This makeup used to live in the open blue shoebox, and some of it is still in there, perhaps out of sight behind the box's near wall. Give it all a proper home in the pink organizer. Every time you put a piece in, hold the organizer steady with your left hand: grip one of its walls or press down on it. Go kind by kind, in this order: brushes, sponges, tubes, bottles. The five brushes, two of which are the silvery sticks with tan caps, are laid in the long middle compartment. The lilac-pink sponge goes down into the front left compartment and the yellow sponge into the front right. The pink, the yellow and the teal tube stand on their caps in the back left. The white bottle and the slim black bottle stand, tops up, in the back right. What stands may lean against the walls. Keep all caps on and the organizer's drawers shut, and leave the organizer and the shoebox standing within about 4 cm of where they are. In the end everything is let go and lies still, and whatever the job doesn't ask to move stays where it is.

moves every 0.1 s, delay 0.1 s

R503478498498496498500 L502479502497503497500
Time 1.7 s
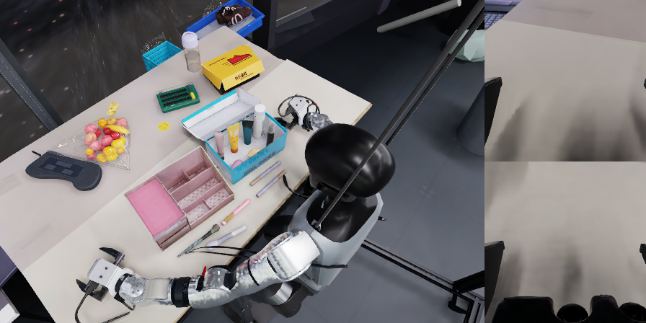C556 R537700442443538573569475568083e586685372 L397698305412521543544500590083e483675283

R506455497495492496500 L504458503495507493500
R507438496494490495500 L507443508494510490491
R507437494492489496500 L509442512494511488491
R508441492491489496500 L516452517493512485490
R508443491490489495500 L520460519492512484494
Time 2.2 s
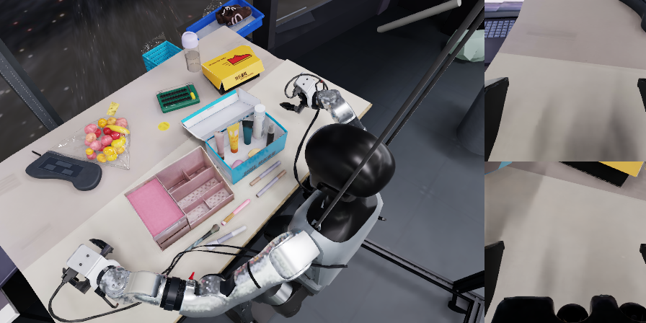C556 R539672441435547559554475580083e589670381 L400672309423537552557504582072e480665280

R505454487489490495500 L523477520492510484492
R501465483489490494500 L523488519493508485494
R498473482489490495500 L522495518494507486500
R494479477490490494500 L524498520494507486494
R489486472489489493500 L526502521493507486495
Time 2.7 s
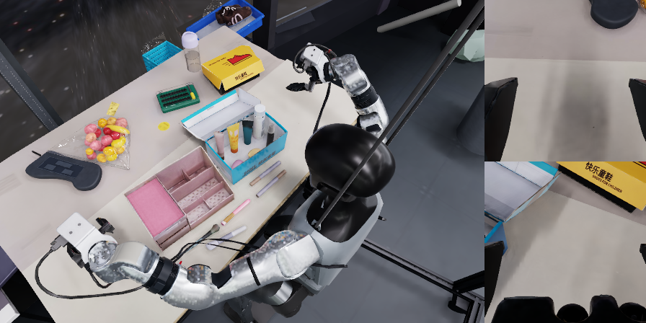C556 R538654435430557544539479590083e590652387 L408664317437553556567501575063e476653282

R489492472490490493500 L524504520494506488500
R488498471490492493500 L523505519494506488494
R486502469491492494500 L523506520495506488494
R483502466491491494500 L525507523494506488500
R481502464492490494500 L525509522494505487495
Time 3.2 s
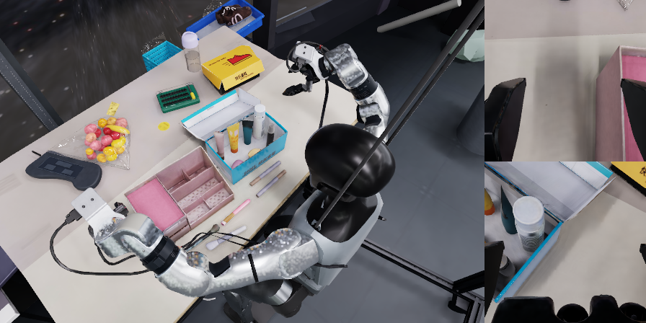C556 R529651418430568522519488597083e585642389 L420665329455569557575494566054e474647288

R480502464492490494500 L525507523494505488495
R482503467492491494500 L523508521494505489500
R488502477494494496500 L516508513495503491500
R490502482495496497500 L508504505498501495500
R490500483495496498500 L502502501
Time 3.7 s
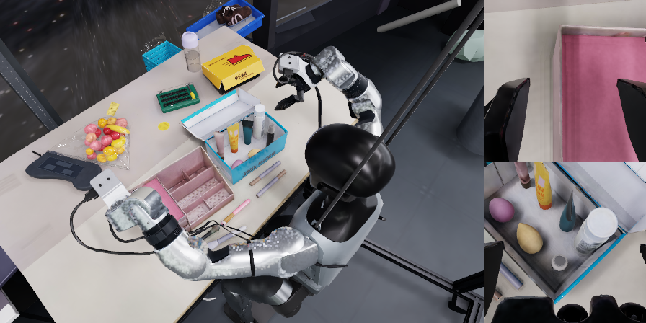C556 R523652407434574509507495600083e580638389 L428667335467577554578491562051e474644292

R489499483495496498500
R491500486495497498500
R493500489495498499500
R495500491496498499500
R495498493497498500500
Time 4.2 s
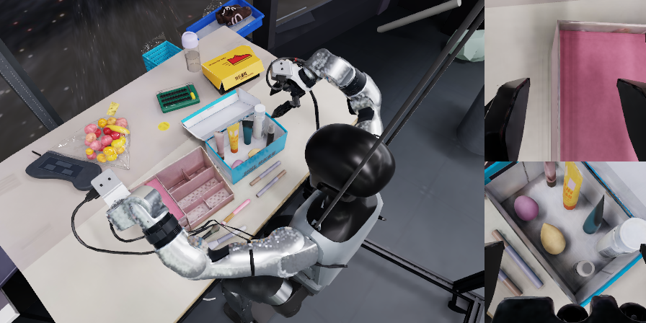C556 R519652400436577500499499600083e578635389 L428667335467577554578490562051e474644293

R495497494 Le501495497
R494497494498499500500 Le501494496
R495497492497499500500 L502501502
R496497497 L501502501
R498497499
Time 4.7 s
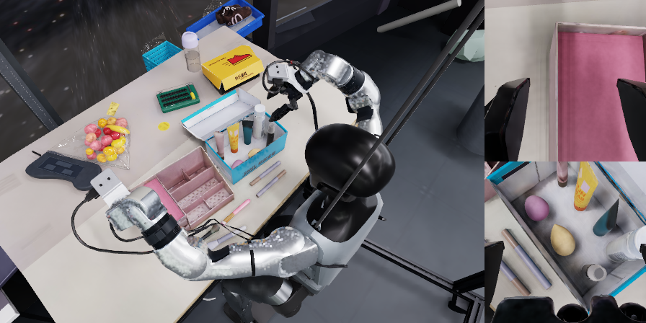C556 R517653397438578497496501600083e577633389 L428667335467577555578489562051e474643292

R499496502
R499495501
R499494501
R498494501
R499496501
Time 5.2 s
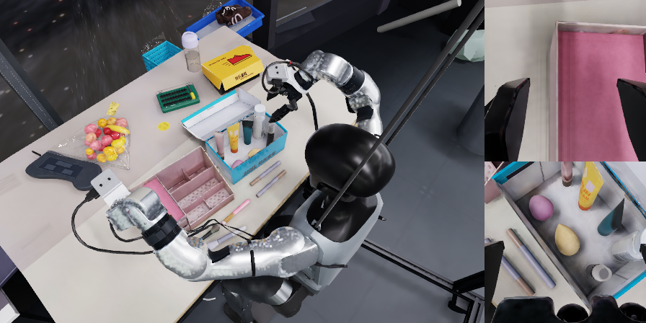C556 R517652397437578497497502600083e577633388 L428667335467577555578489562051e474643292

R499498501
hold
hold
hold
hold
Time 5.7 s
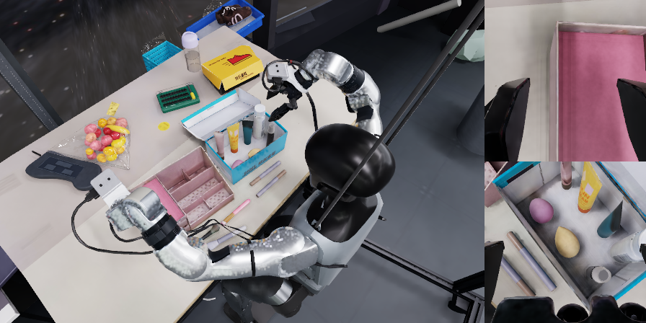C556 R517652397437577497497502600082e578634389 L427667335467577554578490562049e474645292

R501512492501494499491 L496508503500499503493
R502525484501488498491 L493517506501499507493
R502527481501486498494 L493515509503499508500
R502526479502485499490 L493510512505500509493
R502528479502484499490e515509499 L491509512505499510493
R502525481501486499495e514505498 L492510509504500509500
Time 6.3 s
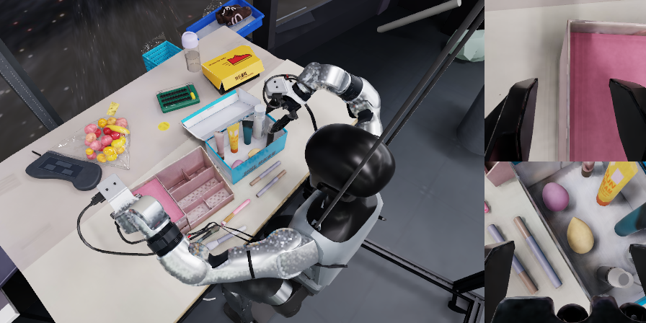C556 R518663391441579487480501598066e580639389 L425676337459574554577496564038e474652291

R502527479501485499490 L493509507503500507495
R503534477500484497491 L494510506503500506495
R503529480501487498494 L497511505502500504500
R502528481501486498490 L498510503502500503500e502507493
R503532480501485498491 L499510502e502505493
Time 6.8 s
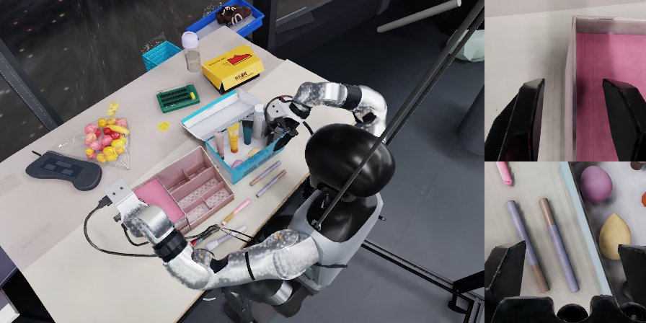C556 R518675383446581476461501592052e584643389 L423682339454569555576500564034e475659290

R503528483501487498495 L501511502
R503528481501486498490 L501507501
R503528481501486498490 L501503501
R504529481501486498494 L502503500
R504518488501491498500 L502503500
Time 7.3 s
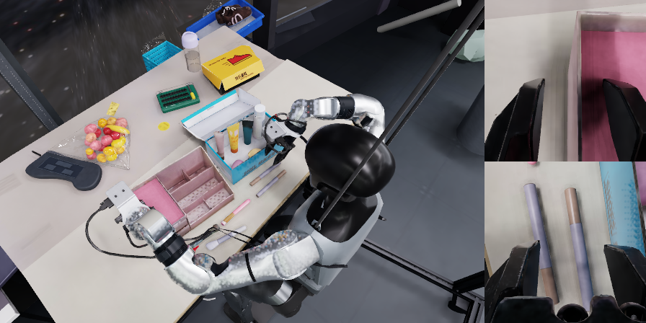C556 R519688375453582467443501582039e583648390 L422684340453568557577500564034e475661289

R504515490501493498490 L502503500
R504515490500493498491 L502503500
R503516489500493499495 L502503500
R503514491500494499500 L502503500
R503512492500495499500 L501502500
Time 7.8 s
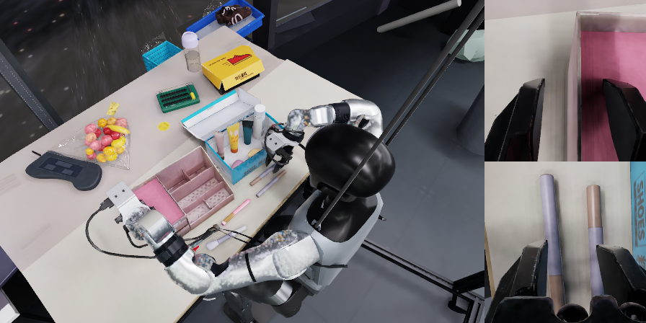C556 R519693372457583464436500577030e582651390 L422684340453567557577500564034e475661289

R504510492500495498500 L501502500
R504510492499495498500 L501502500
R504510492499496498500 L501502499
R504510493499496499500 L501502499
R503507495
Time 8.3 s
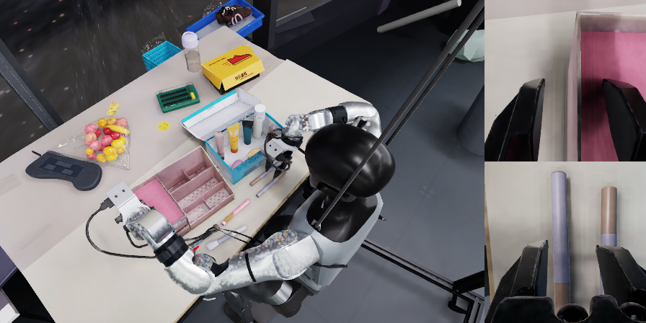C556 R520697370460583462432501573030e582653390 L422684340453567557577500564034e475661289

R503504496
R503503497
R503502497
R503502497
R503502497
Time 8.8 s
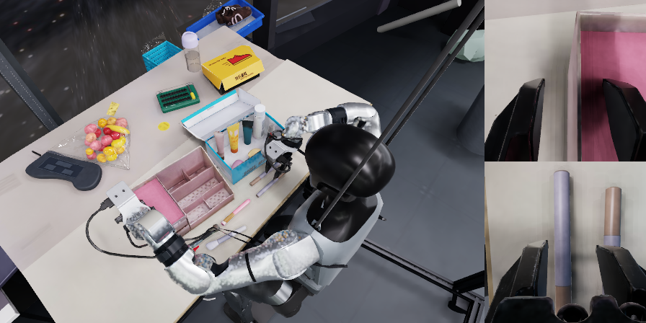C556 R520697369460583462431500573030e582653390 L422684340453567557577500564034e475661289

R503502497
R502502498
R501501500
hold
hold
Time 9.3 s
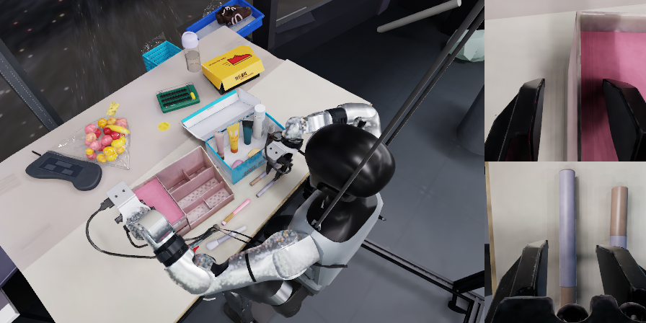C556 R520698369461583461431502572030e582654390 L422684340453567557577500564034e475661288

R500503499
R501505498
R500507498
R500508497
R499507498501500500500
R499507498
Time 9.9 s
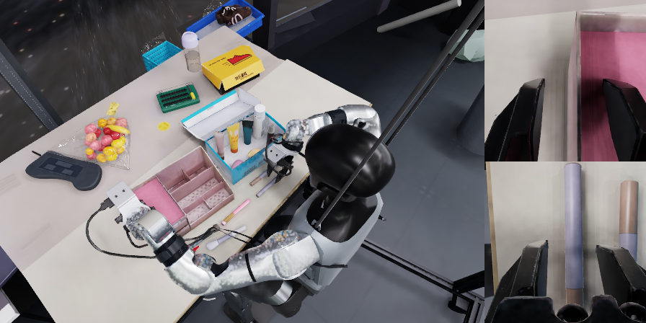C556 R521701368462584461431502573030e582655390 L422684340453567557577500564033e475661288

R499508497
R500509498
R500508498
R499507498
R498507499
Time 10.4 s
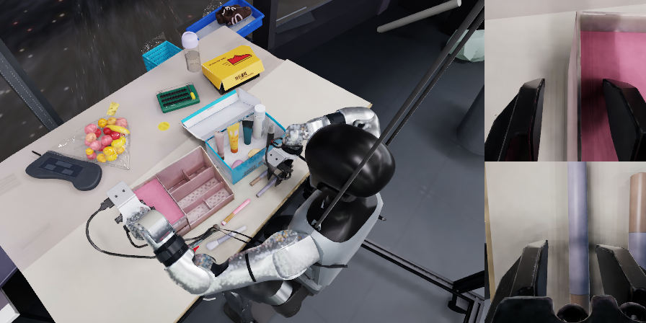C556 R521704367462584461431503573030e582657389 L422684340453567557577500564033e475661288

R498508499
R498509500
R499509500
R499508501
R499508500
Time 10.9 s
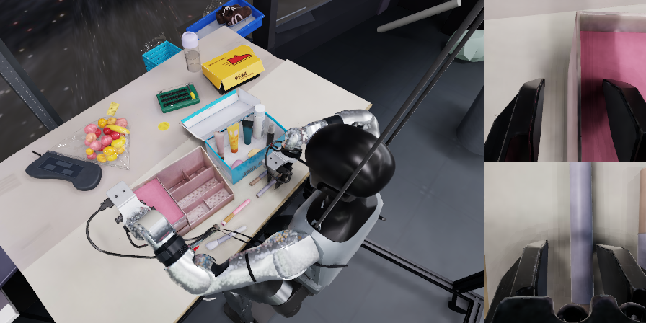C556 R521708367462584461431503573030e582658389 L422684340453567557577500564033e475661288

R498508500
R500500500
R500500500500500500500
hold
hold
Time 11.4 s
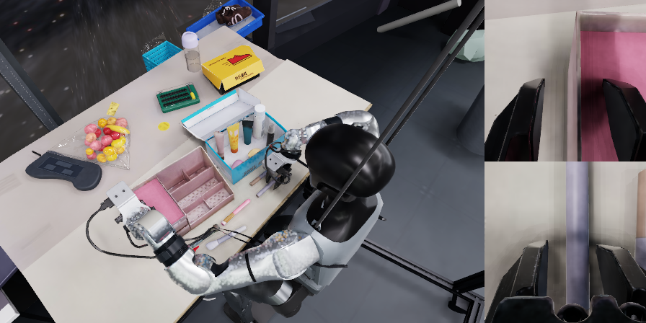C556 R520708367461583461430501572029e582659389 L422684340453567557577500564033e475661289

R500501501500501499476 L500501500499500500467
R500501501500501498476 L500501500499500500467
R500501501501501498488 L497501497499498501481
R500501501501501499493 L499501498
R500501501501500499494 L498501498
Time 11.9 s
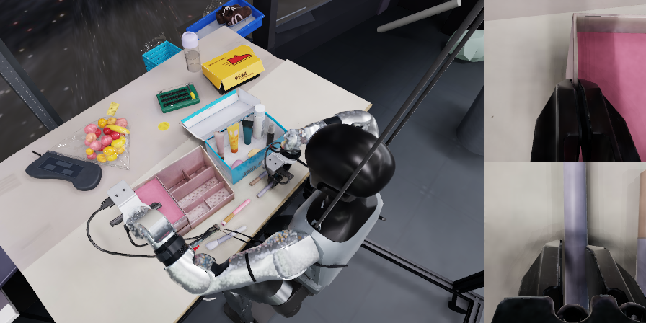C556 R520708367462584461431502572013e581659389 L423684340453567557577500564002e475661289

R500501501500500500494 L499501498
L499501498
L499501498
L499501498
L499501498
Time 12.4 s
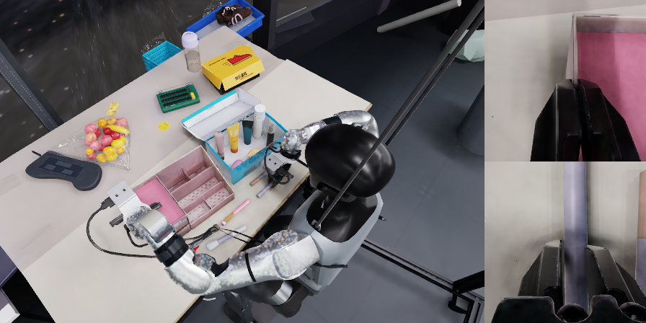C556 R521708367462584462431502572013e580657390 L423684340453567557577500564002e475661289

R501481500 L499501498
R501461500 L499501498
R488447495501500501490 L499501498
R477447488502500502490 L499501498
R469464486504501502490 L499501498
R466478488505502502490 L499501498
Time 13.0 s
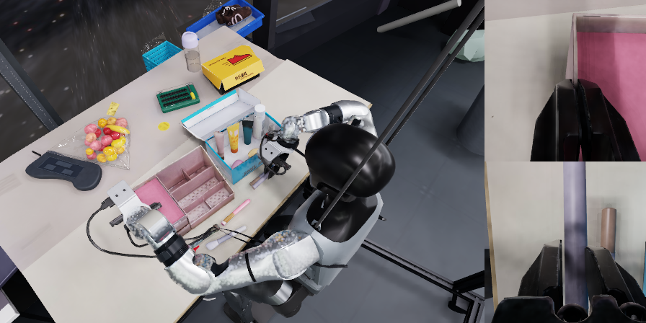C556 R514691365461585465431498572013e572652390 L423684340453567557577500564002e475661289

R464486490505503502490 L499501498
R462488493506504503490 L499501498
R461489493507504503490 L499501498
R461490493507504503490 L499501498
R460489494507504503490 L499501498
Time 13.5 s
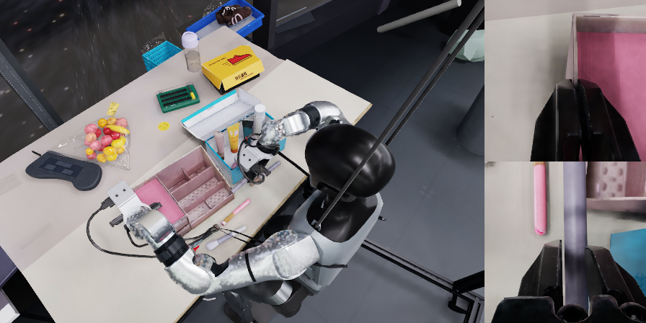C556 R496687359458587475432489573013e552649386 L423684340453567557577500564002e475661289

R459489495507504504490 L499501498
R458489494507504504490 L499501498
R458491495507504504490 L499501498
R458493496507504505490 L499501498
R461494497507503505490 L499501498
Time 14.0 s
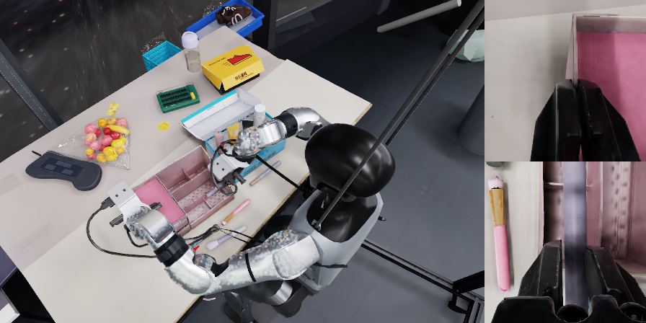C556 R481685355455588484436480574013e539646379 L423684340453567557577500564002e475661289

R471494498505502504490e484488481 L499501498
R477499501504502503490 L499501498
R482505501502501503490 L499501498
R483507499502500503490 L499501498
R485504501503500503490 L499501498
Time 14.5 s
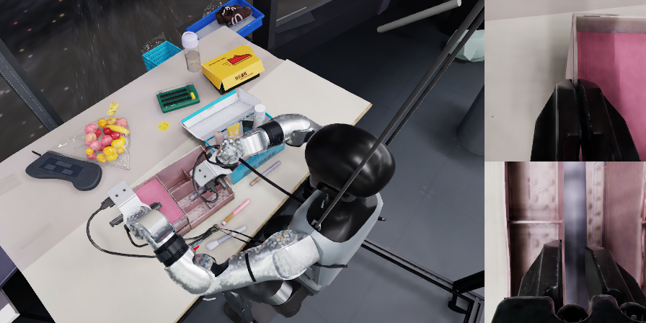C556 R471687355452587490438475575013e533644372 L423684340453567557577500564002e475661289

R488504501502500502490 L499501498
R490503501 L499501498
R490502500 L499501498
R491502499501499502490 L499501498
R491502500 L499501498
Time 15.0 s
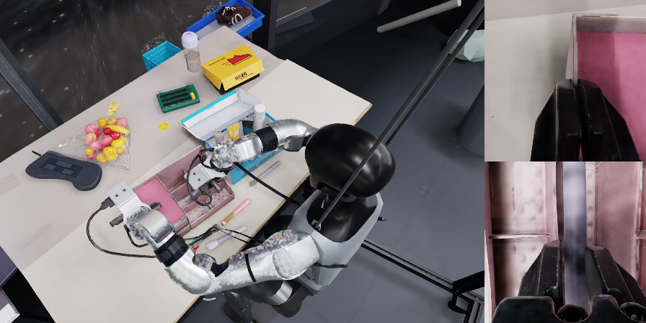C556 R467690355452587492439473575013e531646369 L423684340453567557577500564002e475661289

R492501499 L499501498
R494499499 L499501498
R496497499 L499501498
R498496499 L499501498
R498496498 L499501498
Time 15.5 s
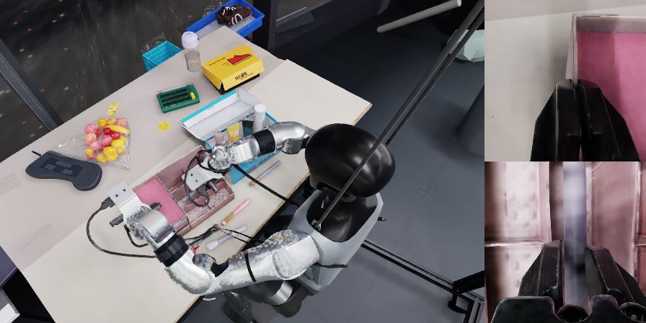C556 R466691356451587492439473575013e530646368 L423684340453567557577500564002e475661289

R498496498 L499501498
R498496499 L499501498
R498497499 L499501498
R498497499 L499501498
R498497499 L499501498
R499498499 L499501498
R499499499 L499501498
L499501498
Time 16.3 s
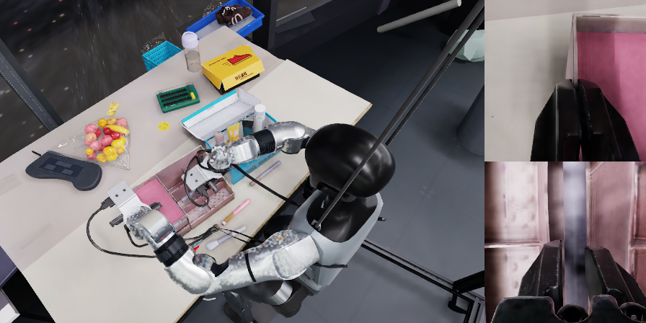C556 R466691355451587492439472574013e530647368 L423684340453567557577500564002e475661289

L499501498
L499501498
L499501498
R498508505501500500490 L499501498
R496514509 L499501498
R495519511 L499501498
R497517510 L499501498
R498515507 L499501498
R499514506 L499501498
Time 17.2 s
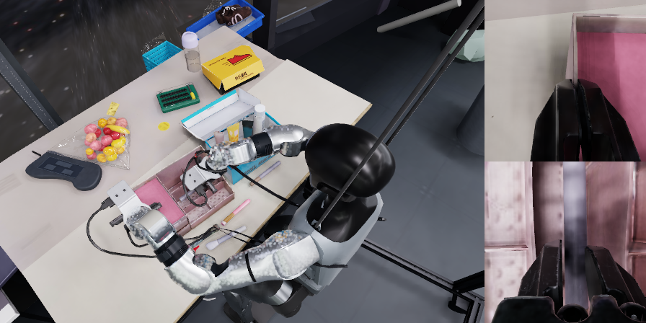C556 R463696358450586492439471574013e529649367 L423684340453567557577500564002e475661289

R500514504 L499501498
R500513504 L499501498
R500512504 L499501498
R500512504 L499501498
R501512504 L499501498
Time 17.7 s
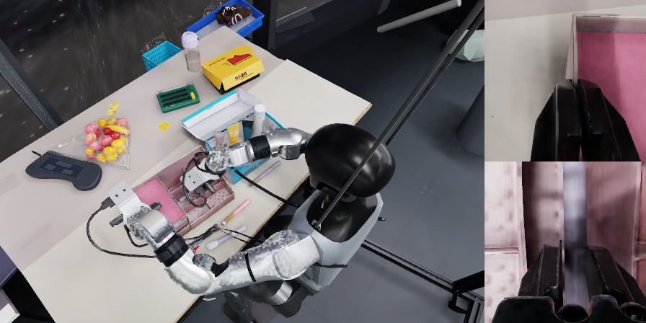C556 R462699359449586492439471574013e529651366 L423684340453567557577500564002e475661289

R501510503 L499501498
R502507502 L499501498
R502505501 L499501498
R503505501 L499501498
R503505502 L499501498
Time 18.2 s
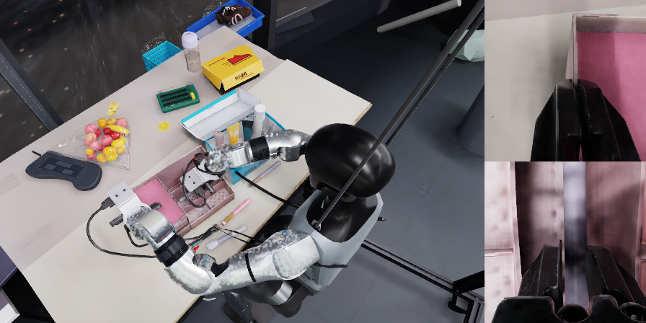C556 R462700360450586493439471574013e529652366 L423684340453567557577500564002e475661289

R503505501 L499501498
R502503502 L499501498
R501502501 L499501498
L499501498
R500500501500501500514 L499501498
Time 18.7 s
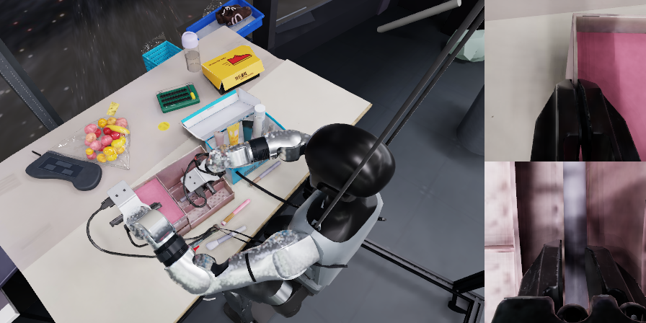C556 R463701360450586493439471574014e529652366 L423684340453567557577500564002e475661289

R500500500500500500507 L499501498
L499501498
L499501498
L499501498
L499501498
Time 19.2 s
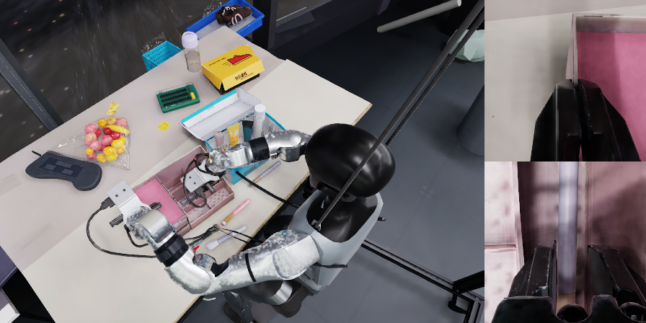C556 R463701360450586493439471574020e529650366 L423684340453567557577500564002e475661289

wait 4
R504481496
R508462491
R514447487
R519445487
R529462494499499501500
R537478498
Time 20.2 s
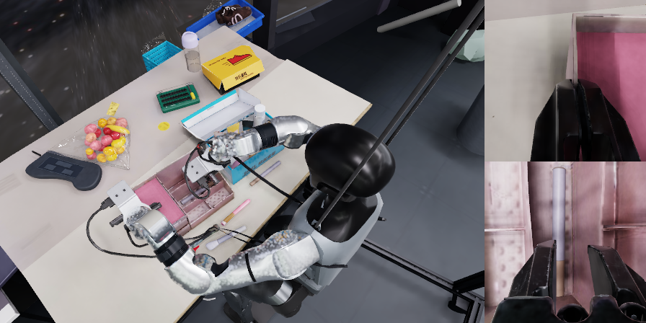C556 R469683360450586495440469574020e533643371 L423684340453567557577500564002e475661289

R541488500499497501500
R527492496499496501500
R526495498499496501507
R530497501500497501507
R538497507500498502505
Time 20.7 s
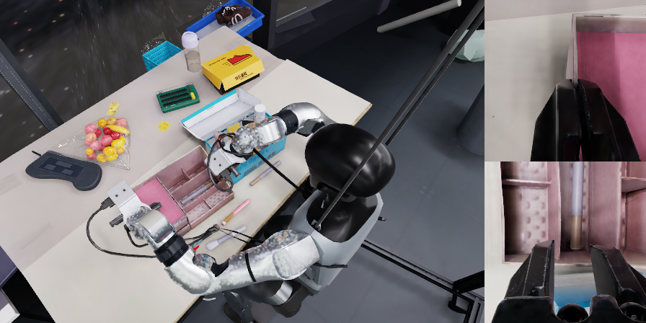C556 R484680363449586495439469573025e542642381 L423684340453567557577500564002e475661289

R526496501500497502500
R526496501500497502500
R530497503500498502500e529495513
R539498508e540494516
R527498500499497501500
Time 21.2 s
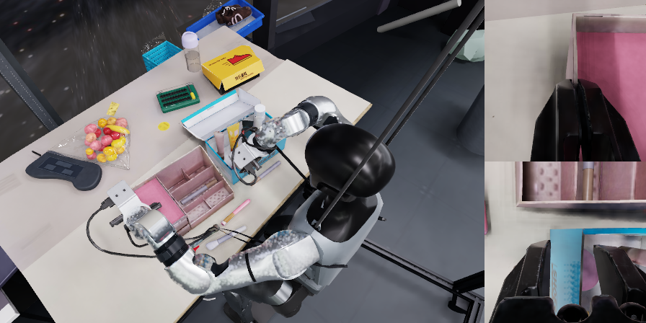C556 R499680368448585497440466573026e555643388 L423684340453567557577500564002e475661289

R526500498499496502507
R529500502499496502507
R537500508500498502500e550493505
R524498501500496502500e535491501
R523508500499496501500
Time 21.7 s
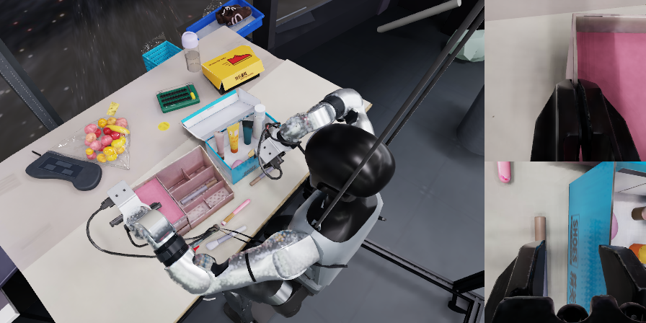C556 R513680371446584496439464571033e574641390 L423684340453567557577500564002e475661289

R525515503499496501500
R529517510
R518510504501496502500
R507512501501496502505
R502516501500497502505
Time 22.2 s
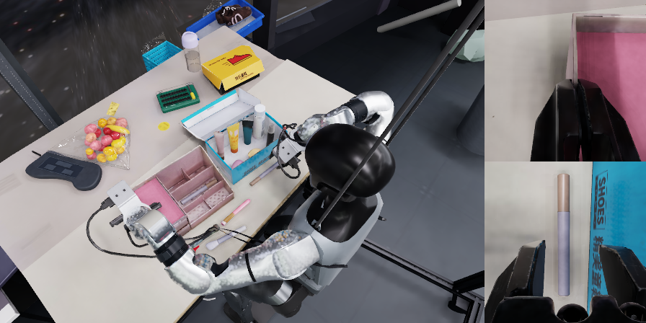C556 R522686373445583494438463569035e587641388 L423684340453567557577500564002e475661289

R502518503
R501514504
R501512503
R501510504
R501509504
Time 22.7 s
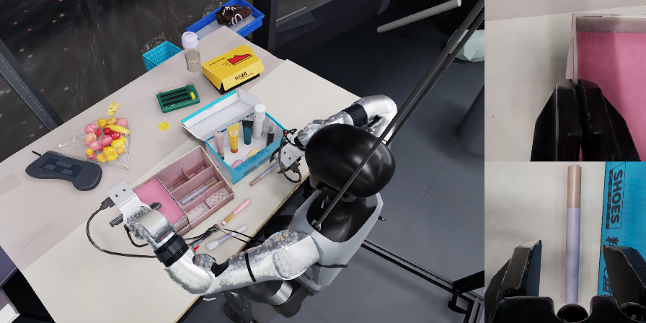C556 R523692374444583493437463568037e590644387 L423684340453567557577500564002e475661289

R501509504
R502509504
R502509504
R501506503
R500503502
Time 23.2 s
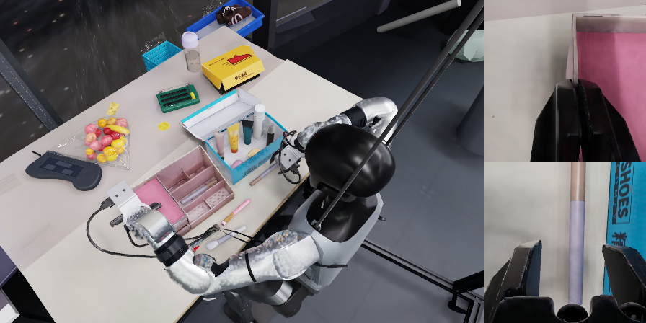C556 R523695375444583494437463568037e591645387 L423684340453567557577500564002e475661289

hold
hold
hold
hold
hold
hold
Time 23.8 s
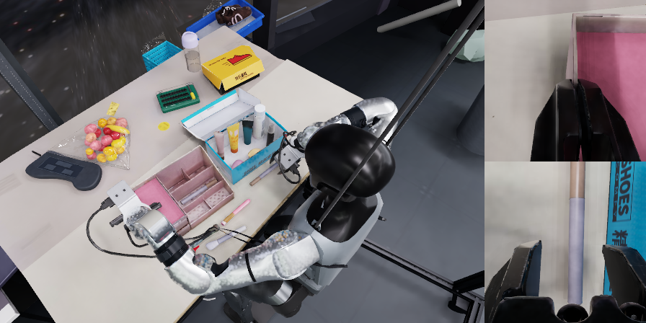C556 R523696375444583494437463569037e591646387 L423684340453567557577500564002e475661289

hold
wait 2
R499502501
R498505501
R498507502501501500500
R499509502
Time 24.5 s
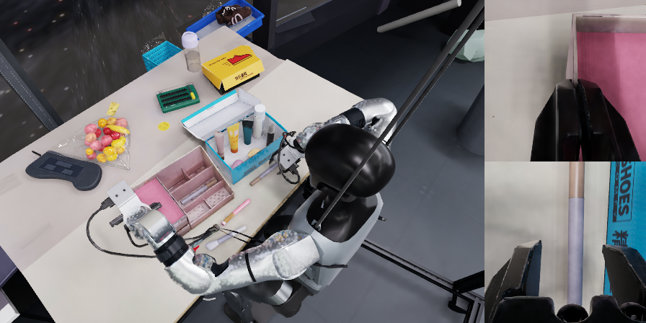C556 R522697376444582494438463569037e590647387 L423684340453567557577500564002e475661289

R500508502
R500508503
R499508502
R498508502500501499500
R498508502
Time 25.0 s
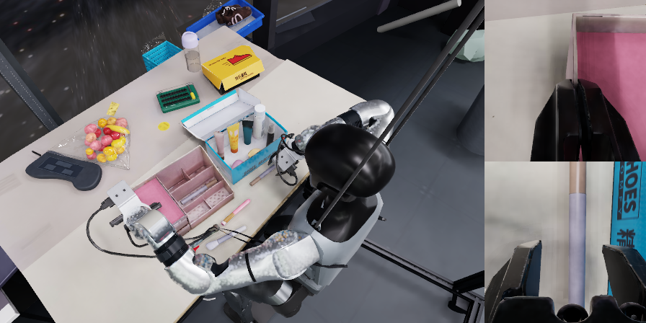C556 R521700377444583495438463569037e589649388 L423684340453567557577500564002e475661289

R500507502
R500507502
R499507501
R498508502
R498509502
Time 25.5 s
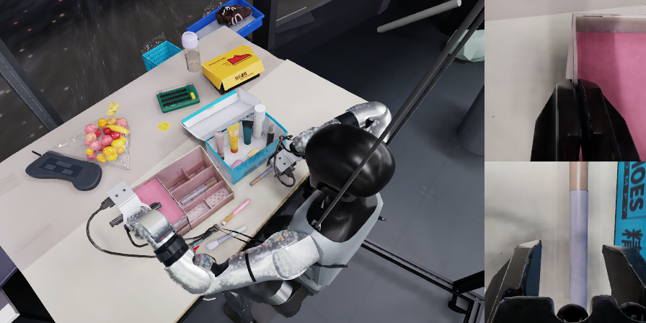C556 R521703378445583496439463570037e588651388 L423684340453567557577500564002e475661289

R499507501
R499507501
R499507501
R498508501
R498508501
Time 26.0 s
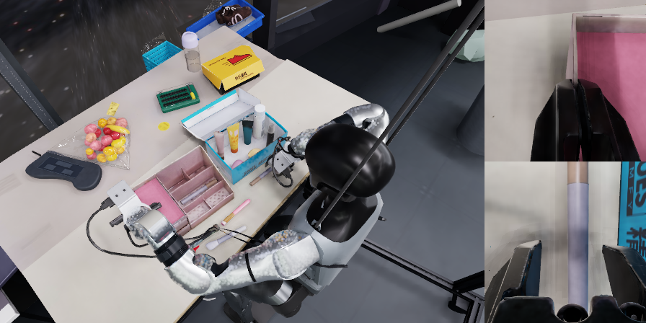C556 R520706379444583496439462570037e587653388 L423684340453567557577500564002e475661289

R499507501
R503507500
R500500500500500500500
R500500500
R501500500
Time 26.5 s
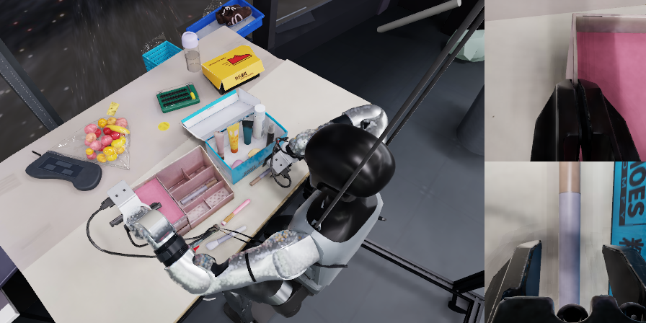C556 R518706379442582496439461569037e586653389 L423684340453567557577500564002e475661289

R501499500
hold
R501502500499501498468
R501504500499501497468
R501503499499500497481
R501501499499500498494
R501501499499500499494
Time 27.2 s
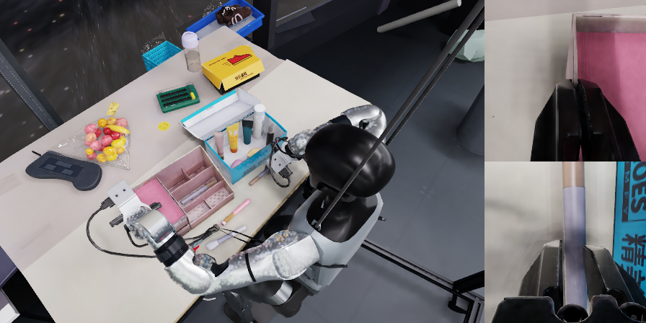C556 R518707380444583496439462569013e586654389 L423684340453567557577500564002e475661289

R501501498499500499494
R501501498
R502501498
R501501498
R501501499
hold
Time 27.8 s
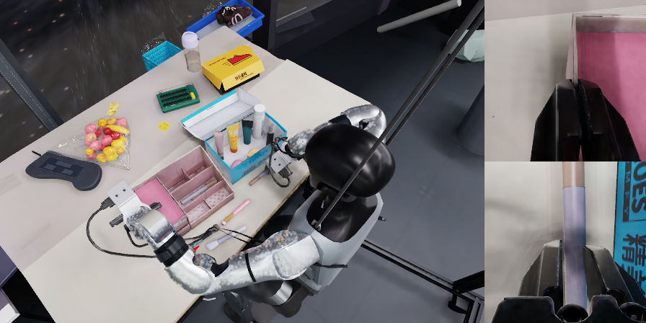C556 R518707380444583496439462570013e586652389 L423684340453567557577500564002e475661289

R505482495
R509464490
R508446487
R505440486
R489448483499499499490
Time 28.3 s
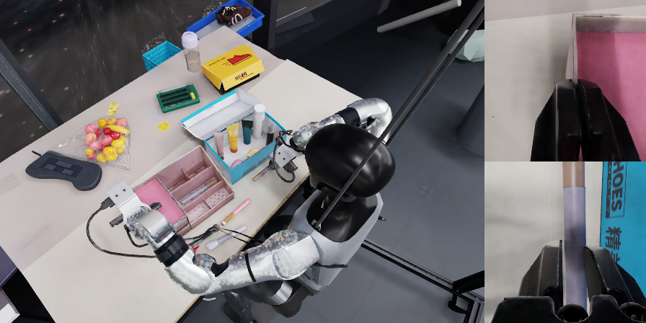C556 R520689376445584496439463570013e582645389 L423684340453567557577500564002e475661289

R474456480498500498490
R466475482497502496490
R465487493497506496490
R465493495497506497490
R462495496498505497490
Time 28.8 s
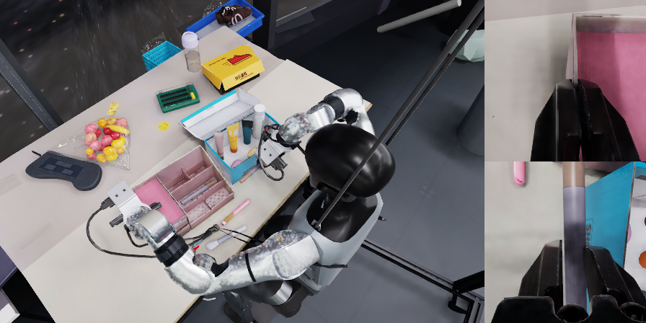C556 R507681367450586491435470570013e565641390 L423684340453567557577500564002e475661289

R461496495499505498490
R459496495499504499490
R459496496499504499490e468487483
R457495496499504499490e469486480
R458496495499503499490
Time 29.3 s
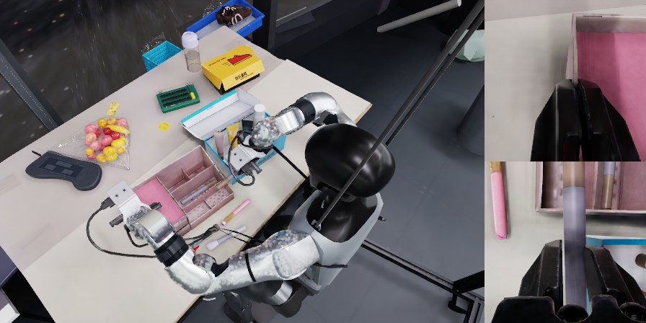C556 R491681362455589490435476572013e548639384 L423684340453567557577500564002e475661289

R458499495499503500490
R458499497500504501490
R461499497499503501490
R471497502500503501490
R477501506501503502490
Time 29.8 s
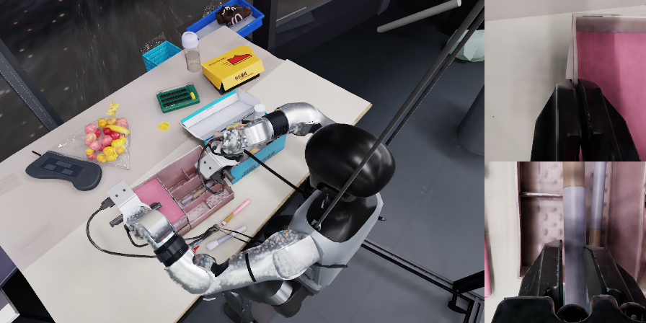C556 R476683358460590487436482575013e535638374 L423684340453567557577500564002e475661289

R482505505501502502490
R483506504
R486506505
R488504505
R490503504
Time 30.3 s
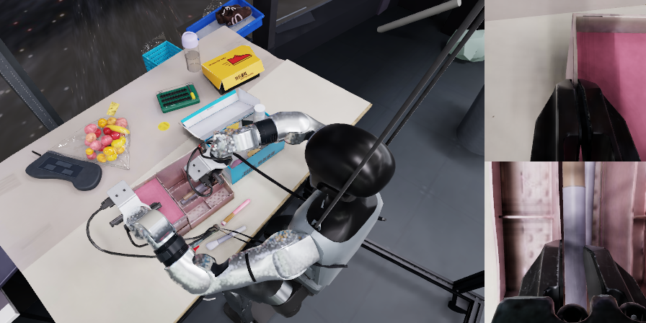C556 R470688358459590487437482575013e531640369 L423684340453567557577500564002e475661289

R491502503
R491502504
R491503503
R492502504501500501490
R495499504
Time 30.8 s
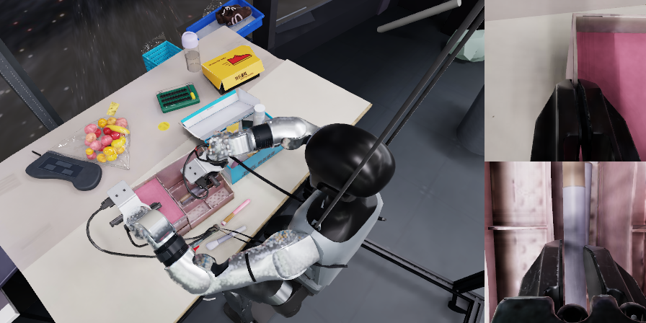C556 R468690357459590486437483575013e529641367 L423684340453567557577500564002e475661289

R496497505
R497496504
R497496504
R497496503
R498496503
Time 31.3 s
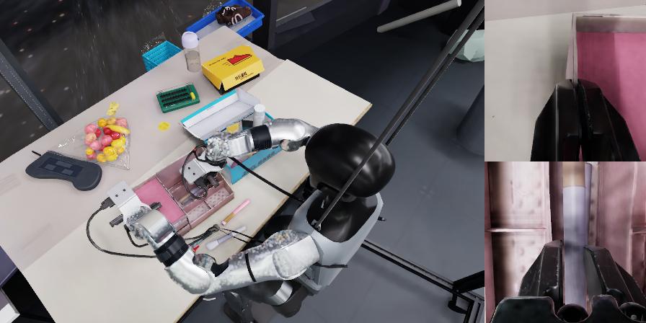C556 R467690358459590486437483575013e529642366 L423684340453567557577500564002e475661289

R498497503
R498497502
R499498501
hold
hold
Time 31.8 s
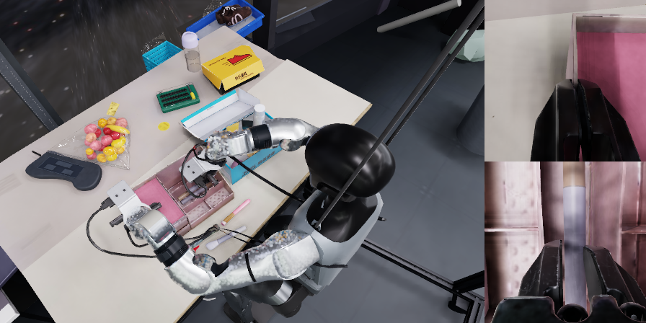C556 R467690359458590488437481575013e529642366 L423684340453567557577500564002e475661289

hold
R499510502501501500490
R498518504
R497522504502501500490
R497517504
R498514503
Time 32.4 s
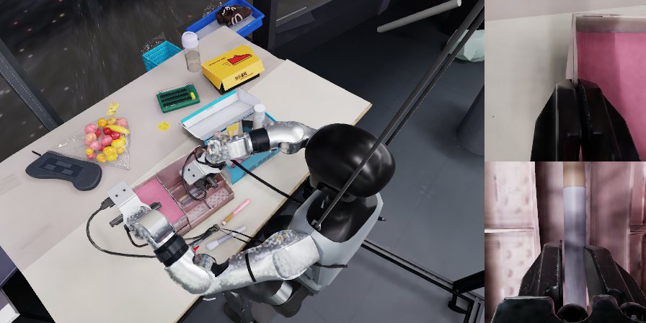C556 R466695360458590490438479576013e529645365 L423684340453567557577500564002e475661289

R499513503
R499513501
R499511501
R499511501
R499511501
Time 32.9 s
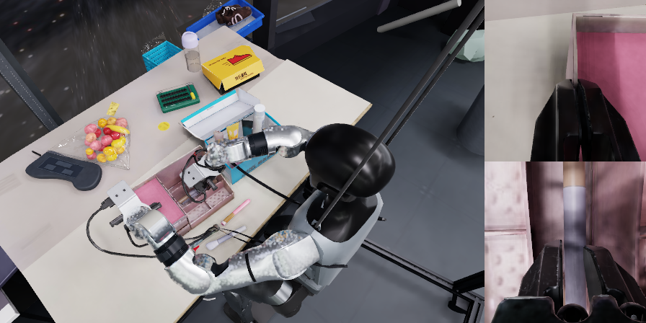C556 R465699361457590490438479576013e528647364 L423684340453567557577500564002e475661289

R500511501
R500508500
R501506499
R501504499
R501504499
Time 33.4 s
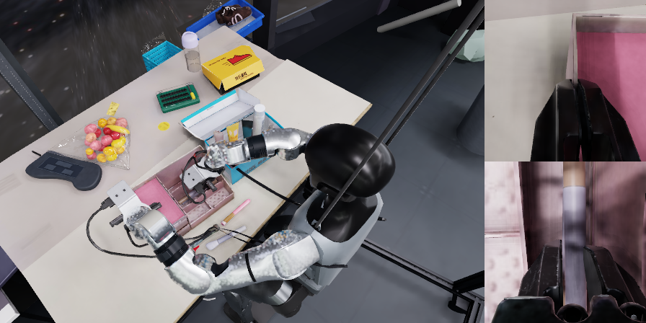C556 R465701361457590490438479576013e528649364 L423684340453567557577500564002e475661289

R501504499
R501504500
R501503499
hold
R501501499500500500514
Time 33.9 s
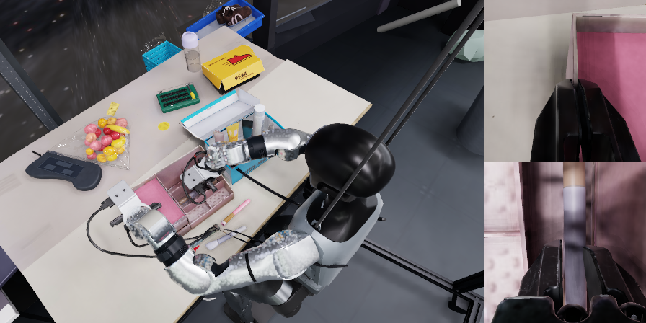C556 R465702361458590490438479576013e528649364 L423684340453567557577500564002e475661289

R501500500500500500507
hold
hold
hold
hold
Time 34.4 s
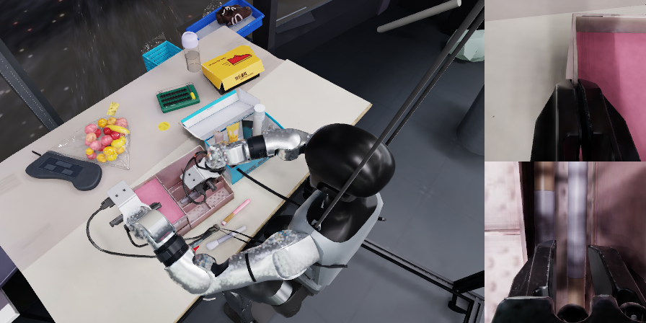C556 R465702361458590491438479576019e528649364 L423684340453567557577500564002e475661289

hold
hold
hold
hold
hold
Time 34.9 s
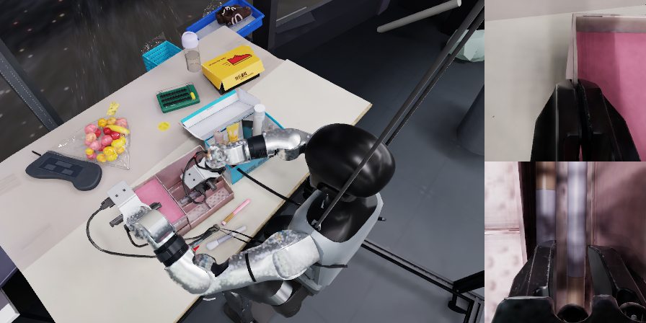C556 R465702361458590491438479576019e528649364 L423684340453567557577500564002e475661289

hold
hold
R503484496
R507469493499500500500
R520475485495498499500
R531491476491496497500
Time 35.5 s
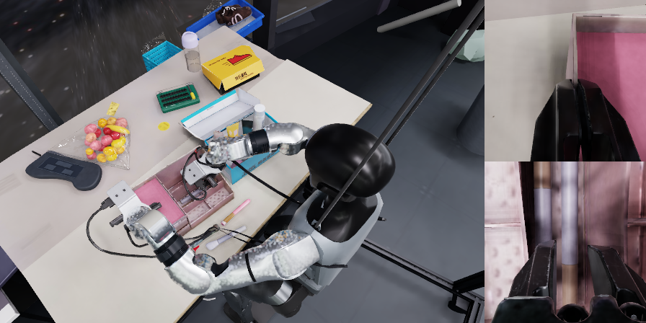C556 R468694361457590490439479577019e530646368 L423684340453567557577500564002e475661289

R531500475491495497500
R532502473490494497505
R531502475490494498505
R530502476490495499500
R519500481493496500500
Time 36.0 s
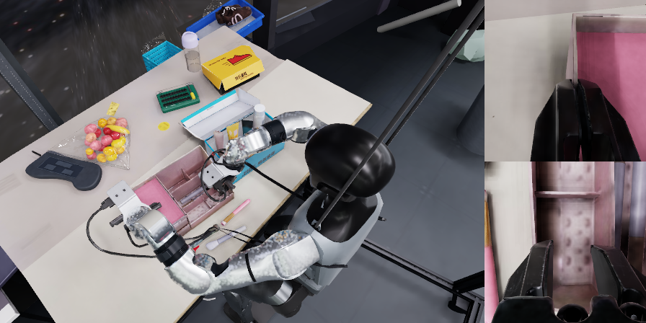C556 R483696353462589475435493575024e538647378 L423684340453567557577500564002e475661289

R515499484494497500500
R514499487495497500500
R515500487494497500500
R512499488495497500500
R510498489496498500500
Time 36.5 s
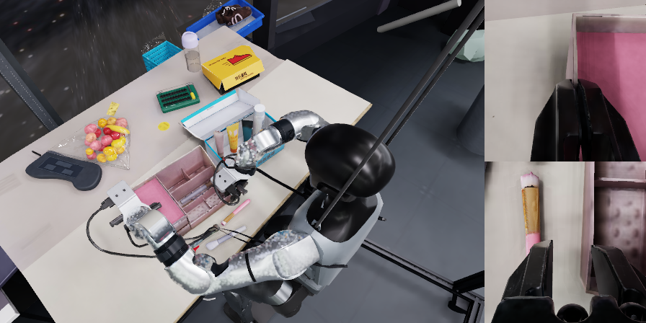C556 R489697349464588469432498574024e542650381 L423684340453567557577500564002e475661289

R508498491496498500500
R508498492496499500500
R507498492496499500500
R507499491496498500500
R505499493497498500500
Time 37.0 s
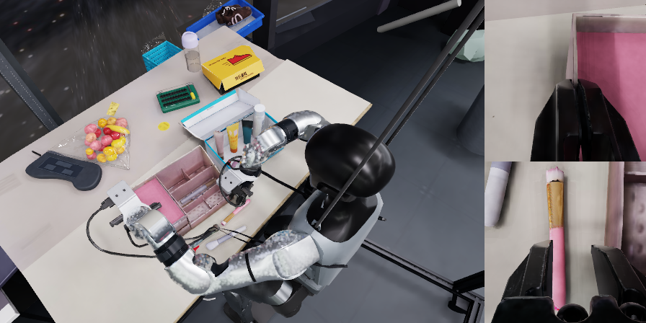C556 R492697347465587466432501573024e543652382 L423684340453567557577500564002e475661289

R502498495
R500497495
R500497496
R500497496
R500498496
R500499497
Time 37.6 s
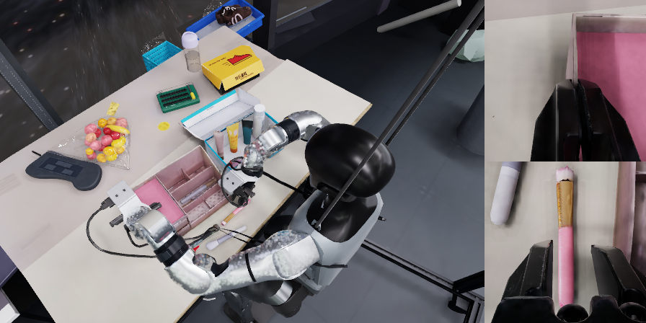C556 R493697346465587464431502572024e544652383 L423684340453567557577500564002e475661289

R500499498
hold
hold
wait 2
R500504499
R500506499
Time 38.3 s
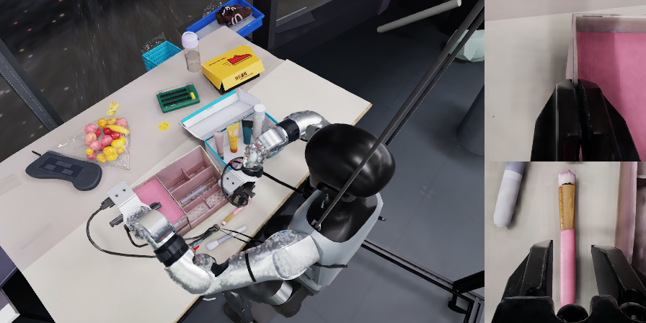C556 R493697345465586463431503572024e544653383 L423684340453567557577500564002e475661289

R500508499500499501500
R501509499
R500508500
R500508501
R500509501
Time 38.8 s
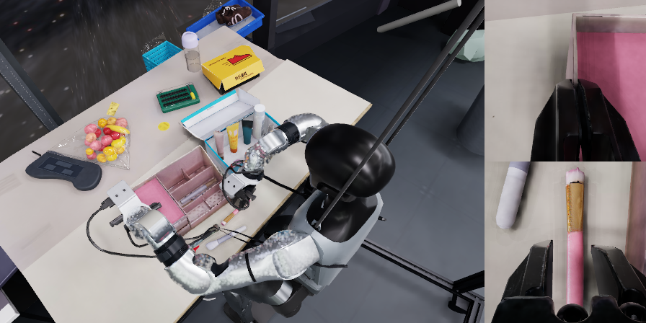C556 R493700344465586462430503572024e545655383 L423684340453567557577500564002e475661289

R500509500501499501500
R500509500
R500508500
R500508500
R500509500
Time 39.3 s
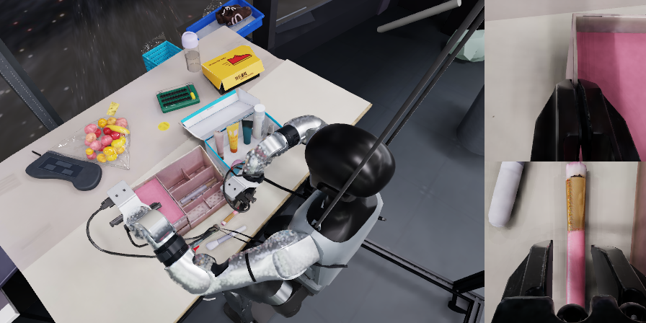C556 R493703344465585462430503571024e545657383 L423684340453567557577500564002e475661289

R499510500
R499510501
R499508502
R499508502
R500509502
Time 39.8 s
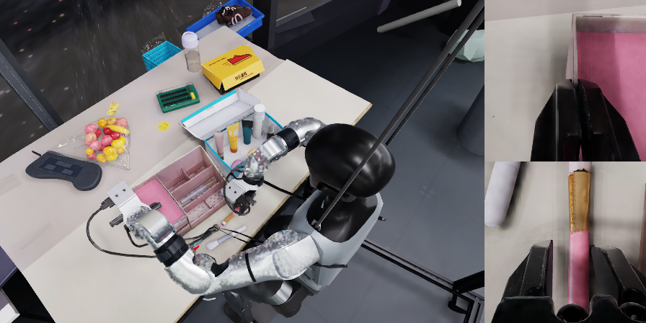C556 R493706344465585462429503571024e545659382 L423684340453567557577500564002e475661289

R500510502
R500510502
R499508502
R500507502
R500500500500500500500
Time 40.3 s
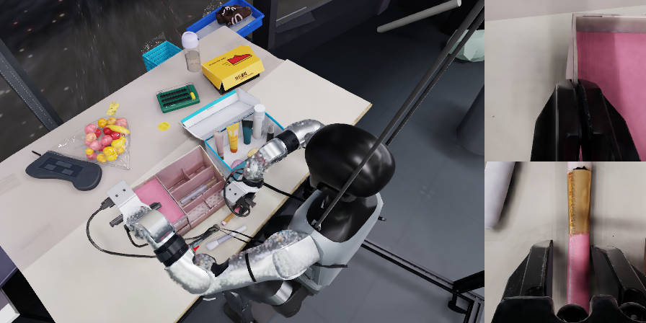C556 R493708343463585461429502570024e545660382 L423684340453567557577500564002e475661289

R500500500
hold
R499501502
R500501502502501499476
R500501502504501498476
R501501501503500498487
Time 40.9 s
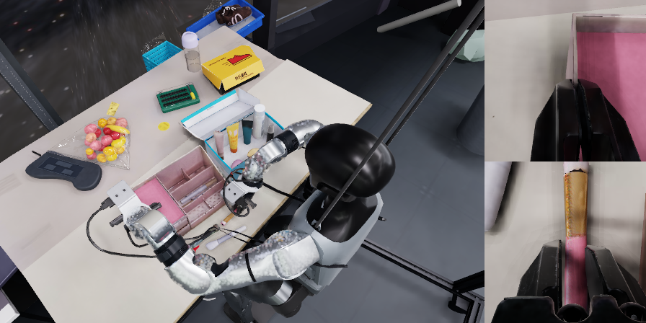C556 R492708344463585463430501571013e545660382 L423684340453567557577500564002e475661289

R501501501502500498487
R501501501501500499487
R501501502
R501501502
hold
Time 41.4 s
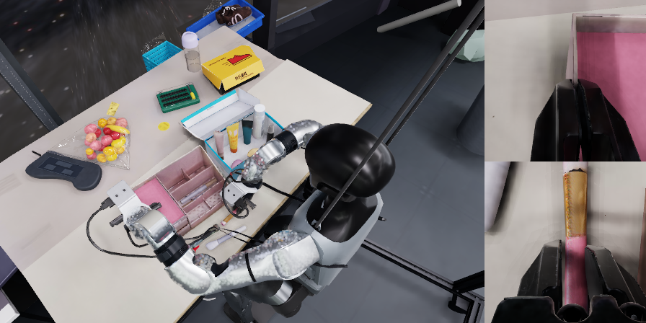C556 R492708344464586464429500571013e544658381 L423684340453567557577500564002e475661289

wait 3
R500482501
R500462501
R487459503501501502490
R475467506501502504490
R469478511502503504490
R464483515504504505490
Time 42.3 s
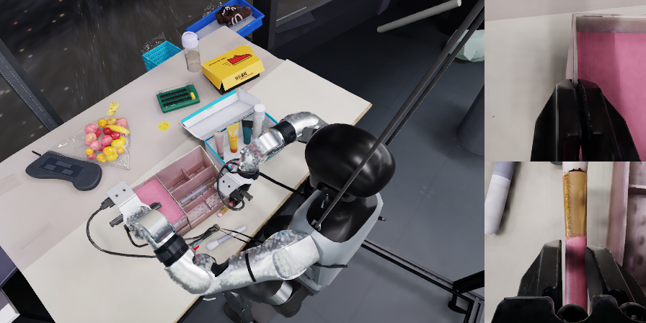C556 R487695347464588468431497572000e540650380 L423684340453567557577500564002e475661289

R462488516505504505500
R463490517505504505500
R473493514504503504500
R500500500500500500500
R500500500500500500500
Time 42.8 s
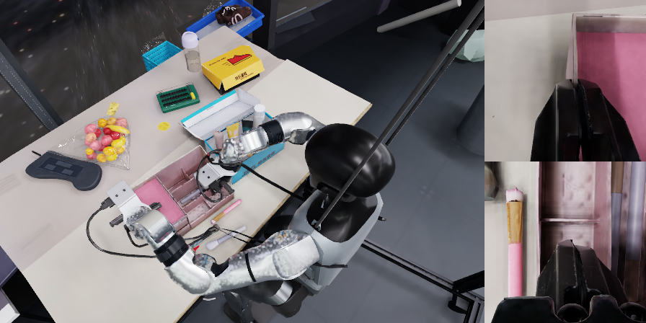C556 R477693352460588475435492575000e535645375 L423684340453567557577500564002e475661289

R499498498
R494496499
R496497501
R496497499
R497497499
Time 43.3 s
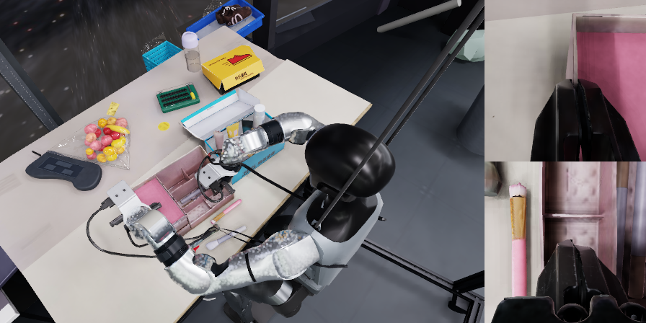C556 R477693352460588476435491575001e536647376 L423684340453567557577500564002e475661289

R505499493505500506514
R515502487508500509510
R516501486505499507507
R515500487506499507510
R513499488506500507510
R516501486506500506505
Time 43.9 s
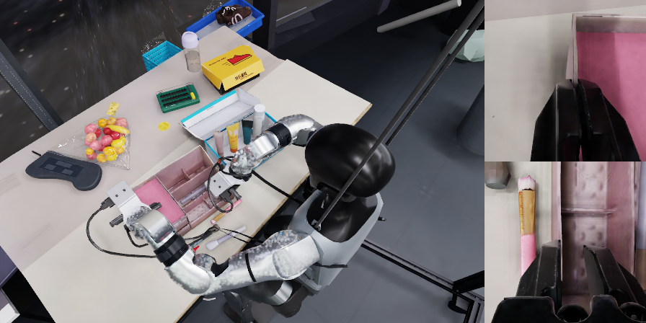C556 R482695348451586486437477574019e537650377 L423684340453567557577500564002e475661289

R510499490504499504500
R509499492503499504511e502501501
R508500494503500504511e502498502
R510502490502499503506
R509502491502499503500
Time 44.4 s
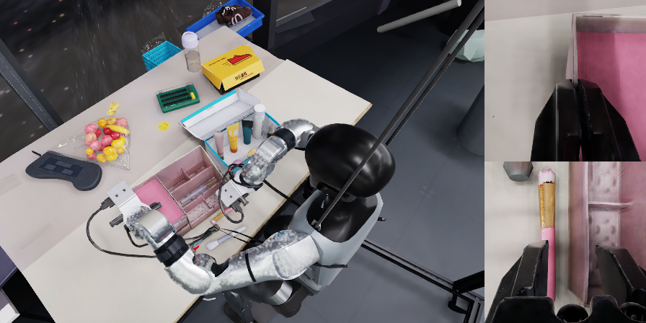C556 R486695345445583492439466572030e538653377 L423684340453567557577500564002e475661289

R509503492502499503500
R508501492501500503500e501496501
R507501492501500502500e500492502
R506502493
R505503494
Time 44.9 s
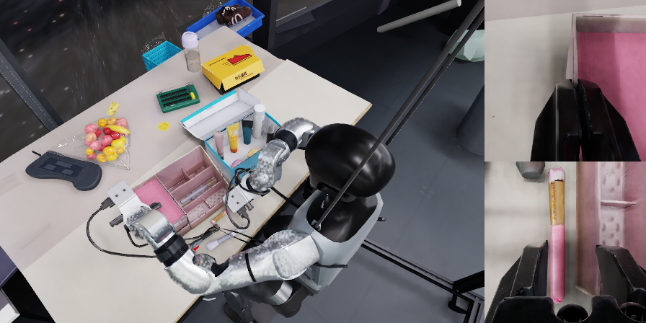C556 R488695344443582496440462571030e538653377 L423684340453567557577500564002e475661289

R502501496
R501500497
R501500497
R501500497
R501500498
hold
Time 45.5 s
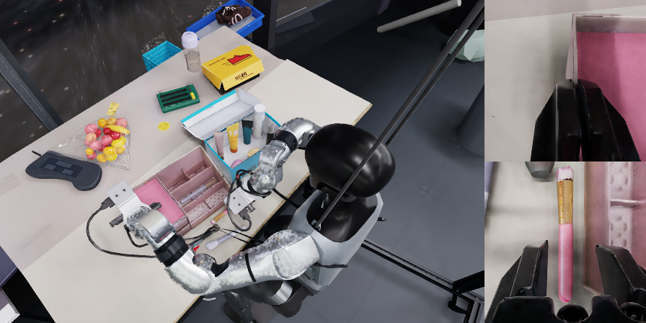C556 R489695343443582495440462571030e538653377 L423684340453567557577500564002e475661289

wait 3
R500503500
R500506500499500499500
R500509499498501498500
R499509500498501497500
R498508501498501498500e500497500
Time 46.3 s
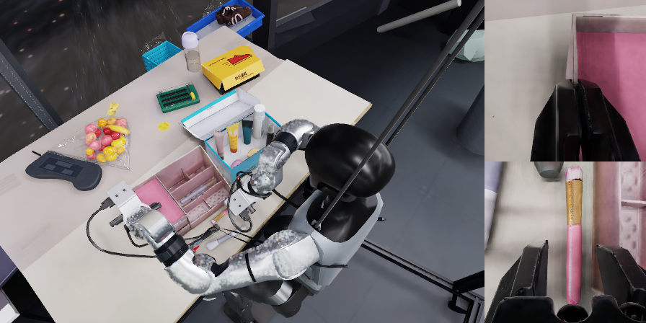C556 R490698341445583492438466571030e538654377 L423684340453567557577500564002e475661289

R498508503499501498500e501496501
R498508503
R497509503
R497508504500502499500
R498508503
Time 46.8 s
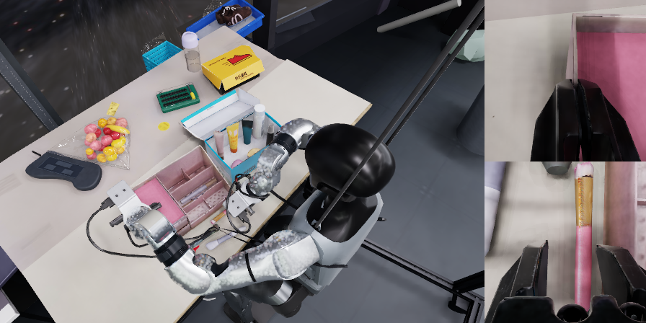C556 R489701342447584491438468572030e538654377 L423684340453567557577500564002e475661289

R497508503
R497508504
R497509504
R497509504
R497508505
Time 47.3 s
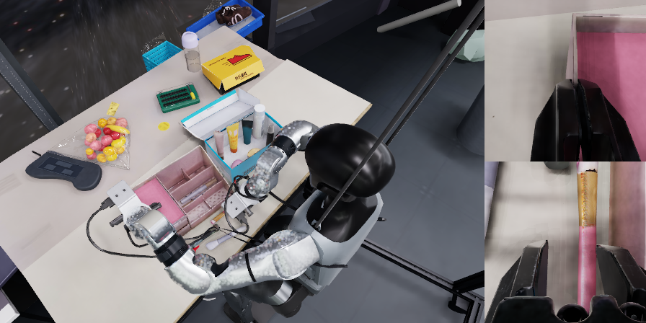C556 R488704343447584491439469573030e538656377 L423684340453567557577500564002e475661289

R497507504
R497508504
R497509505
R497509505
R497507504
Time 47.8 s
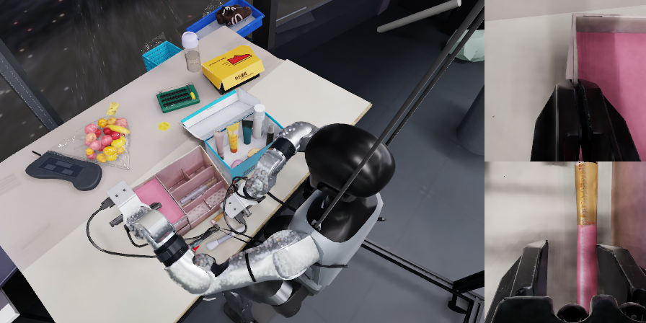C556 R487707343446584491439469573030e538657377 L423684340453567557577500564002e475661289

R500500500500500500500
R500500500
hold
hold
R500502501500501499470
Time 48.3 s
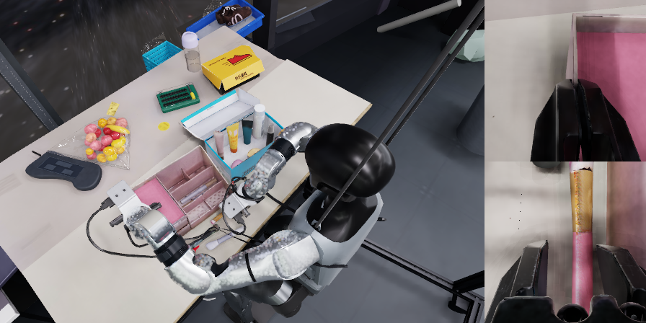C556 R486707344445583492440468573023e538657377 L423684340453567557577500564002e475661289

R500503501501501498470
R501503500500501498484
R502503500500500498488
R503503499500500498488
R503503499500500498488
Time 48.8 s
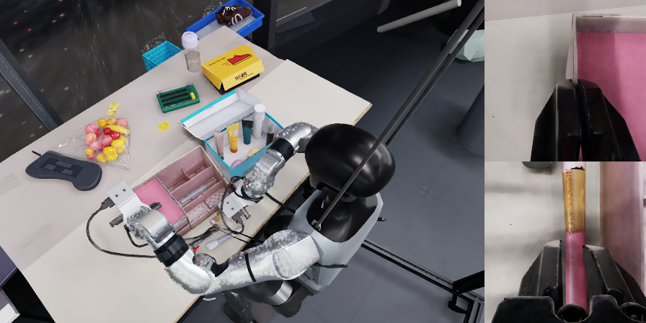C556 R486707344445583493441467573013e538657377 L423684340453567557577500564002e475661289

R503503500
R503503500
R503503500
R503503500
R506486495
R510469490
R494461500497499498490
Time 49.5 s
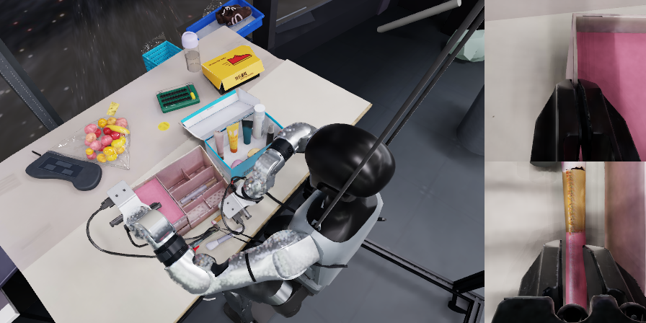C556 R488701342449585492439470573013e537653376 L423684340453567557577500564002e475661289

R477463513494499497490
R465474526495501497490
R463482528495502498490
R468489526497501497490
R478492519
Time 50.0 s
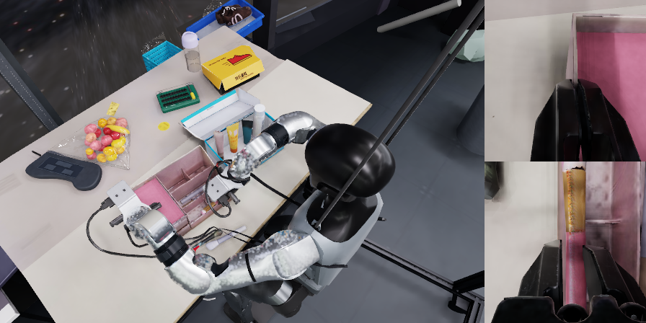C556 R476693349455588484436481575013e535644374 L423684340453567557577500564002e475661289

R481493517499501500490
R483493516499501500490
R482492516500501500490
R485493515
R487493514501501501490
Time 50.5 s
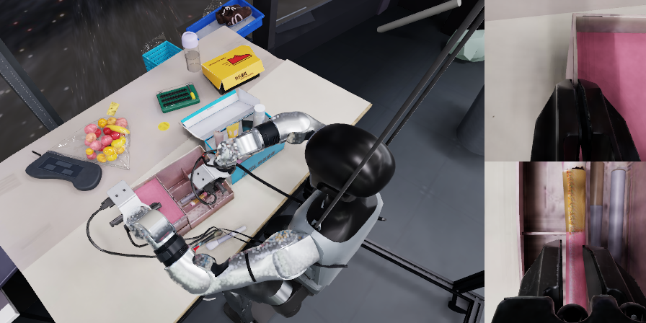C556 R471691353457588480436486575013e532642371 L423684340453567557577500564002e475661289

R489493513501501501490
R490493512501501501490
R490494512
R490494512501501501490
R492494512
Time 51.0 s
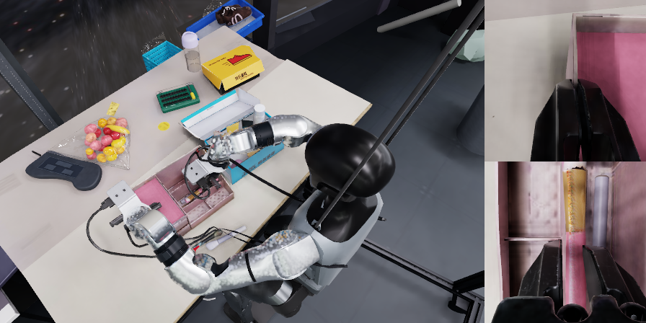C556 R467690355458588478436488576013e530641368 L423684340453567557577500564002e475661289

R494495511
R496496508
R497496506
R498496506
R498496507
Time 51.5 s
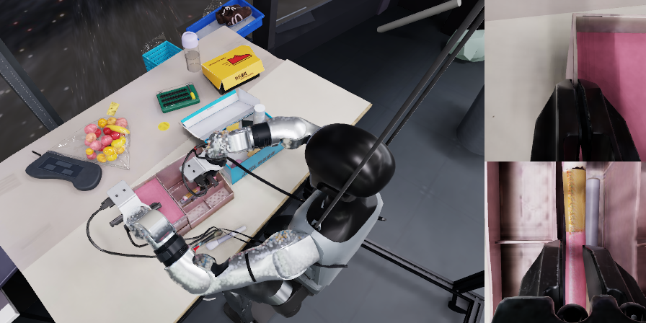C556 R466690356457588479436487576013e530641367 L423684340453567557577500564002e475661289

R498497505
R499498504
R499498503
hold
hold
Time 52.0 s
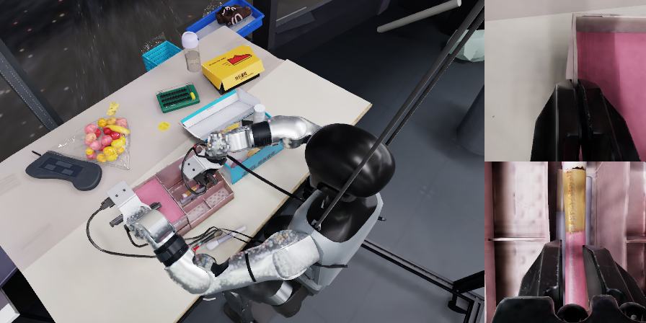C556 R466689357457588480437486576013e530641367 L423684340453567557577500564002e475661289

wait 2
R498509502
R496516504498500500490
R495520504
R497516504
R498513503
R500512502
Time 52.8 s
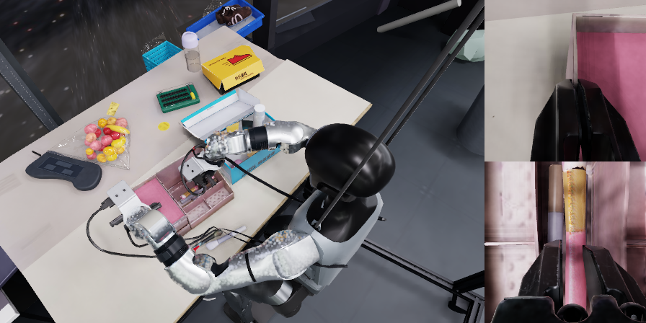C556 R464694359456587479437486576013e529645365 L423684340453567557577500564002e475661289

R500513501
R500512500
R500512500
R500512500499500500490
R501511500
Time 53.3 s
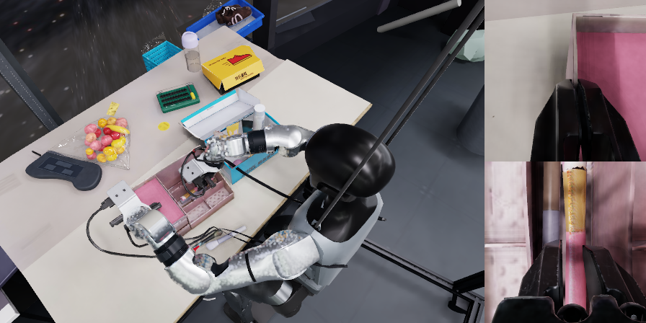C556 R464698360456587479437486576013e528647365 L423684340453567557577500564002e475661289

R501507500
R501505499
R501504499
R502504499
R502504498
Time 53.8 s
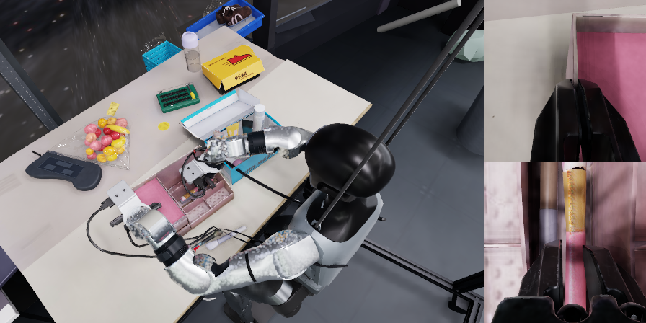C556 R463699360455587479437486577013e528648365 L423684340453567557577500564002e475661289

R502504498
R501503499
R501503498
R501502498
hold
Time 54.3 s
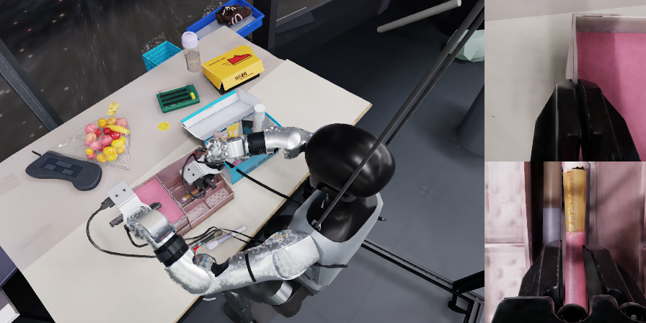C556 R464700360456587479437487577013e528649364 L423684340453567557577500564002e476661289

hold
hold
R500499501500500500514
R500499501500500500507
hold
hold
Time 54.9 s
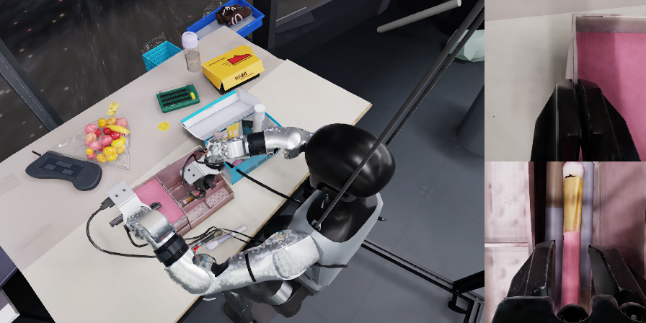C556 R464700359456587478437487576020e528649365 L423684340453567557577500564002e476661289

hold
hold
hold
hold
R502484497
R505469493500501500500
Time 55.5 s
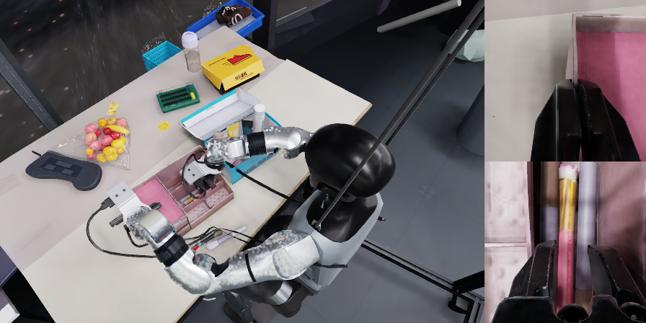C556 R464697360455587480437486577019e529647366 L423684340453567557577500564002e476661289

R513474479497503500500
R519490464494504499500
R520500462494504498500
R521503461494504498505
R521503463494505499505
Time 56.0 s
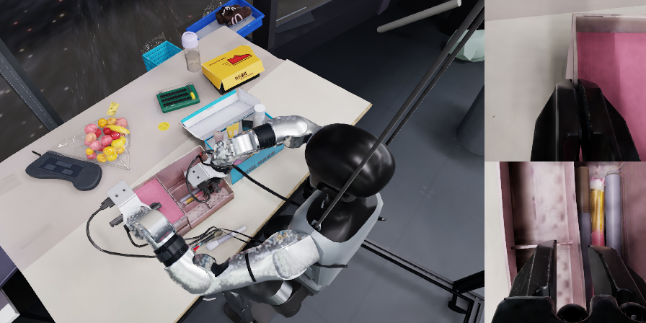C556 R470694351455587480443489582021e531645370 L423684340453567557577500564002e476661289

R520502464493505499500
R520500464493505499500
R520500463493505500500
R520499464494504500500e499527494
R513497474496501500500
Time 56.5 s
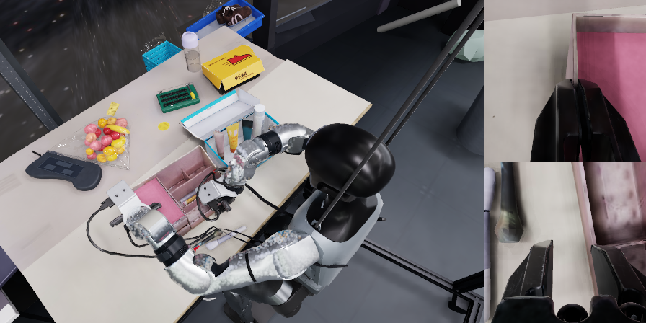C556 R479697337454586479452496587023e532652371 L423684340453567557577500564002e476661289

R510495479496501501506
R508497482496502501506
R510498478495501500500
R508497481496500500500
R507497483496500500500
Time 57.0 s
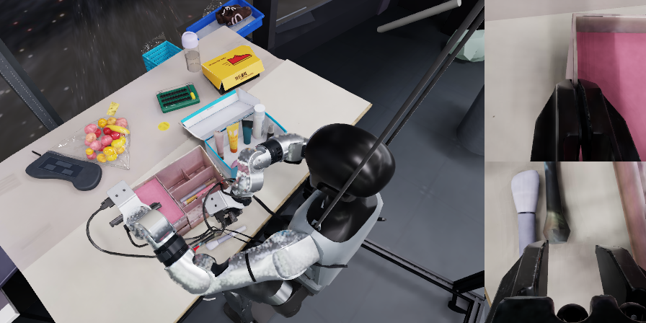C556 R482697331454586479454498589029e532658369 L423684340453567557577500564002e476661289

R506497485496500501500
R506498485496500501500
R506498485496500500500
R507498485496500500500
R506499487496499500500
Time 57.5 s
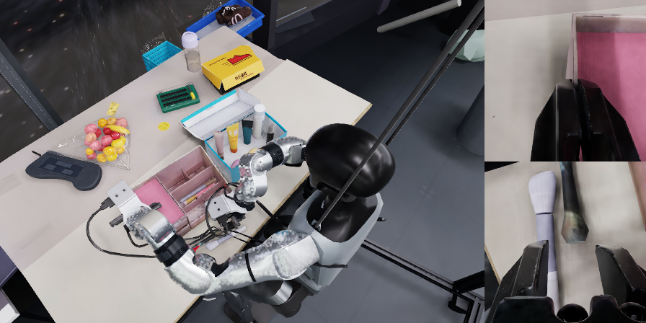C556 R484697328452585479457499590029e532660368 L423684340453567557577500564002e476661289

R505498490497499500500
R503498492
R502498492498498500500
R502498493497498500500
R502498494498498500500
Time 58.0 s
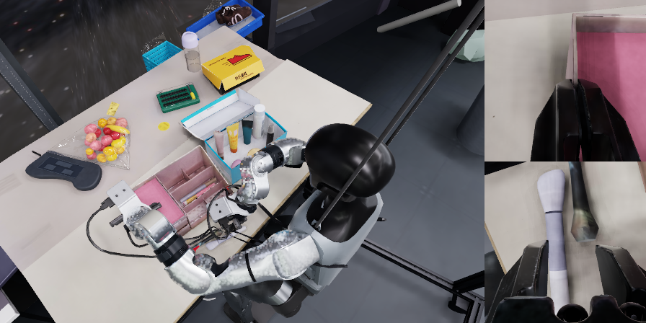C556 R485697326453585477457500590029e532661368 L423684340453567557577500564002e476661289

R501497495
R500498497
R500498498e500504498
hold
hold
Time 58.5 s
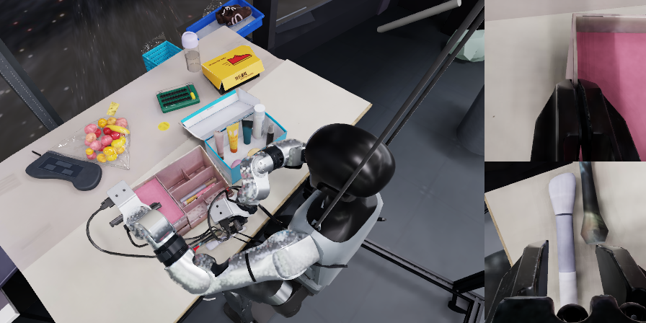C556 R485696325453585475455502589029e532662367 L423684340453567557577500564002e476661289

R499501502
R499501502
hold
hold
hold
hold
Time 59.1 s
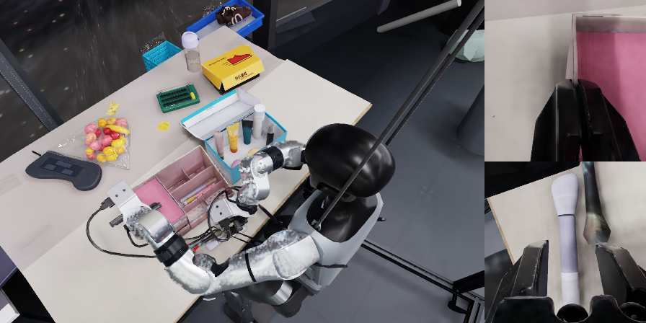C556 R485696325453585475456502590029e532662367 L423684340453567557577500564002e476661289

R501503499
R501506498
R501508498500498500500
R501508498
R502507498
R502508498
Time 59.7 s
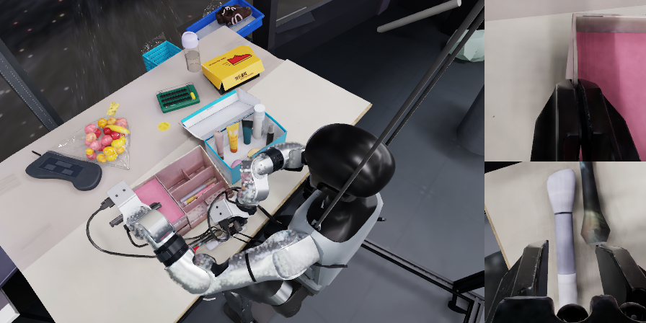C556 R485699326453585475456502590029e533664367 L423684340453567557577500564002e476661289

R502508497
R502509497501498500500
R502509497
R502507497
R501507497
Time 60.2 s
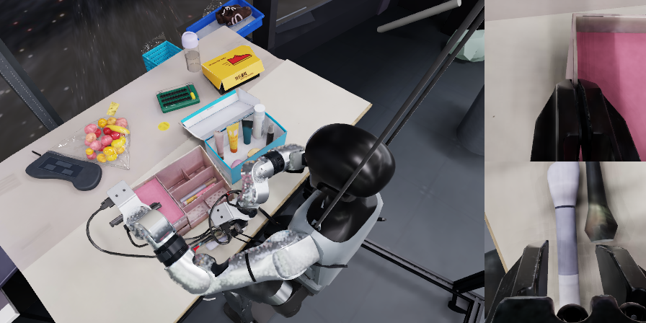C556 R486703325454585476455502589029e533666366 L423684340453567557577500564002e476661289

R501508497
R501509498
R501508498
R501507498
R501507498
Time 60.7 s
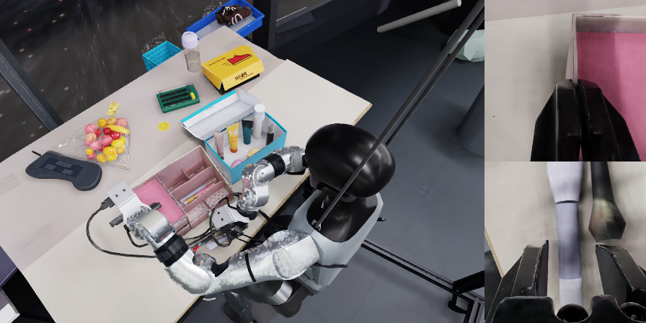C556 R486706325454585475455502589029e534668366 L423684340453567557577500564002e476661289

R501508498
R501508498
R501509498
R501507499
R500500500500500500500
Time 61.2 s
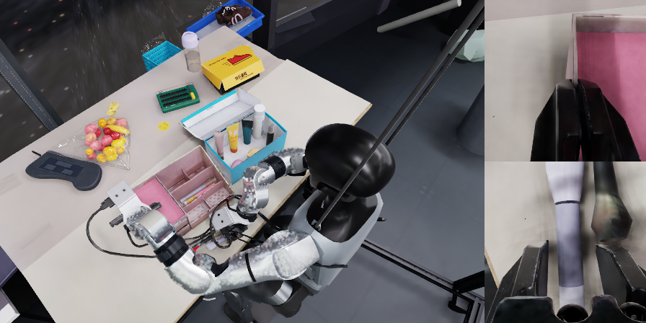C556 R485708325452584475455502589029e534669366 L423684340453567557577500564002e476661289

R500500500500500500500
hold
hold
R501501500501499499477
R501501500503498498477
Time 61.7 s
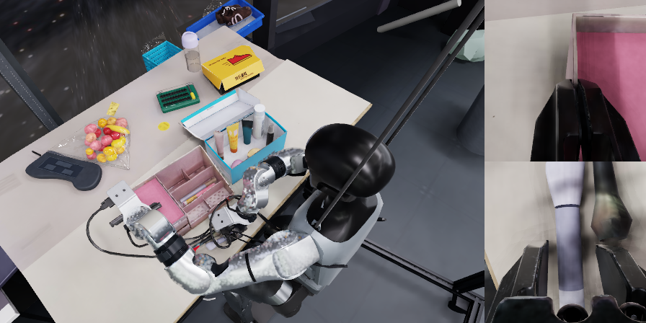C556 R484708325452584475456501590018e534669366 L423684340453567557577500564002e476661289

R501501500502498498488
R501501500502498499492
R501501500501499500492
R501501500501499500492
R496485508503498500490
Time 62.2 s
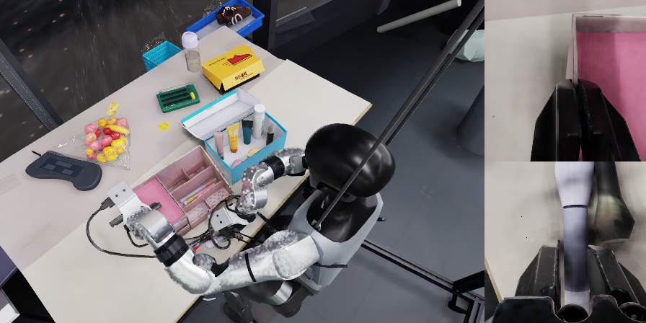C556 R484708325454585476454500589015e533665366 L423684340453567557577500564002e476661289

R491470516505496501490
R484469523506495501490
R481478529506496501490
R477485534508496502490
R483492526507497502490
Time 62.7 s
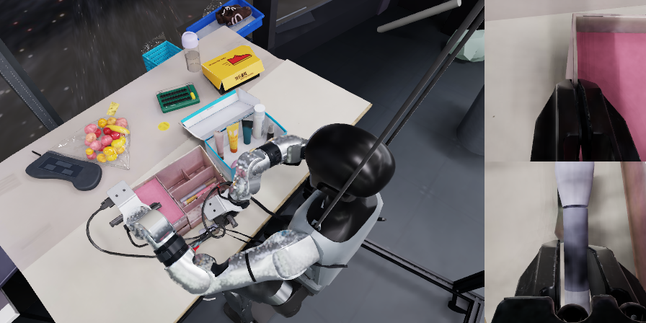C556 R478698336455587481447490584015e531654368 L423684340453567557577500564002e476661289

R482492525507497503490
R480490528507496503490
R476486534509496504490
R482490528507497503490
R484492525506498503490
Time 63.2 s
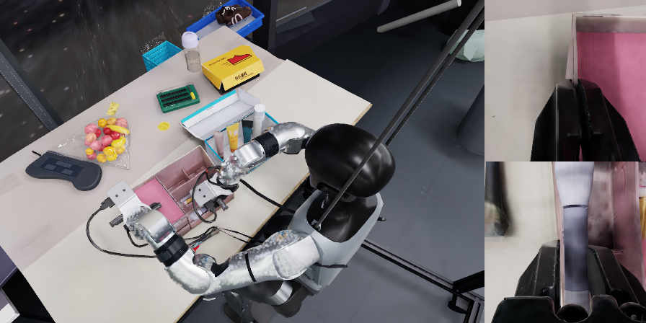C556 R472695345455588486441482579015e530646368 L423684340453567557577500564002e476661289

R485492522506498503490
R485490522506498503490
R487491520506499503490
R489492516505499503490
R490493514504499503490
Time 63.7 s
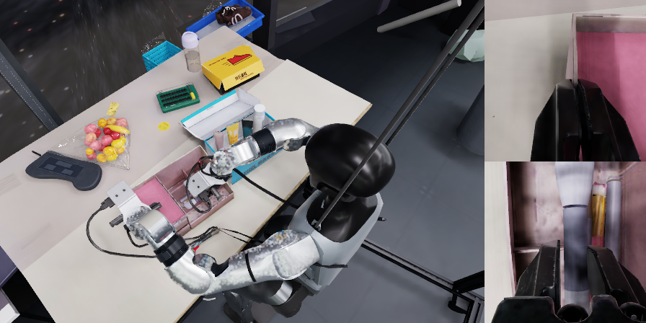C556 R468693352454588490439477576015e530643367 L423684340453567557577500564002e476661289

R491493512503499502490
R492493511503499502490
R492493511504499502490
R492493511504499503490
R493494510503500503490
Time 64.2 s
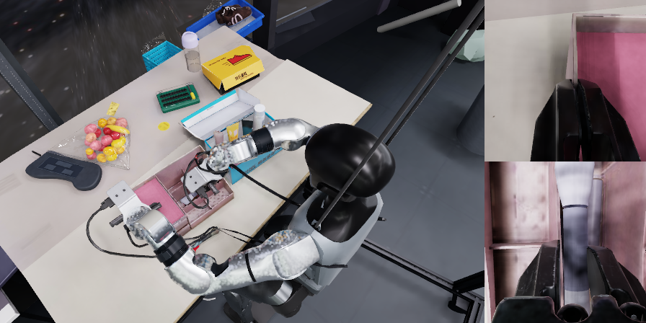C556 R466692355453588491437474573015e529642366 L423684340453567557577500564002e476661289

R495494508502501502490
R496495507
R496495506
R496495505
R497495505
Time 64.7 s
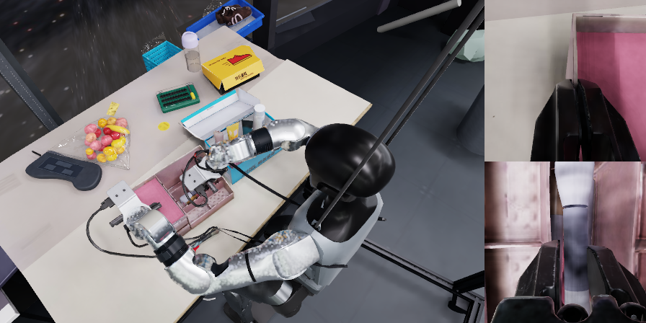C556 R465691356453588492438473574015e529642366 L423684340453567557577500564002e476661289

R498496504
R499498502
R499498502
hold
hold
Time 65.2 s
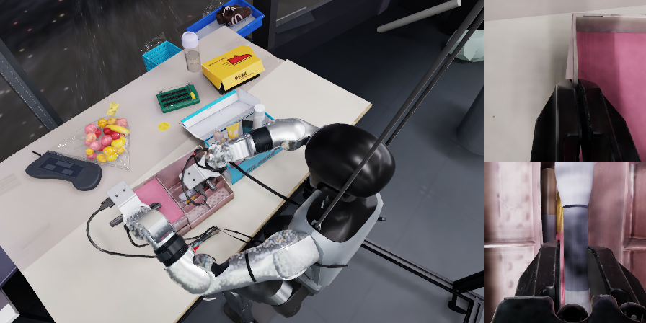C556 R464690357452587493438472573015e529642365 L423684340453567557577500564002e476661289

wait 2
R497510502
R495517504
R495521506
R497517505
R497514503
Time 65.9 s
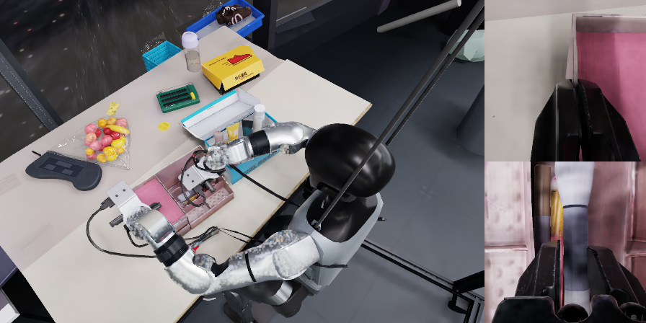C556 R463696358451587493439471573015e528645364 L423684340453567557577500564002e476661289

R498513502
R499513502
R499512502
R499512501
R499512502
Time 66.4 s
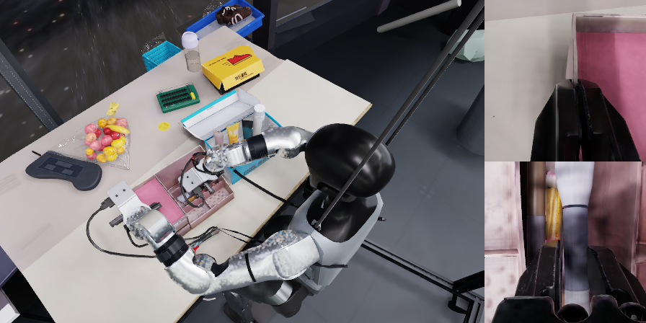C556 R461700359451587493439471573015e528648363 L423684340453567557577500564002e476661289

R500511502
R501508501
R501506499
R501505499
R502505499
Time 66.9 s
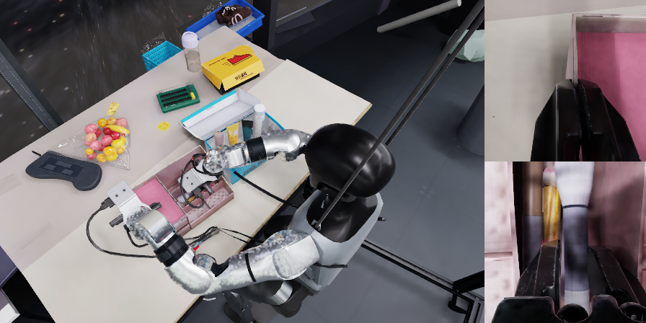C556 R461701360451587493439471573015e527649363 L423684340453567557577500564002e476661289

R502505499
R502505499
R501503500
R501502499
hold
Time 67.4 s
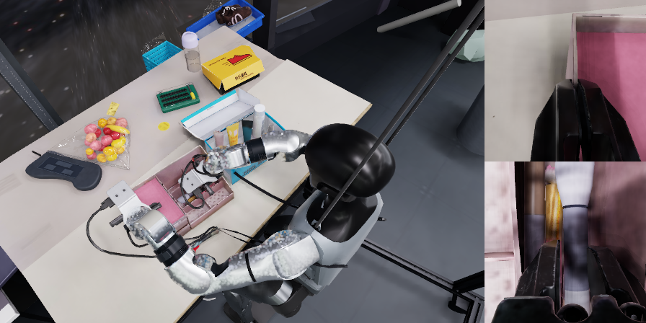C556 R461702360451587493439471573015e527649363 L423684340453567557577500564002e476661289

R500500499499500500514
R500499500499500500507
hold
hold
hold
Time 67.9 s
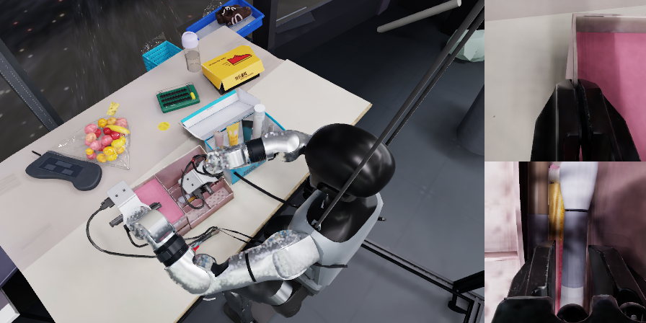C556 R462702359452587493438472573020e528648363 L423684340453567557577500564002e476661289

hold
R504481494
R508463487499501501500
R510468470496501500500
R510487456492500499500
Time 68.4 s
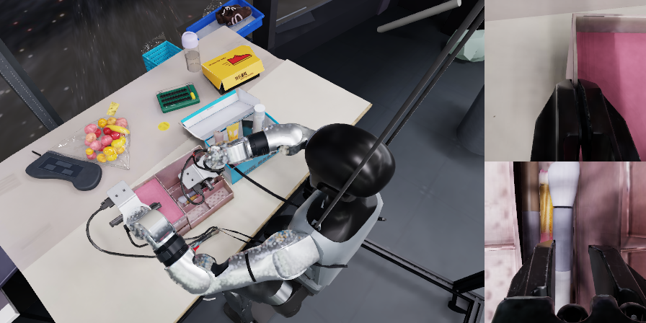C556 R463693355450586493441472576021e528645364 L423684340452567557577500564002e476661289

R509498451490500499500
R506498467493501500500
R506502466492501499506
R506504462491501500506
R507506456490501500500
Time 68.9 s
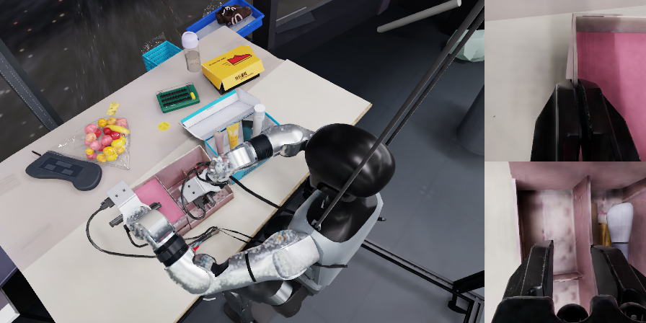C556 R465694342450585485443480579026e527645363 L423684340452567557577500564002e476661289

R505503465492501500500
R505502469493500500500
R504501472493500500500
R505502473493500499500
R504501476495499500500
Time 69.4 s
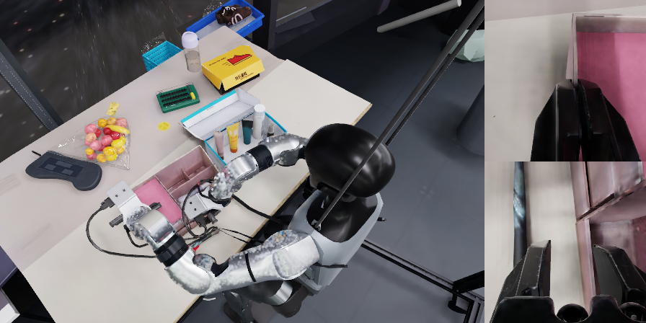C556 R467695330449583479445487582026e526650360 L423684340452567557577500564002e476661289

R504501481495499500500e499511493
R503501484496500500500e499510494
R502499485497499500500
R502498487
R502500487497499500500
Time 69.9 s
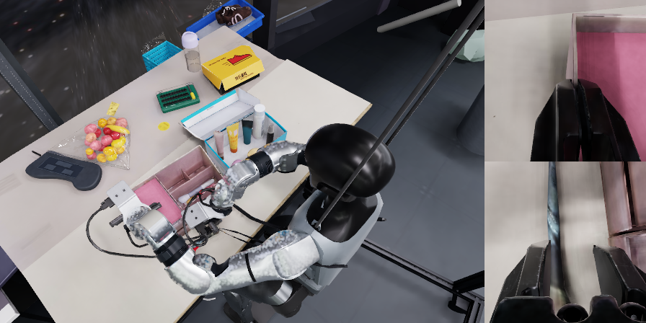C556 R467696324449582475445491583026e526653358 L423684340452567557577500564002e476661289

R502500487497499500500
R503500488497499500500
R502499491
R502499492
R503499491
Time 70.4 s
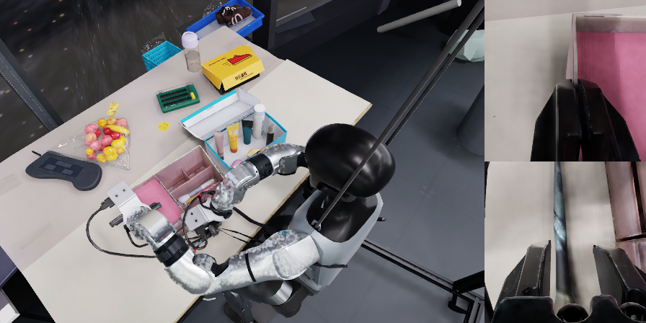C556 R467697323448582475446491584026e526654357 L423684340452567557577500564002e476661289

R503499492
R502499492
R502499494
R501499497
hold
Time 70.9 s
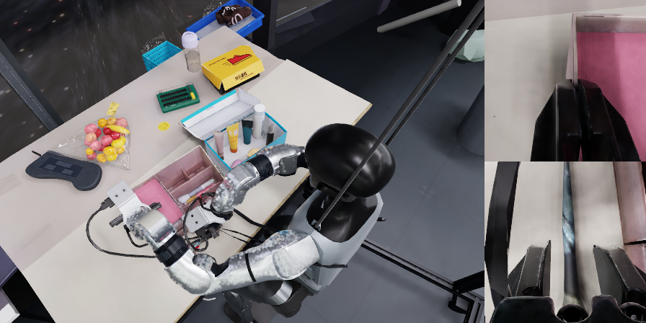C556 R468696321449582473445492583026e526654357 L423684340452567557577500564002e476661289

hold
hold
R501503499
R501507499
R500509499
R499509500500499500500
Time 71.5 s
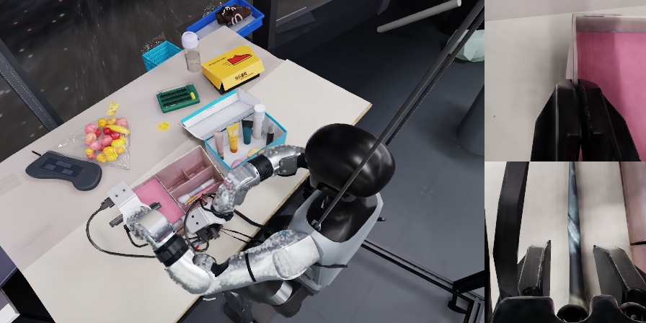C556 R468698320450582472444494583026e526655357 L423684340452567557577500564002e476661289

R499507501
R499508503
R499509504
R499510503
R498510503
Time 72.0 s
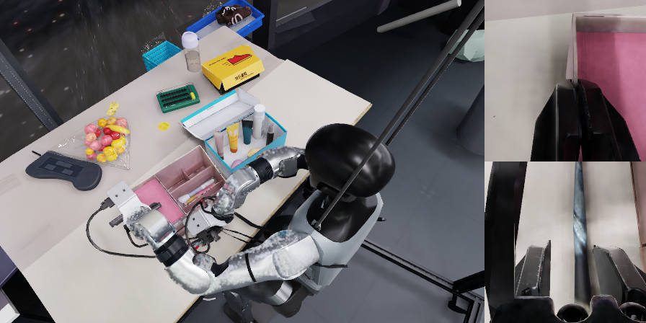C556 R468701320450581471444495582026e526656357 L423684340452567557577500564002e476661289

R498508503
R498508503
R499509503
R499510503
R499510502
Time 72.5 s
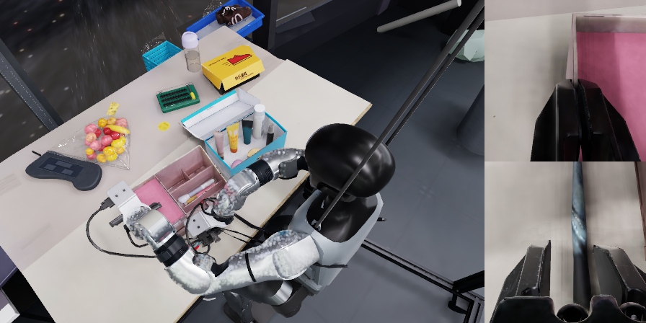C556 R468704320450581471444495583026e526658356 L423684340452567557577500564002e476661289

R498508502
R498509502
R499509503
R499510503
R499510503
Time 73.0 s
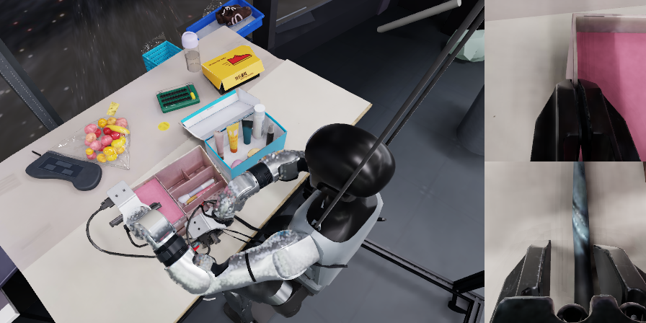C556 R468708320450581471444495583026e527660356 L423684340452567557577500564002e476661289

R498509503
R500500500500500500500
R500500500500500500500
hold
hold
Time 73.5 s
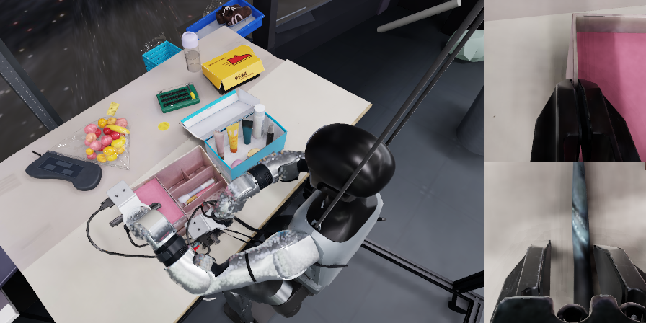C556 R467708320449581470444495583026e527660356 L423684340452567557577500564002e476661289

R500501499502500499474
R500502500503500499474
R499501503503500499487
R500501501502500499490
R500501502502500500490
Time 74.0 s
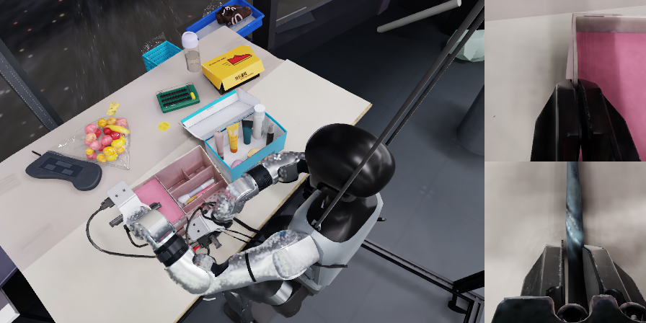C556 R467708319450581471444495582011e526659355 L423684340452567557577500564002e476661289

R500501503502500500490
R501501502
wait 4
R501480500
R502460499
R501440495
R501434493496500500490
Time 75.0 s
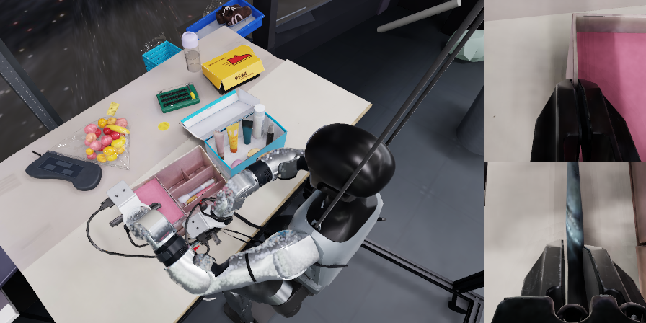C556 R468697320450583474443491581011e525653355 L423684340452567557577500564002e476661289

R501434499496500500490
R501437506496501499490
R499459520496500499490
R497479532496499498490
R495492540
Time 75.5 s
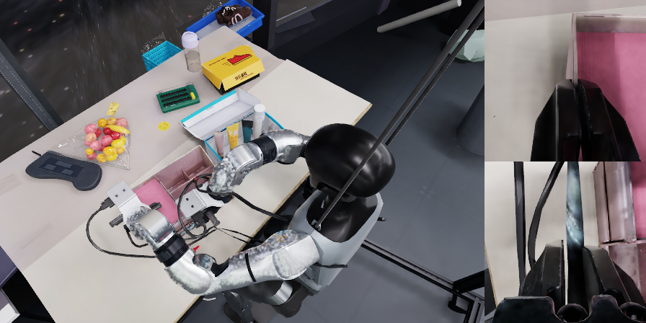C556 R468676326452583472442494581011e526638357 L423684340452567557577500564002e476661289

R495495527
R494496527500498502490
R494497531499497501490
R492496541500497502490
R494497529
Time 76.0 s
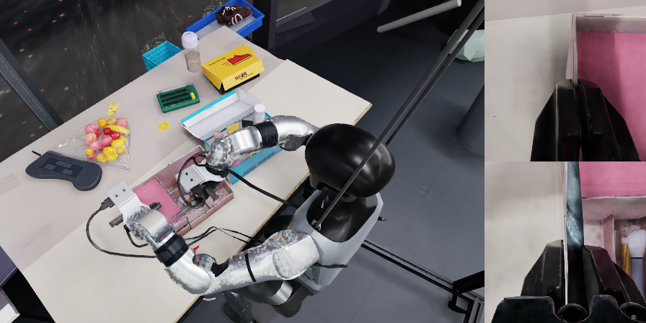C556 R467675340454583469439495579011e529636363 L423684340452567557577500564002e476661289

R494500531
R494503535500499501490
R493503541500499501490
R494501531
R495508521
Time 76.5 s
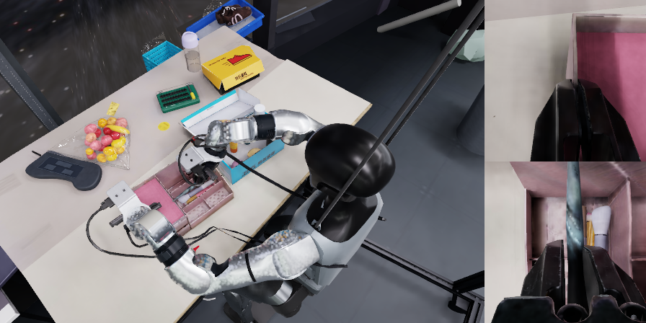C556 R466677353455584468437495577011e530637367 L423684340452567557577500564002e476661289

R496514513
R496515510
R496512508
R497511508
R498510507
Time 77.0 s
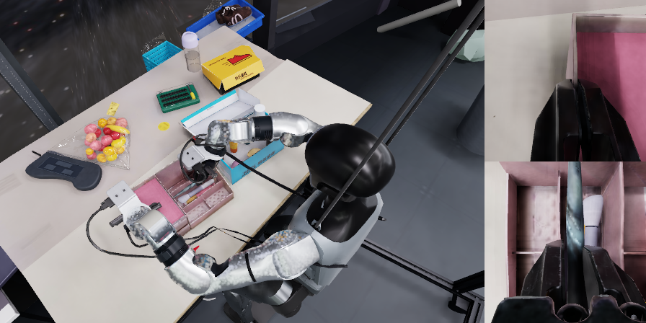C556 R466683356455583467436496577011e530641368 L423684340452567557577500564002e476661289

R498509506
R497507504
R496505504
R497505504
R497502504
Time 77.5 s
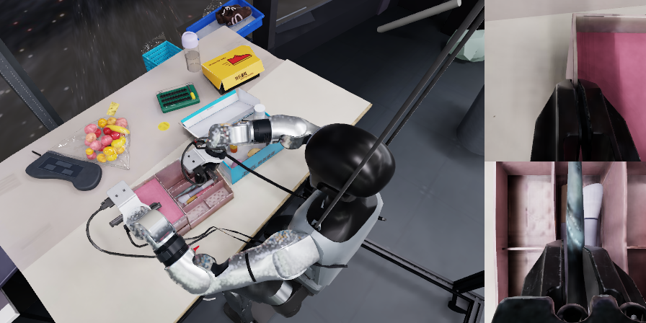C556 R466687357455584468437496577011e530643368 L423684340452567557577500564002e476661289

R497500503
R497498503
R498498502
R498498502
R498498502
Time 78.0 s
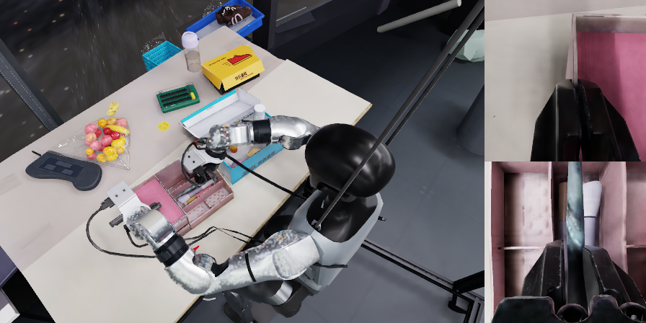C556 R465688357455583468437495577011e530643369 L423684340452567557577500564002e476661289

R498498502
R499498501
R499499502
hold
hold
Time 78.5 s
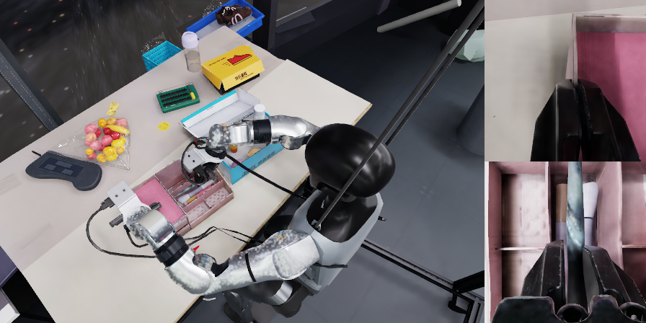C556 R465687358454583468437495578011e530644369 L423684340452567557577500564002e476661289

hold
hold
R499510499500499500490
R498517500
R498520502
R498514503
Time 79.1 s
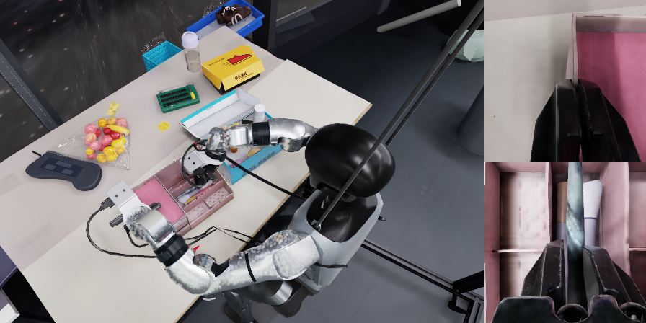C556 R465692357454583467437496577011e530646368 L423684340452567557577500564002e476661289

R499512503
R499511502
R499511501
R499509501
R499509502
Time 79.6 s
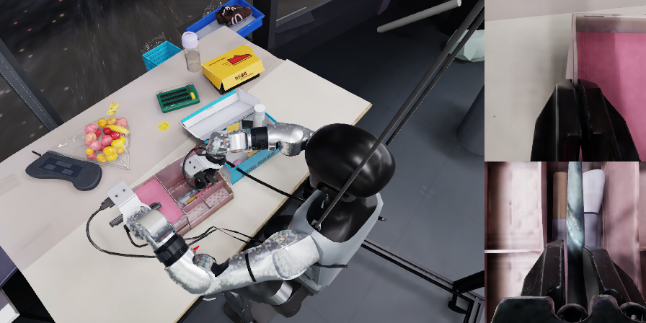C556 R464696358454582467437495577011e530649367 L423684340452567557577500564002e476661289

R500509502500499500490
R500509501
R500505501
R500503500
hold
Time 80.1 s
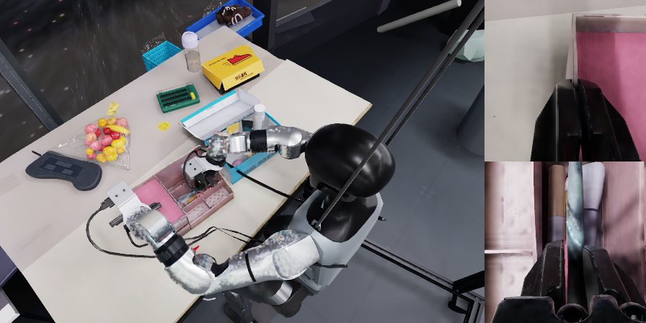C556 R464699358453582467437495577011e529651367 L423684340452567557577500564002e476661289

hold
hold
hold
R501501500501500500514
R501500500501500500507
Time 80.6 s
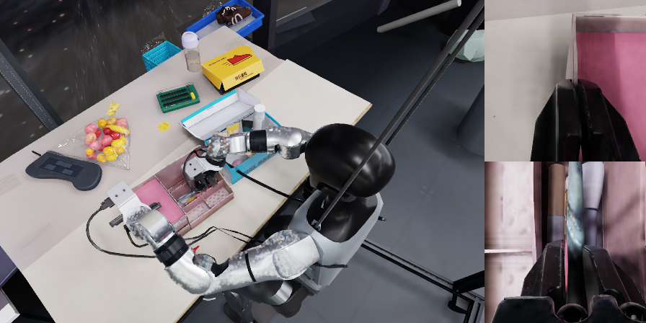C556 R464699359454582467437495577013e529651367 L423684340452567557577500564002e476661289

hold
hold
hold
hold
hold
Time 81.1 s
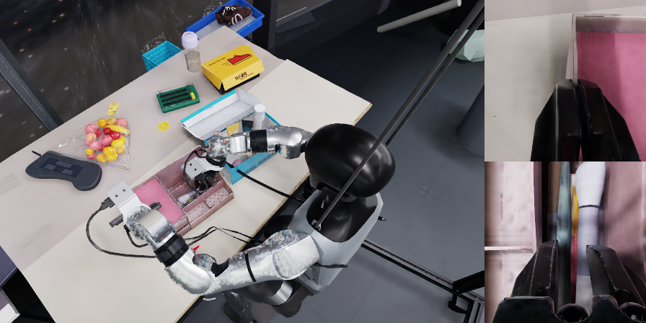C556 R464699359454583468436495577018e530650367 L423684340452567557577500564002e476661289

hold
R500481499
R501463498
R507450500500500498500
R512449501500499495500
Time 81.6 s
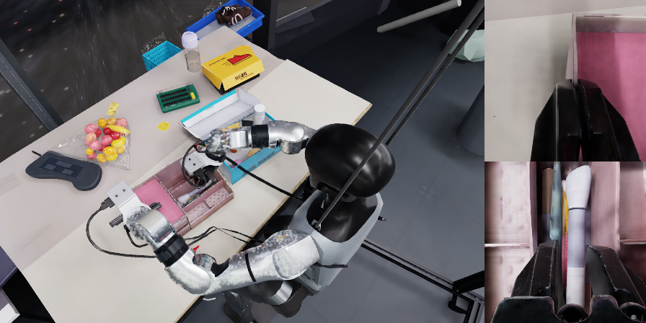C556 R465687360454584470437493577018e531644369 L423684340452567557577500564002e476661289

R521467511501500491506
R528485520503500489506
R531496526505501488500
R531499525506499487506
R530501526507499487506
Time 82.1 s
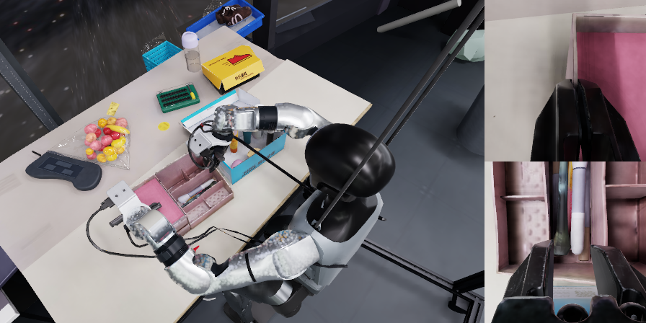C556 R476680368467591473436500577025e535636372 L423684340452567557577500564002e476661289

R530502528507500488500
R530501528507500488506
R530501528507500487505
R529500528507500488500
R530500530507500488506
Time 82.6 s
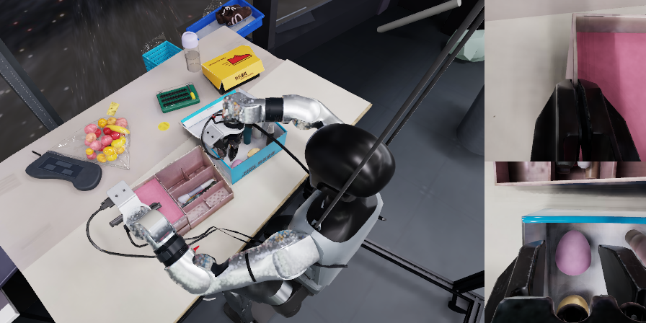C556 R491682381488598482437506577034e539634376 L423684340452567557577500564002e476661289

R530500529507500488506
R527500527507499489500
R518499519506499492500
R515499516505500494505
R514498515504500494505
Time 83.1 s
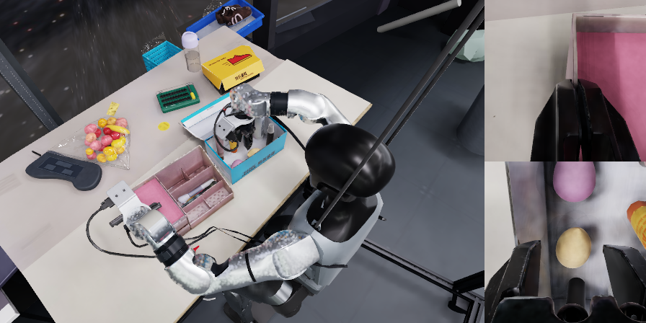C556 R501683389501599489438509578040e542633378 L423684340452567557577500564002e476661289

R513498515504500495500
R511498513504500496500
R509497512503501497500
R507498509503500497500e500493497
R506497509503500498500e499493496
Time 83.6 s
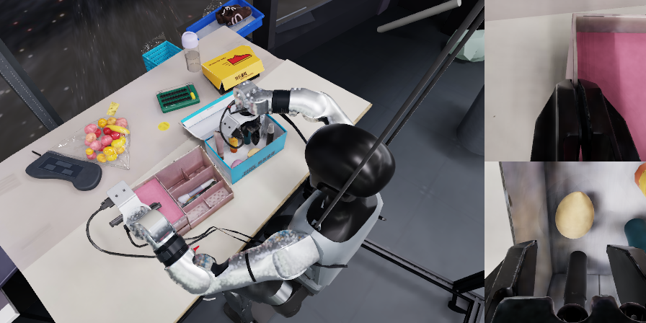C556 R506683394509599493438511578043e543632379 L423684340452567557577500564002e476661289

R505498508502501498500
R506499508
R505498508502501499500
R502498505
R500498503
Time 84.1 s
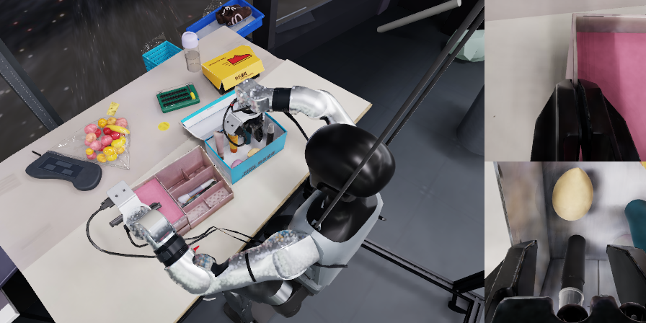C556 R509683396511599494438512578043e543631379 L423684340452567557577500564002e476661289

R499498502
R499498502
R499497502
R499498502
R499498502
R499498501
hold
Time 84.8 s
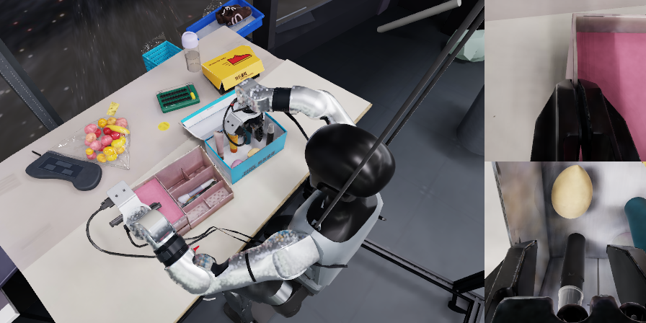C556 R508683397511599495439511578043e543631379 L423684340452567557577500564002e476661289

hold
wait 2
R501512499499501499500
R501525497499501498500
R502535496499501498500
R502534495498501498500
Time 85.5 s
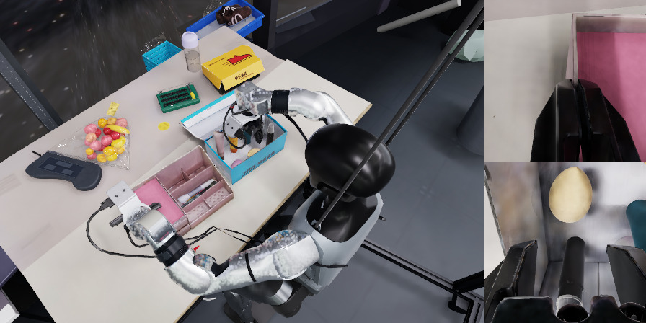C556 R509690397513599496439512579043e543634379 L423684340452567557577500564002e476661289

R501524495
R500520496
R500518497
R501518496
R500513496
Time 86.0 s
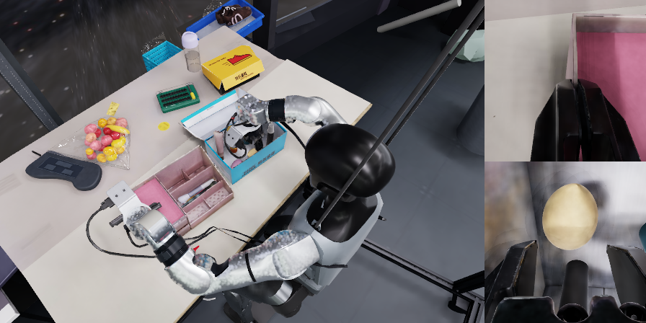C556 R509698396513599495440512579043e542638380 L423684340452567557577500564002e476661289

R501512496e496504498
R500511496
R502511498
R500510499
R501511498
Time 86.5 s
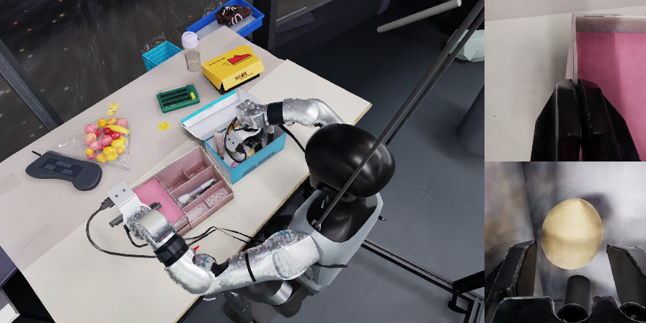C556 R509702395513599495440512579043e541639380 L423684340452567557577500564002e476661289

R502510498
R502507499
R502505498
R502504498
R502504498
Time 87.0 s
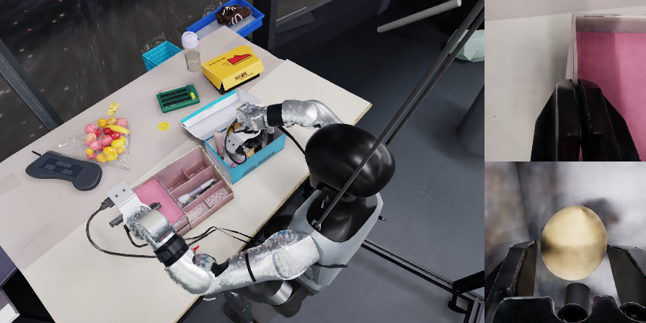C556 R509703396513599495440512579043e541641380 L423684340452567557577500564002e476661289

R502504498
R502504498
R501503498
hold
hold
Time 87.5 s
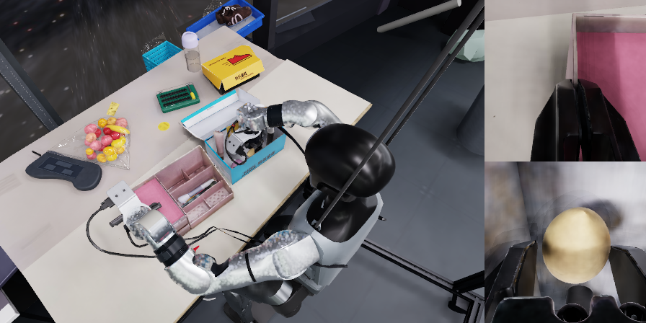C556 R509704395513599494440513579043e541641380 L423684340452567557577500564002e476661289

R500500499500500499495
R500500500500500499495
R500500500500501499492
R501500502500501500492
R500500501500500500492
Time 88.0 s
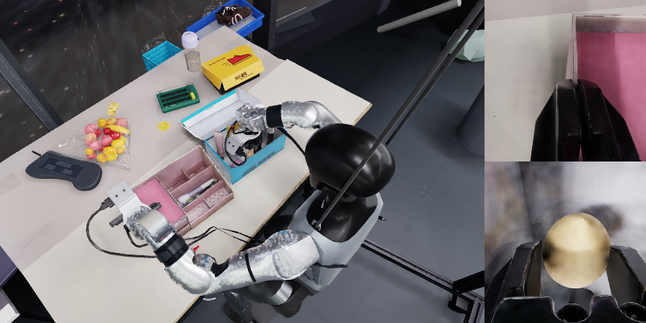C556 R509704395514599493440514579033e540641380 L423684340452567557577500564002e476661289

R500500501500500500492
R500500501500500500492
R500500500500500500492
R500500499500500500495
R500500500500500500495
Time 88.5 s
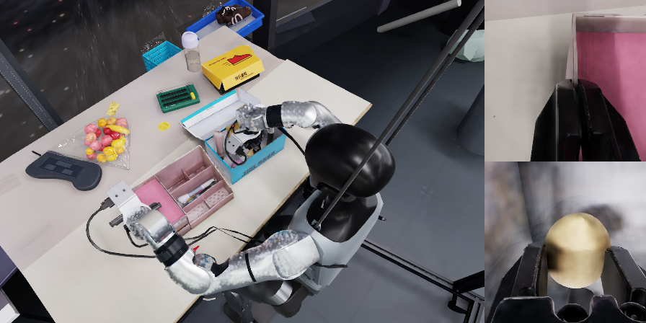C556 R509704395514599493441514579029e540641380 L423684340452567557577500564002e476661289

R500500500500500500506
hold
hold
hold
R499489497
R497479494
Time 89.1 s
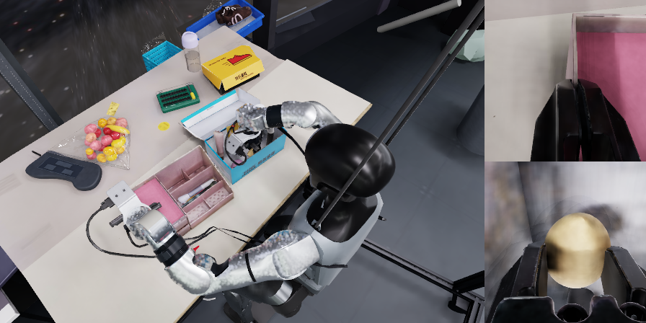C556 R509703395514599494440514579029e541639379 L423684340452567557577500564002e476661289

R498465495
R499457498
R500452500500499500500
R501451501501497500500
R497456497503490501500
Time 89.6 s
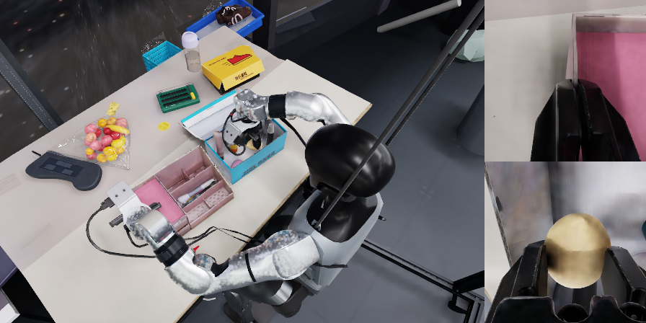C556 R508686393514599493439514578029e541631377 L423684340452567557577500564002e476661289

R492461491504484501500
R485477479505479501500
R479490472505478501500
R484498478503484501500
R483500478503485502500e491493484
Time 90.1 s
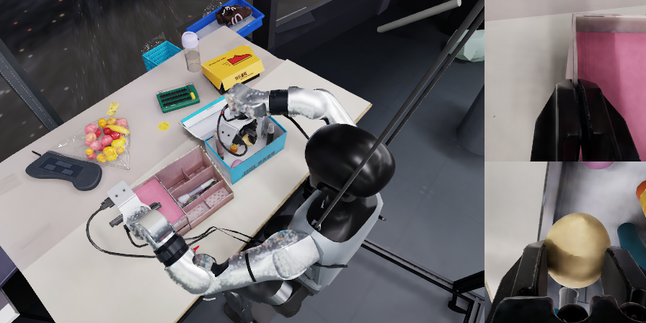C556 R502676385514599503420509559029e539624371 L423684340452567557577500564002e476661289

R479500475504483503500e489493481
R483501478503486502500
R484503479503486502500
R480502475504484502500
R482501478503486502500
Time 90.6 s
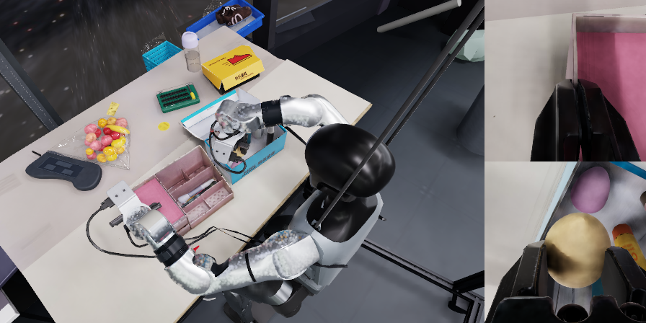C556 R495678375511599510409506540029e535624365 L423684340452567557577500564002e476661289

R480499478503486503500
R477499476504484504500
R481499479503486503500
R481501482503486504500
R481504481504485503500
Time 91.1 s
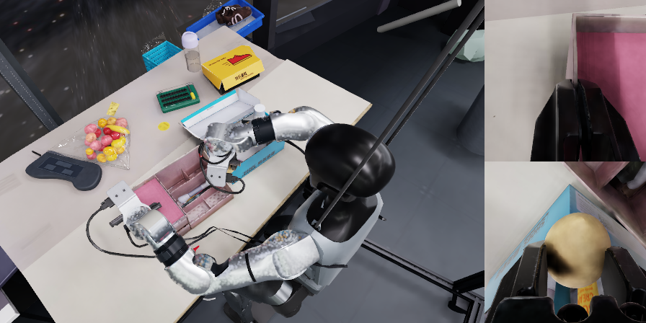C556 R488680365506598516402503519029e530626358 L423684340452567557577500564002e476661289

R482505481504486503500
R487508489503490503500
R491511494502492502500
R493513496501493501500
R495511497501494501500
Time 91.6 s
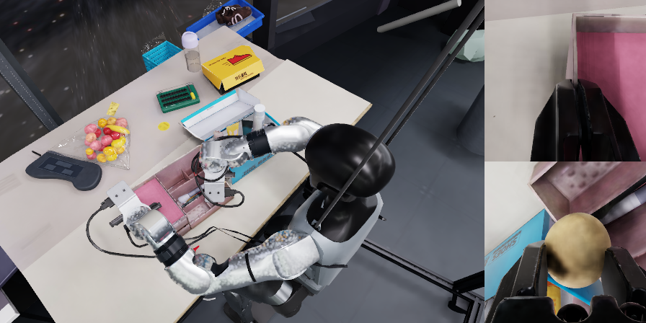C556 R482685357501598521400501500029e527629353 L423684340452567557577500564002e476661289

R495508499501496502500e498501495
R496507499501497501500e499501495
R498508498501497500500
R496506500501498501500
R497507500501498501500
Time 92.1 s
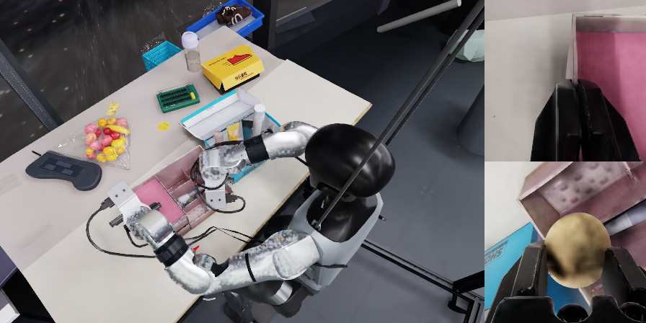C556 R481689356499597522400500494029e526631352 L423684340452567557577500564002e476661289

R498505500
R498502502
R499501502
R499501503
R499500503
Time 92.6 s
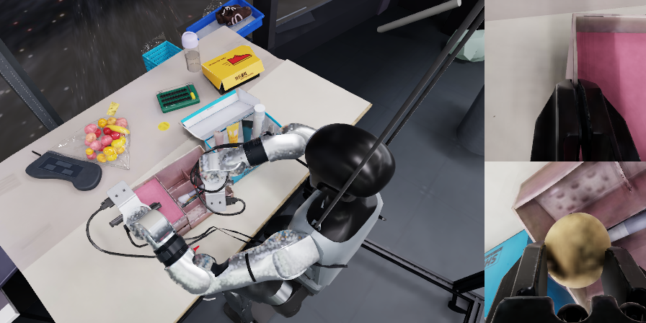C556 R481690355498597522400500492029e526632351 L423684340452567557577500564002e476661289

R499500503
R499499503
R500499502
hold
hold
hold
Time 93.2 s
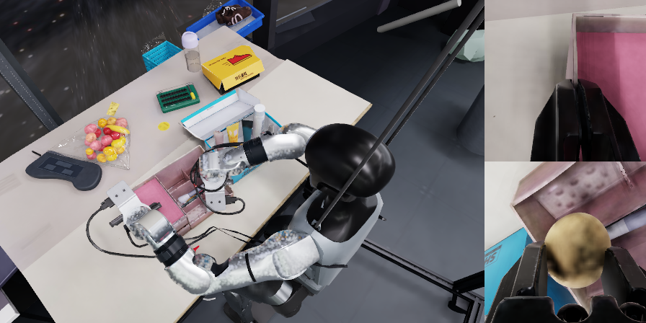C556 R480690356498597523400499493029e526632352 L423684340452567557577500564002e476661289

hold
R501508500
R501514499
R502517499499500500500
R501514498
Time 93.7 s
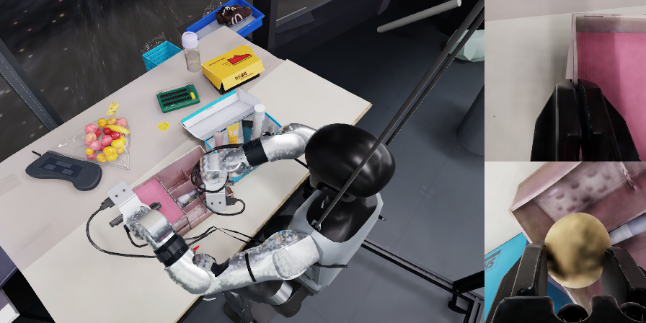C556 R481693356497597522400499494029e526633352 L423684340452567557577500564002e476661289

R501512498
R500510500
R500509499
R500509499
R500509499
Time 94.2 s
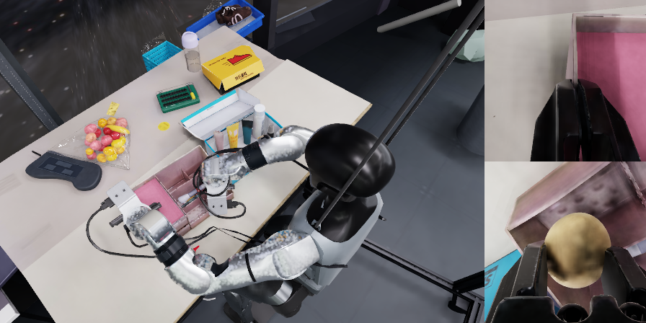C556 R481698356498598521400499493029e525635352 L423684340452567557577500564002e476661289

R499509499
R499506499
R499503499
hold
hold
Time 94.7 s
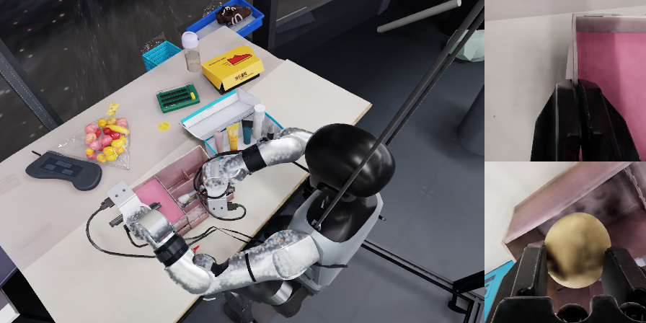C556 R481699356498598522400499493029e525637352 L423684340452567557577500564002e476661289

R500500499500499500517
R500500499500499500517
R500500499500499500510
hold
hold
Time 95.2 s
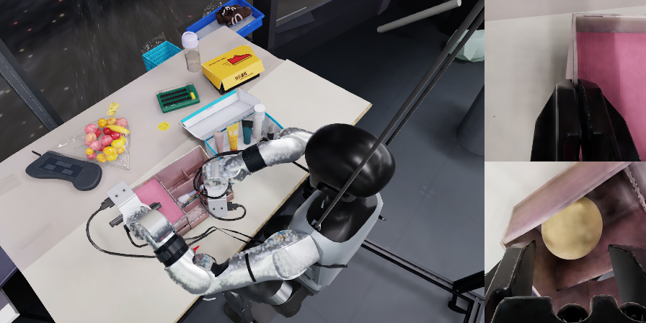C556 R481699356497598522400499493045e525636352 L423684340452567557577500564002e476661289

hold
R500481500499503500500
R500462500498507500500
R502459501494514500500
R503468504492519501500
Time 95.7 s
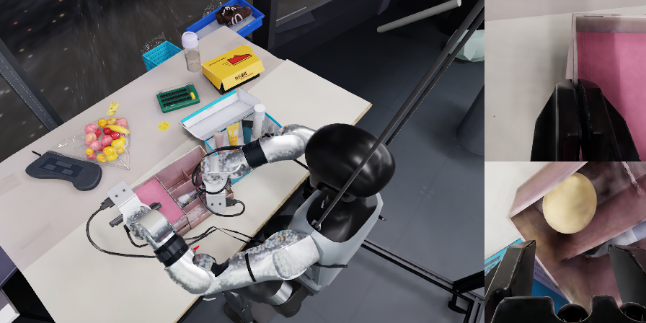C556 R481690357498598521400499499045e526633353 L423684340452567557577500564002e476661289

R507479513491522501500
R509485519491522502500
R511491523491522502500
R513495522492521500500
R513497522492521500500
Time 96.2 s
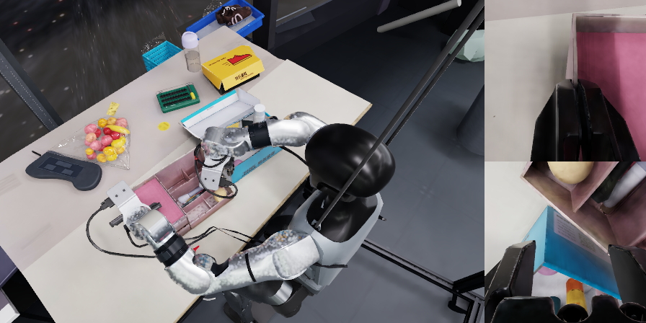C556 R485683367501600508406498535045e530628360 L423684340452567557577500564002e476661289

R514497524492522500500
R514497525491522500500
R513497523491521500500
R508497515494514500500
R506497514496513501500
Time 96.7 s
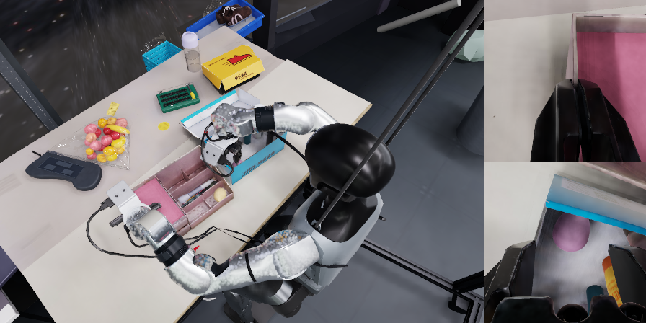C556 R490682377501600498420502560045e533628366 L423684340452567557577500564002e476661289

R506498513496512501500
R507498514495513501500
R505499510496510500500
R503501508496509500500
R502502507497508501500
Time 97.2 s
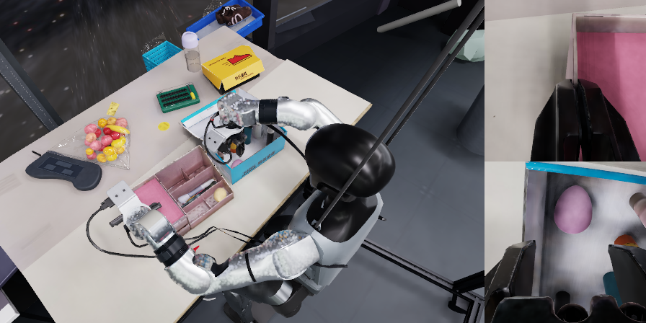C556 R493681382500600493429505570045e535629369 L423684340452567557577500564002e476661289

R502503506497508501500
R502503506497508501500
R503504506497508501500
R502503506497508501500
R501502503498505500500
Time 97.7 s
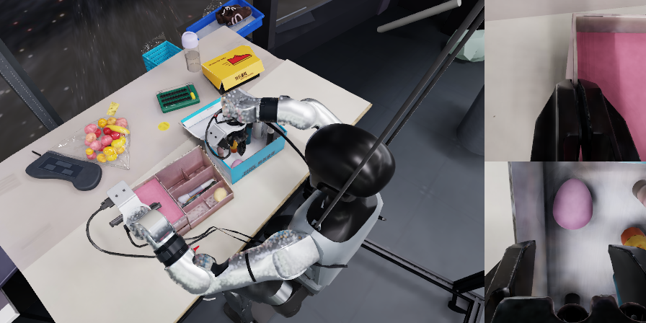C556 R494683385499599490438507578045e535630371 L423684340452567557577500564002e476661289

hold
hold
hold
hold
R500511498
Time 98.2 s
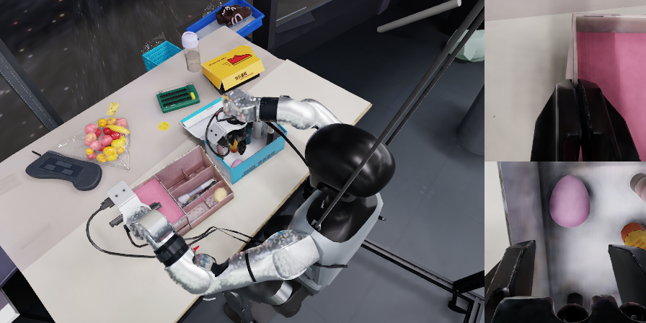C556 R494684385499599489439508579045e535632371 L423684340452567557577500564002e476661289

R500523497
R500531496
R500530495499501501500
R499520495
R499516495
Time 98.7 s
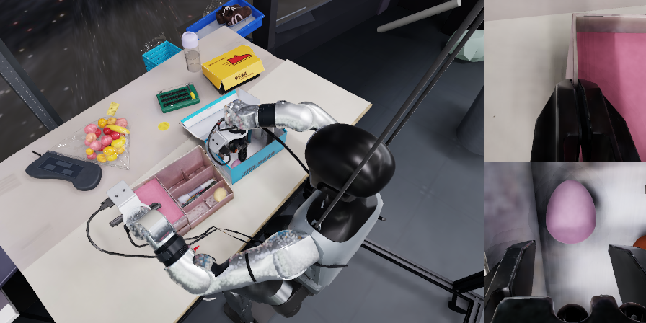C556 R495695384499599488440509580045e535636373 L423684340452567557577500564002e476661289

R499515497
R499515497
R499510496
R498508496
R498508496
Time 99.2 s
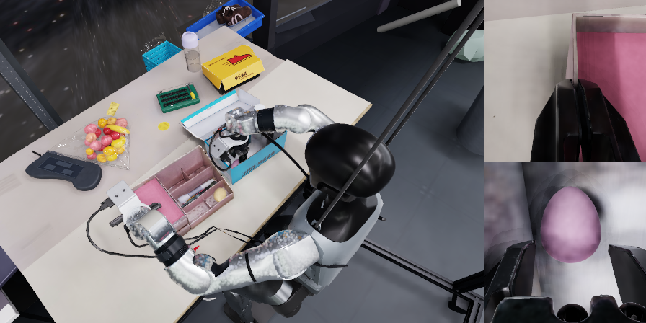C556 R495701384498599489441508580045e535639373 L423684340452567557577500564002e476661289

R498509496
R498508497
R498507497
R498507497
R498504497
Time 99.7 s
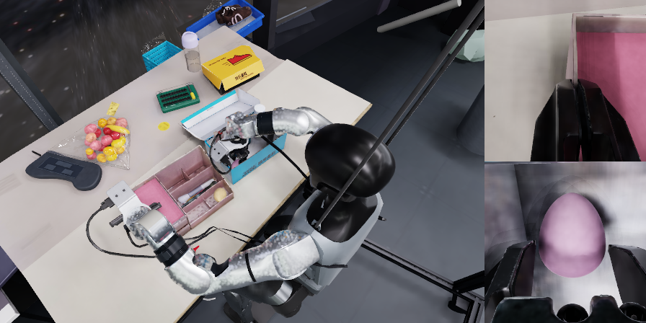C556 R495704384498599489441508580045e534641373 L423684340452567557577500564002e476661289

R499501498
R499500498
R499500497
R499500498
R499500497
R499499498
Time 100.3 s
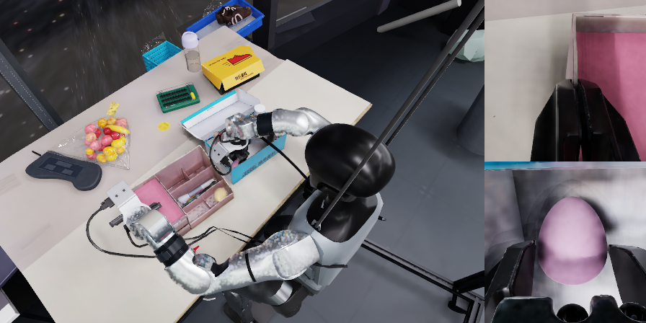C556 R495705384498599489440508580045e534641373 L423684340452567557577500564002e476661289

hold
R500500499500500500495
R500500499500500500495
R500500500500500500492
R500499501500500500492
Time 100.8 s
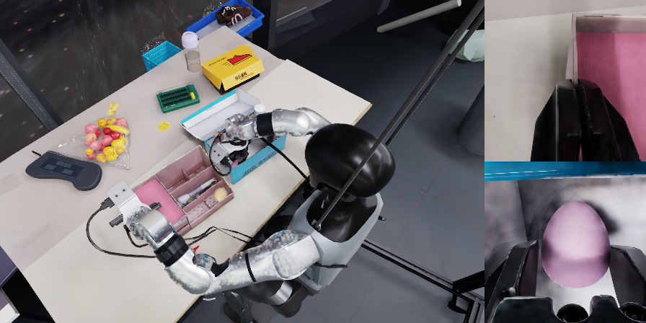C556 R495705383498599488440509580038e534641373 L423684340452567557577500564002e476661289

R500499501500500500492
R499499501500500500492
R499500502501500500492
R500500501501500500492
R501501500500500500495
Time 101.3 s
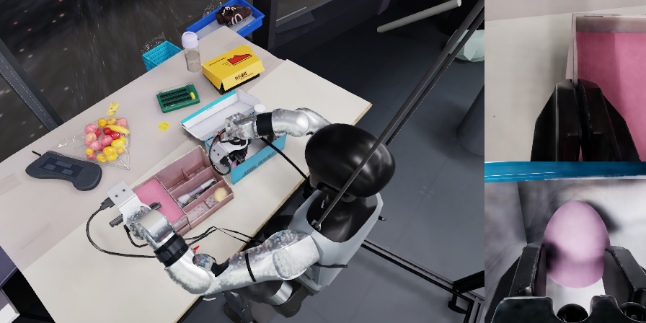C556 R494704383498599488440509580030e534641373 L423684340452567557577500564002e476661289

R501501500500500499495
R500500501500500500506
hold
hold
hold
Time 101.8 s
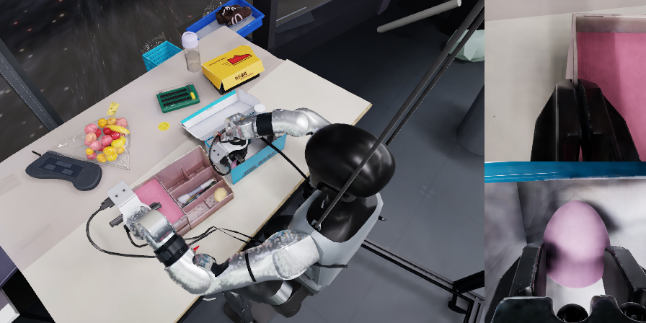C556 R494704383498599488440508580030e534640373 L423684340452567557577500564002e476661289

hold
R501484499
R501467499
R500455498
R500453498
R500450498500497501500
R500446500501494503500
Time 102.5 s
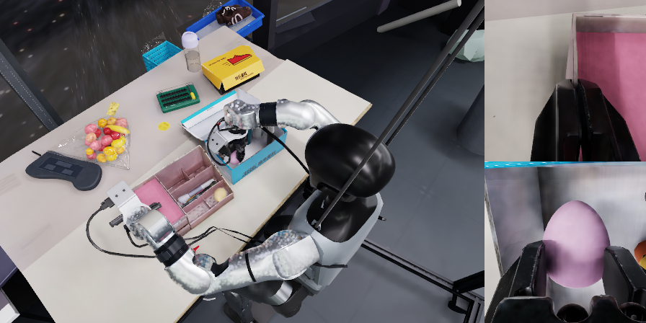C556 R494687382498599487439509579030e536632372 L423684340452567557577500564002e476661289

R492460492502487507500
R485475481502482509500
R479491471501480510500
R475496466501479511500
R482499475500486508500
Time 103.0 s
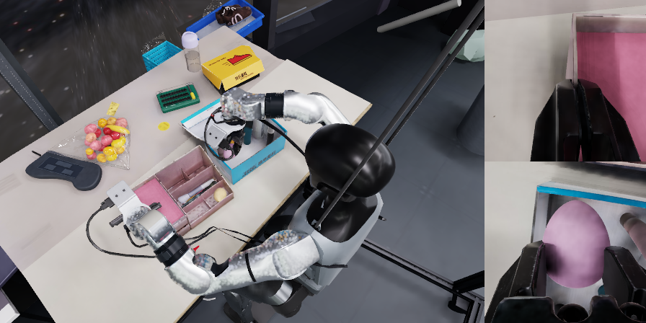C556 R488677375489599487422499562030e537625370 L423684340452567557577500564002e476661289

R481499474500485509500
R478500471501484510500
R482500476501487508500
R481500474501486508500
R478500471501483509500
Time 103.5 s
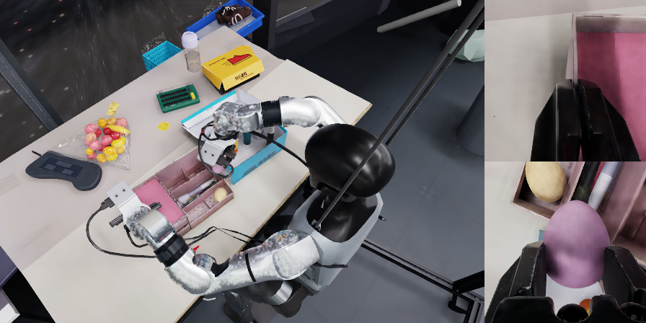C556 R481678365481597485412489545030e535626367 L423684340452567557577500564002e476661289

R482500476500486508500
R481500477500487509500
R478501473500485510500
R482500478500488508500
R482502480500488508500
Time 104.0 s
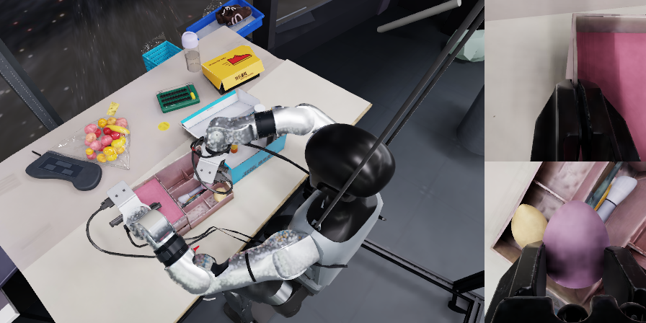C556 R472679353473594481405477522030e531630363 L423684340452567557577500564002e476661289

R482505479500487508500e491516494
R482506479500487508500e491517493
R486506487500491507500
R490508491500493506500
R493510493500494505500
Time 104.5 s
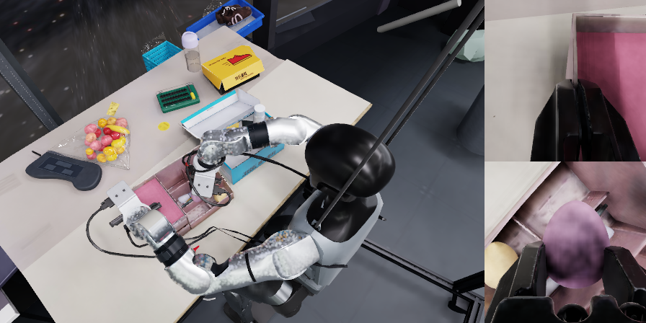C556 R467683346469592477405470508030e528635361 L423684340452567557577500564002e476661289

R495509494500494504500
R496508496500495503500
R496507496500496502500
R496506496500497502500
R496506496500497503500
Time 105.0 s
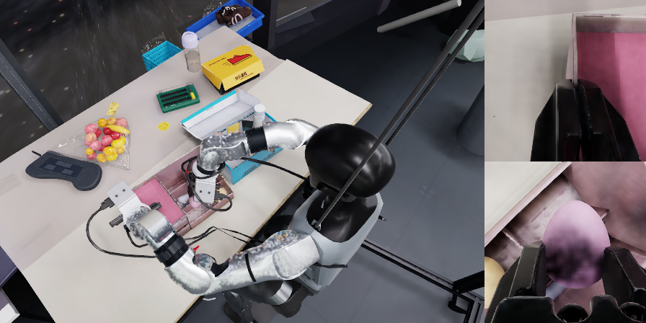C556 R466687344467591475406466501030e527638361 L423684340452567557577500564002e476661289

R497507497500497503500
R498505497
R499503497
R500501498
hold
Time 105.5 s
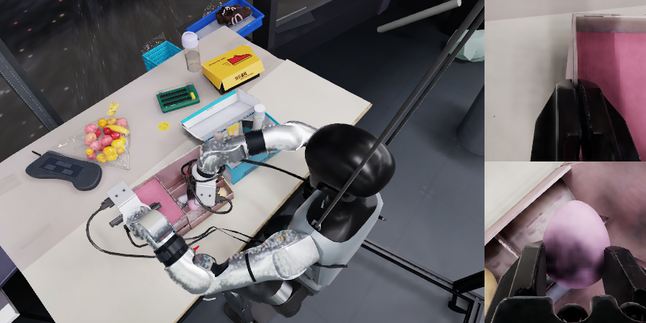C556 R465689343465590474407463498030e527639360 L423684340452567557577500564002e476661289

hold
hold
R500508499
R500514498499501500500
R500517498
R500513497
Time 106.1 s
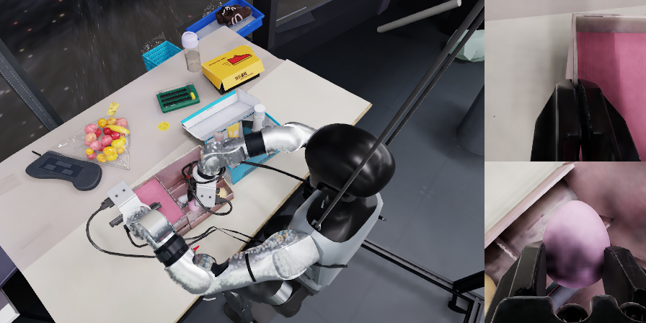C556 R465693343465590473407463499030e527641361 L423684340453567557577500564002e476661289

R500510498
R499508500
R499508500
R499508499
R500508499
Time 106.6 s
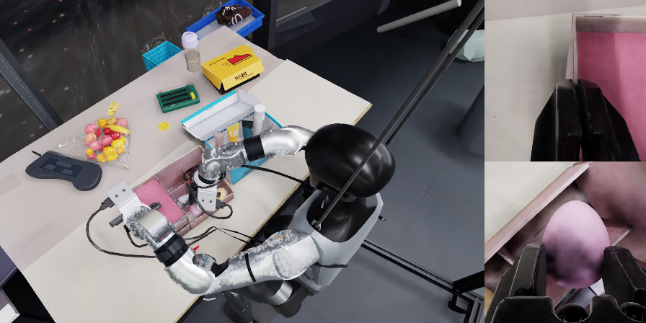C556 R465697343465590473407463499030e526644360 L423684340453567557577500564002e476661289

R500508500
R500506499
R500503499
hold
hold
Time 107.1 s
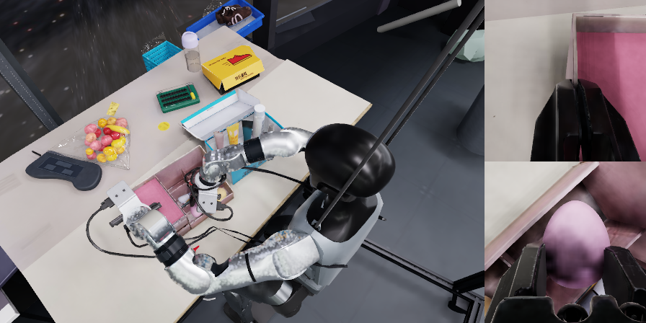C556 R465699343465590474407463499030e526645360 L423684340453567557577500564002e476661289

hold
R499500499500499500515
R499499499500500500515
R500499500500500499509
hold
hold
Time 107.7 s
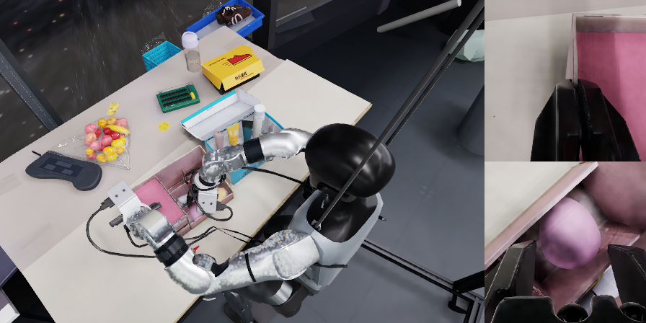C556 R465699343465590474407464499044e526645360 L423684340453567557577500564002e476661289

hold
hold
R500481499498503502500
R500462500496506503500
R501456497491511504500
R502462494488514504500
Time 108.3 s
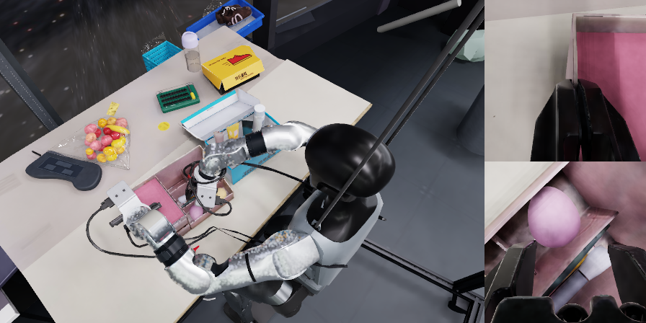C556 R464687345459587474409460509044e529638364 L423684340453567557577500564002e476661289

R503466496487517505500
R504466496487518506500
R506469500487518506500
R508472504488518506500
R512478510488517506500
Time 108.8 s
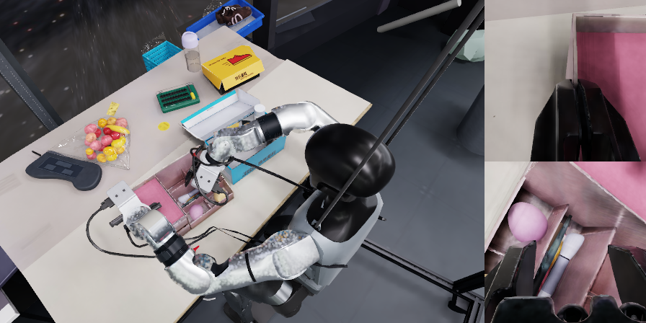C556 R466675347444579473419456539044e536630371 L423684340453567557577500564002e476661289

R514482515488517506500e523499525
R518487520488517506500e527505528
R519492522488516506500
R520492524488516507500
R520493523488516507500
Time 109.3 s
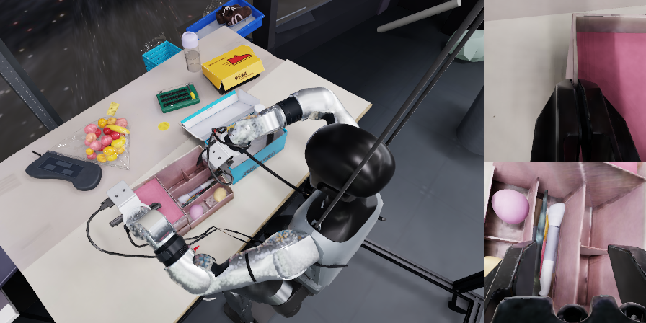C556 R473670360430568480440458568044e548630381 L423684340453567557577500564002e476661289

R520493523488516507500
R519493522488515508500
R518492522488515508500
R518491523489516508500
R517490523489516508500
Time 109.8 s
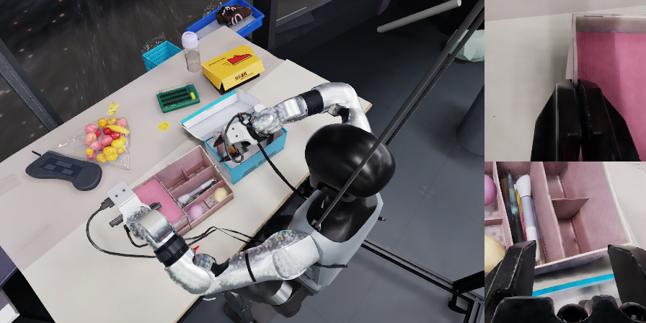C556 R483668376418557493469467589044e564634388 L423684340453567557577500564002e476661289

R518491523488516508500
R517491524488515509500
R517491525488516509500
R517490526489516509500
R517490526489516509500e525511499
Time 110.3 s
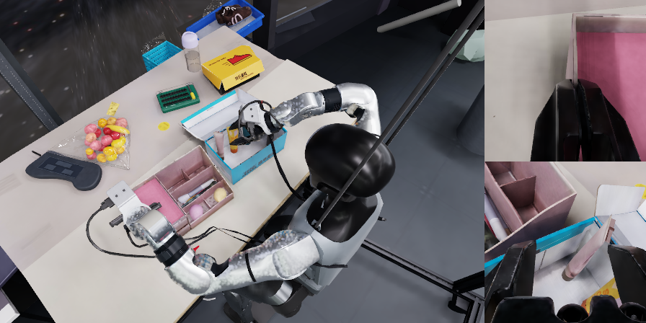C556 R492667389413549507496480598044e576637390 L423684340453567557577500564002e476661289

R510492515493509506500e516509500
R507491513494508506500
R507491515494510506500
R508495517493511506500
R500499511494508506500
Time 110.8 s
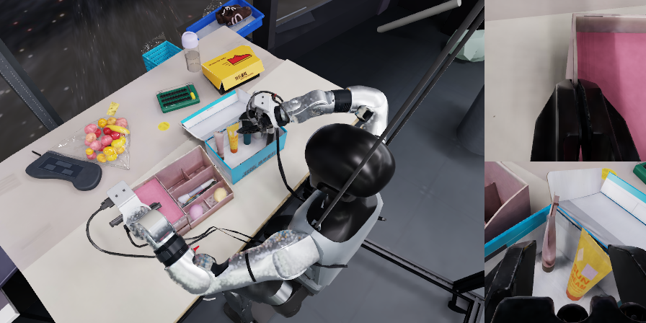C556 R497666398412545518516491598044e582640389 L423684340453567557577500564002e476661289

R494502507496506505500
R492503506497506504500
R493503504497505503500
R495504504497504503500
R495504503497504503500
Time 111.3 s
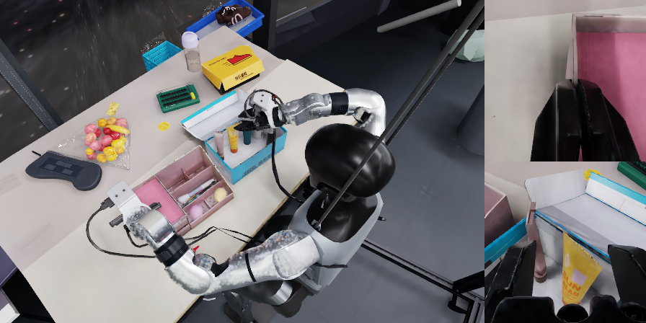C556 R494669401412542524525498597044e581643390 L423684340453567557577500564002e476661289

R495504503497504502500e495513502
R494503502498503502500e495513502
R496498502499502502500
R497492502501501503500
R499495500
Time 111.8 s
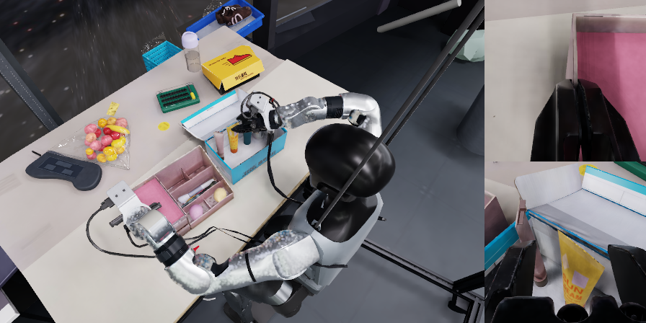C556 R493671402413542526529501596044e579646390 L423684340453567557577500564002e476661289

R499496499
R499496498
R499495498
R499497498
R499498498
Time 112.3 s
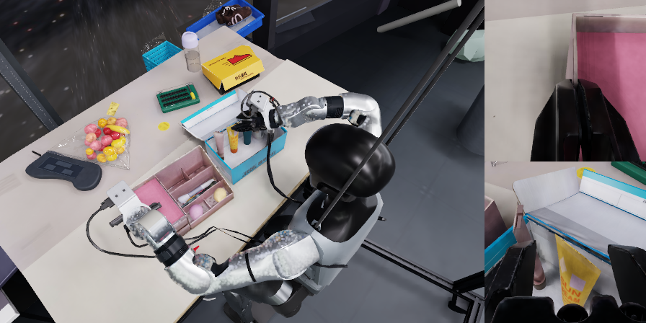C556 R493670402413541526529501596044e580646390 L423684340453567557577500564002e476661289

hold
hold
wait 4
R498508502500498500500
R496514503500497500500
R495517504500497500500
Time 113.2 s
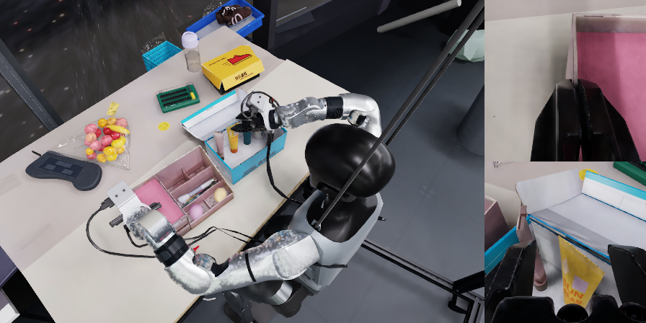C556 R492672401412540524527502596044e579647391 L423684340453567557577500564002e476661289

R497514505501498499500
R497512504
R497510504
R497511503
R498510503
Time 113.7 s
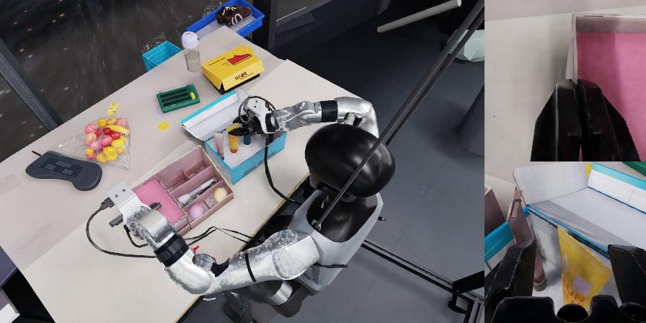C556 R490676402411540522525501597044e577650391 L423684340453567557577500564002e476661289

R498510503
R498509503
R499507503
R500504502
R501503502
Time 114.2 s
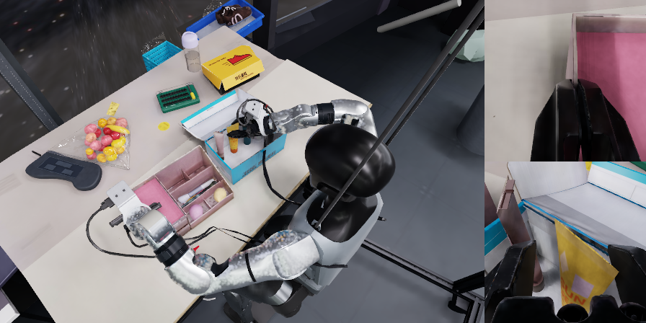C556 R489679403411540523525501597044e576652391 L423684340453567557577500564002e476661289

R501503501
R501502501
R501502501
R500502501
hold
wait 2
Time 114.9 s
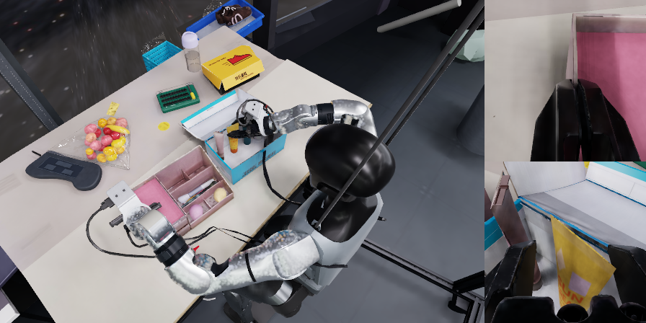C556 R489680403412541523525501597044e576652391 L423684340453567557577500564002e476661289

hold
R500499500500500500460
R500499500500500500460
R500500500500500500470
R500500500500500500489
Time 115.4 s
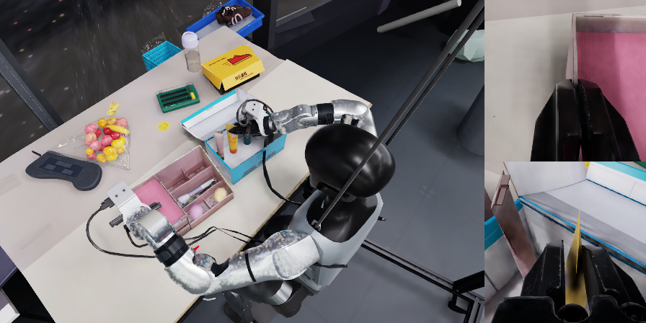C556 R489680403412541523525501597008e576652391 L423684340453567557577500564002e476661289

R500499500500500500492
R500499500500500500492
R500500500500500500492
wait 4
R500480500
R500460500
R500443500
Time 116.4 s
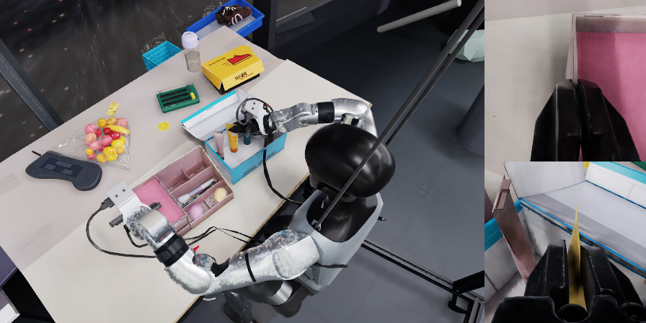C556 R489674404412542523525499597008e576648391 L423684340453567557577500564002e476661289

R500438498
R501440498
R501440501e490480497
R496442497e481482497
R492442493
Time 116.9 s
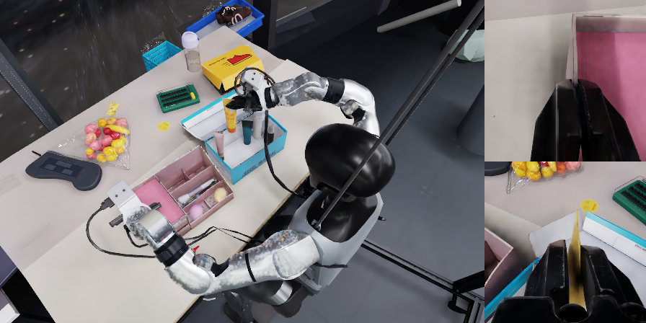C556 R488647402412541522524499597008e571637389 L423684340453567557577500564002e476661289

R484458486498500501492
R478479481
R475493479498499499492e467501494
R474499479e466507494
R473503480500500501492
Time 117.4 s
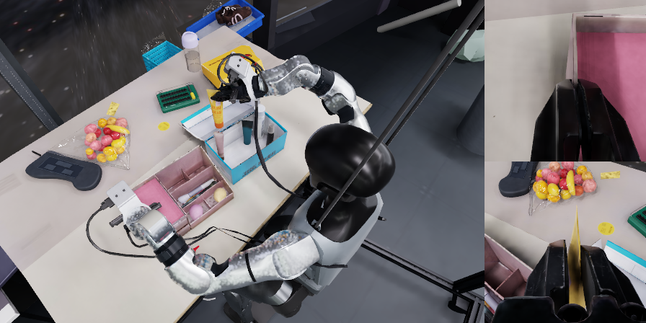C556 R477636391411542517519500598008e558632386 L423684340453567557577500564002e476661289

R474507482500501501492
R473509480
R472512479500500501492e471514488
R472513479e470515485
R472511480500500501492
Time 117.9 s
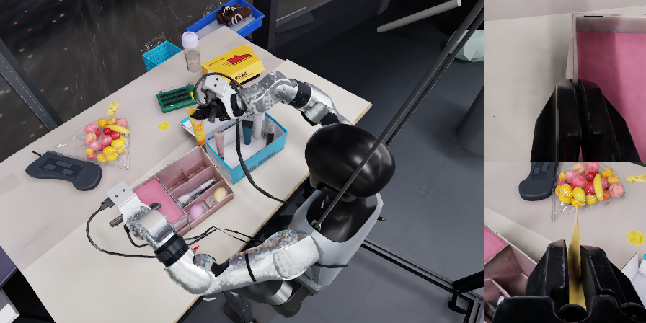C556 R464642379411543514516501599008e545636382 L423684340453567557577500564002e476661289

R473508484
R472510481500501501492
R472512478501500501492
R472513479
R474512483501500501492
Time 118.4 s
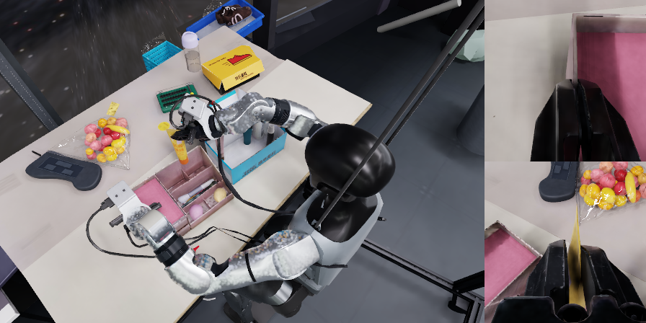C556 R451649368411543513516502599008e534640373 L423684340453567557577500564002e476661289

R482507490
R487509495
R490512495
R491512494
R493512496502500501492
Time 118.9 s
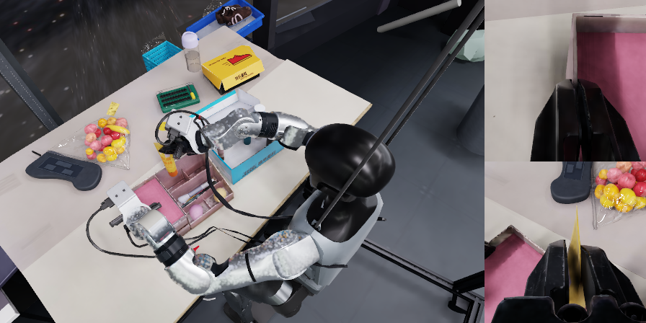C556 R446654364411543513516502599008e530641368 L423684340453567557577500564002e476661289

R494510498
R494509498
R495508497
R495508497
R496507498
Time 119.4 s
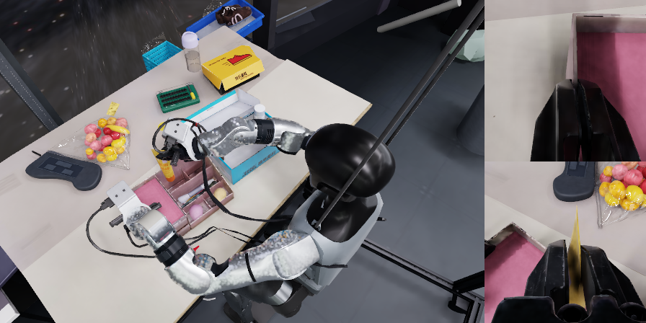C556 R444657363410542513516502599008e529643366 L423684340453567557577500564002e476661289

R496507498
R497505499
R498503500
hold
hold
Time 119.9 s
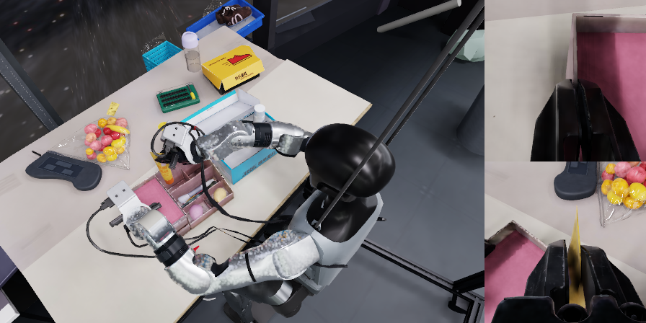C556 R443659362410542514516502599008e528644365 L423684340453567557577500564002e476661289

hold
R499510500501499499492
R498519499
R497526499
R497528499
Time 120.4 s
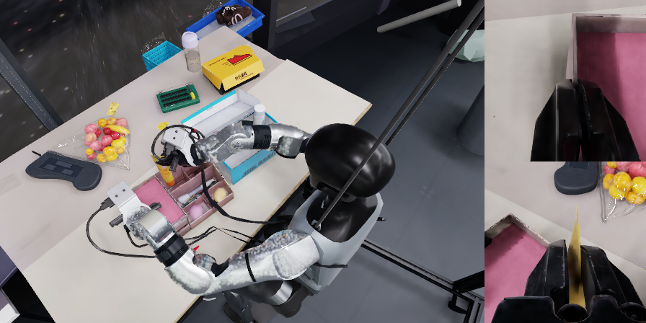C556 R442666362411544513515502599008e528647364 L423684340453567557577500564002e476661289

R497517500
R497515500
R496515499
R497517499
R497512500
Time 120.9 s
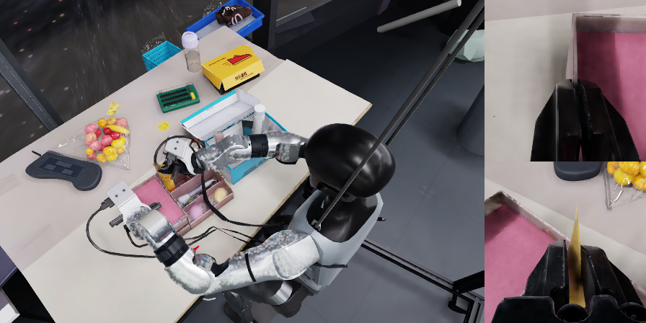C556 R441673362411543513515502599008e528651363 L423684340453567557577500564002e476661289

R498510500
R499509499
R500509499
R499509498
R499509498
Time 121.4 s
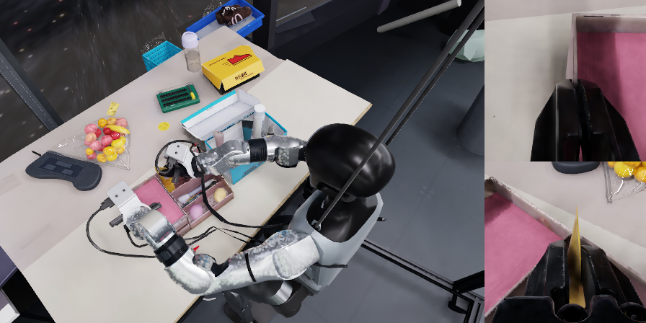C556 R441678362411543513516502599008e528654362 L423684340453567557577500564002e476661289

R499509498
R500506499
R500503498
hold
hold
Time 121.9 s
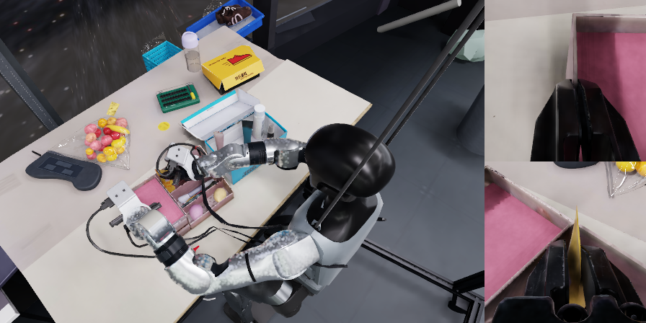C556 R441680362411543514516501599008e528655362 L423684340453567557577500564002e476661289

hold
hold
R500500498500499499514
R500499499500499499514
R500500500500500499511
hold
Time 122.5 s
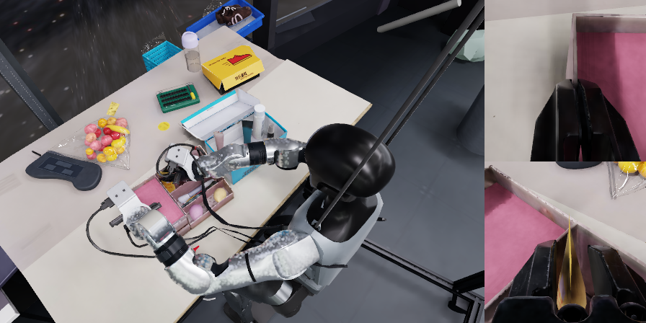C556 R441680362411543513515501599021e527655362 L423684340453567557577500564002e476661289

hold
hold
hold
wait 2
R509484499
R518469498
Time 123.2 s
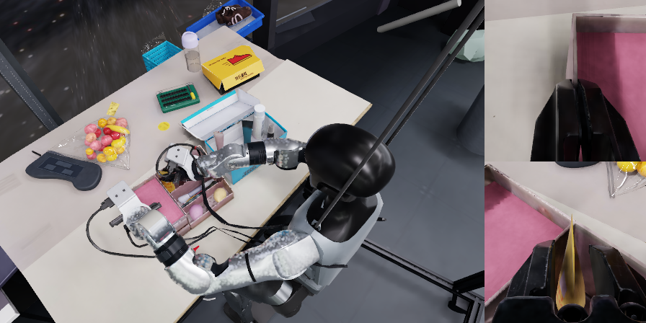C556 R441679363411544515516500599021e529654364 L423684340453567557577500564002e476661289

R528457501499501500505
R534456504498502499505
R534466512498504499506
R533479516498505499500
R532488520497506499500
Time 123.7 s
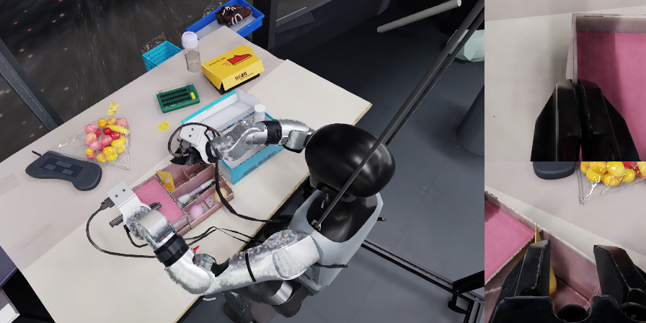C556 R455663369413545520523500597028e535651375 L423684340453567557577500564002e476661289

R522494514498504499500
R522497515498504499500e510512508
R525500520498505498500e512516509
R530499529498508499500
R522496521499506500500
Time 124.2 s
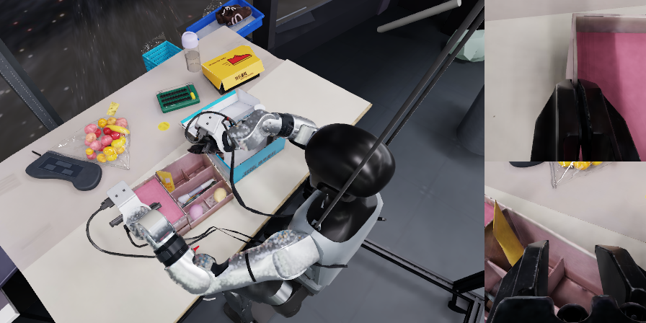C556 R466662378417548528532501595029e542655380 L423684340453567557577500564002e476661289

R522499519498505500500
R525501523498506499500
R530502528498507499500e517514508
R521501517498504499500e509514502
R522500519499505500500
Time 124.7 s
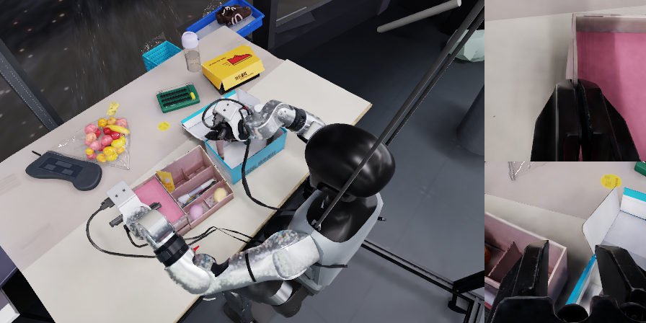C556 R477663388421550534540502592029e549658385 L423684340453567557577500564002e476661289

R526499524499507499500
R531502528499508498500
R522502519498505499500
R522505519498506499505e513509503
R524507522498508499505e514510502
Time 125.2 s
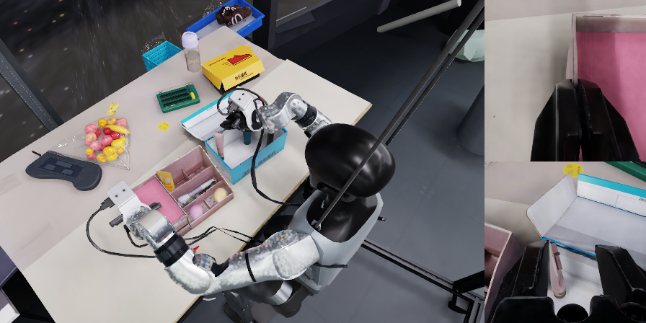C556 R487664397425552541549502587031e555661387 L423684340453567557577500564002e476661289

R527508526499509498500
R521505519499507499500
R517507515499506499500
R514509513499507498500
R514509512499507498500
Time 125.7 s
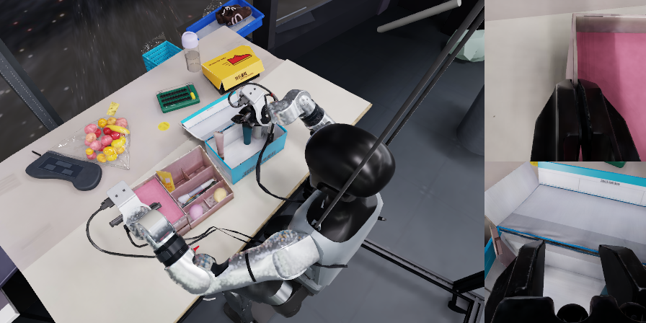C556 R496667406433555550560501580033e560664387 L423684340453567557577500564002e476661289

R512508510499506499500
R510507509499505499500
R508506507499504499500e509500502
R508506508500504499500e510499503
R508507506499504498500
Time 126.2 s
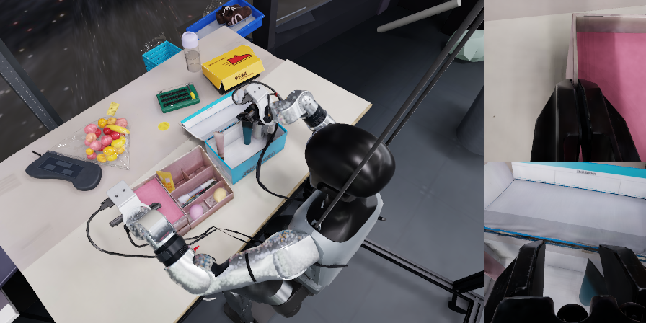C556 R500669410437556554566501575033e562665387 L423684340453567557577500564002e476661289

R506508504499503498500
R507506505499503499500e507501501
R506505505e509499502
R503505502
R501505499
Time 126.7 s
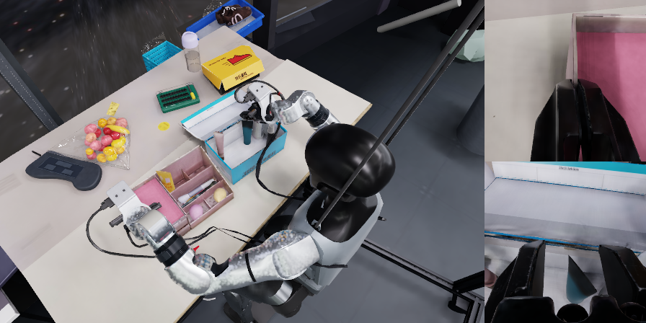C556 R501670411439557555568501574033e564665388 L423684340453567557577500564002e476661289

R502504500
R502503500
R502503501
R502503501
R502502501
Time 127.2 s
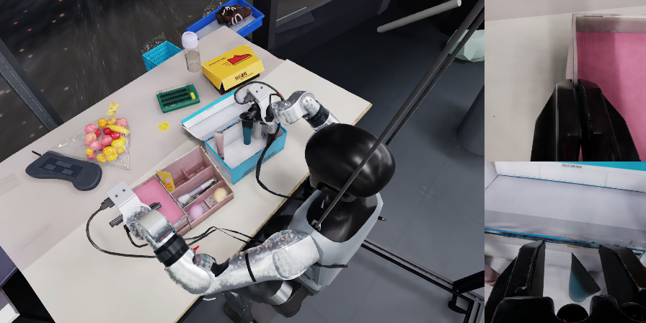C556 R501670411439557555568501574033e564666388 L423684340453567557577500564002e476661289

hold
hold
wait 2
R501510502500507499500
R502518505500513499500
R502517505500513499500
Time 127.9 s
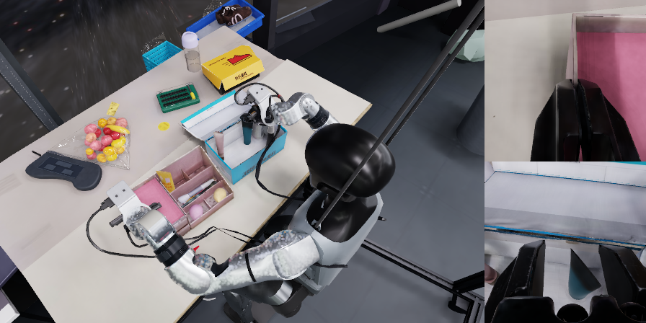C556 R502674412443558558572501569033e564667387 L423684340453567557577500564002e476661289

R501513504501508499500
R500512502501503500500
R499513500
R499508499
R498506499
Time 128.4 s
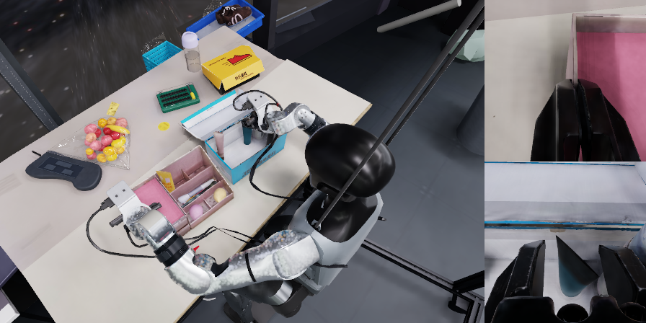C556 R503680413448558563577500564033e564672385 L423684340453567557577500564002e476661289

R498507499
R499508499
R498508499
R498508499
R498505499
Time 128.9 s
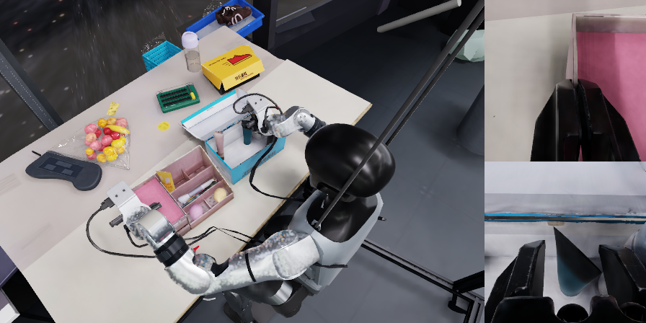C556 R503683413448558563577500564033e565674384 L423684340453567557577500564002e476661289

R499502498e496505496
R498500498e495504497
hold
hold
hold
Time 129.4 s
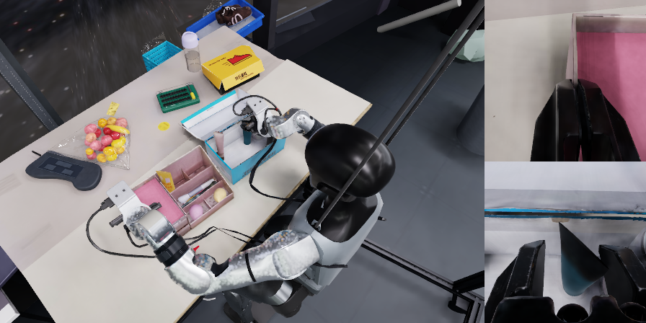C556 R502684413447558562577501564033e564675383 L423684340453567557577500564002e476661289

hold
R500500500500501500467
R500500500500501500467
R500500500500500500481
hold
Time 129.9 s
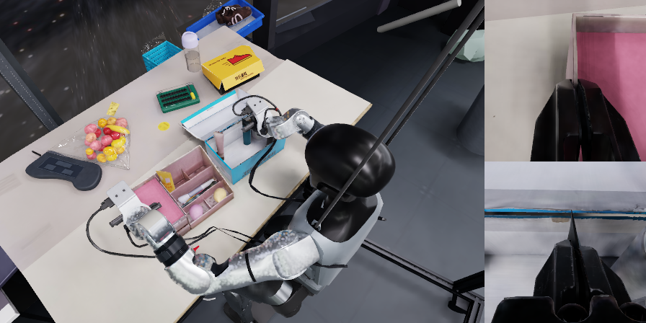C556 R502684413448558562577500564001e564675383 L423684340453567557577500564002e476661289

hold
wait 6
R497489497500492500500
R494478494500484500500
R492470491499478501500
R491470489498476501500
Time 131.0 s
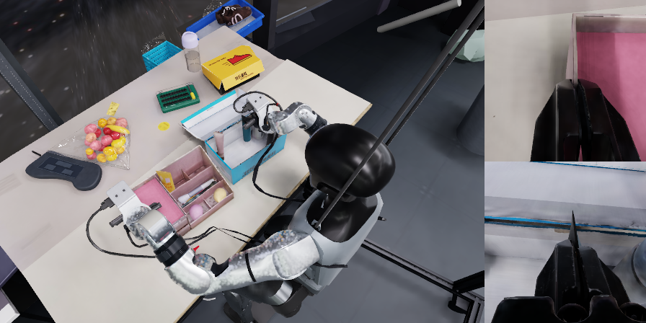C556 R501677412440557556567499574001e565670386 L423684340453567557577500564002e476661289

R493470489498476501500
R495469490498476501500
R497468492498476500500
R498467494499477500500
R499461496499479500500
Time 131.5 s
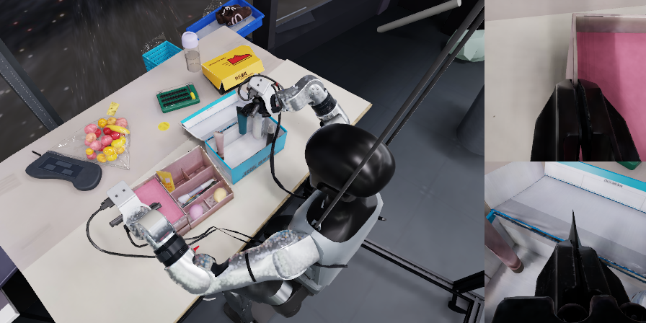C556 R498659408421555526532502595001e566652390 L423684340453567557577500564002e476661289

R499454496499480500500e508445501
R492452491498484499500e498443495
R484455487498488498500
R476476480497493497500
R474493480498499497500
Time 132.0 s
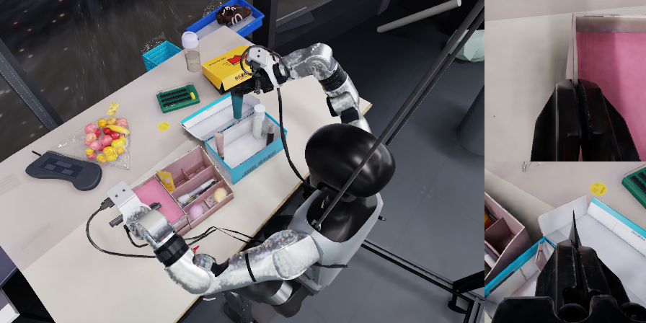C556 R493638402416554509511501599001e564635389 L423684340453567557577500564002e476661289

R472502477497500498500
R480496482e487493493
R479495482e488493493
R475500478
R469504472
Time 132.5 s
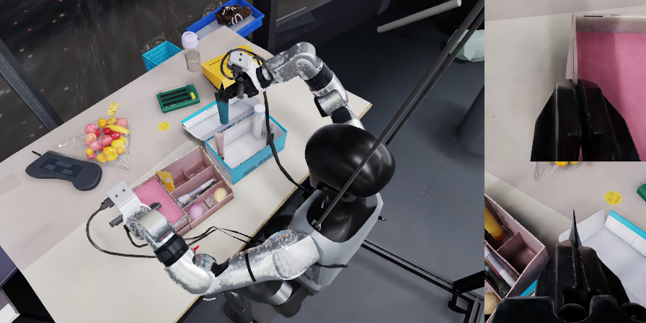C556 R482641394418557508511502599001e554632385 L423684340453567557577500564002e476661289

R479499480
R478496481
R474497478
R469499472
R479498482
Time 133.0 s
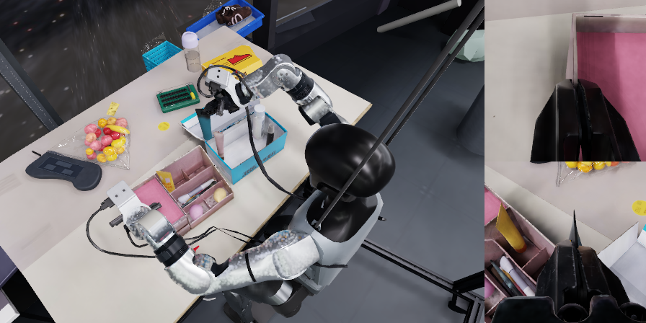C556 R469642382418557507510503599001e543632379 L423684340453567557577500564002e476661289

R479501483e488493486
R475502480e485493482
R469505473
R478504483
R481510490
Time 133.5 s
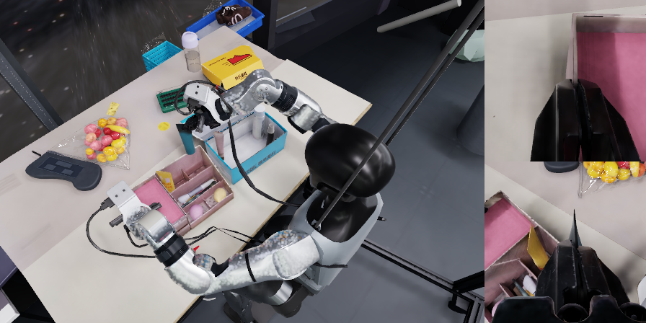C556 R460644373418557506509504600001e536631372 L423684340453567557577500564002e476661289

R480518487
R478523483
R484517491
R490517497
R494519499
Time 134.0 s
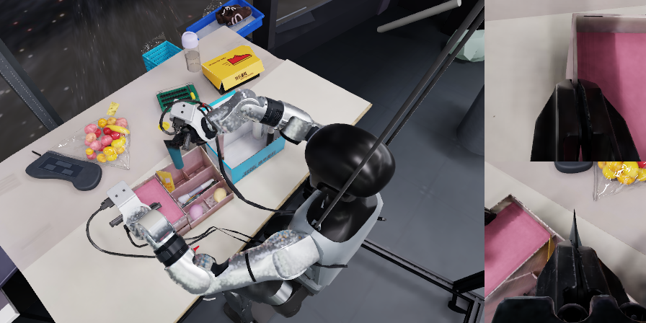C556 R452654368418557507511504599001e532636368 L423684340453567557577500564002e476661289

R496519498
R496513495
R496510496
R496508496
R497507497
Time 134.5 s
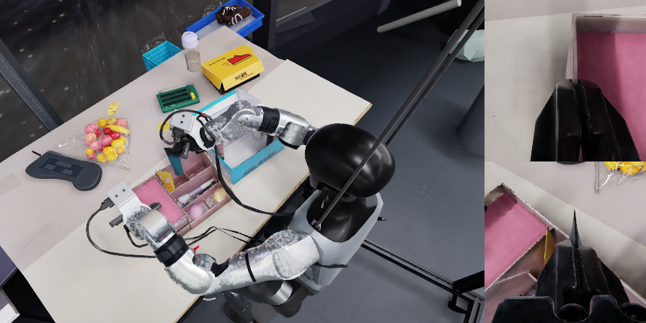C556 R451660367418557507511504599000e531641369 L423684340453567557577500564002e476661289

R497507497
R498507497
R497507497
R498505497
R498502497
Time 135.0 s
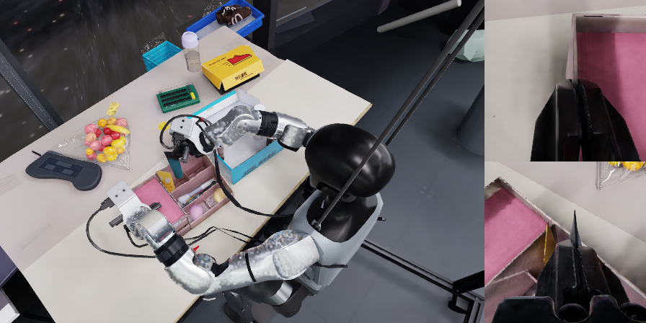C556 R451663367418557507512504599000e531643369 L423684340453567557577500564002e476661289

R499500498
hold
hold
hold
hold
hold
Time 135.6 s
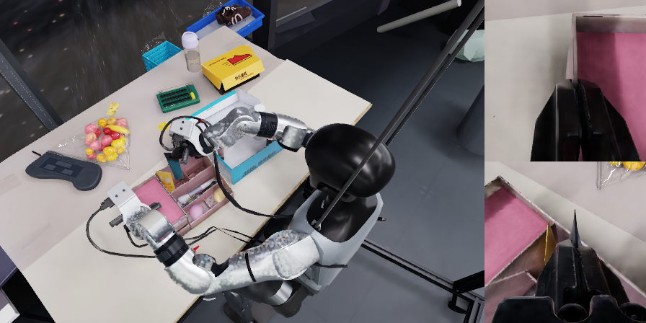C556 R450663366418556508511503599000e531644369 L423684340453567557577500564002e476661289

hold
R500509499
R501518499
R501526497
R501527496
R500517497
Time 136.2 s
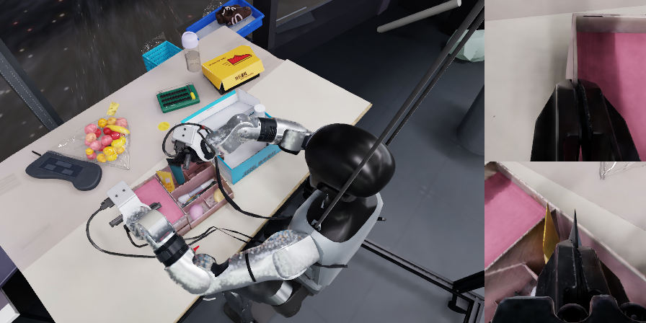C556 R451672366418557507511504599000e531649370 L423684340453567557577500564002e476661289

R500514496
R501515496
R501517495
R501512496
R500509497
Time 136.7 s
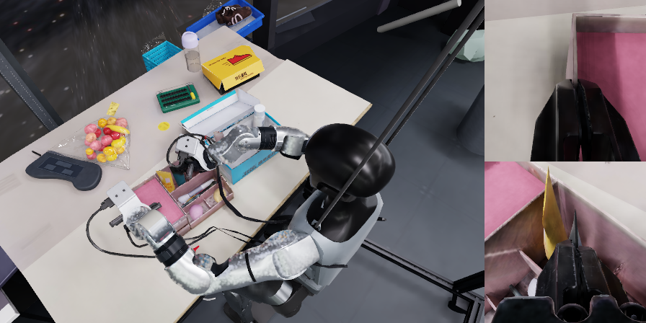C556 R451679364418556508511503599000e532655371 L423684340453567557577500564002e476661289

R500509499
R500509499
R500508498
R500508498
R500509499
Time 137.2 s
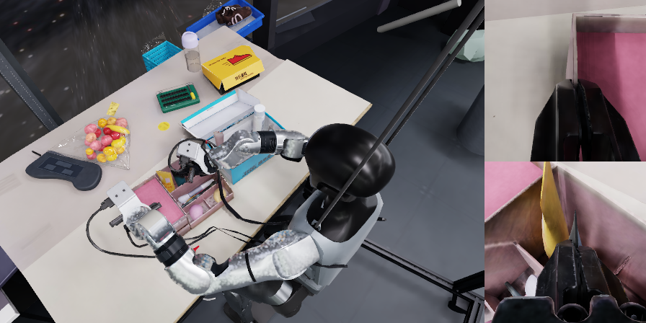C556 R452682364418556509512503599000e533657370 L423684340453567557577500564002e476661289

R500507499
R500503498
R500501498
R500501498
R500502498
R500502498
hold
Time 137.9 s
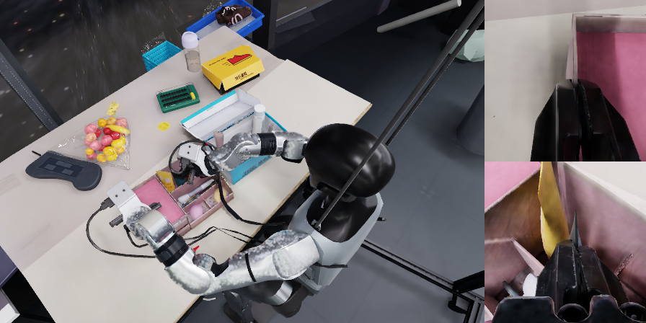C556 R451683364417556508512502599000e533658370 L423684340453567557577500564002e476661289

hold
R501501499500499499516
R501501500500499499516
R501500500500500500511
hold
hold
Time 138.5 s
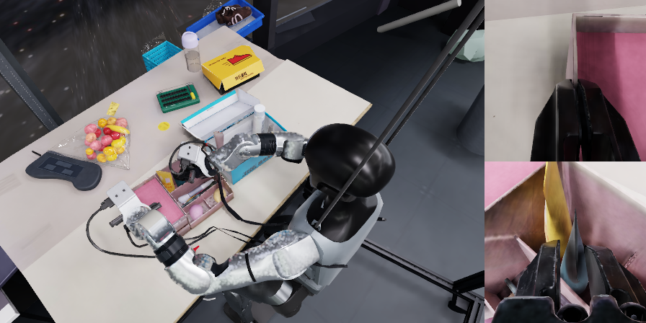C556 R452684363418557507511503599015e533658370 L423684340453567557577500564002e476661289

R499498501
R499498501
R499498501
hold
hold
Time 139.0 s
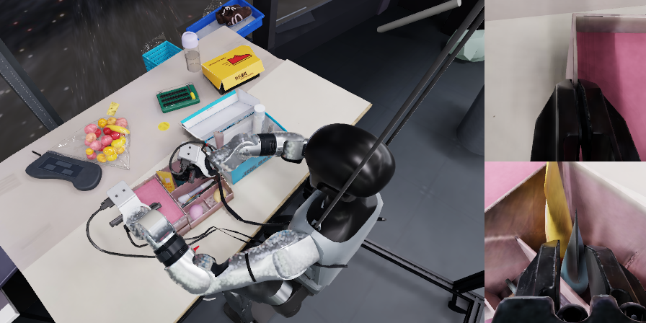C556 R452684363417556507511503599015e534658371 L423684340453567557577500564002e476661289

R509483500
R518468500
R527454502500499502505
R530448505500499504505
R531462515501500505508
R529477519501500505505
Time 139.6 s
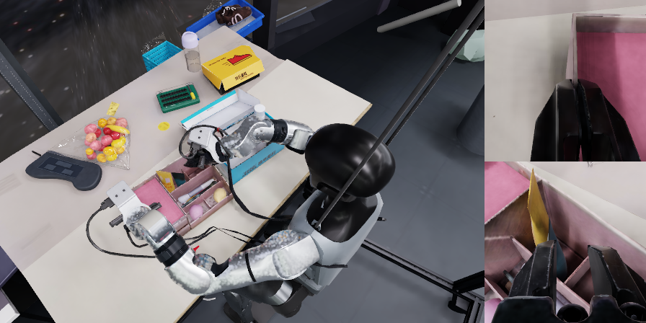C556 R462668369416553511514501599022e539656378 L423684340453567557577500564002e476661289

R528489524500501506500
R519494515500500504500e516512510
R518497516500500504500e517513508
R520499524501501505500
R523501531502502505500
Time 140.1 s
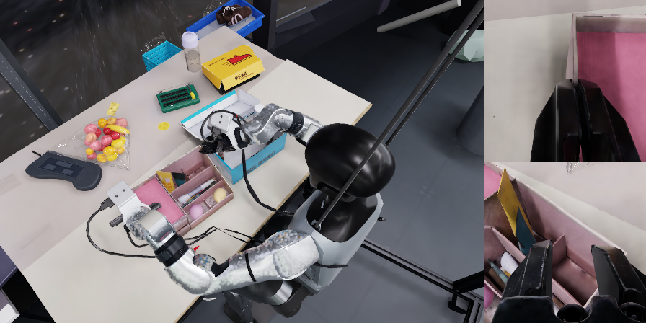C556 R472666379413548514517502599024e549660384 L423684340453567557577500564002e476661289

R517500521502501505500
R513500516501500504506
R511501515500500503506
R510501517
R508501513
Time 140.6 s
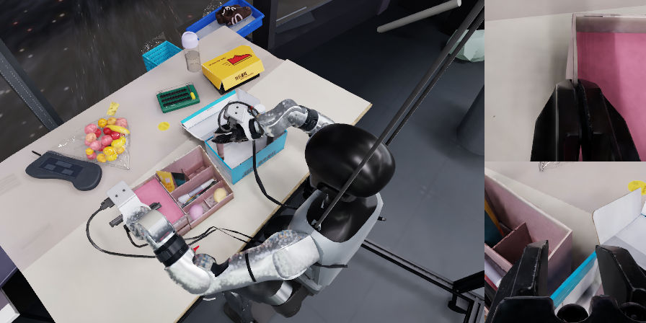C556 R479668388412544515518501598029e558663387 L423684340453567557577500564002e476661289

R507501511
R506502509
R505501509
R504501509
R505501509500501501500
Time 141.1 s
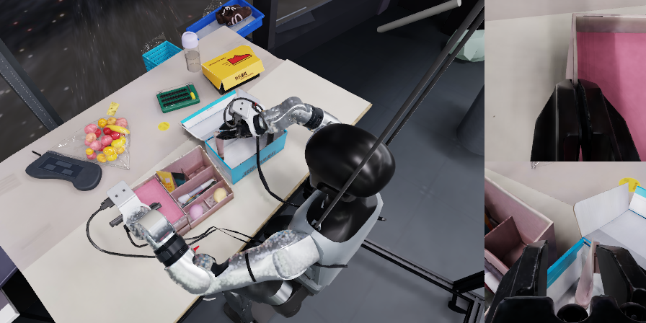C556 R482668391411544515517501599030e562663388 L423684340453567557577500564002e476661289

R505502509
R504501507
R502499503
R501499502
R501499502
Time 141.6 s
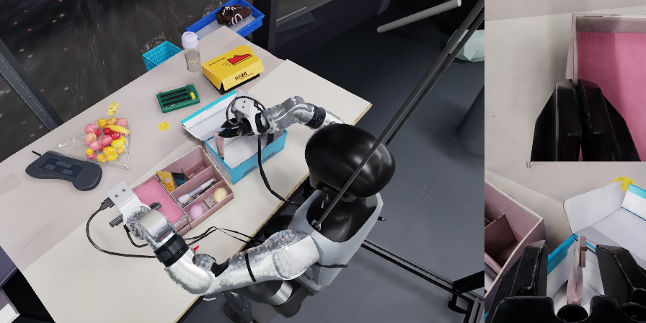C556 R483669393411543516518501598030e564663389 L423684340453567557577500564002e476661289

R501500502
R501500502
R501500502
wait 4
R495509502500501501500
R492515504
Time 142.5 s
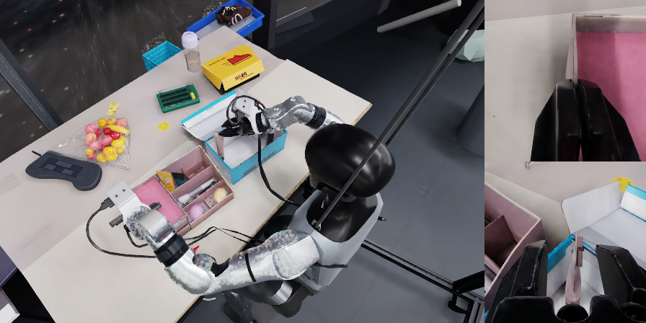C556 R483669394411542516519501598030e564664388 L423684340453567557577500564002e476661289

R492514503
R492514502
R492514500
R493514500
R495510500
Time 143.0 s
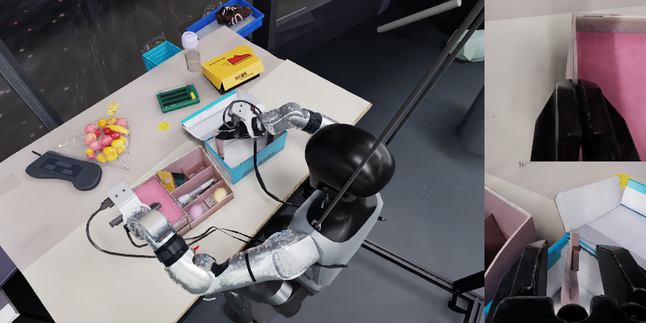C556 R480675395411542517520501598030e563666387 L423684340453567557577500564002e476661289

R496508499
R496508499
R495509499
R495510499
R495509499
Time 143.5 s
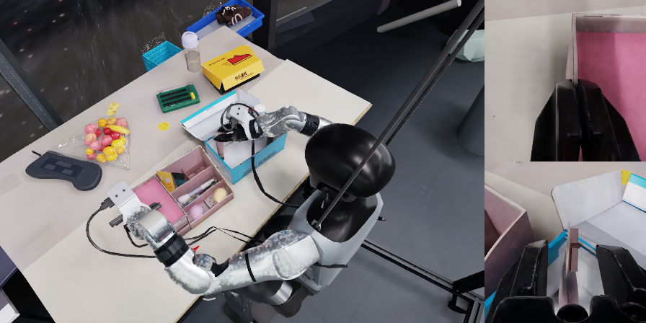C556 R478678396411542517520501598030e562667387 L423684340453567557577500564002e476661289

R497506498
R498503497
R499502497
R499502497
R499502497
R499502497
R499501498
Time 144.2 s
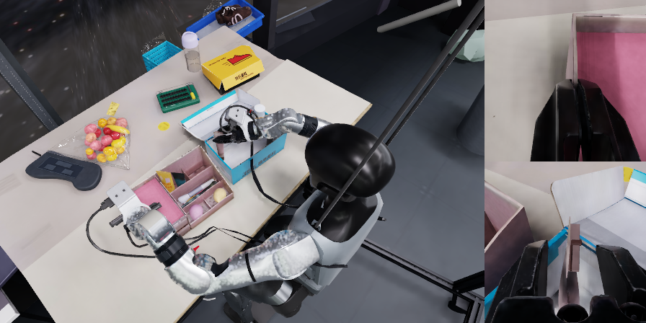C556 R478680396411542517520501598030e562668386 L423684340453567557577500564002e476661289

hold
hold
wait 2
R500500500500500501470
R500500500500500501470
R500500500500500500484
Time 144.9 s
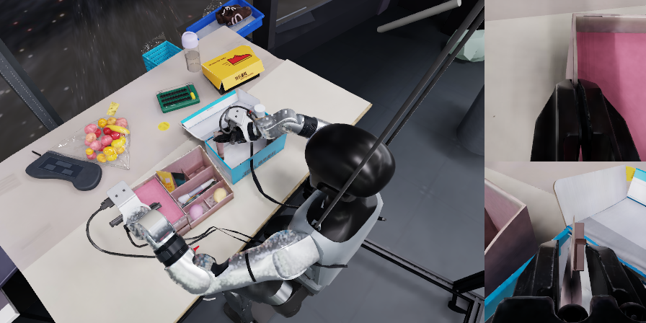C556 R477680396411542517520501598005e562668386 L423684340453567557577500564002e476661289

hold
hold
hold
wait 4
R500478500
R500457500
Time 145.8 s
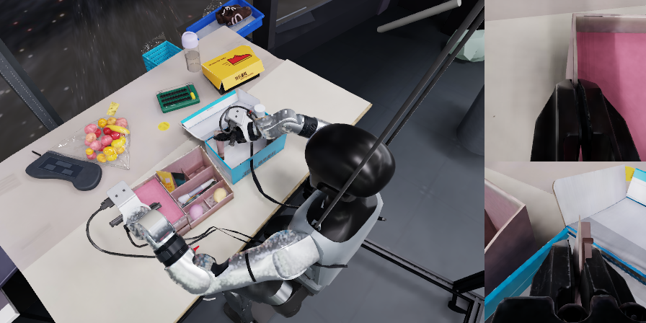C556 R477676395411543517518500598004e560664387 L423684340453567557577500564002e476661289

R500438500
R502435502
R496440497497499500496
R490444491497497500496
R480468483497494499496
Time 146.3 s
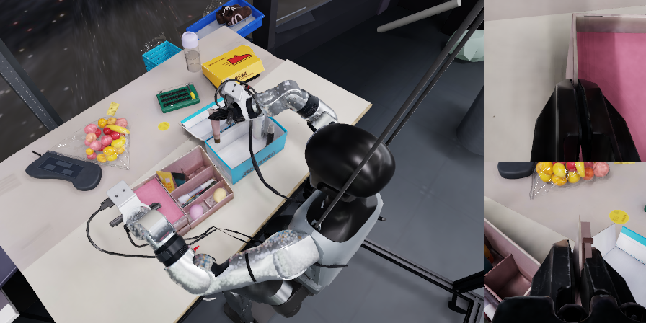C556 R474647392410540514515500599004e552650387 L423684340453567557577500564002e476661289

R475490478498492499496
R471505477499492498496
R480502487500496500496
R480505487501495501496
R477510483501494501496
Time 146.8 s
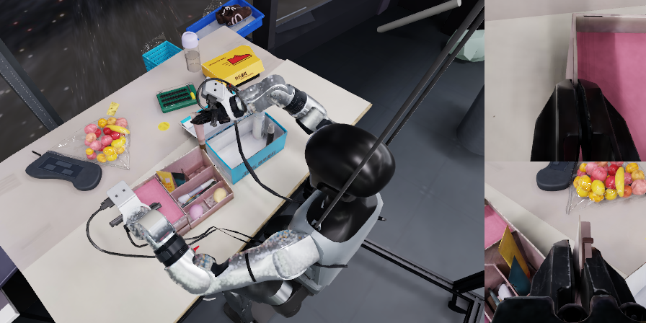C556 R463649382410543501502501600004e544644382 L423684340453567557577500564002e476661289

R472511478501492501496
R479507486501495501496
R482506491501496501496
R484505491501496501496
R485504491501497502496
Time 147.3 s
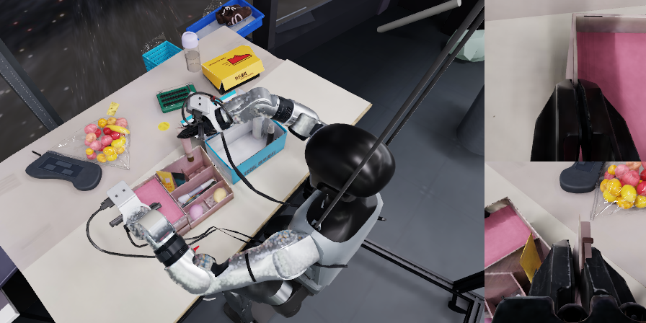C556 R455653374410543492492501600004e539644378 L423684340453567557577500564002e476661289

R487503493501498502496
R489502494501498501496
R491501496
R493500498501499501496
R493501498
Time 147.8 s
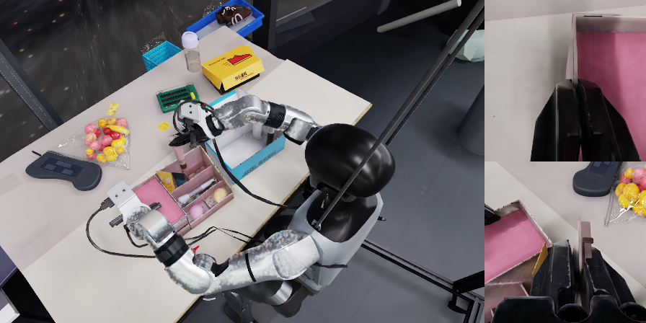C556 R451655370410543489489501599004e535644375 L423684340453567557577500564002e476661289

R493500497501498501496
R493500497
R495499499
R497498501
R498497502
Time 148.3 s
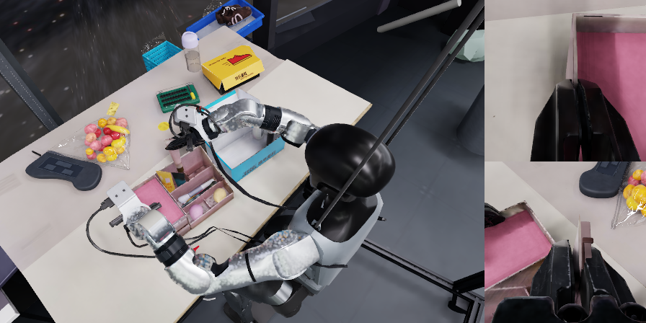C556 R449656369411543487487502599004e534644373 L423684340453567557577500564002e476661289

R499497501
R499497501
R499497501
R499497500
R499498501
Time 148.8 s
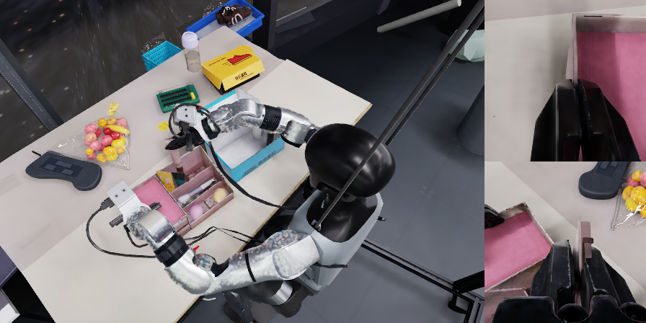C556 R448656369410542488487501599004e534643373 L423684340453567557577500564002e476661289

hold
hold
hold
hold
R498508500500499501496
R495515499
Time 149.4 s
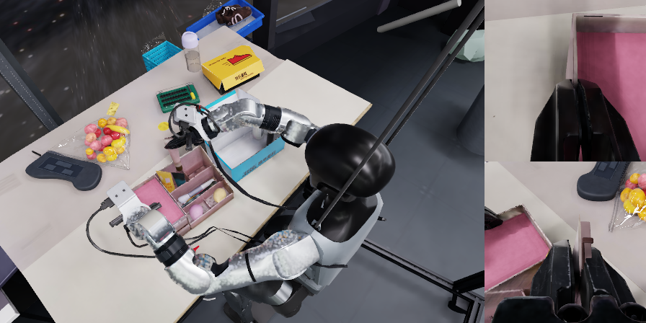C556 R448656369410542488487500599004e534644373 L423684340453567557577500564002e476661289

R496523499
R498528500
R500530501
R499529499
R499518498
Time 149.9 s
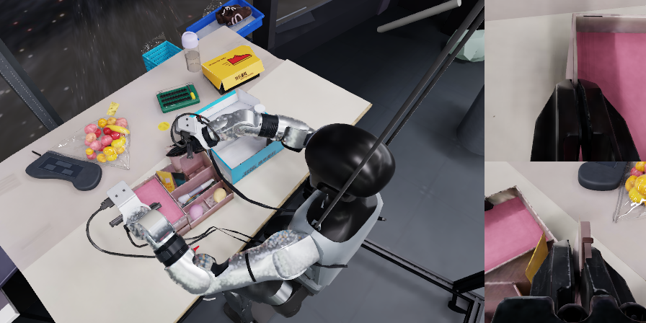C556 R447667369410542487486501599004e534650373 L423684340453567557577500564002e476661289

R500516498
R500517499
R500520499
R500514499
R500513500
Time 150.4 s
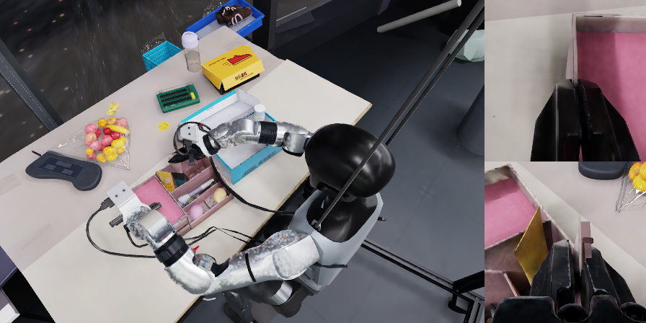C556 R447674370410541488486500599004e534655373 L423684340453567557577500564002e476661289

R500512499
R500512499
R501512499
R501512499
R501512499
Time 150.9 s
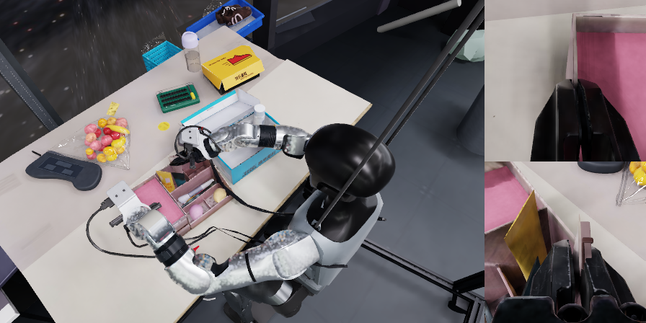C556 R447678370410541488487499599004e535657373 L423684340453567557577500564002e476661289

R500509499
R500506499
R501504499
R501503498
R501503498
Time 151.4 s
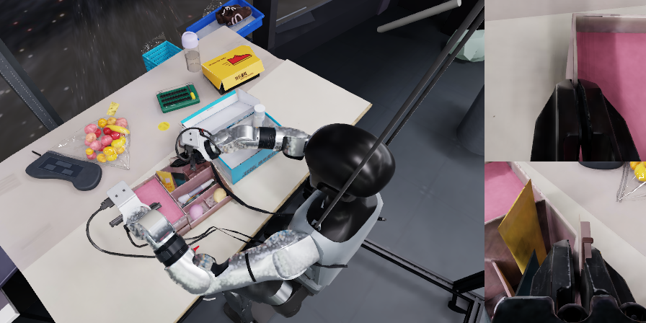C556 R447679370410541488487500599004e535658373 L423684340453567557577500564002e476661289

R501503498
R501503498
R500502498
R500501499
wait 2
R500500500501500500514
R500500500501500500514
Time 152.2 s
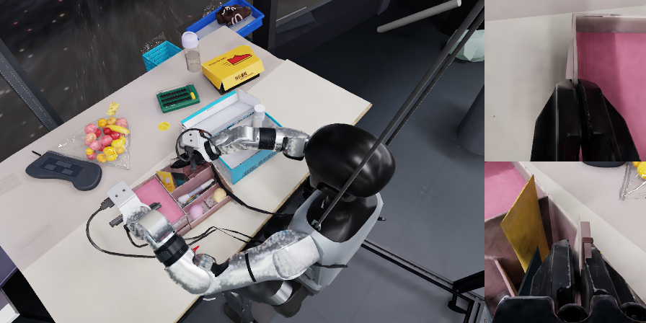C556 R447680369410541487486500599011e535658373 L423684340453567557577500564002e476661289

R500500500501500500510
hold
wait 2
R512492503
R523484505
R533473503499497498507
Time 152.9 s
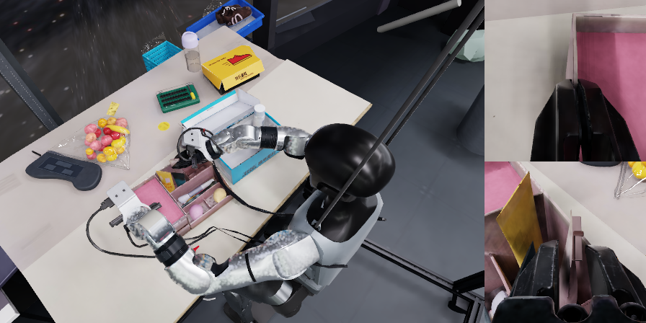C556 R451678372410542490488497599017e538658376 L423684340453567557577500564002e476661289

R535464500499494496507
R537471505499492495508
R536477507499491495505
R535483510500492495500
R535488511500492495500
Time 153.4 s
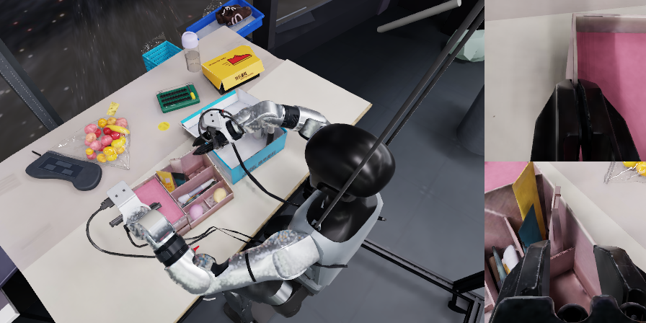C556 R468668378415550483479497598027e551652386 L423684340453567557577500564002e476661289

R535492513500492495500
R536495514500493495500
R523498508500495497500
R523499509500495497505
R528500513500495496505
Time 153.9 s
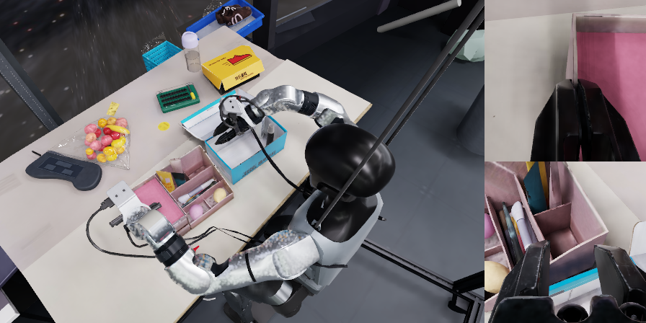C556 R480667382420555475470499595029e561648390 L423684340453567557577500564002e476661289

R535499520501495496500
R523500511500495497500
R523500512500495497500
R528500515500495496500
R535499521501495496500
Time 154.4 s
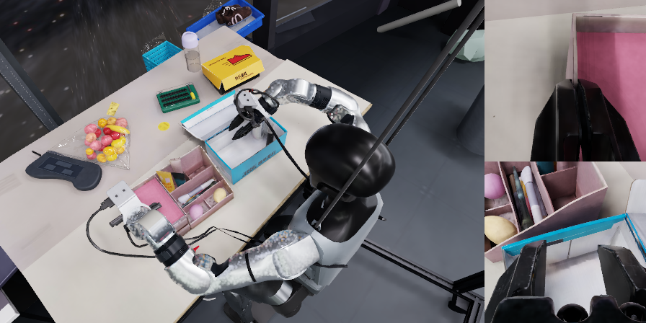C556 R493666389426560472463498593032e569645391 L423684340453567557577500564002e476661289

R523500514500497497500
R523500514500497497505
R528500517500496496505e514501499
R536500523500496496500e517501498
R523498517500497498500
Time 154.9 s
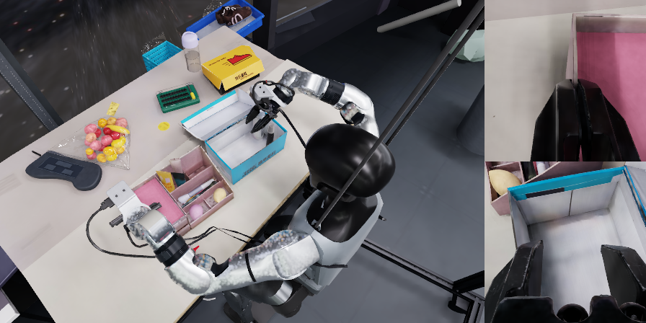C556 R507668395433566466456501590036e577644391 L423684340453567557577500564002e476661289

R522499518501498499500
R525504519501497498500
R529508521501497497500
R521506516
R517507514500499499500
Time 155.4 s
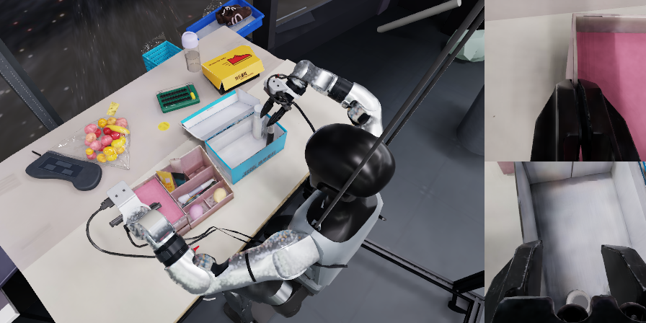C556 R517670402437569465451500587036e581644390 L423684340453567557577500564002e476661289

R515508513
R514509514500500499500
R512506512
R510505510500500499500
R508505508
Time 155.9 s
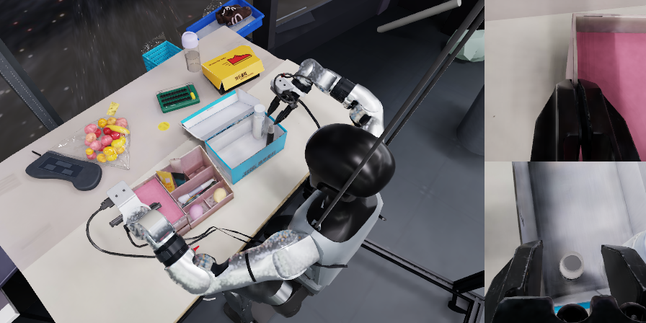C556 R521673406439571464449501586036e582645390 L423684340453567557577500564002e476661289

R508505508
R507505507
R507505506499500500500e501496499
R506503506e501494499
R504501504
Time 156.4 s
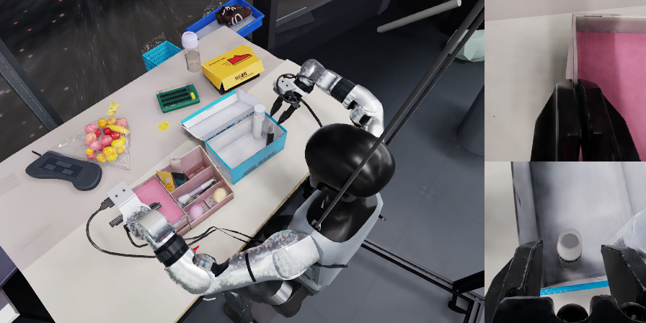C556 R524676408441572463447501585036e582646390 L423684340453567557577500564002e476661289

R503500503
R502497503
R501496503
R501496503
R501497502
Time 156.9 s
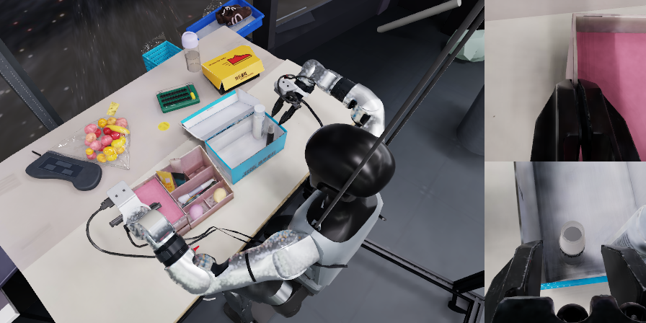C556 R525676408441571462448502585036e582645390 L423684340453567557577500564002e476661289

R500498501
hold
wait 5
R495510496
R490518492
R491517491
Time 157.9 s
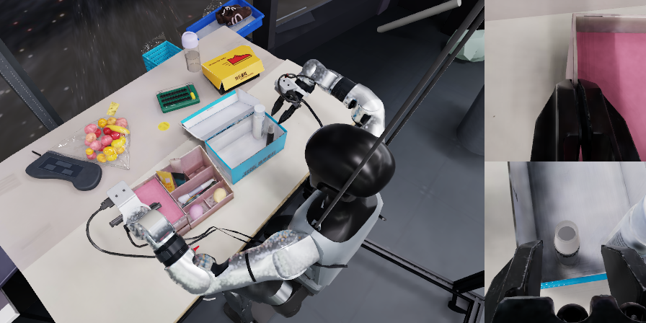C556 R523678408439571464450501586036e582645390 L423684340453567557577500564002e476661289

R492516492
R494517494
R495518493
R497514494
R498512495
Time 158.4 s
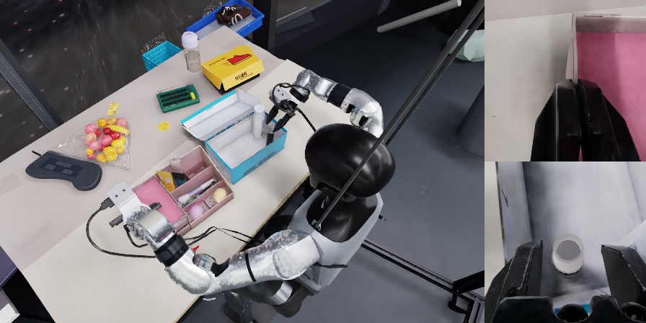C556 R521684406439571464450501586036e582648390 L423684340453567557577500564002e476661289

R498511496
R498511496
R498512496
R498512496
R499511497
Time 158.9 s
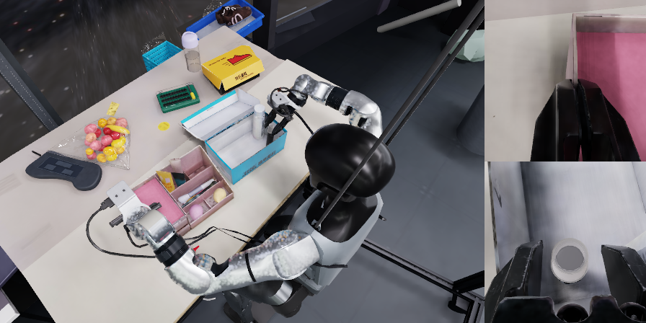C556 R519687405439570464450501586036e581649390 L423684340453567557577500564002e476661289

R500508497
R501505498
R502504499
R502504498
R502504498
R501504499
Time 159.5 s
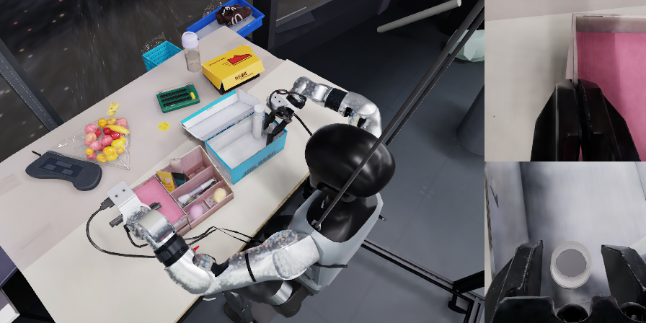C556 R519688405439570463449501586036e581650390 L423684340453567557577500564002e476661289

R501503500
hold
hold
hold
R500500500500500500477
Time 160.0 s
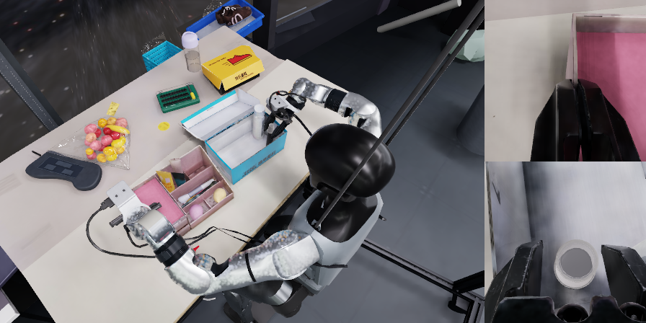C556 R519689404440571463449502586031e581650390 L423684340453567557577500564002e476661289

R500500500500500500477
R500500500500500500487
R500500500500500500492
R500500500500500500492
R500500500500500500492
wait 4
R500479500
R500458500
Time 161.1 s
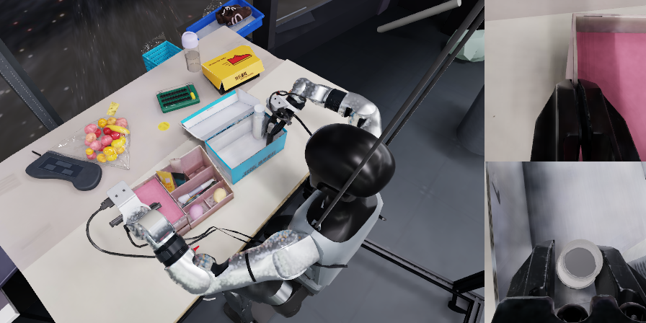C556 R519688405440571463449502586021e580648390 L423684340453567557577500564002e476661289

R491443495500502500490
R482442489499505501490
R474459483498508500490
R469476481498509500490
R465485479498510500490
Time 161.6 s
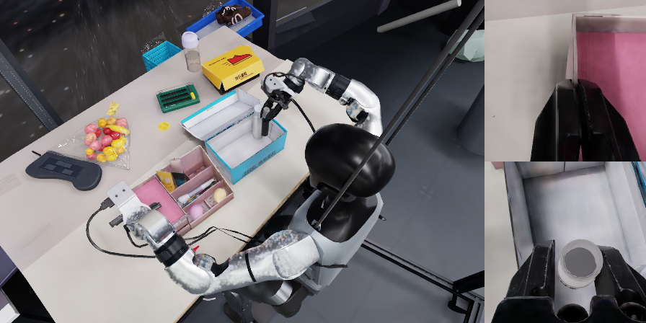C556 R511668401438572468456502590021e577641390 L423684340453567557577500564002e476661289

R475488486499507501490
R475490486499507501490
R470490485500509501490
R464488480500510501490
R476490486500508501490
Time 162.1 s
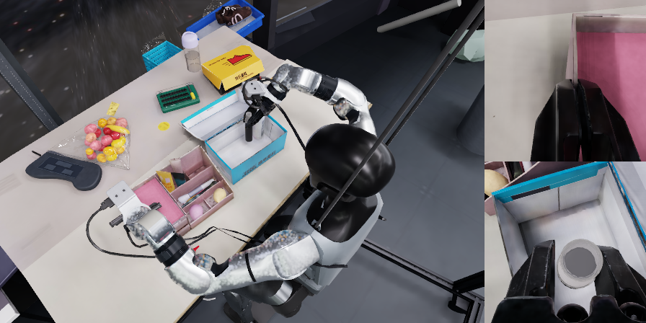C556 R496665393435572476468503595021e566639390 L423684340453567557577500564002e476661289

R476490487500508501490
R471489486501509501490
R464487480500510501490
R476489490500509501490
R476490490500509501490
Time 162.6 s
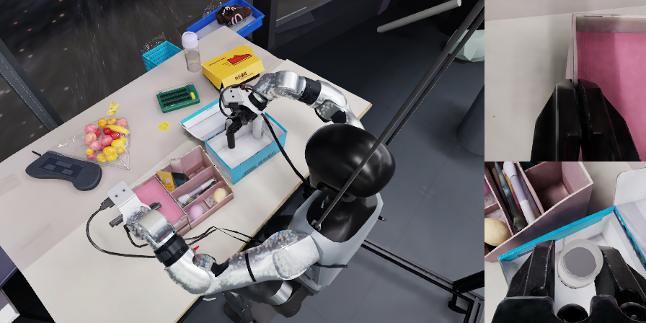C556 R485664386433572483478503598021e555638387 L423684340453567557577500564002e476661289

R471489488501509501490
R465488481500510501490
R476489490500508501490
R477492491500509501490
R471494488501510501490
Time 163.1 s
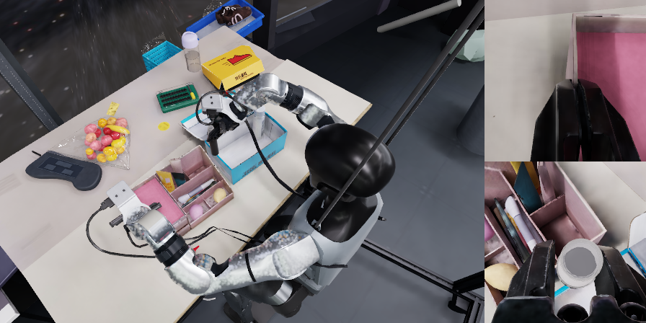C556 R471662381432573494493502600021e541636379 L423684340453567557577500564002e476661289

R467495483501510501490
R475494491501509502490
R483501497501507502490
R487507499501505501490
R488508496501503502490
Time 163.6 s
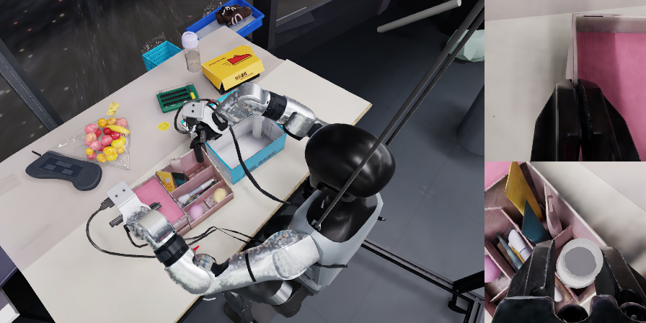C556 R462664375431573499502503600021e534635371 L423684340453567557577500564002e476661289

R490508498502502501490
R492506498502502501490
R493504498
R494503498
R494504499502501501490
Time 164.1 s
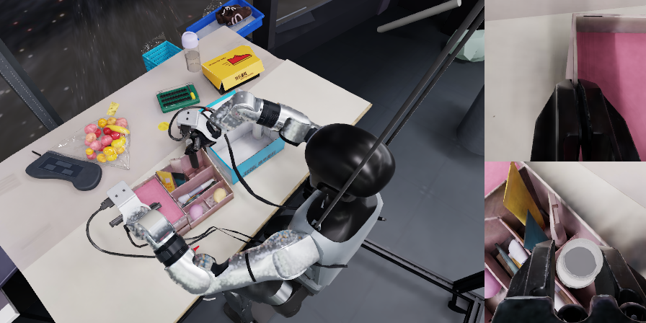C556 R459667374431572501505504600021e531638369 L423684340453567557577500564002e476661289

R495505499
R495504499
R496501499
R498499500
R499497500
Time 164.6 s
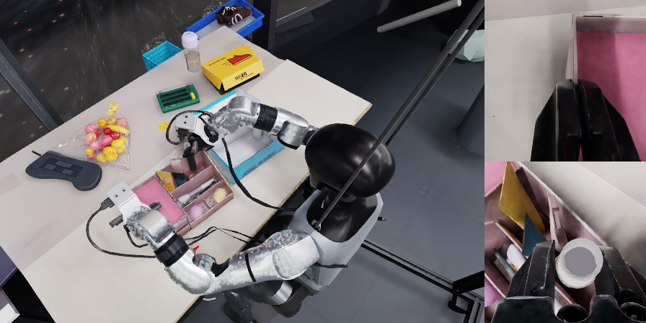C556 R458670374431572502506503600021e531639368 L423684340453567557577500564002e476661289

R499497499
R499497499
R499497499
R499497499
R499497499
R499497499
R499497499
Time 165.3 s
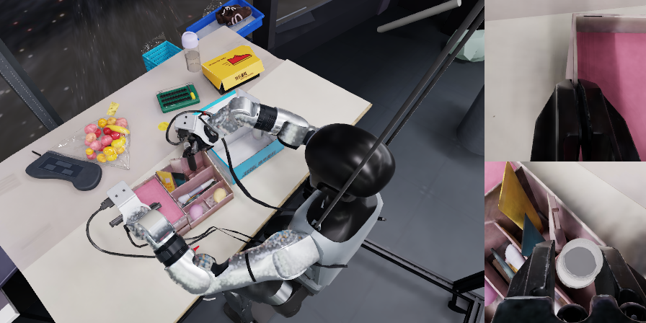C556 R458670373431572502506502600021e531638368 L423684340453567557577500564002e476661289

hold
hold
hold
hold
R501511501500502499490
R501520501
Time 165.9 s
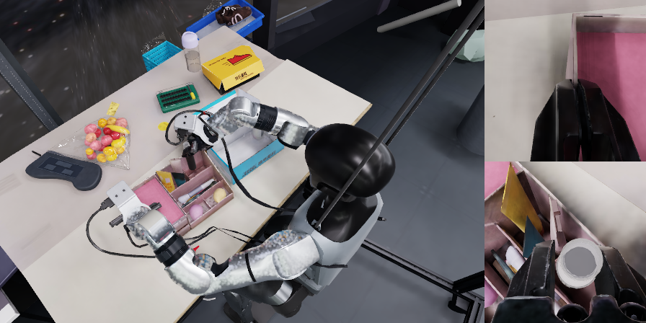C556 R458671374431573505507500600021e531641368 L423684340453567557577500564002e476661289

R500527497
R499527494
R499516495
R498514493
R498515493
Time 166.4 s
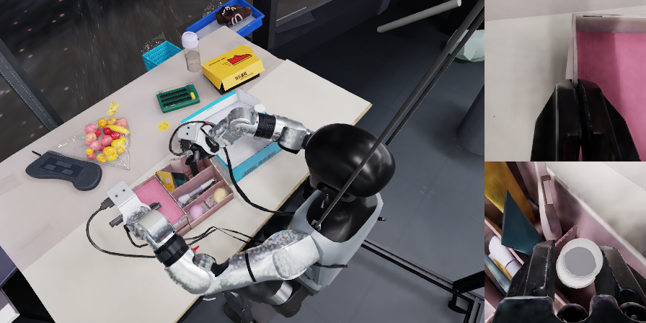C556 R458680374431573505507500600021e531647370 L423684340453567557577500564002e476661289

R499518494
R499513495
R499511496
R500510496
R500510497
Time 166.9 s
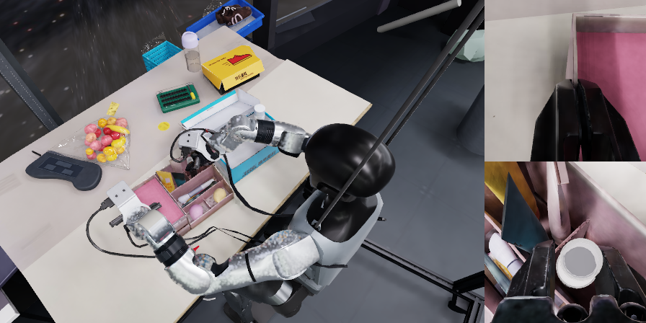C556 R458686372431573504507501600021e531651370 L423684340453567557577500564002e476661289

R500509497
R500509498
R500510497
R500508497
R500504497
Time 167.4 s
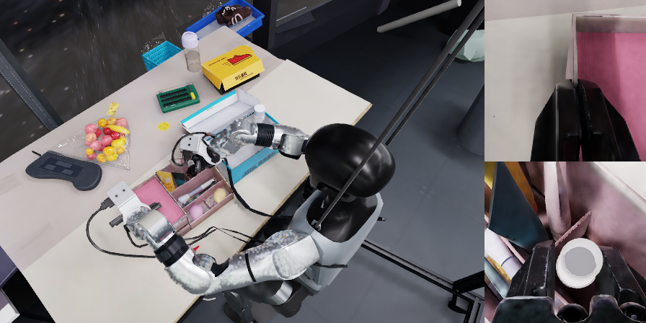C556 R457689372431572504507501600021e532653370 L423684340453567557577500564002e476661289

R501504498
R501504498
R501504498
R501504498
R501504498
R501503498
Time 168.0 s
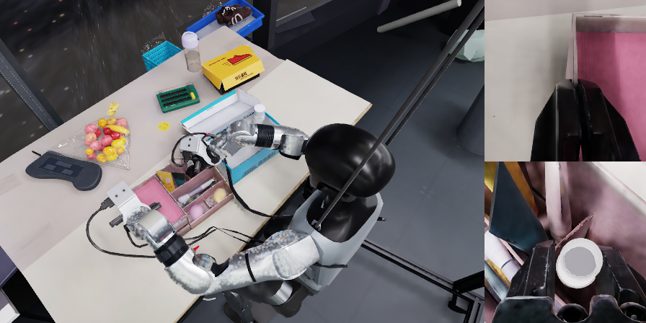C556 R457689372430572505507500600021e532654370 L423684340453567557577500564002e476661289

R502503499
R502503499
R501503499499500499514
R501502499499500499514
R502502500500501499510
R499497501
R498495501
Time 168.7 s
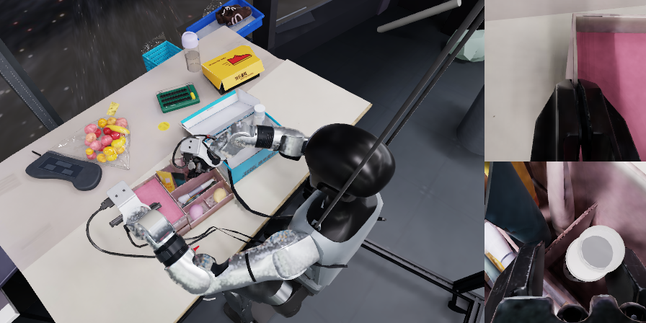C556 R458691372432573505507501600034e532655370 L423684340453567557577500564002e476661289

R498495500
R498495500
R498496500
R498496500
R499498501
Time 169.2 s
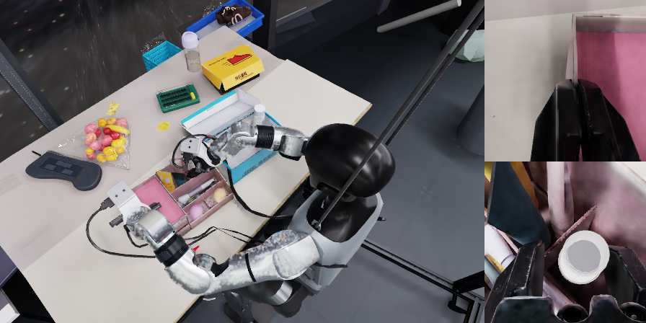C556 R458690371431572505507501600034e532654370 L423684340453567557577500564002e476661289

hold
hold
hold
R509487500
R517473500
R526465501
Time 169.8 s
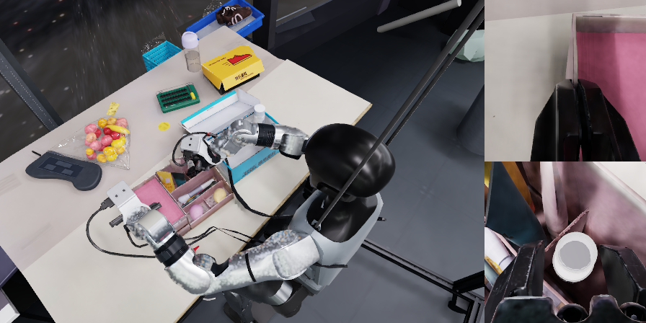C556 R460685373431572507509500600034e534654373 L423684340453567557577500564002e476661289

R531466503498498500500
R532474512498498501508
R531483517499498502508
R530488521499498503505
R520493511499498502500
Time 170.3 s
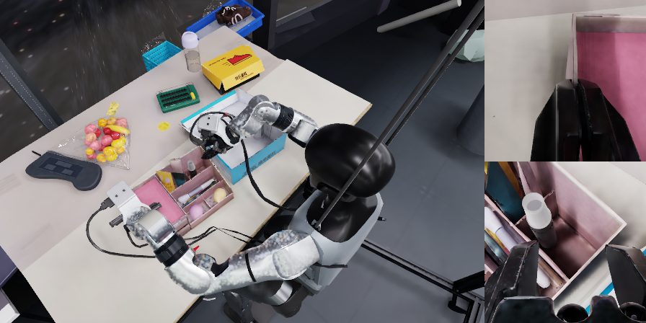C556 R474674382429570507509500600041e544652382 L423684340453567557577500564002e476661289

R519493511499498502507
R523492516499498502507e528492517
R529490523500499503500e536490519
R519496512
R516497507498497502506
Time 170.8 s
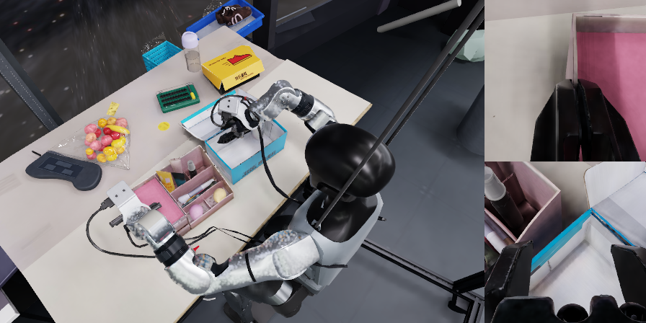C556 R483669390426567508509499600048e555650388 L423684340453567557577500564002e476661289

R522497516498498501506
R529494526499500502500
R519495517
R518497516500500503500e526494504
R522497520499500503500e530493503
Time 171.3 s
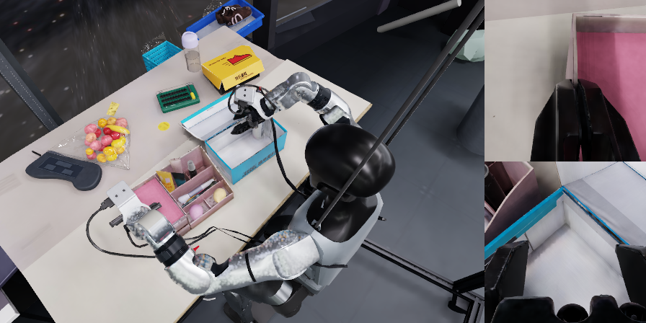C556 R494667398424564506508501600053e567648391 L423684340453567557577500564002e476661289

R529499527499500502500
R518502516
R519502518500500502507
R523503522500500503507
R528503528
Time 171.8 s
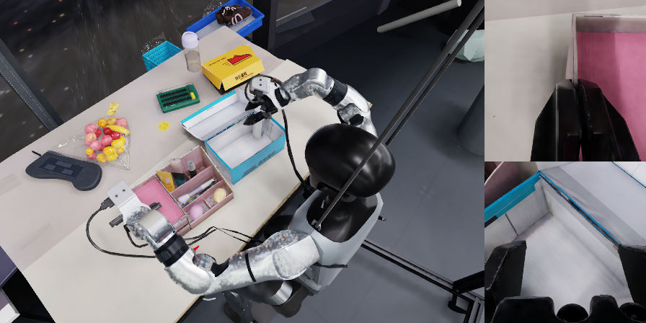C556 R504667407422563505509502600059e577646391 L423684340453567557577500564002e476661289

R519501519
R516503517500500502500
R516505517
R516505518
R513503515500502501500
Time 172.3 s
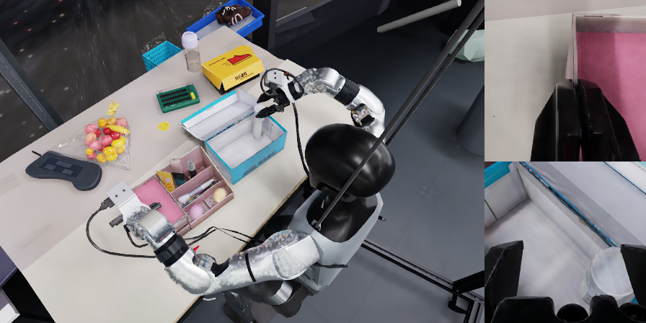C556 R512667414420560504507502600060e585646389 L423684340453567557577500564002e476661289

R512504513
R511504511
R509503510
R509503510499502501500
R510504510
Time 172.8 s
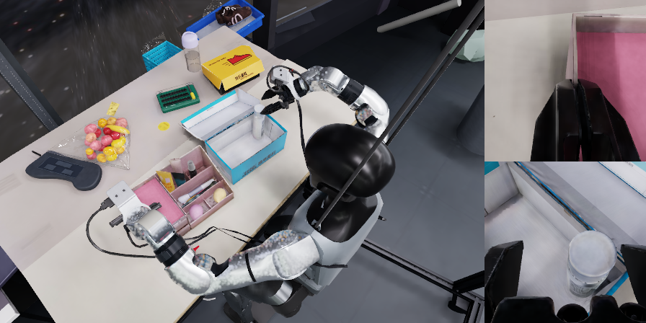C556 R514668416419559505507502600060e587646389 L423684340453567557577500564002e476661289

R510504510
R507502508
R505502506
R504503505
R504503505
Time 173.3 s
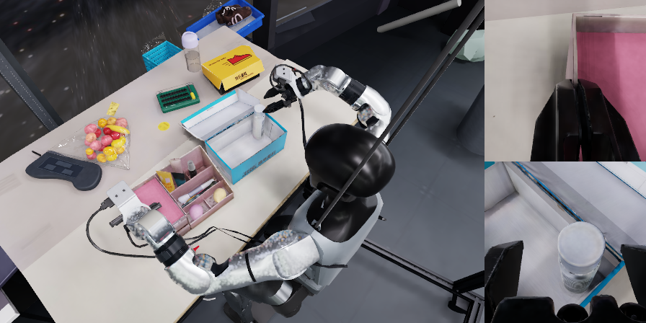C556 R516668418419558505507502600060e588646388 L423684340453567557577500564002e476661289

R504502505
R503502503
R502501502
hold
hold
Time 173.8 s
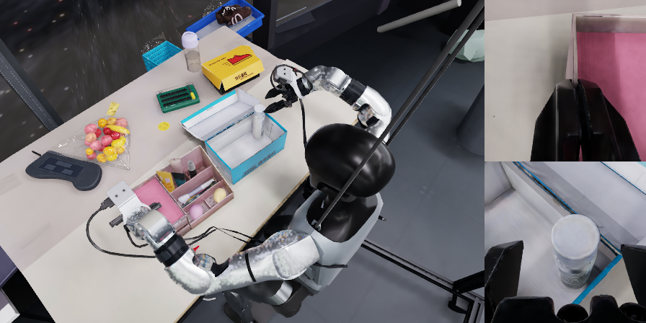C556 R517669419419559506509503600060e588647388 L423684340453567557577500564002e476661289

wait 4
R495509500
R491517501501500501500
R492516501
R492515500
R492514500
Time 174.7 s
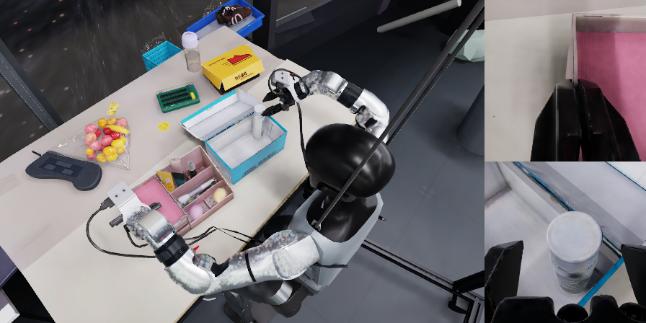C556 R515673419418558506509502600060e587649389 L423684340453567557577500564002e476661289

R492516499
R495511500
R495510499
R495510499
R495511499
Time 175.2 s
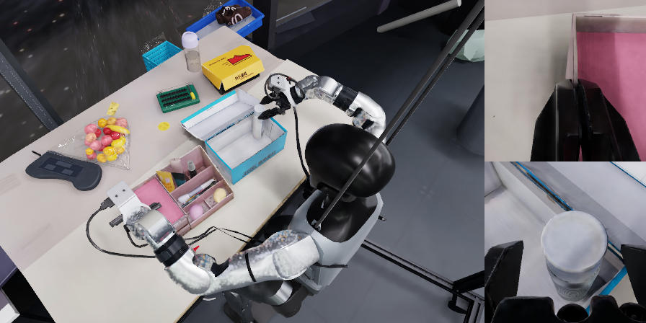C556 R512678419418557506509502600060e585651389 L423684340453567557577500564002e476661289

R496510499
R496510499
R496509499
R497507499
R498505498
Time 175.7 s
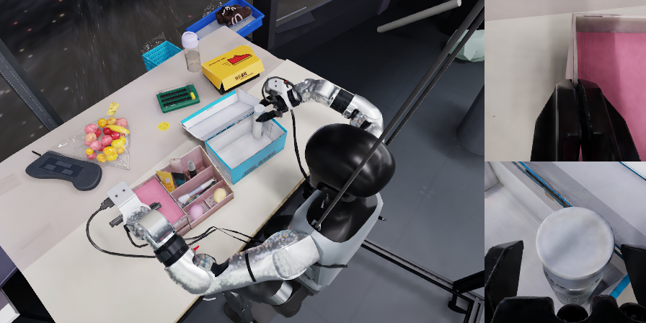C556 R511680420418557506509502600060e584653389 L423684340453567557577500564002e476661289

R499504498
R499503498
R499503498
R499503497
R499502498
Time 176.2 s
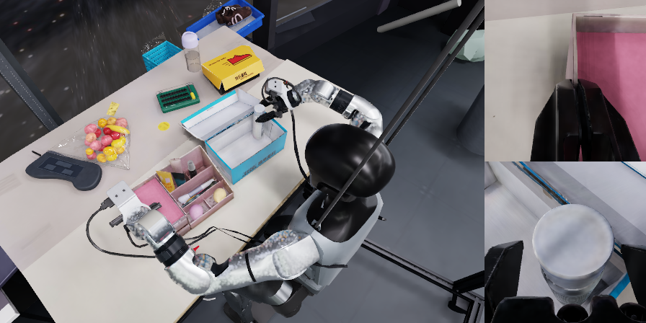C556 R511681420419558506509502600060e584653389 L423684340453567557577500564002e476661289

hold
hold
R499500499500499500469
R499499500500499500469
R500499500500500500481
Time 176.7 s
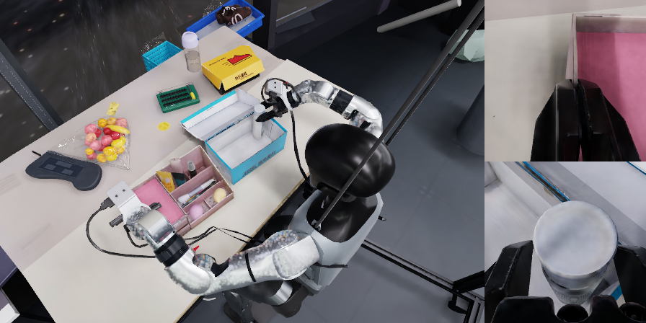C556 R511682420419558506509502600038e584653389 L423684340453567557577500564002e476661289

R500499500501500500491
R500499500501500500491
R500499501500500500491
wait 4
R500480499
R499461499
R499446496
R498443493
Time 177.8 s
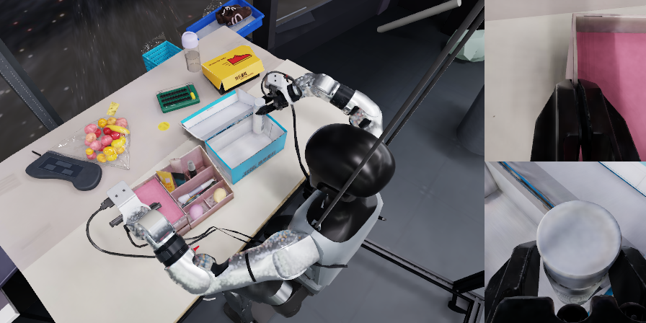C556 R510670419419558507508500600038e582648390 L423684340453567557577500564002e476661289

R491451486
R482460479498500498490
R475479474498499498490
R473490472498498498490
R474497475
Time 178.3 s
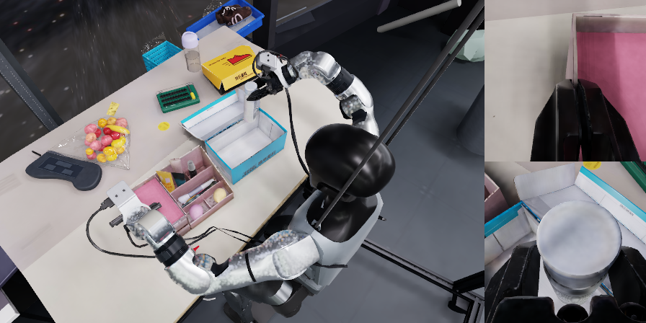C556 R501653411419559505506501600038e572639390 L423684340453567557577500564002e476661289

R472494473499498500490
R470495473
R471497473500498501490
R471496473
R470496474500498501490
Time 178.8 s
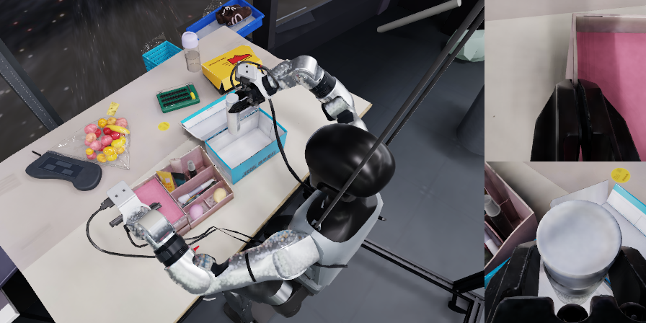C556 R488652399419559502503501600038e560639389 L423684340453567557577500564002e476661289

R470495474
R470496474500498501490
R471497474
R473496476500498501490
R481496484
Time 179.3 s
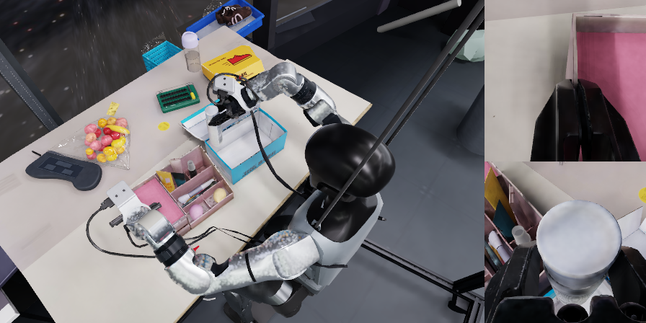C556 R474652386420559498499502600038e549639385 L423684340453567557577500564002e476661289

R484496489
R485499488
R484498487
R487498490501499500490e493491492
R489498493e495491493
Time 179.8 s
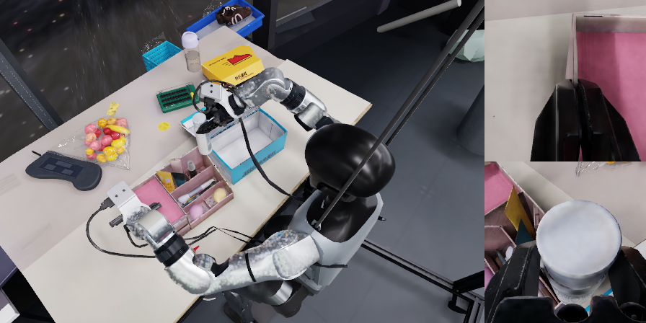C556 R468651381419559498499502600038e543637381 L423684340453567557577500564002e476661289

R491499493
R492500492
R492498492
R492498492
R492498493
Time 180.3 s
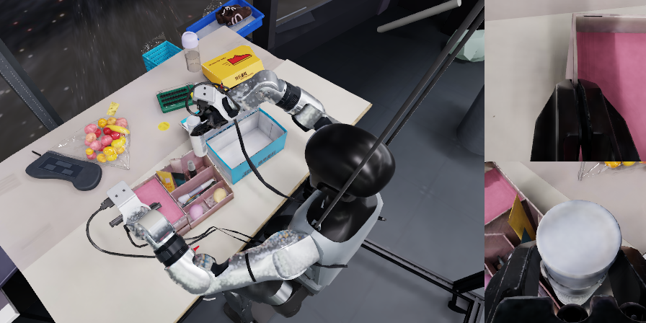C556 R465651379420559498499502600038e541635379 L423684340453567557577500564002e476661289

R495498495
R497498497
R498498499
R498498498
R498498499
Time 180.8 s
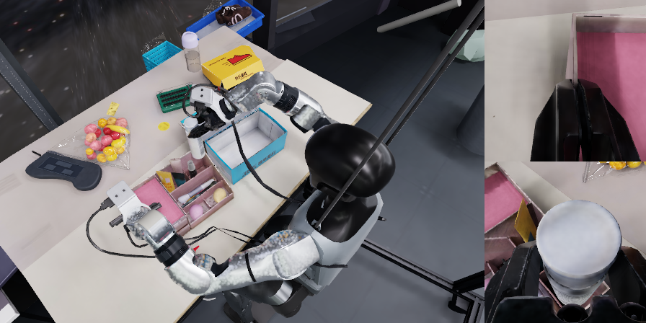C556 R464651378420559497499502600038e540635378 L423684340453567557577500564002e476661289

R499498498
R499499498
hold
hold
hold
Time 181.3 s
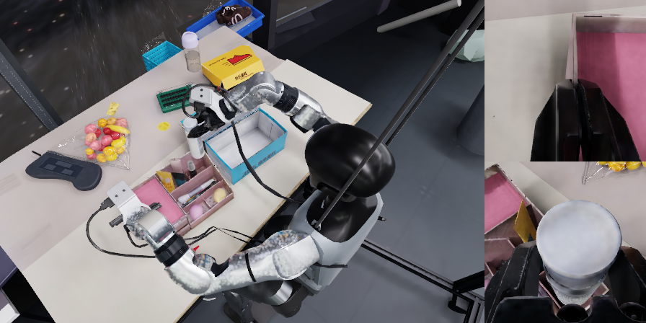C556 R464651378419559498498501600038e540635378 L423684340453567557577500564002e476661289

R500502499
R500506500
R499508500500499500490
R500511501
R500510501
R500511501
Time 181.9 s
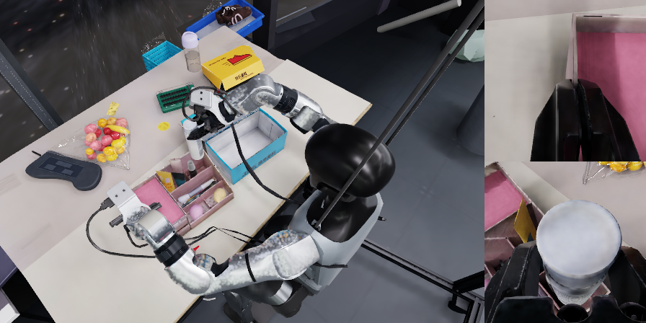C556 R463653377419559497497501600038e540637378 L423684340453567557577500564002e476661289

R500510502
R500508502
R501508501
R501508501
R501510501
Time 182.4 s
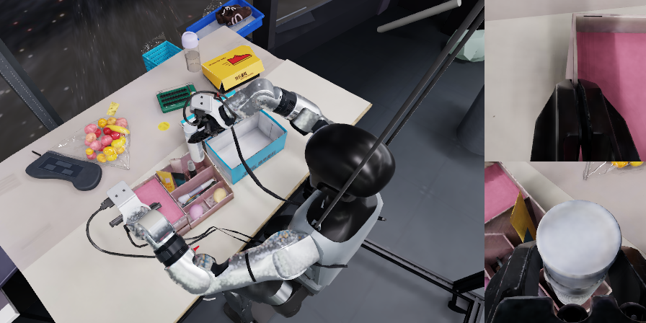C556 R463657377419559498497500600038e540639379 L423684340453567557577500564002e476661289

R500509501
R500509501
R501509501
R501509501
R501508501
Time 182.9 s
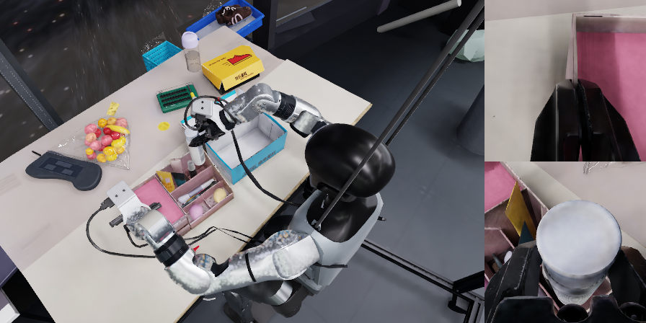C556 R463660377419559497497500600038e540642380 L423684340453567557577500564002e476661289

R501507502
R501509502
R501510502
R501510502
R501509502
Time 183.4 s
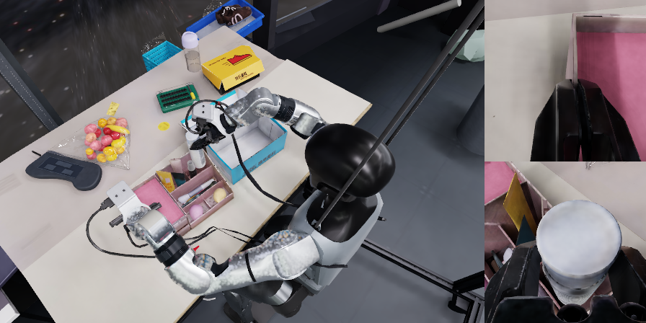C556 R463664377419559497496501600038e541645381 L423684340453567557577500564002e476661289

R500509502
R500510502
R501509502
R501506502
R501503501
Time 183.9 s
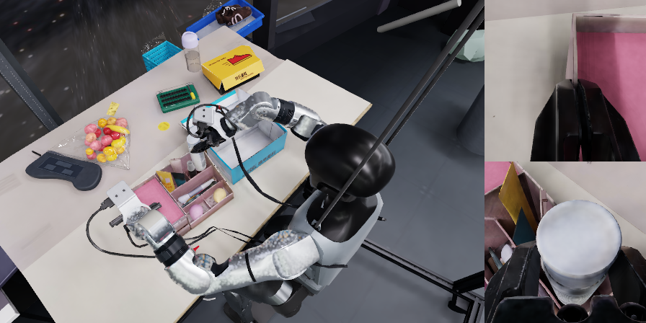C556 R463667377419559496496501600038e541647381 L423684340453567557577500564002e476661289

R501502502
R501502502
R501502502
R501502502
R500501502
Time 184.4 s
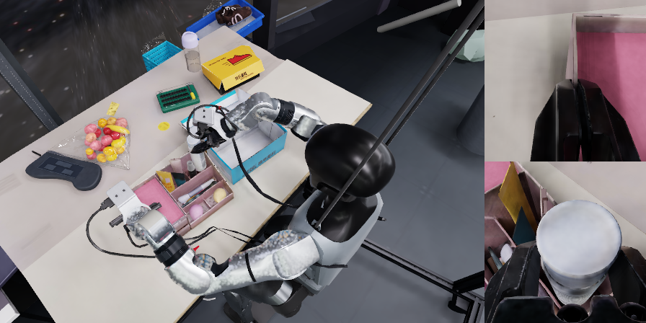C556 R463667377419559497497501600038e542648381 L423684340453567557577500564002e476661289

hold
R500510502
R500520502499500499490
R500516500
R500514499
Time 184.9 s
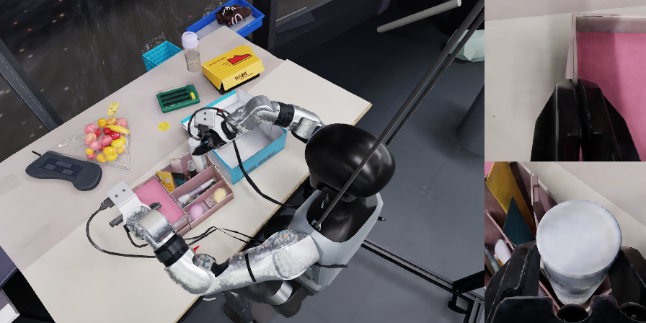C556 R464672379420560497498502600038e542651382 L423684340453567557577500564002e476661289

R500515498
R500517498
R499511499
R499508498
R499508497
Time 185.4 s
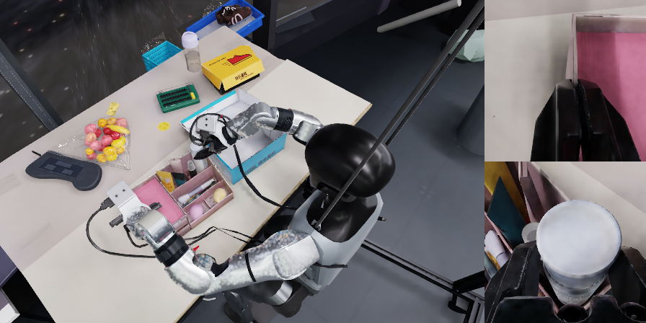C556 R464678379420560497498502600038e543655382 L423684340453567557577500564002e476661289

R500509497
R499509497
R499509496
R499507497
R500505496
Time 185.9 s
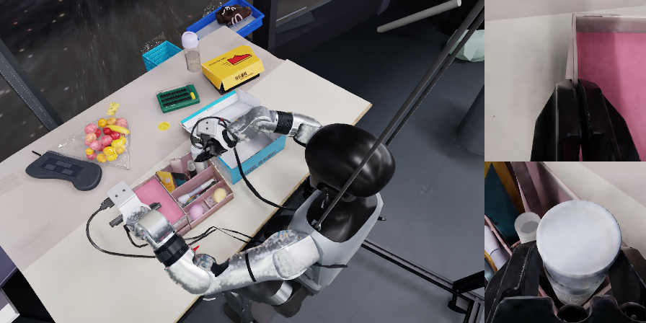C556 R464681379420560498498502600038e544656382 L423684340453567557577500564002e476661289

R499502496
R499501496
R499501497
R499501497
R500501497
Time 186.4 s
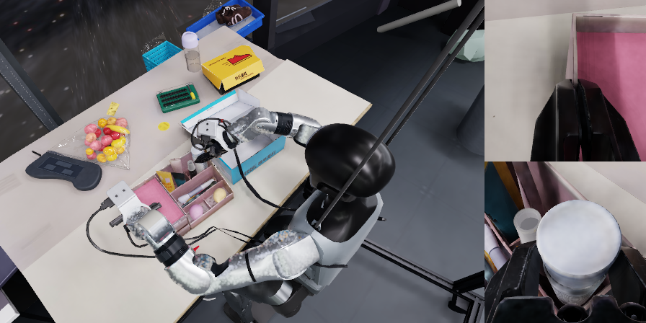C556 R464681379420560497498502600038e544657382 L423684340453567557577500564002e476661289

R500501498
hold
R500500499500500500514
R500500499500500500510
R500500499500500500506
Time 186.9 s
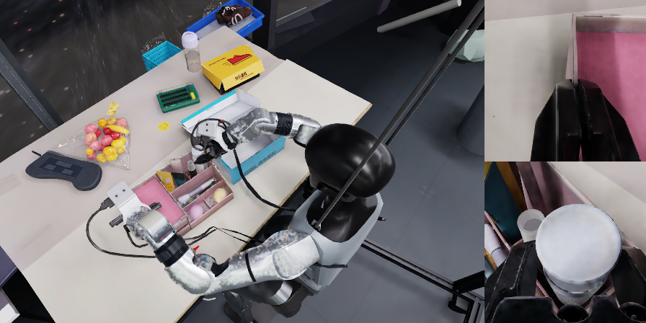C556 R464681378420559497497502600048e544657382 L423684340453567557577500564002e476661288

hold
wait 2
R507487500 L500500499499500500529
R514473501 L500500500499500500529
R522465500 L501500501500501500520
R526465500 L502500504
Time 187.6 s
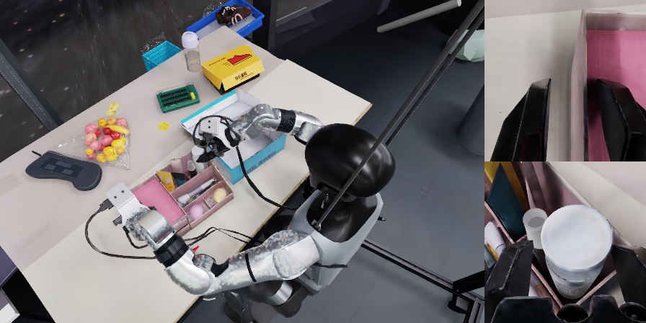C556 R468675379420560498498501600048e546655384 L422684339452568556576501565029e475661288

R524472498 L502500504
R527475498 L501500502
R531477499 L501500502
R536478500 L501500502
R528486499 L501500502
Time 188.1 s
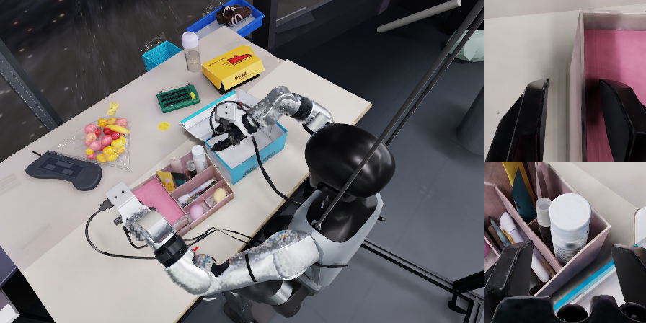C556 R480664379420559498498500600048e552651387 L422684339452568556576500565029e475660288

R515493498 L501489502
R504498498 L501478502
L497470494
R501501502e505496502 L490463488502500503500
Re505495502 L490469488502500504500
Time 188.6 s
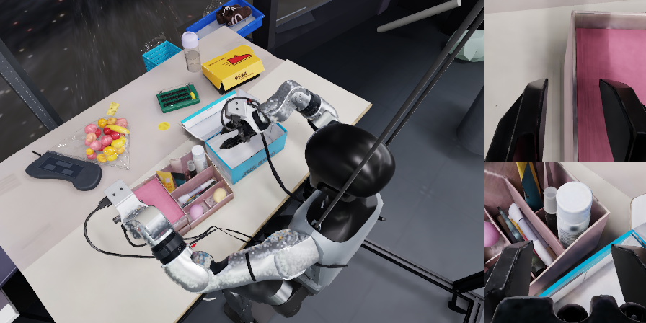C556 R484662379419559497497501600048e556651389 L423679337456570555577498564030e475656288

L491478488501500503500
L491482488501500504500
L490481489502500505500
L491482492502501505500
L491482494502501505500
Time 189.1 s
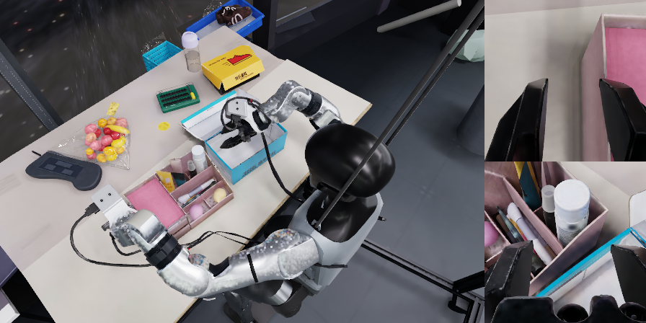C556 R484662379419559497497501600048e557650389 L421675331456572555576497564030e475651286

L491483495502501505500
L492484495502500505500
L492484495502500505500
L492483495502500506500
L492485497502501506500
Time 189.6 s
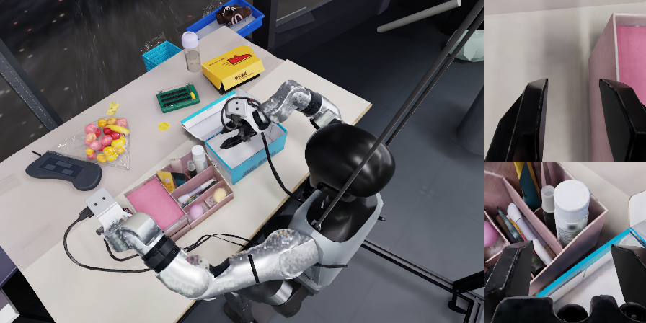C556 R484662379420559497497501600048e557650389 L420673328456571555576497565030e475649285

L494486500502501505500
L495488501502500505500
L495487501502500505500
L495487502502501505500
L495486503502501505500
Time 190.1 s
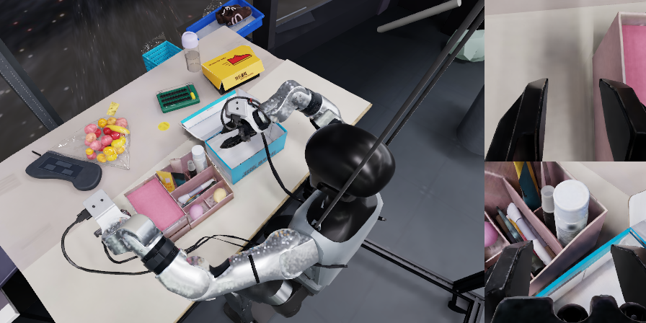C556 R484662379420559497497501600048e557650389 L419672328456571555577498564030e475649284

L496490501501500504500
L498495500
L499497500
L499498501
L500498501
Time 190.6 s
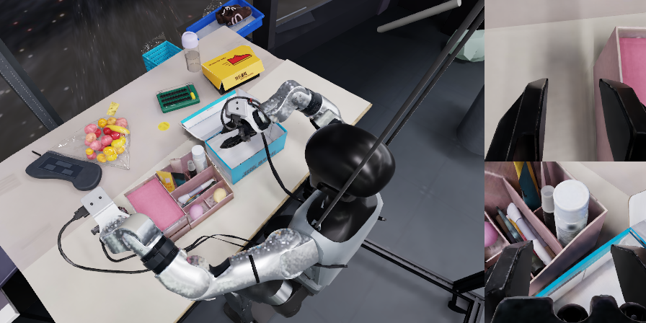C556 R484662379420559497497501600048e557650389 L418670328454569556577499564030e475648284

hold
hold
hold
hold
hold
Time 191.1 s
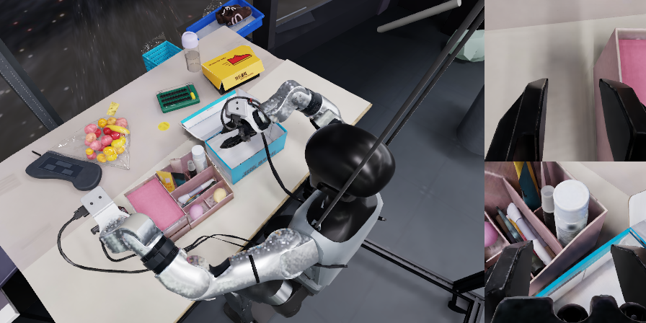C556 R484662379420559497497501600048e557650389 L418670328454569556577499564030e475648284

hold
hold
hold
hold
hold
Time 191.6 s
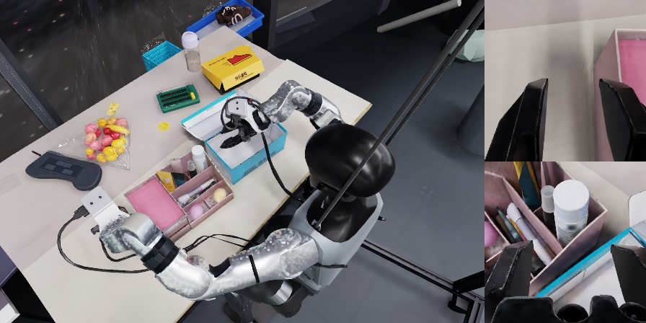C556 R484662379420559497497501600048e557650389 L418670328454569556577499564030e475648284

hold
hold
hold
hold
hold
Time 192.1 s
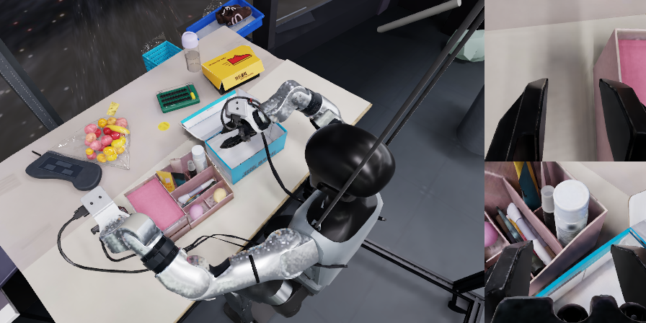C556 R484662379420559497497501600048e557650389 L418670328454569556577499564030e475648284

done
